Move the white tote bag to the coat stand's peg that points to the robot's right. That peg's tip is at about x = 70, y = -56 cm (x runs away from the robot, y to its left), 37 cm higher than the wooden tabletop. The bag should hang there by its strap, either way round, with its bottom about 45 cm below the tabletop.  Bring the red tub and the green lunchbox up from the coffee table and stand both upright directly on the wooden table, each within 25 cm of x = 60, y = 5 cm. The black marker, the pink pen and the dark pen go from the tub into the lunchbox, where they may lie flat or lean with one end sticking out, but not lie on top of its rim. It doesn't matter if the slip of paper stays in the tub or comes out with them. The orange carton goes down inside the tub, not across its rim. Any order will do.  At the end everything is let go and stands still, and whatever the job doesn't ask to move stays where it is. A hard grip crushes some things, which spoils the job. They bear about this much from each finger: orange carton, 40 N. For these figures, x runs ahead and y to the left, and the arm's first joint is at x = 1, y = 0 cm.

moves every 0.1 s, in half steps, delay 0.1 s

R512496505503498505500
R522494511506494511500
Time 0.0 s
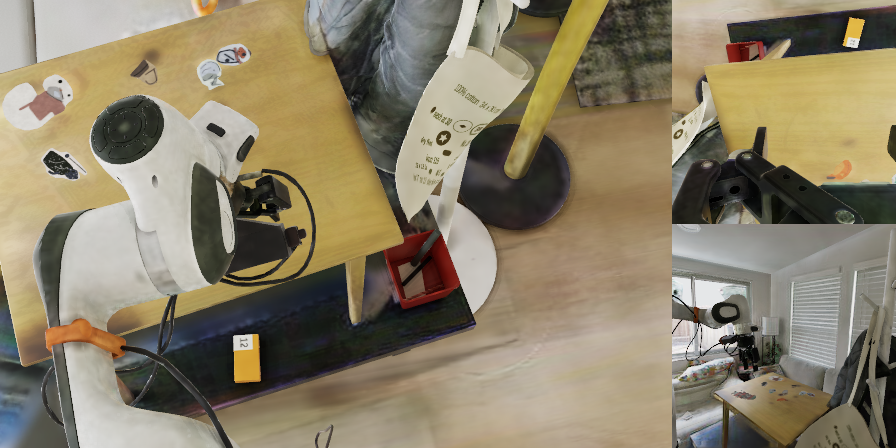C568 R468748348518597514404520481088e475687221

R541488520513490519500
R554484526516486524500
R564482527521482531500
R567480529525478535500
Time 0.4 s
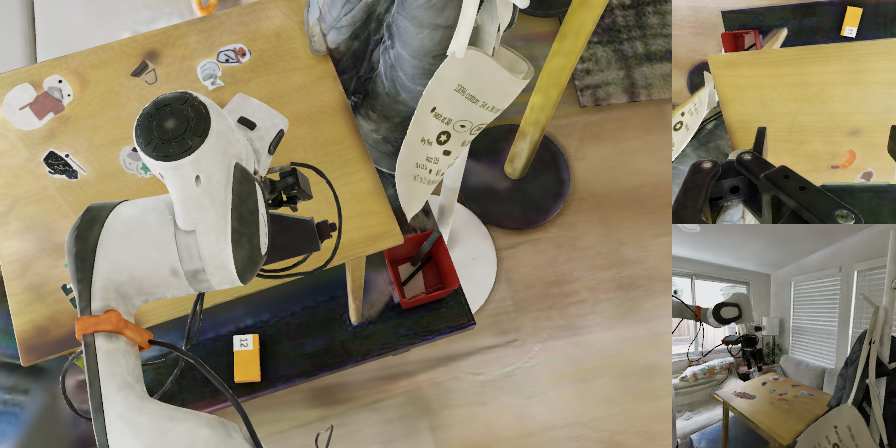C568 R476746352509598519403513478088e478688220

R573480532530476539500
R576480534531474540500
R579480540534474540500
R581482544536474541500
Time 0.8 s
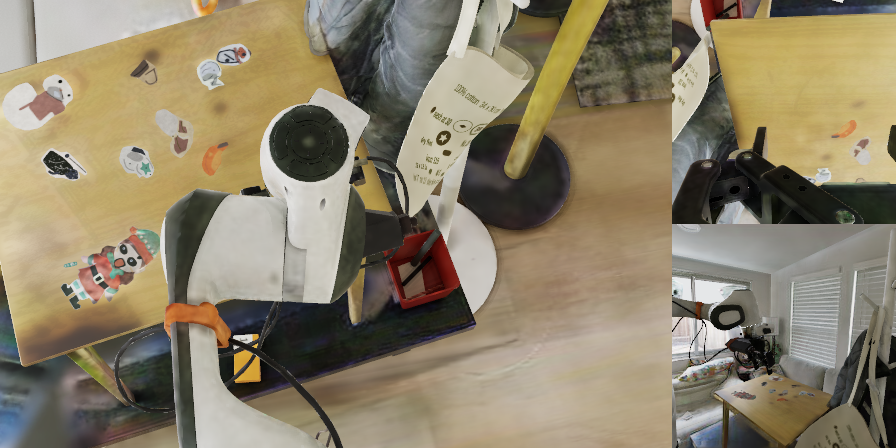C568 R489744358488594532405499469088e485690218

R583482548537474540500
R587478552537474540500
R589476559537476537500
R594474563538478536500
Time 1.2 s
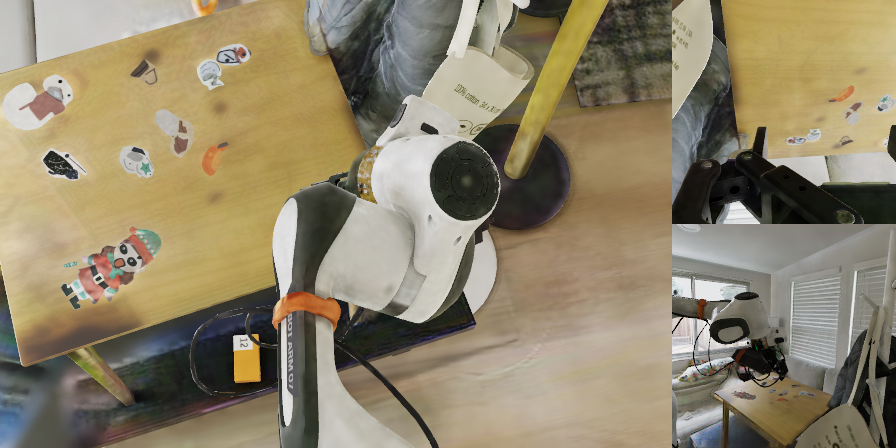C568 R503743364466583544411486457088e496693219

R596476570536480531500
R599480572536480529500
R602484578535482527500
R604486582533484526500
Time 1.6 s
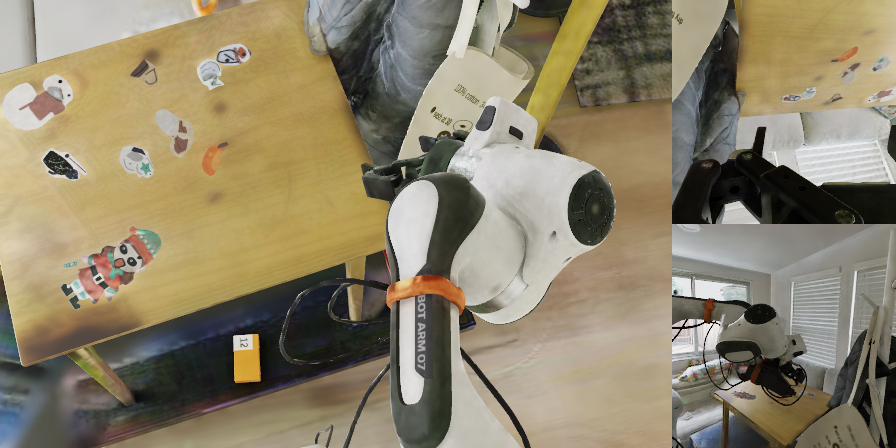C568 R519742374446565554419479445088e513697226

R607490585533484526500
R604492585533484526500
R601494585532482528500
R598494582532480530500
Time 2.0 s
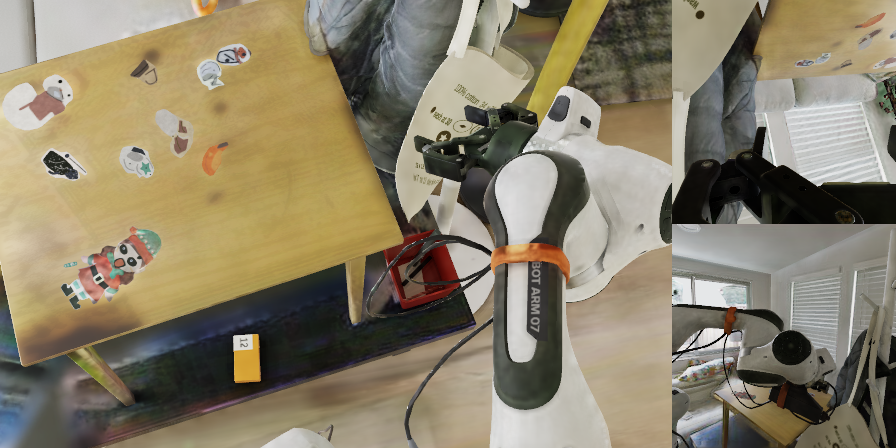C568 R533743385438552559424479439088e526703236

R596498581531480532460
R596502581532480533460
R592508583532482533460
R592514583531484535466
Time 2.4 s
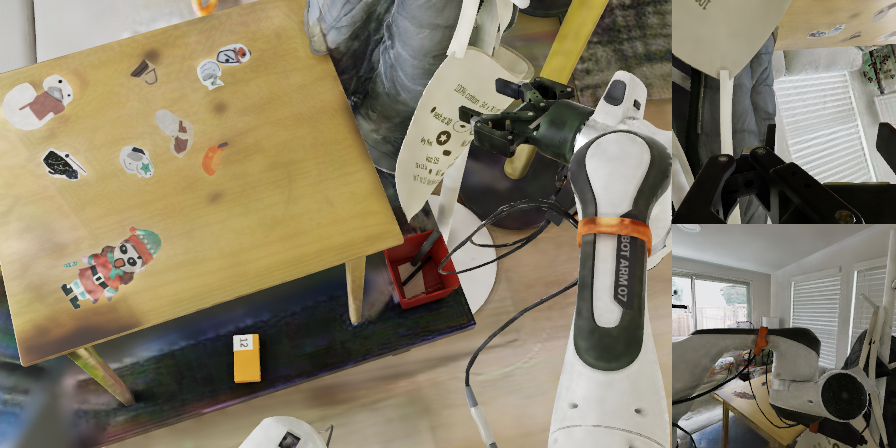C568 R547746399428534560432477431061e541718252

R587518580529486533475
R583524578529488531484
R576526571529490528493
R568530565526492525500
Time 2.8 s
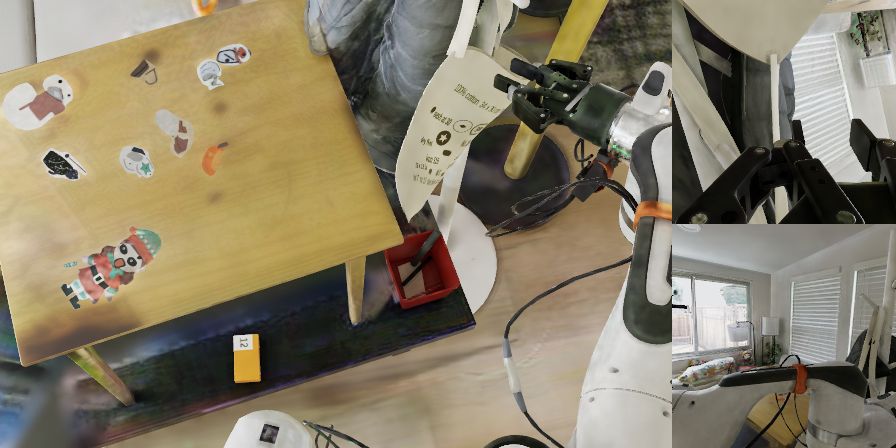C568 R556750409422519560437476426040e548732264

R556532554521494521500
R546534545517496517500
R532522528512496510500
R522510511509498505500
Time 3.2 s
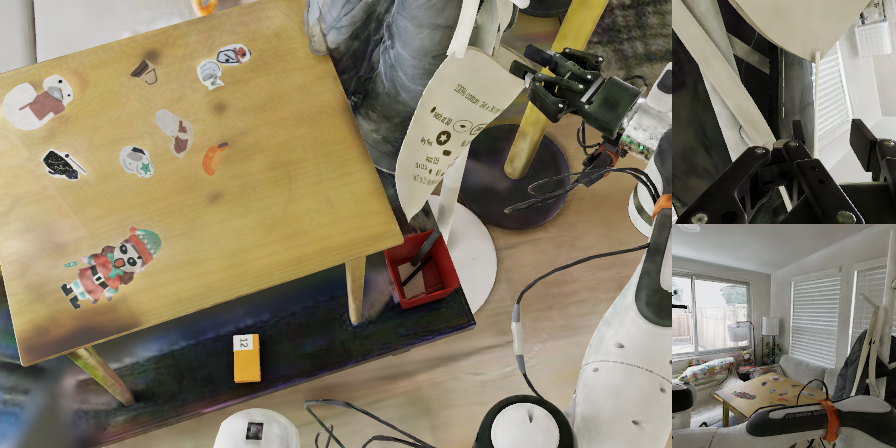C568 R562756417420506560441475424040e550744275

R516500500506498500500
R512496492505498497500
R509494492505496497500
R507494492505496497500
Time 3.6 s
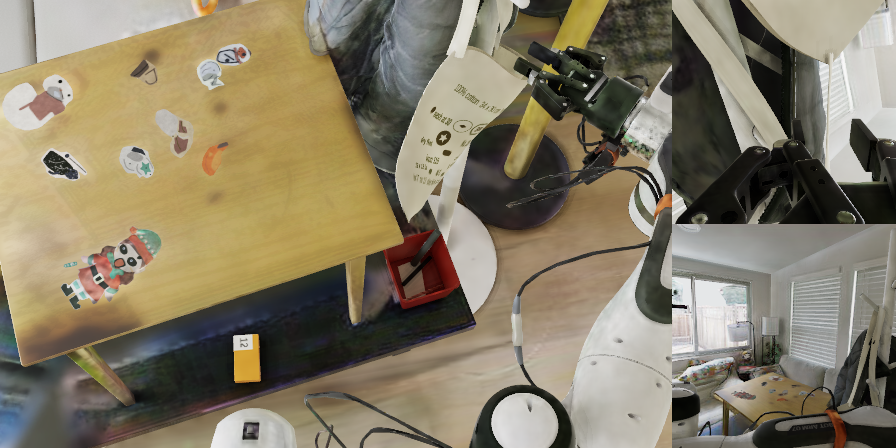C568 R564756417420504560441476423040e550747278

R504496495
hold
hold
hold
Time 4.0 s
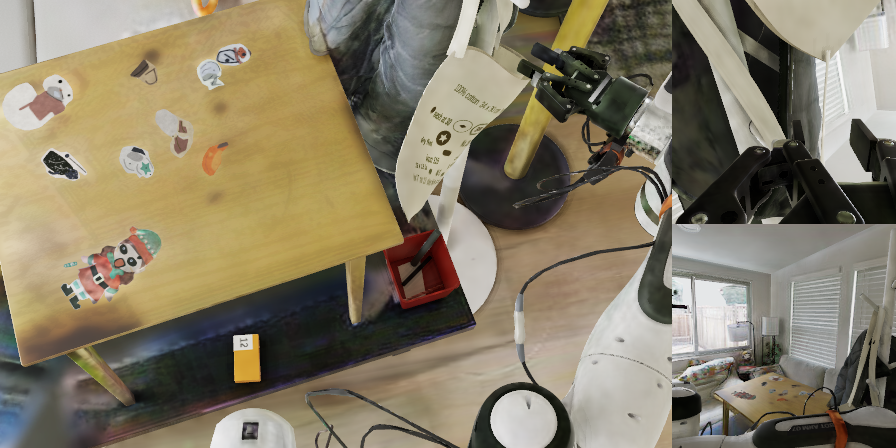C568 R564755417420504559441477422040e550747279

hold
hold
hold
hold
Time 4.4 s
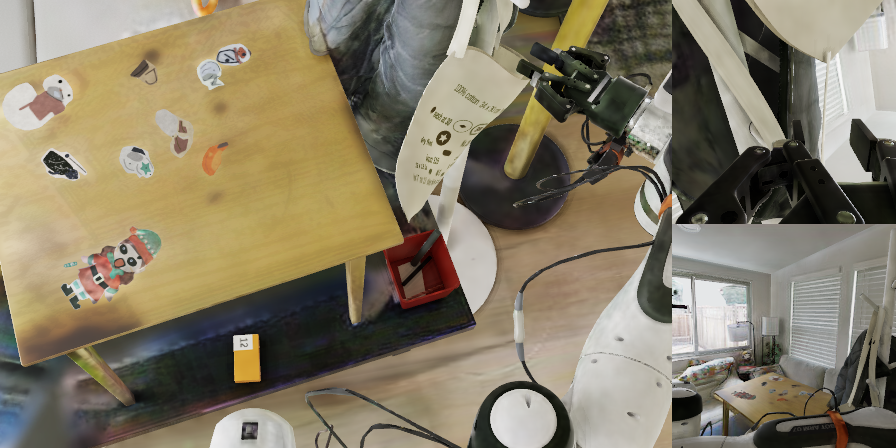C568 R564756417420504559441478422040e550747280

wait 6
R474504512498484499492
R446506525498468499492
R417506550499472502494
R399508574499484502500
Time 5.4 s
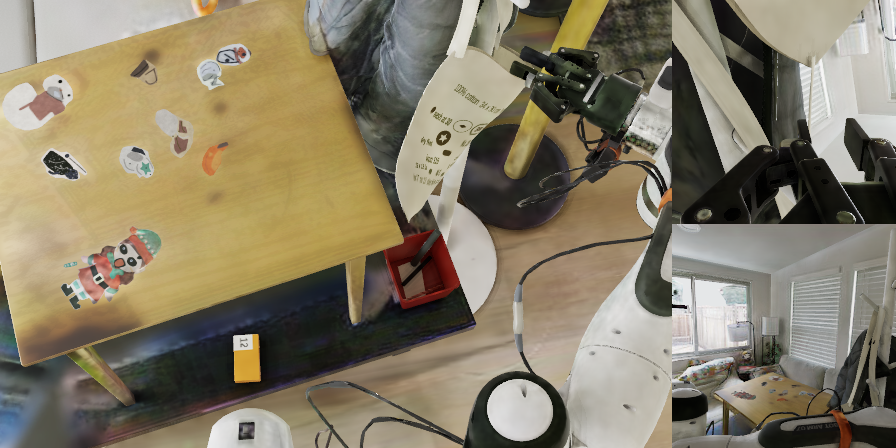C568 R556756419413504549452479415032e548749286

R404508571497494503500
R422502554
R450498533
R469498521497506500500e502478486
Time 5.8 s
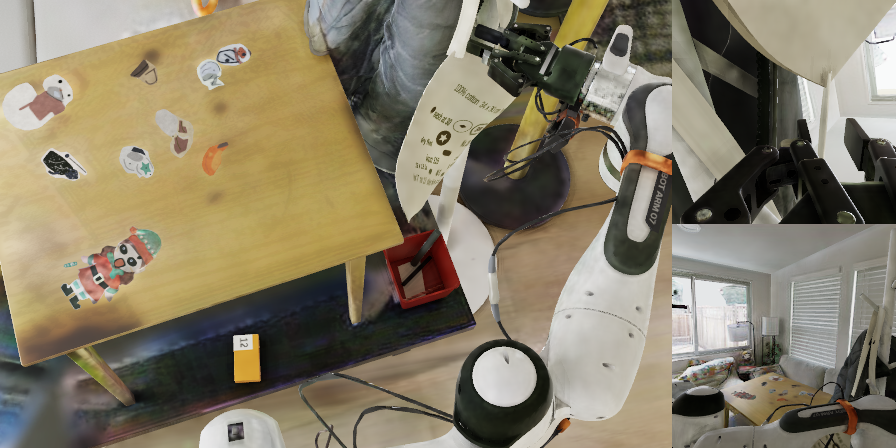C568 R544757427411503545455479413032e546750292

R484498512496506499500e503480484
R489498506496506499500
R492498506496504499468
R495496506496504499468
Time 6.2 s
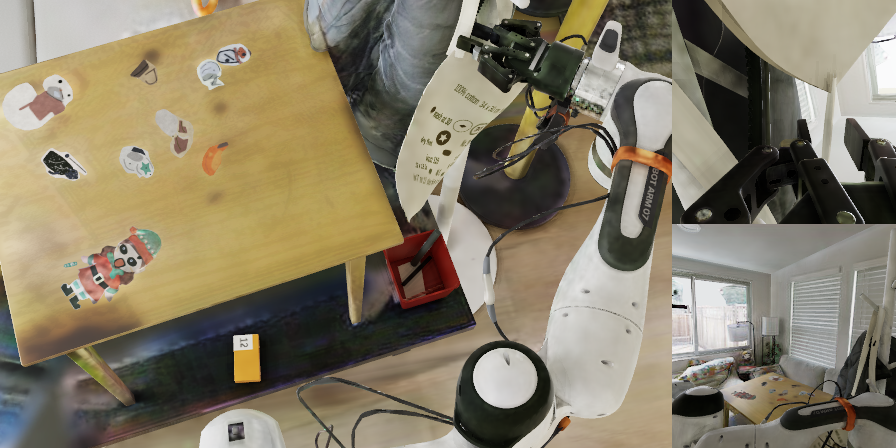C568 R542758428411503546455478413024e547750291

R496496505496506499471
R496496505496506499481
R497496503496504499490
R502498504
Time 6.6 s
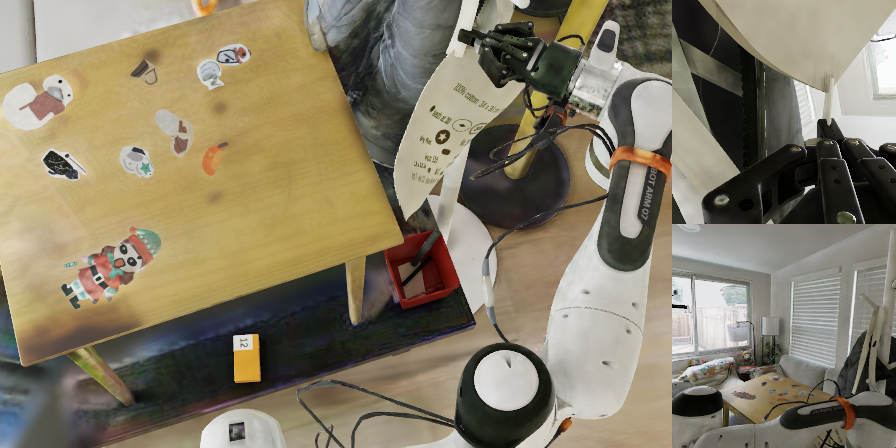C568 R541757428411503546454478414001e547749291

R502498504
R503498503
hold
hold
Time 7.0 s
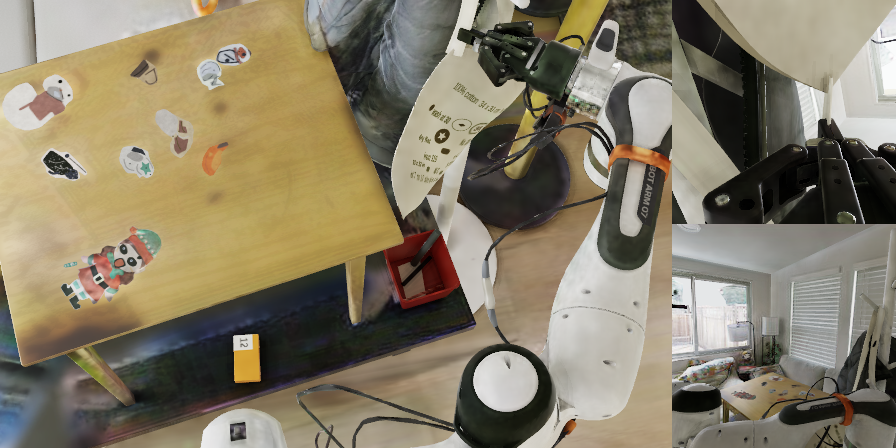C568 R541757428412505547453477415001e547747290

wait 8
R498490487497494503500
R494478473495488506500
R492460451490480505500
R494444434490474502500
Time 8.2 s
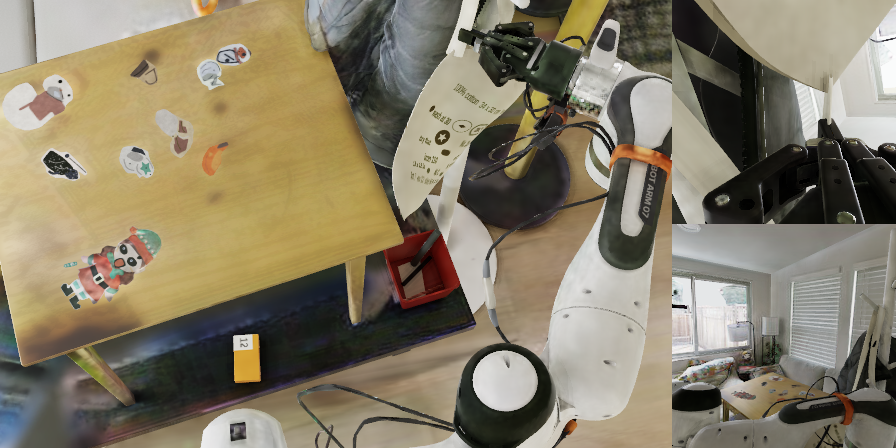C568 R542755425410504544457474414001e547746290

R496426417489472498500
R493416407488472492500
R488416404489476491500
R485418402489480488500
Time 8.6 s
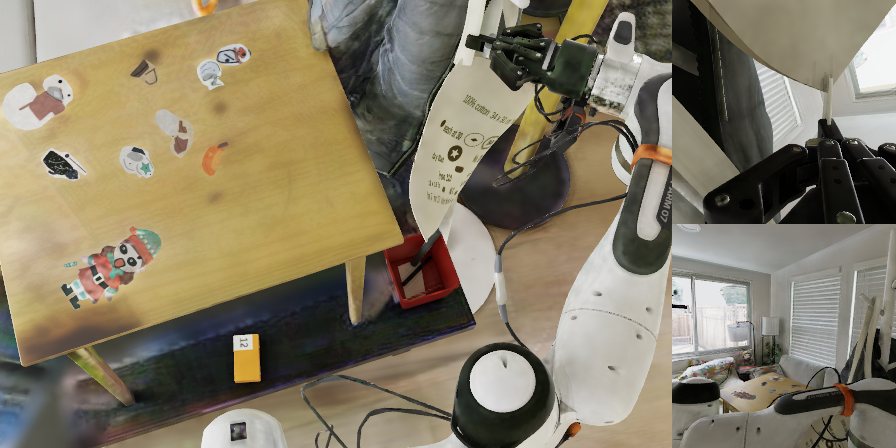C568 R543742414407508535465470411001e546741287

R479434405495484488500
R472446404499488486500
R472468404503494487499
R475488404508502488499
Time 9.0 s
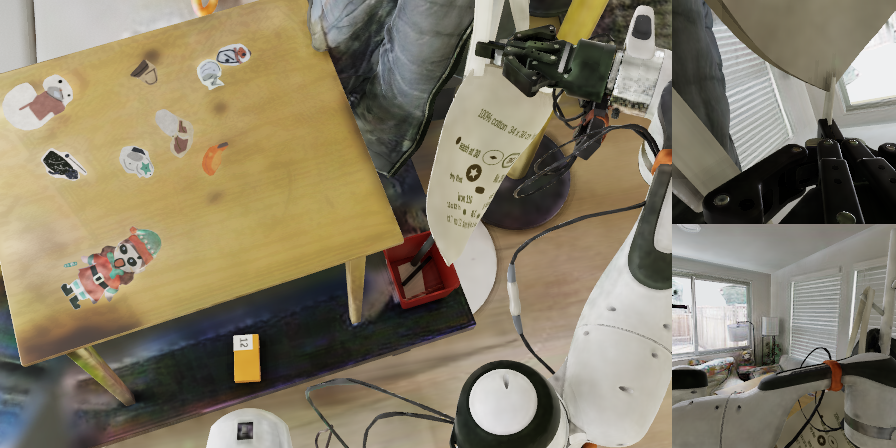C568 R543734404406513532465471411001e547735279

R497522415508518491499e512474343
R513548427508532494499e506484328
R534566442510538495499
R545576454510540495500
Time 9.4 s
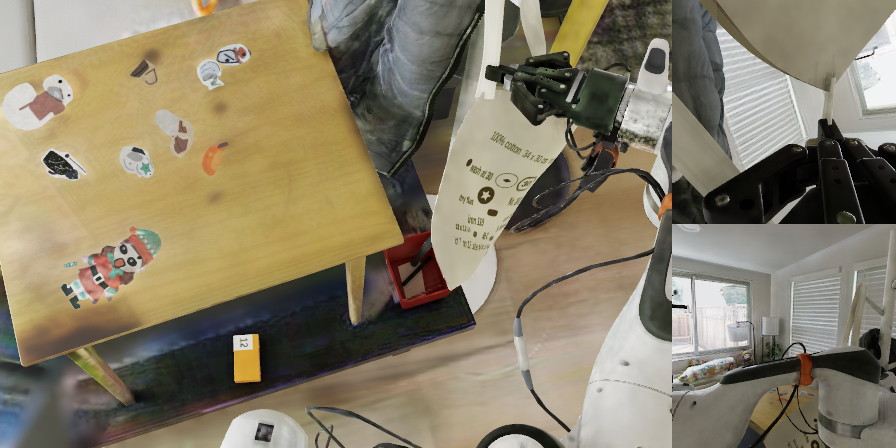C568 R550739395415516549448473419001e548731260

R563580483510536495500
R578580507512532495500
R593584530512528495500
R604586545514526496500
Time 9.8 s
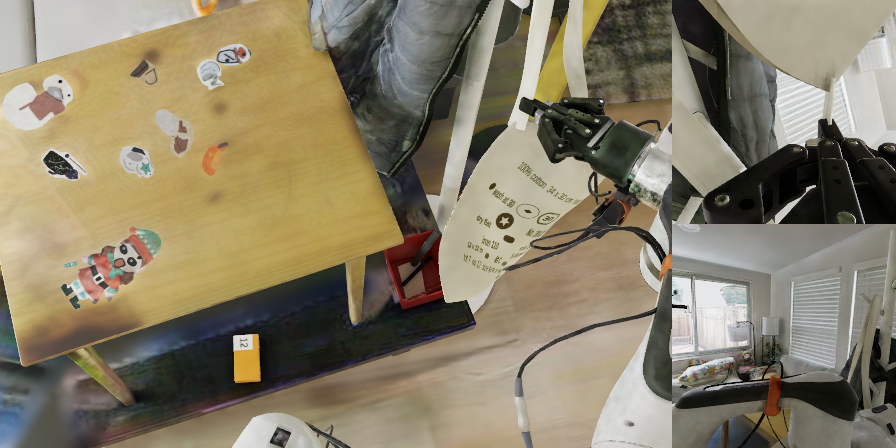C568 R565751394427517566432474432001e549733251

R604584561514526493500
R603584573514526493500
R589584593512524492500e525584569
R577584607511524491500e520584581
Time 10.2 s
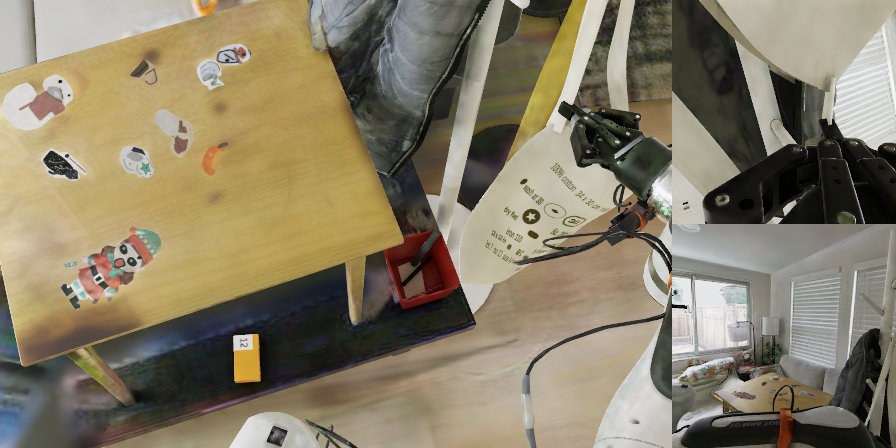C568 R580762402438516577422477442001e550739255

R564582619510524488500
R554582624510524488500
R540578622509522487500
R527572619509522487500
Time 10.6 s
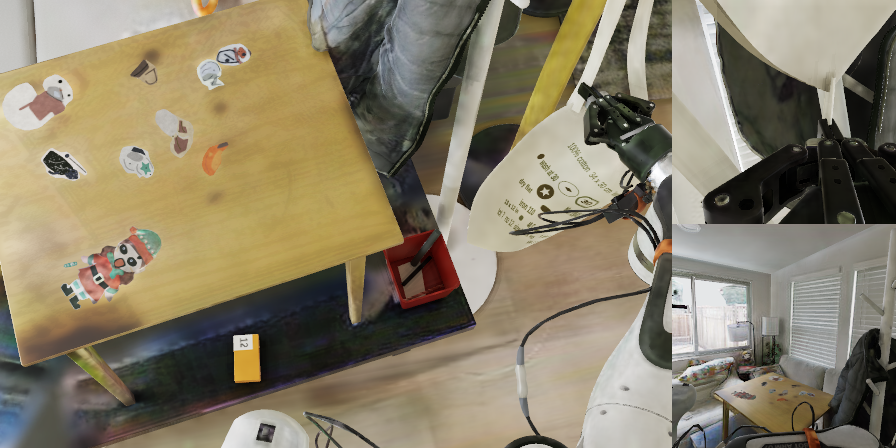C568 R591775421453517587412481456001e552748267

R507562614509520487500
R491554611509520487500
R476548607507518485500
R468544604507518485500e487532570
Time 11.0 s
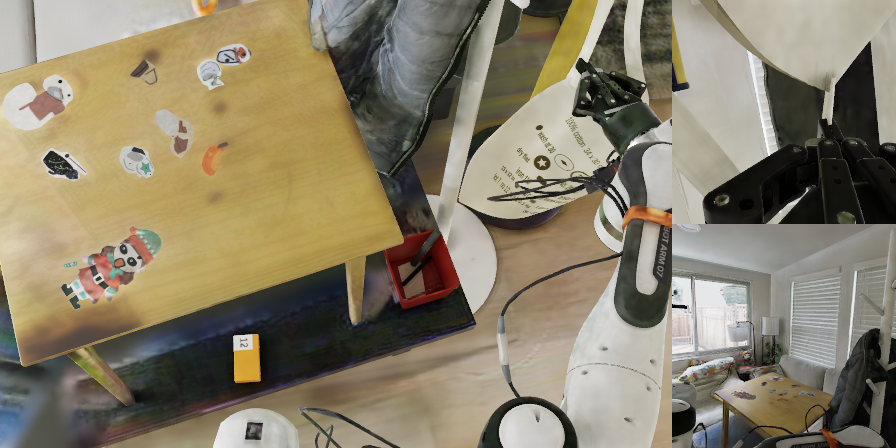C568 R591783437466517592406485468001e551752278

R473532574505510488500
R479518545505504491500
R491508519505500494500
R498502506505498494500
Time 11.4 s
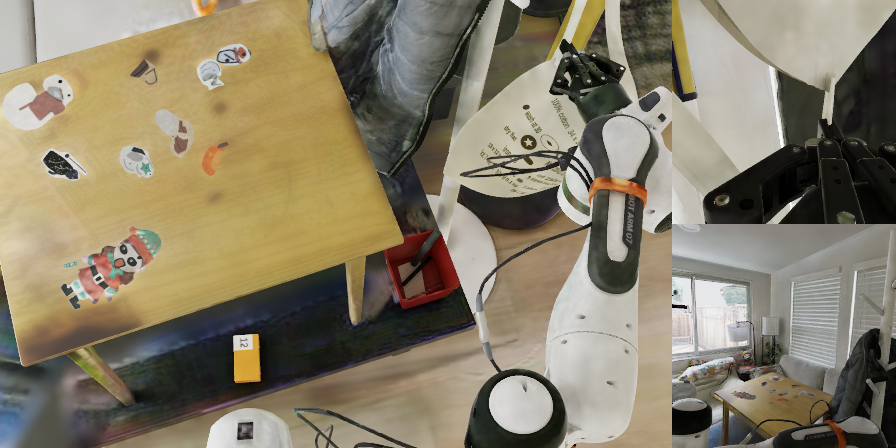C568 R589786444471517594405487473001e550754283

R496502502505496494500
R489504504505496494500
R486504504505494497500
R486502504504496498500
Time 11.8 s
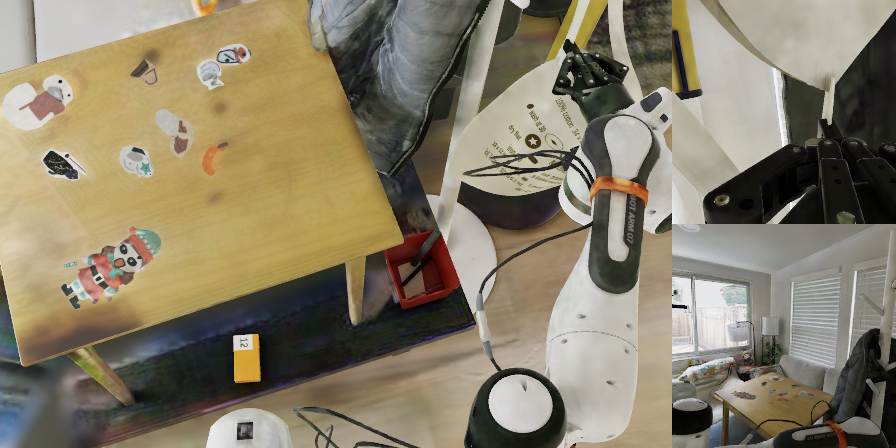C568 R589787444471517594404489473001e550755283

R488498505
R490494505
R493492502
R497494500
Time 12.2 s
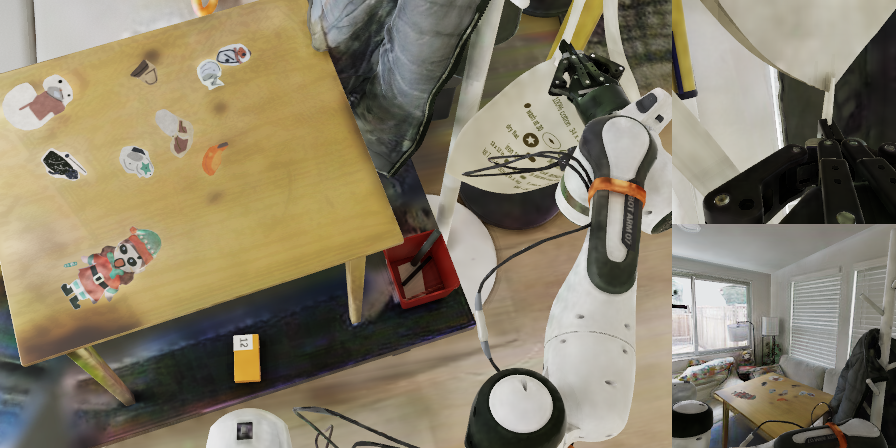C568 R588787444470516594405490472001e550755283

hold
hold
hold
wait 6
R476498487
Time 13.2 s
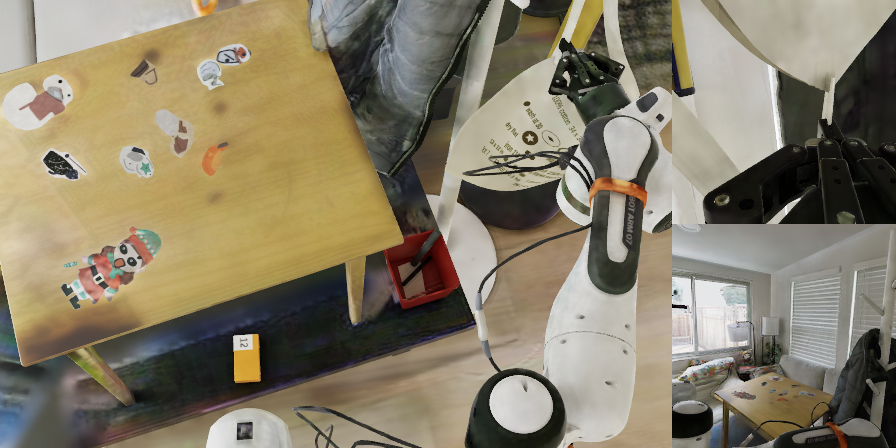C568 R588786444470516594405490471001e550755282

R453496478500500497500
R423500473500498497500
R403506471500498494500
R401528477500492494500
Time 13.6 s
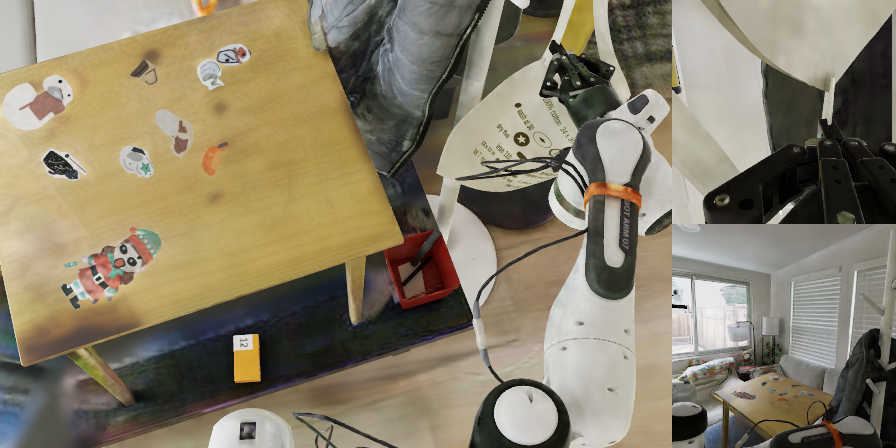C568 R580786442467515593406490469001e551755280

R405548484500488494500
R433568492501488493500
R456584496502490491500e500524506
R476590497502492491500e497528513
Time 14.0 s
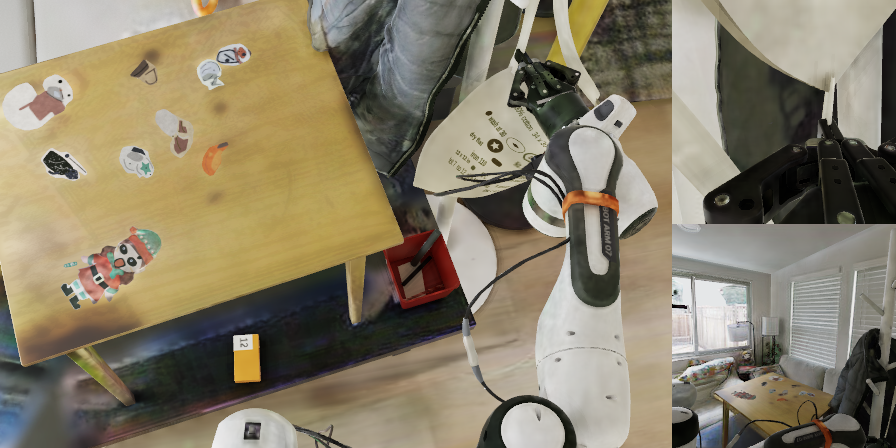C568 R568794441461515591408494461001e552758276

R486586501505492494500
R496566505503496497500
R503548505
R503532505
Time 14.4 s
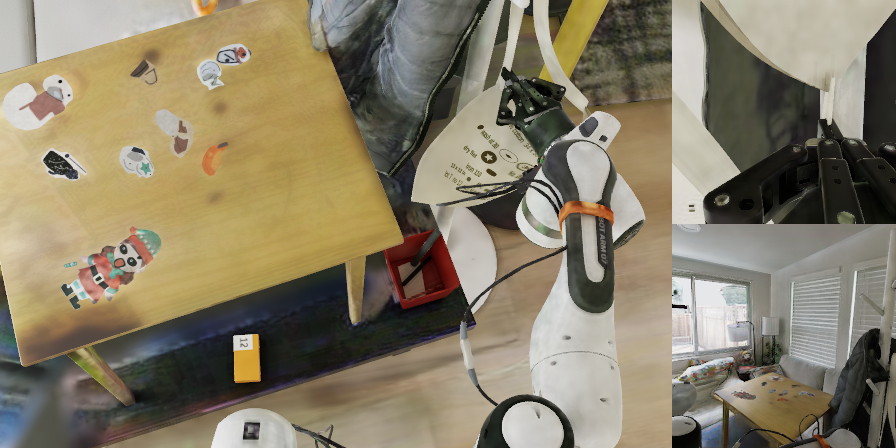C568 R567803440459514590409496459001e551762277

R502520507e497486516
R500514506e497482516
R500512506
R502512504
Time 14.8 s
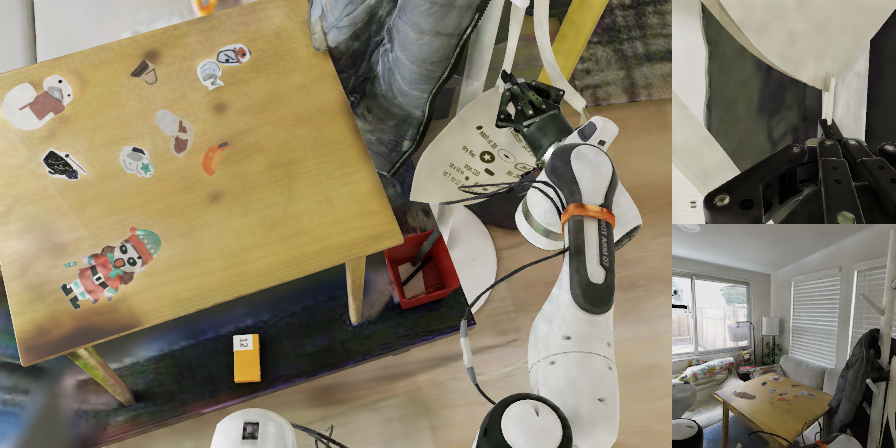C568 R567803441459512590409496459001e551763278

R502512501
R502510501
R501508498
R501506498
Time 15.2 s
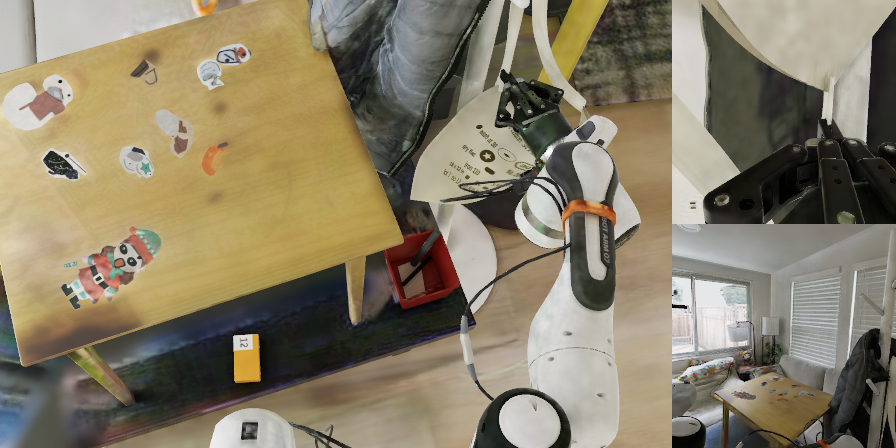C568 R567804441459514590409496459001e551762279

R501504498
hold
hold
hold
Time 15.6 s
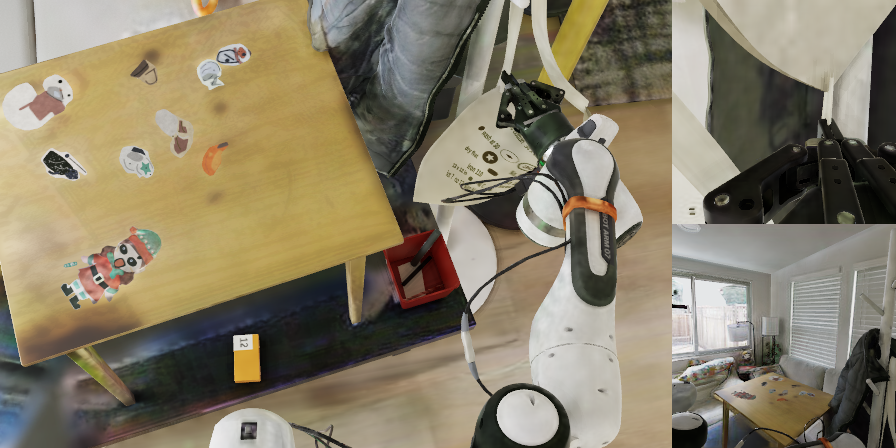C568 R567805441459515590409497459001e551761279

hold
R497500500502500501530
R500500500502500501530
R500498500502500501527
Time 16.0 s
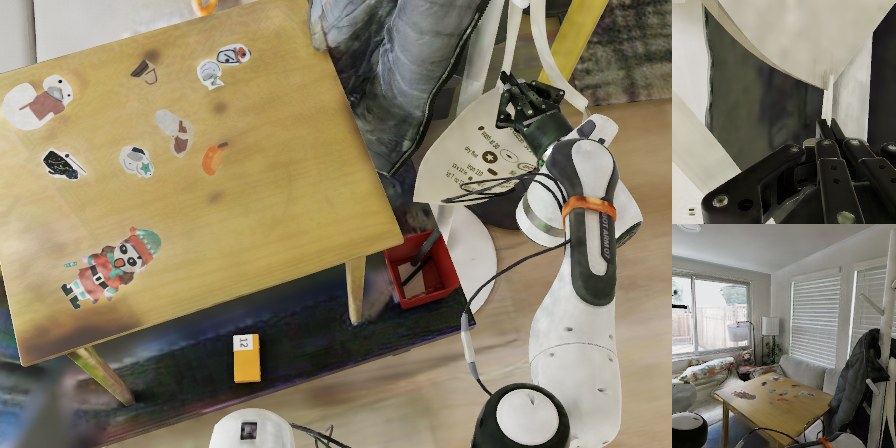C568 R567805441459515590409497459017e551761279

R500498500502500501518
R500498500502500501509
hold
hold
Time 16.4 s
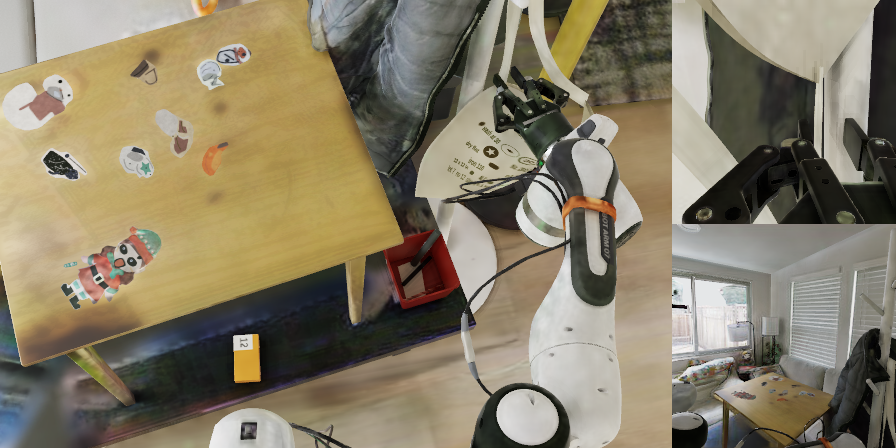C568 R568805440459515590409496459031e551761277

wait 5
R511496475
R519492450
R531486424
R536480404
R538484382498500499500
R539490367494500498500e508446393
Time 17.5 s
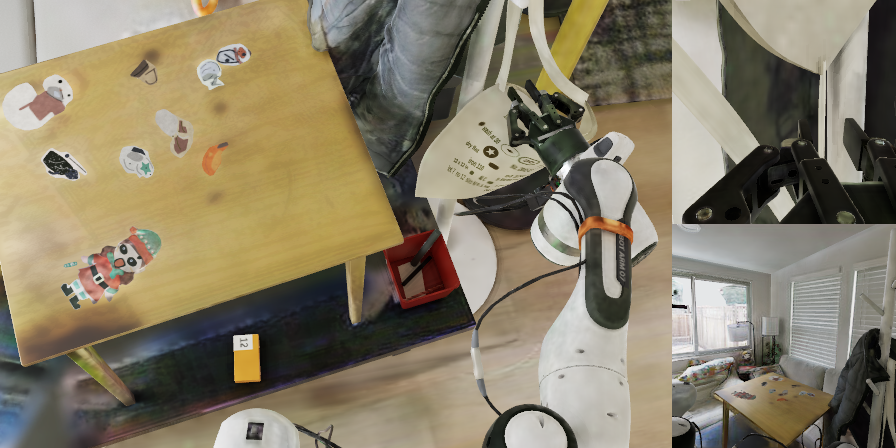C568 R575803430460512591408495460031e552760269

R531518357488498495500e502440393
R524546354484498494500
R508582369477498493500
R496604385474498493500
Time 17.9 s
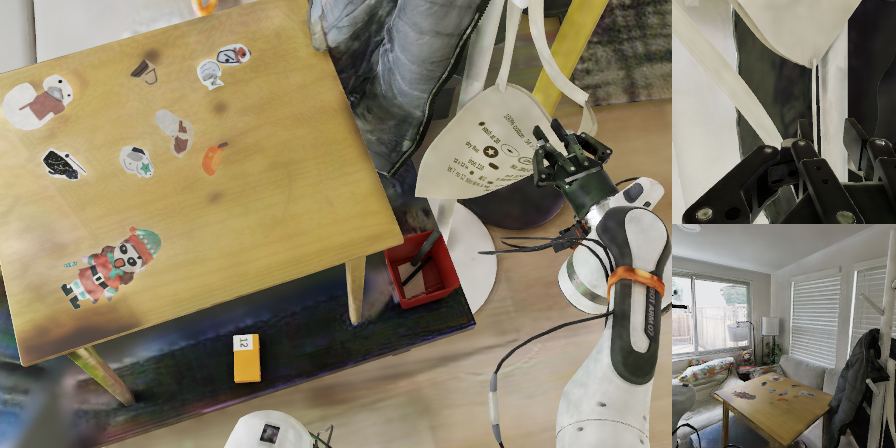C568 R583806410461515591408493462031e553757256

R481626409472498492500
R474638427470498492500
R468650443468498491500
R467658453467498490500
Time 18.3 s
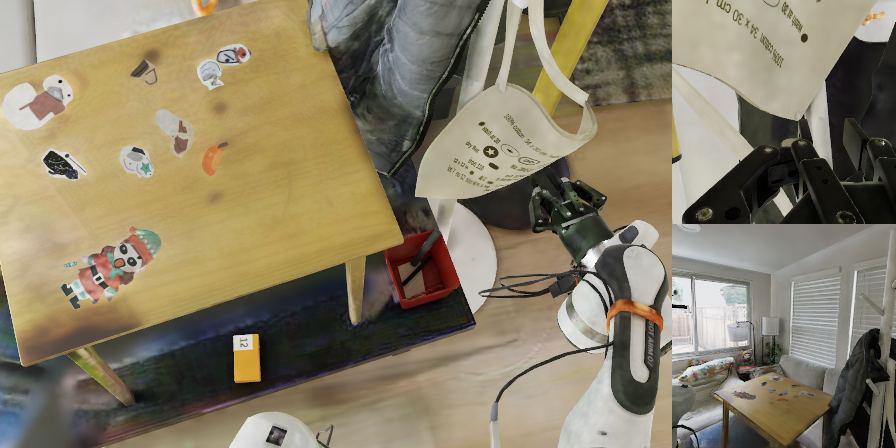C568 R581825399460524588408487462031e553757251

R466666466466500487515
R466670476465500485515
R465672485463500484512
R465674491463500484500
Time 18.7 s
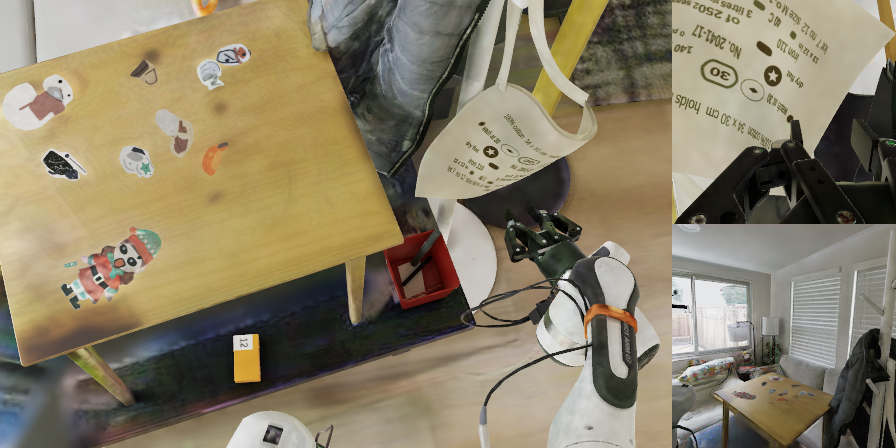C568 R574849395459537583409483463046e553759255

R467672498466500484500
R472670502466502484500
R473664503468504485500
R475660505468504485500
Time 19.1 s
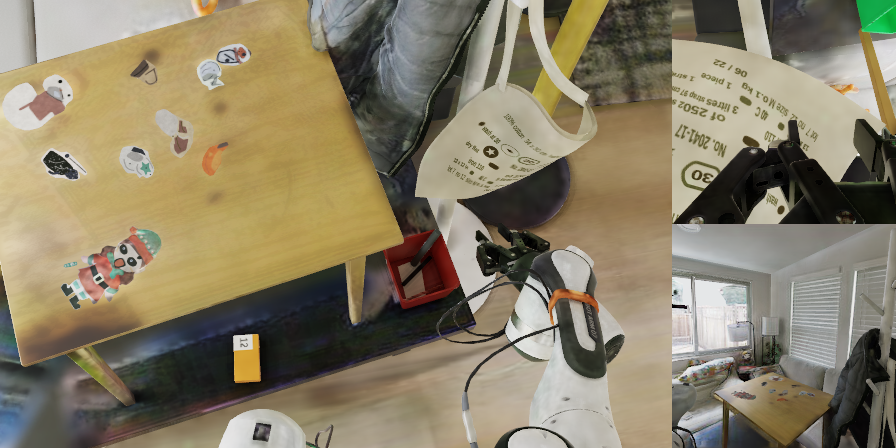C568 R565873394460552576409481464046e553764265

R478650507469504484500
R481640507472504484500
R485622511473504482500
R489608509476504482500
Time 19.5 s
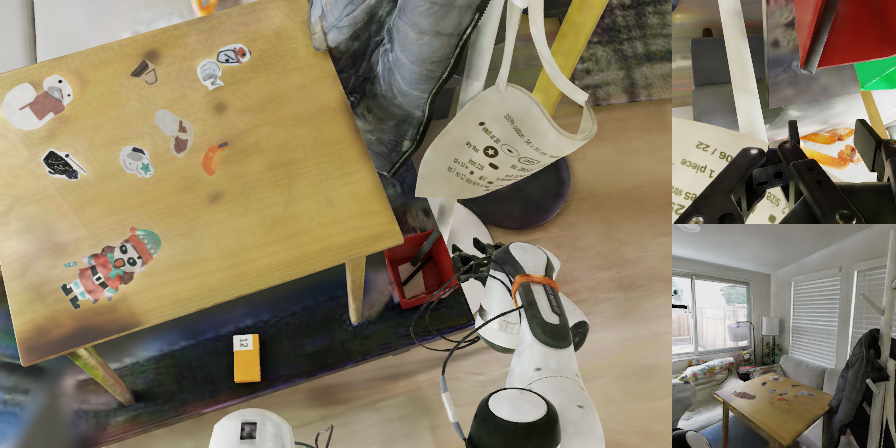C568 R556895396462564567408480466046e550770278

R495584512479504482500
R502564513482504481500
R509542511484504481500
R515528510489504482500
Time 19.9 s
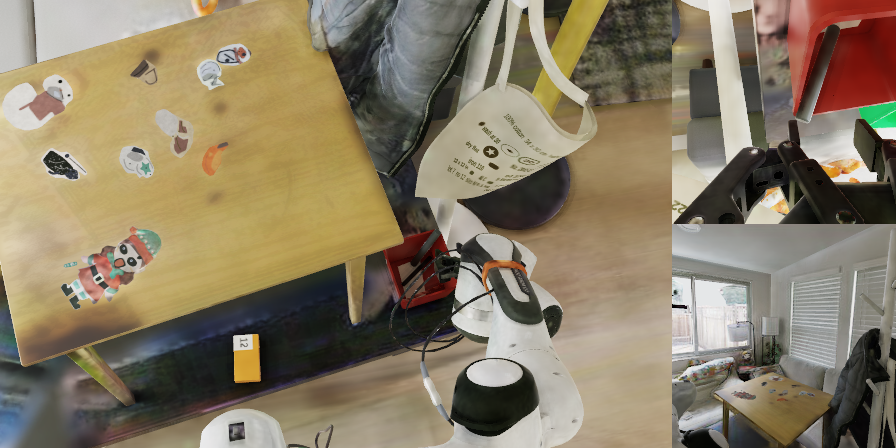C568 R551904398464570562407482467046e548773286

R521516503492504485500
R527510497493504486500e494490522
R531508492494504489500e495490515
R532506491495504490500
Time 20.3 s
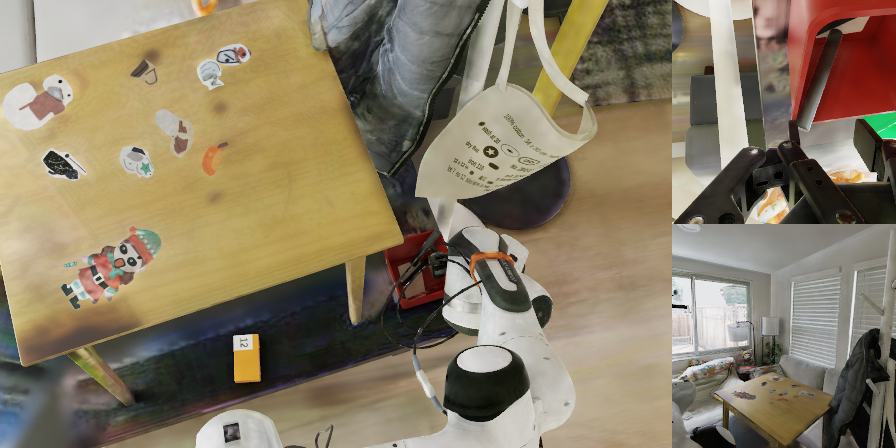C568 R551905399465572561407483467046e547774289

R531504492495504490500
R528504492495504490500
R522502496497504492500
R513500498497502495500
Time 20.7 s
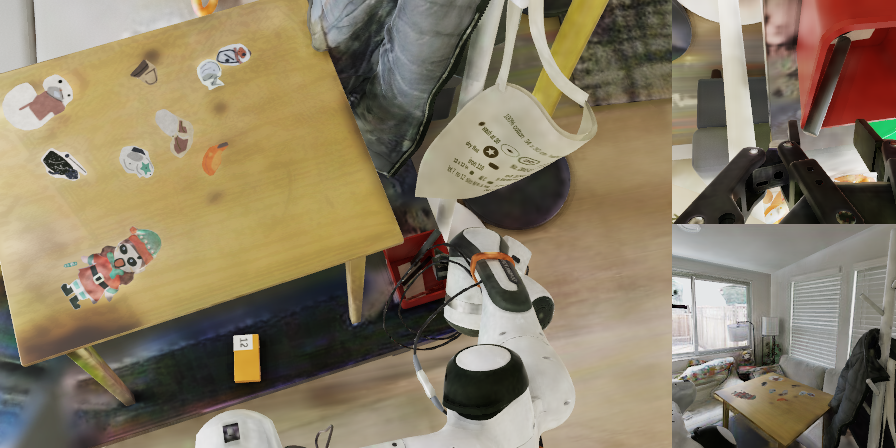C568 R554906399469573560406486468046e546774289

R507496498
R503496497
hold
hold
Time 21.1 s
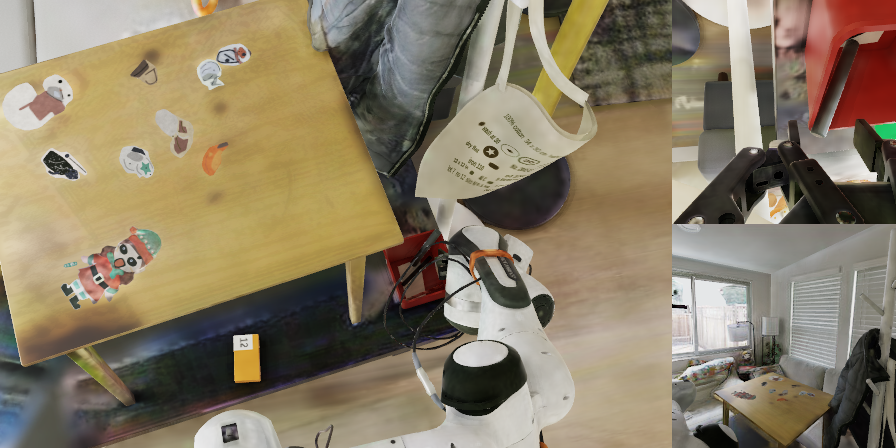C568 R555905399470574560406487469046e546773290

R497500497
R494500498
R494500498
R496500499
hold
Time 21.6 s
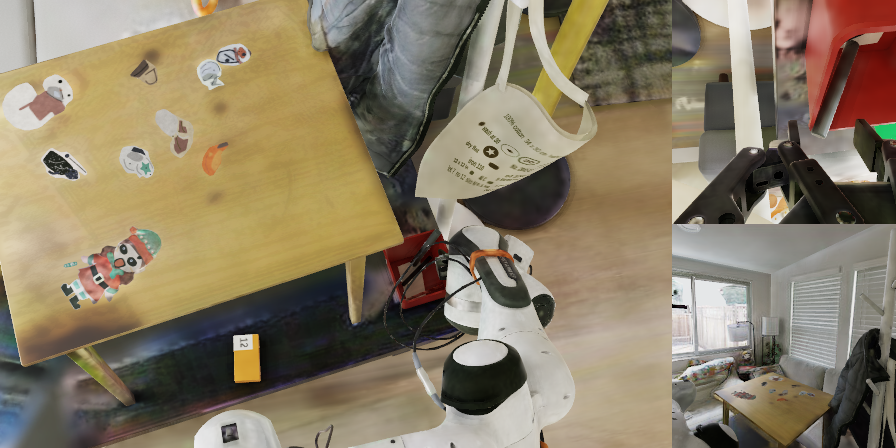C568 R555906398470574560406487469046e546773290

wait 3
R499532502
R499564502498502499500
R497576503
R496580507
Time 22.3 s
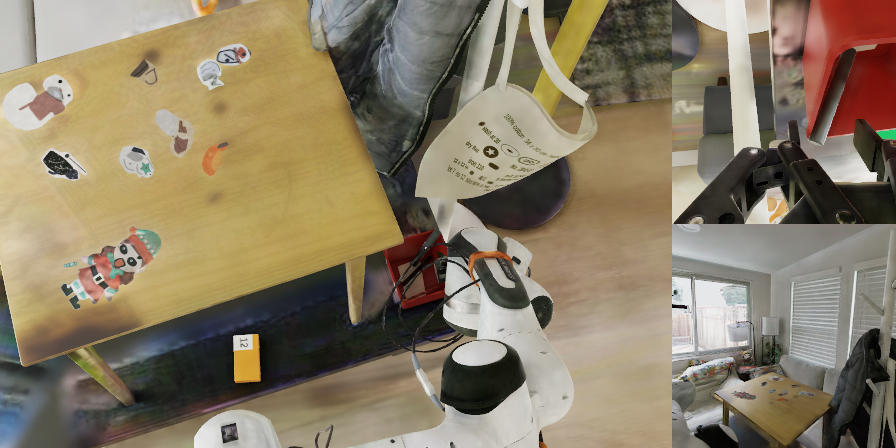C568 R554909397470575559406486469046e545775291

R499560513
R505542512
R509526514504500498460
R511518512504498498460
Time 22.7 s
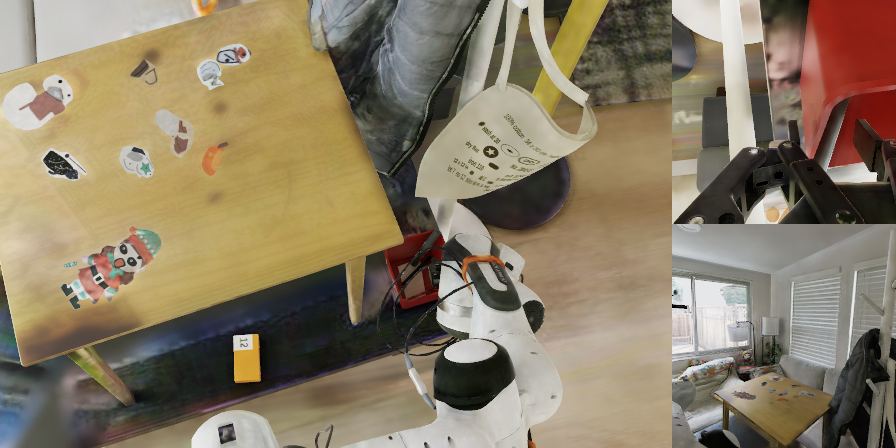C568 R553915397470576558405485471037e544780292

R509514511504498498460
R506514511504498498468
R502514510504496498477
R501510508504496498486
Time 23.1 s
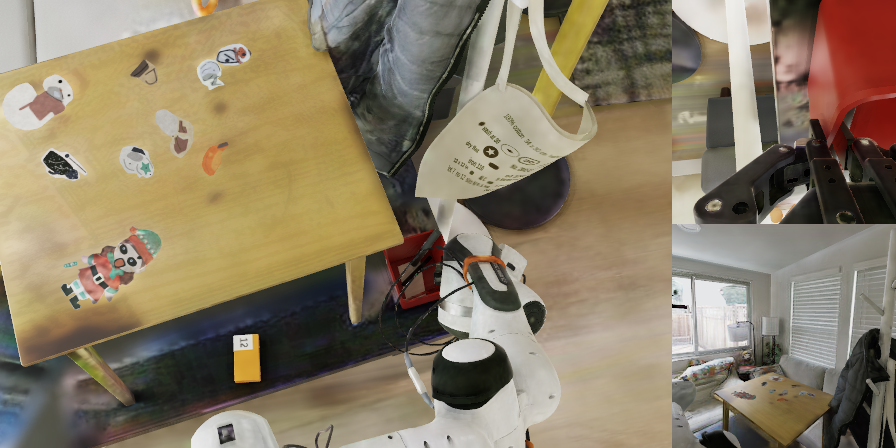C568 R554917397471576559405486471005e543781293

R499504507503498500495
R499504502
R497504500
R497504500
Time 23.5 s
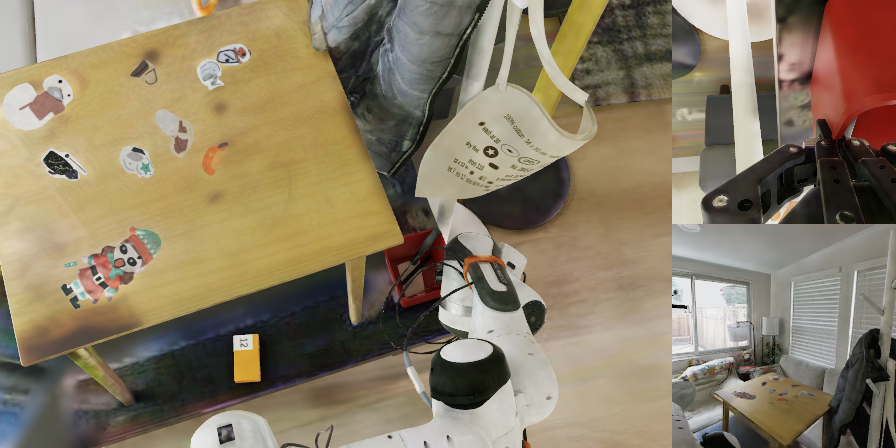C568 R554917399471575559406487470004e543782293

R497504500
R498504499
R497504497
R497504497
R497504497
R497504497
R497504497
R497504497
R497504497
R497504497
R497504497
R497504497
R497492495500496500497
R496480489500492500497
R498464477500486500497
R502446467500482500497
R507420453500478503497
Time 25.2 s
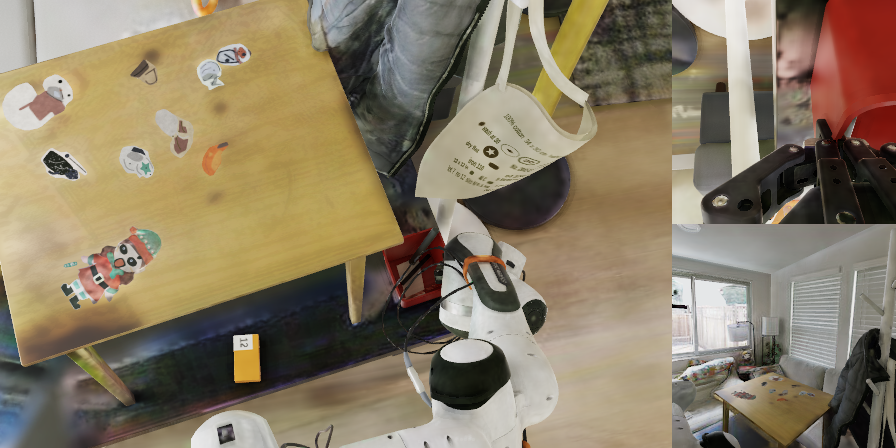C568 R554916399469575559407488466004e543780292

R509396441500474506497
R506372429500472506497
R504356419500470506497
R498342411502468507497
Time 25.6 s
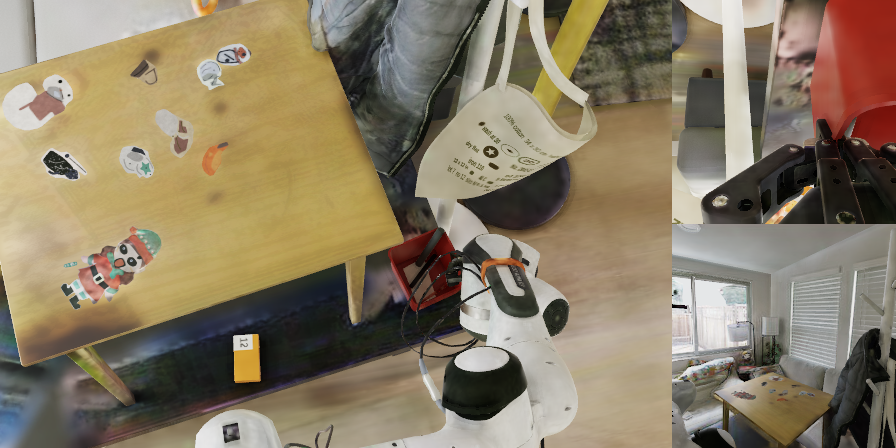C568 R558904394461572557412489455004e547771286

R491332407501466508497
R486322403501466508497
R482316402502466507497
R477312398500466506497
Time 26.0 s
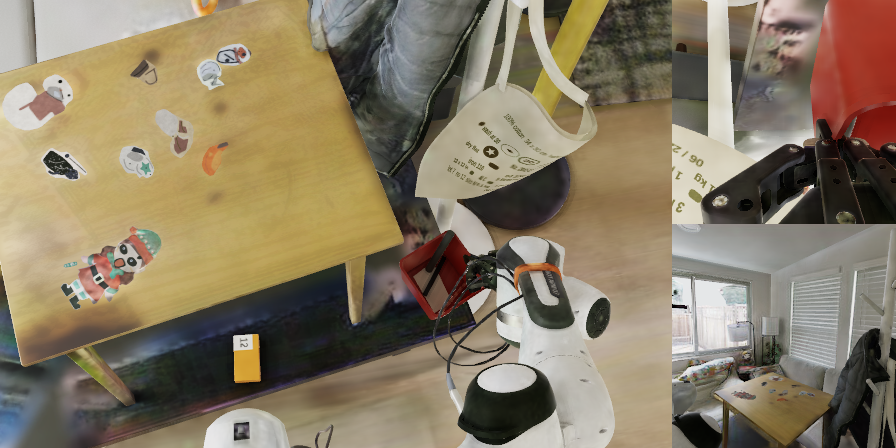C568 R561878384449568553422488439004e551753276

R473310394500466506497
R470308392498466506497
R465310390496466505497
R460312391495466503497e454356415
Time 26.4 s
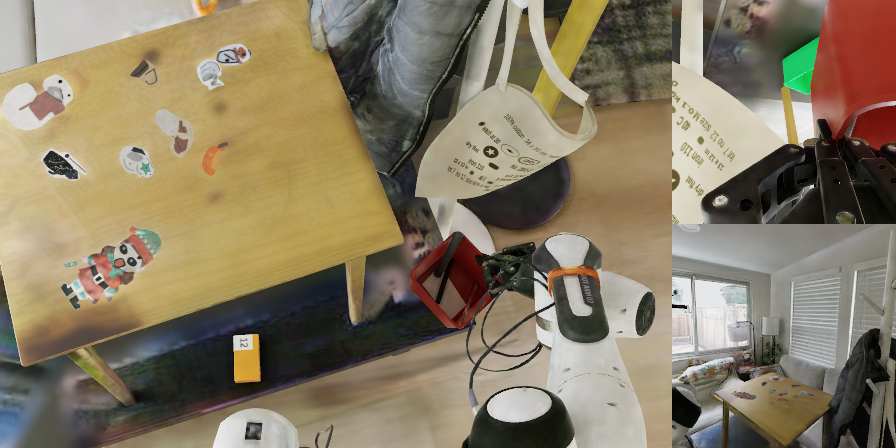C568 R561851374439565546433489426004e549735265

R456314393493468502497e446364419
R450318396492470501497
R445324399489472501497
R434330405484474500497
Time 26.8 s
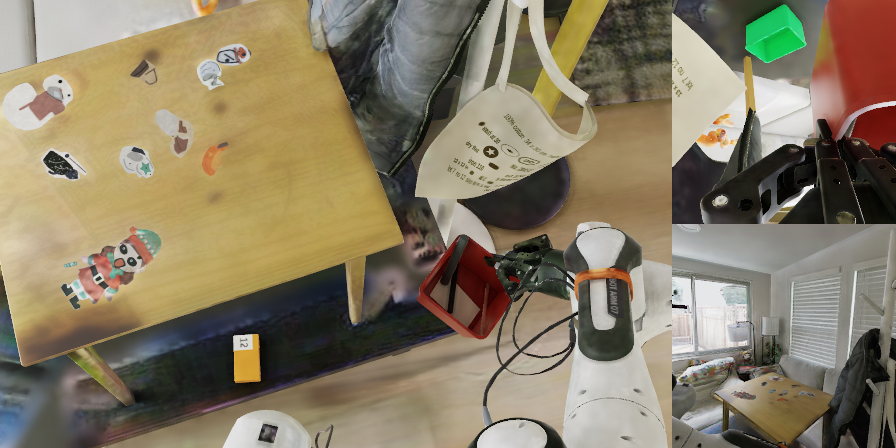C568 R559826365432563538445490417004e544722257

R426336412481474497497
R415344424480476496497e407380470
R406350434477480496497e405388476
R396364449477484496497
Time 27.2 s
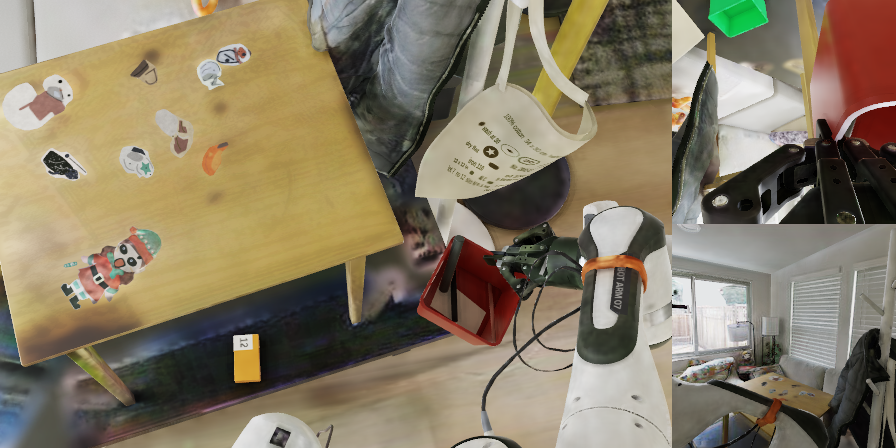C568 R551797357429566525459490409004e533706252

R389378460476486497497
R377398480476488497497
R368412499476490497497
R358432520479494497497e418432524
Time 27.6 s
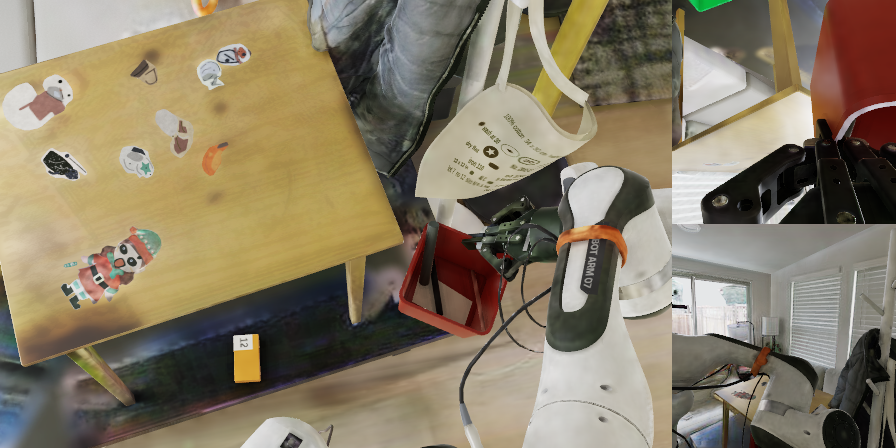C568 R539779357429568516467488406004e525697251

R354448534479498497497e427442526
R347468548480502499497
R344482558483504498497
R345498569484508497497
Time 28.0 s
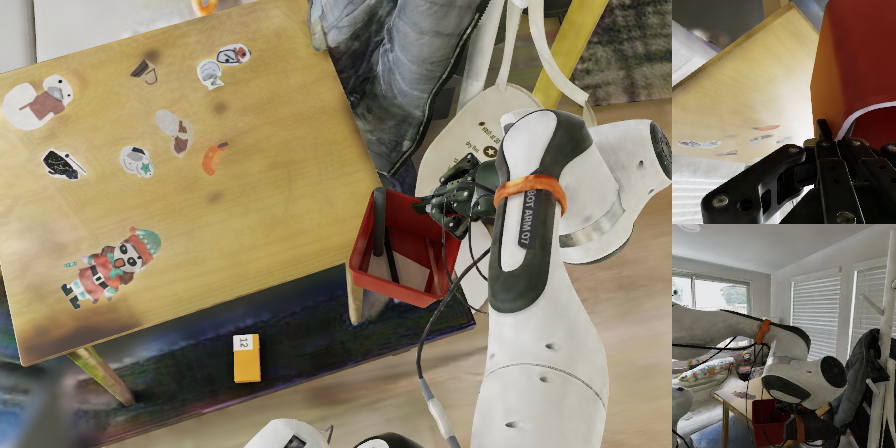C568 R516766368430570510472486405004e517690255

R345510578487512497497
R346524580488514495497e454472544
R347532582490518494497e455474546
R352540576491520495497
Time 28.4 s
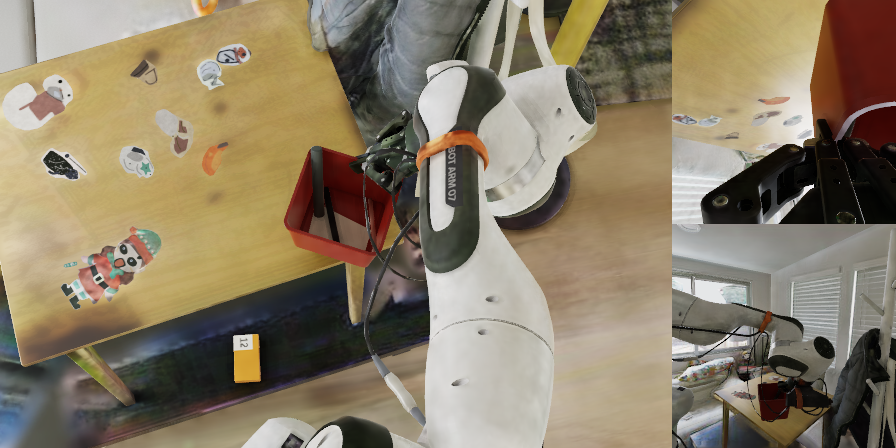C568 R494763382432572512470488405004e512687260

R357546570491522495497
R372558559490524496497
R383566552490524496497
R403578538490526496497
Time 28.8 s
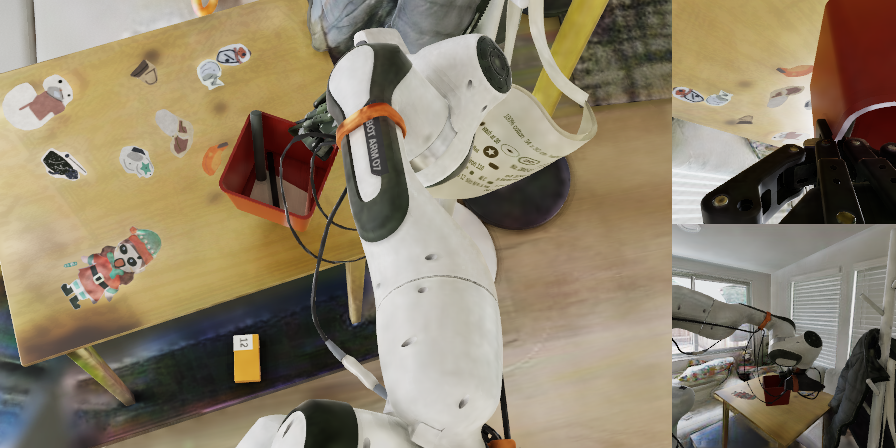C568 R477763392434573517465490407004e508685265

R420588526490528496497
R448598508489528498497
R470608495487528497497
R491606486487528499497
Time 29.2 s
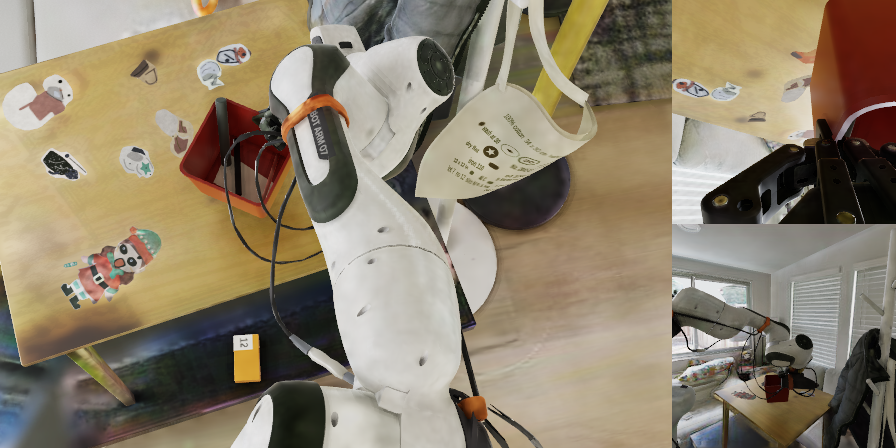C568 R467771398436573524457492410004e504684270

R502602483487526499497
R506588481487524499497
R507578480489520501497
R504564480490516499497e495500506
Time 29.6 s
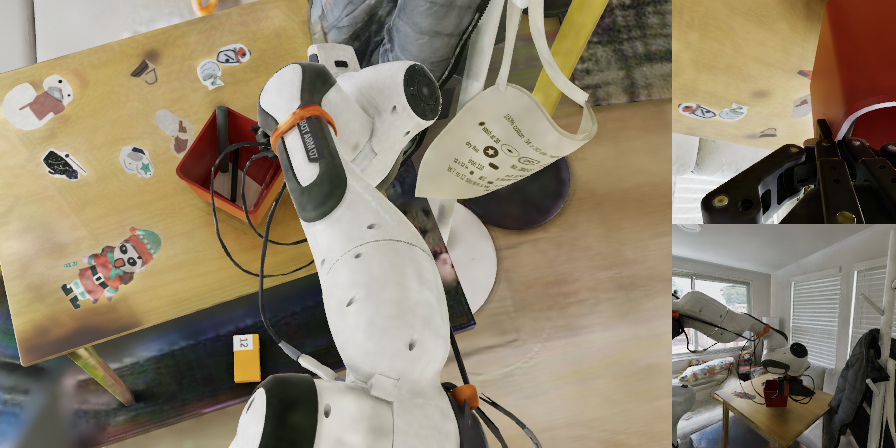C568 R467778398438574527451491413004e503684271

R503556481490514499497
R500550482490512499521
R499546480490510499521
R499546480489510501519
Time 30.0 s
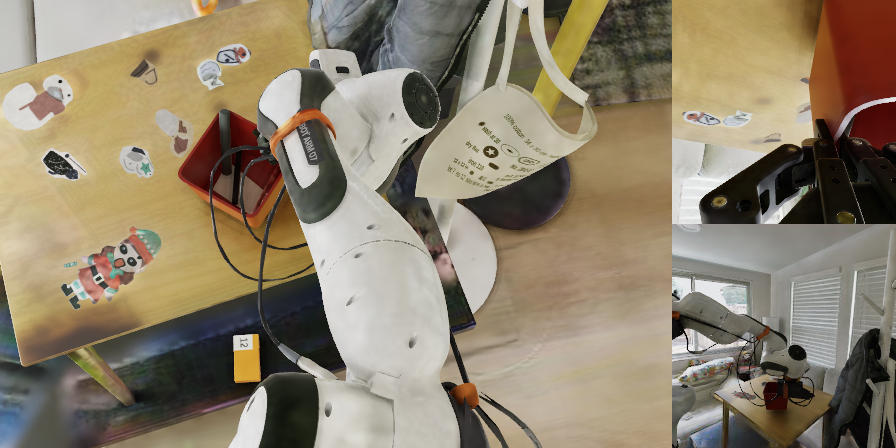C568 R467779398439574528450491414015e503684271

R499546480489510501509
R500540482492510501500
R501530487493508499500
R501516493496504499500
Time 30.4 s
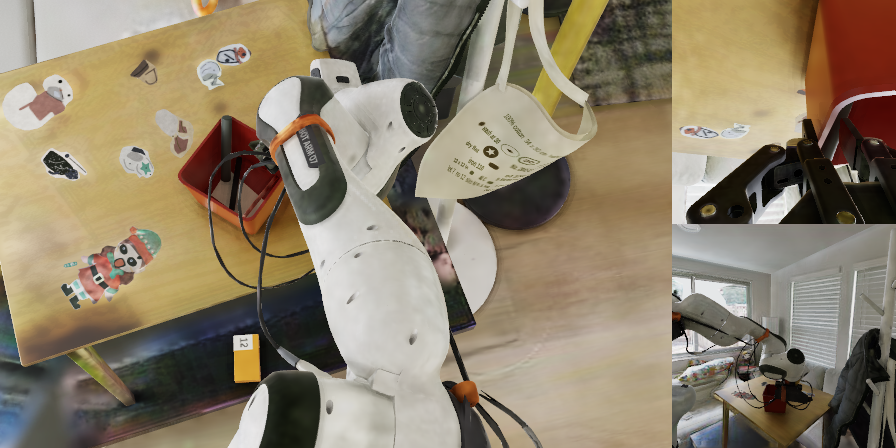C568 R467784396439574527447488416024e503684271

R504506498
R504500501
R503498503
R502496504
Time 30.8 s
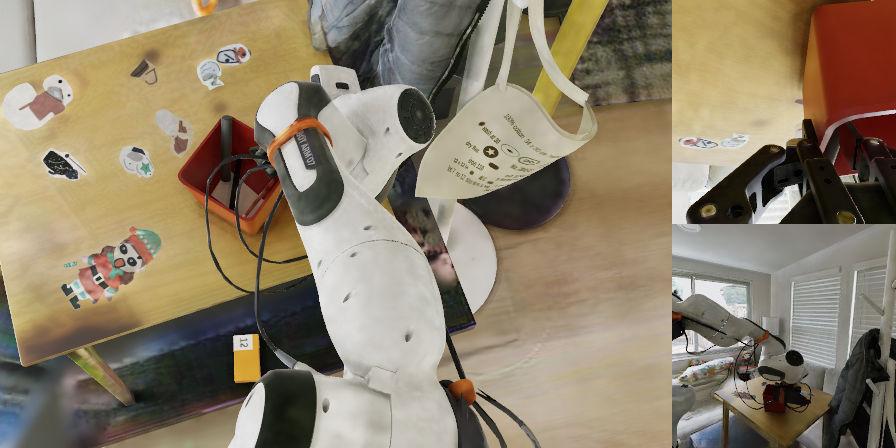C568 R467785395439575527446487417024e503684271

R500496503
R500494503
R500494503
R500496503
hold
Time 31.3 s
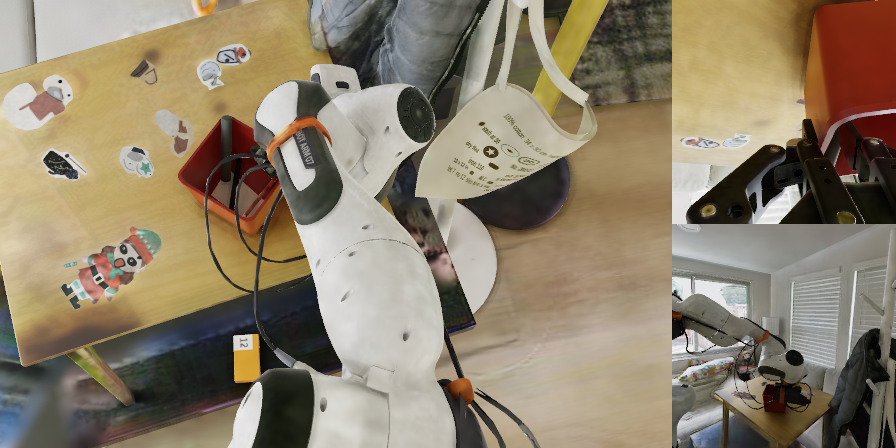C568 R467785396440575527446487417024e502684272

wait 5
R502478501
R503456503
R506430505497500503500
R511412502495502506500
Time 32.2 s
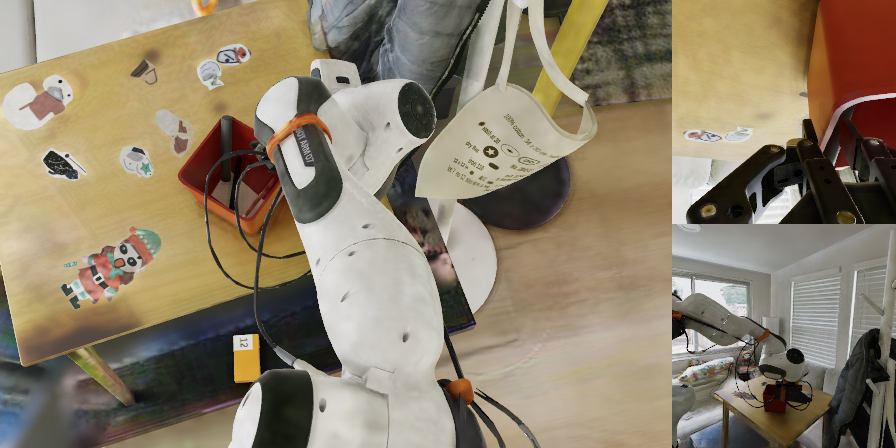C568 R467779398439574528446487417024e502683270

R533420492486508509500
R551432481480512511500
R573456465471518512500
R586472456466522515500
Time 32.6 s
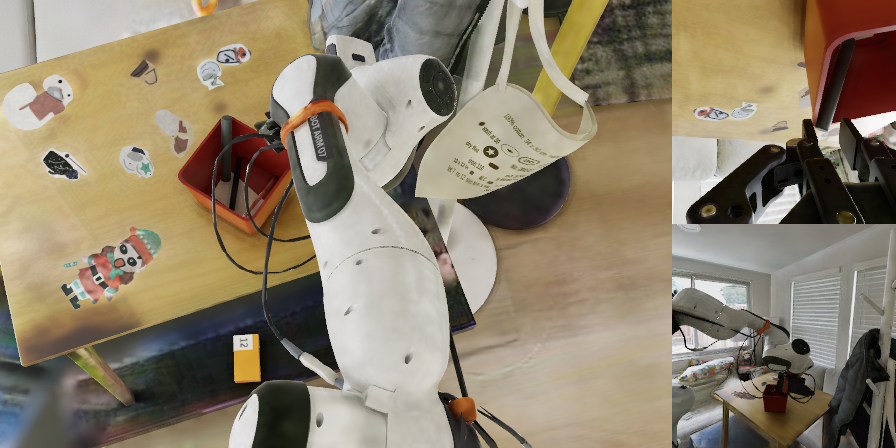C568 R473770397436572526442478421024e502683268

R600490449460526516500
R609504444456528514500
R618518438453532512500
R620526435450534509500
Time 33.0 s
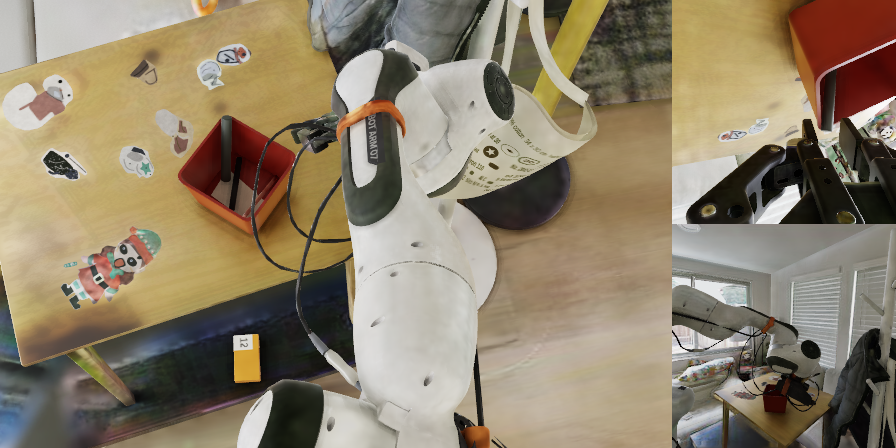C568 R488769391432570522435458437024e503683267

R623536432447536507510
R623542429445536505510e516508512
R618552431444536504507e535516512
R614558432442536503500
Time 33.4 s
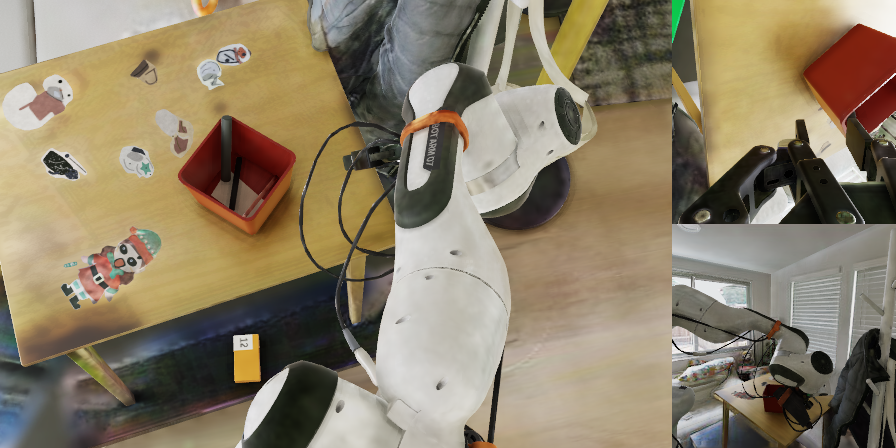C568 R508775381433572518428442463035e505684268

R612568438441538504500
R607578444442538506500
R600594455442538508500
R598608463442538508500
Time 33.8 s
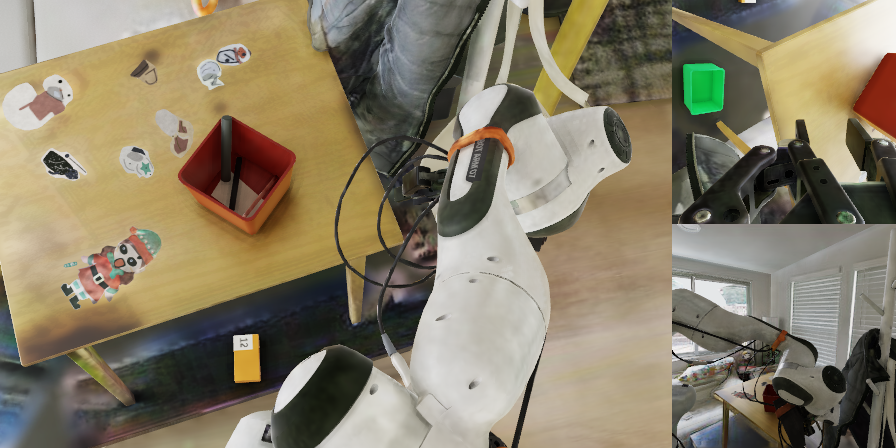C568 R528788371437577509422437501035e513689271

R592628474442538508500
R587642483441538507500e630614533
R576658492441538507500e624626544
R568670498441538504500
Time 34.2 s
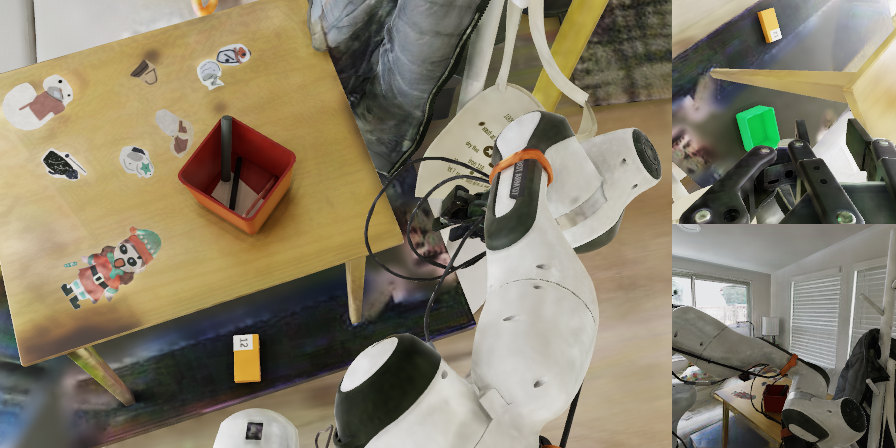C568 R540805366438579500425441530035e524699276

R558682503443540501500
R550688506444540497500
R539692510447542494500
R532696518450544488500e558640564
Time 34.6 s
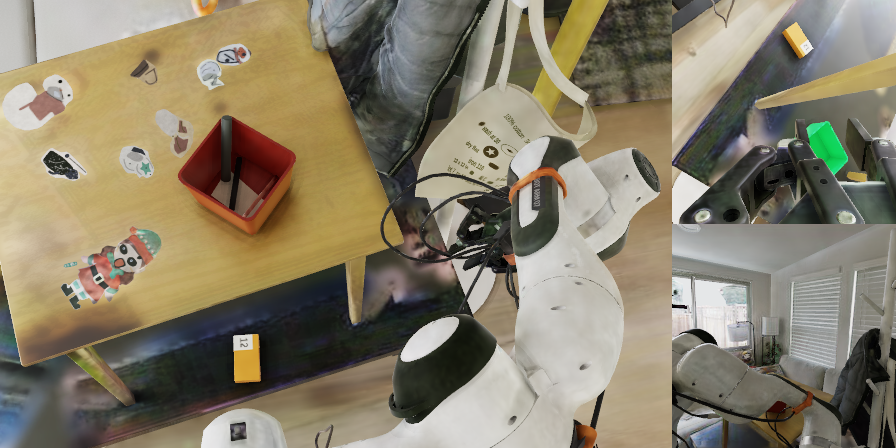C568 R548835365438578489435457563035e537717285

R520696523455544488500e551642555
R510696528460546489500
R498692533465550491500
R488690535471550494500
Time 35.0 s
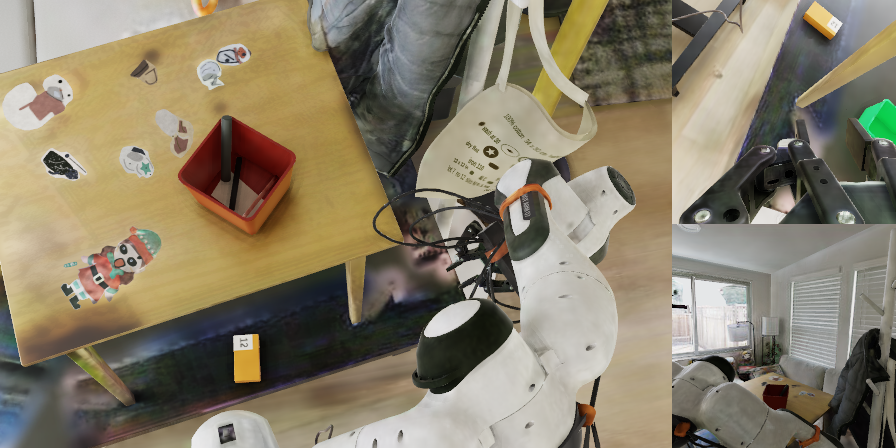C568 R548862367440579487450475583035e542734293

R473680543477552499500e524646524
R460672550483552501500e521648513
R445660561489556509500
R433648569495558515500
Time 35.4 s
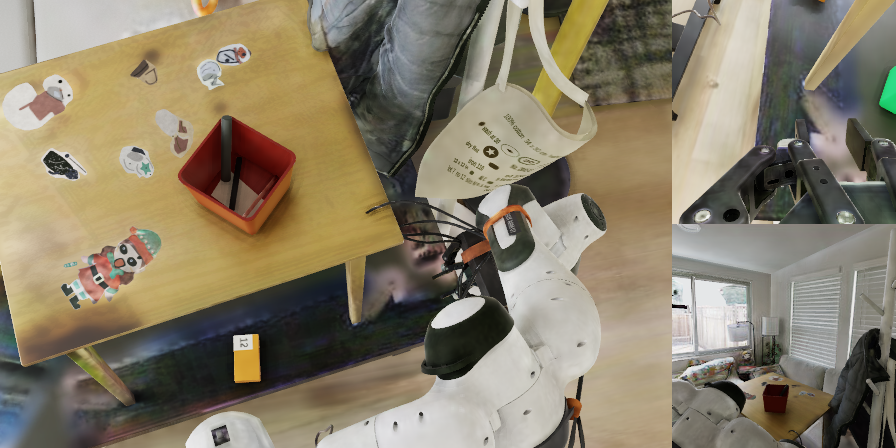C568 R541886372437577494472484595035e544752297

R415628583500560524500
R400612594505560531500
R381590606507560538500
R370576613509560542500
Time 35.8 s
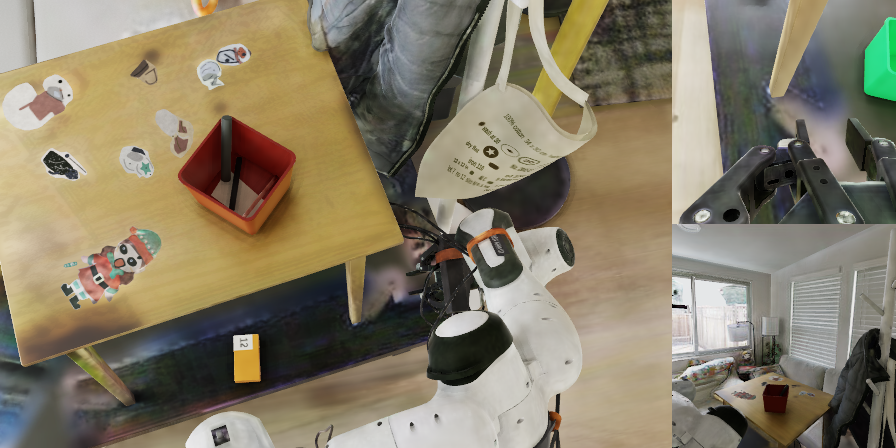C568 R528900381429570510496482598035e543767297

R352552618505554544500
R341534619502550544500
R349522610494538534500e452572540
R362514598489528525500e446544559
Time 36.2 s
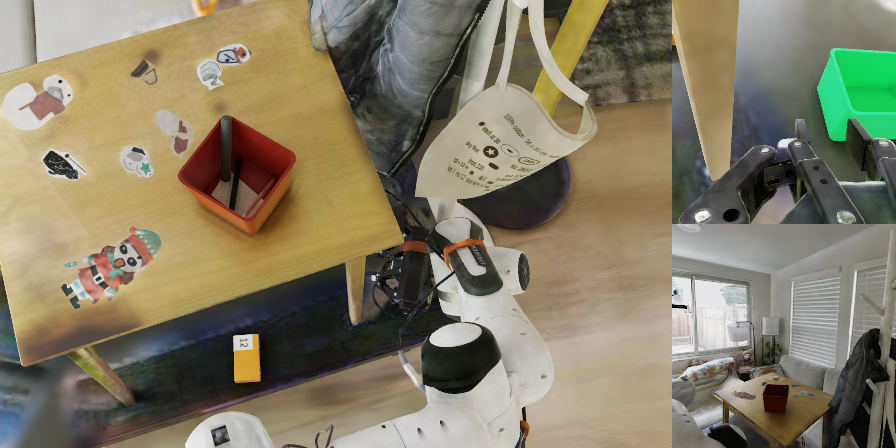C568 R505907395420554528522483596035e539781300

R411508569490518512500
R455504546492510506500
R484502521495508503500
R500500500500500500500
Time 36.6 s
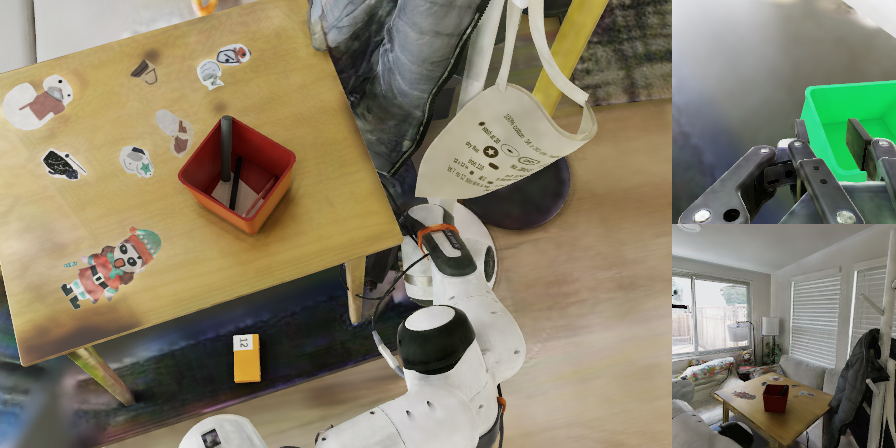C568 R495908403420551530527487595035e535784305

R500500500
hold
hold
R496500499
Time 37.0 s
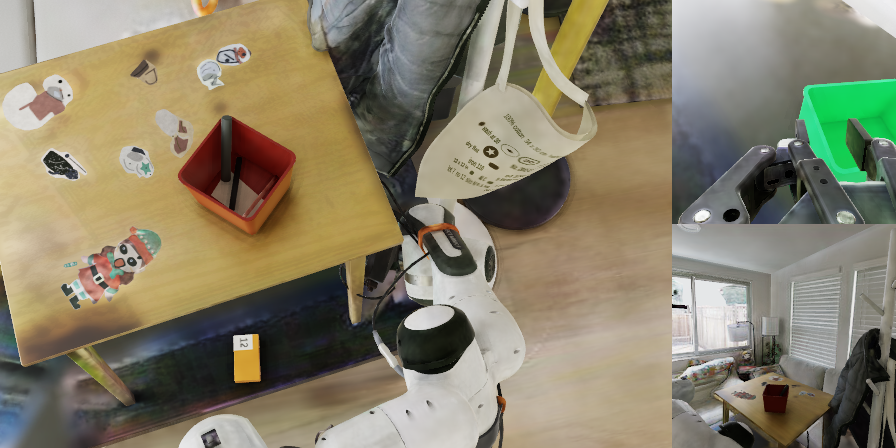C568 R496908403420552530527487595035e535784305

R496500499
R496500499
R516500490507496498500
R536500483514494496500
R561496479526490491500
R579492476536486489500e519492475
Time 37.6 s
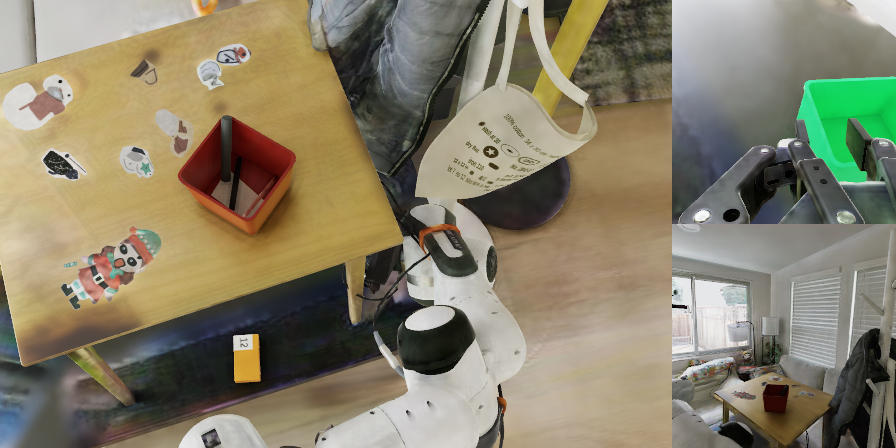C568 R499908402421553531524481595034e535784304

R582486476544480486500e519490475
R575482478550476482500
R563478486554472481500
R553478488557468480500
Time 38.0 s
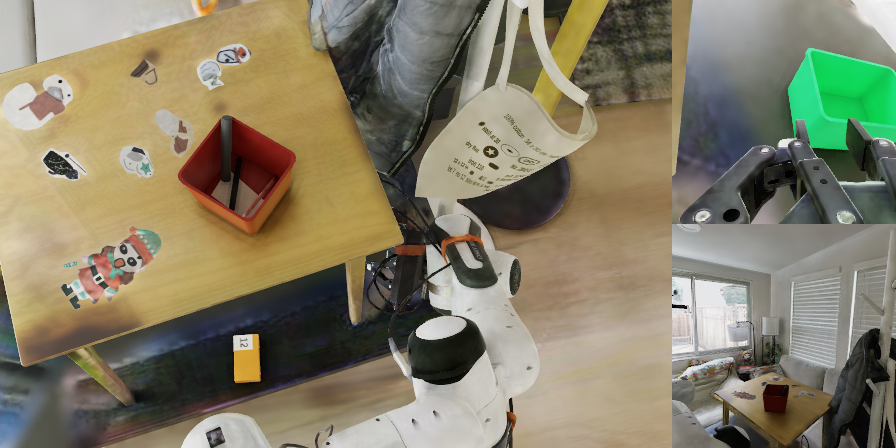C568 R511908399423554535511457590034e538784301

R545478488559466477500e513490482
R539480492562464477500e512492484
R532480493563464476500
R531482492565464474500
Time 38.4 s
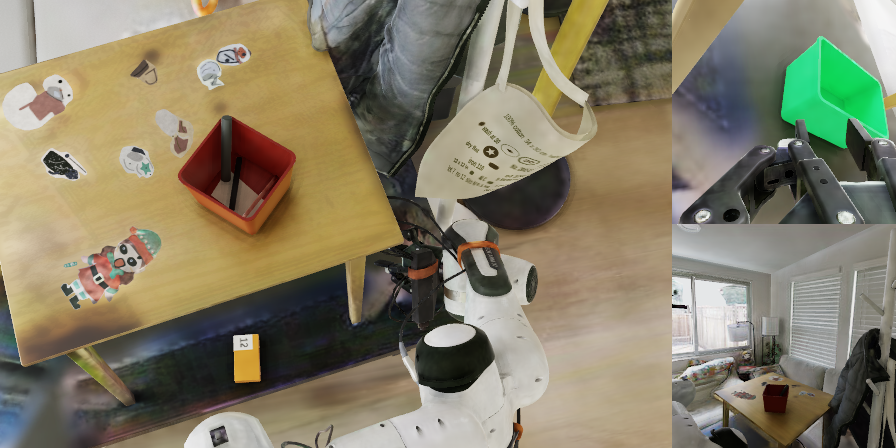C568 R518907397424554537488433573034e540783298

R527482494566464473500
R524480494568462474500e513498479
R517482496570462474500e510500479
R510484498570462474500
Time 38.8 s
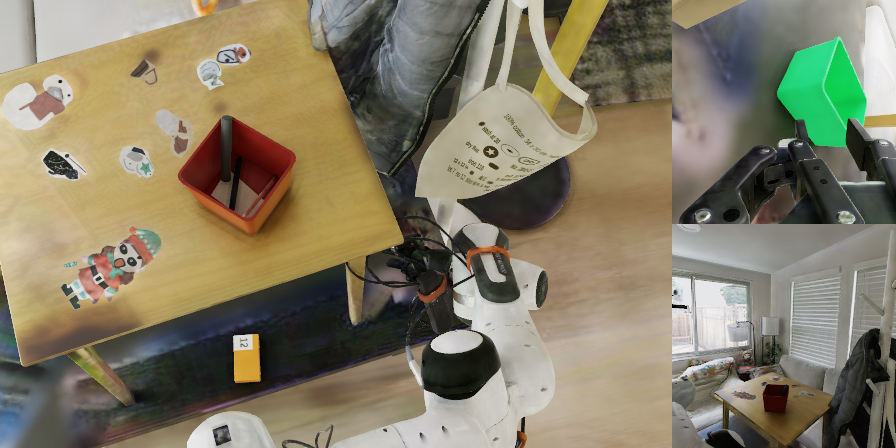C568 R523906396425554539461417539034e541783295

R507486501570464474500
R506486502570464474500
R500488503572464475500e507512477
R497490503572464475500e504514480
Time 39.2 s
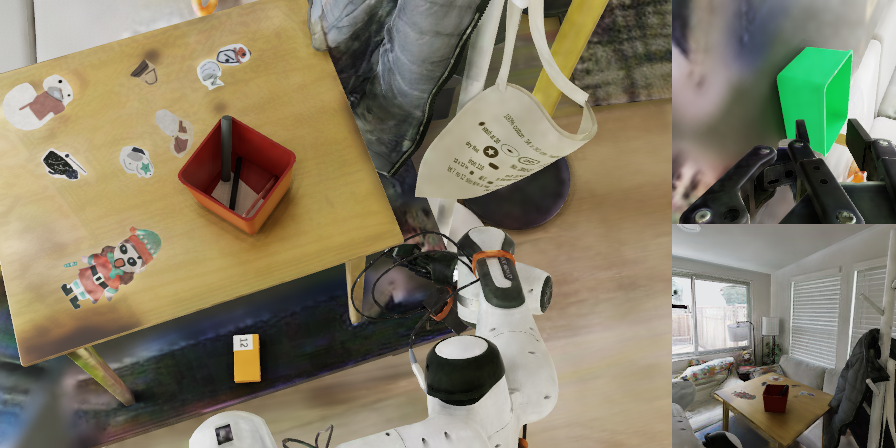C568 R524906395425552541443418501034e541784294

R492490506572466475500
R491490508570466474500
R485490511570466474500
R481490513570464474500e501514487
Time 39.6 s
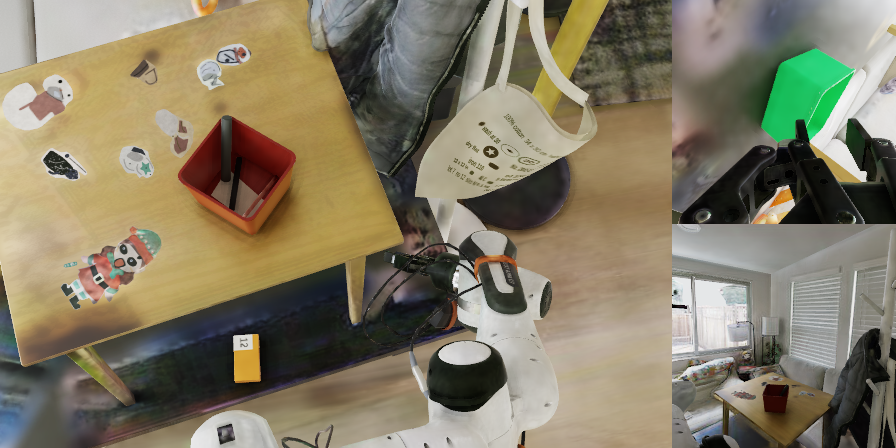C568 R523906396425550543435433464034e541786293

R473492513570464474500e497512495
R467490517568464474500
R455490522566464475500
R445490527563462476500
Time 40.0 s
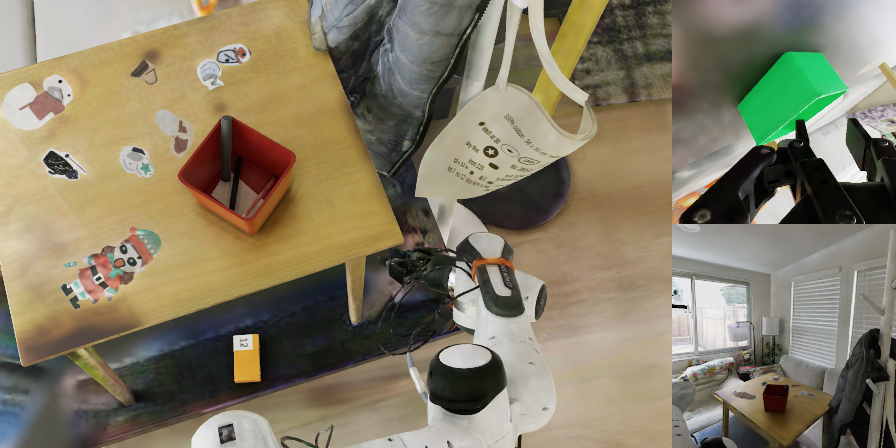C568 R519906396423548543438459433034e541787293

R431494533562462477500
R420494537559462477500
R401494541554460481500
R387496542550460482500
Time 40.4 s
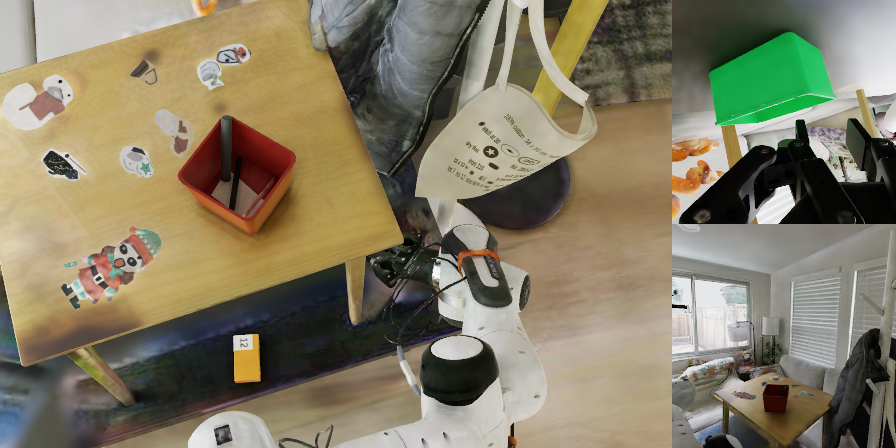C568 R507906400420546538452487413034e538787298

R384500537539464486500
R386504531530470489500
R411510523523480491500
R433514516518486494500e472498539
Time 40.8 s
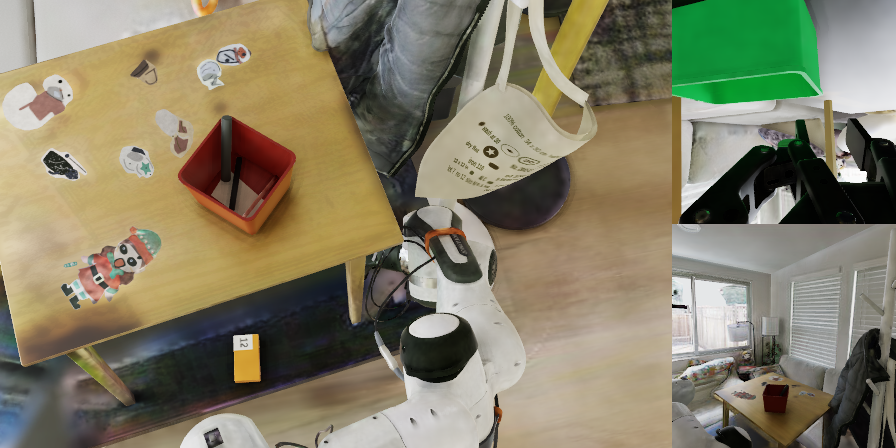C568 R489907404416545530468502405034e533788305

R465512510514494496500e482496527
R490510505508498497500
R506502505505502497500
R513498506
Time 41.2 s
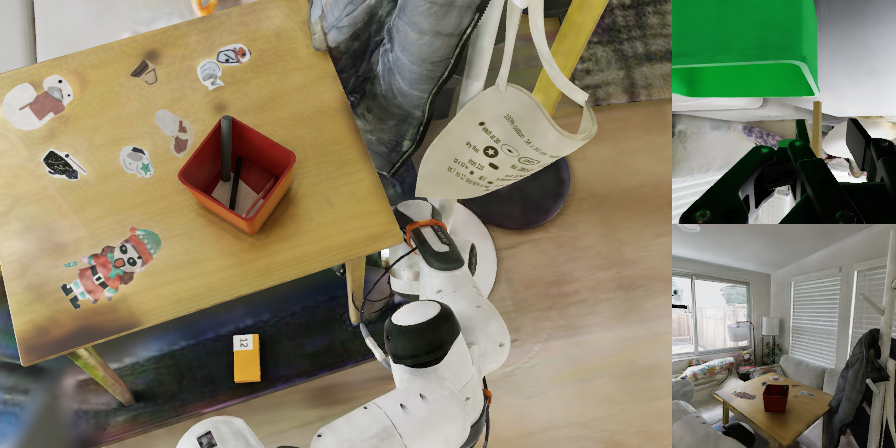C568 R485909404415545529470504405034e531788308

R512496505
R509496505
R506496505
R502498501
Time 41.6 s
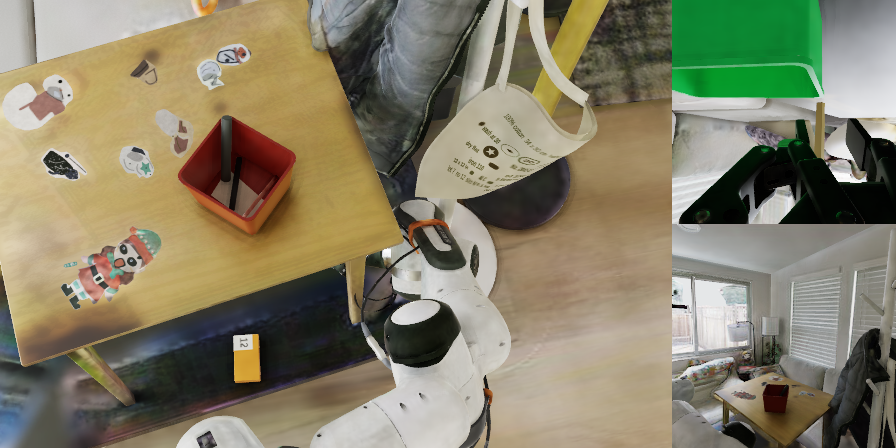C568 R487908405416545531469506405034e531787308

hold
R497500497
R494500498
R496498499
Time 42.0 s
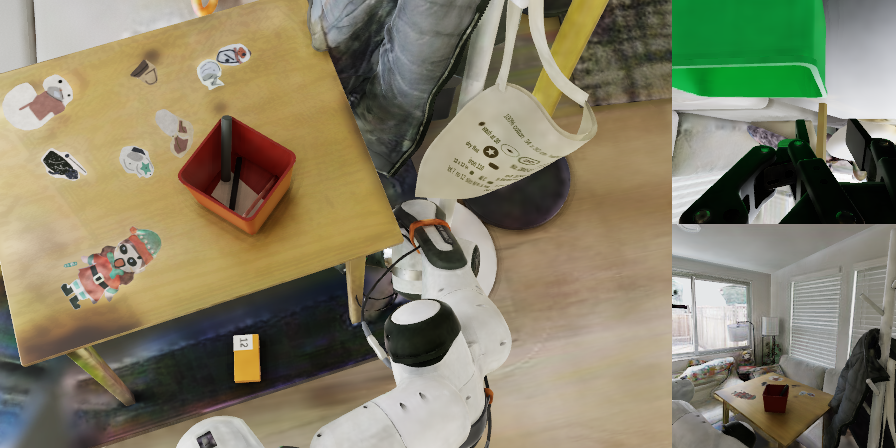C568 R487908405416545531469506405034e531787308

hold
hold
hold
hold
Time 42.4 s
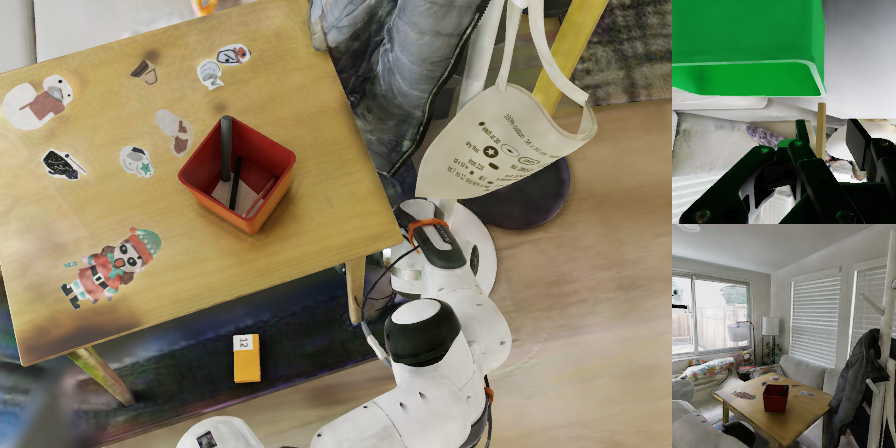C568 R486908405416545531469506405034e531787309

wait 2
R502534507498496490500
R502566513497492479500
R503574515497494479500
R500572518499496486500
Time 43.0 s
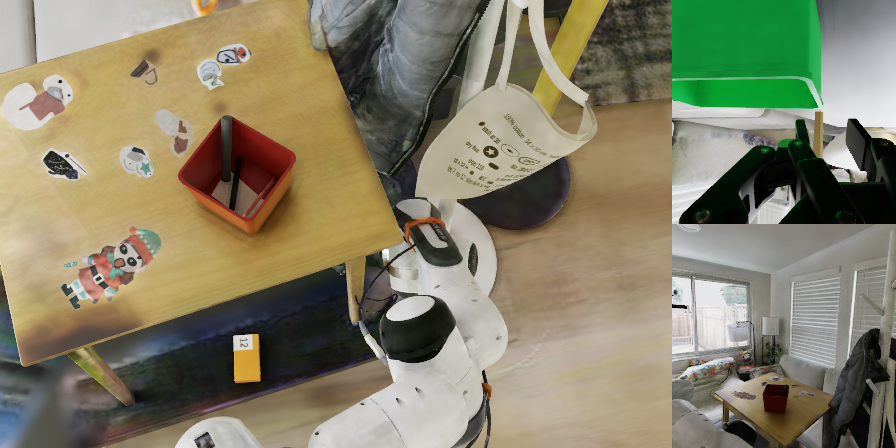C568 R487914405419551528471507405034e528787312

R501548517501498493500
R507528514
R506508511502496501471
R506500505502498504471
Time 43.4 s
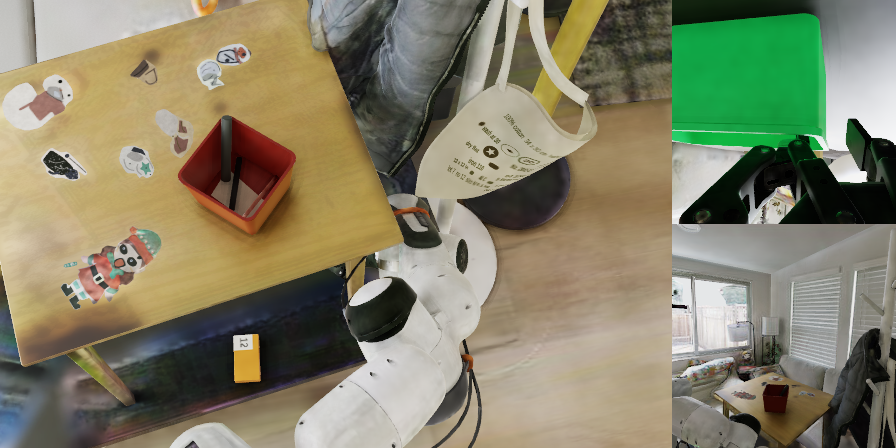C568 R486920407422556528472507404031e521789318

R504498501503498505475
R501498498502498507484
R498500499502498504493
hold
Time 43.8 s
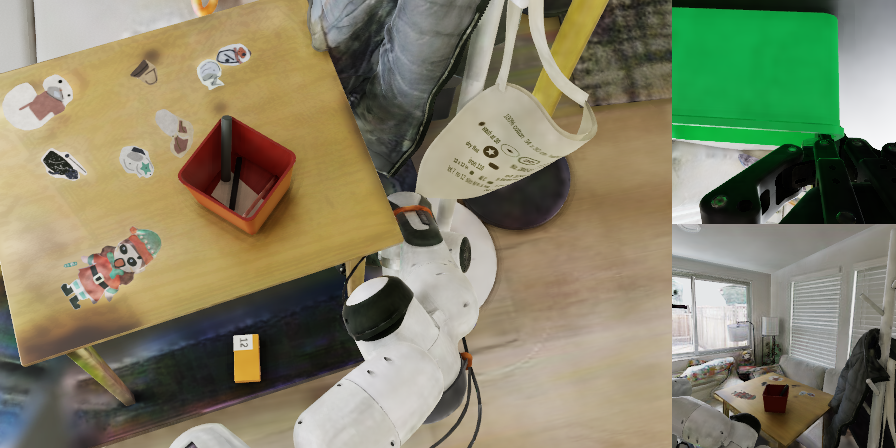C568 R487919407420554527473508404005e521789318

R496506502
R496506502
R496504502
R496502502
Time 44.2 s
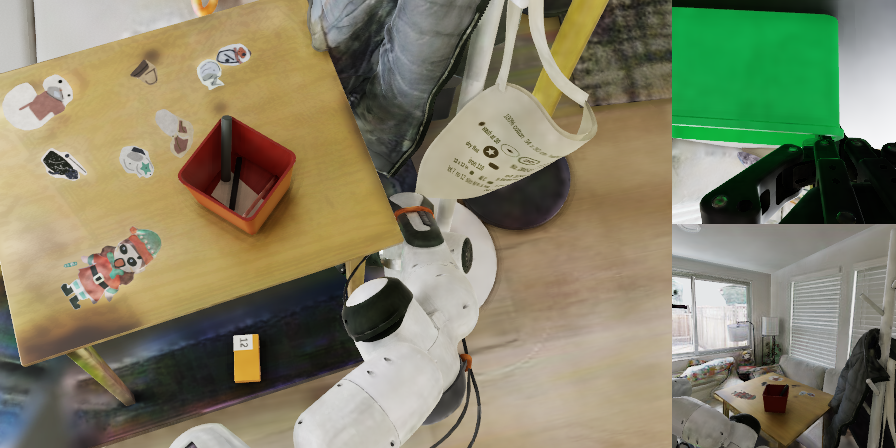C568 R488919407420554527473508404005e520789318

R493502502
R493502499
R493504499500500503490
R493504496
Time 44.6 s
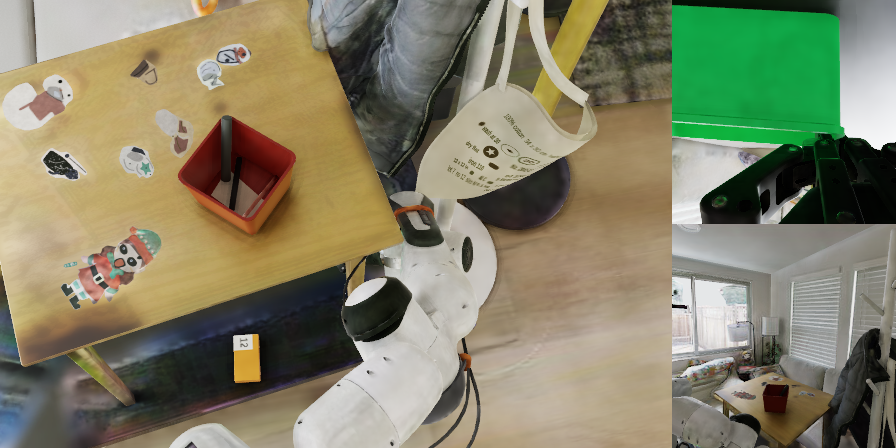C568 R488919408420554527473509404004e520789318

R494506495
R489508491
R488508490
R488510490
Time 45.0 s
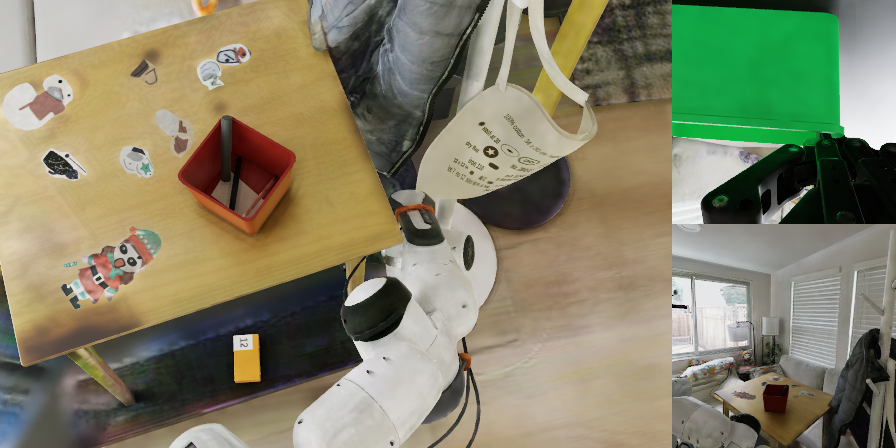C568 R488918408420554528473509404003e520790318

R488510490
R489510491
R489510491
R488510490
R488510490
R488512490
R488510490
R491510489
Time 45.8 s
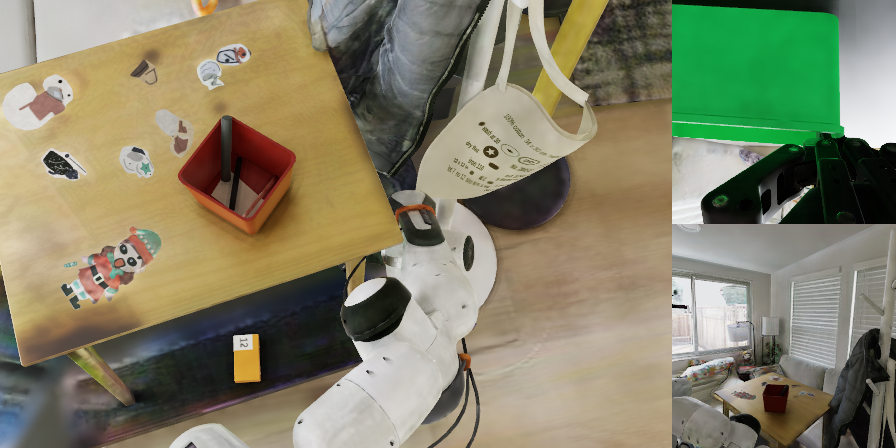C568 R488918408420553528473509404003e520790318

R491510489
R492510491
R492508491
R494508492
R494508492
R494508492
R494506492
R494506492
R495506493
R495506493
R495506493
R495506493
R495506493
R495506493
R495506493
R495506493
R495506493
R495506493
R495506493
R495506493
R504496493500506503497
R514484491502510504497
R564468478500518500497
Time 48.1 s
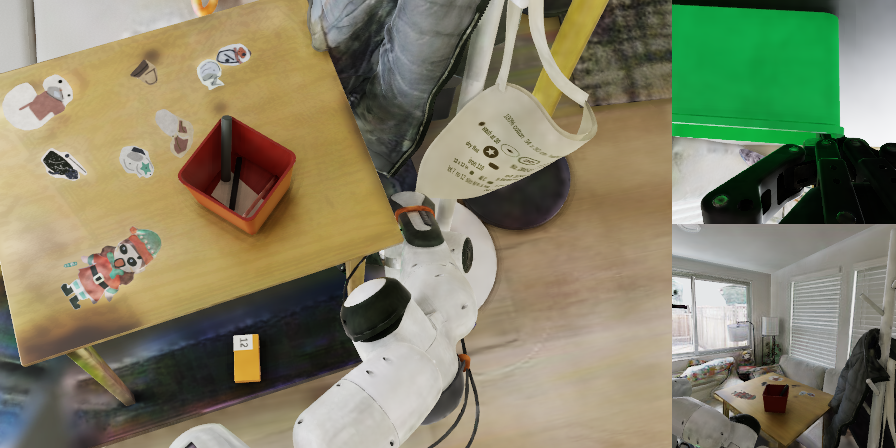C568 R487919406419551529470507405004e522790316

R618450470498526496497
R667434451494534489497
R713420438489540482497e625376407
R500500500500500500497
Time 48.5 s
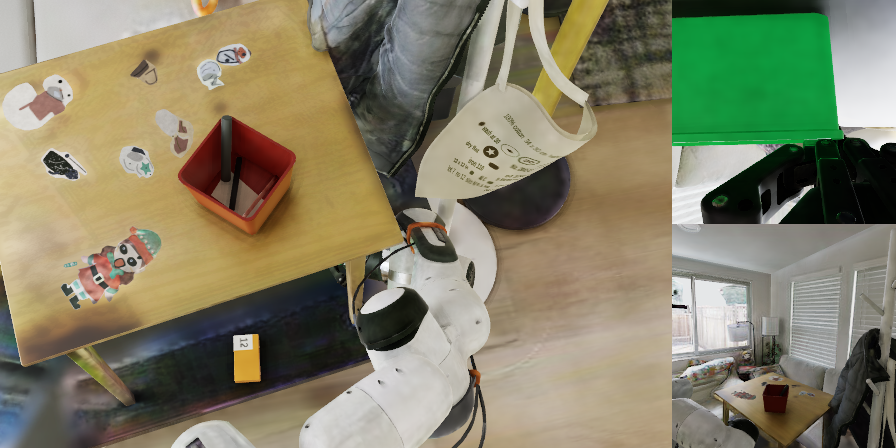C568 R486918401417545533464503407004e525790313

R500500500
R494504516
R487504515
R488504514e484502515
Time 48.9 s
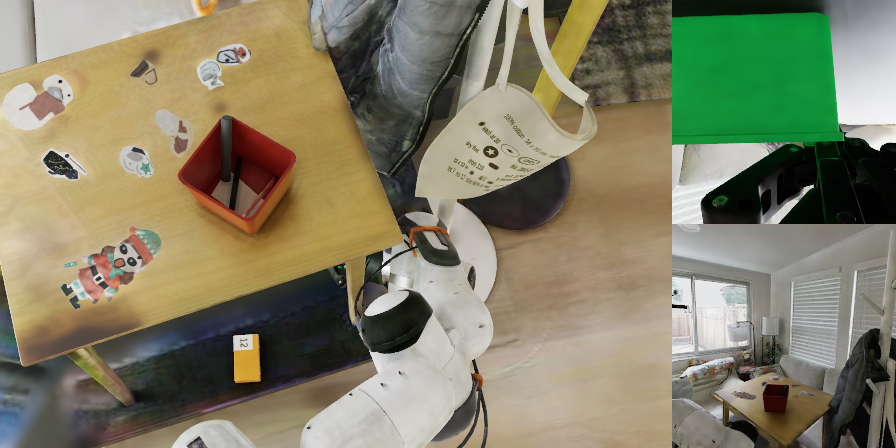C568 R486918401417545533465504407004e525790313

R494502510
R499502507
R502502504
R502502504
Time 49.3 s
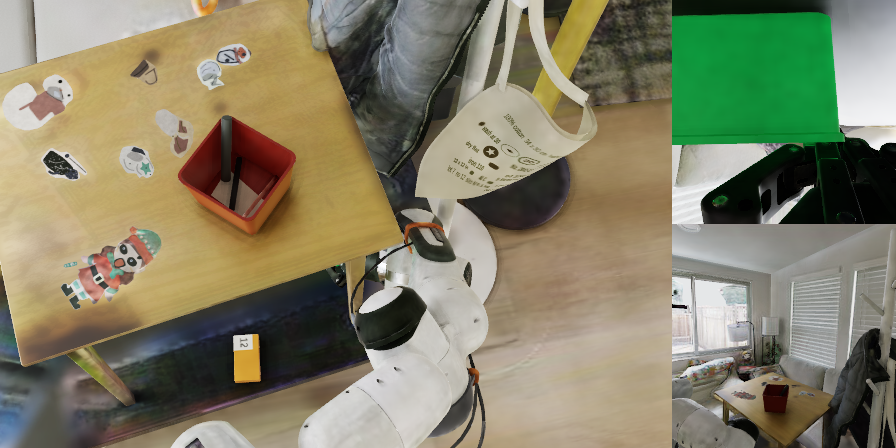C568 R485919402417545533465504406004e524790314

R502502504
R502494504
R502486504502500494497
R503476505504500493497
R508466507506500490497
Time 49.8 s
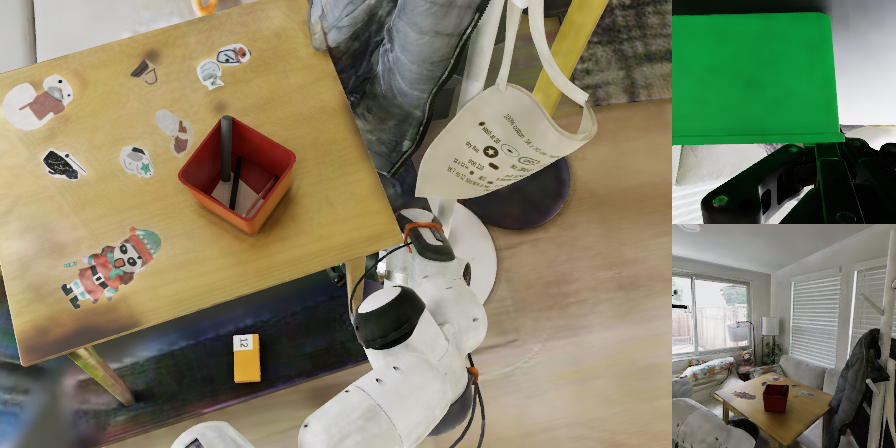C568 R483918402416544533465504406004e524790314

R524458515506500487497
R543450524506502484497
R567446532506502481497e540442490
R588440539507502480497e542440489
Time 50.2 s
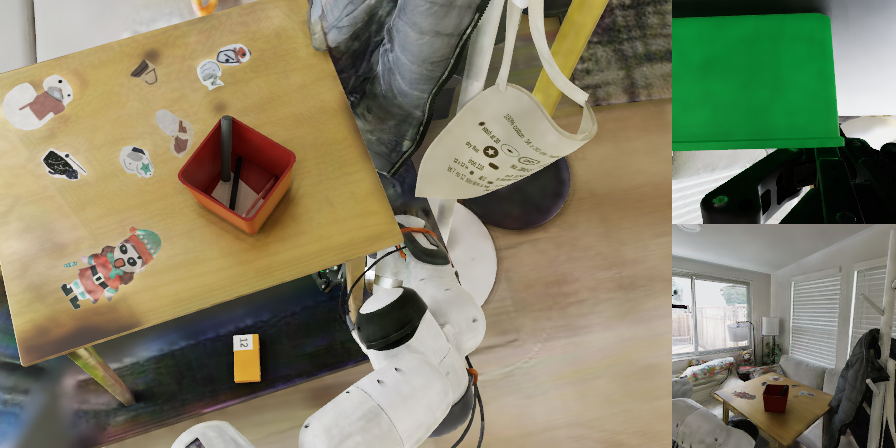C568 R476918398415541533465502406004e524790314

R601440542508502478497
R607438545507502480497
R611436549507502480497
R611434552507502480497
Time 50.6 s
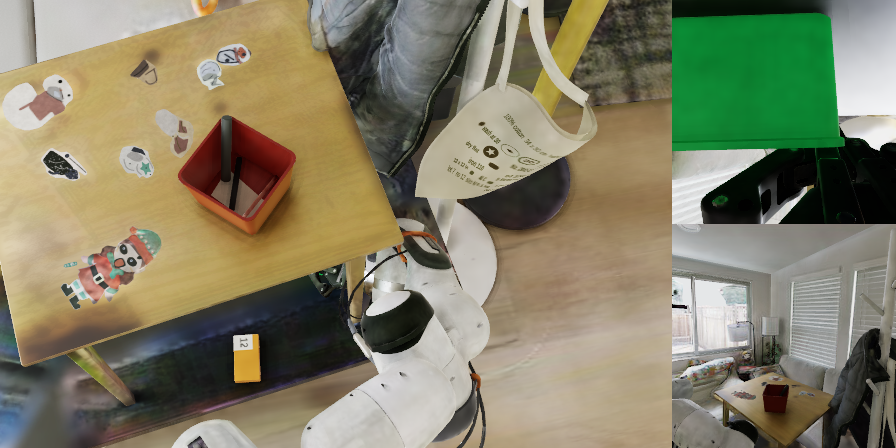C568 R477918397415541533465503406004e526790312

R610434553507502480497
R609434555507502480497
R607434553507502480497
R607434553507502480497
R607434553507502480497
R606434555507502480497
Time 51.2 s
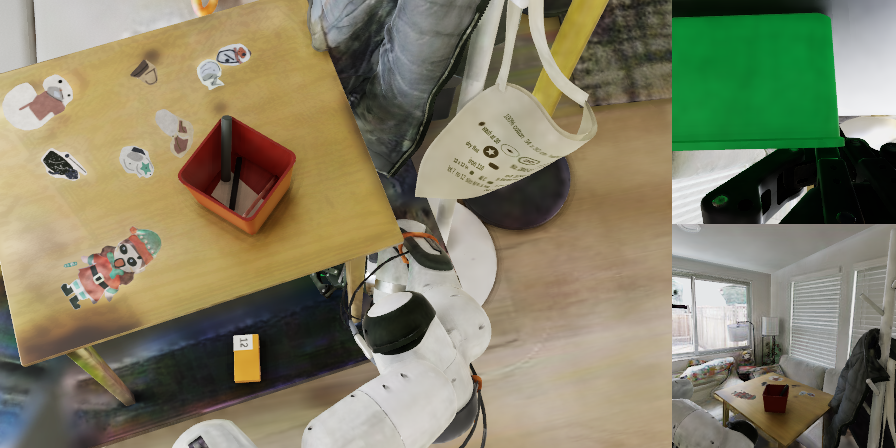C568 R477918396415541532465502406004e526790312

R606434558507502480497
R605434559507502480497
R604434561507502480497
R604434561508502478497
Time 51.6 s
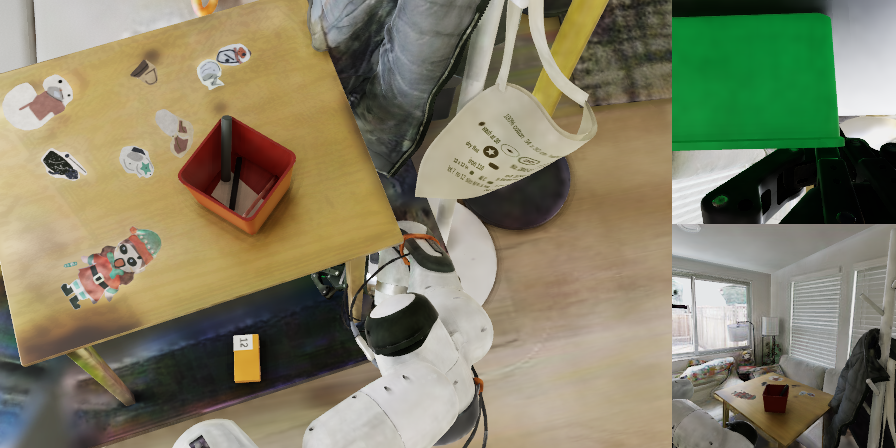C568 R478918396415541532465502406004e527790311

R593440557509502481497e522444506
R570448550509500487497e513456509
R556454546509500489497e509462511
R556454546509500489497e509462511
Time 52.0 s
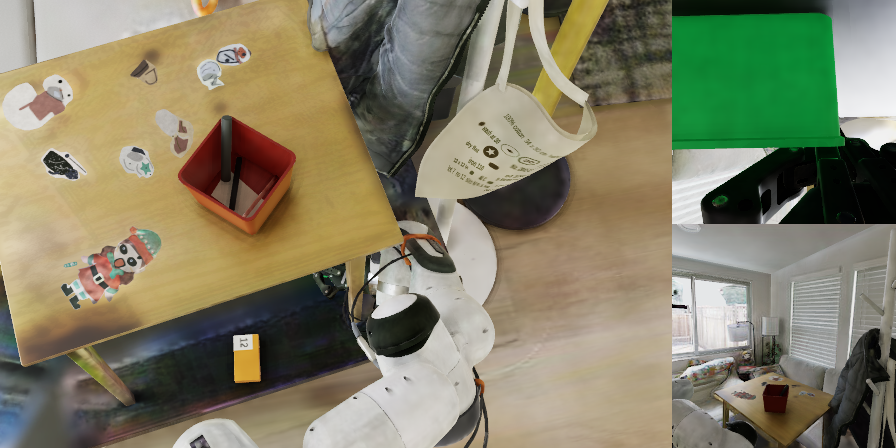C568 R479918396415542533465502406004e527789311

R556454546509500489497
R556454546509500489497
R556454546509500489497
R556454546509500489497
R556454546509500489497
R547456541508500491497
R533466529505498494497
R514480515
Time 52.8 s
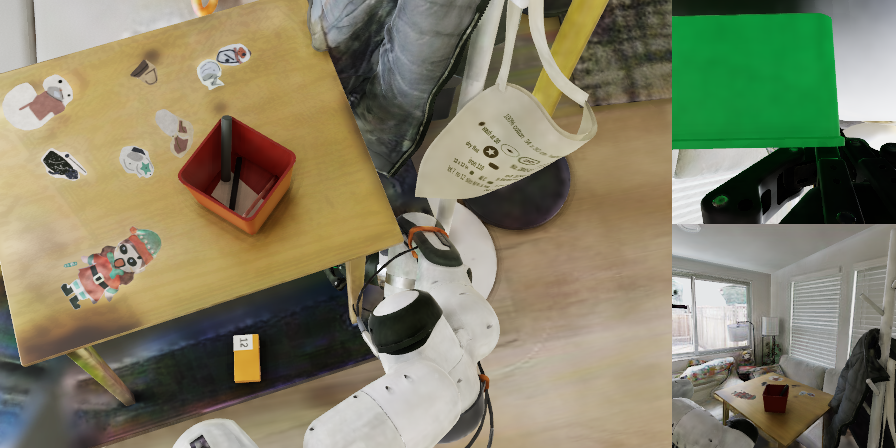C568 R486914401417544535465507407004e528787312

R499492502
R490502494
R491504489
R497504492
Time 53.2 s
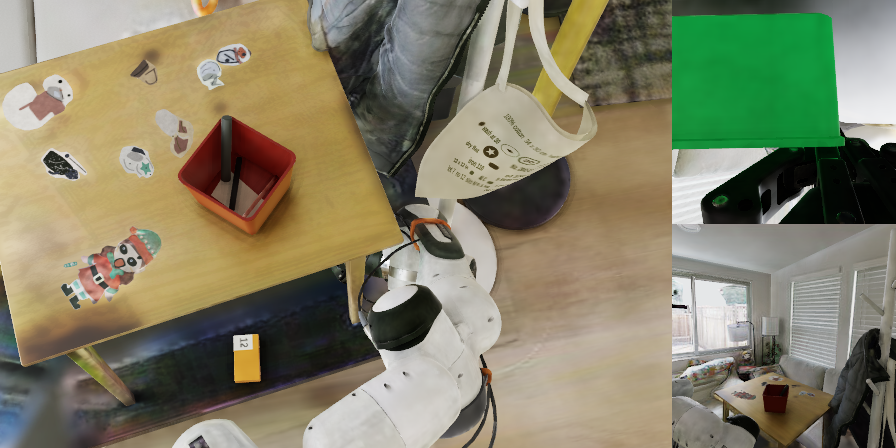C568 R486913402417545534466508406004e528785313

R501502496
hold
hold
hold
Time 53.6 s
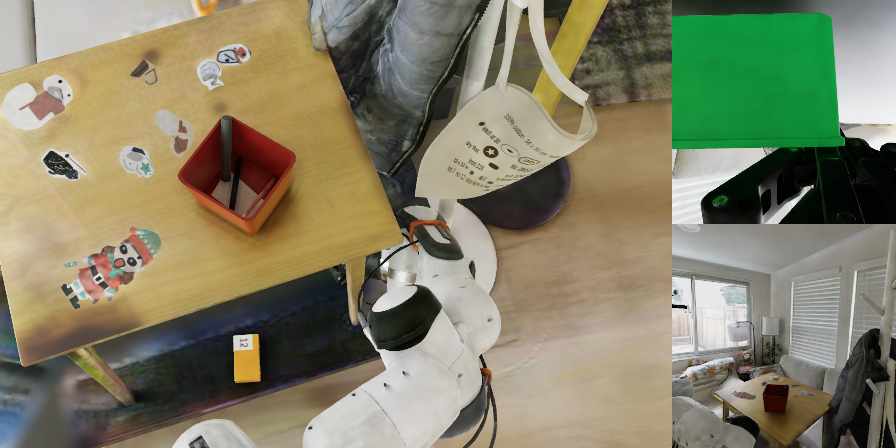C568 R486913401417545533466507406004e528785313

hold
hold
hold
R503500503
hold
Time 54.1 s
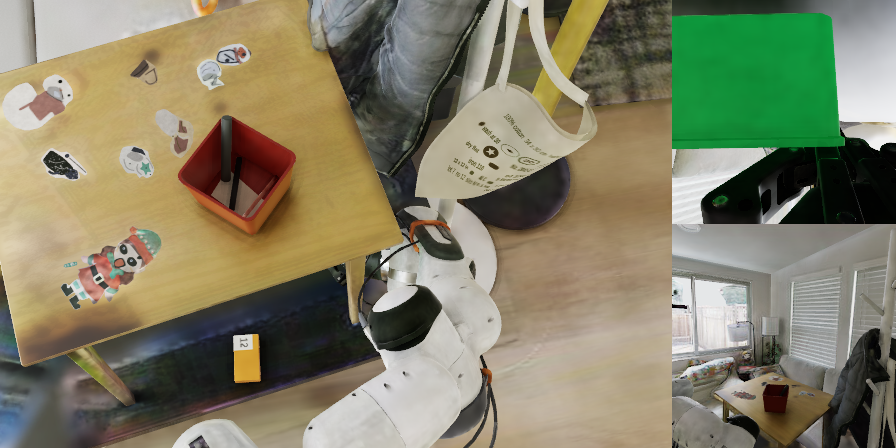C568 R486913401417544533466507406004e528785313

hold
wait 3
R513498503498504499497
R530494505497508497497
R559486509491514495497
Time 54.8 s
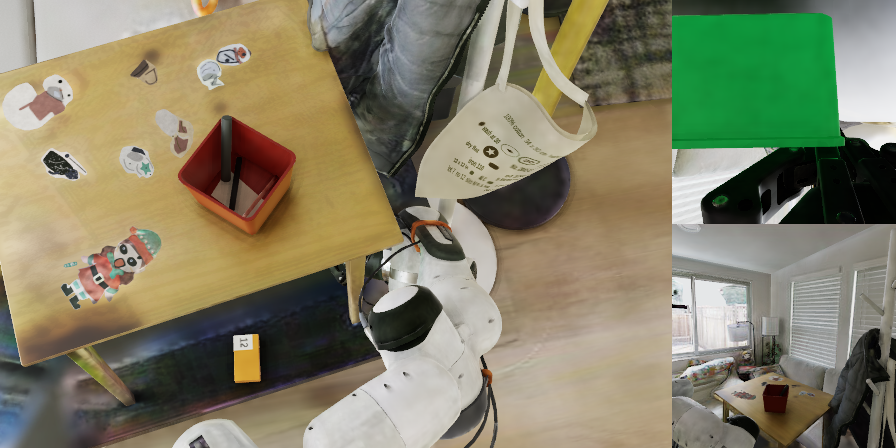C568 R488912402417544535465507407004e529784312

R583478508488518492497
R624466483479530490497
R657458456474538491497
R659446408467548495497e590388414
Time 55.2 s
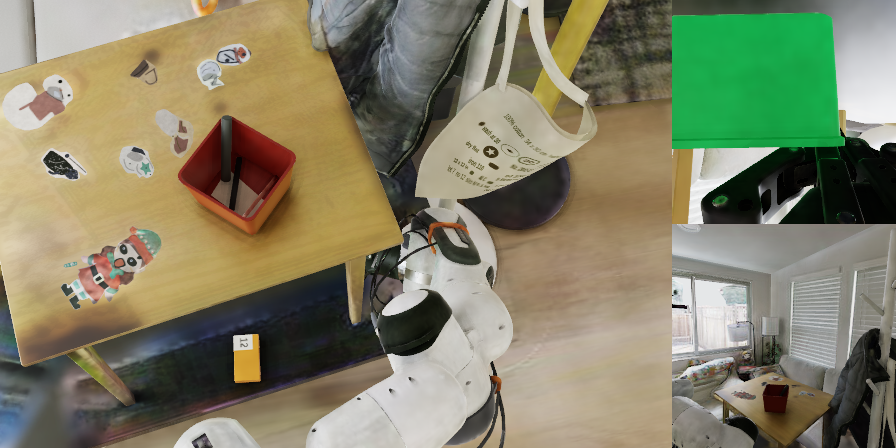C568 R506909402425549544451503413004e535779306

R651438369465552501497
R627416356470558504497
R608396360475560505497
R585364383482558500497
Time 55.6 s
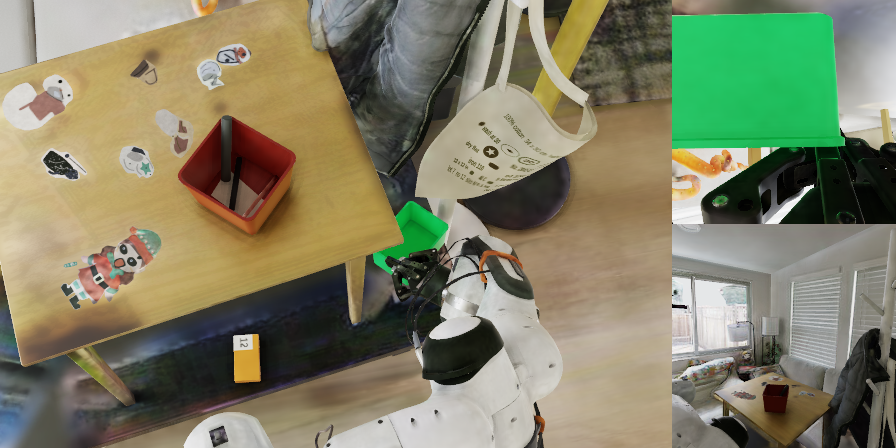C568 R530900387440551561426492433004e546766290

R567338405487552497497e544338345
R547314422489546491497e523332345
R533302428491542489497
R518298428491538486497
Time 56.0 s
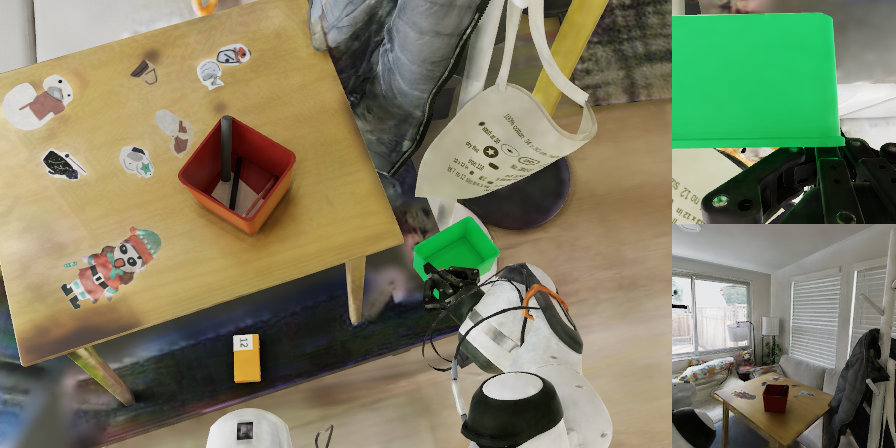C568 R543878382457551575411492455004e551750270

R505300425489534485497
R493304423486528485497
R487310420486524485497
R482316420488518487497e430384370
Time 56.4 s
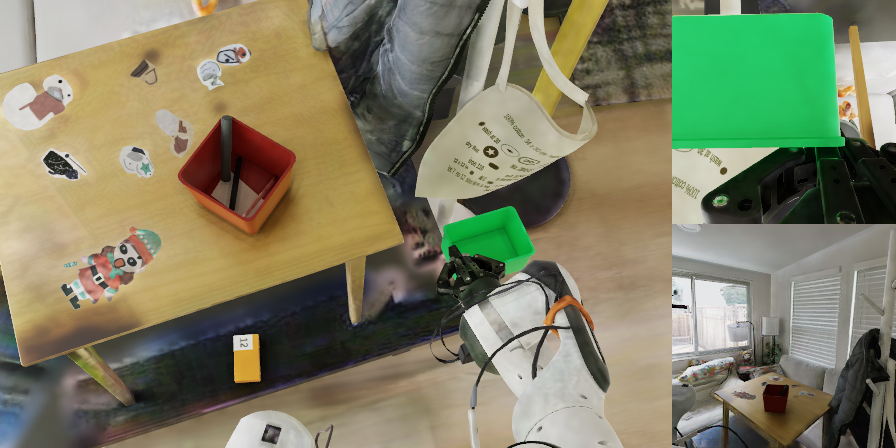C568 R549845379476551583403496475004e548733250

R477322422489516485497e419394377
R469328426492516488497
R464336432494514489497
R452350440492512491497
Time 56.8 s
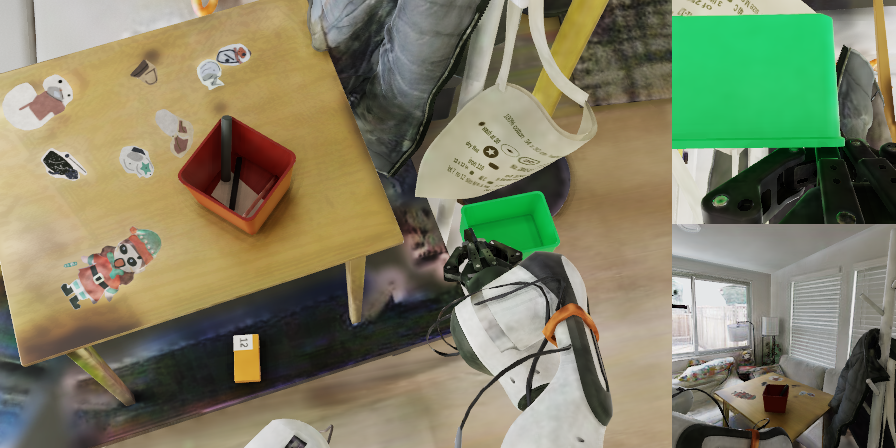C568 R550813374487548587401502484004e537719233

R441362446491510492497
R425382456488506492497
R414398462487504494497
R401418470487500497497
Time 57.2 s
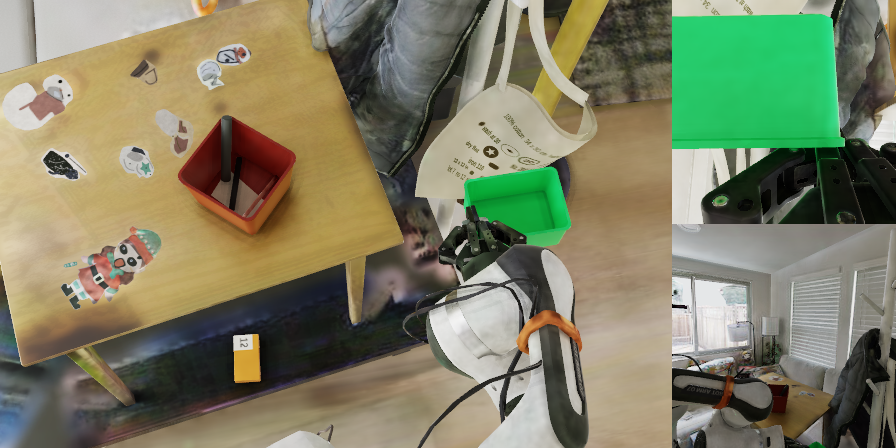C568 R543781372493543590401508488004e519705222

R393430476489498498497
R387442484489496501497
R383448488487496502497
R379454493486496504497
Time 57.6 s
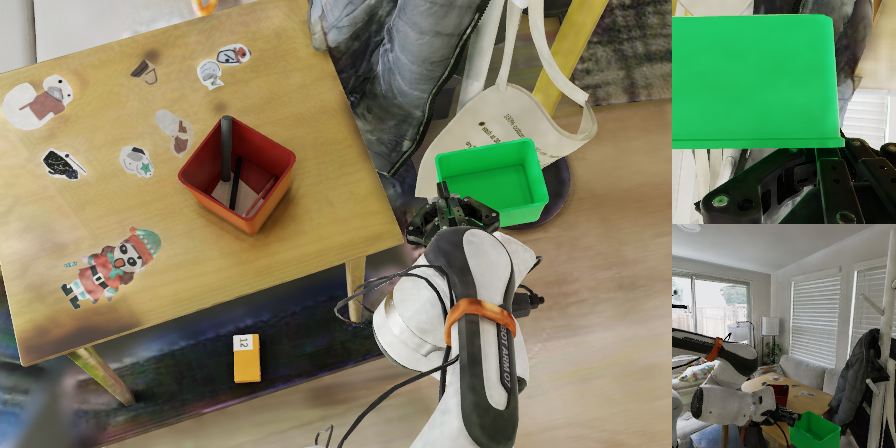C568 R529765373491542590401509486004e505697218

R376460496485494503497
R372468498485496503497
R372474498483496504497
R368478497482498503497
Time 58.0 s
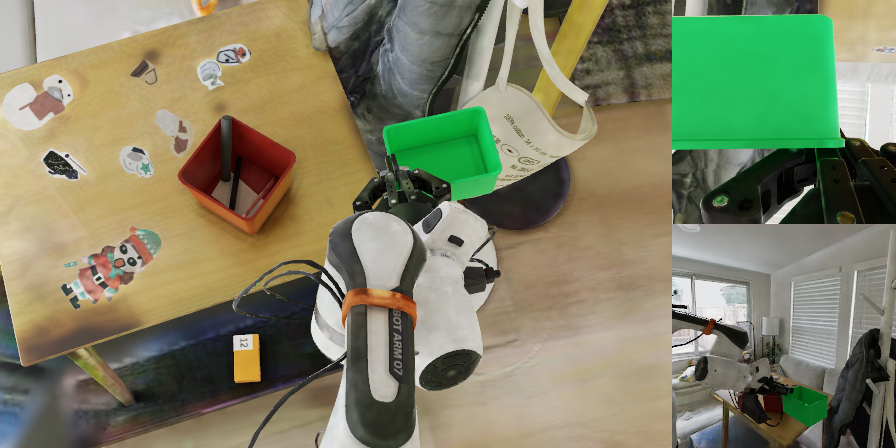C568 R507749376485543589402507481004e488692216

R366480495482498503497
R365484494482502503497
R363486493483504504497
R363492490485508503497
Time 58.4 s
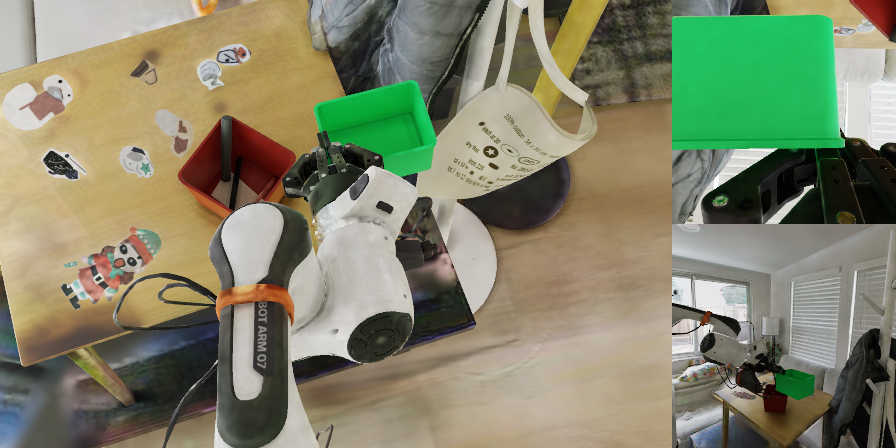C568 R483740378482547586403505477004e475691215

R364494488485510503497
R366502487486512501497
R367506488487514502497
R368512491490518502497
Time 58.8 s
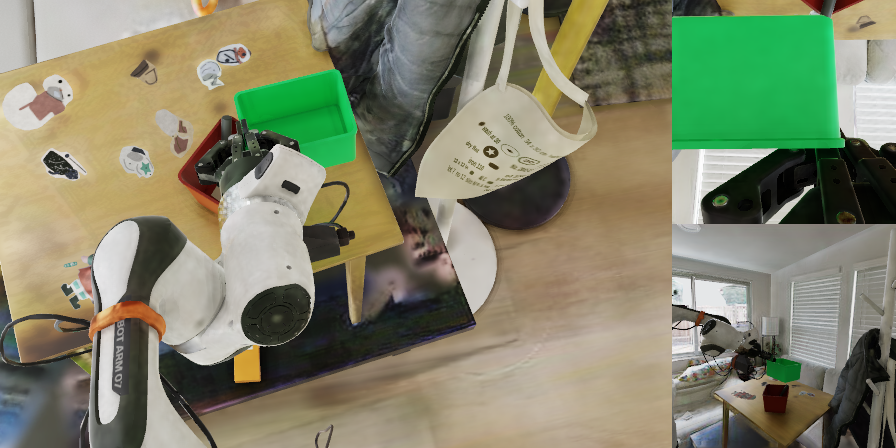C568 R457736378483550585402503478004e462693213

R368514497490520502497
R371522502493522502497
R376528506496524502497
R379540511497526503497
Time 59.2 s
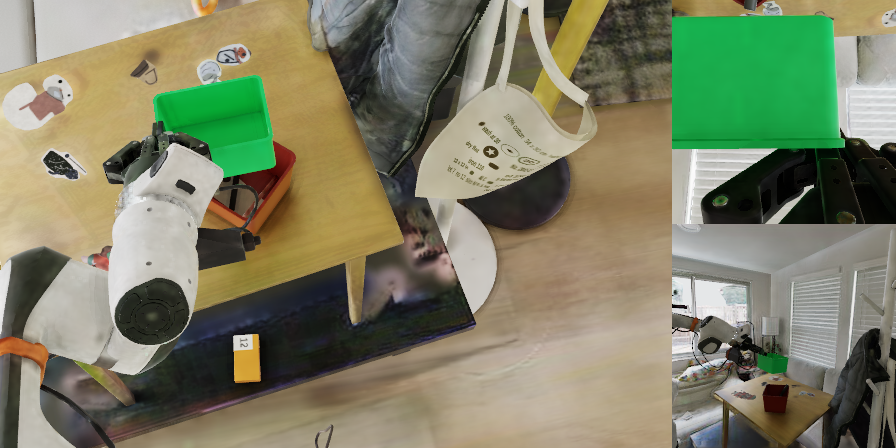C568 R431737377487552584401502483004e448698212

R383546515500528503497
R392556523506528502497
R399564531509530502497
R412576537513530503497
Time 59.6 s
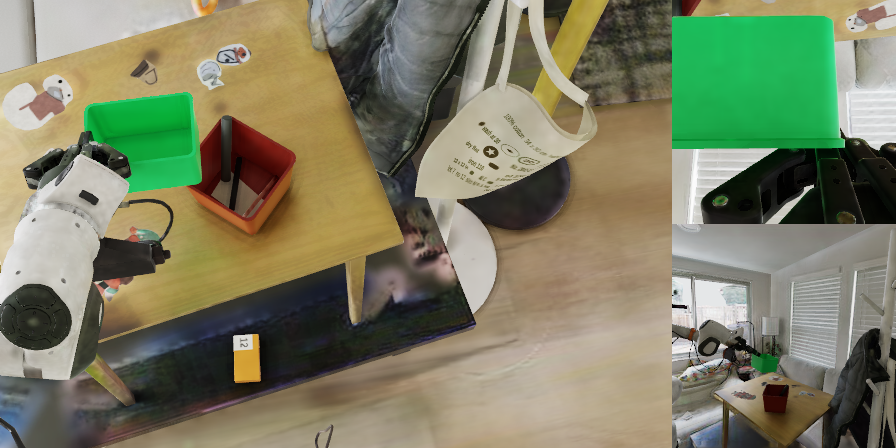C568 R411745378492553584400501490004e434704214

R419584544517528504497
R441600550520528504497
R454610553523526504497
R477612554523526504497
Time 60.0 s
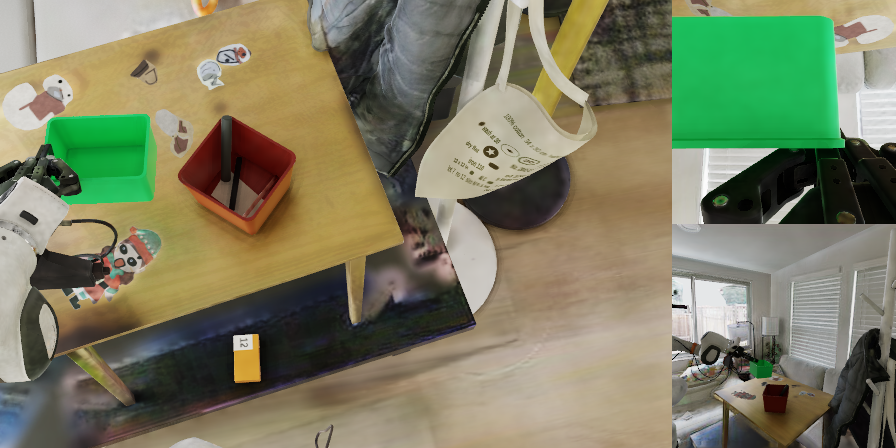C568 R395762382500550587400500500004e418714219

R493608557523524501497
R508564546520518501497
R515520534519512503497
R517486523517508504497
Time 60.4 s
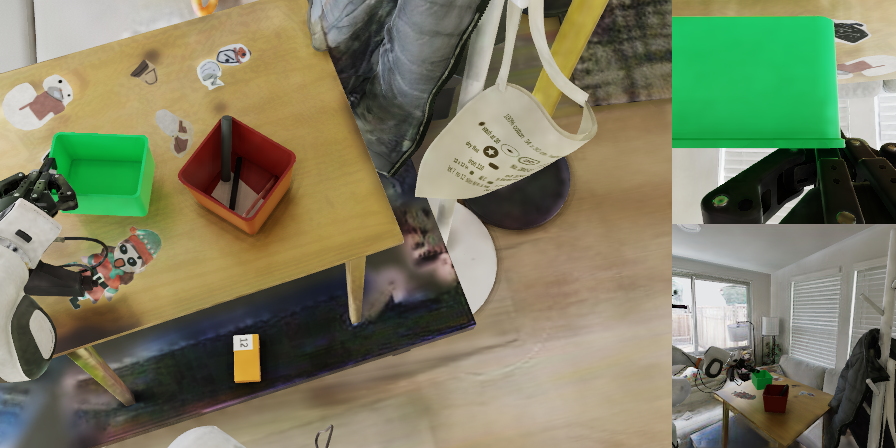C568 R392779387507546588400502507004e406724225

R514472515515506505497
R512472510512504505497
R515474510512504505497e496506502
R516478509510504504497
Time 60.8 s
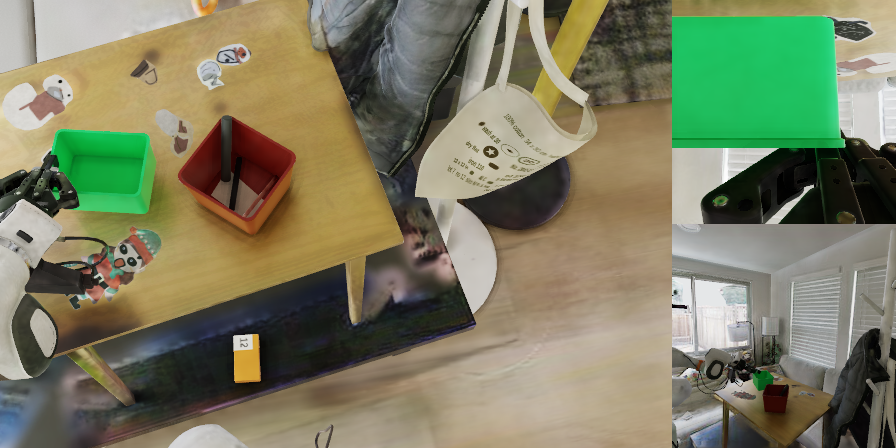C568 R393777388507543590400499509004e404727226

R515486507507504501497
R512492505
R507496501e500502500
hold
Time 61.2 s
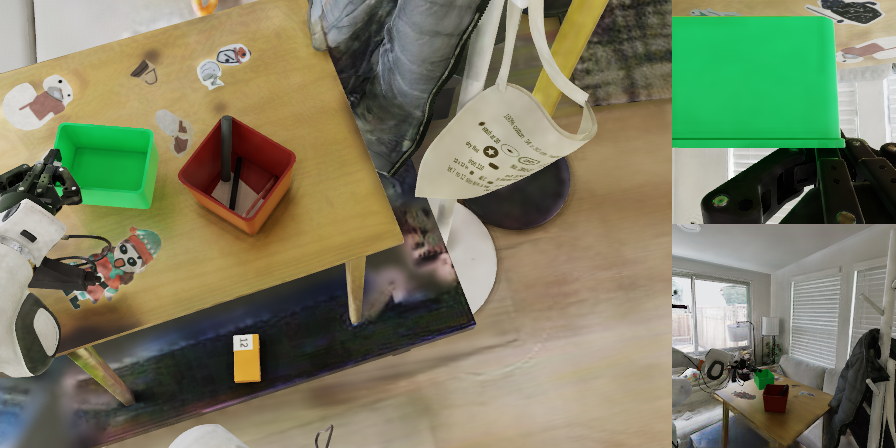C568 R394775389508541591401499510004e404728226

hold
R503502497
hold
hold
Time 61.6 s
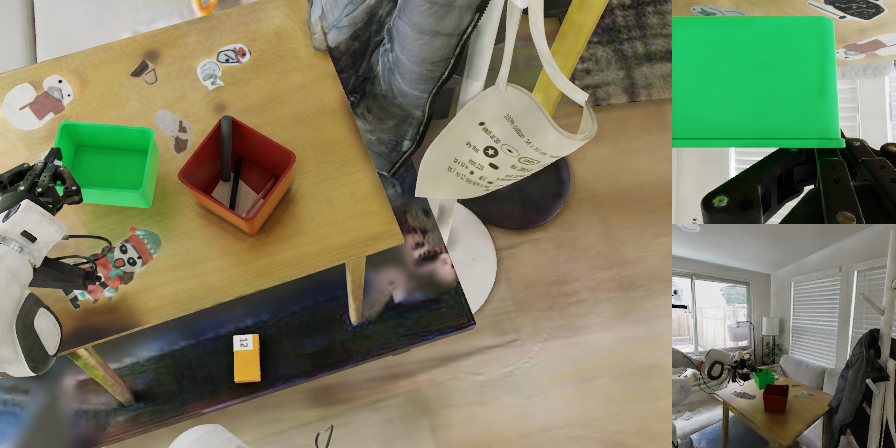C568 R394775389509540591401499510004e404728226

hold
hold
hold
R497500497
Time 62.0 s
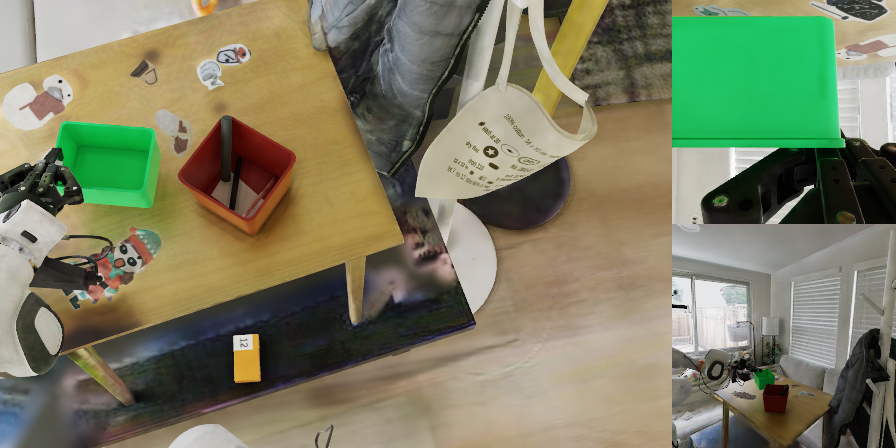C568 R394775389509540591401499510004e404728226

R497502497
R497502497
R497502497
hold
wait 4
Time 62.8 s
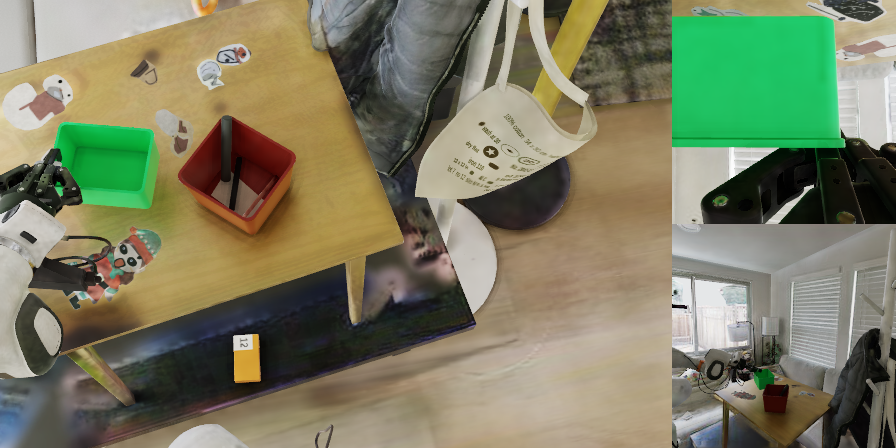C568 R394775389509541591401499510004e404727226

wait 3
R500524503
R499546504497500497497
R499558507
R499560510e484494539
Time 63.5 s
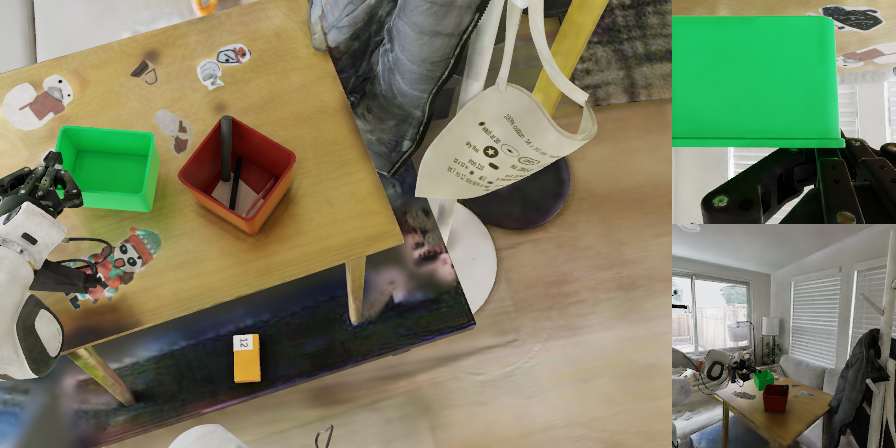C568 R394781388509542590400500510004e404727228

R499548513499500502497
R499538513
R501526511e491494529
R498518509e492500522
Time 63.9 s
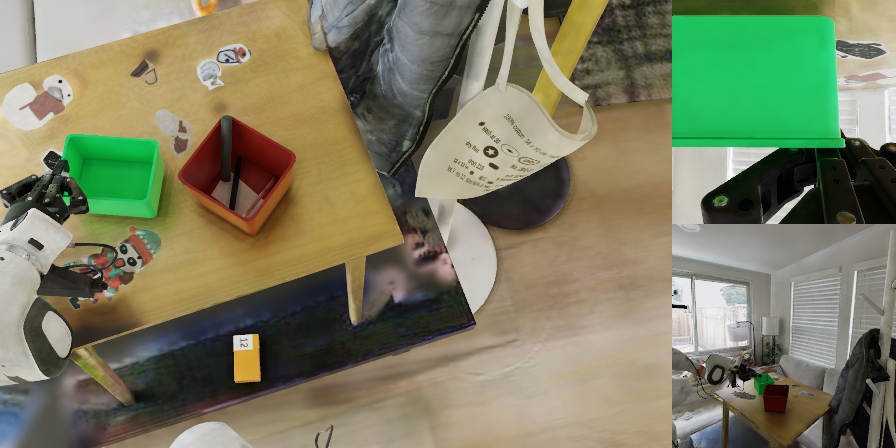C568 R395785389509543590401500510004e403726230

R493512508
R489510509
R492508509501500498521
R494508510500500497521
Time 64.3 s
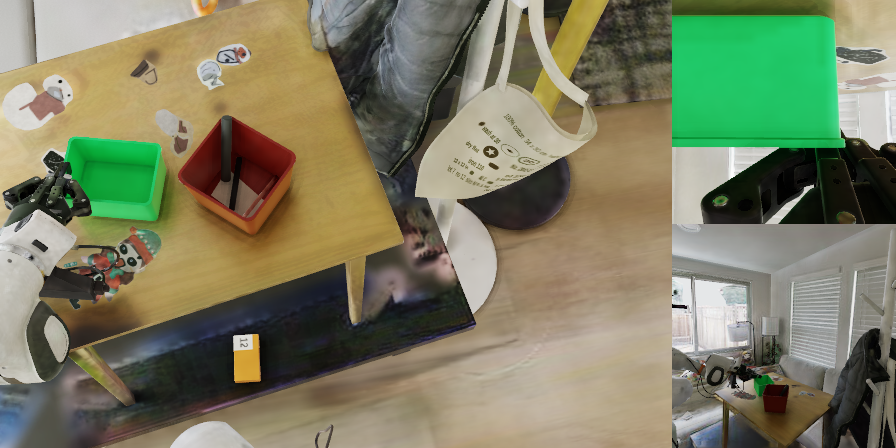C568 R395786388509543590401499510006e403726231

R495508512500500497519e494502513
R496508510500500497509e494502513
R499508510
R500506506
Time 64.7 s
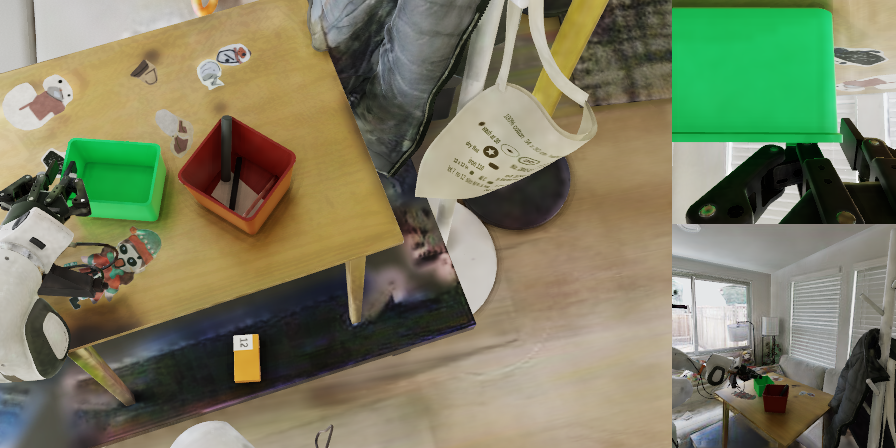C568 R394787390509544590400501510024e402726232

hold
hold
hold
hold
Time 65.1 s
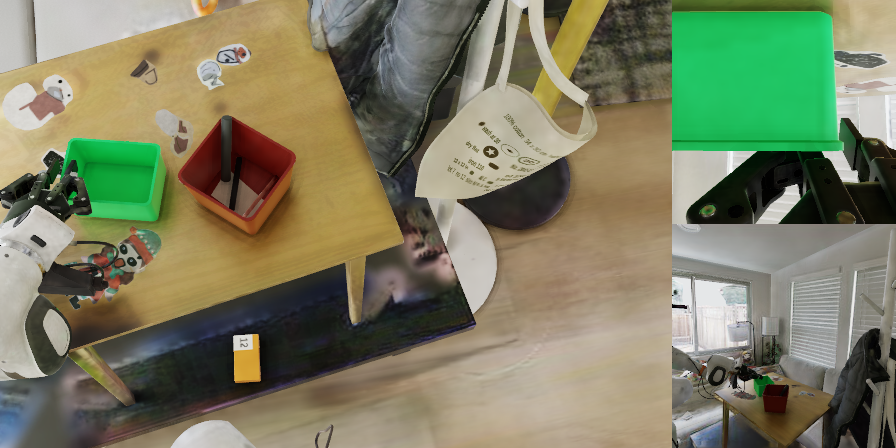C568 R394787390509544590400500510024e402726233

R503498497
R504498498
R505498497
R505500497
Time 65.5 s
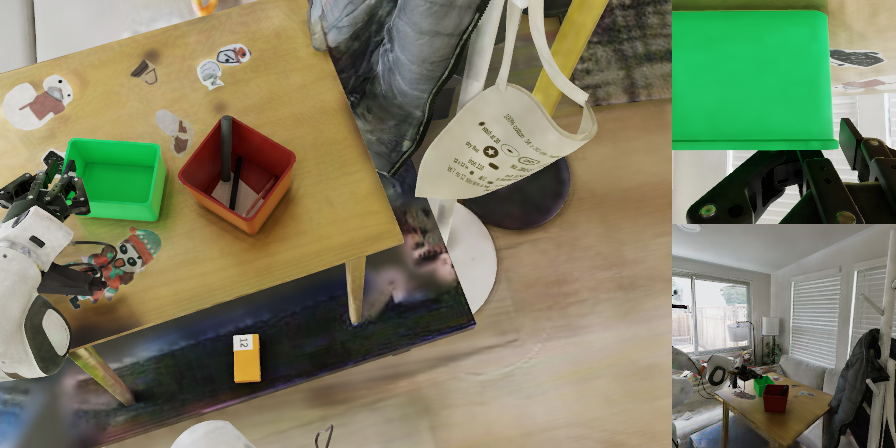C568 R393787390509543590400500510024e402726233

R505500497
R503500497
hold
hold
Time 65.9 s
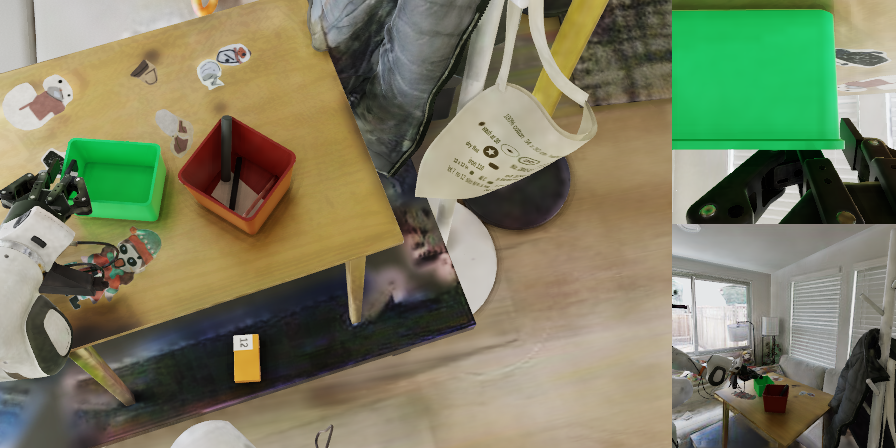C568 R394787390509543590400500510024e402726232

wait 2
R500478497
R498456499
R503428500497498500500
R507412501492496501500e534458474
R523414498482494500500
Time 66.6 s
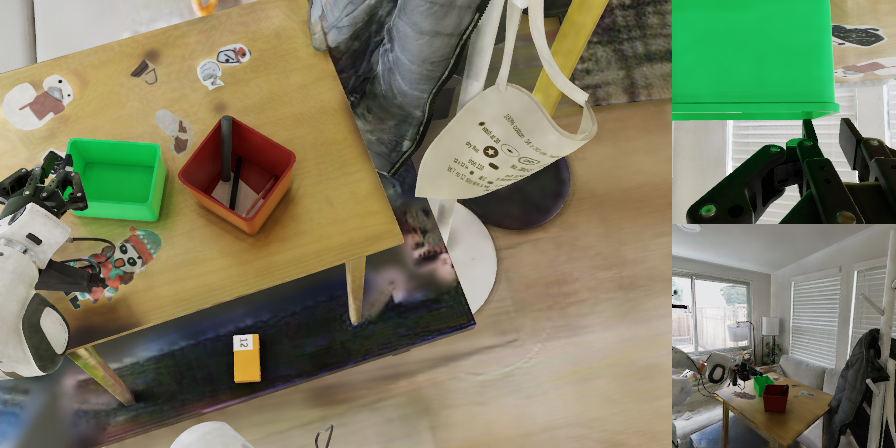C568 R394776390508541591400499509024e405723230

R537426497473494498500
R555446498462490498500
R567464500456488499500
R581482501451484502500
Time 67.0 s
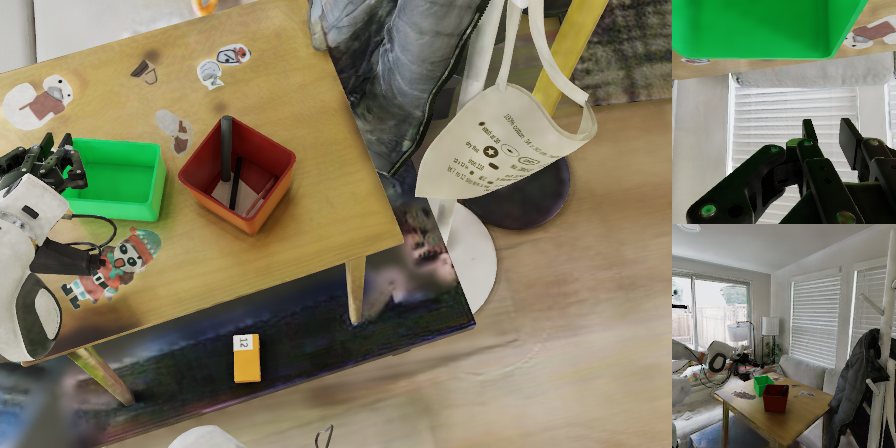C568 R402764391508551586400502508024e412713228

R587496504446482504500
R594510505445478505500
R595518506445474505500
R597526504448470508500
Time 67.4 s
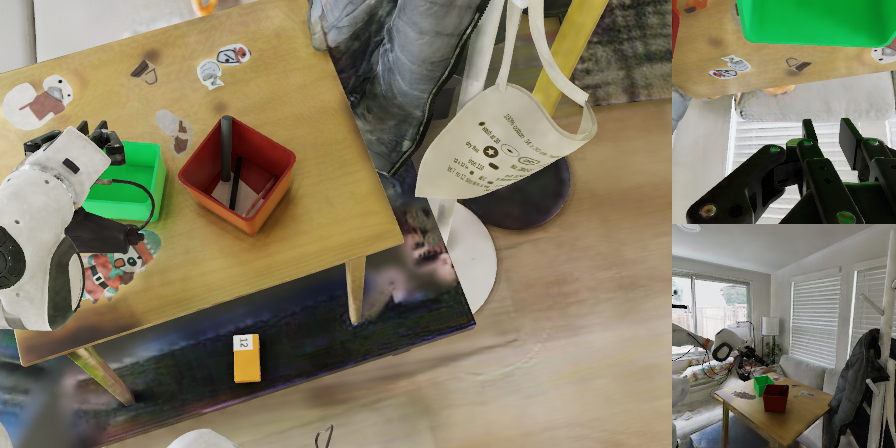C568 R418761392503568573400502502024e424699234

R597530504450468509500
R595534503453464512500
R592536503457464513500
R587536504463464515500
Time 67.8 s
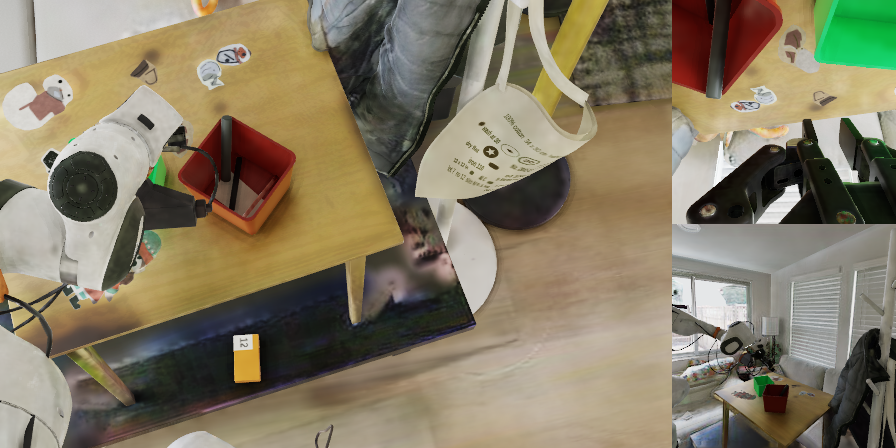C568 R434764392494581559400499491024e434689241

R581534504464464517500
R572536502469466518505
R567534502473466519505
R557534502478470516500e576470568
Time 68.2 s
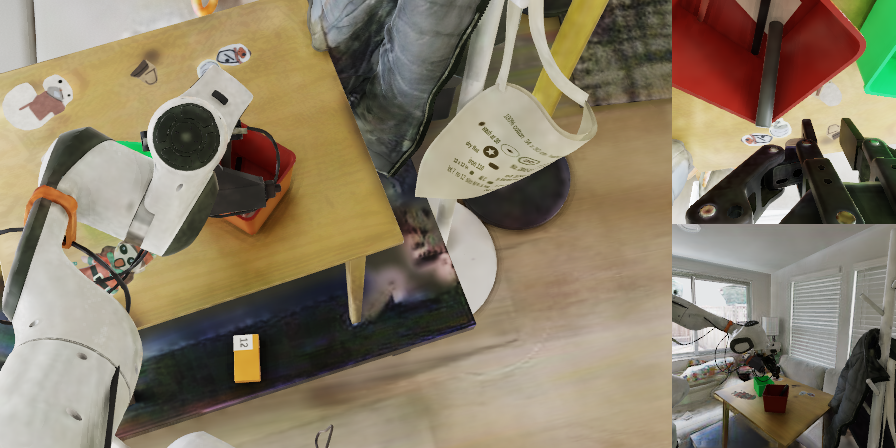C568 R448769392482588544403490480029e445682250

R548532502481474516500
R527522502487480512500
R506512502492484509500
R493504502495486506500
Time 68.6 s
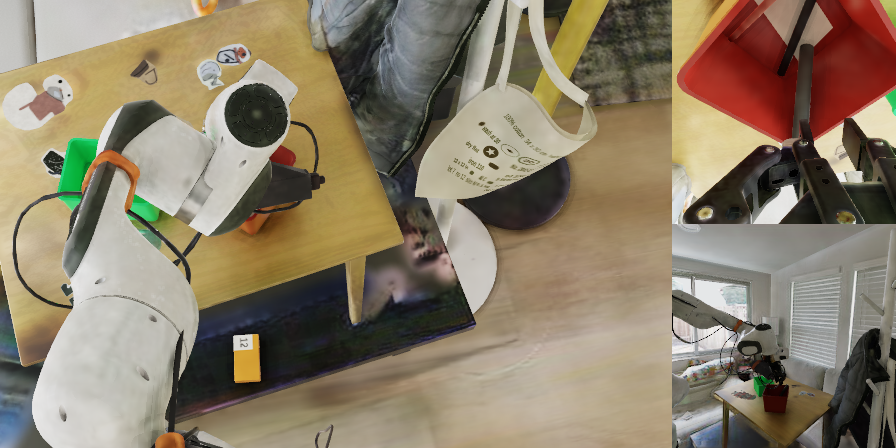C568 R456774392476589538404485475029e451679256

R487498499496488505500
R489496498496490505500
R491496498496490505500
R497498500498492506500
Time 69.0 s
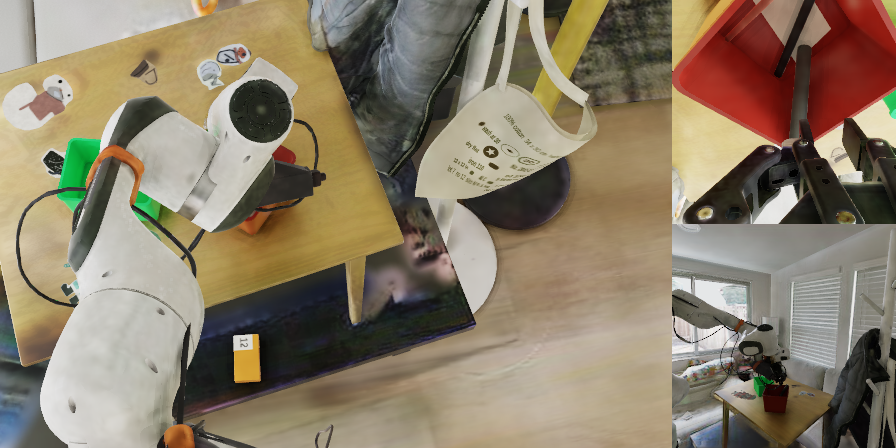C568 R454774392474590536405484472029e453679257

R502500501499496504500
R500502503
hold
R494500500
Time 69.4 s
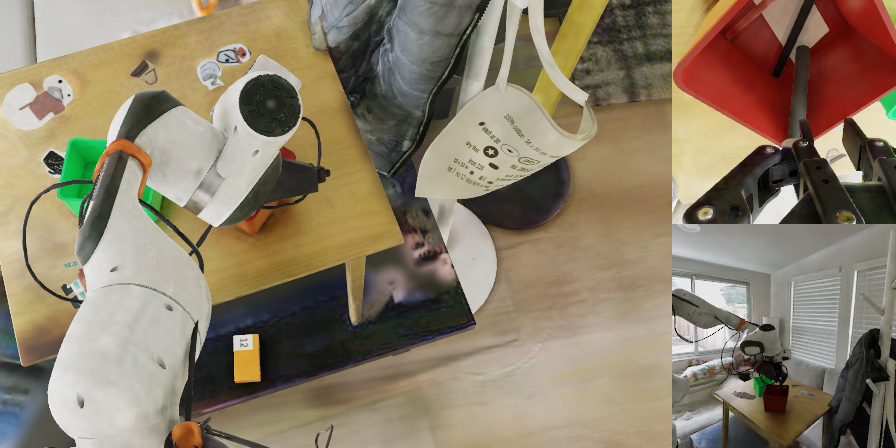C568 R454774392472589535406482470029e453679258

R496498499
hold
hold
hold
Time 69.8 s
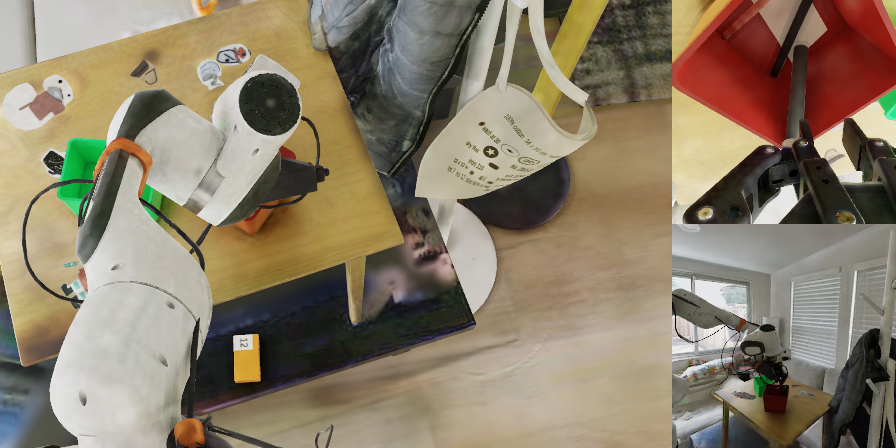C568 R454774392472589535406482470029e454679259

hold
R502500513485516493500
R506504527472530484500
R507506543457544476500
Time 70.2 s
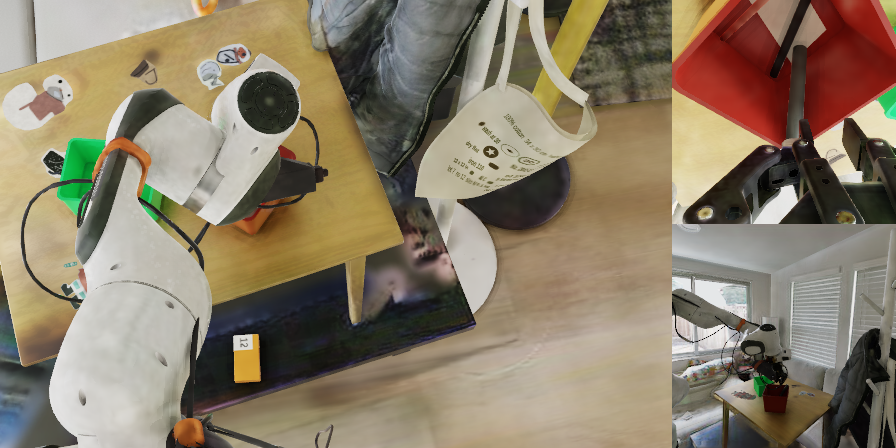C568 R454774392476592532405483475029e454679261

R507508559449554474500
R507508565450554478500
R508506570455554482500
R507502565467542490500
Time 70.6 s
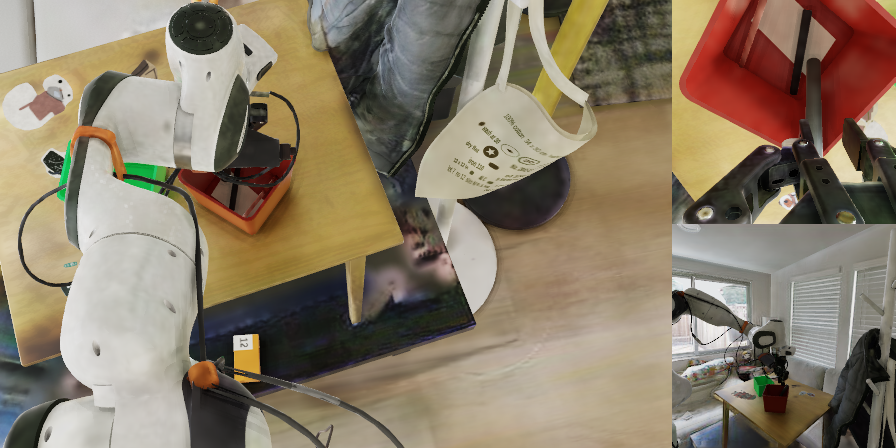C568 R455776396498599510400498502029e461679273

R503500558479532497500
R500508543487522502500
R496516529495514503500
R491520516497508500500
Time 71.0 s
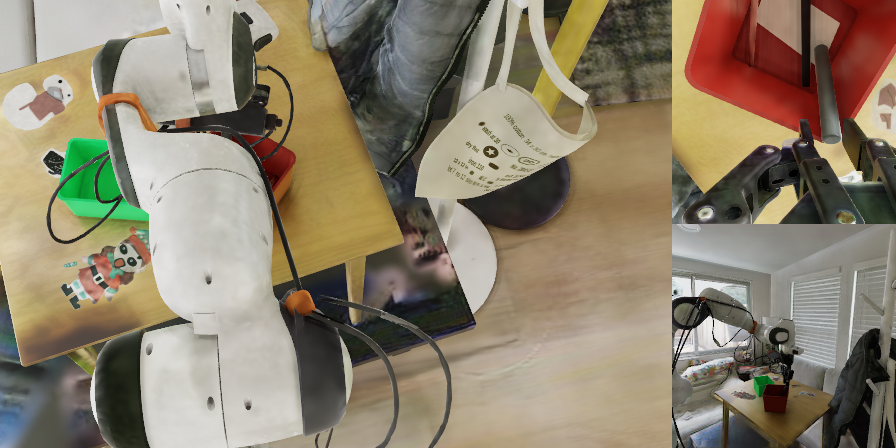C568 R457777402500600501401500514029e474681286

R489518509
R489512506e501504511
R489506506e498502506
R493502508503502497471
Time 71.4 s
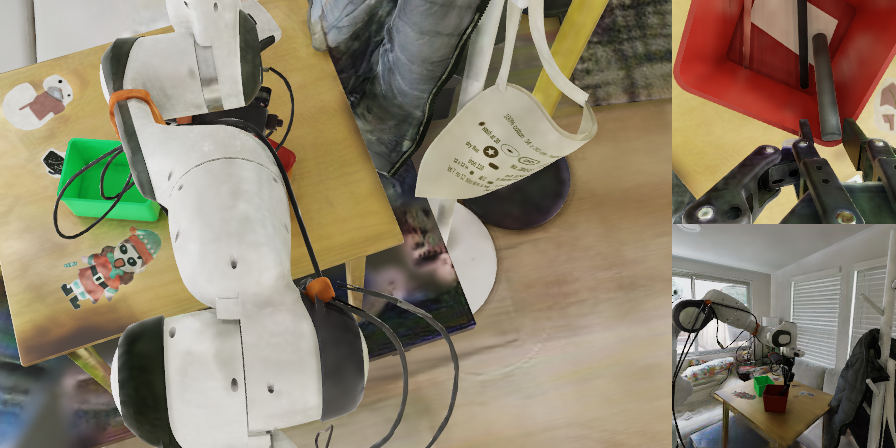C568 R456779402499600499401499515029e477682288

R495498509503504497471
R496498507503504497475
R498500506503504497484
R498500506503502497486
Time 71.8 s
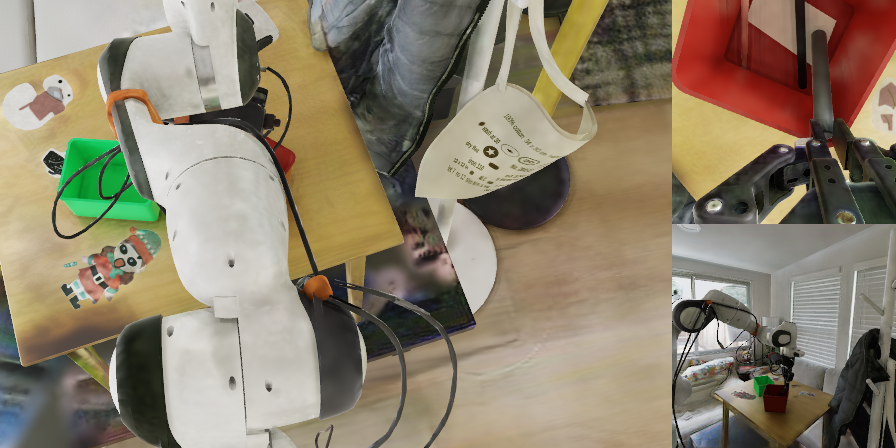C568 R456779403500600499401500516014e476682288

R500500506501502498486
R500500506503500500486
R500500506
R500500506
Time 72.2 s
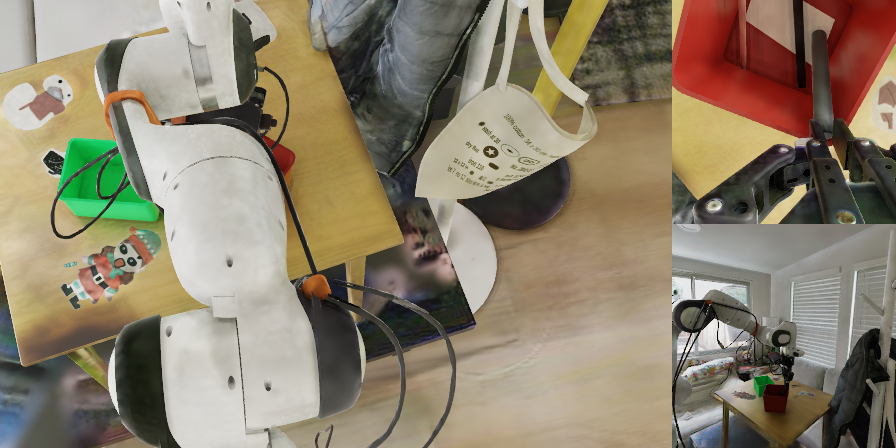C568 R456779403500600500401500516014e476682289

R502500504
hold
hold
hold
hold
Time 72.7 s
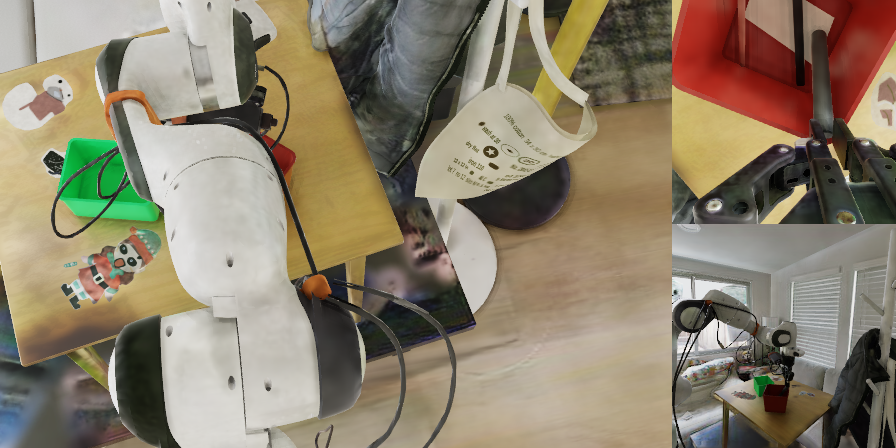C568 R456779403500600501401500516014e476682289

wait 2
R501490498
R501478498
R501450498
R500424497
R499392492
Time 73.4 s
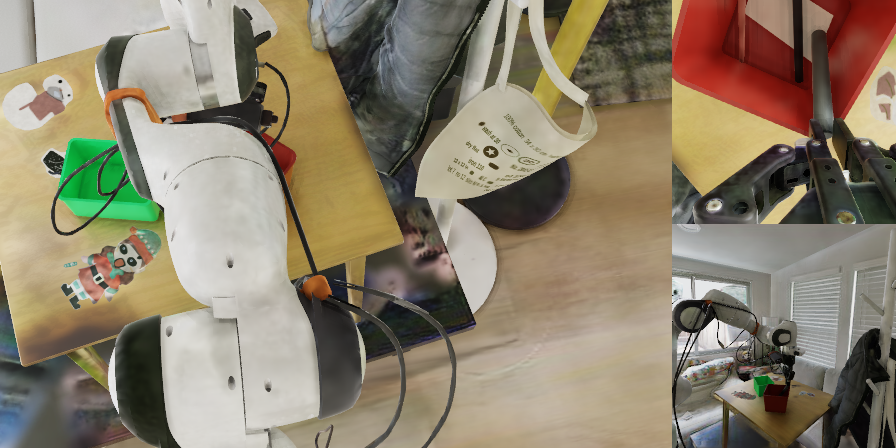C568 R456774406500600503401499517014e475681288

R497368485
R481376476492518503490
R465392470489538506490
R445430463485562511490
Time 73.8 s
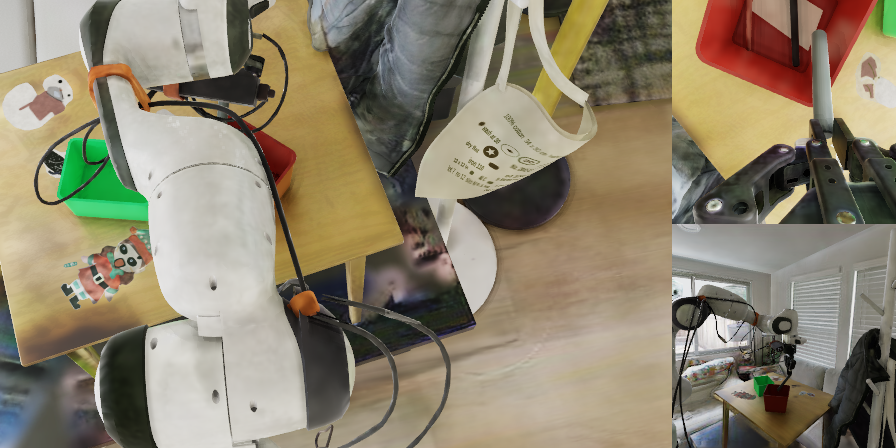C568 R455759405499600502403499523014e473681286

R429462460483580514490
R420482457480590517490
R416492456479596519490
R416492456479598519490
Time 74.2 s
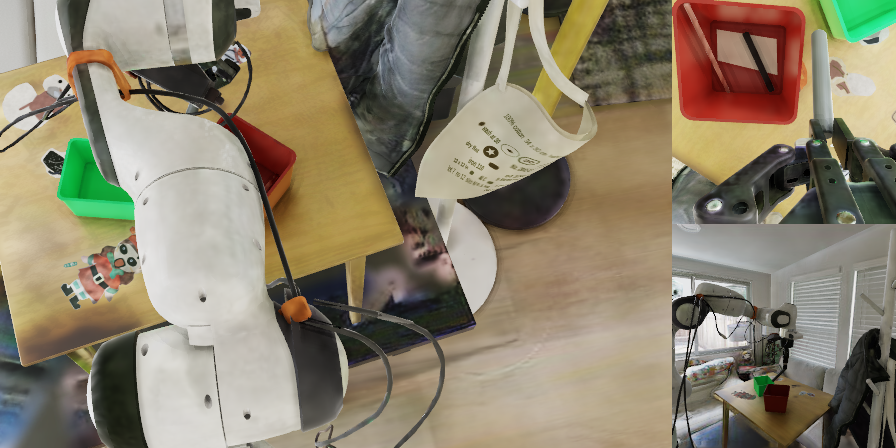C568 R446755402491600498420494560014e472680285

R419492456480600517490
R422494453478598516490
R423498452480598514490
R432516457482588511490
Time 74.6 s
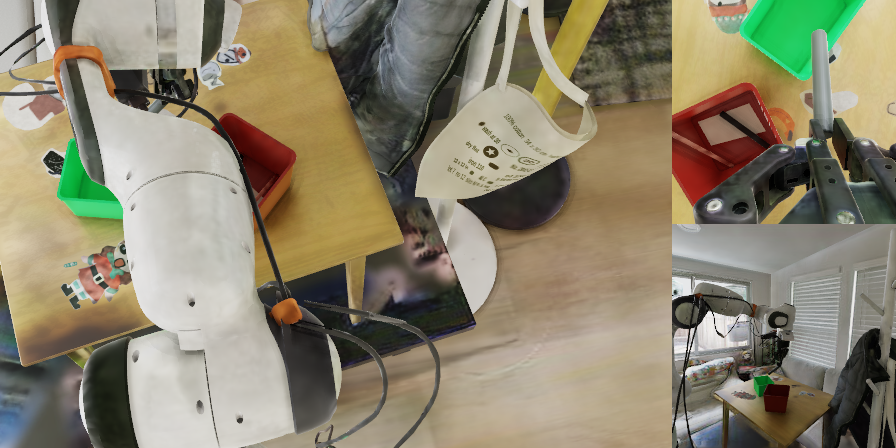C568 R434754399478598495459495591014e470680283

R441536465488578508490
R461534472492552503490e473492464
R480526477494532500490e484494473
R489510482497518500490
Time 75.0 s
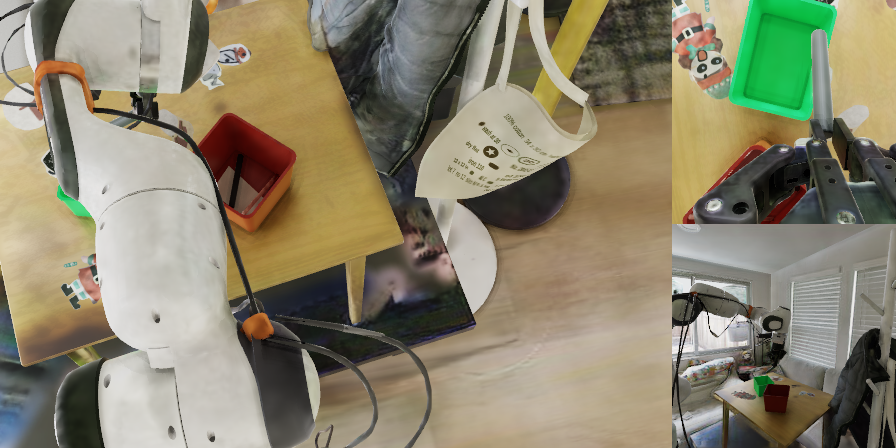C568 R428759396475597497486499599014e466679280

R492500488499512502490
R495496488499508502490
R493496486499506502490
R493498486
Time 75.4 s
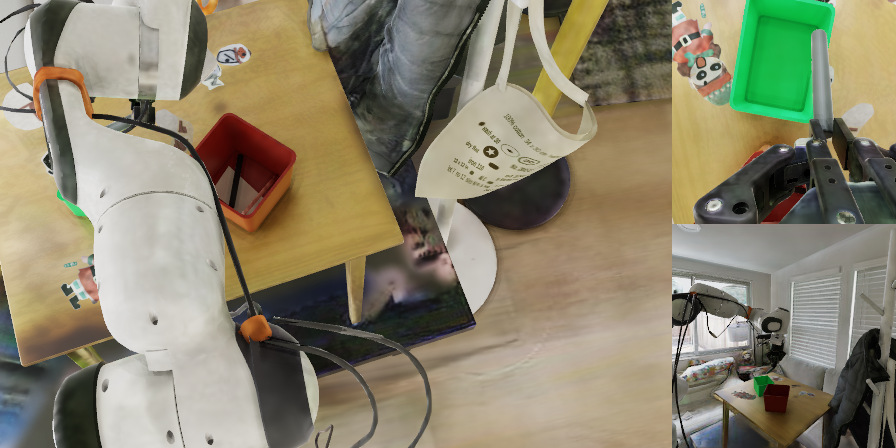C568 R427759395474596498490499600009e466679278

R494500489
R498500493498502499495
hold
R500500500
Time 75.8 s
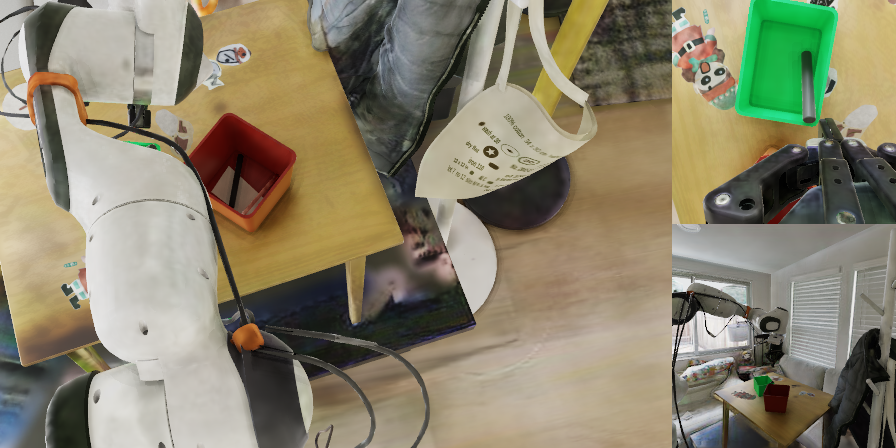C568 R427759394474597498492500600000e465679277

hold
hold
hold
hold
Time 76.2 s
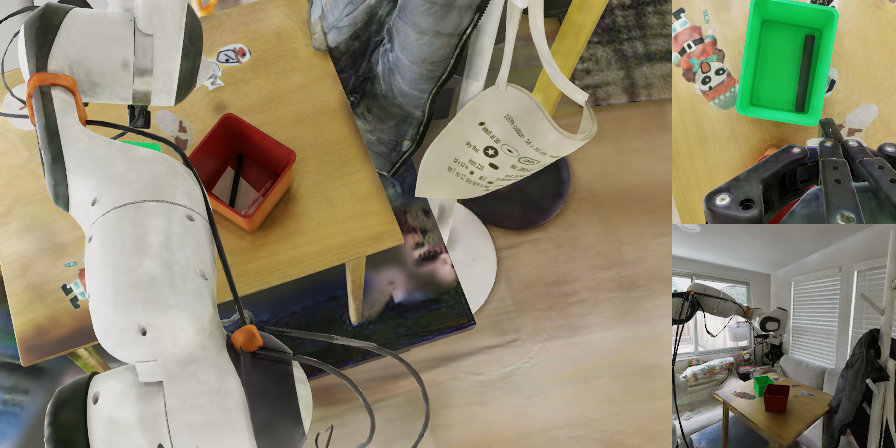C568 R427759394474597498492500600000e464679277

hold
R477524496512508486500
R455548490521516473500
R434576482534524455500
R421590472540528445500
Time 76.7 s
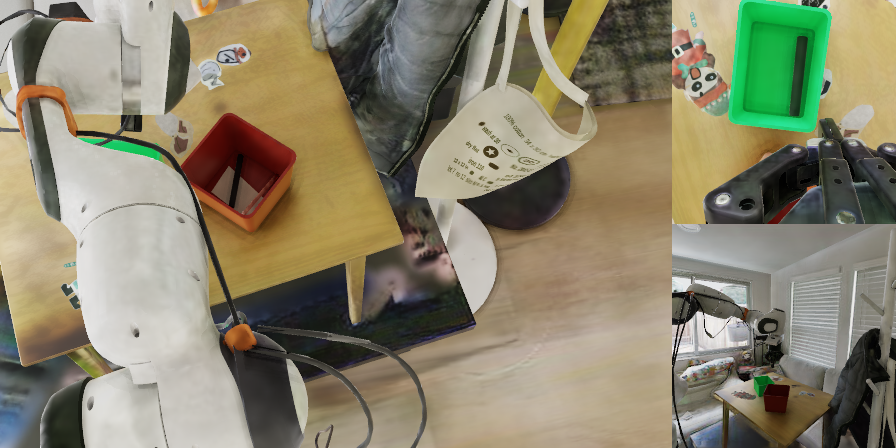C568 R421764395482598506498494600000e462679275

R440610477544522456500
R464626490542514473500
R496626505533506486500e507502519
R512620516525502493500
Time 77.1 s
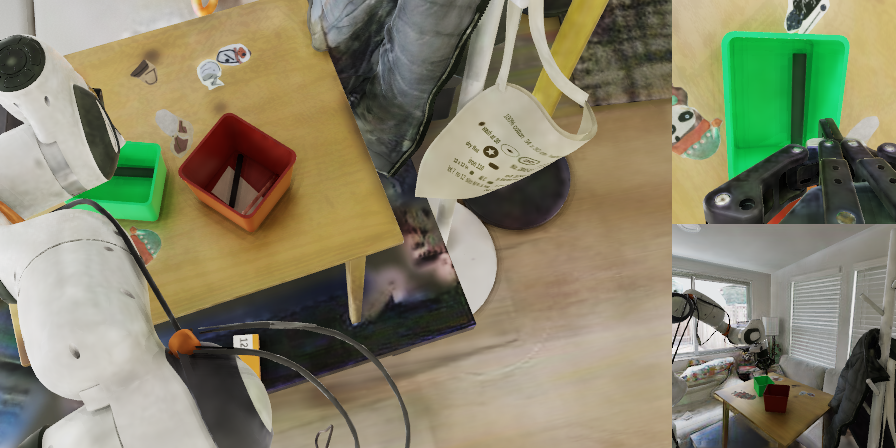C568 R412781391503596526505474596000e458679272

R509596521517500499500
R493578520509498505500
R487550518505496507500
R487530518503496505500
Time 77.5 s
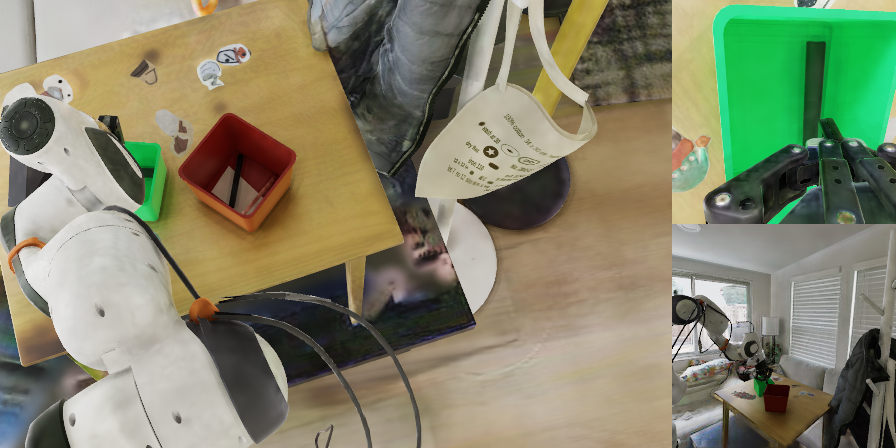C568 R415795392505595532505468595000e461679278

R487514515502496504500
R488504514
R487498512
R487494515
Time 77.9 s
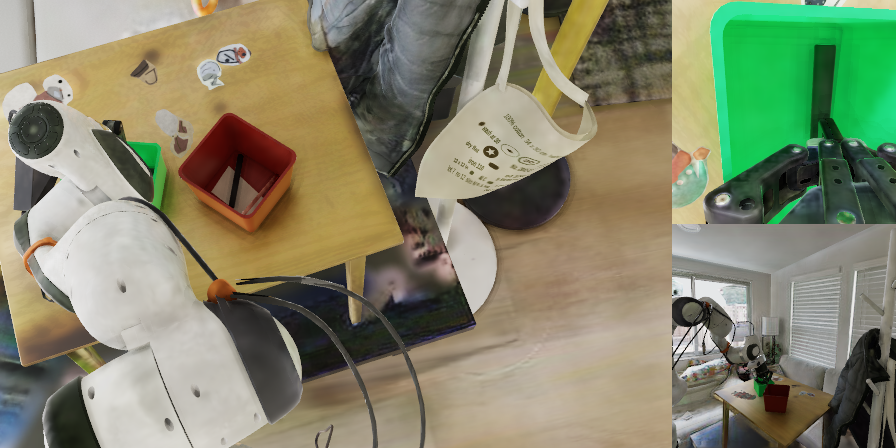C568 R415797392505595531505468595000e463680281

R487494515
R487494515
R490496512
R491498508
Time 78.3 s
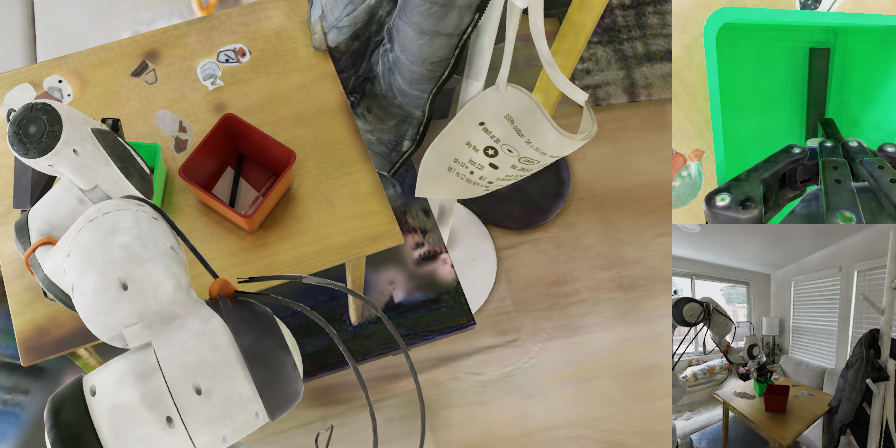C568 R414796394504594533504467594000e464680282

R495500503
hold
hold
hold
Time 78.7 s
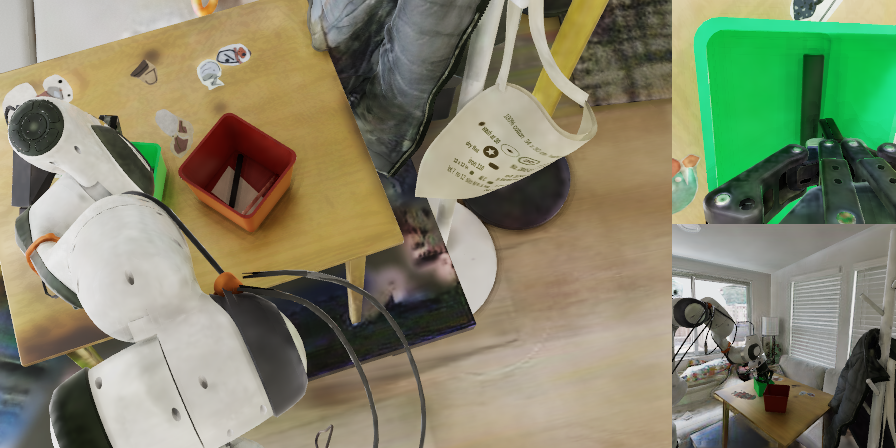C568 R413796394503594533504467594000e464680283

hold
hold
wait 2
R503506500503502500500
R504512498
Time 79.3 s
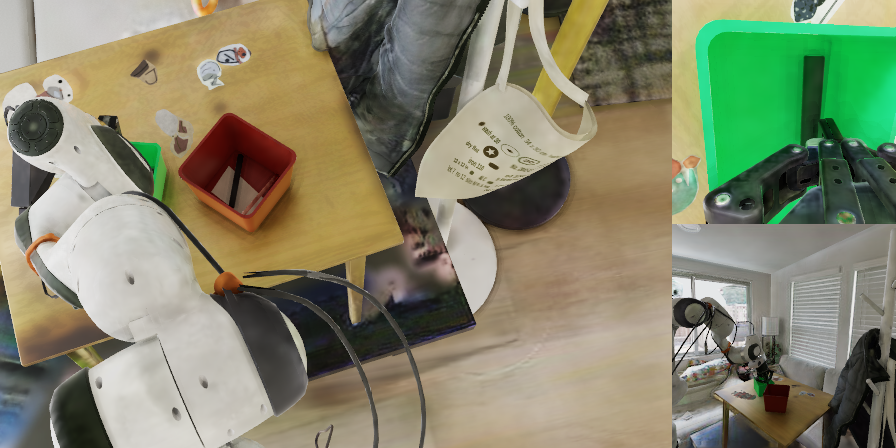C568 R413796395503594533504467594000e464680283

R503514497
R503518497
R503516497
R503512497
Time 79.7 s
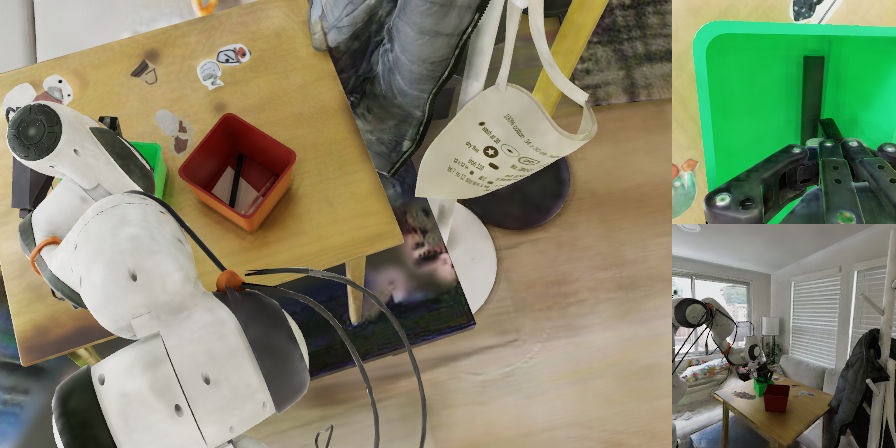C568 R413797395504594534505466594000e465680284

R503510497
R503508497
R503506497
R503506497
R504506498
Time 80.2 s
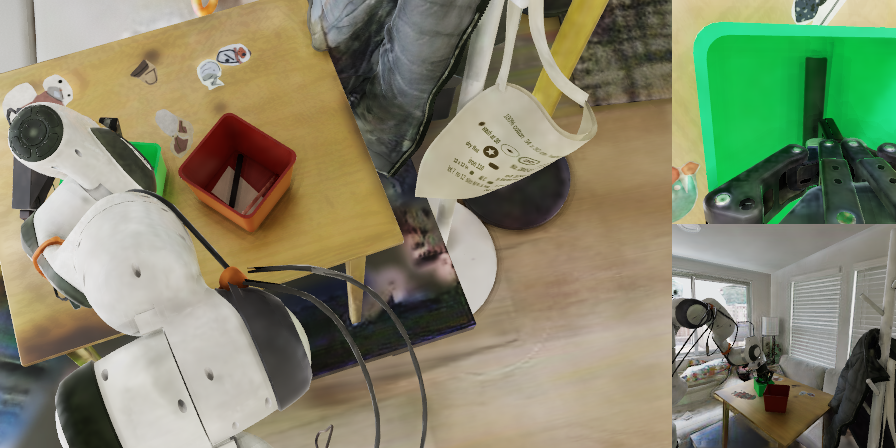C568 R413798394503594534505466594000e465680284

R504504498
R504504498
R503504497
R501504496
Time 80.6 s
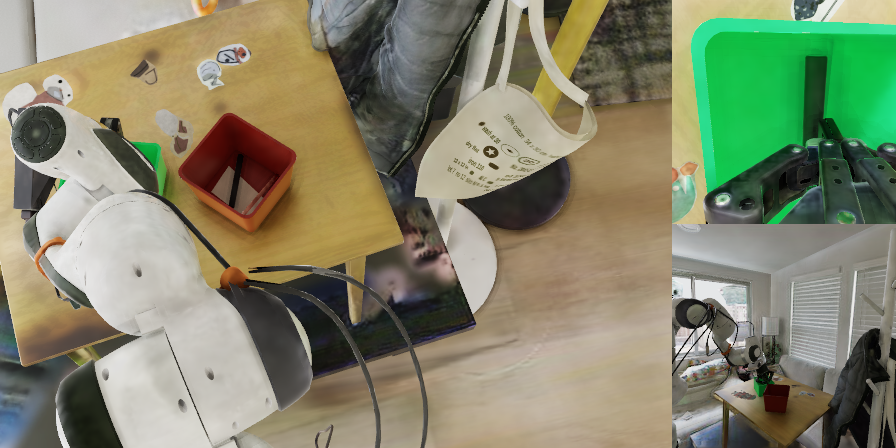C568 R413798395503594534505466594000e465680284

R501504496
R501504496
R502506491493500499500
R501508487487500499500
R501508477476500500500
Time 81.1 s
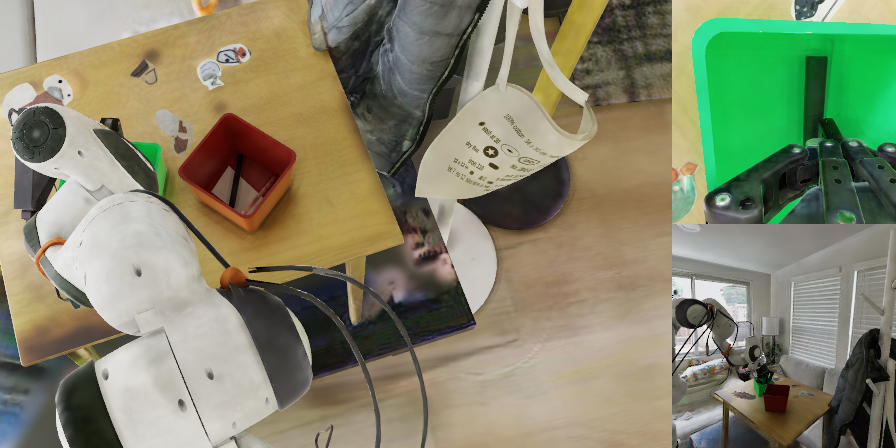C568 R413798394503594533506467594000e465681284

R499510467465498501500
R497510461457498500500
R494510461458496503500
R489506470465496504500
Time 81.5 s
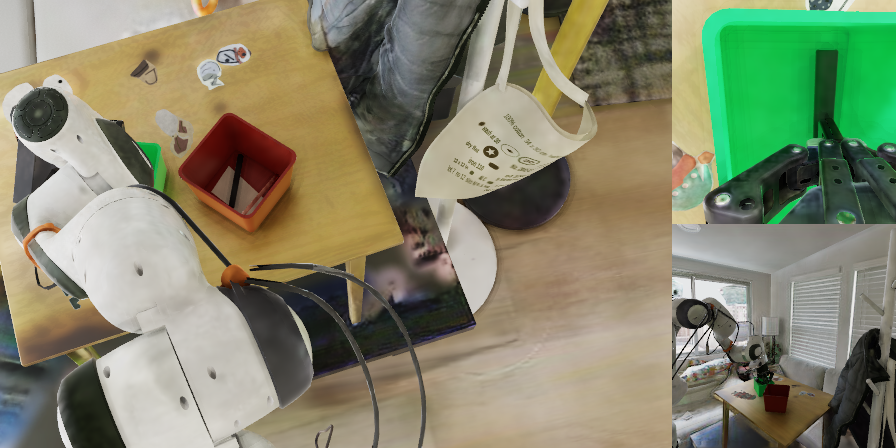C568 R415799391504598520507480598000e466681286

R487502475472494505500
R487496478478494504500
R488490484485494503500
R489482488490494502500
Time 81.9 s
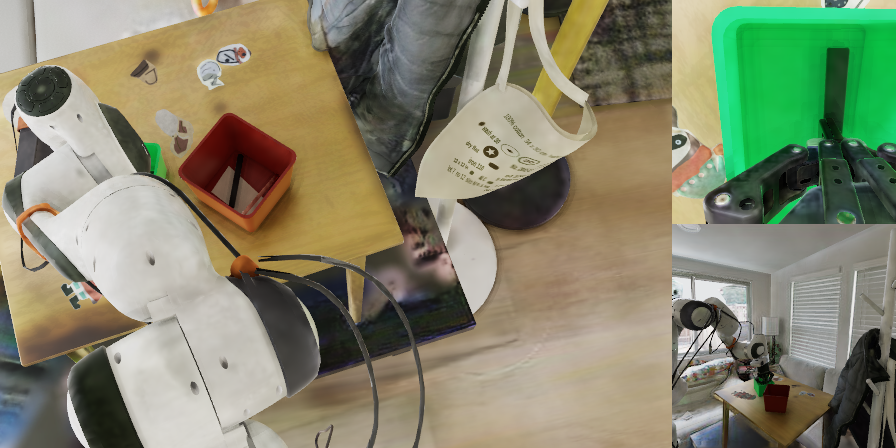C568 R415799389503599514507486599000e467681287

R489482491492496503500
R490482494493496502500
R492482493493496502500
R494482495493496502500
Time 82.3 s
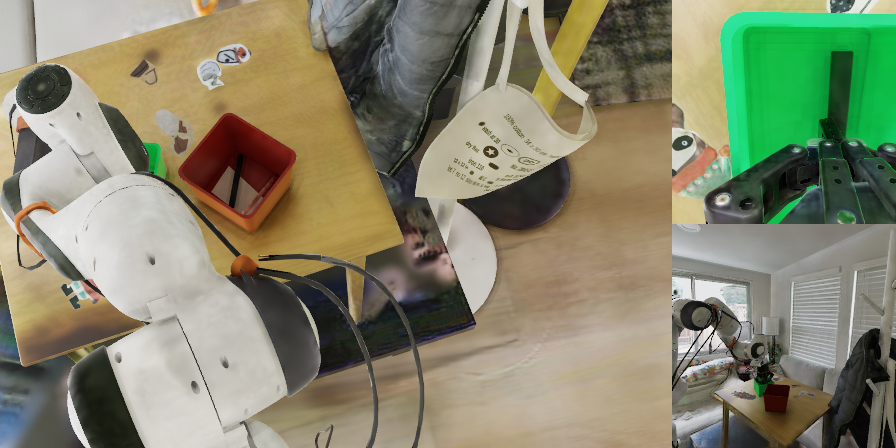C568 R414799389502599513507487599000e467681287

R494482495493496502500
R494482495494496500500
R494482498
R496486499
R498492499
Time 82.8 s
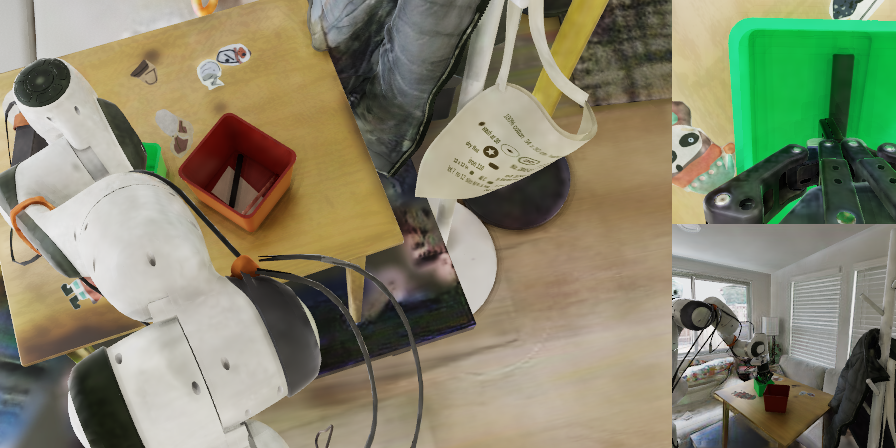C568 R413797388502599511506489599000e467681287

hold
hold
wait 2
R504500514517500499500
R506500529532500496500
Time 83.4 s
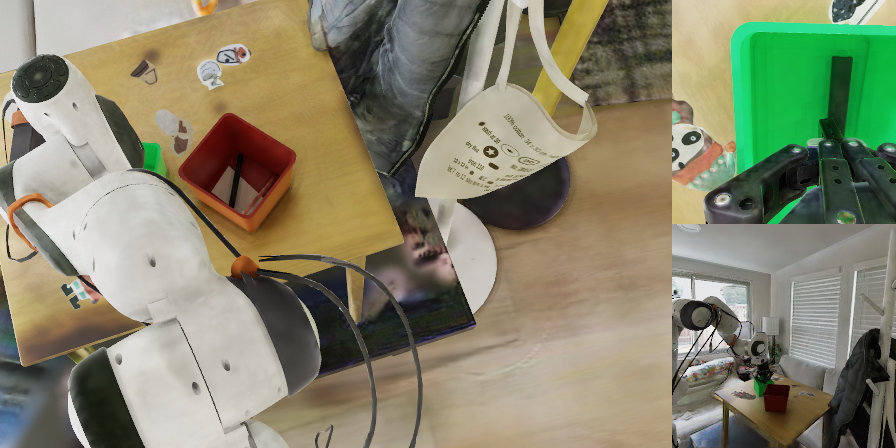C568 R413796388501599511505489599000e467681287

R507502538545500497500
R510508535549502495500
R509516521538502496500
R506520508525502498500
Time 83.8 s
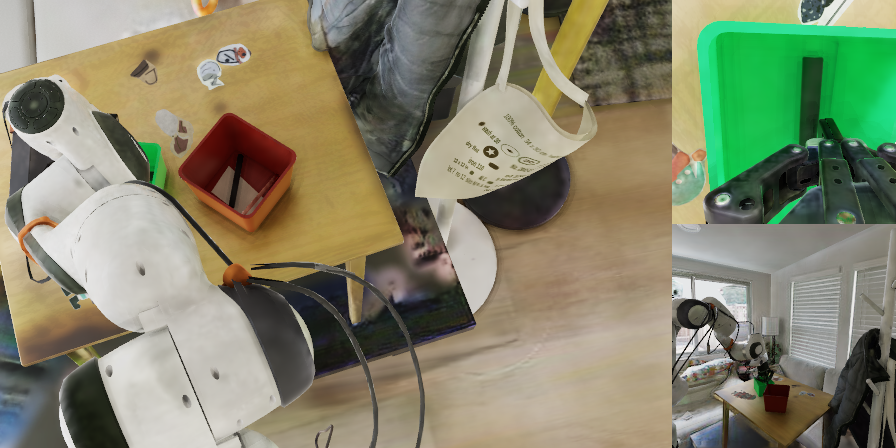C568 R414797394504595529503470595000e466681285

R500518497507502501500
R494514492493502505500
R491510486486502507500
R490510481479502506500
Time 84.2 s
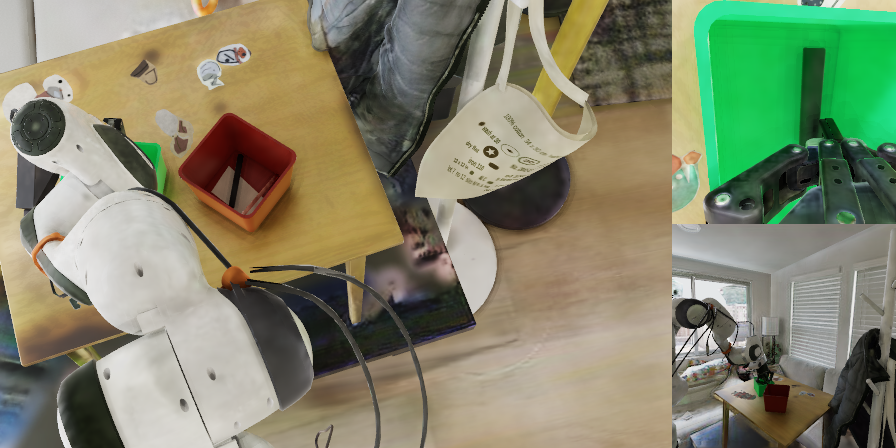C568 R415798393504596529505471596000e466680284

R488510477475500505500
R487512475475498505500
R485510484482498506500e506506521
R484510494488498505500
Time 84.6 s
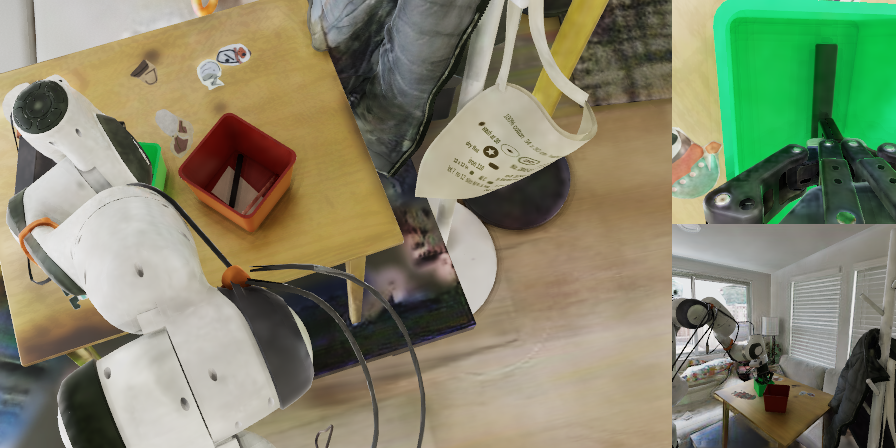C568 R415798390504598519505481598000e466681285

R486508498493498505500
R486508501
R487508502
R487508502
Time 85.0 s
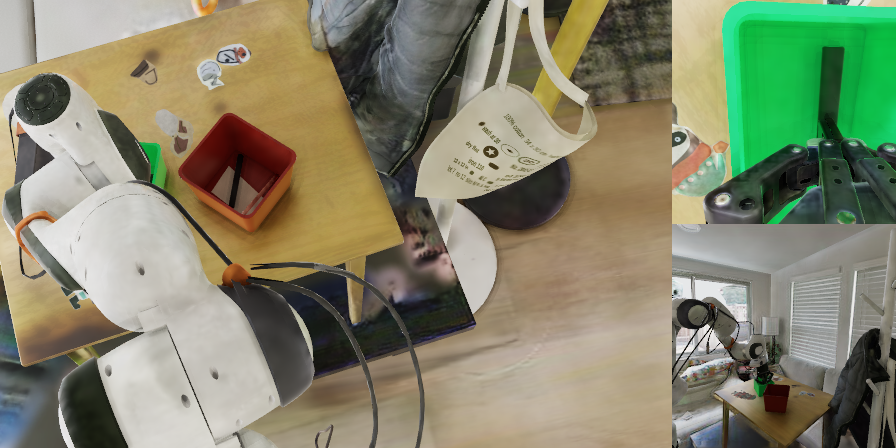C568 R414798390503598517505482598000e466681286

R490508502
R493506502
R494506500
R497506497
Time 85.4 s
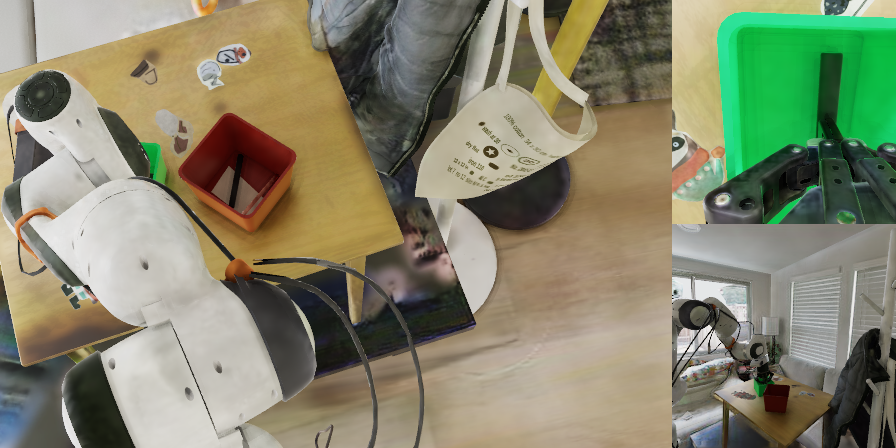C568 R414798390502599517505483598000e466681286

R498506496
R500506494
R501506496
R501506496
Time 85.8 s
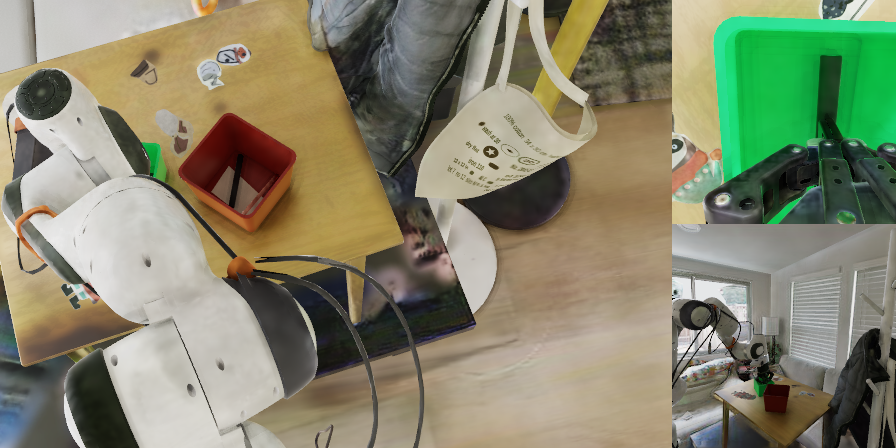C568 R413798390501599517505483598000e466681287

R500496497501500498500
R501484498504500498500
R502484510517500499500
R504484520527500497500
R507484525532500496500
R513486522535502493500
R514488517534504495500
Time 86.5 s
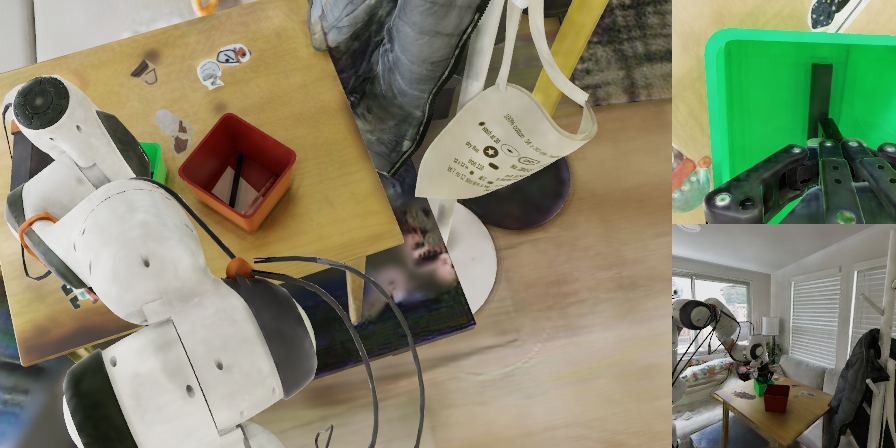C568 R412798393501597525503475597000e466681287

R514492512528506495500
R515498505521506497500
R513502501514504499500
R513508498511504499500
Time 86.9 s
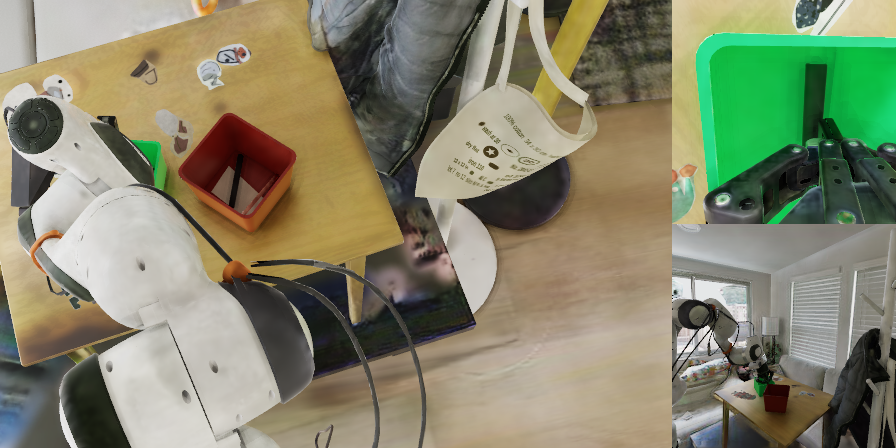C568 R412798395503594533503467594000e466681286

R513508498508504499500
R512508495508504499500
R512508495506504500500
R512508495506504500500
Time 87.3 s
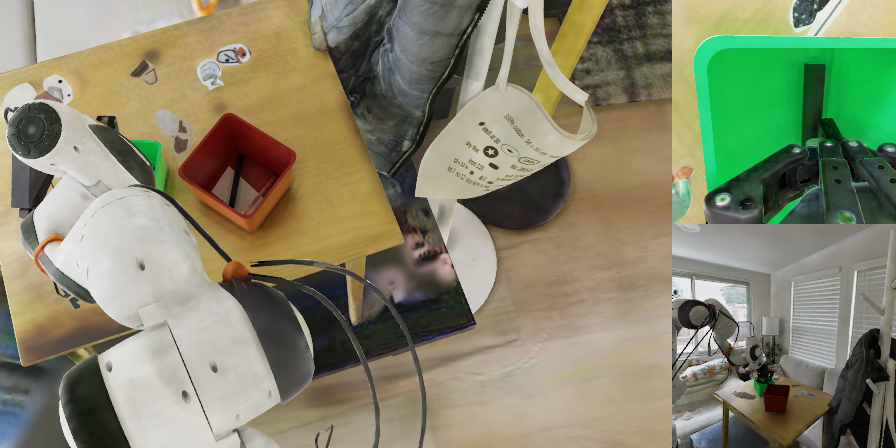C568 R412798395503594534503466594000e466681286

R512508495506504500500
R512508495506504500500
R512508495506504500500
R512508495504502501500
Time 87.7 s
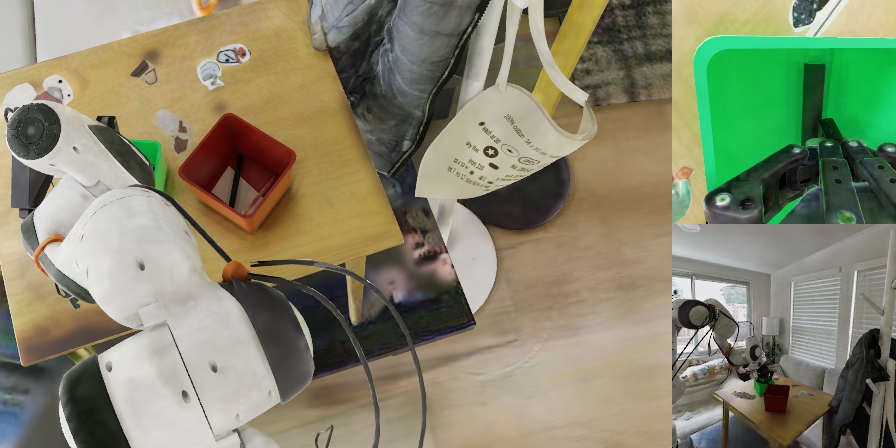C568 R412798395503594534503466594000e466681286

R509508492499502502500
R505510491494500500500
R505510485490500502500
R504510480486498501500
R504510477483500501500
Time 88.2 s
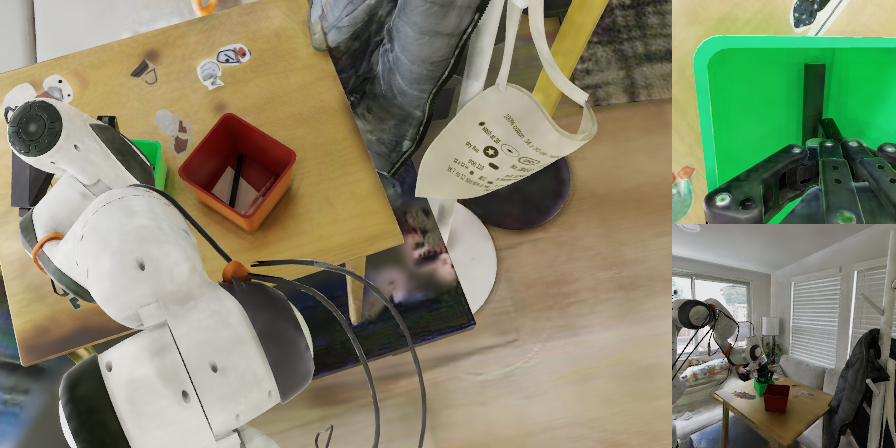C568 R412798395502595531503469595000e466681286

R504512474482500500500
R503512476482500500500
R503512479484500500500
R503510484489500501500
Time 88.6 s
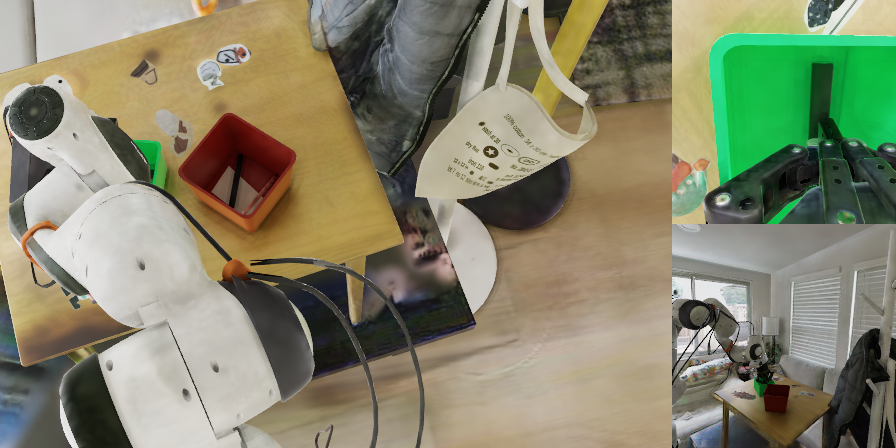C568 R412798392502597524504476597000e466681286

R503510487493500502500
R504508490
R504508490
R504508490
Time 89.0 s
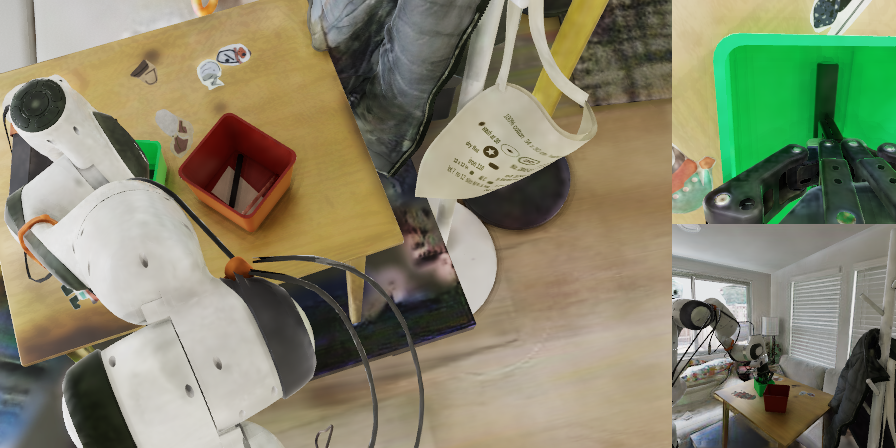C568 R412798392502597522504478597000e466681287

R504508490
R504508490
R504508490
R504508493501500498516
R505508494506500500516
R504508495506500500513
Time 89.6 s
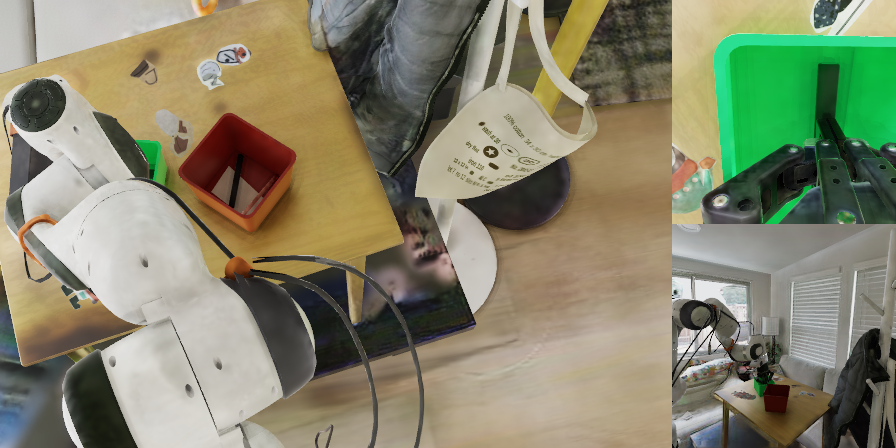C568 R412799392502598522503478597014e466681287

R507508498507500498500
R507508498507500498500
R507508498507500498500
R507508498507500498500
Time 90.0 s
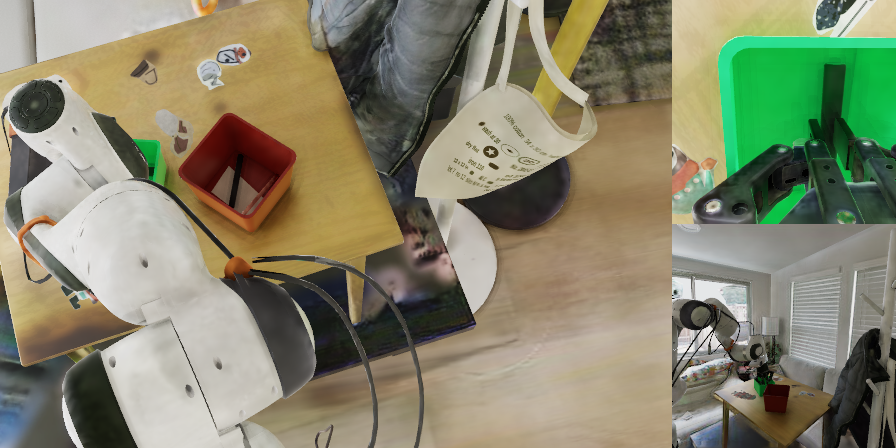C568 R412799392502597522503478597016e466681287

R507508498506502500500
R507508498506502500500
R507508498506502500500
R507508498506502500500
R507508498506502500500
R505508491500502500500
R504508483492502501500
R504508474486502501500
R503508466477500502500
R502506464473500500500
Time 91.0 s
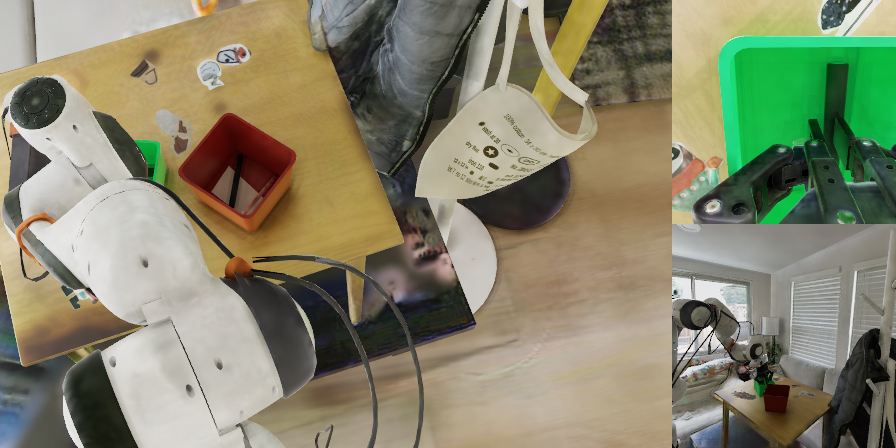C568 R412799390501598518504482598016e466681287

R503506463472500502500
R501506469475500502500
R501506472480500501500
R501504480486500501500
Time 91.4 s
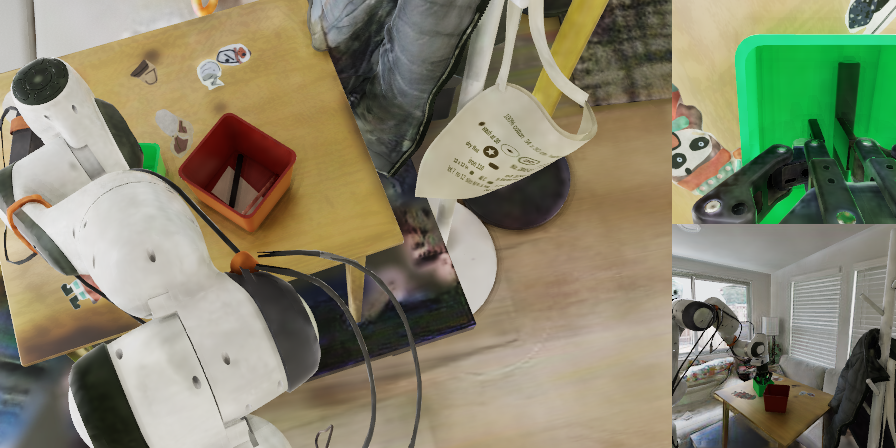C568 R412799386501600506504494600016e467682289

R500500484492500501500
R501486493
R503474500503500500500
R503474503e482490471
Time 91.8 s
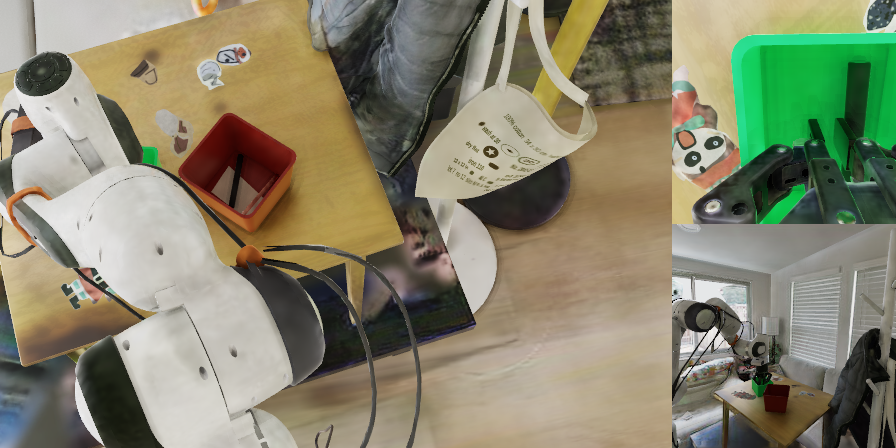C568 R411800383499600501503499600016e468682290

R508474507507502498500
R512476508507502495500
R512476508507502495500
R512476508507502495500
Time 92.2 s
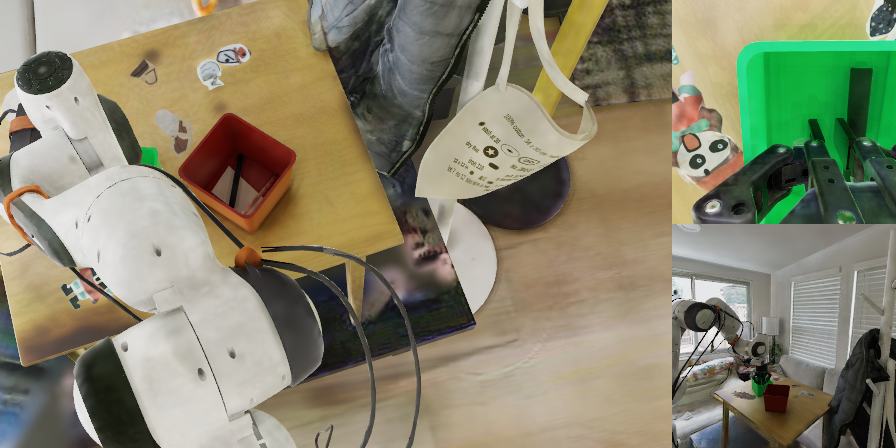C568 R410799383499600500503500600016e467682289

R512476508507502495500
R510478506507502495500
R507484504
R506492500
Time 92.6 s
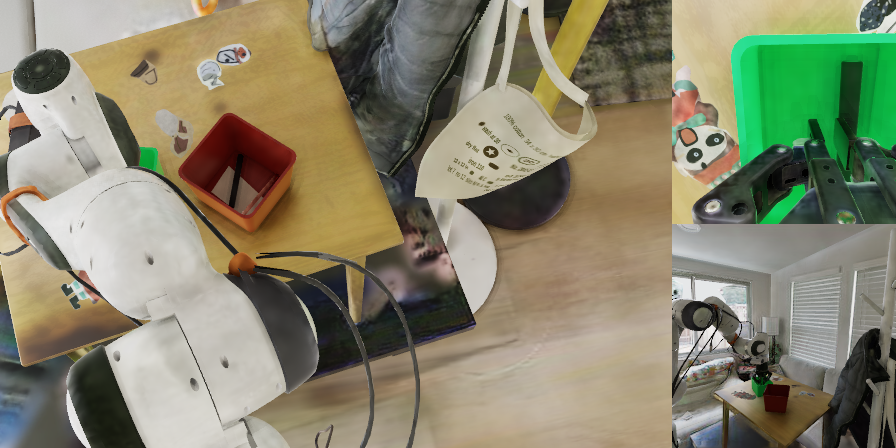C568 R411796385500600503504497600016e466681287

R504500498
R503506497
R503508497
R501508498
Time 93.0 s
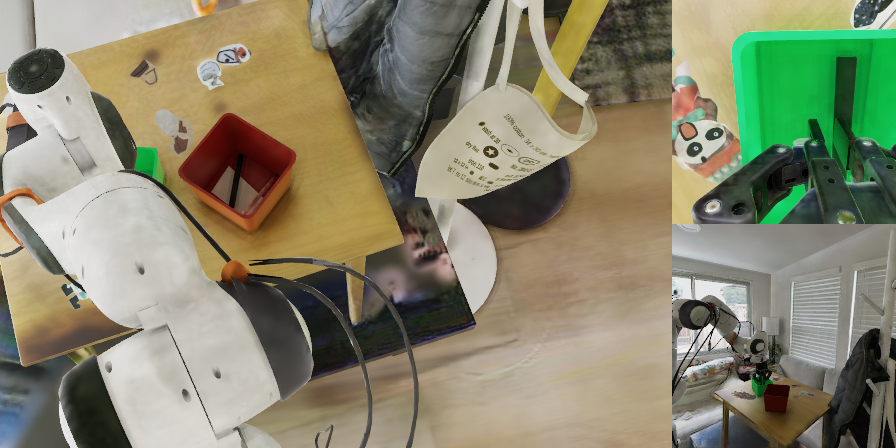C568 R412796384501600504504496600016e466681286

R498506499
R497504500
R496502502
R496502502
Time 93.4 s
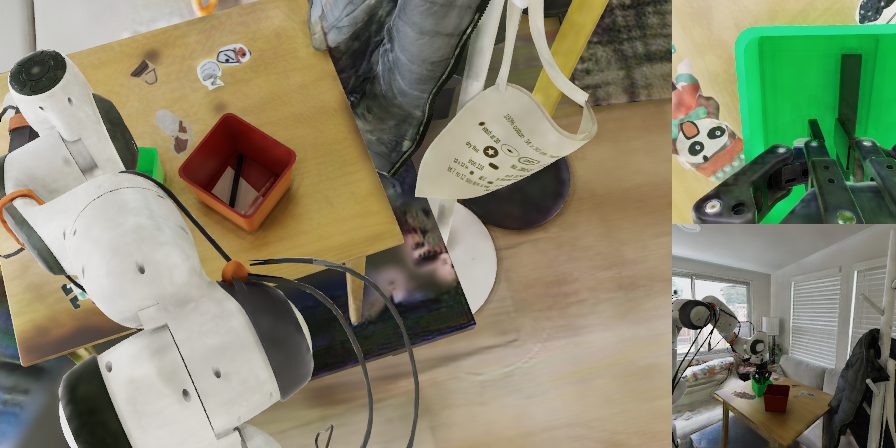C568 R412797384501600503504497600016e466681286

R496502502
R496502502
R496502502
R496502502
R497502503
R497502503
R497500503
R497500503
R496498505
R496498505
R497498503
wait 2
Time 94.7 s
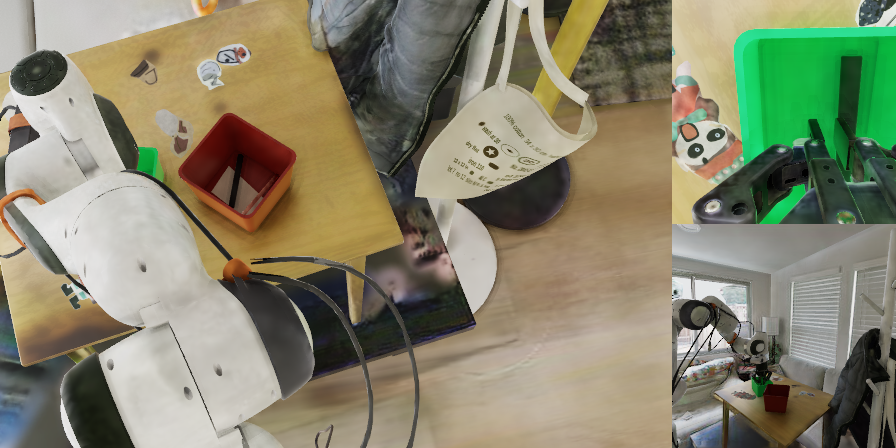C568 R412796384501600504504496600016e466681286

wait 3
R500496506504496501494
R499492507507492501494
R501492511516492500485
R505494515520494499490
R511496515525498495493
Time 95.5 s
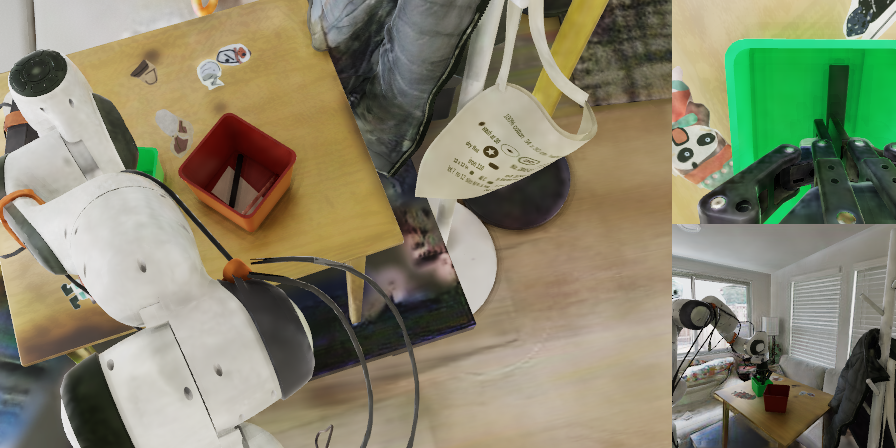C568 R409795388497599510501490599000e465681286

R518498513527500494500
R520498507523500491500
R522500506523502491500
R523500507526504491500
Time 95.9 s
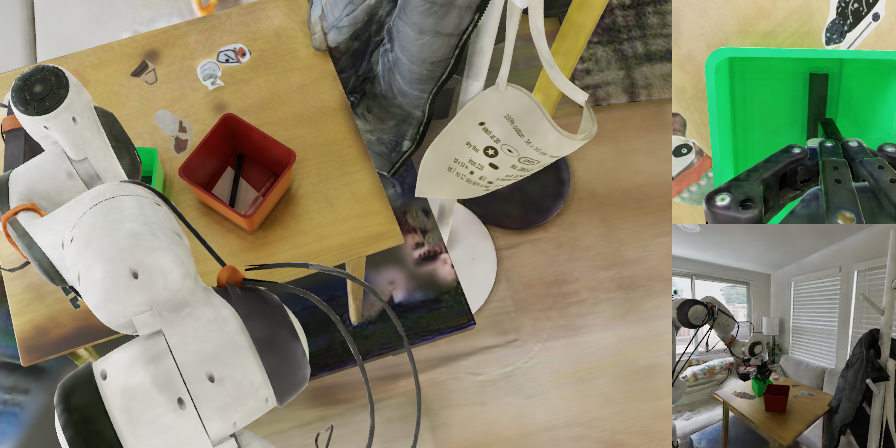C568 R409795390497598520499480598000e465680284

R522502508523504491500
R522504506523506491500
R521502500517506493500
R520500496511506494500
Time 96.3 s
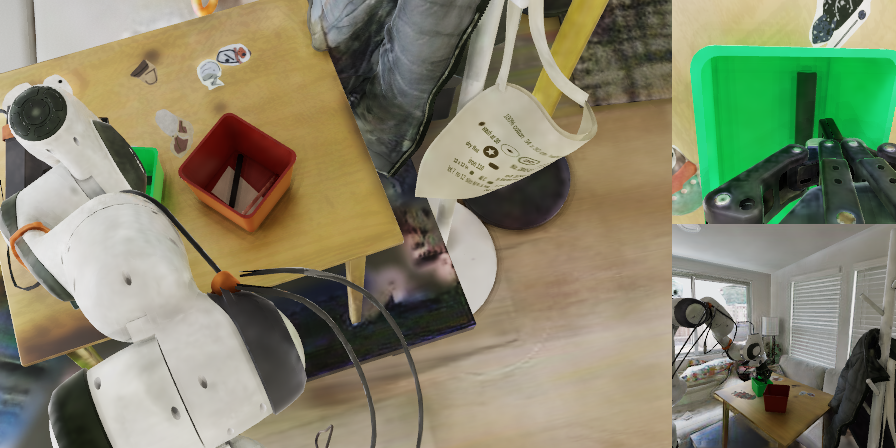C568 R409796392497596528499472596000e464680283

R520498496508504494500
R520496496507504492500
R520496496507504492500
R515496495505504494500
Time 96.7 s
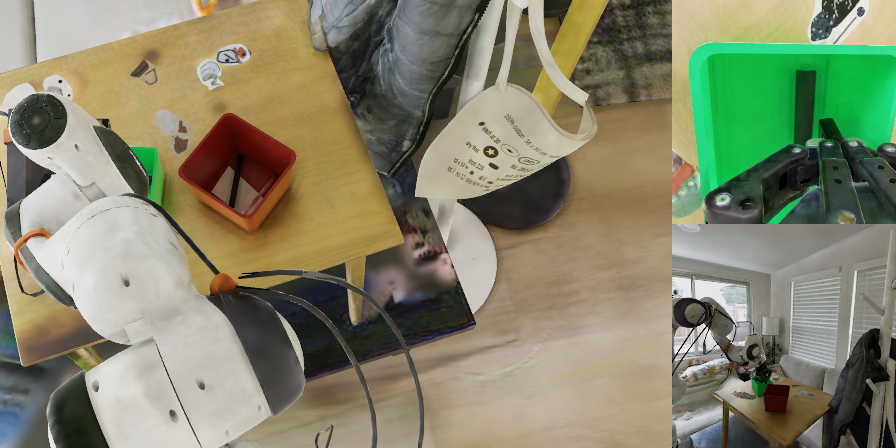C568 R410796392499596529499471596000e463680282

R511496496504504495500
R507498498
hold
hold
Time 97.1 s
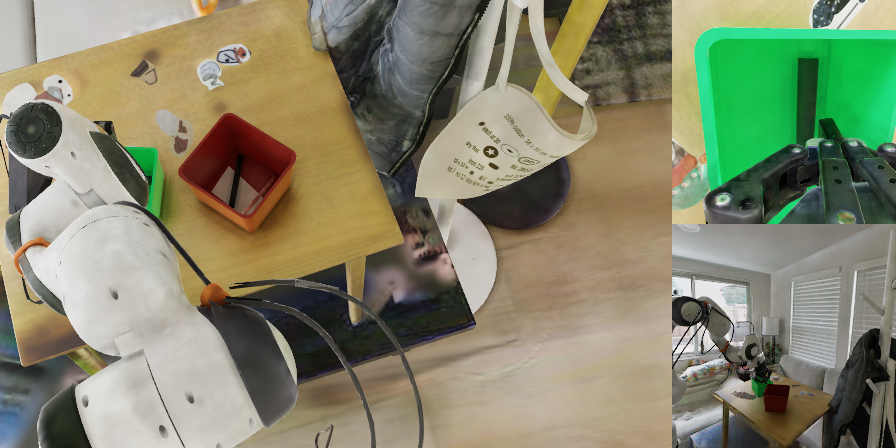C568 R412795391502595531500469595000e462679280

R496502502
R496502502
R494502500
R494502500
R494502500
R494502500
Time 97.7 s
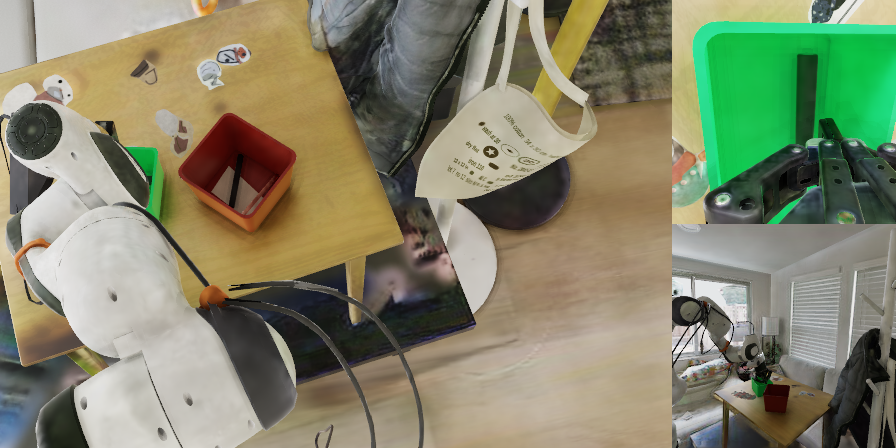C568 R412795391502595531500469595000e462679279

R494502500
R496502502
R496502502
hold
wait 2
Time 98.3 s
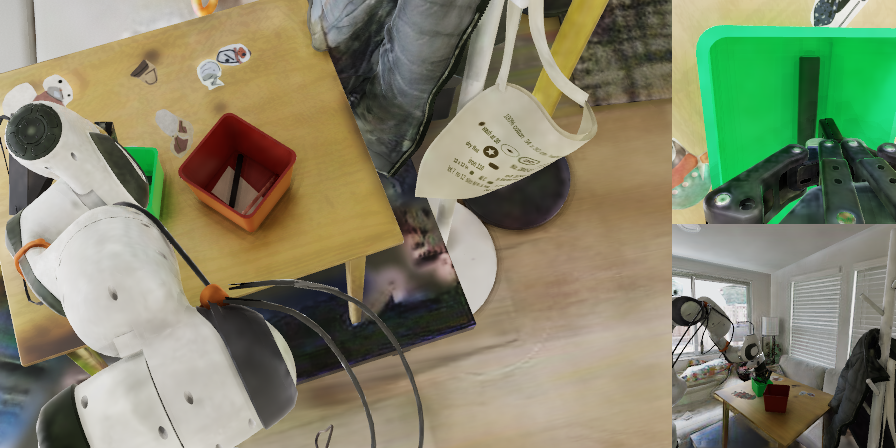C568 R412796391502595531500469595000e462680280

hold
hold
hold
hold
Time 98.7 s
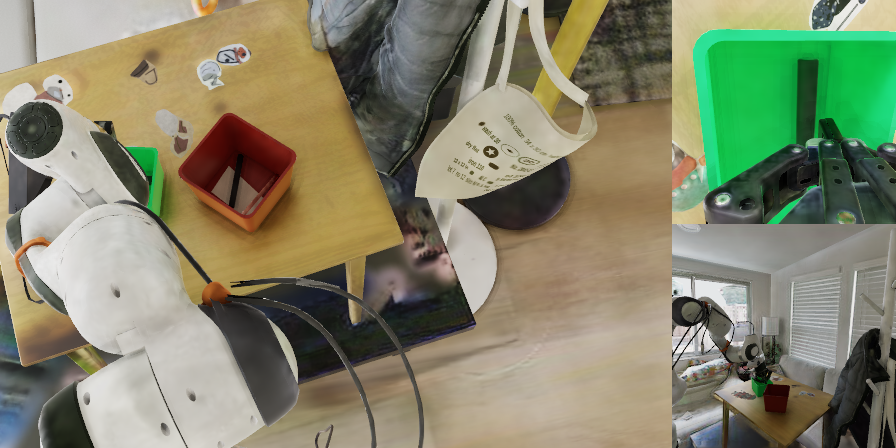C568 R412796392501595531500469595000e463680280

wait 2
R503502503506500500500
R503502505510502501500
R503508505510502501500
R504516501507502501500
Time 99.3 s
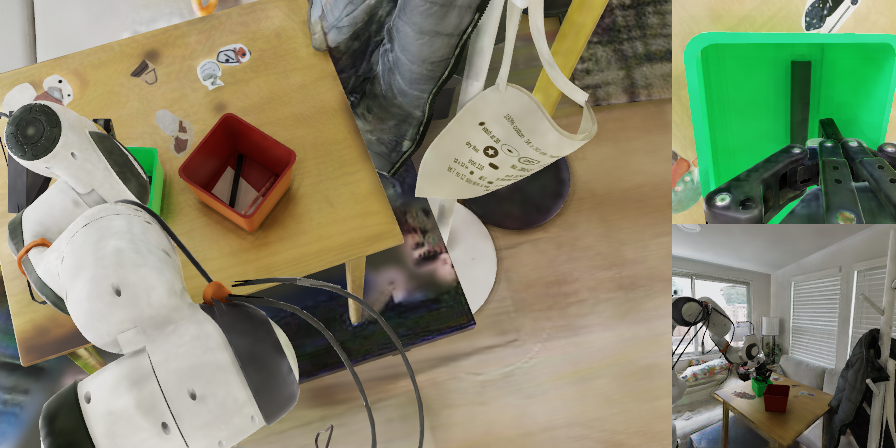C568 R411795393501594534501466594000e463680281

R504522495
R504524495
R502520494
R502514494
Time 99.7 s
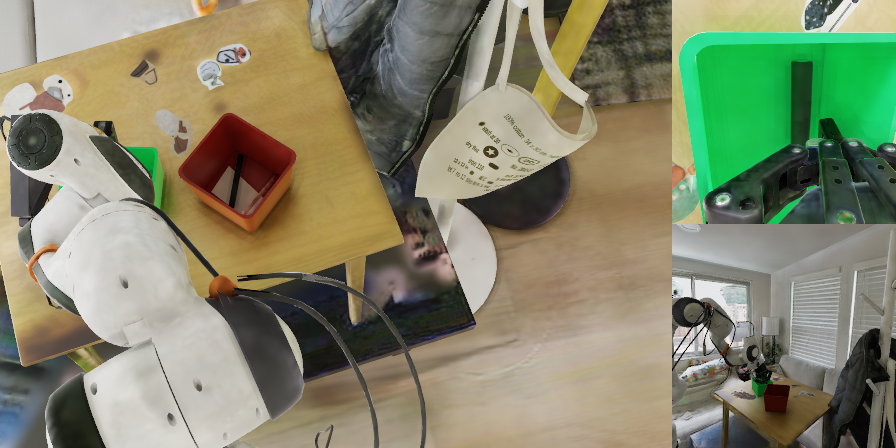C568 R412797393501593536501464593000e464680282

R502510494
R504510493
R504510493
R504510493
R504510493
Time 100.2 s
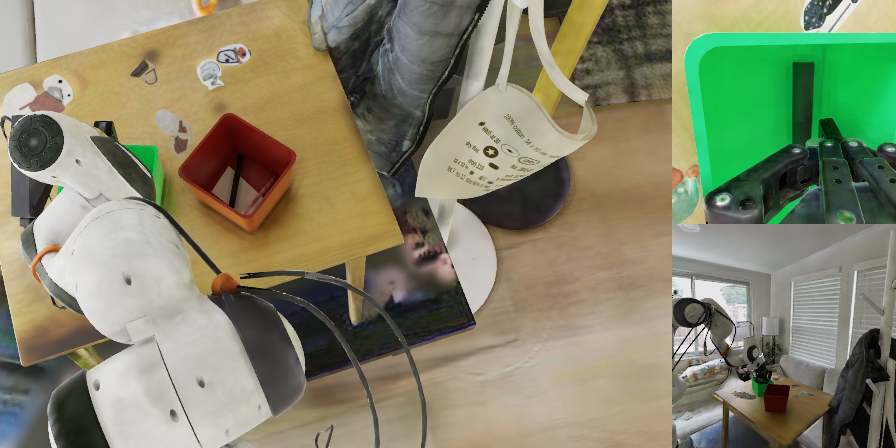C568 R412797394501593536501464593000e464680282

R504510493
R502510494503500500500
R503512497508500499500
R504512495506500500500
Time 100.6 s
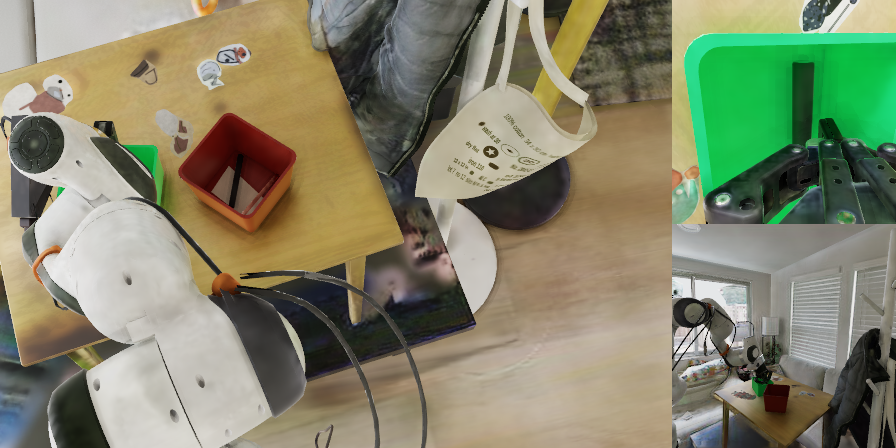C568 R411797394501592539501461592000e464680283

R504512493
R505512491
R505512491
R505512491
R505512491
R505512491
R505512491
R502502491497498500500
R502494491496496499500
R502494489493496499500
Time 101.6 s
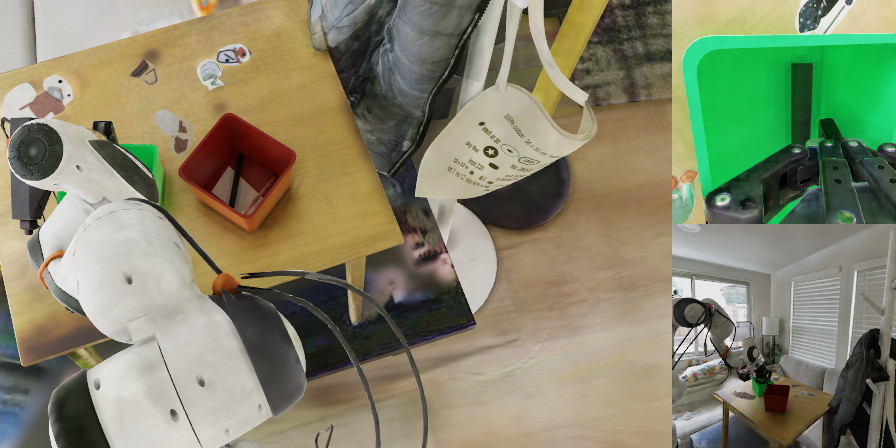C568 R411797394501592539501461592000e464680283

R502496486493496499500
R503500487493496496514
R505504485493496496500
R505506485494496495500
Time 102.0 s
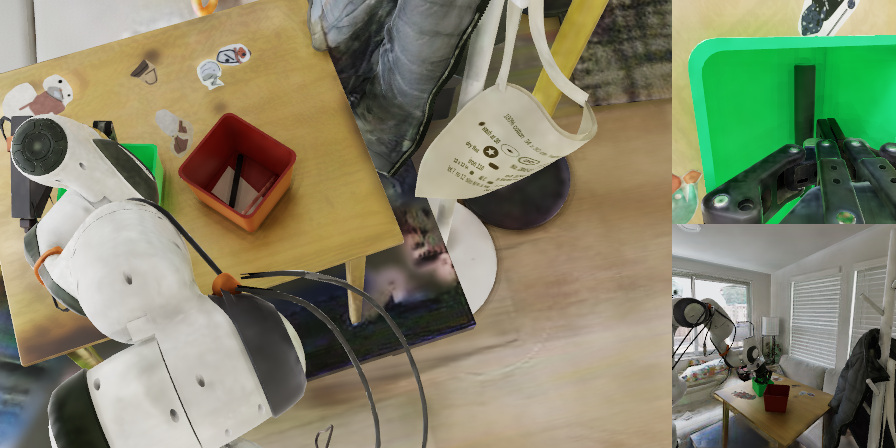C568 R410797394499593538501462593013e464680282

R507512482493498496493
R509516484493498496490
R509514484493498496493
R507512485494498495500
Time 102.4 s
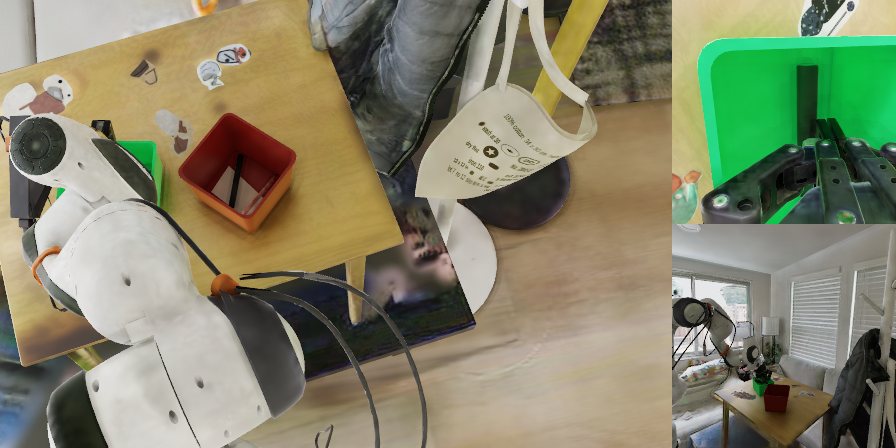C568 R410797394499593537501463593004e464680282

R507512485494498495500
R507512485494498495500
R507512485494498495496
R507512485494498495514
R507512485493498496500
R506510487494498498500
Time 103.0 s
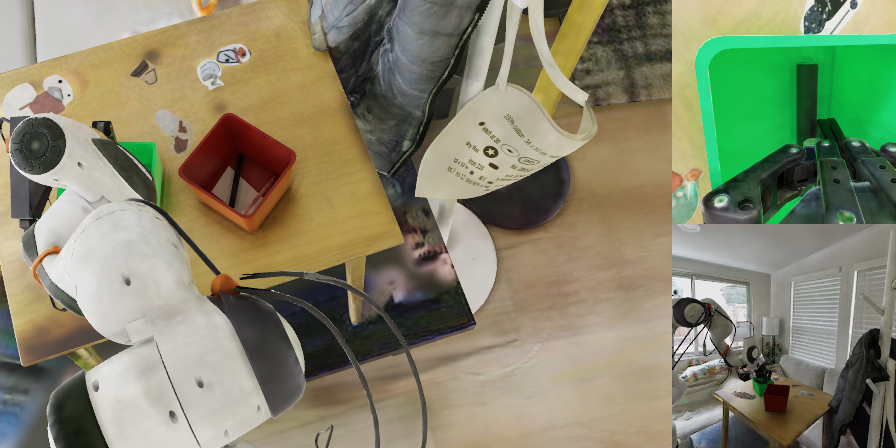C568 R411797393500593536500464593013e464680282

R503510487496500499492
R504512490497500500489
R505512491497500500489
R504508495
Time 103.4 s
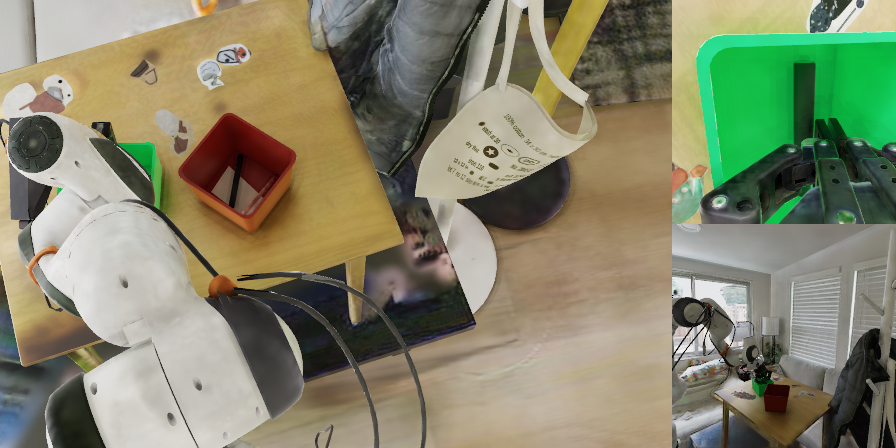C568 R411798393501594535499465594004e464680282

R504506495
R504506495
R503506497492498501500
R504504498483498501490
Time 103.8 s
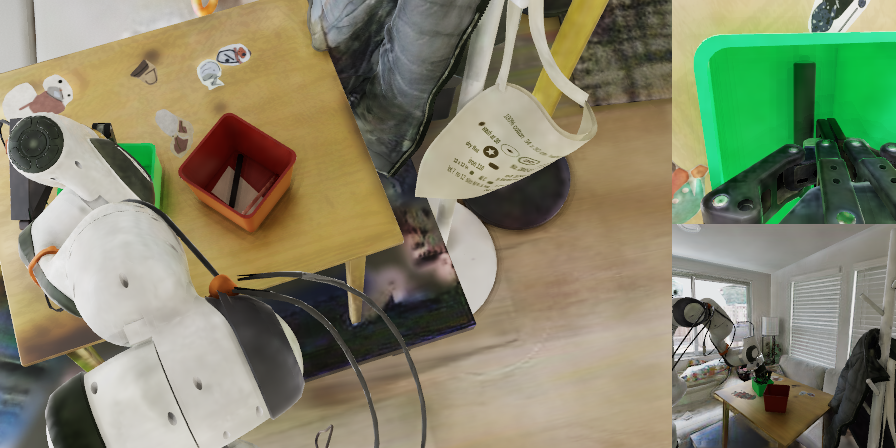C568 R411798392501594535499465594004e464680282

R504506495479498500497
R500506494476498500497
R497504495477498502500
R494500492477498502500
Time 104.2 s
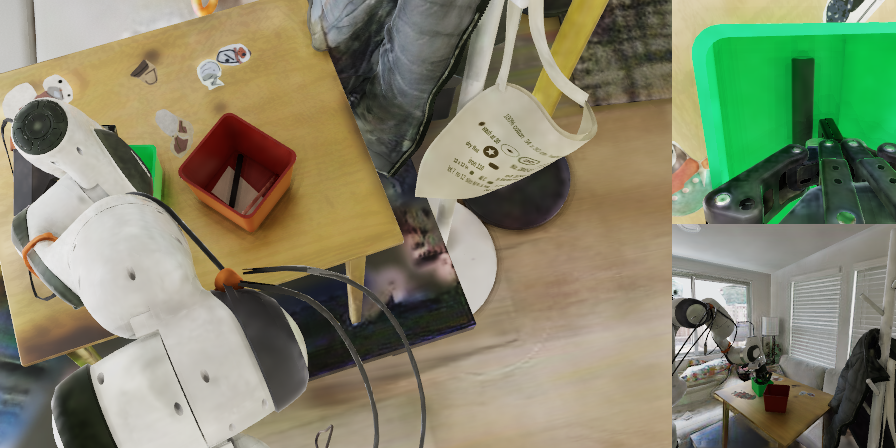C568 R412800390501597525499475597000e465681284

R494498492479498503500
R494496492479498503500
R494494498485498503500
R495492503492500503500
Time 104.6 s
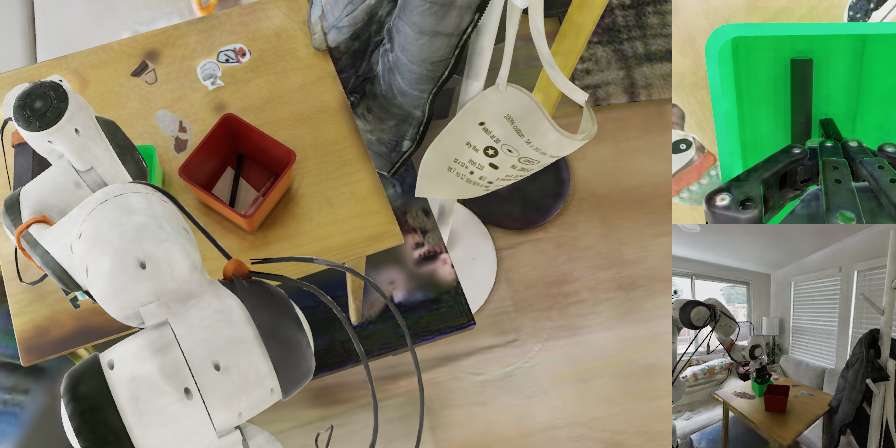C568 R412801388502599515498485599000e466681287

R493492508496500505500
R493490508
R495490509
R495490509
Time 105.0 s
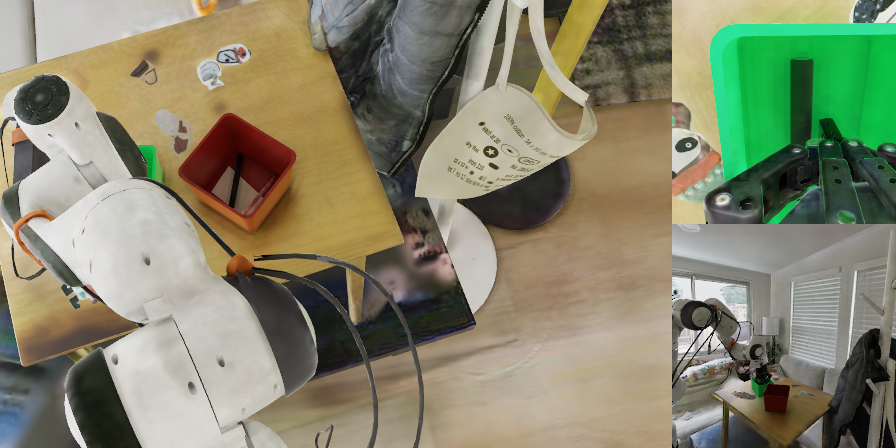C568 R412801387501599514498486599000e467681288

R495490509
R495490509
R496490510
R498490509
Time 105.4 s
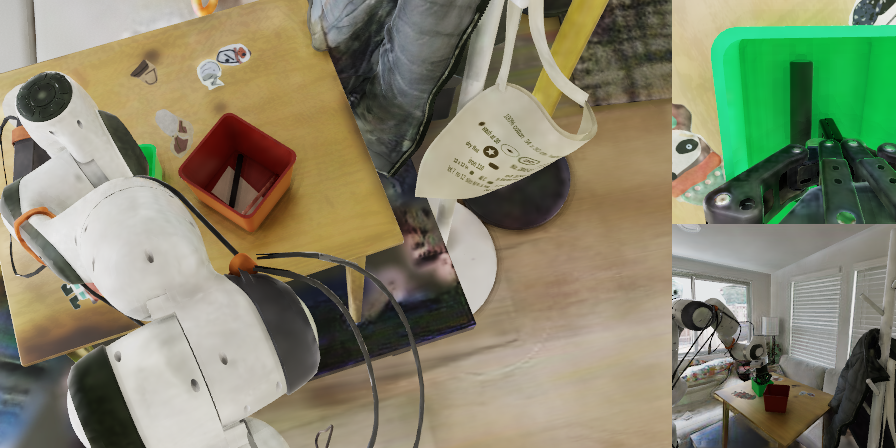C568 R412801388500599513498487599000e467682288

R499490507
R500492503
R502496501
hold
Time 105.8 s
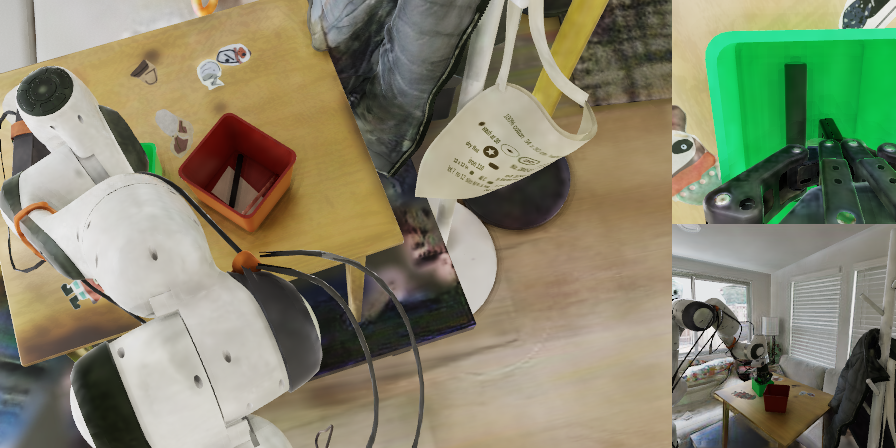C568 R411800389499599513498487599000e467682288

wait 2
R504488498500498497500
R505478497498496499500
R505472491491496498514
R507470485489498498510
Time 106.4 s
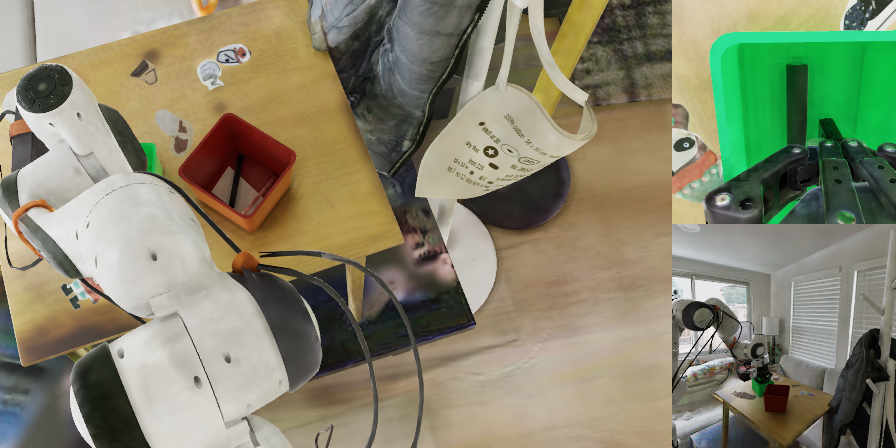C568 R411798388499600510497490599008e467682288

R509476481485500495517
R507486480484500497508
R506492478484500497507
R503496487487500499500
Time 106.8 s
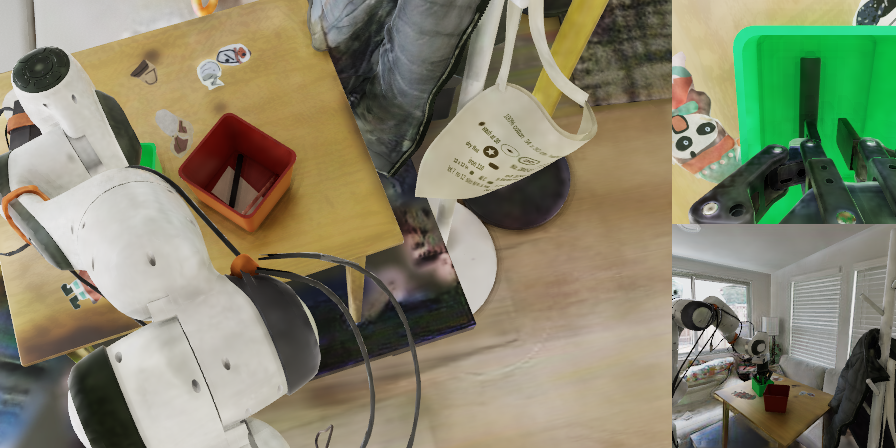C568 R412796384501600502496498600021e467682288

R501504490487500499500
R498510493486500501500
R495510496489500504500
R494508500493500502500
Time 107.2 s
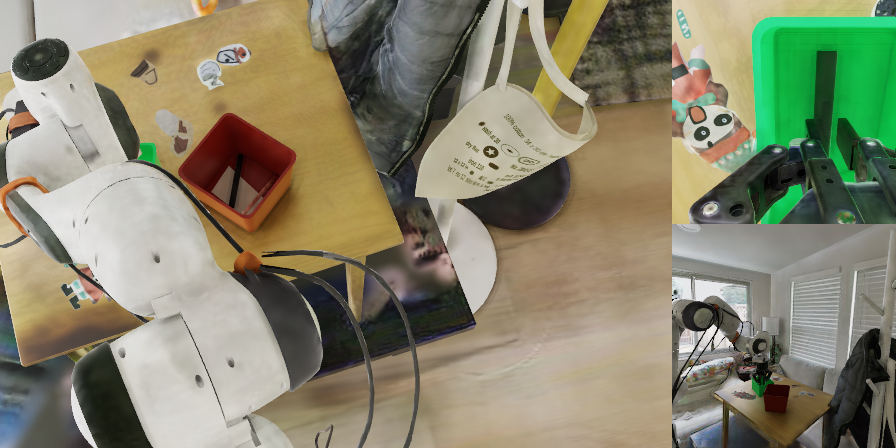C568 R413796383502600496496504600021e468682289

R495506503
R496504505
R496502505
R497502503
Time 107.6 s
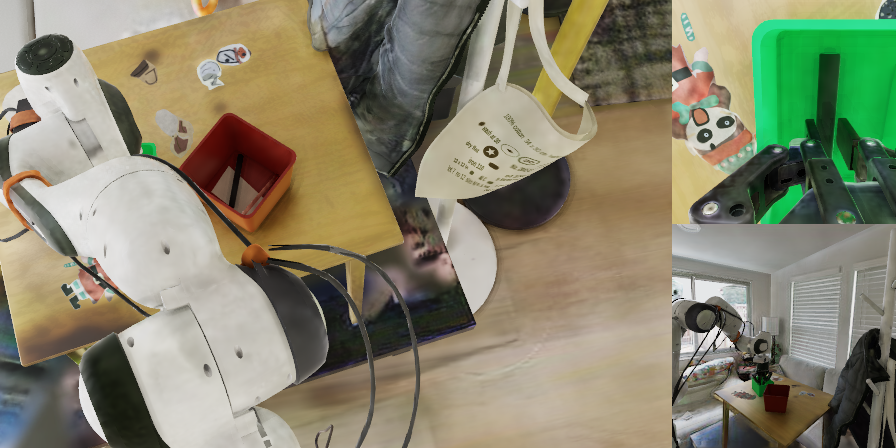C568 R412796383501600495496505600021e469683291

R497504503
R500504503
R500504503
R503502503
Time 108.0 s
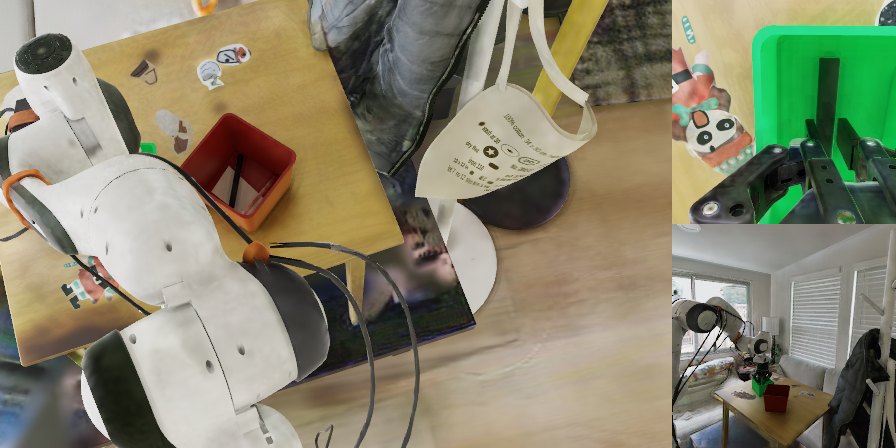C568 R412797383501600495495505600021e469683291

R503500503
hold
hold
hold
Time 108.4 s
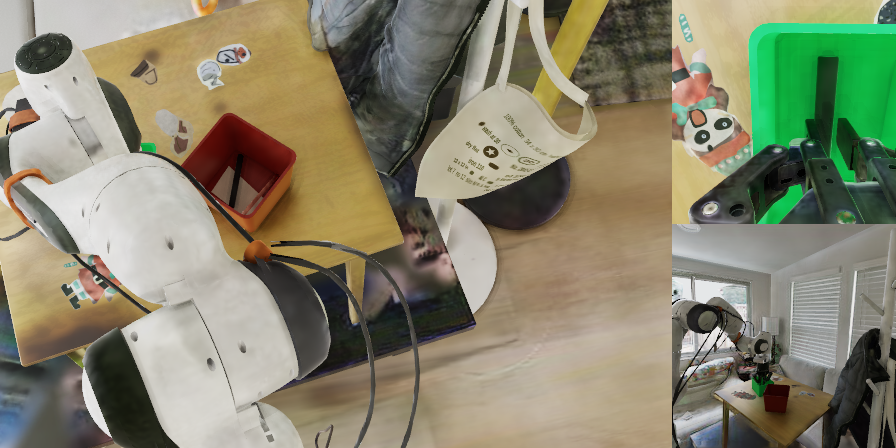C568 R412797383501600495496505600021e469683292

hold
hold
hold
hold
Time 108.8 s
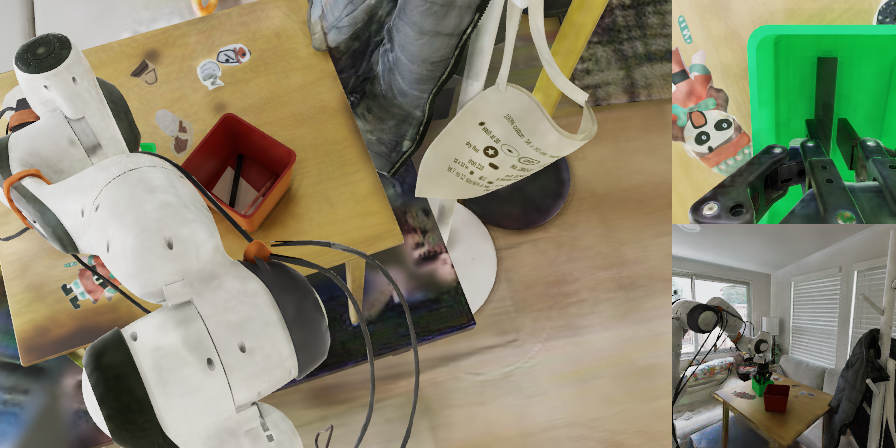C568 R412797383501600495496505600021e469683292

R500506500
R500512500
R500514500
R498516499
R497516500
R497514500
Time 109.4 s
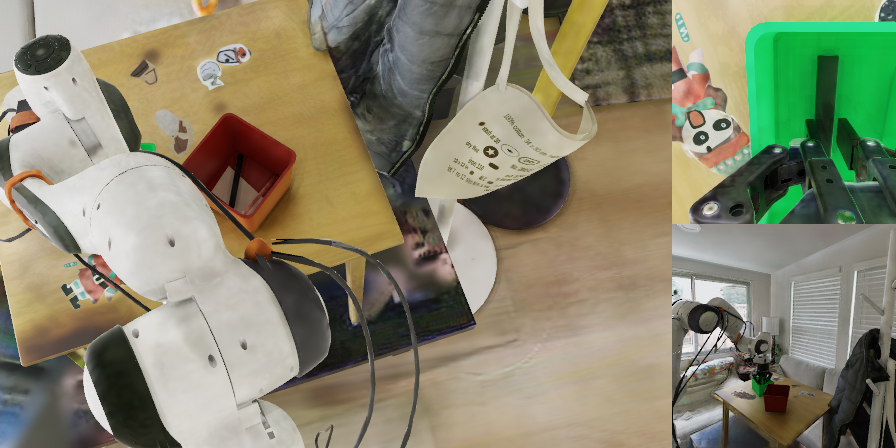C568 R412798383502600494497506600021e469683293

R497514500
R496512502500500503495
R496510502500500503495
R496510502
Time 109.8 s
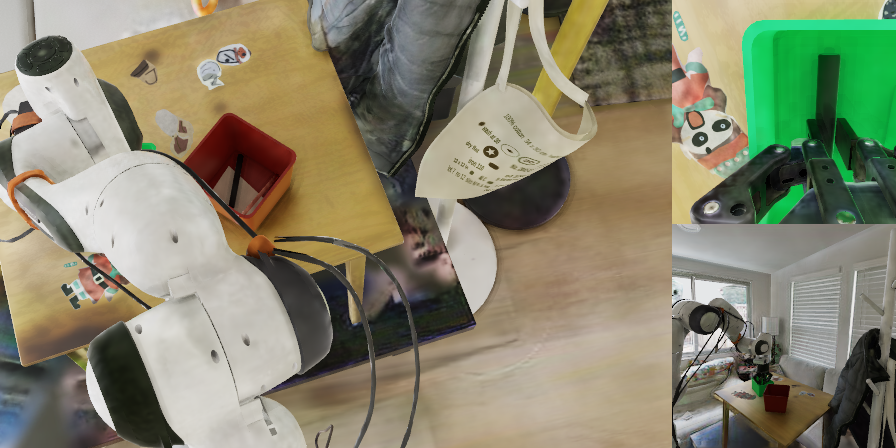C568 R413799383502600494497506600015e470684293

R496508502
R496506502
R496506502
R496506502
R496506502
R496506502
R496504502
hold
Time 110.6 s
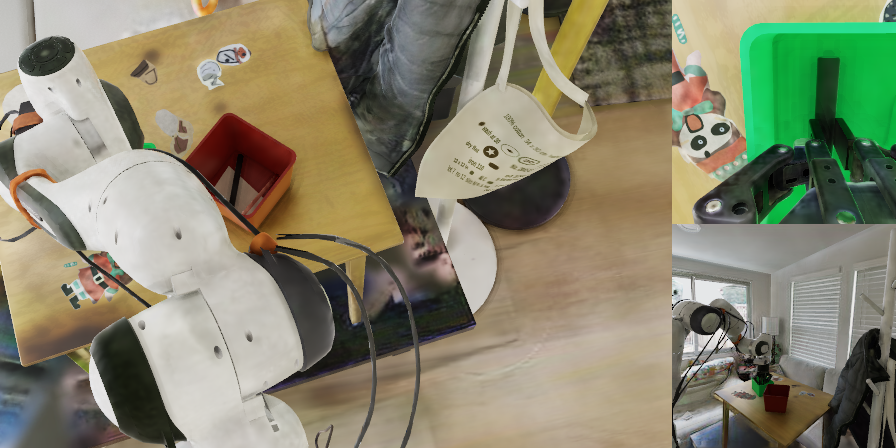C568 R412800383501600494497506600015e470684294

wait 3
R501504498
R501508498
R501508498
R501508498
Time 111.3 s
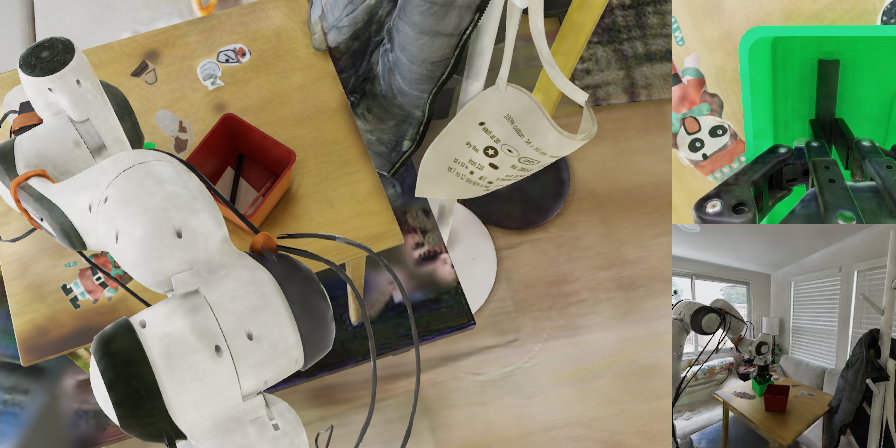C568 R412800383501600494496506600015e470684294

R501508498500500500485
R501508498500500500485
R501508498500500500486
R501508498
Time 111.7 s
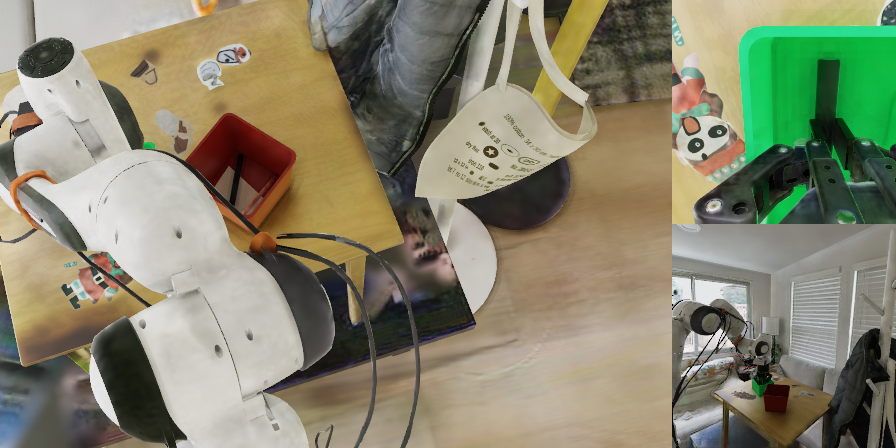C568 R412800383501600495496505600014e470684294

R501508498
R503508497
R503506497
R503506497
R503506497
R503506497
R503506497
R503506497
R503506497
R503506497
R503506497
R503506497
R503506497
R501496498
R501484498
R501464496494500500490
R501444493490500499490
R502428486482500500490
R503418479476498500490
R501436474474498499490e494500500
R500458473476496500490
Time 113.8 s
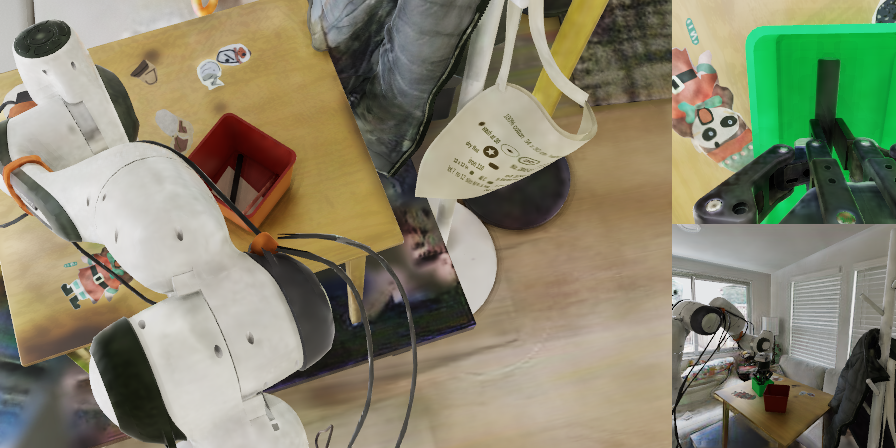C568 R412793382502599488498512599014e470684294

R498490477480496501490
R496514480483494504490
R496524486486496504490
R498526490489496504490
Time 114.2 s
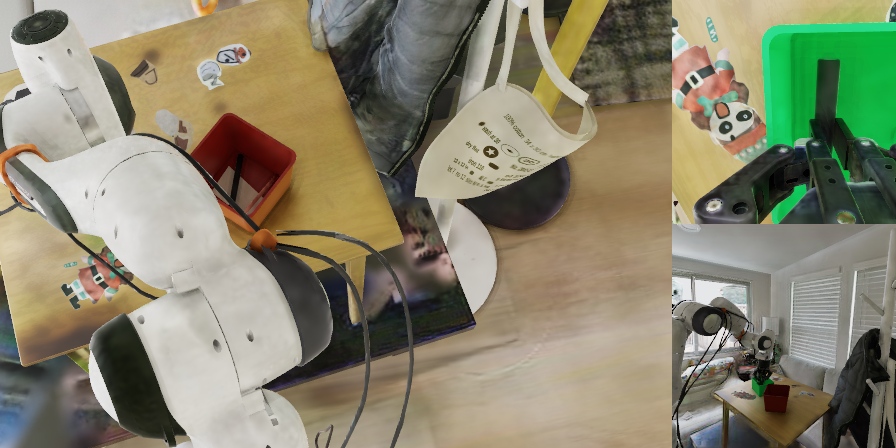C568 R412795380502598482498518598014e470685296

R500518494490496502490
R500512497493496502490
Re493502505
R499494502e493500499
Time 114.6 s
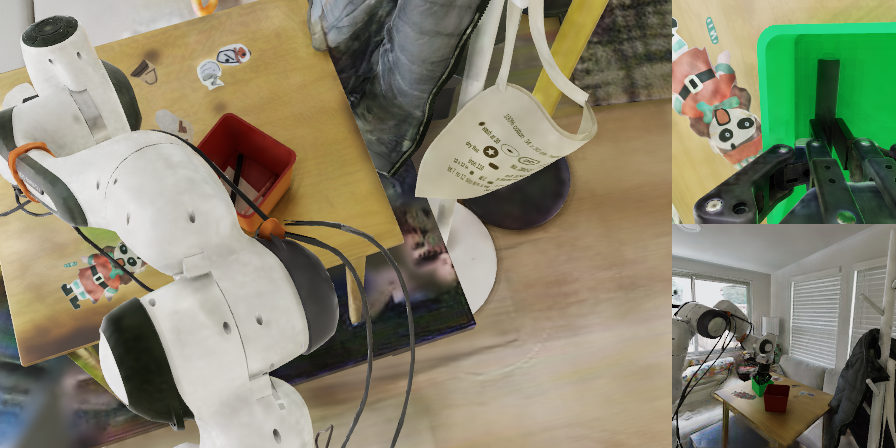C568 R412799379502598479498521598014e471686299

R496490502
R498490499
R498490499
R500490497
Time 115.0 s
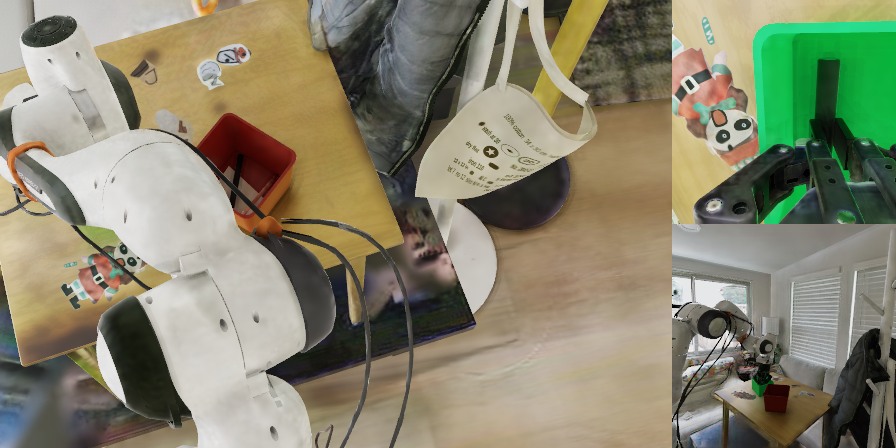C568 R412799380502598479498521598014e471687299

R500490497
R500490497
R500490497
R501490496
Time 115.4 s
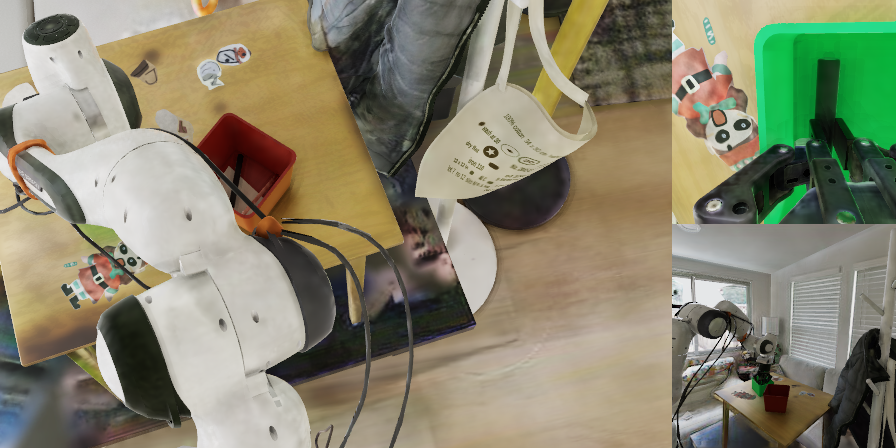C568 R412799380501598479496521598014e470687299

R501490496
R503492497
R503494497
R503496497
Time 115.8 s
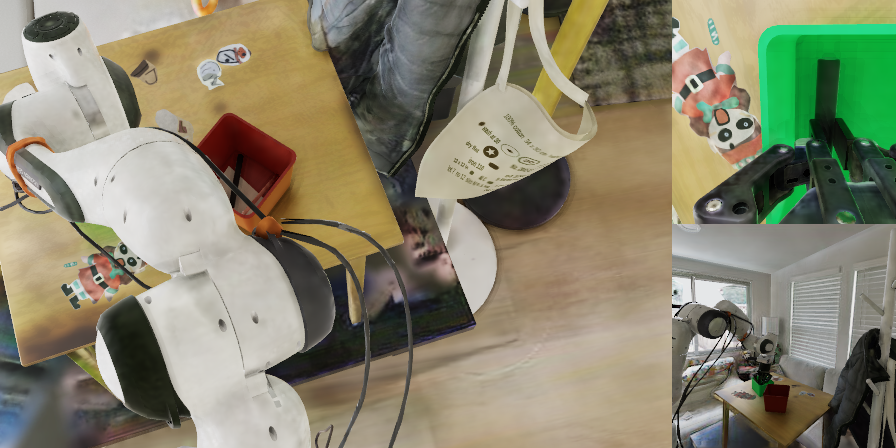C568 R412798380501598478496522597014e470687299

hold
hold
hold
hold
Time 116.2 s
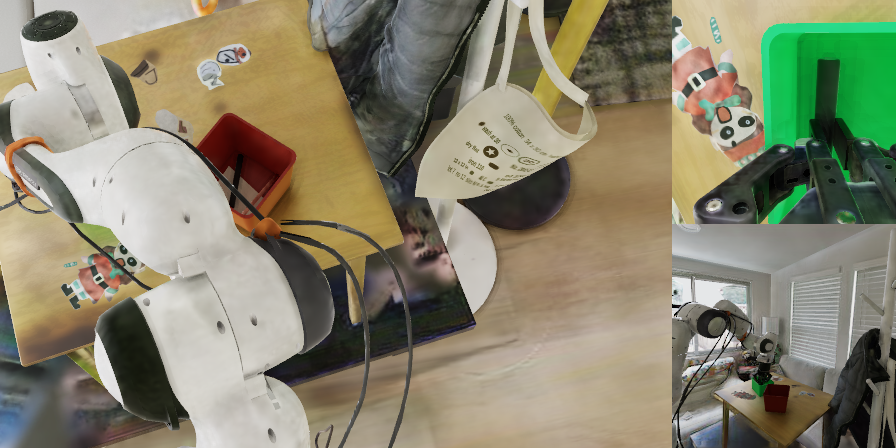C568 R412797379501598478496522597014e470686299

hold
R501502498500500500514
R500502500500500500507
R501502498500500500507
hold
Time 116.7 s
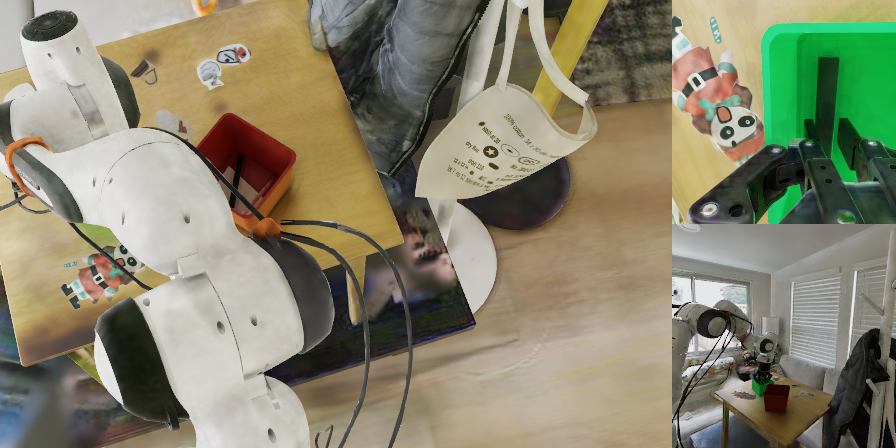C568 R412797379501598478496522597021e470686299

hold
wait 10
R500482503
R499462507
R500410506
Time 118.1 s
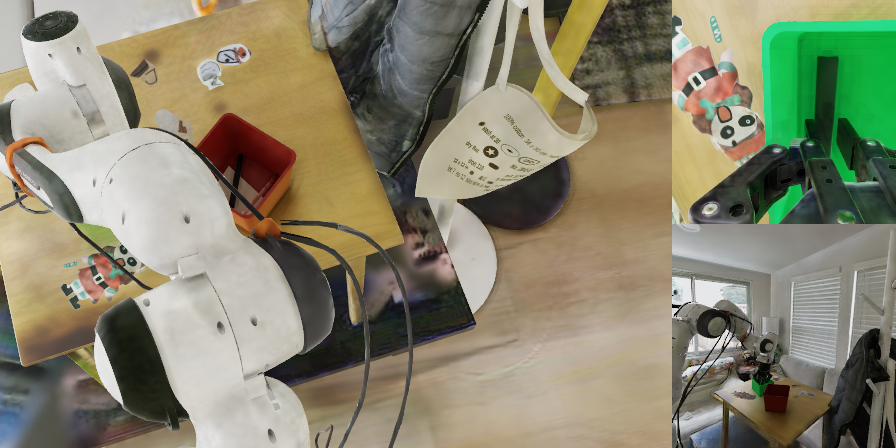C568 R412796379501597478496522597021e469685297

R500362506502498501500
R518358507506480502500e470472431
R534374506507464504500e469472426
R560420504510442506500
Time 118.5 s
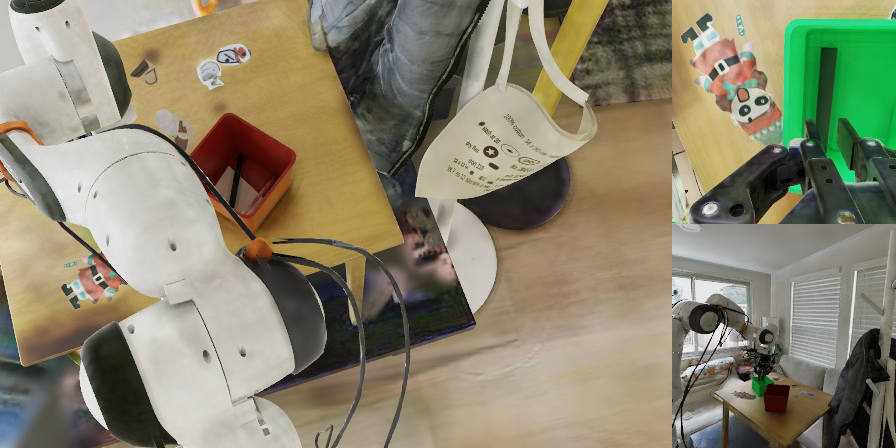C568 R415778380501598480485520597021e467682289

R578458504512426508500
R590484504512418510500
R595498503515414510500
R597502507516412512500
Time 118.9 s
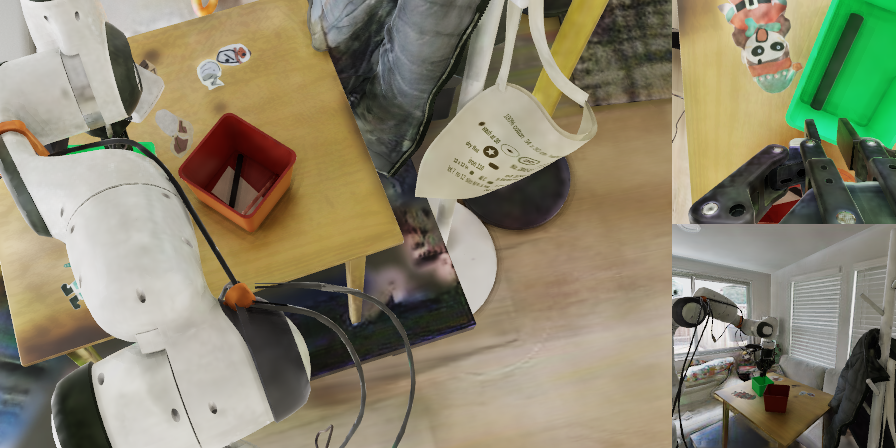C568 R427774380502599485446514583021e464679279

R597502507519410511500
R597500507519410511500
R594498507521410513500
R594498507522410511500
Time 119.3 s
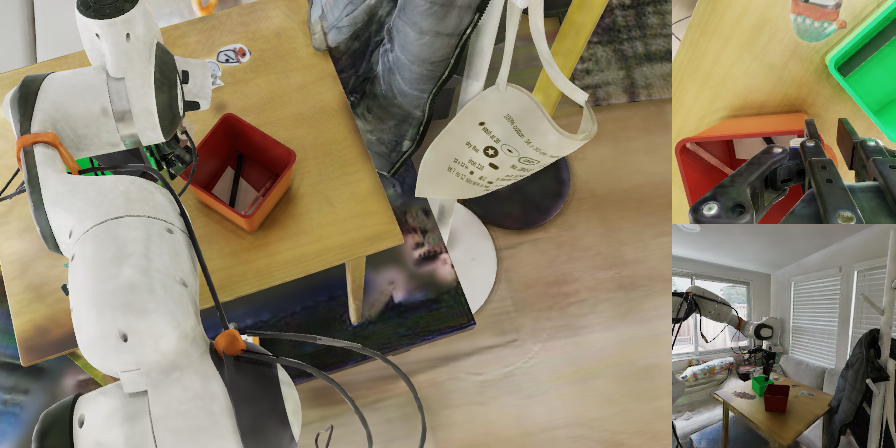C568 R440775381500600492417504555021e463678272

R594498507522410511500e511494451
R588502508521412510500e517494462
R580506508518414510500
R546508508513440506500
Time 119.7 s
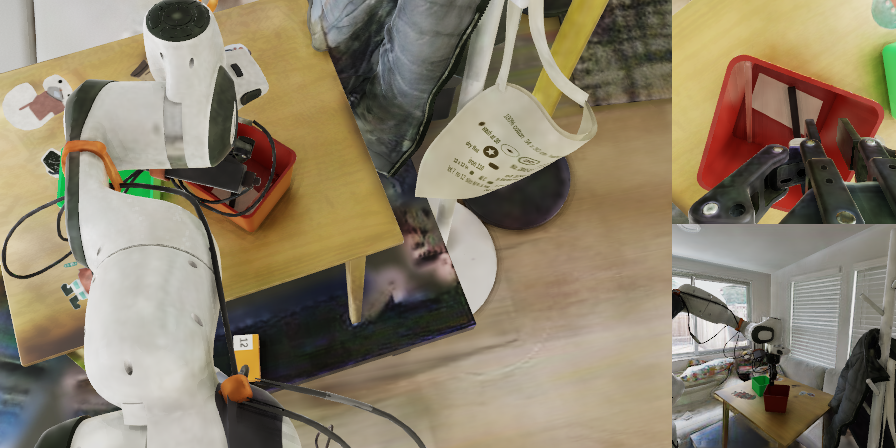C568 R457775381495600500401495510021e463677266

R519508509510466504500
R498504509507484501500
R489502509506492500500
R491500511506494500500
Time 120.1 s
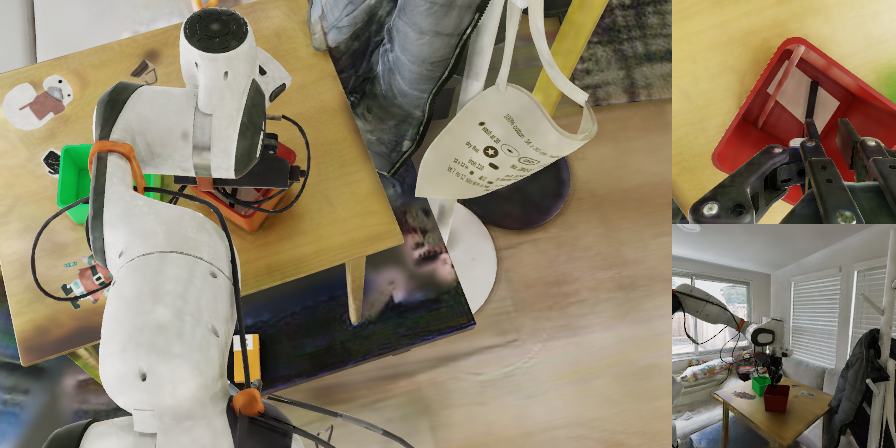C568 R458775381493600502400493500021e464677264

R494500510
R498502509
R500502506
R502502504
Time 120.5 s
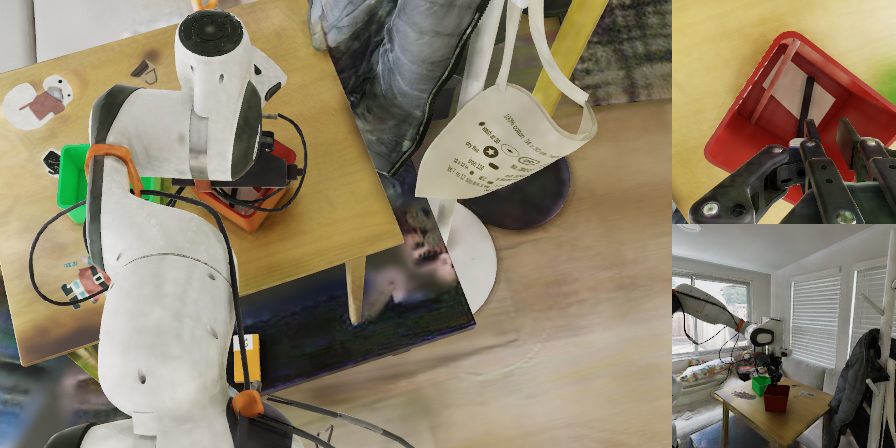C568 R458775382493600503400493498021e464677264

hold
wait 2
R499504510499498502500
R498506517499498504500
R498542517
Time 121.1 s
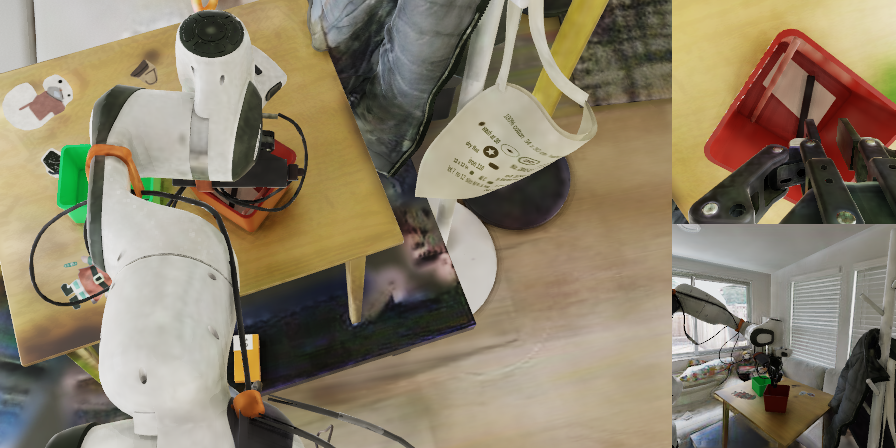C568 R458775382493600504400493497021e465677265

R497576516
R495602512
R493616508
R492602506
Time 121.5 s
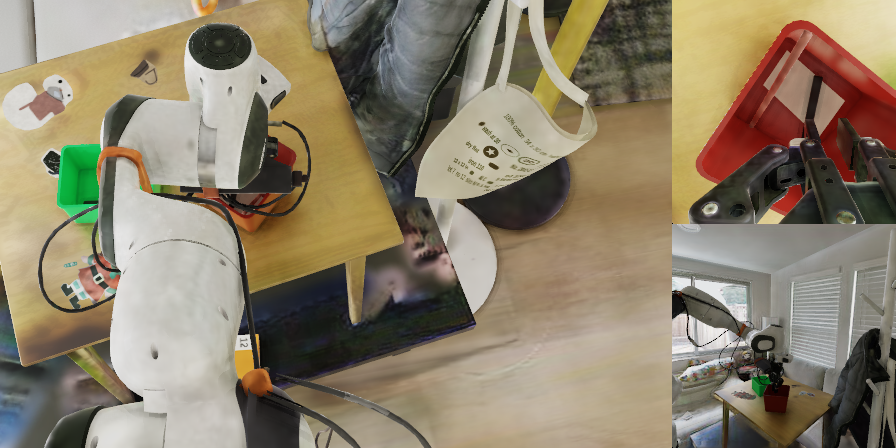C568 R458789383492600504400492497021e466677270

R492584506
R492552506
R495526506
R495510506
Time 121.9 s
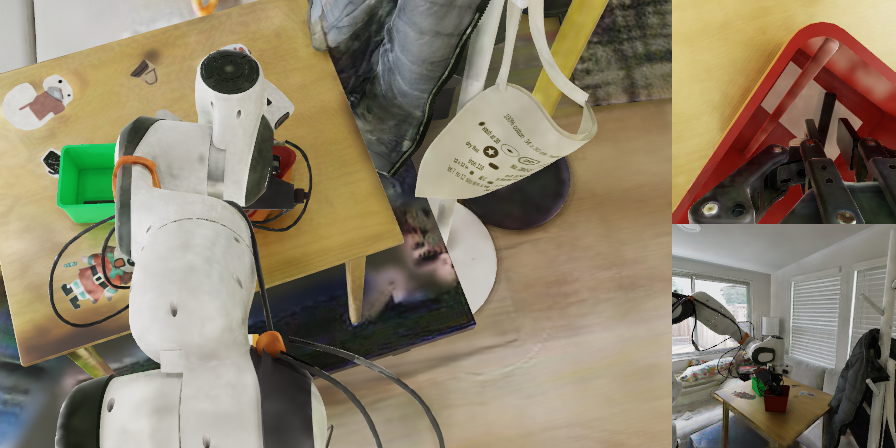C568 R458797383490599503400491498021e468678274

R495504506
R496502505
R496502505
R498502506
R500502506
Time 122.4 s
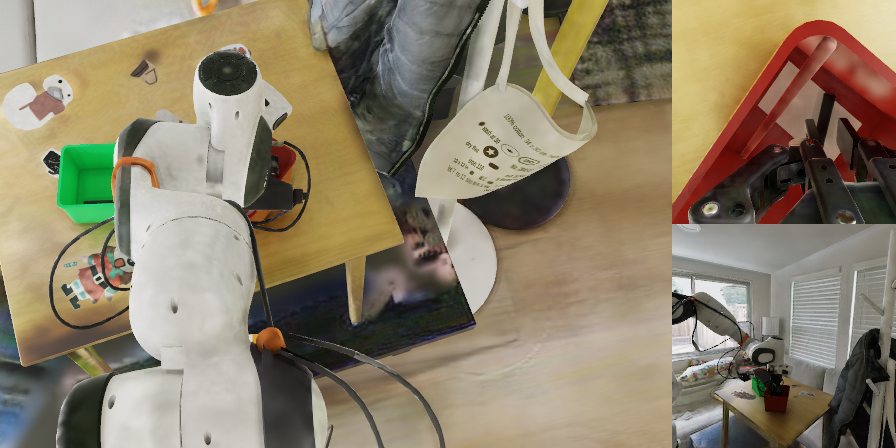C568 R457797383491600503400491496021e468678275

R502502504
R503502505
R503500505
R500500506
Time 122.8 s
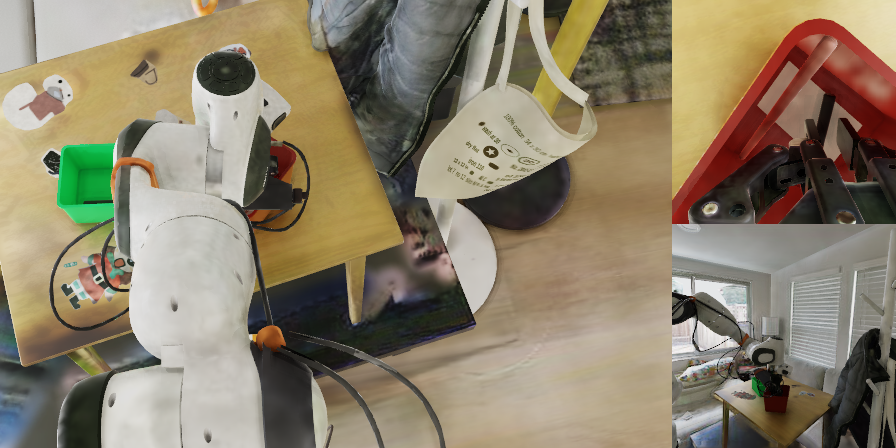C568 R457797384491600503400491496021e468678275

hold
hold
hold
hold
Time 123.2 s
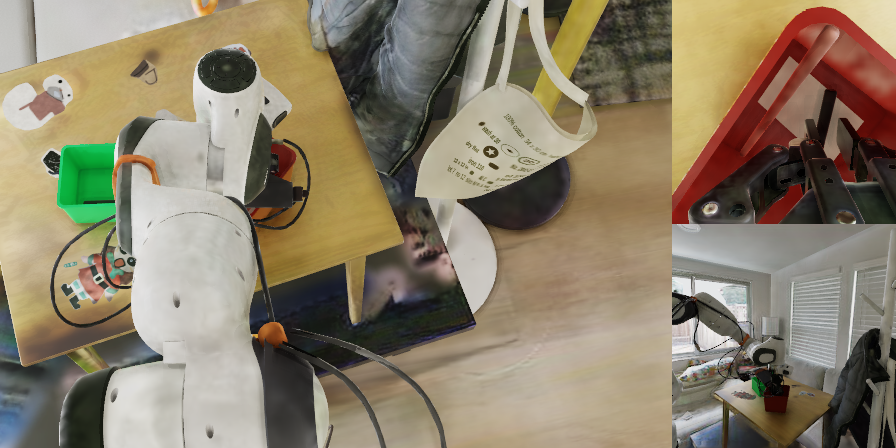C568 R457797384491600503400491497021e468678276

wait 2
R500506497
R501514496
R500524497
R500530497
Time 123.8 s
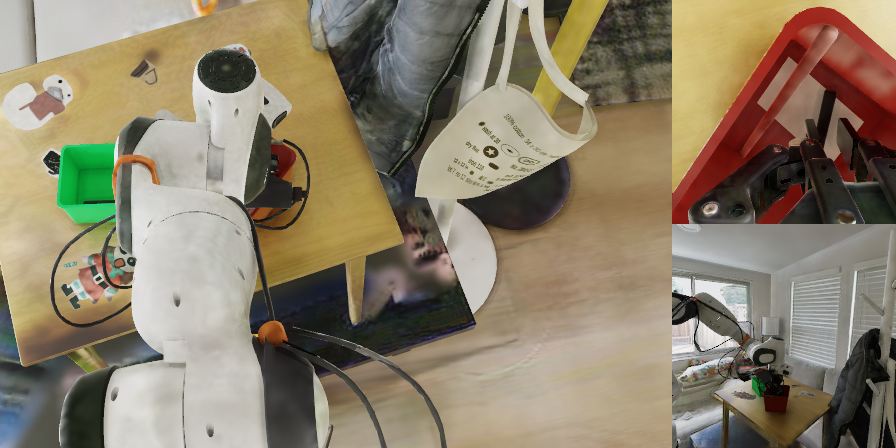C568 R457798384491600503400491497021e468678277

R500526497
R500518497
R501510496500500500479
R501506496501500498479
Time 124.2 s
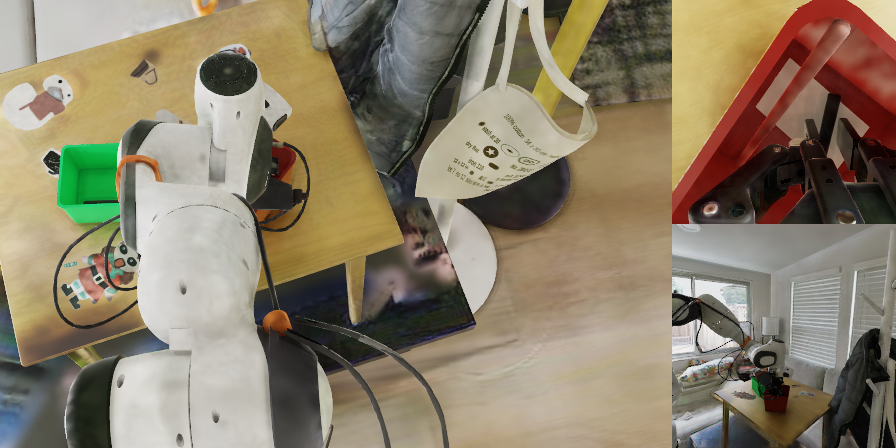C568 R457801385491600502400491497014e469679279

R501504496501500498483
R501504496501500498491
R501504496501500498492
R501504496500500500492
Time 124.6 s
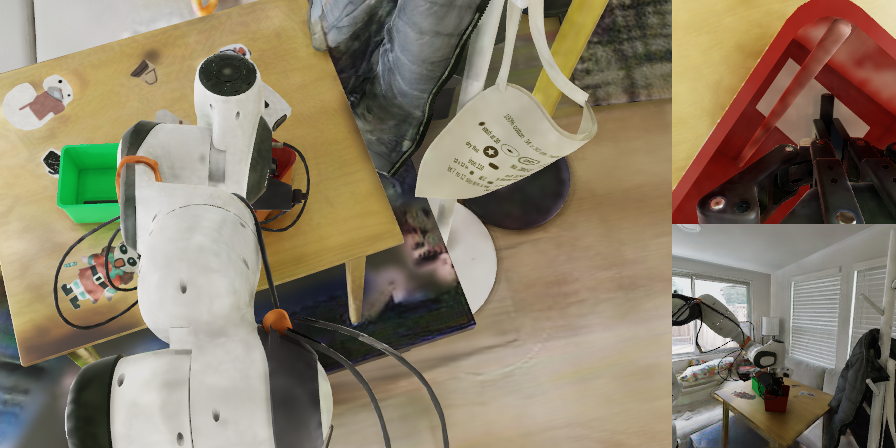C568 R457801385491600503400491497009e469679278

R502502494
R501502493
R501502493
R501502493
R501502493
R501502493
R500502494
R500502494
R500502494
R500502494
R500502494
R500502494
R502490494
R502478494
R504450493
R505424494
R504386493
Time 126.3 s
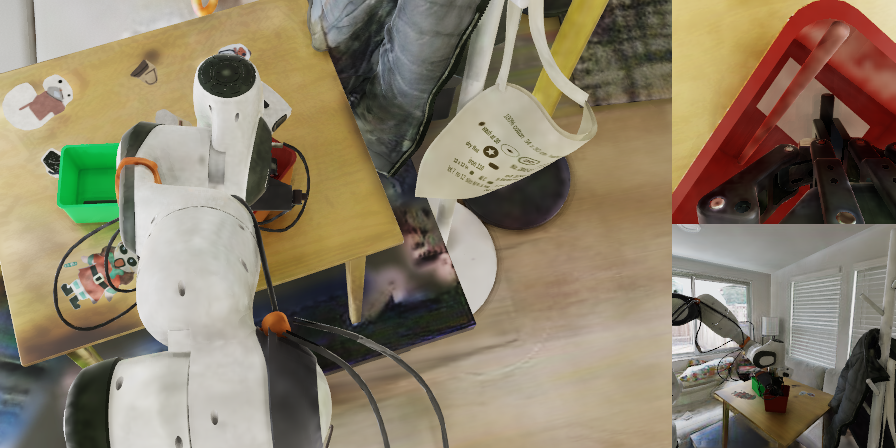C568 R457799384492600503400492497009e468678276

R502358494
R477346496495508503492
R454346495490516505492
R397388490479538506492
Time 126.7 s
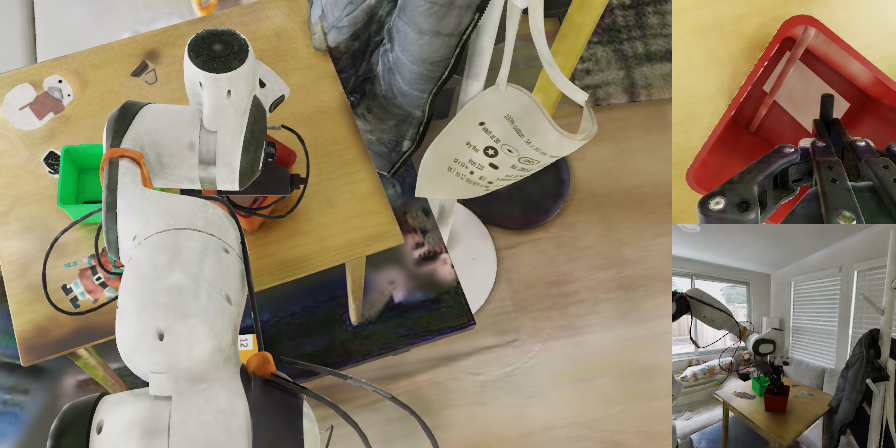C568 R457781384493600503400493501009e466677270

R348428490469556508492e504504541
R311462489461568508492e508510576
R297480493457574510492
R310496502455574509492
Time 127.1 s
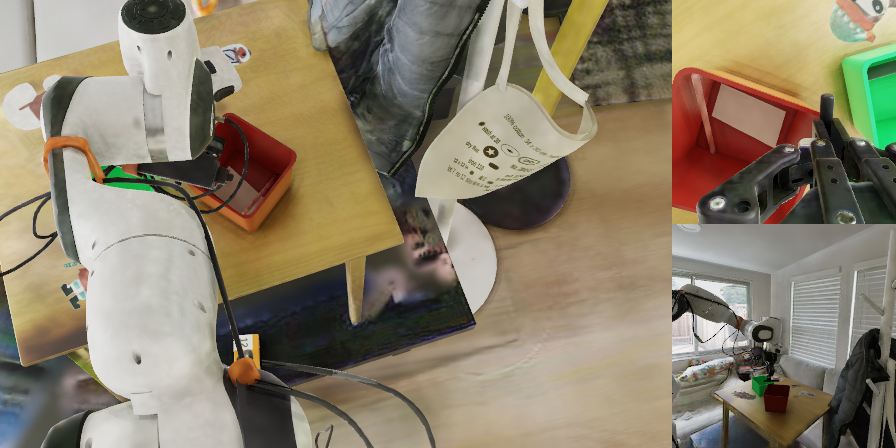C568 R430774380490599491407494537009e464678273

R325504507457572510492
R366536511464554511492
R403562511471538509492
R443588511478522507492
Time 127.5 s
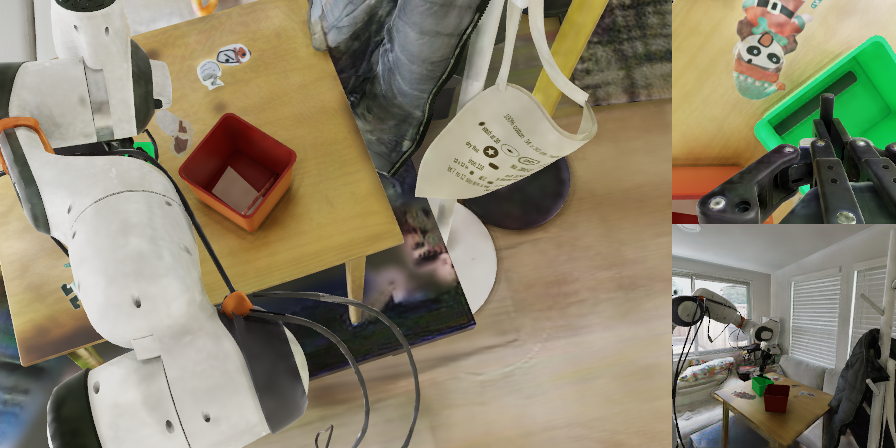C568 R412781379484597480420500561009e464681285

R464602514486512507492
R474588515492506506492e488522553
R481570510496504505492e486518538
R483536507
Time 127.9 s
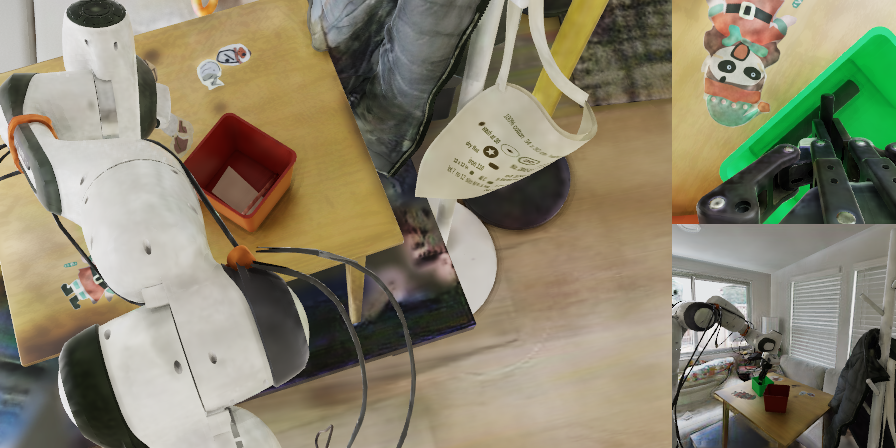C568 R410795380483596477423502564009e464683292

R485508505
R488492505499500504514
R488490505499500504511
R489490504499500504511
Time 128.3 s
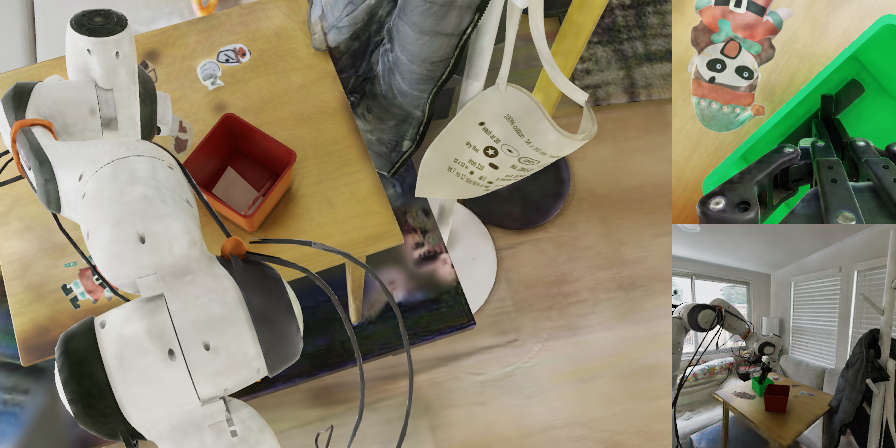C568 R409797380482596477424501564019e463684294

R492490503
R496492505
R500496503
hold
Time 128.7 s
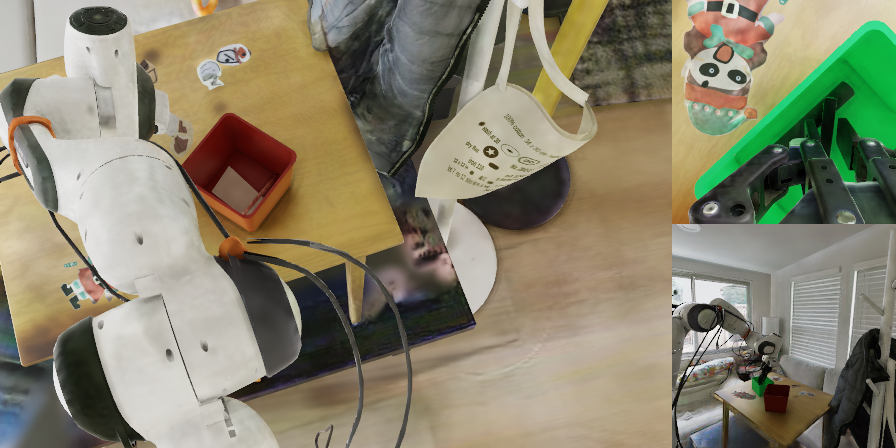C568 R408796381481596478424500565021e462684294

hold
R501500496
R501500496
R501500496
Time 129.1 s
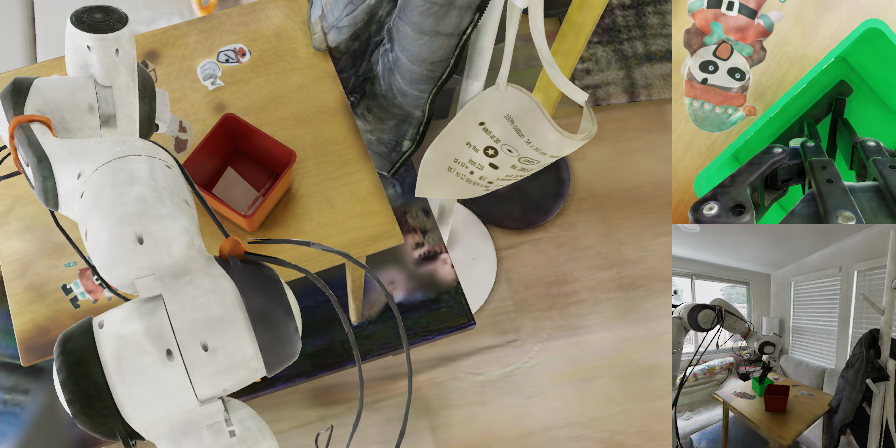C568 R408796381481595477423500564021e462684294

hold
hold
hold
hold
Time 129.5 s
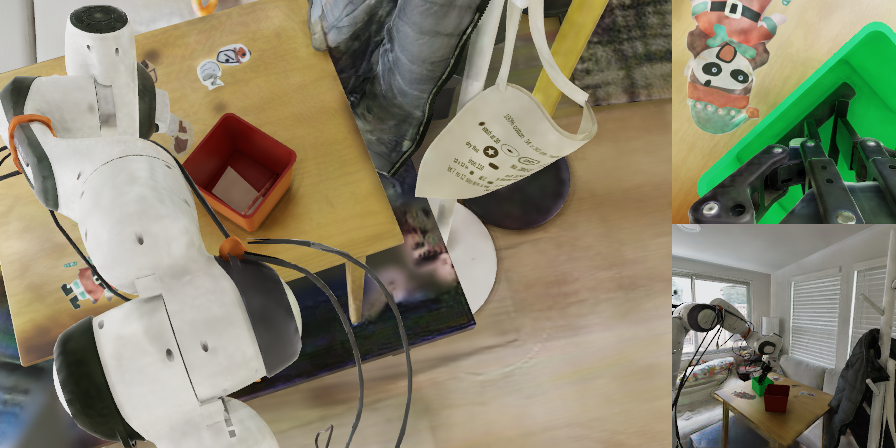C568 R408796381481595477423500564021e462684294

hold
R499482502
R500462500
R502414501
R506370500501500498500
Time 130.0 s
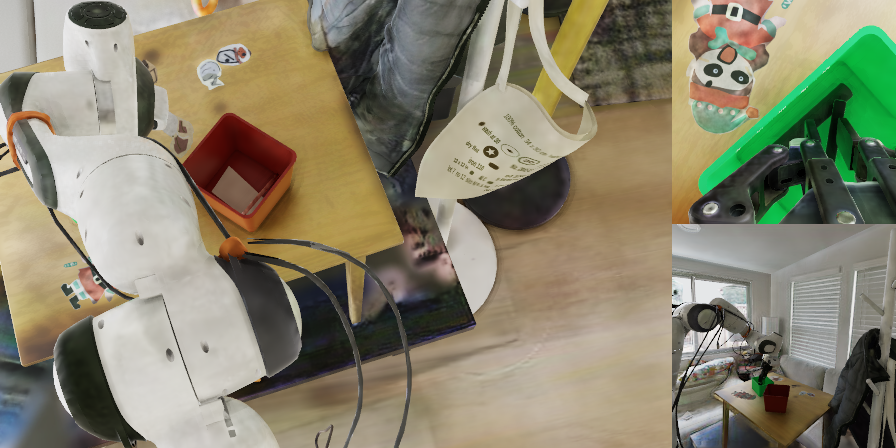C568 R408790381481595475422501563021e463684292

R538366502506488490500
R570380502510478482500
R618426504515458468500
R651466506518446458500
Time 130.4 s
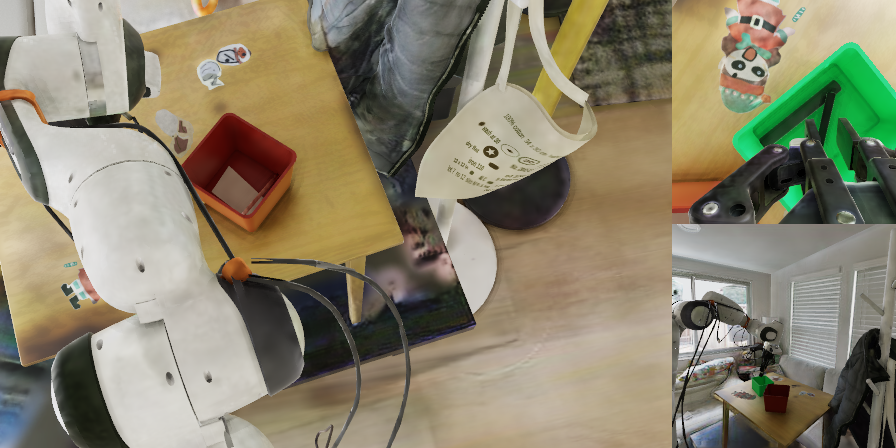C568 R417773382493597478415505552021e464682288

R669492509519436450500
R676500507520432449500
R677500503520430449500
R677498500522430450500
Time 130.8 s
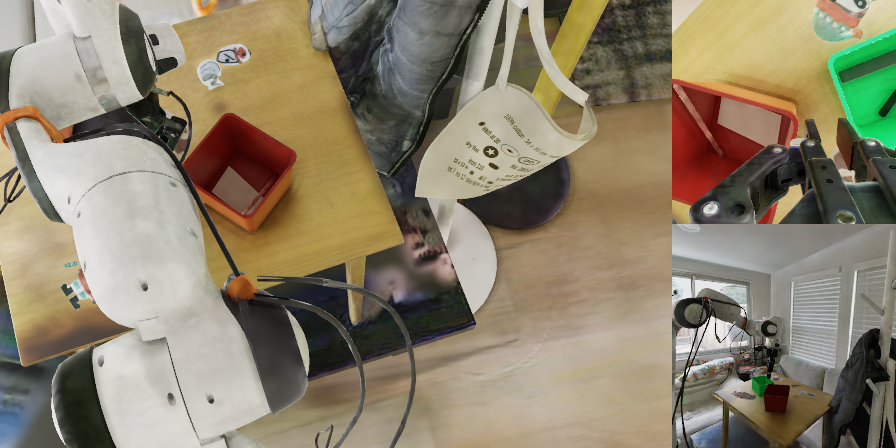C568 R440773385520597485406523526021e465680284

R667500502522430453500
R662504500524430454500
R610506495519448469500e527484417
R560504489514468483500e522488437
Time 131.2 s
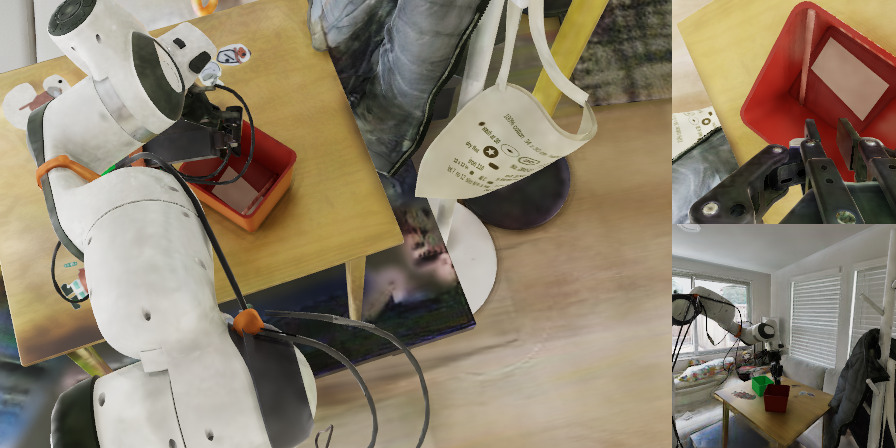C568 R466774387544590503410544499021e467678276

R518500489511480494500
R497496495510486498500
R493496499508488499500
R494498500508490499500
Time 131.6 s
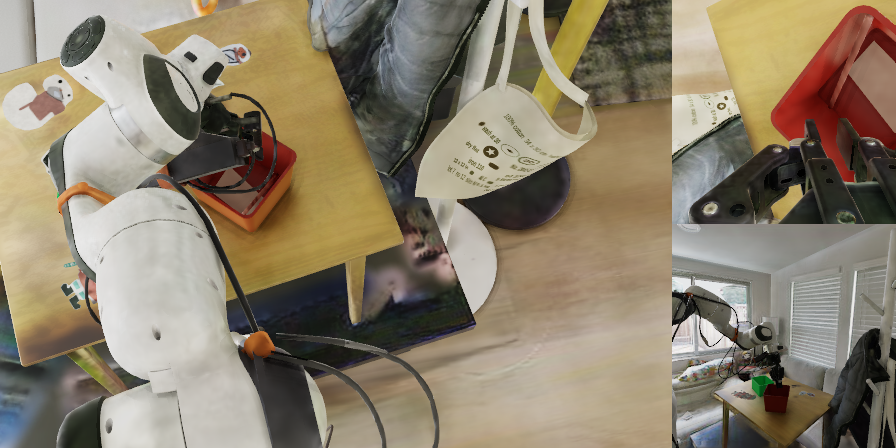C568 R467774386545589506411546496021e468678272

R498498499507492501500
R500498497506496500500
hold
hold
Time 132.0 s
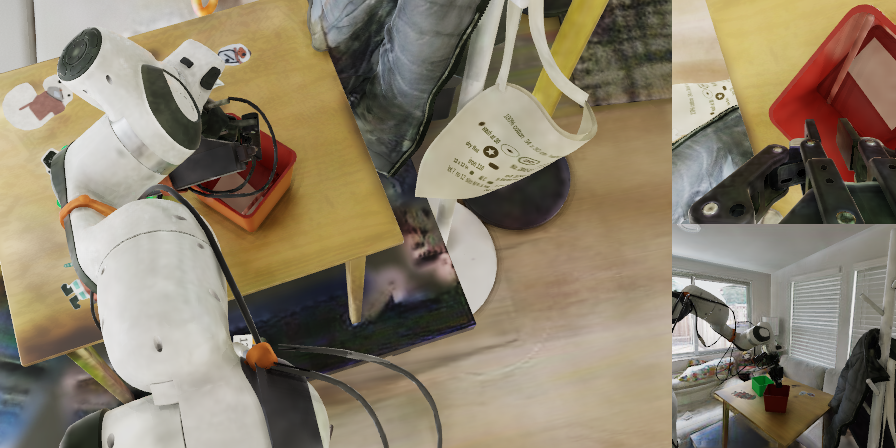C568 R467774386545589510411546494021e469677270

hold
R499502504
R499502504
R499502504
R500532503502504501500
R502562501503508503500
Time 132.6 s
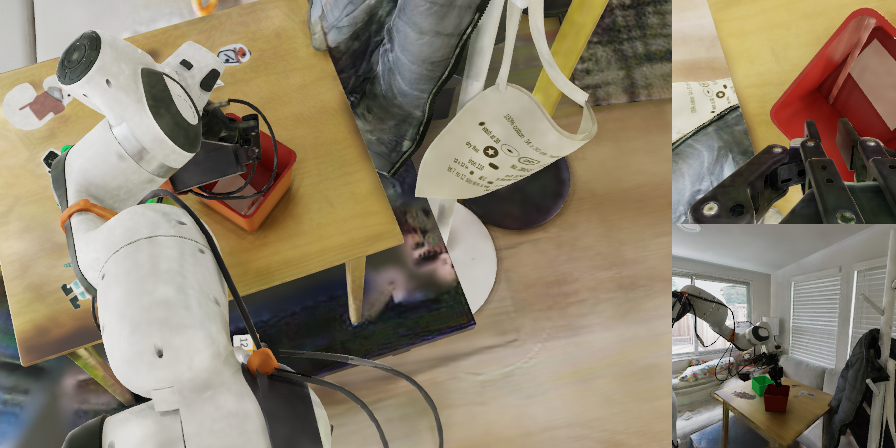C568 R467774386545589511411546494021e469677270

R506590502503508503500
R512606505502506501500
R516596506
R519582509
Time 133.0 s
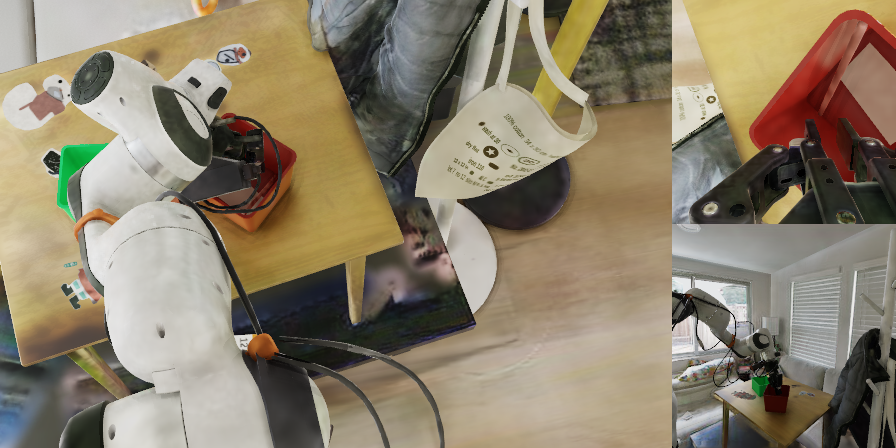C568 R467787385544589511411545496021e468678273

R516552509
R511528509
R506510508
R503504505
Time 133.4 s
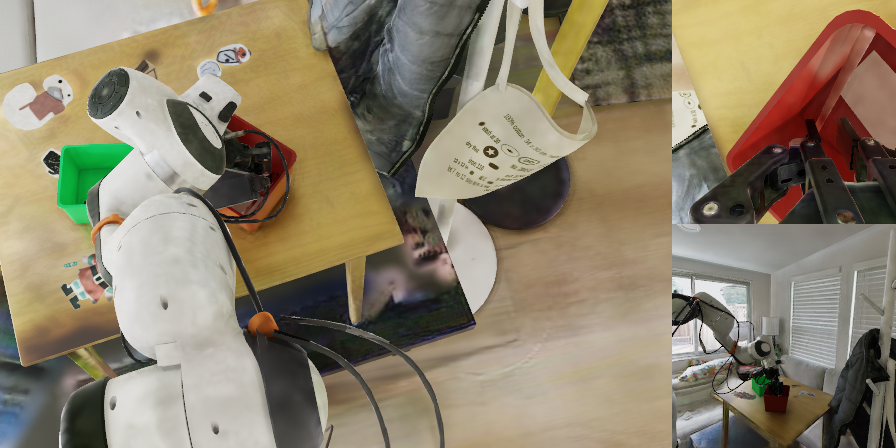C568 R469793386544589510411545496021e468678276

R503502505
R503502505
R503502505
R502502504
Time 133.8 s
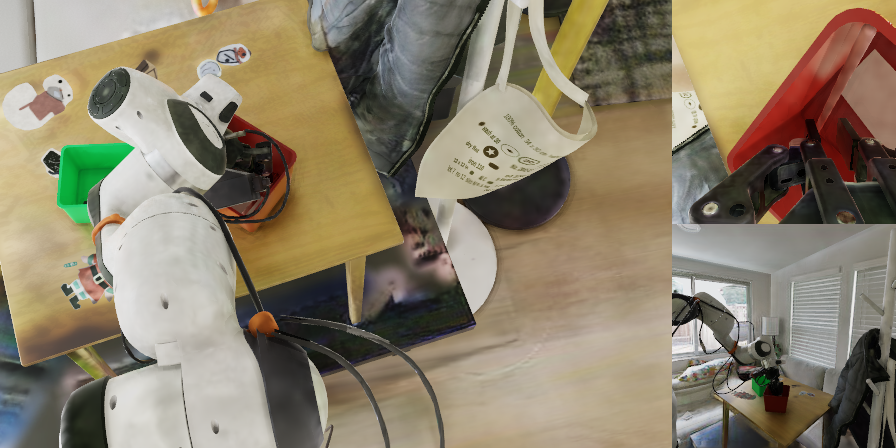C568 R469793386544589510410544497021e468678276

R499502504
R497502503
R496502505
R499500504
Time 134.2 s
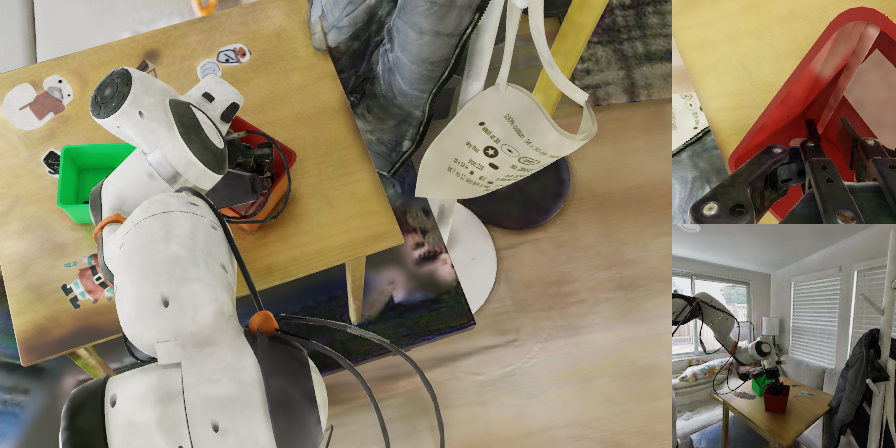C568 R469793386544589510410545498021e468678277

R499498504
hold
hold
hold
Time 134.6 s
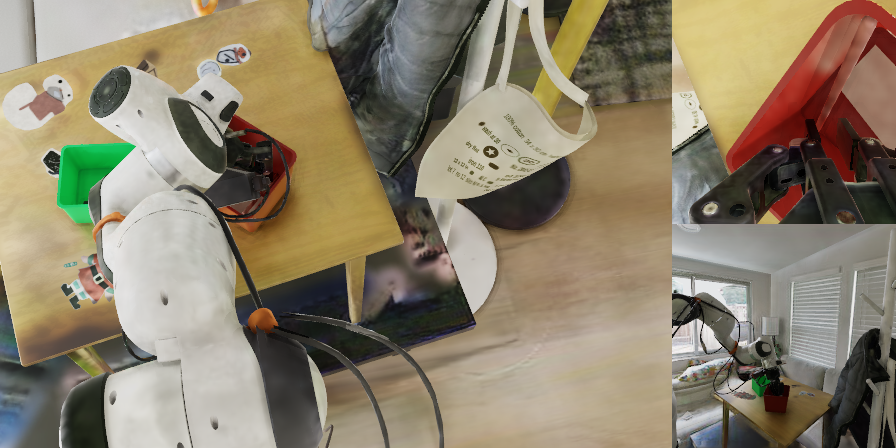C568 R469793387544589511410545498021e468679278

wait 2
R508516499
R516534500
R519540503
R517542502
R511530499
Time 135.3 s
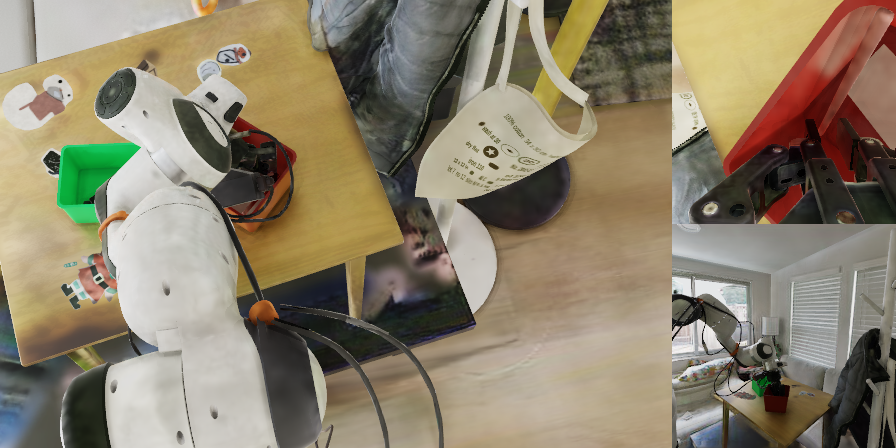C568 R472798387545589510411545497021e468679280

R507518495
R504508495502500501480
R502502494503500500480
R502502494503500500483
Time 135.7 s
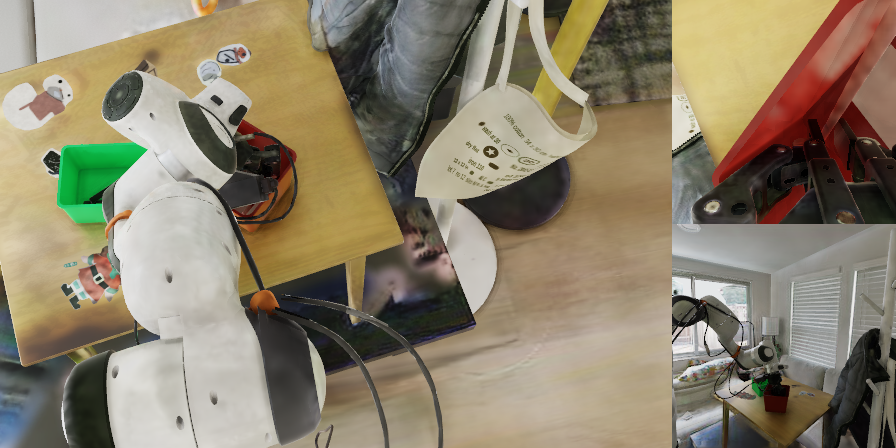C568 R472799388545589510411546497007e467680282

R502502494502500501493
R501502493502500501495
R501502493502500501495
R499502492502500501495
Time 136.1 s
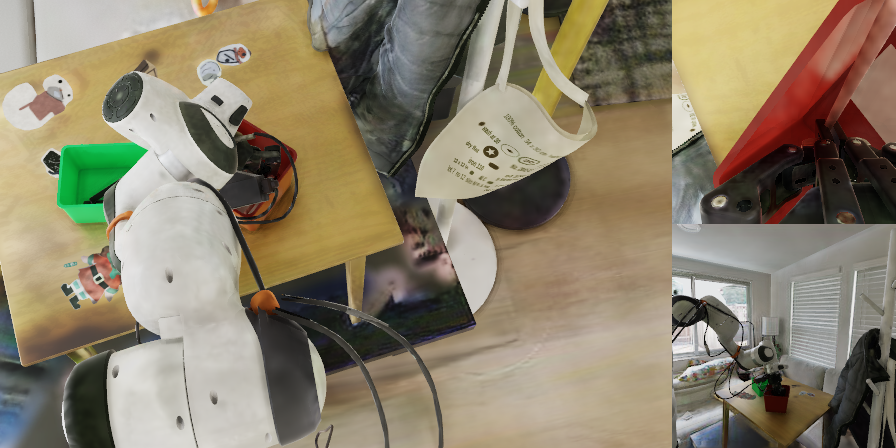C568 R472799388545589510411545498005e468679281

R499502492
R499502492
R499502492
R498502493
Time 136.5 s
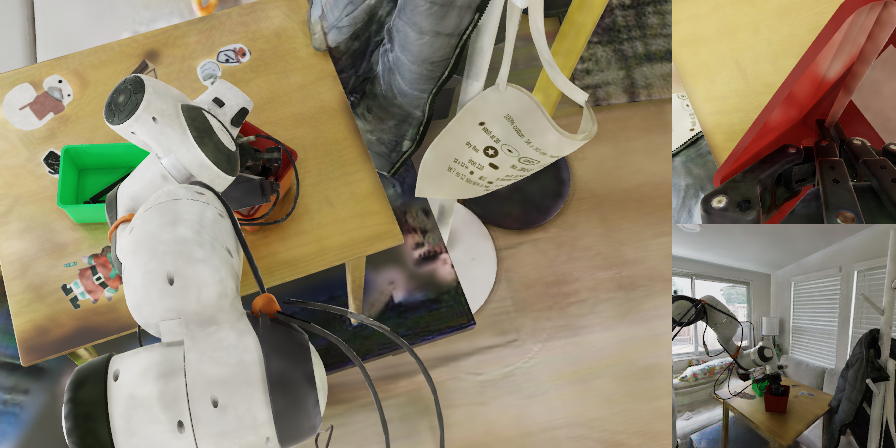C568 R472799387545589511411545498005e468679281

R498502496
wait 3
R493490499
R489480498
R480454496
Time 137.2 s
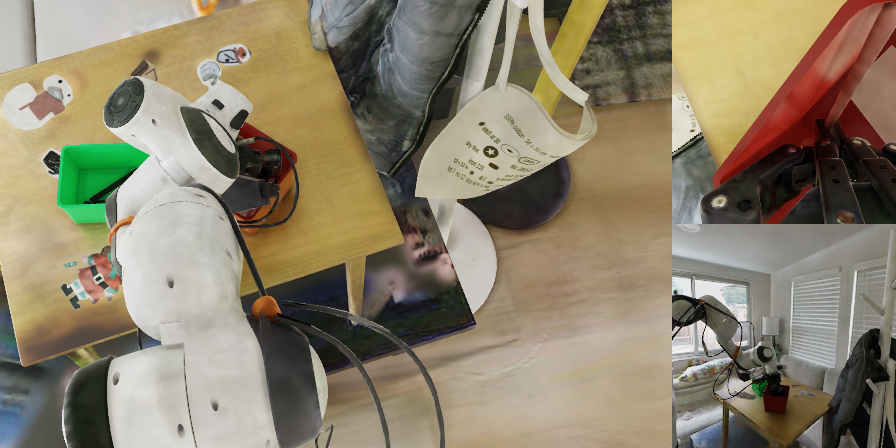C568 R472799387545589511411545498005e468679279

R471428494
R471394491
R472366492
R463352497495494503495
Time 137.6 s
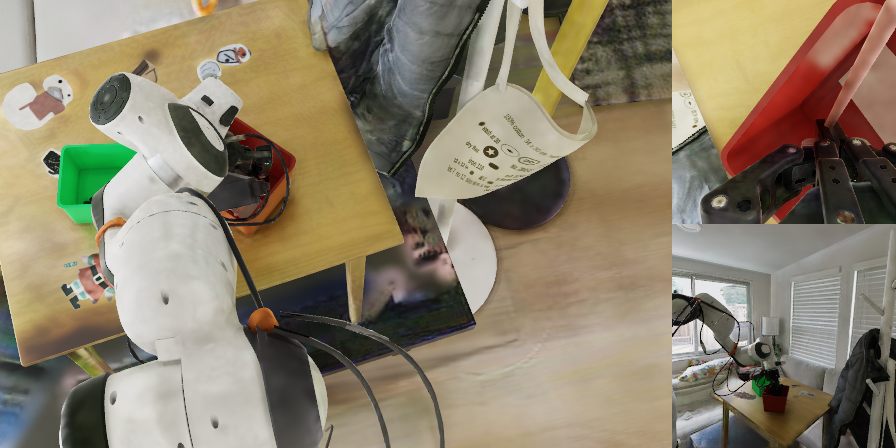C568 R468790386544589512411545499005e468678275

R453350499493488508495
R409390501490472521495
R367432501488460532495
R337466502486450538495
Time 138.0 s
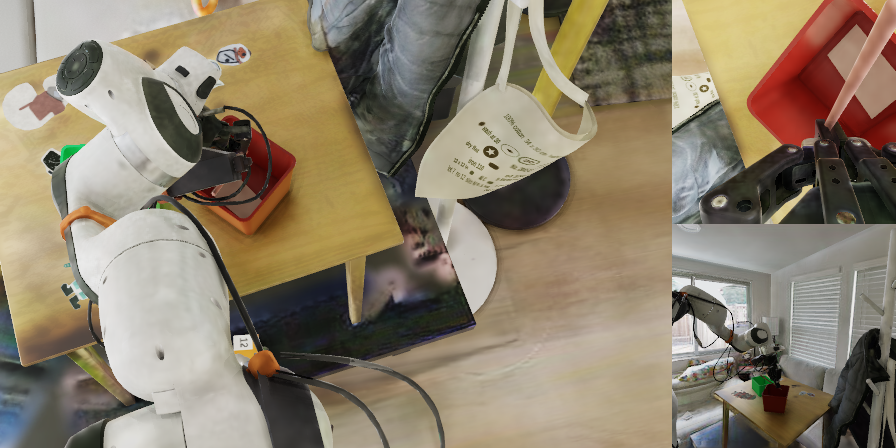C568 R457774386535592515407537490005e469677268

R325482507486446541495e503502515
R321486514489442543495e498502527
R320488518490442545495
R344504524493448539495
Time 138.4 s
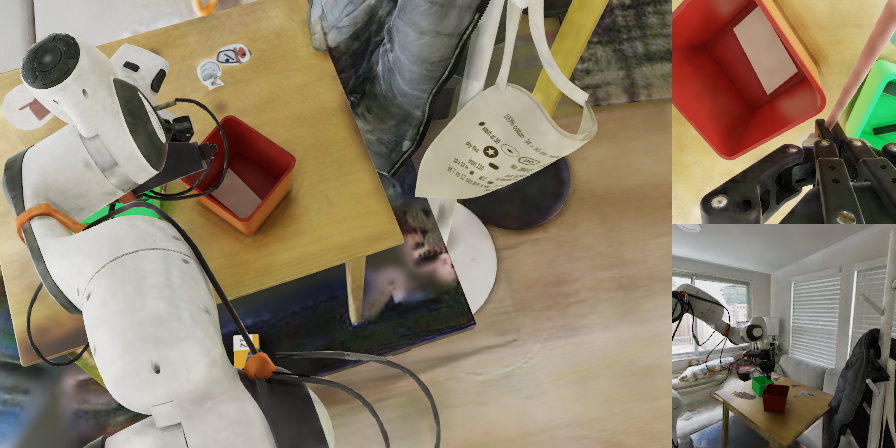C568 R427773384507599515409512461005e469677268

R366524529494456532495
R410560530496468520495
R443588530497478513495
R469604526499486507495
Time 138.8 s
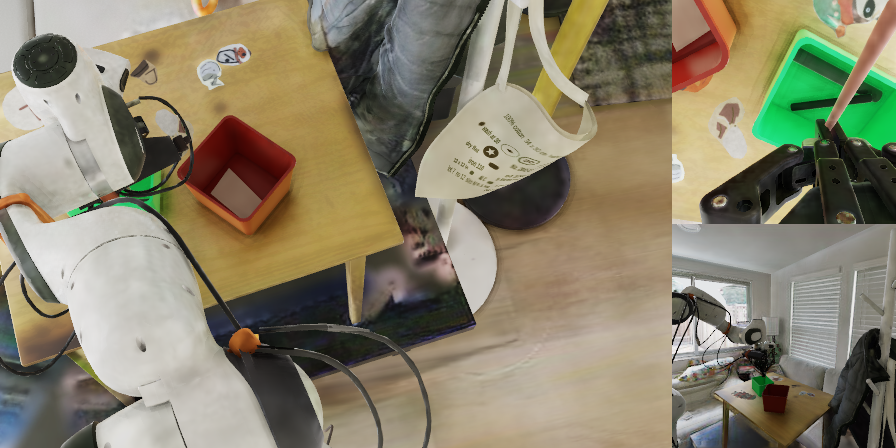C568 R415782385494599514414502449005e466678274

R483610520499490504495
R488586516499492504495
R488562514499494504495
R488530516500494503495
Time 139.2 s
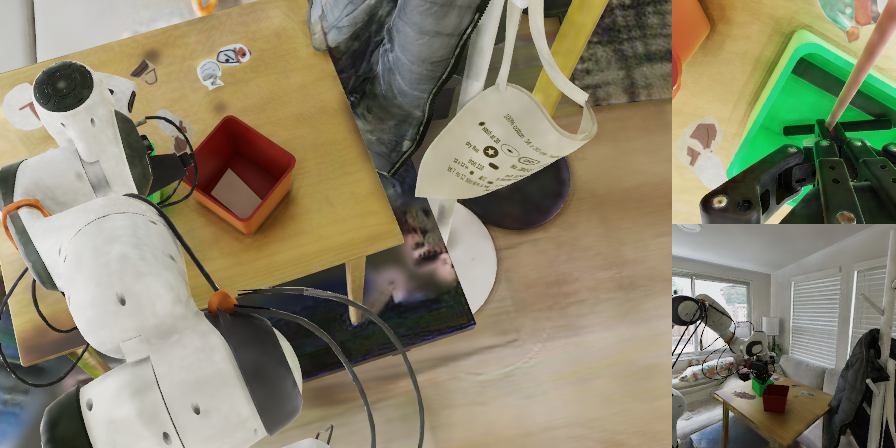C568 R414796386494599513414501448005e463679279

R490512512500494503495
R492508506499494502515
R492506506499494502515
R492506506499494502513
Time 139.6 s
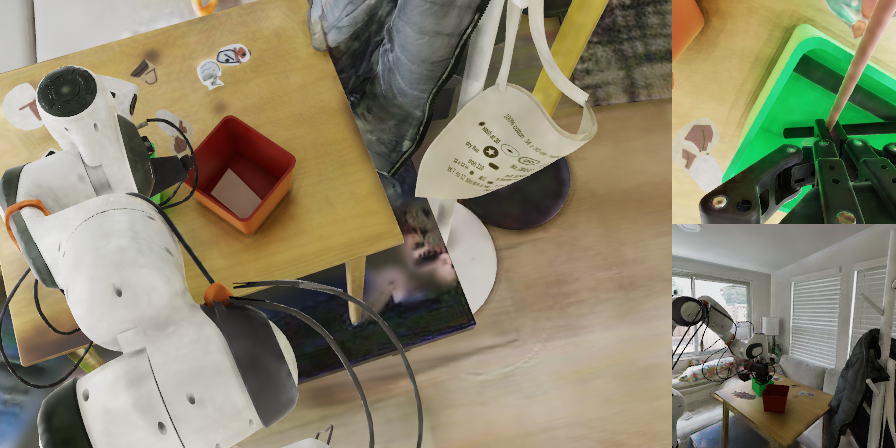C568 R414797386493599513415501448018e462680281

R491502511499494502505
R491498511
R492496512
R492494512
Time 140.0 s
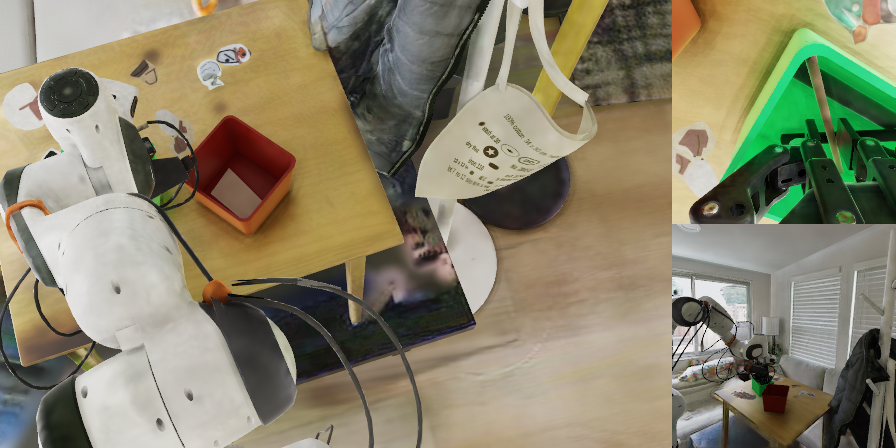C568 R413798386492599513416501446020e462680281

R495494509
R498498506
hold
hold
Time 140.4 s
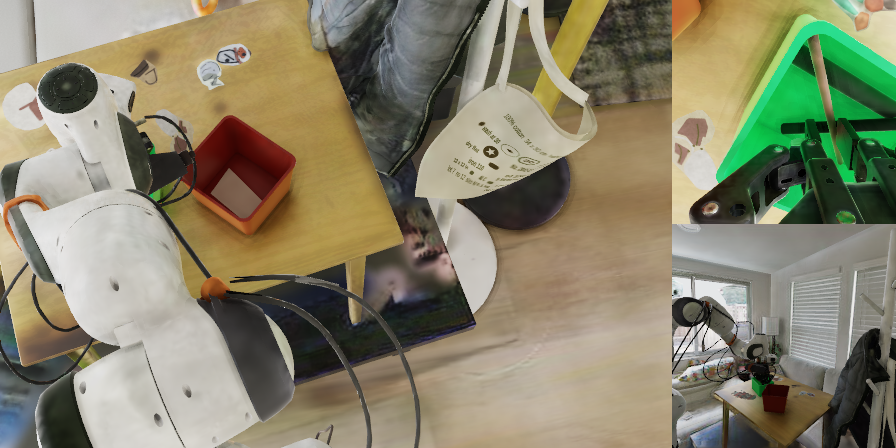C568 R412797388492599514416501446020e461680282

R503500497
R504500495
R504500495
R504500495
R504500495
R504500495
R503500497
hold
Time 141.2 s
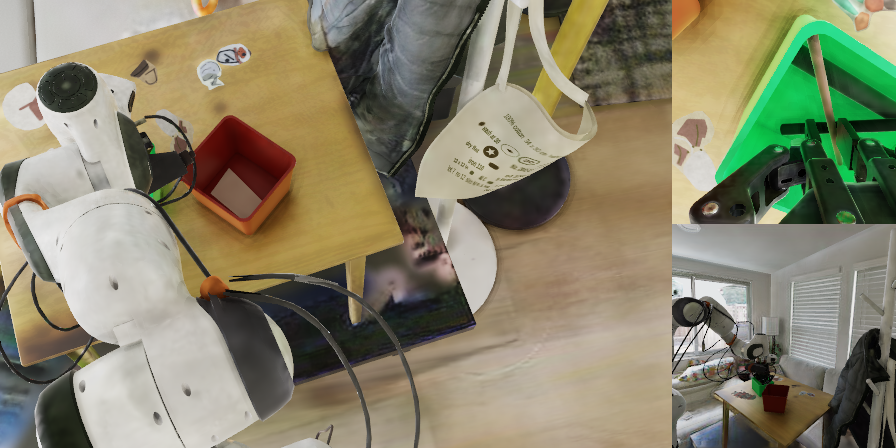C568 R412797387492599513416501446020e461680282

hold
hold
R501478498
R500456500
R500430500
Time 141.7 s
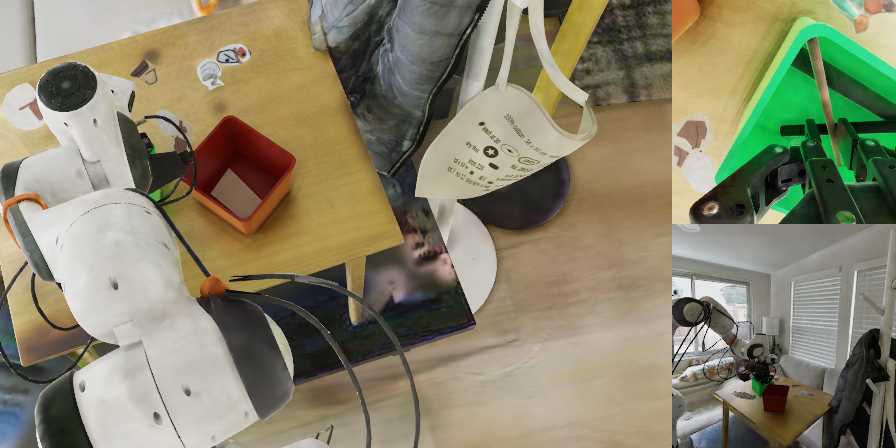C568 R412795387493599512416500446020e462680281

R501410498
R505394494506498502500
R510386488510496504500
R529392472510492504500
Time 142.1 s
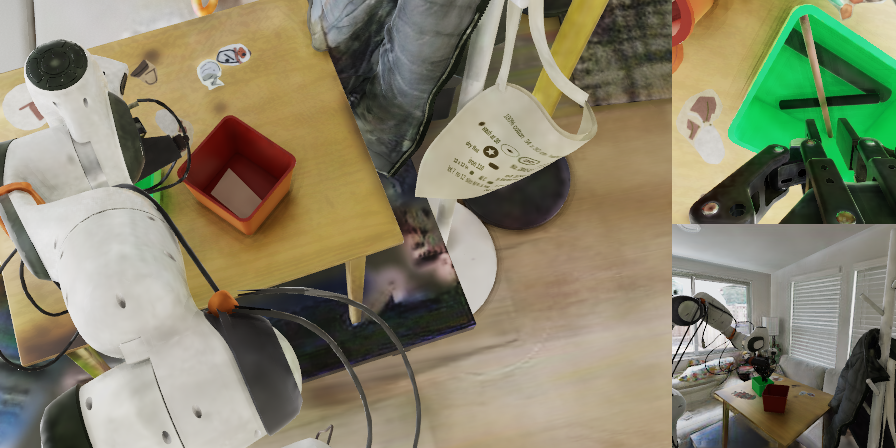C568 R412783388491599513416500445020e465679276

R548402457511488502500
R569420438511484502500
R587436422514480502500
R603454406515476505500e607506365
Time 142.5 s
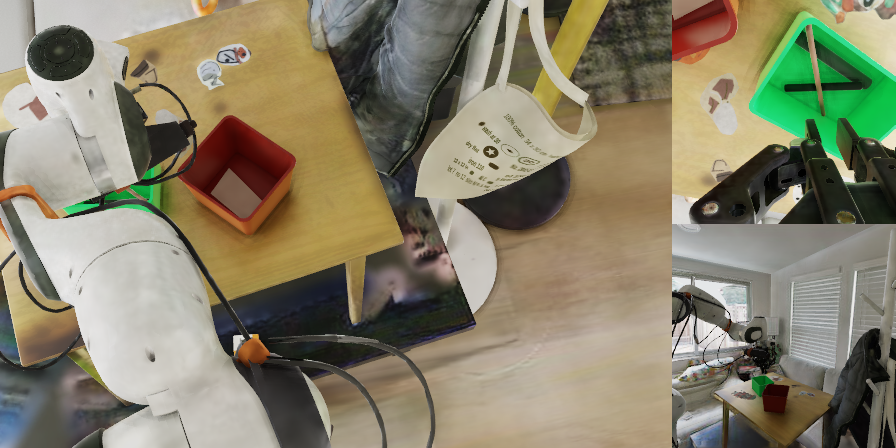C568 R420768382487598518421501439020e474677263

R612464396515472505500e619518357
R617480387513468509500
R614490381512464513500
R611504382513460519500
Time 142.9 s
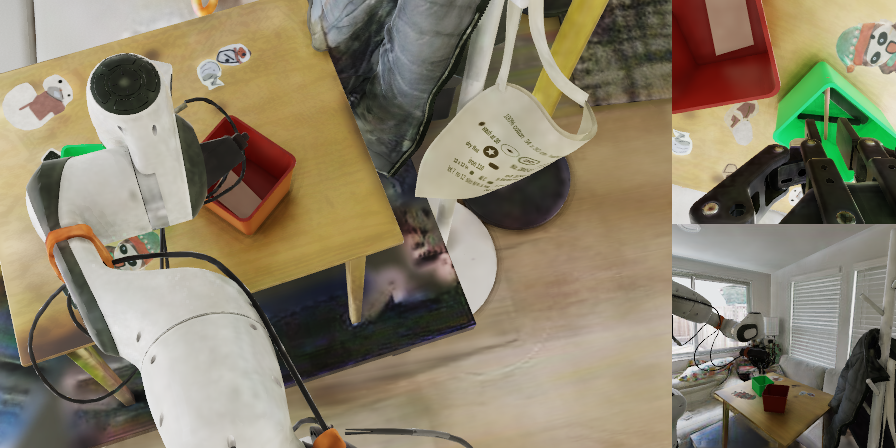C568 R436765372482596519429501430020e486680248

R609514383514458520500
R605526388516456524540
R603536391516454527540
R598548397518452529540
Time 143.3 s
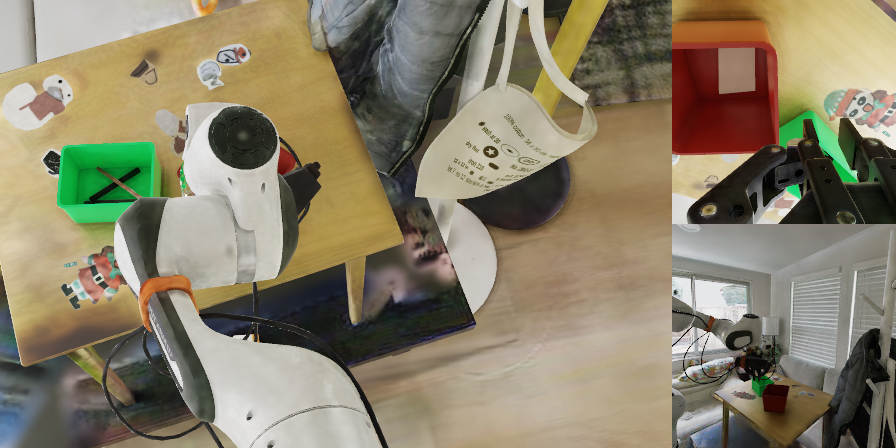C568 R456768356466592517448496415037e502690229

R594556401518452529540
R584566406519452530540
R577572411521452531538e563610412
R568580416522452530529e554604425
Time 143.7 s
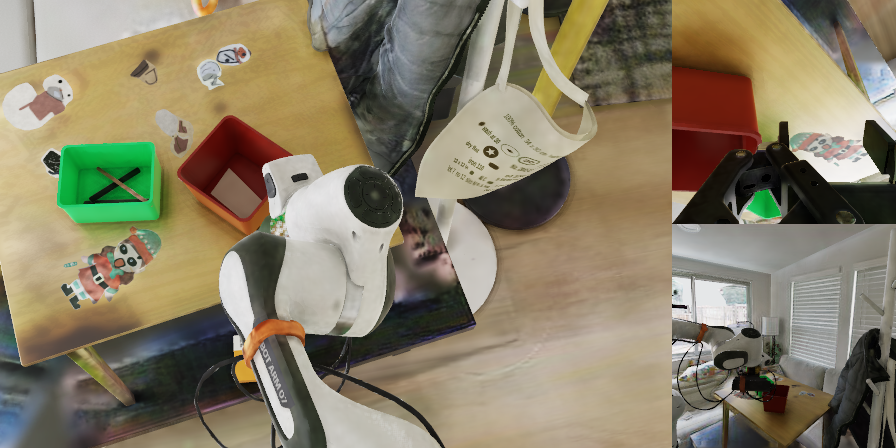C568 R472779342449585512470495405072e511702217

R561586421523454528520
R553594424526454525512
R547602427526456522500
R542610430527456518500
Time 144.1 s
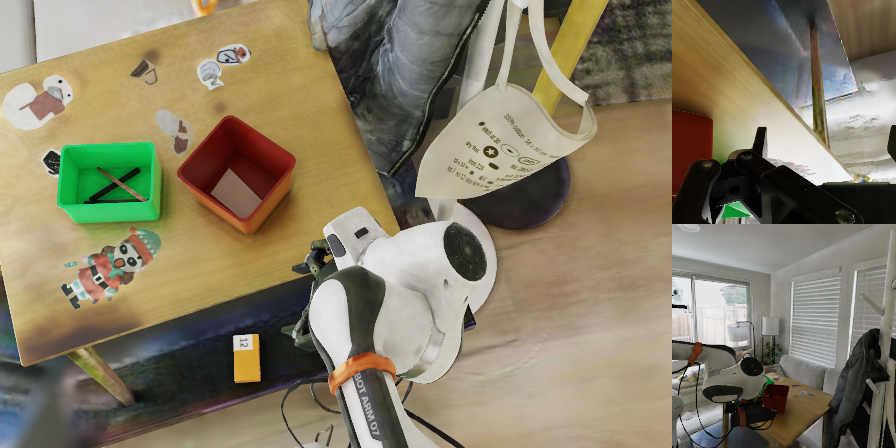C568 R481792332437577506491501400088e516711212

R536616434527458515500
R528622440526458512500
R524626444526458509500
R518632452524456505500
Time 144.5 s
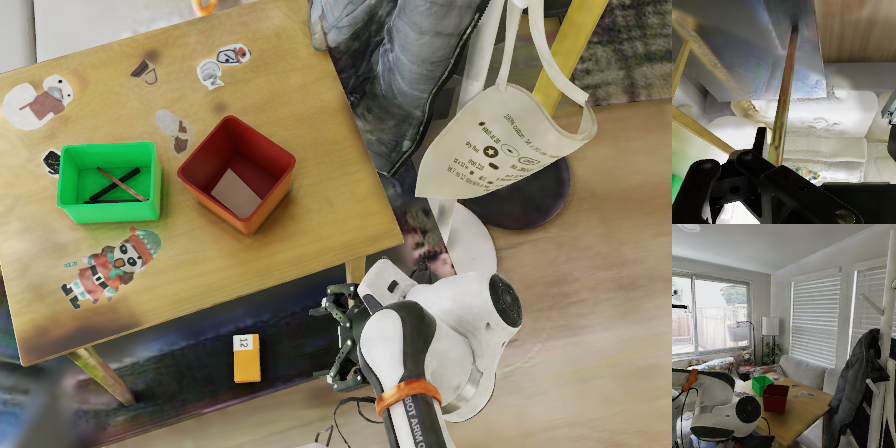C568 R488812319429571501514515402088e521717210

R514638459523456501500
R509642471524456497500e570540550
R506648481524456494500e577540561
R498652493523456491500
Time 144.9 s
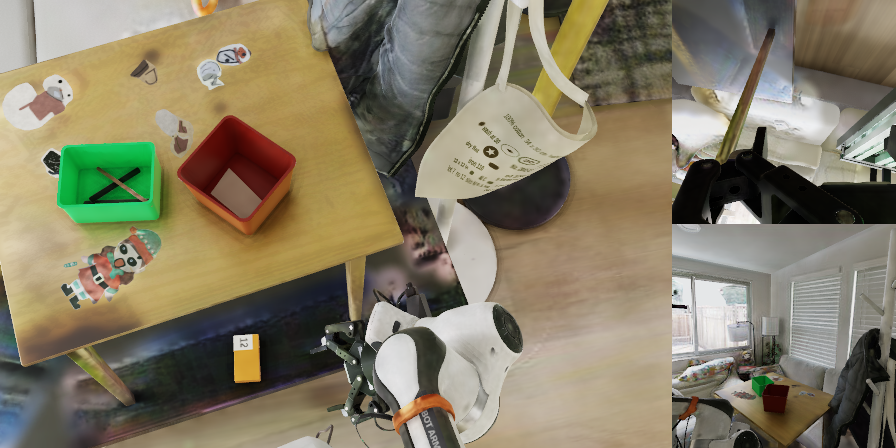C568 R489833312430571491536524410088e530723216

R490654502525456490500
R481654516526454488500
R473654525527454487500
R463656537527454487500
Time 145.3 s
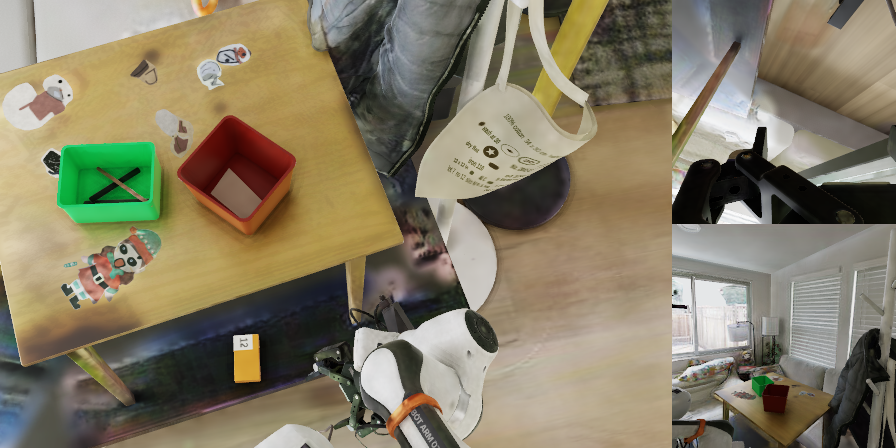C568 R489853309437576482556528422088e540729228

R455656546527456487500
R444656555527456487500e568610644
R438656563527456487500e555616653
R431654570527458484500
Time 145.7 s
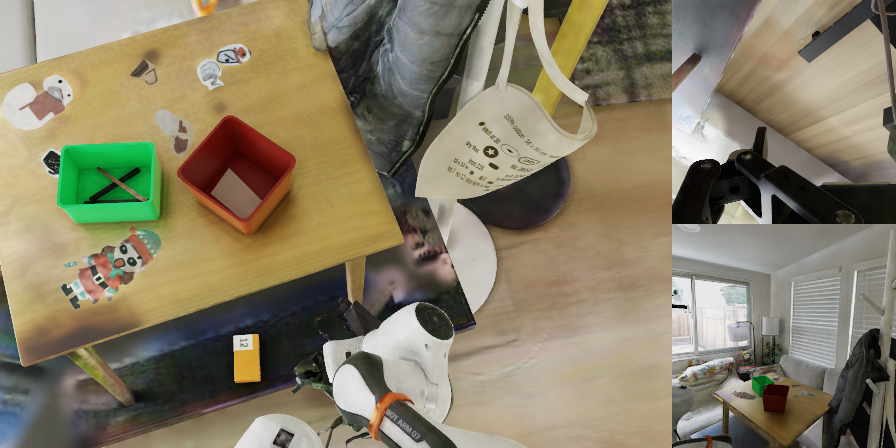C568 R484876312449583476576530442088e549741247

R426652576529462482500
R418644582530464481500
R414640584531466479500
R410630586534468479500e473616654
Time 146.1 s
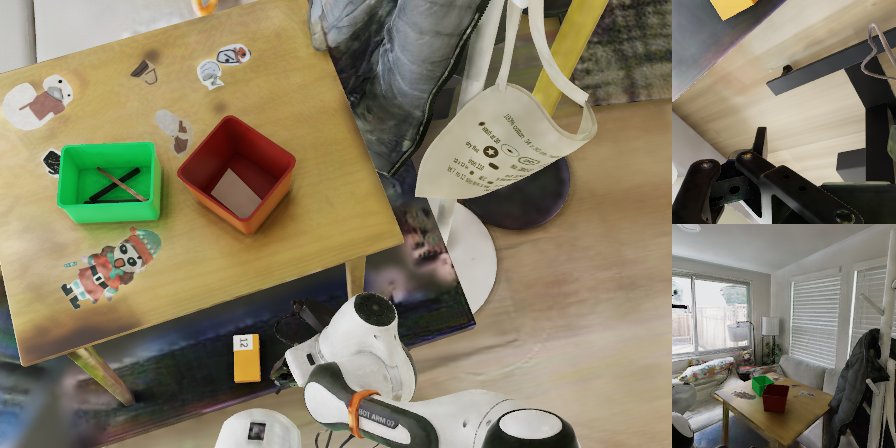C568 R476899321470592476592522469088e551758273

R406624588535470480500e457610651
R404612589538472480500
R406602590540472482500
R408586587540476484500
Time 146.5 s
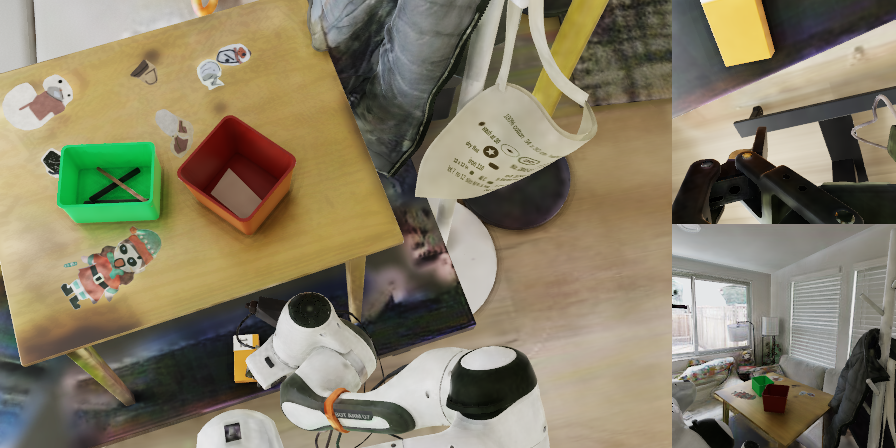C568 R467915333487599489599512491088e545770292

R412576580539478486500e430570606
R417556574537482487500e430548596
R421540569536484489500
R430522559531486492500
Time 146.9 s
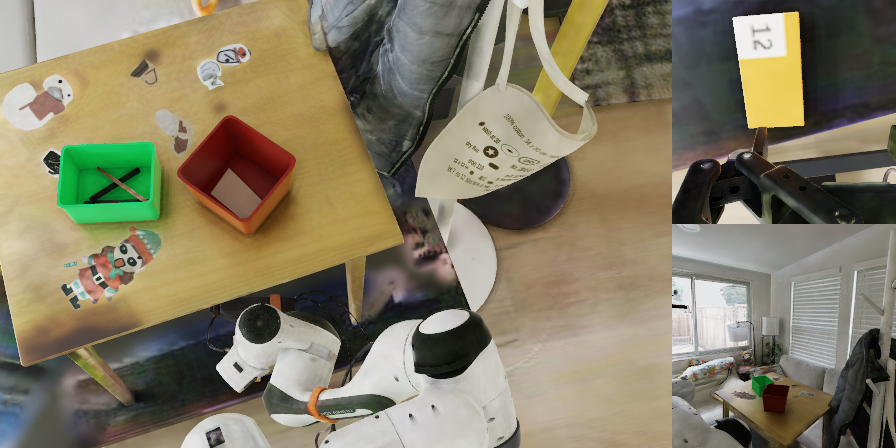C568 R459924343498600506600502504088e537777305

R435512550527490497500e444508568
R447504534517496502500e459502547
R459500520512500505500
R467496508508500507500
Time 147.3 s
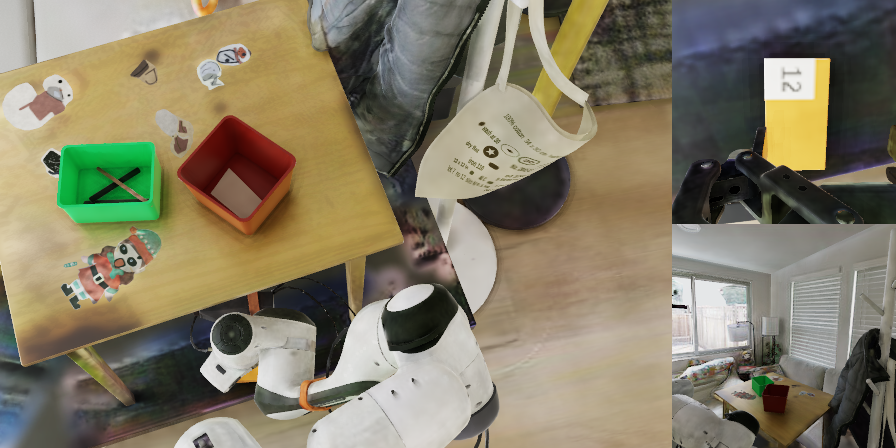C568 R455925348502599513600497508088e531778312

R473494500506500508500
R476492497503502508500
R474492496503502508500
R474492493503502508500
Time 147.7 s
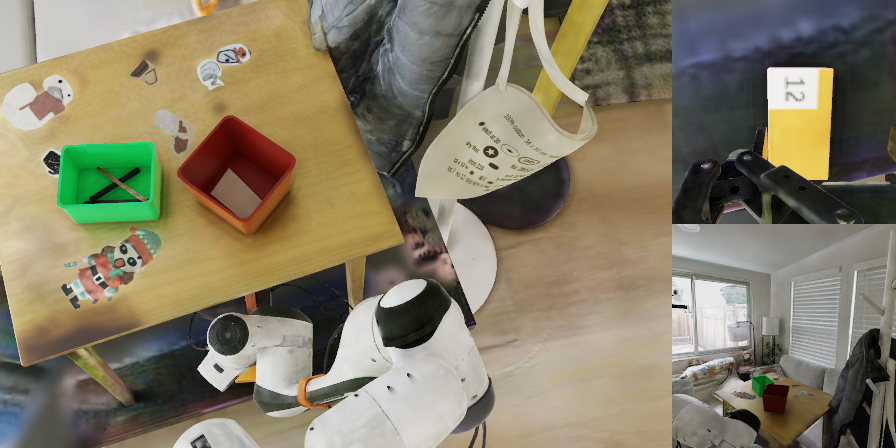C568 R454926349502599515600497507088e530778313

R475492492502500507500
R482496493
R491498495
hold
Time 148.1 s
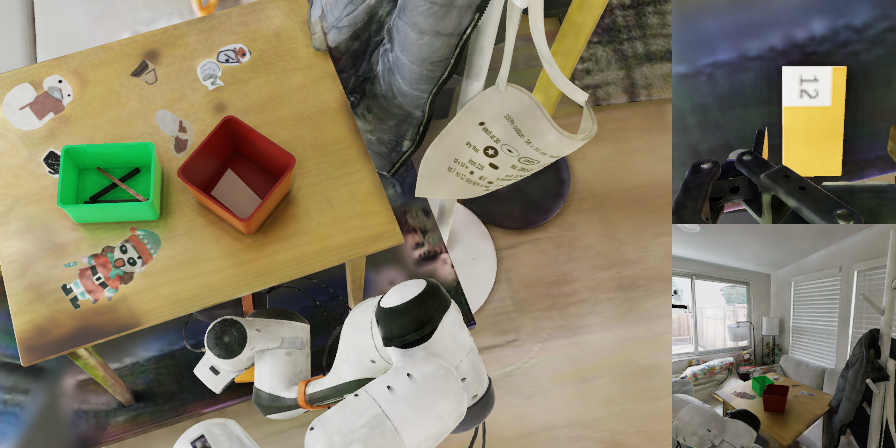C568 R451924348499599515600500507088e530778313

hold
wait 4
R496526505
R492554506500498500500
R489564506e456532533
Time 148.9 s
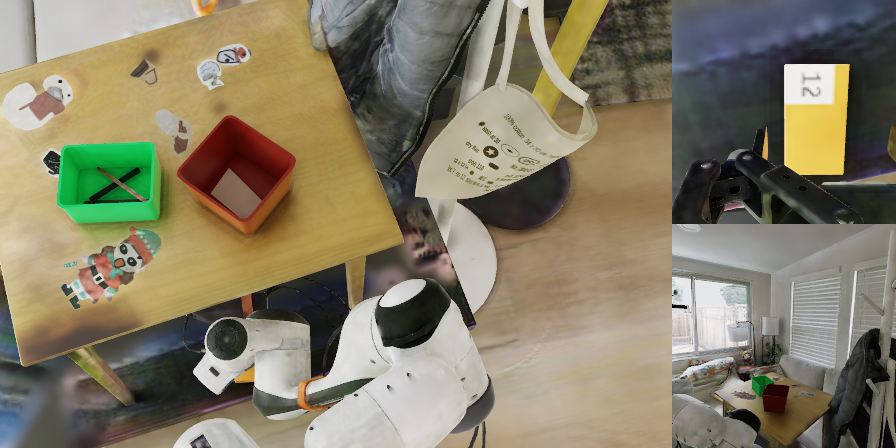C568 R452926348499599515600500508088e529779315

R488566505e449532538
R489548506
R492530512
R495516512502500501460
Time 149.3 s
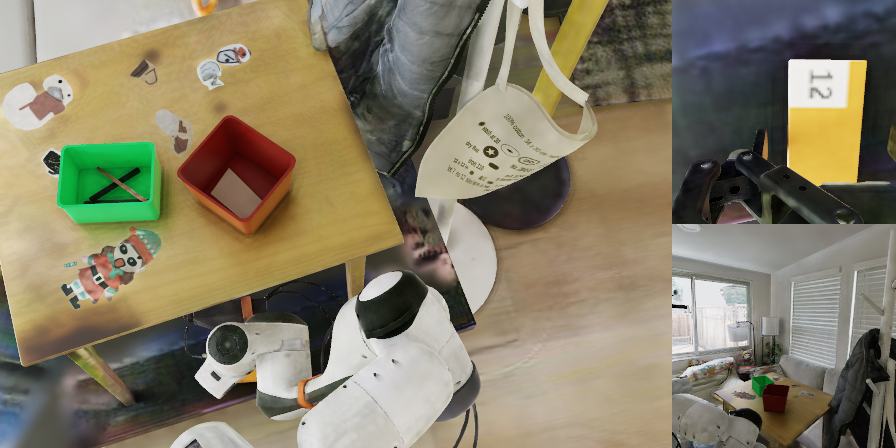C568 R450933348499599515600500509086e524782318

R498510509502502501460
R499508504500502503460
R499508502499502502460
R499508502499502502460
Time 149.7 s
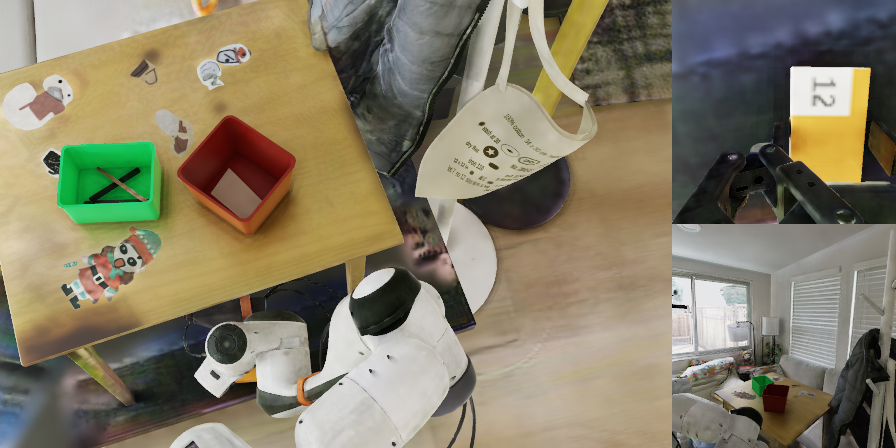C568 R450933349499599516600500508054e523782319

R499506502500502500460
R499506502500500500460
R499506502500500500460
R499506502500500500460
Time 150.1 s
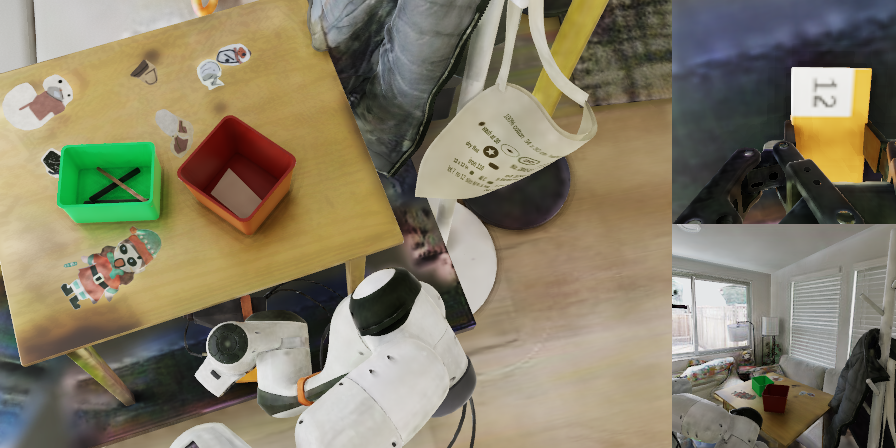C568 R450933349498599516600500508051e524782318

R499506502
R499506502
R499506502
R499506502
R499506502
R499506502
R499506502
R499506502
R499506502
R499506502
R499506502
R499506502
R509488489496508505490
R520470480492514509490
R533450465484524512490
R546432450477530514490e548426478
R557416438470536513490e551406478
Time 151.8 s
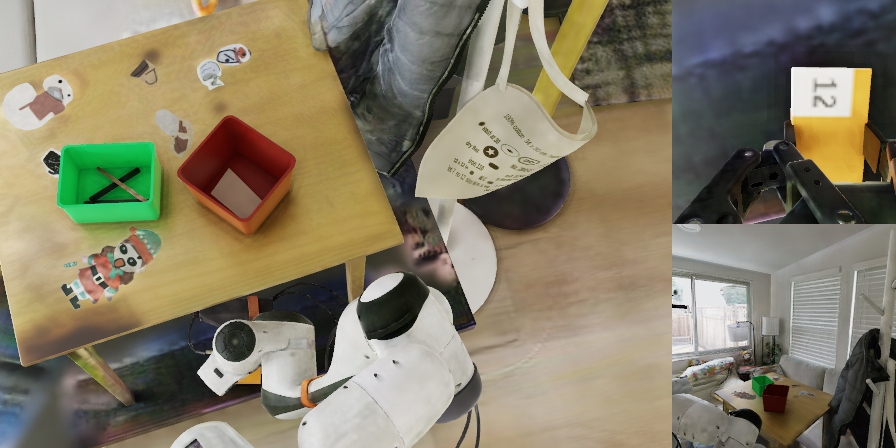C568 R453930345492599509600508495051e528778316

R562408432465540512490
R564402426461544511490
R565400419460544510490
R566398412458544511490
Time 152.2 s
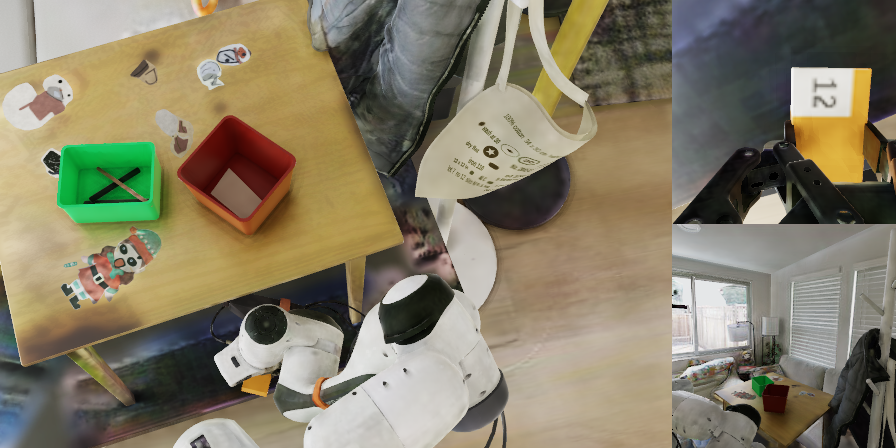C568 R460921338486599496595512472051e534769311

R566398406458546514490e568402413
R564392405458546514490e572404390
R561388402459546517490
R558380402462546520490
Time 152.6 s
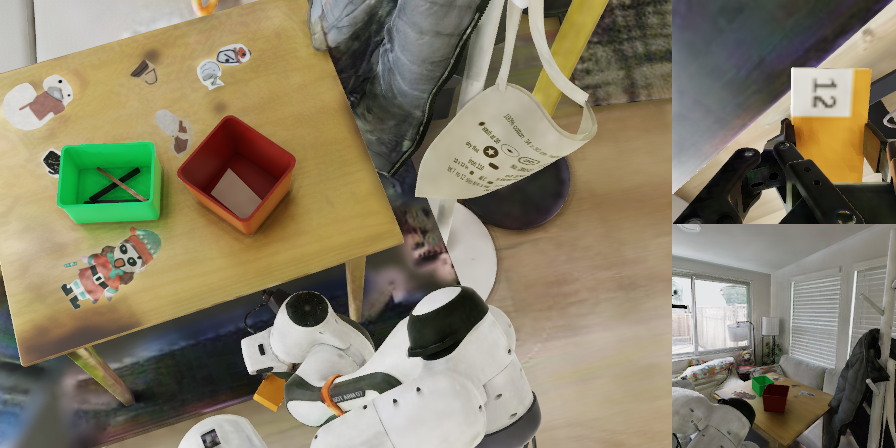C568 R471909327474594480581511442051e543757298

R554374404463544518490
R553362408464540517490
R548354412466538515490e521376351
R546346423468534515490e501368355
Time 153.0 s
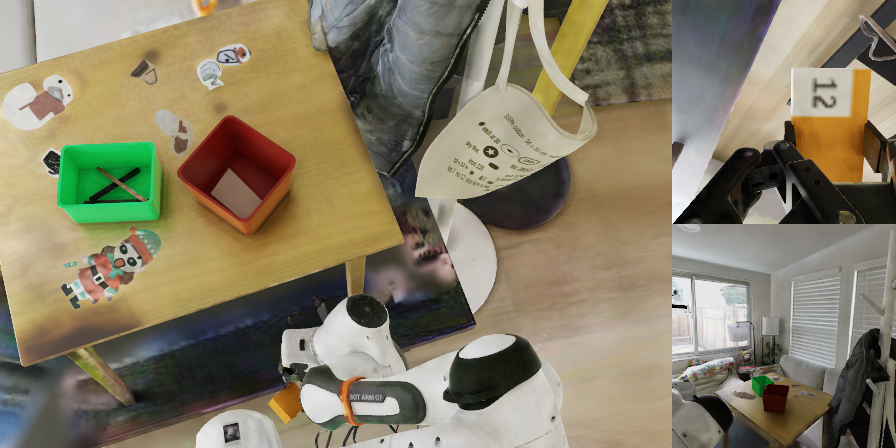C568 R481893319459588476561507421051e549744278

R542340430471532515490
R540338442473530513490
R539336449474528512490
R534336458474524509490
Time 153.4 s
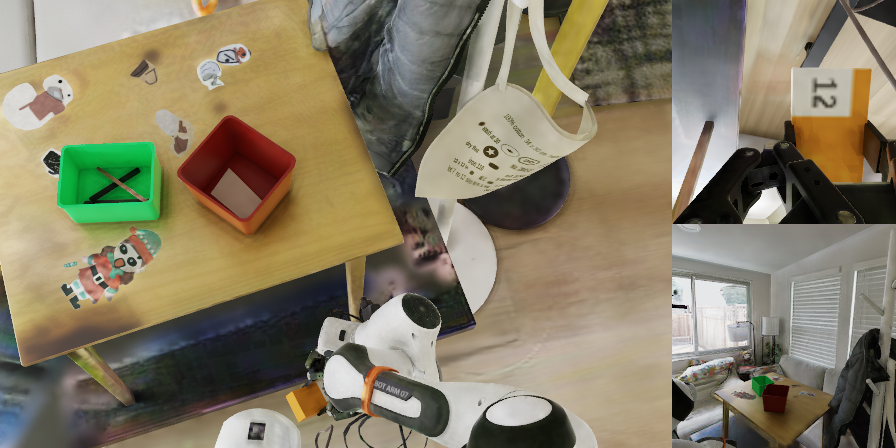C568 R490873317448583478541501409051e547729260

R531336464475522507490
R525338471476520506490
R521340476478518504490
R516342479479516503490e402378457
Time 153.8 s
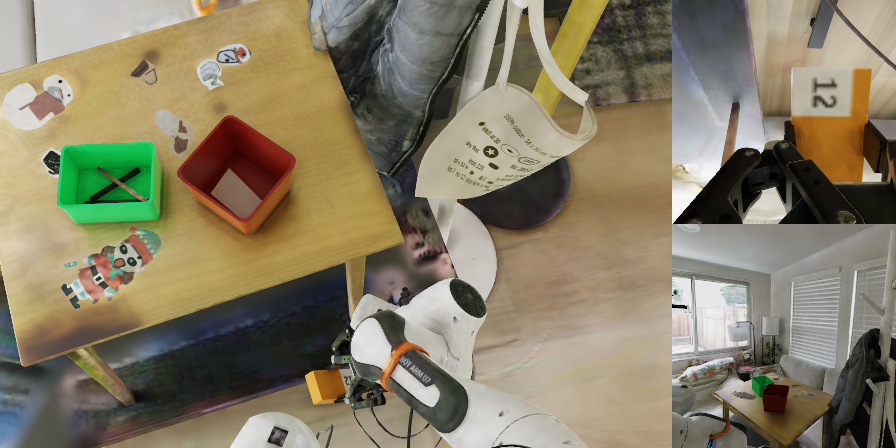C568 R497853319443580481527496404051e540715249

R512344484479516500490e400386466
R504346490480512499490
R497350495479510497490
R486352504478508494490
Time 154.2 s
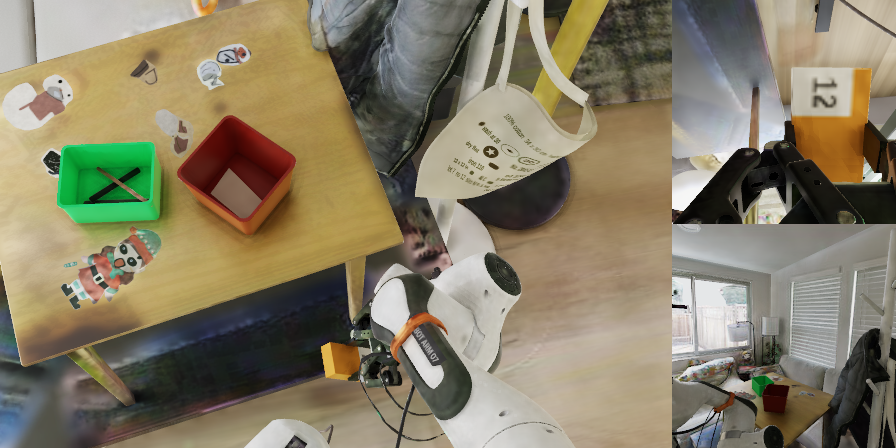C568 R502827325443581484514491401051e527702241

R480352514479508490490
R471352525482504487490
R464354530483502486490
R453360536485500484490
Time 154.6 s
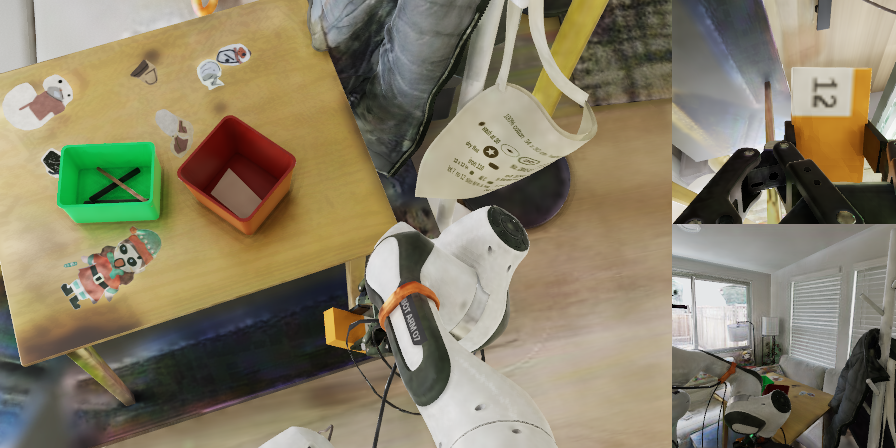C568 R502808333449585485508487401051e519695238

R445364542487500481490
R434372551489498480490
R427378556491496477490
R421390561494496476490
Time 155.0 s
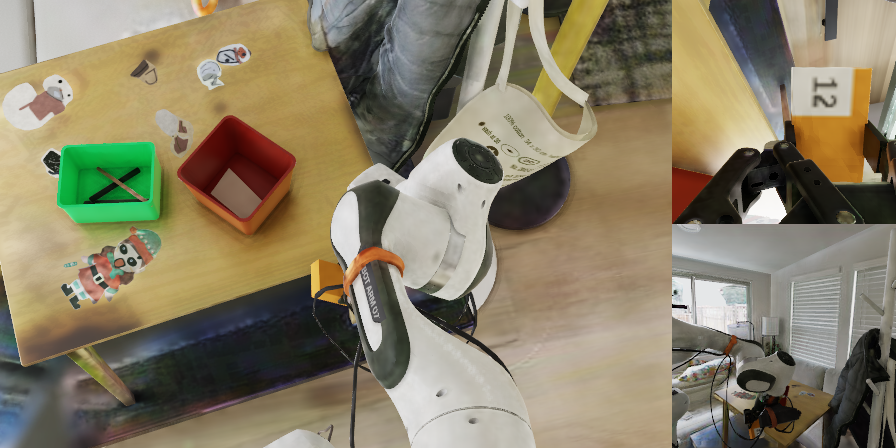C568 R496784347461591489503489401051e513691240

R415402567495494475490
R409420572495494472490
R403436575495492472490
R402458576495492469490
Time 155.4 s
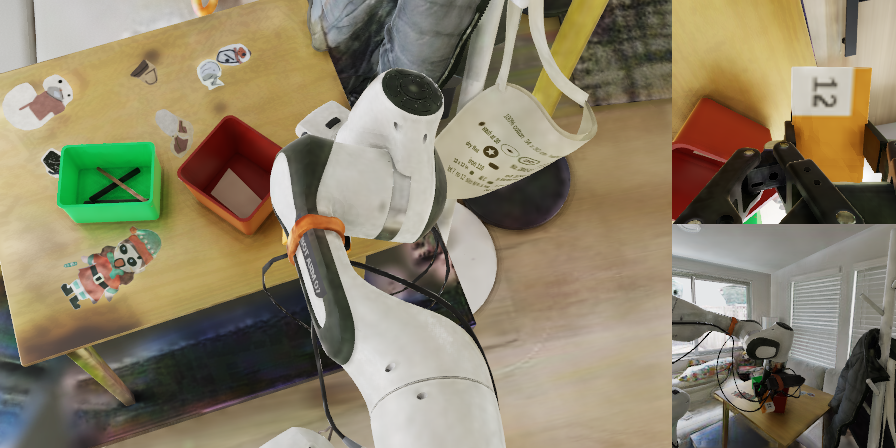C568 R485769361474596494503495400051e508687247

R402474579496494468490
R402496579499494467490
R405512579500494466490
R412530571499494467490
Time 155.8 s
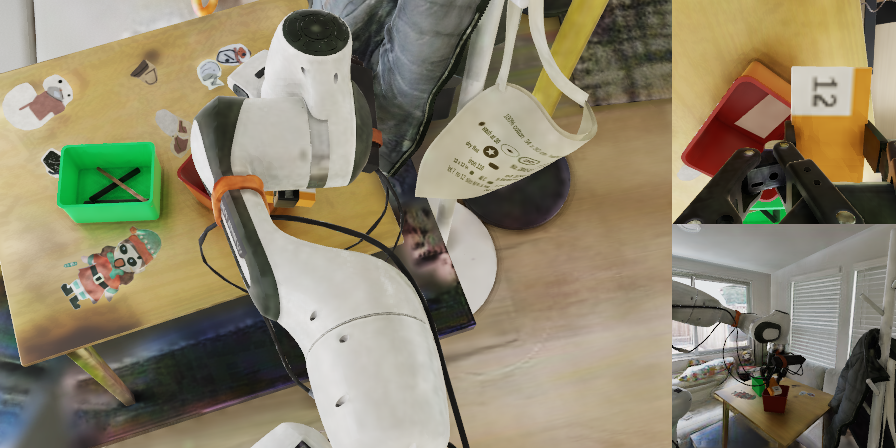C568 R474765374486599499504500400051e500682257

R418542564499492467490
R431550552498494472490
R442552540498494475490
R462544520494496482490
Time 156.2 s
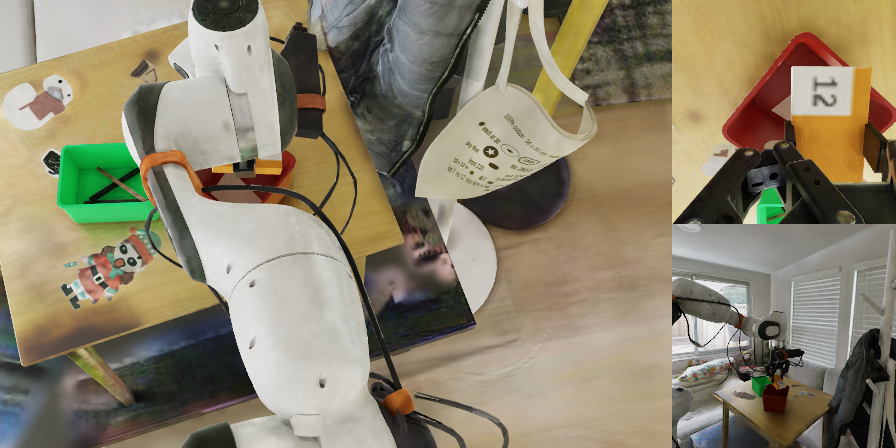C568 R464768385498600504507504400051e490679266

R477534502493496486490
R487526491491498492490
R489520482491498495490
R489520480491498495490
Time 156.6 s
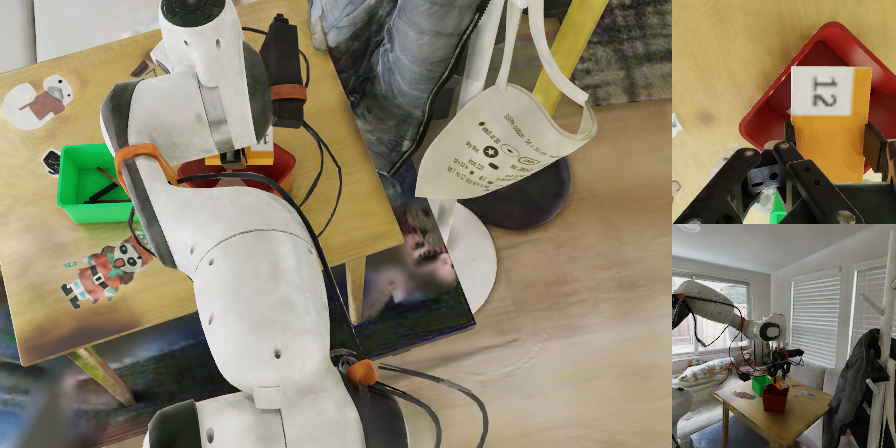C568 R462769388502600504507504400051e485678270

R487522478490498496490
R487522478490498496490
R489518480491498498490
R492512482493500499490
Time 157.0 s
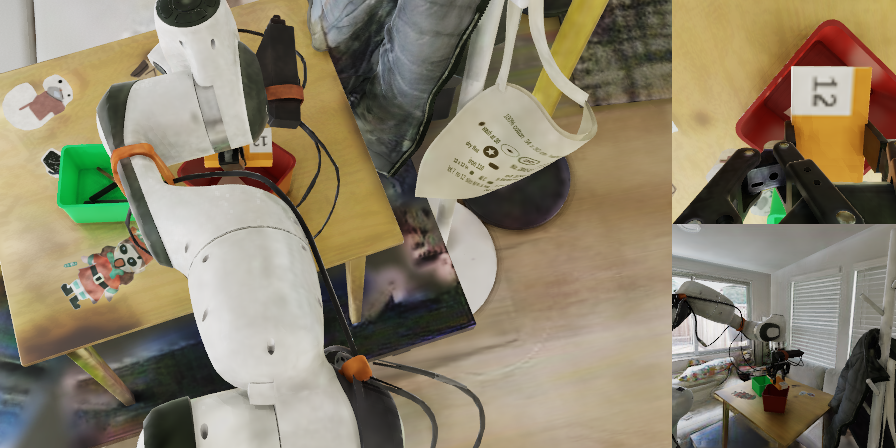C568 R461772386505600502508501400051e484678271

R495506488
R498500493
R498498496
R498496499
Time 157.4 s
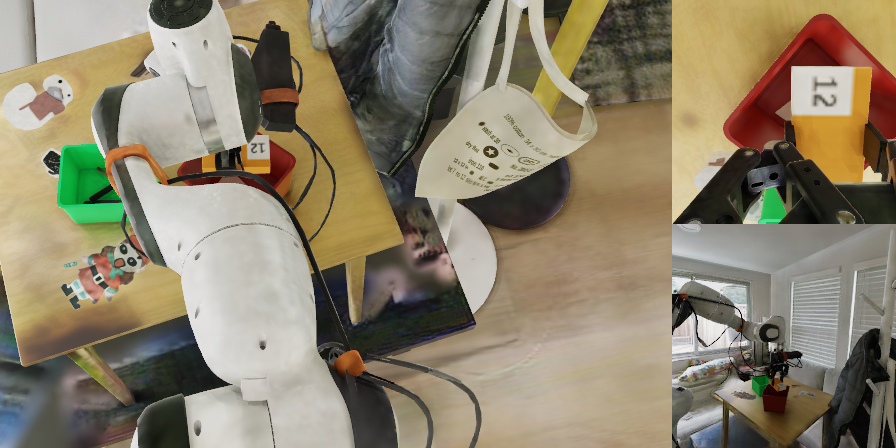C568 R461772385505600500508500400051e483678271

hold
hold
hold
R503496500
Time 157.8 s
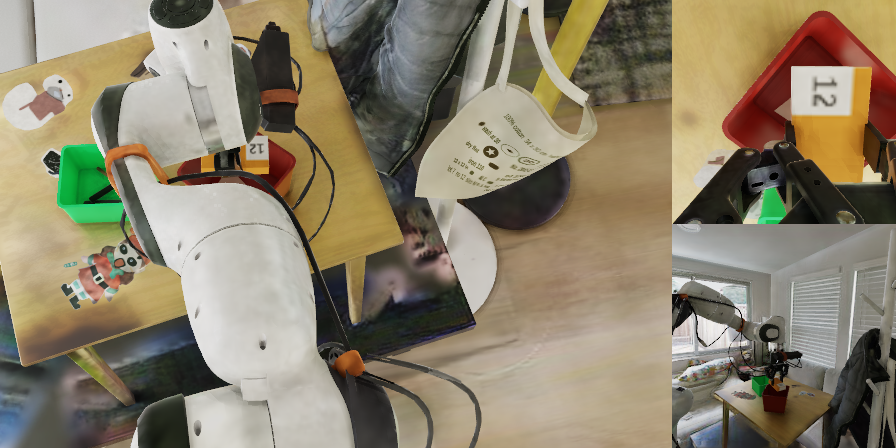C568 R461772385504600500508500400050e483678271

R503496500
hold
hold
hold
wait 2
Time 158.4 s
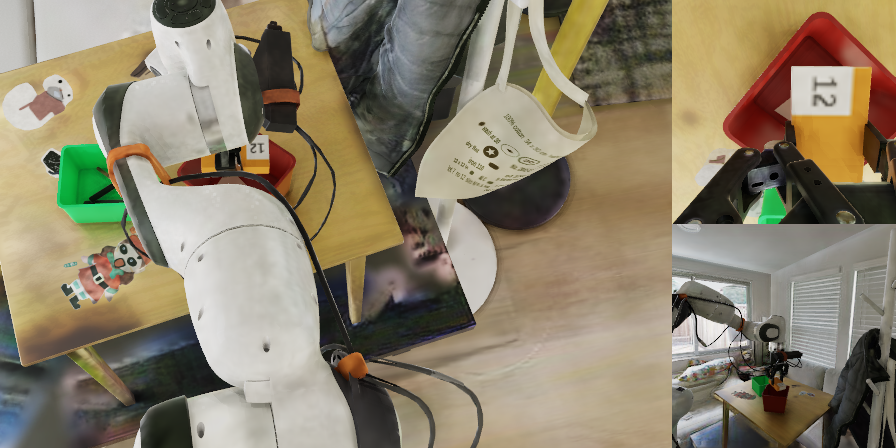C568 R461772384503600499507499400050e483678271

hold
R497526500500500503490
R493552499500502506490
R493592499500502506490
R493624505
R495628509
R497622513503496500490
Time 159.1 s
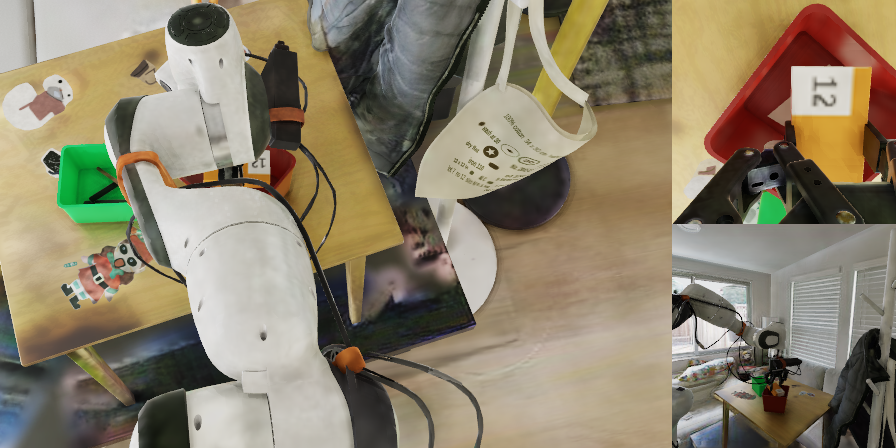C568 R460784383500600498504498400050e481678273

R497592516504494498490
R498568517505494497490
R500542518505494497490
R500526516506494500490
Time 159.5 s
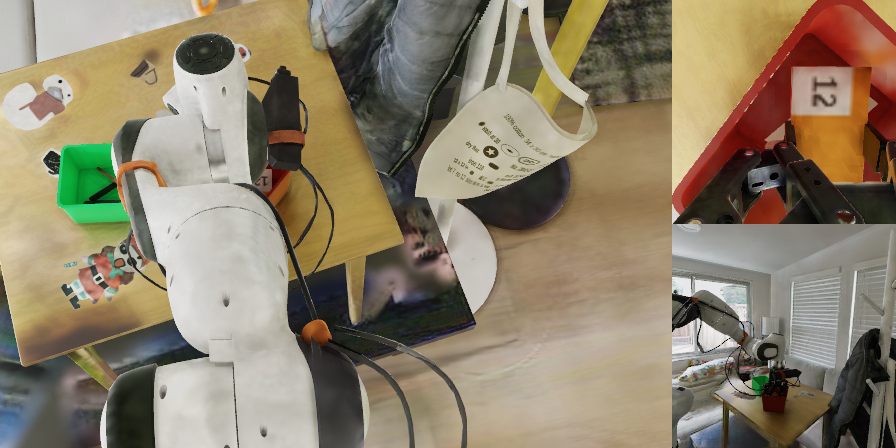C568 R460795383501600498504498400050e476678277

R500516516506494500514
R501512514506494500510
R499510513506494500510
R499510513506494500500
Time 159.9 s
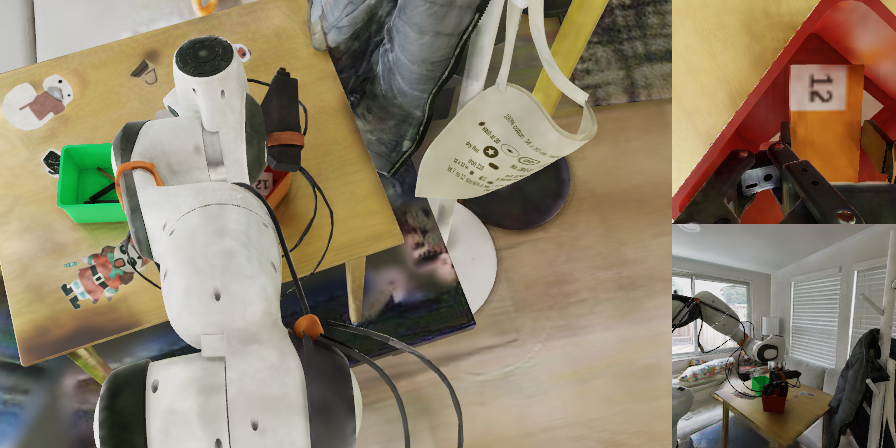C568 R460796383501600498505498400061e475679278

R499510510504496501500
R500510506
R500508503
hold
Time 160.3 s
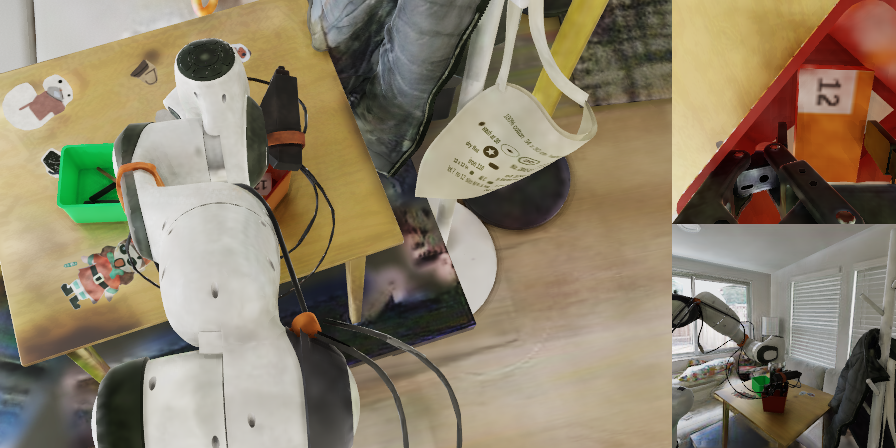C568 R460797385501600500507500400061e474679278

hold
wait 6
R500468500
R500438500
R498384499
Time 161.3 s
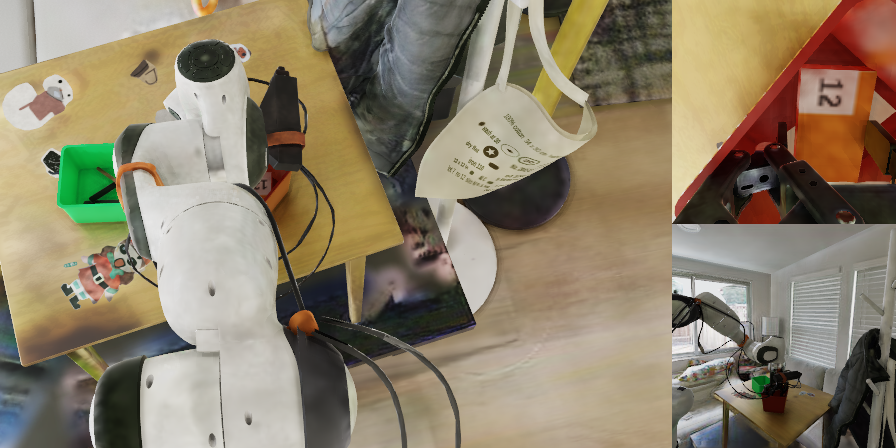C568 R460796386500600501507501400061e476679277

R501340493
R499326489
R502332486
R507384482
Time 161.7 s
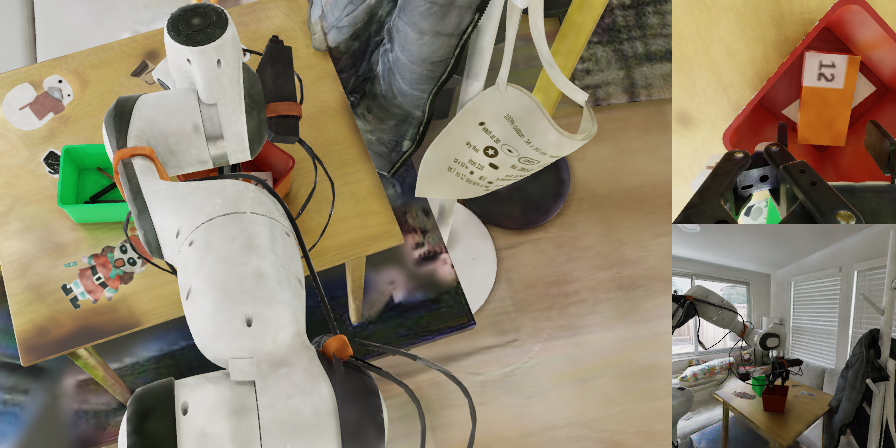C568 R459773387498600502509502400061e483678273

R510434482497504495500
R510472482497504492500
R510490485497506492500
R509492487497506492500
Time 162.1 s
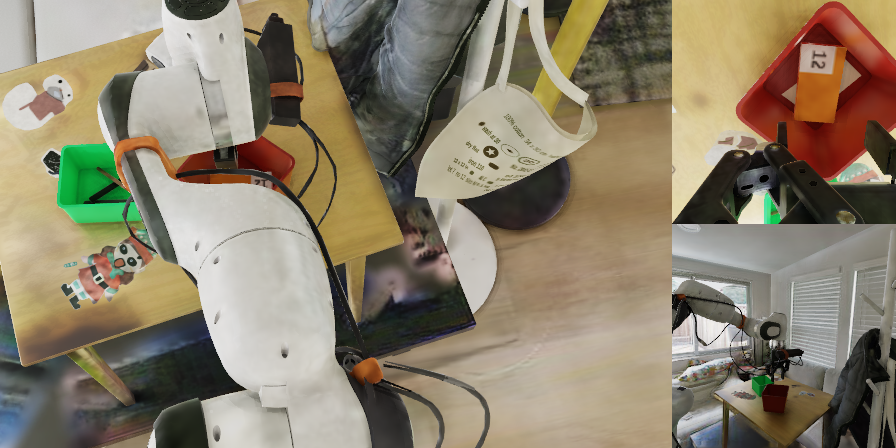C568 R459768386498600502509502400061e486678270

R509492487497506492500
R506492490498504493500
R505490494
R505492497
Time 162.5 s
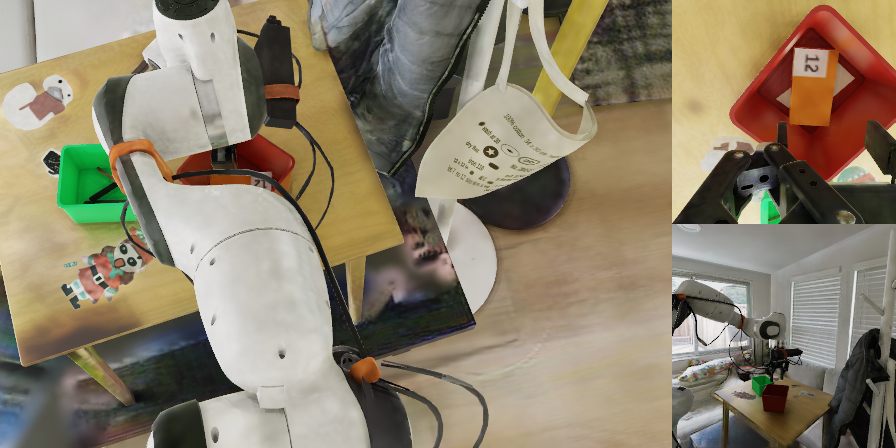C568 R459768385501600500507500400061e486678270

R504494498
R504496498
hold
hold
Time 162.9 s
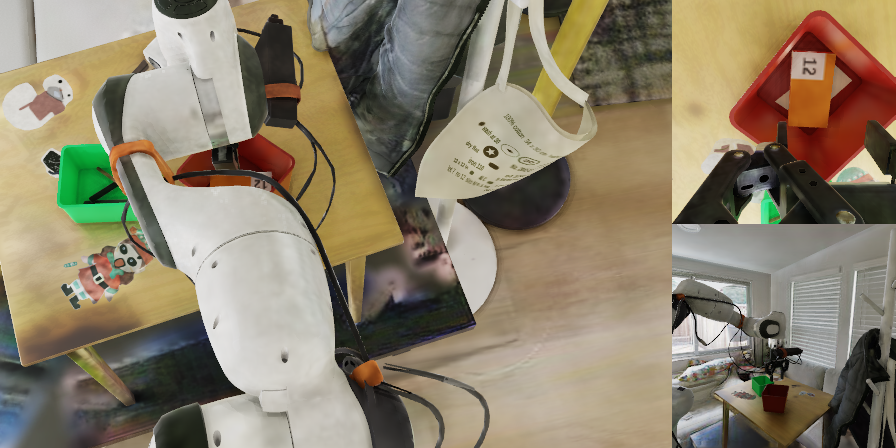C568 R460767385501600501507501400061e486678269

hold
hold
hold
hold
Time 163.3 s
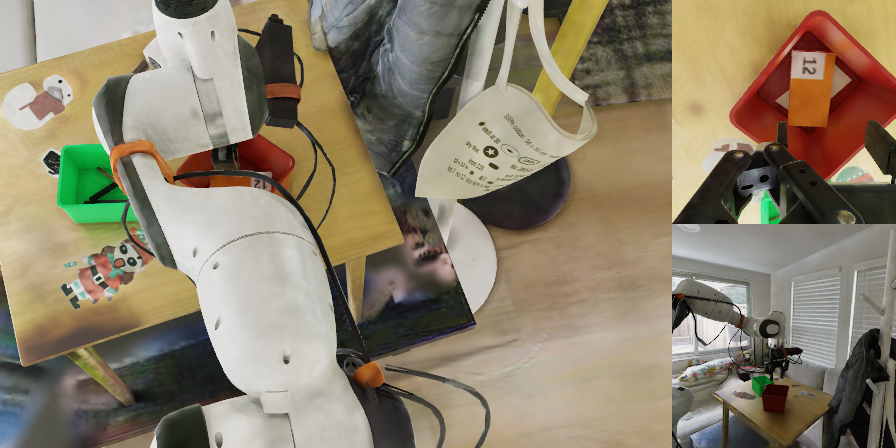C568 R460767385501600501507501400061e486678269

hold
hold
hold
hold
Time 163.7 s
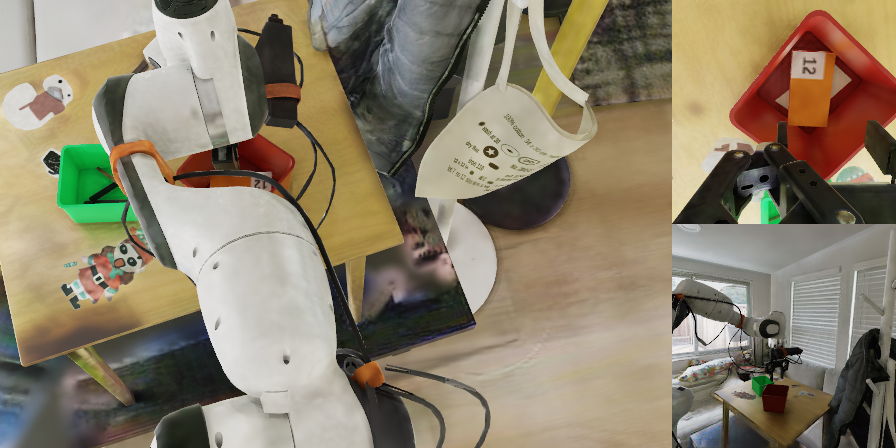C568 R460767385501600501507501400061e486678269

hold
hold
hold
hold
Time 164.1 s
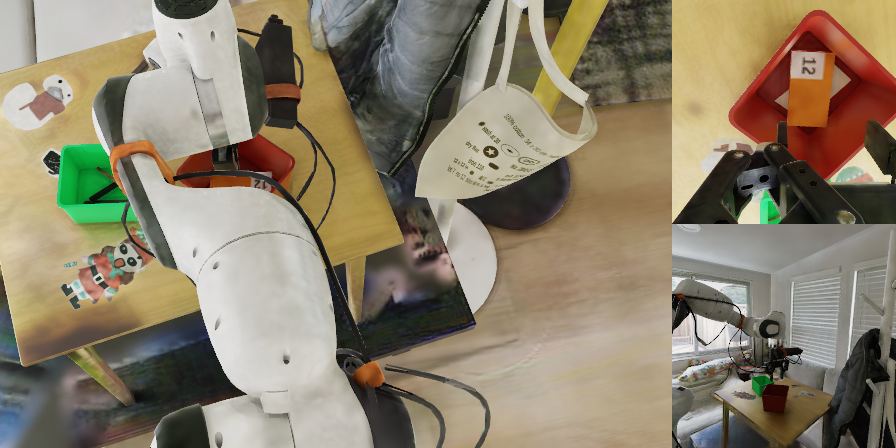C568 R460767384501600500507500400061e486678269

hold
hold
hold
hold
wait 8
done
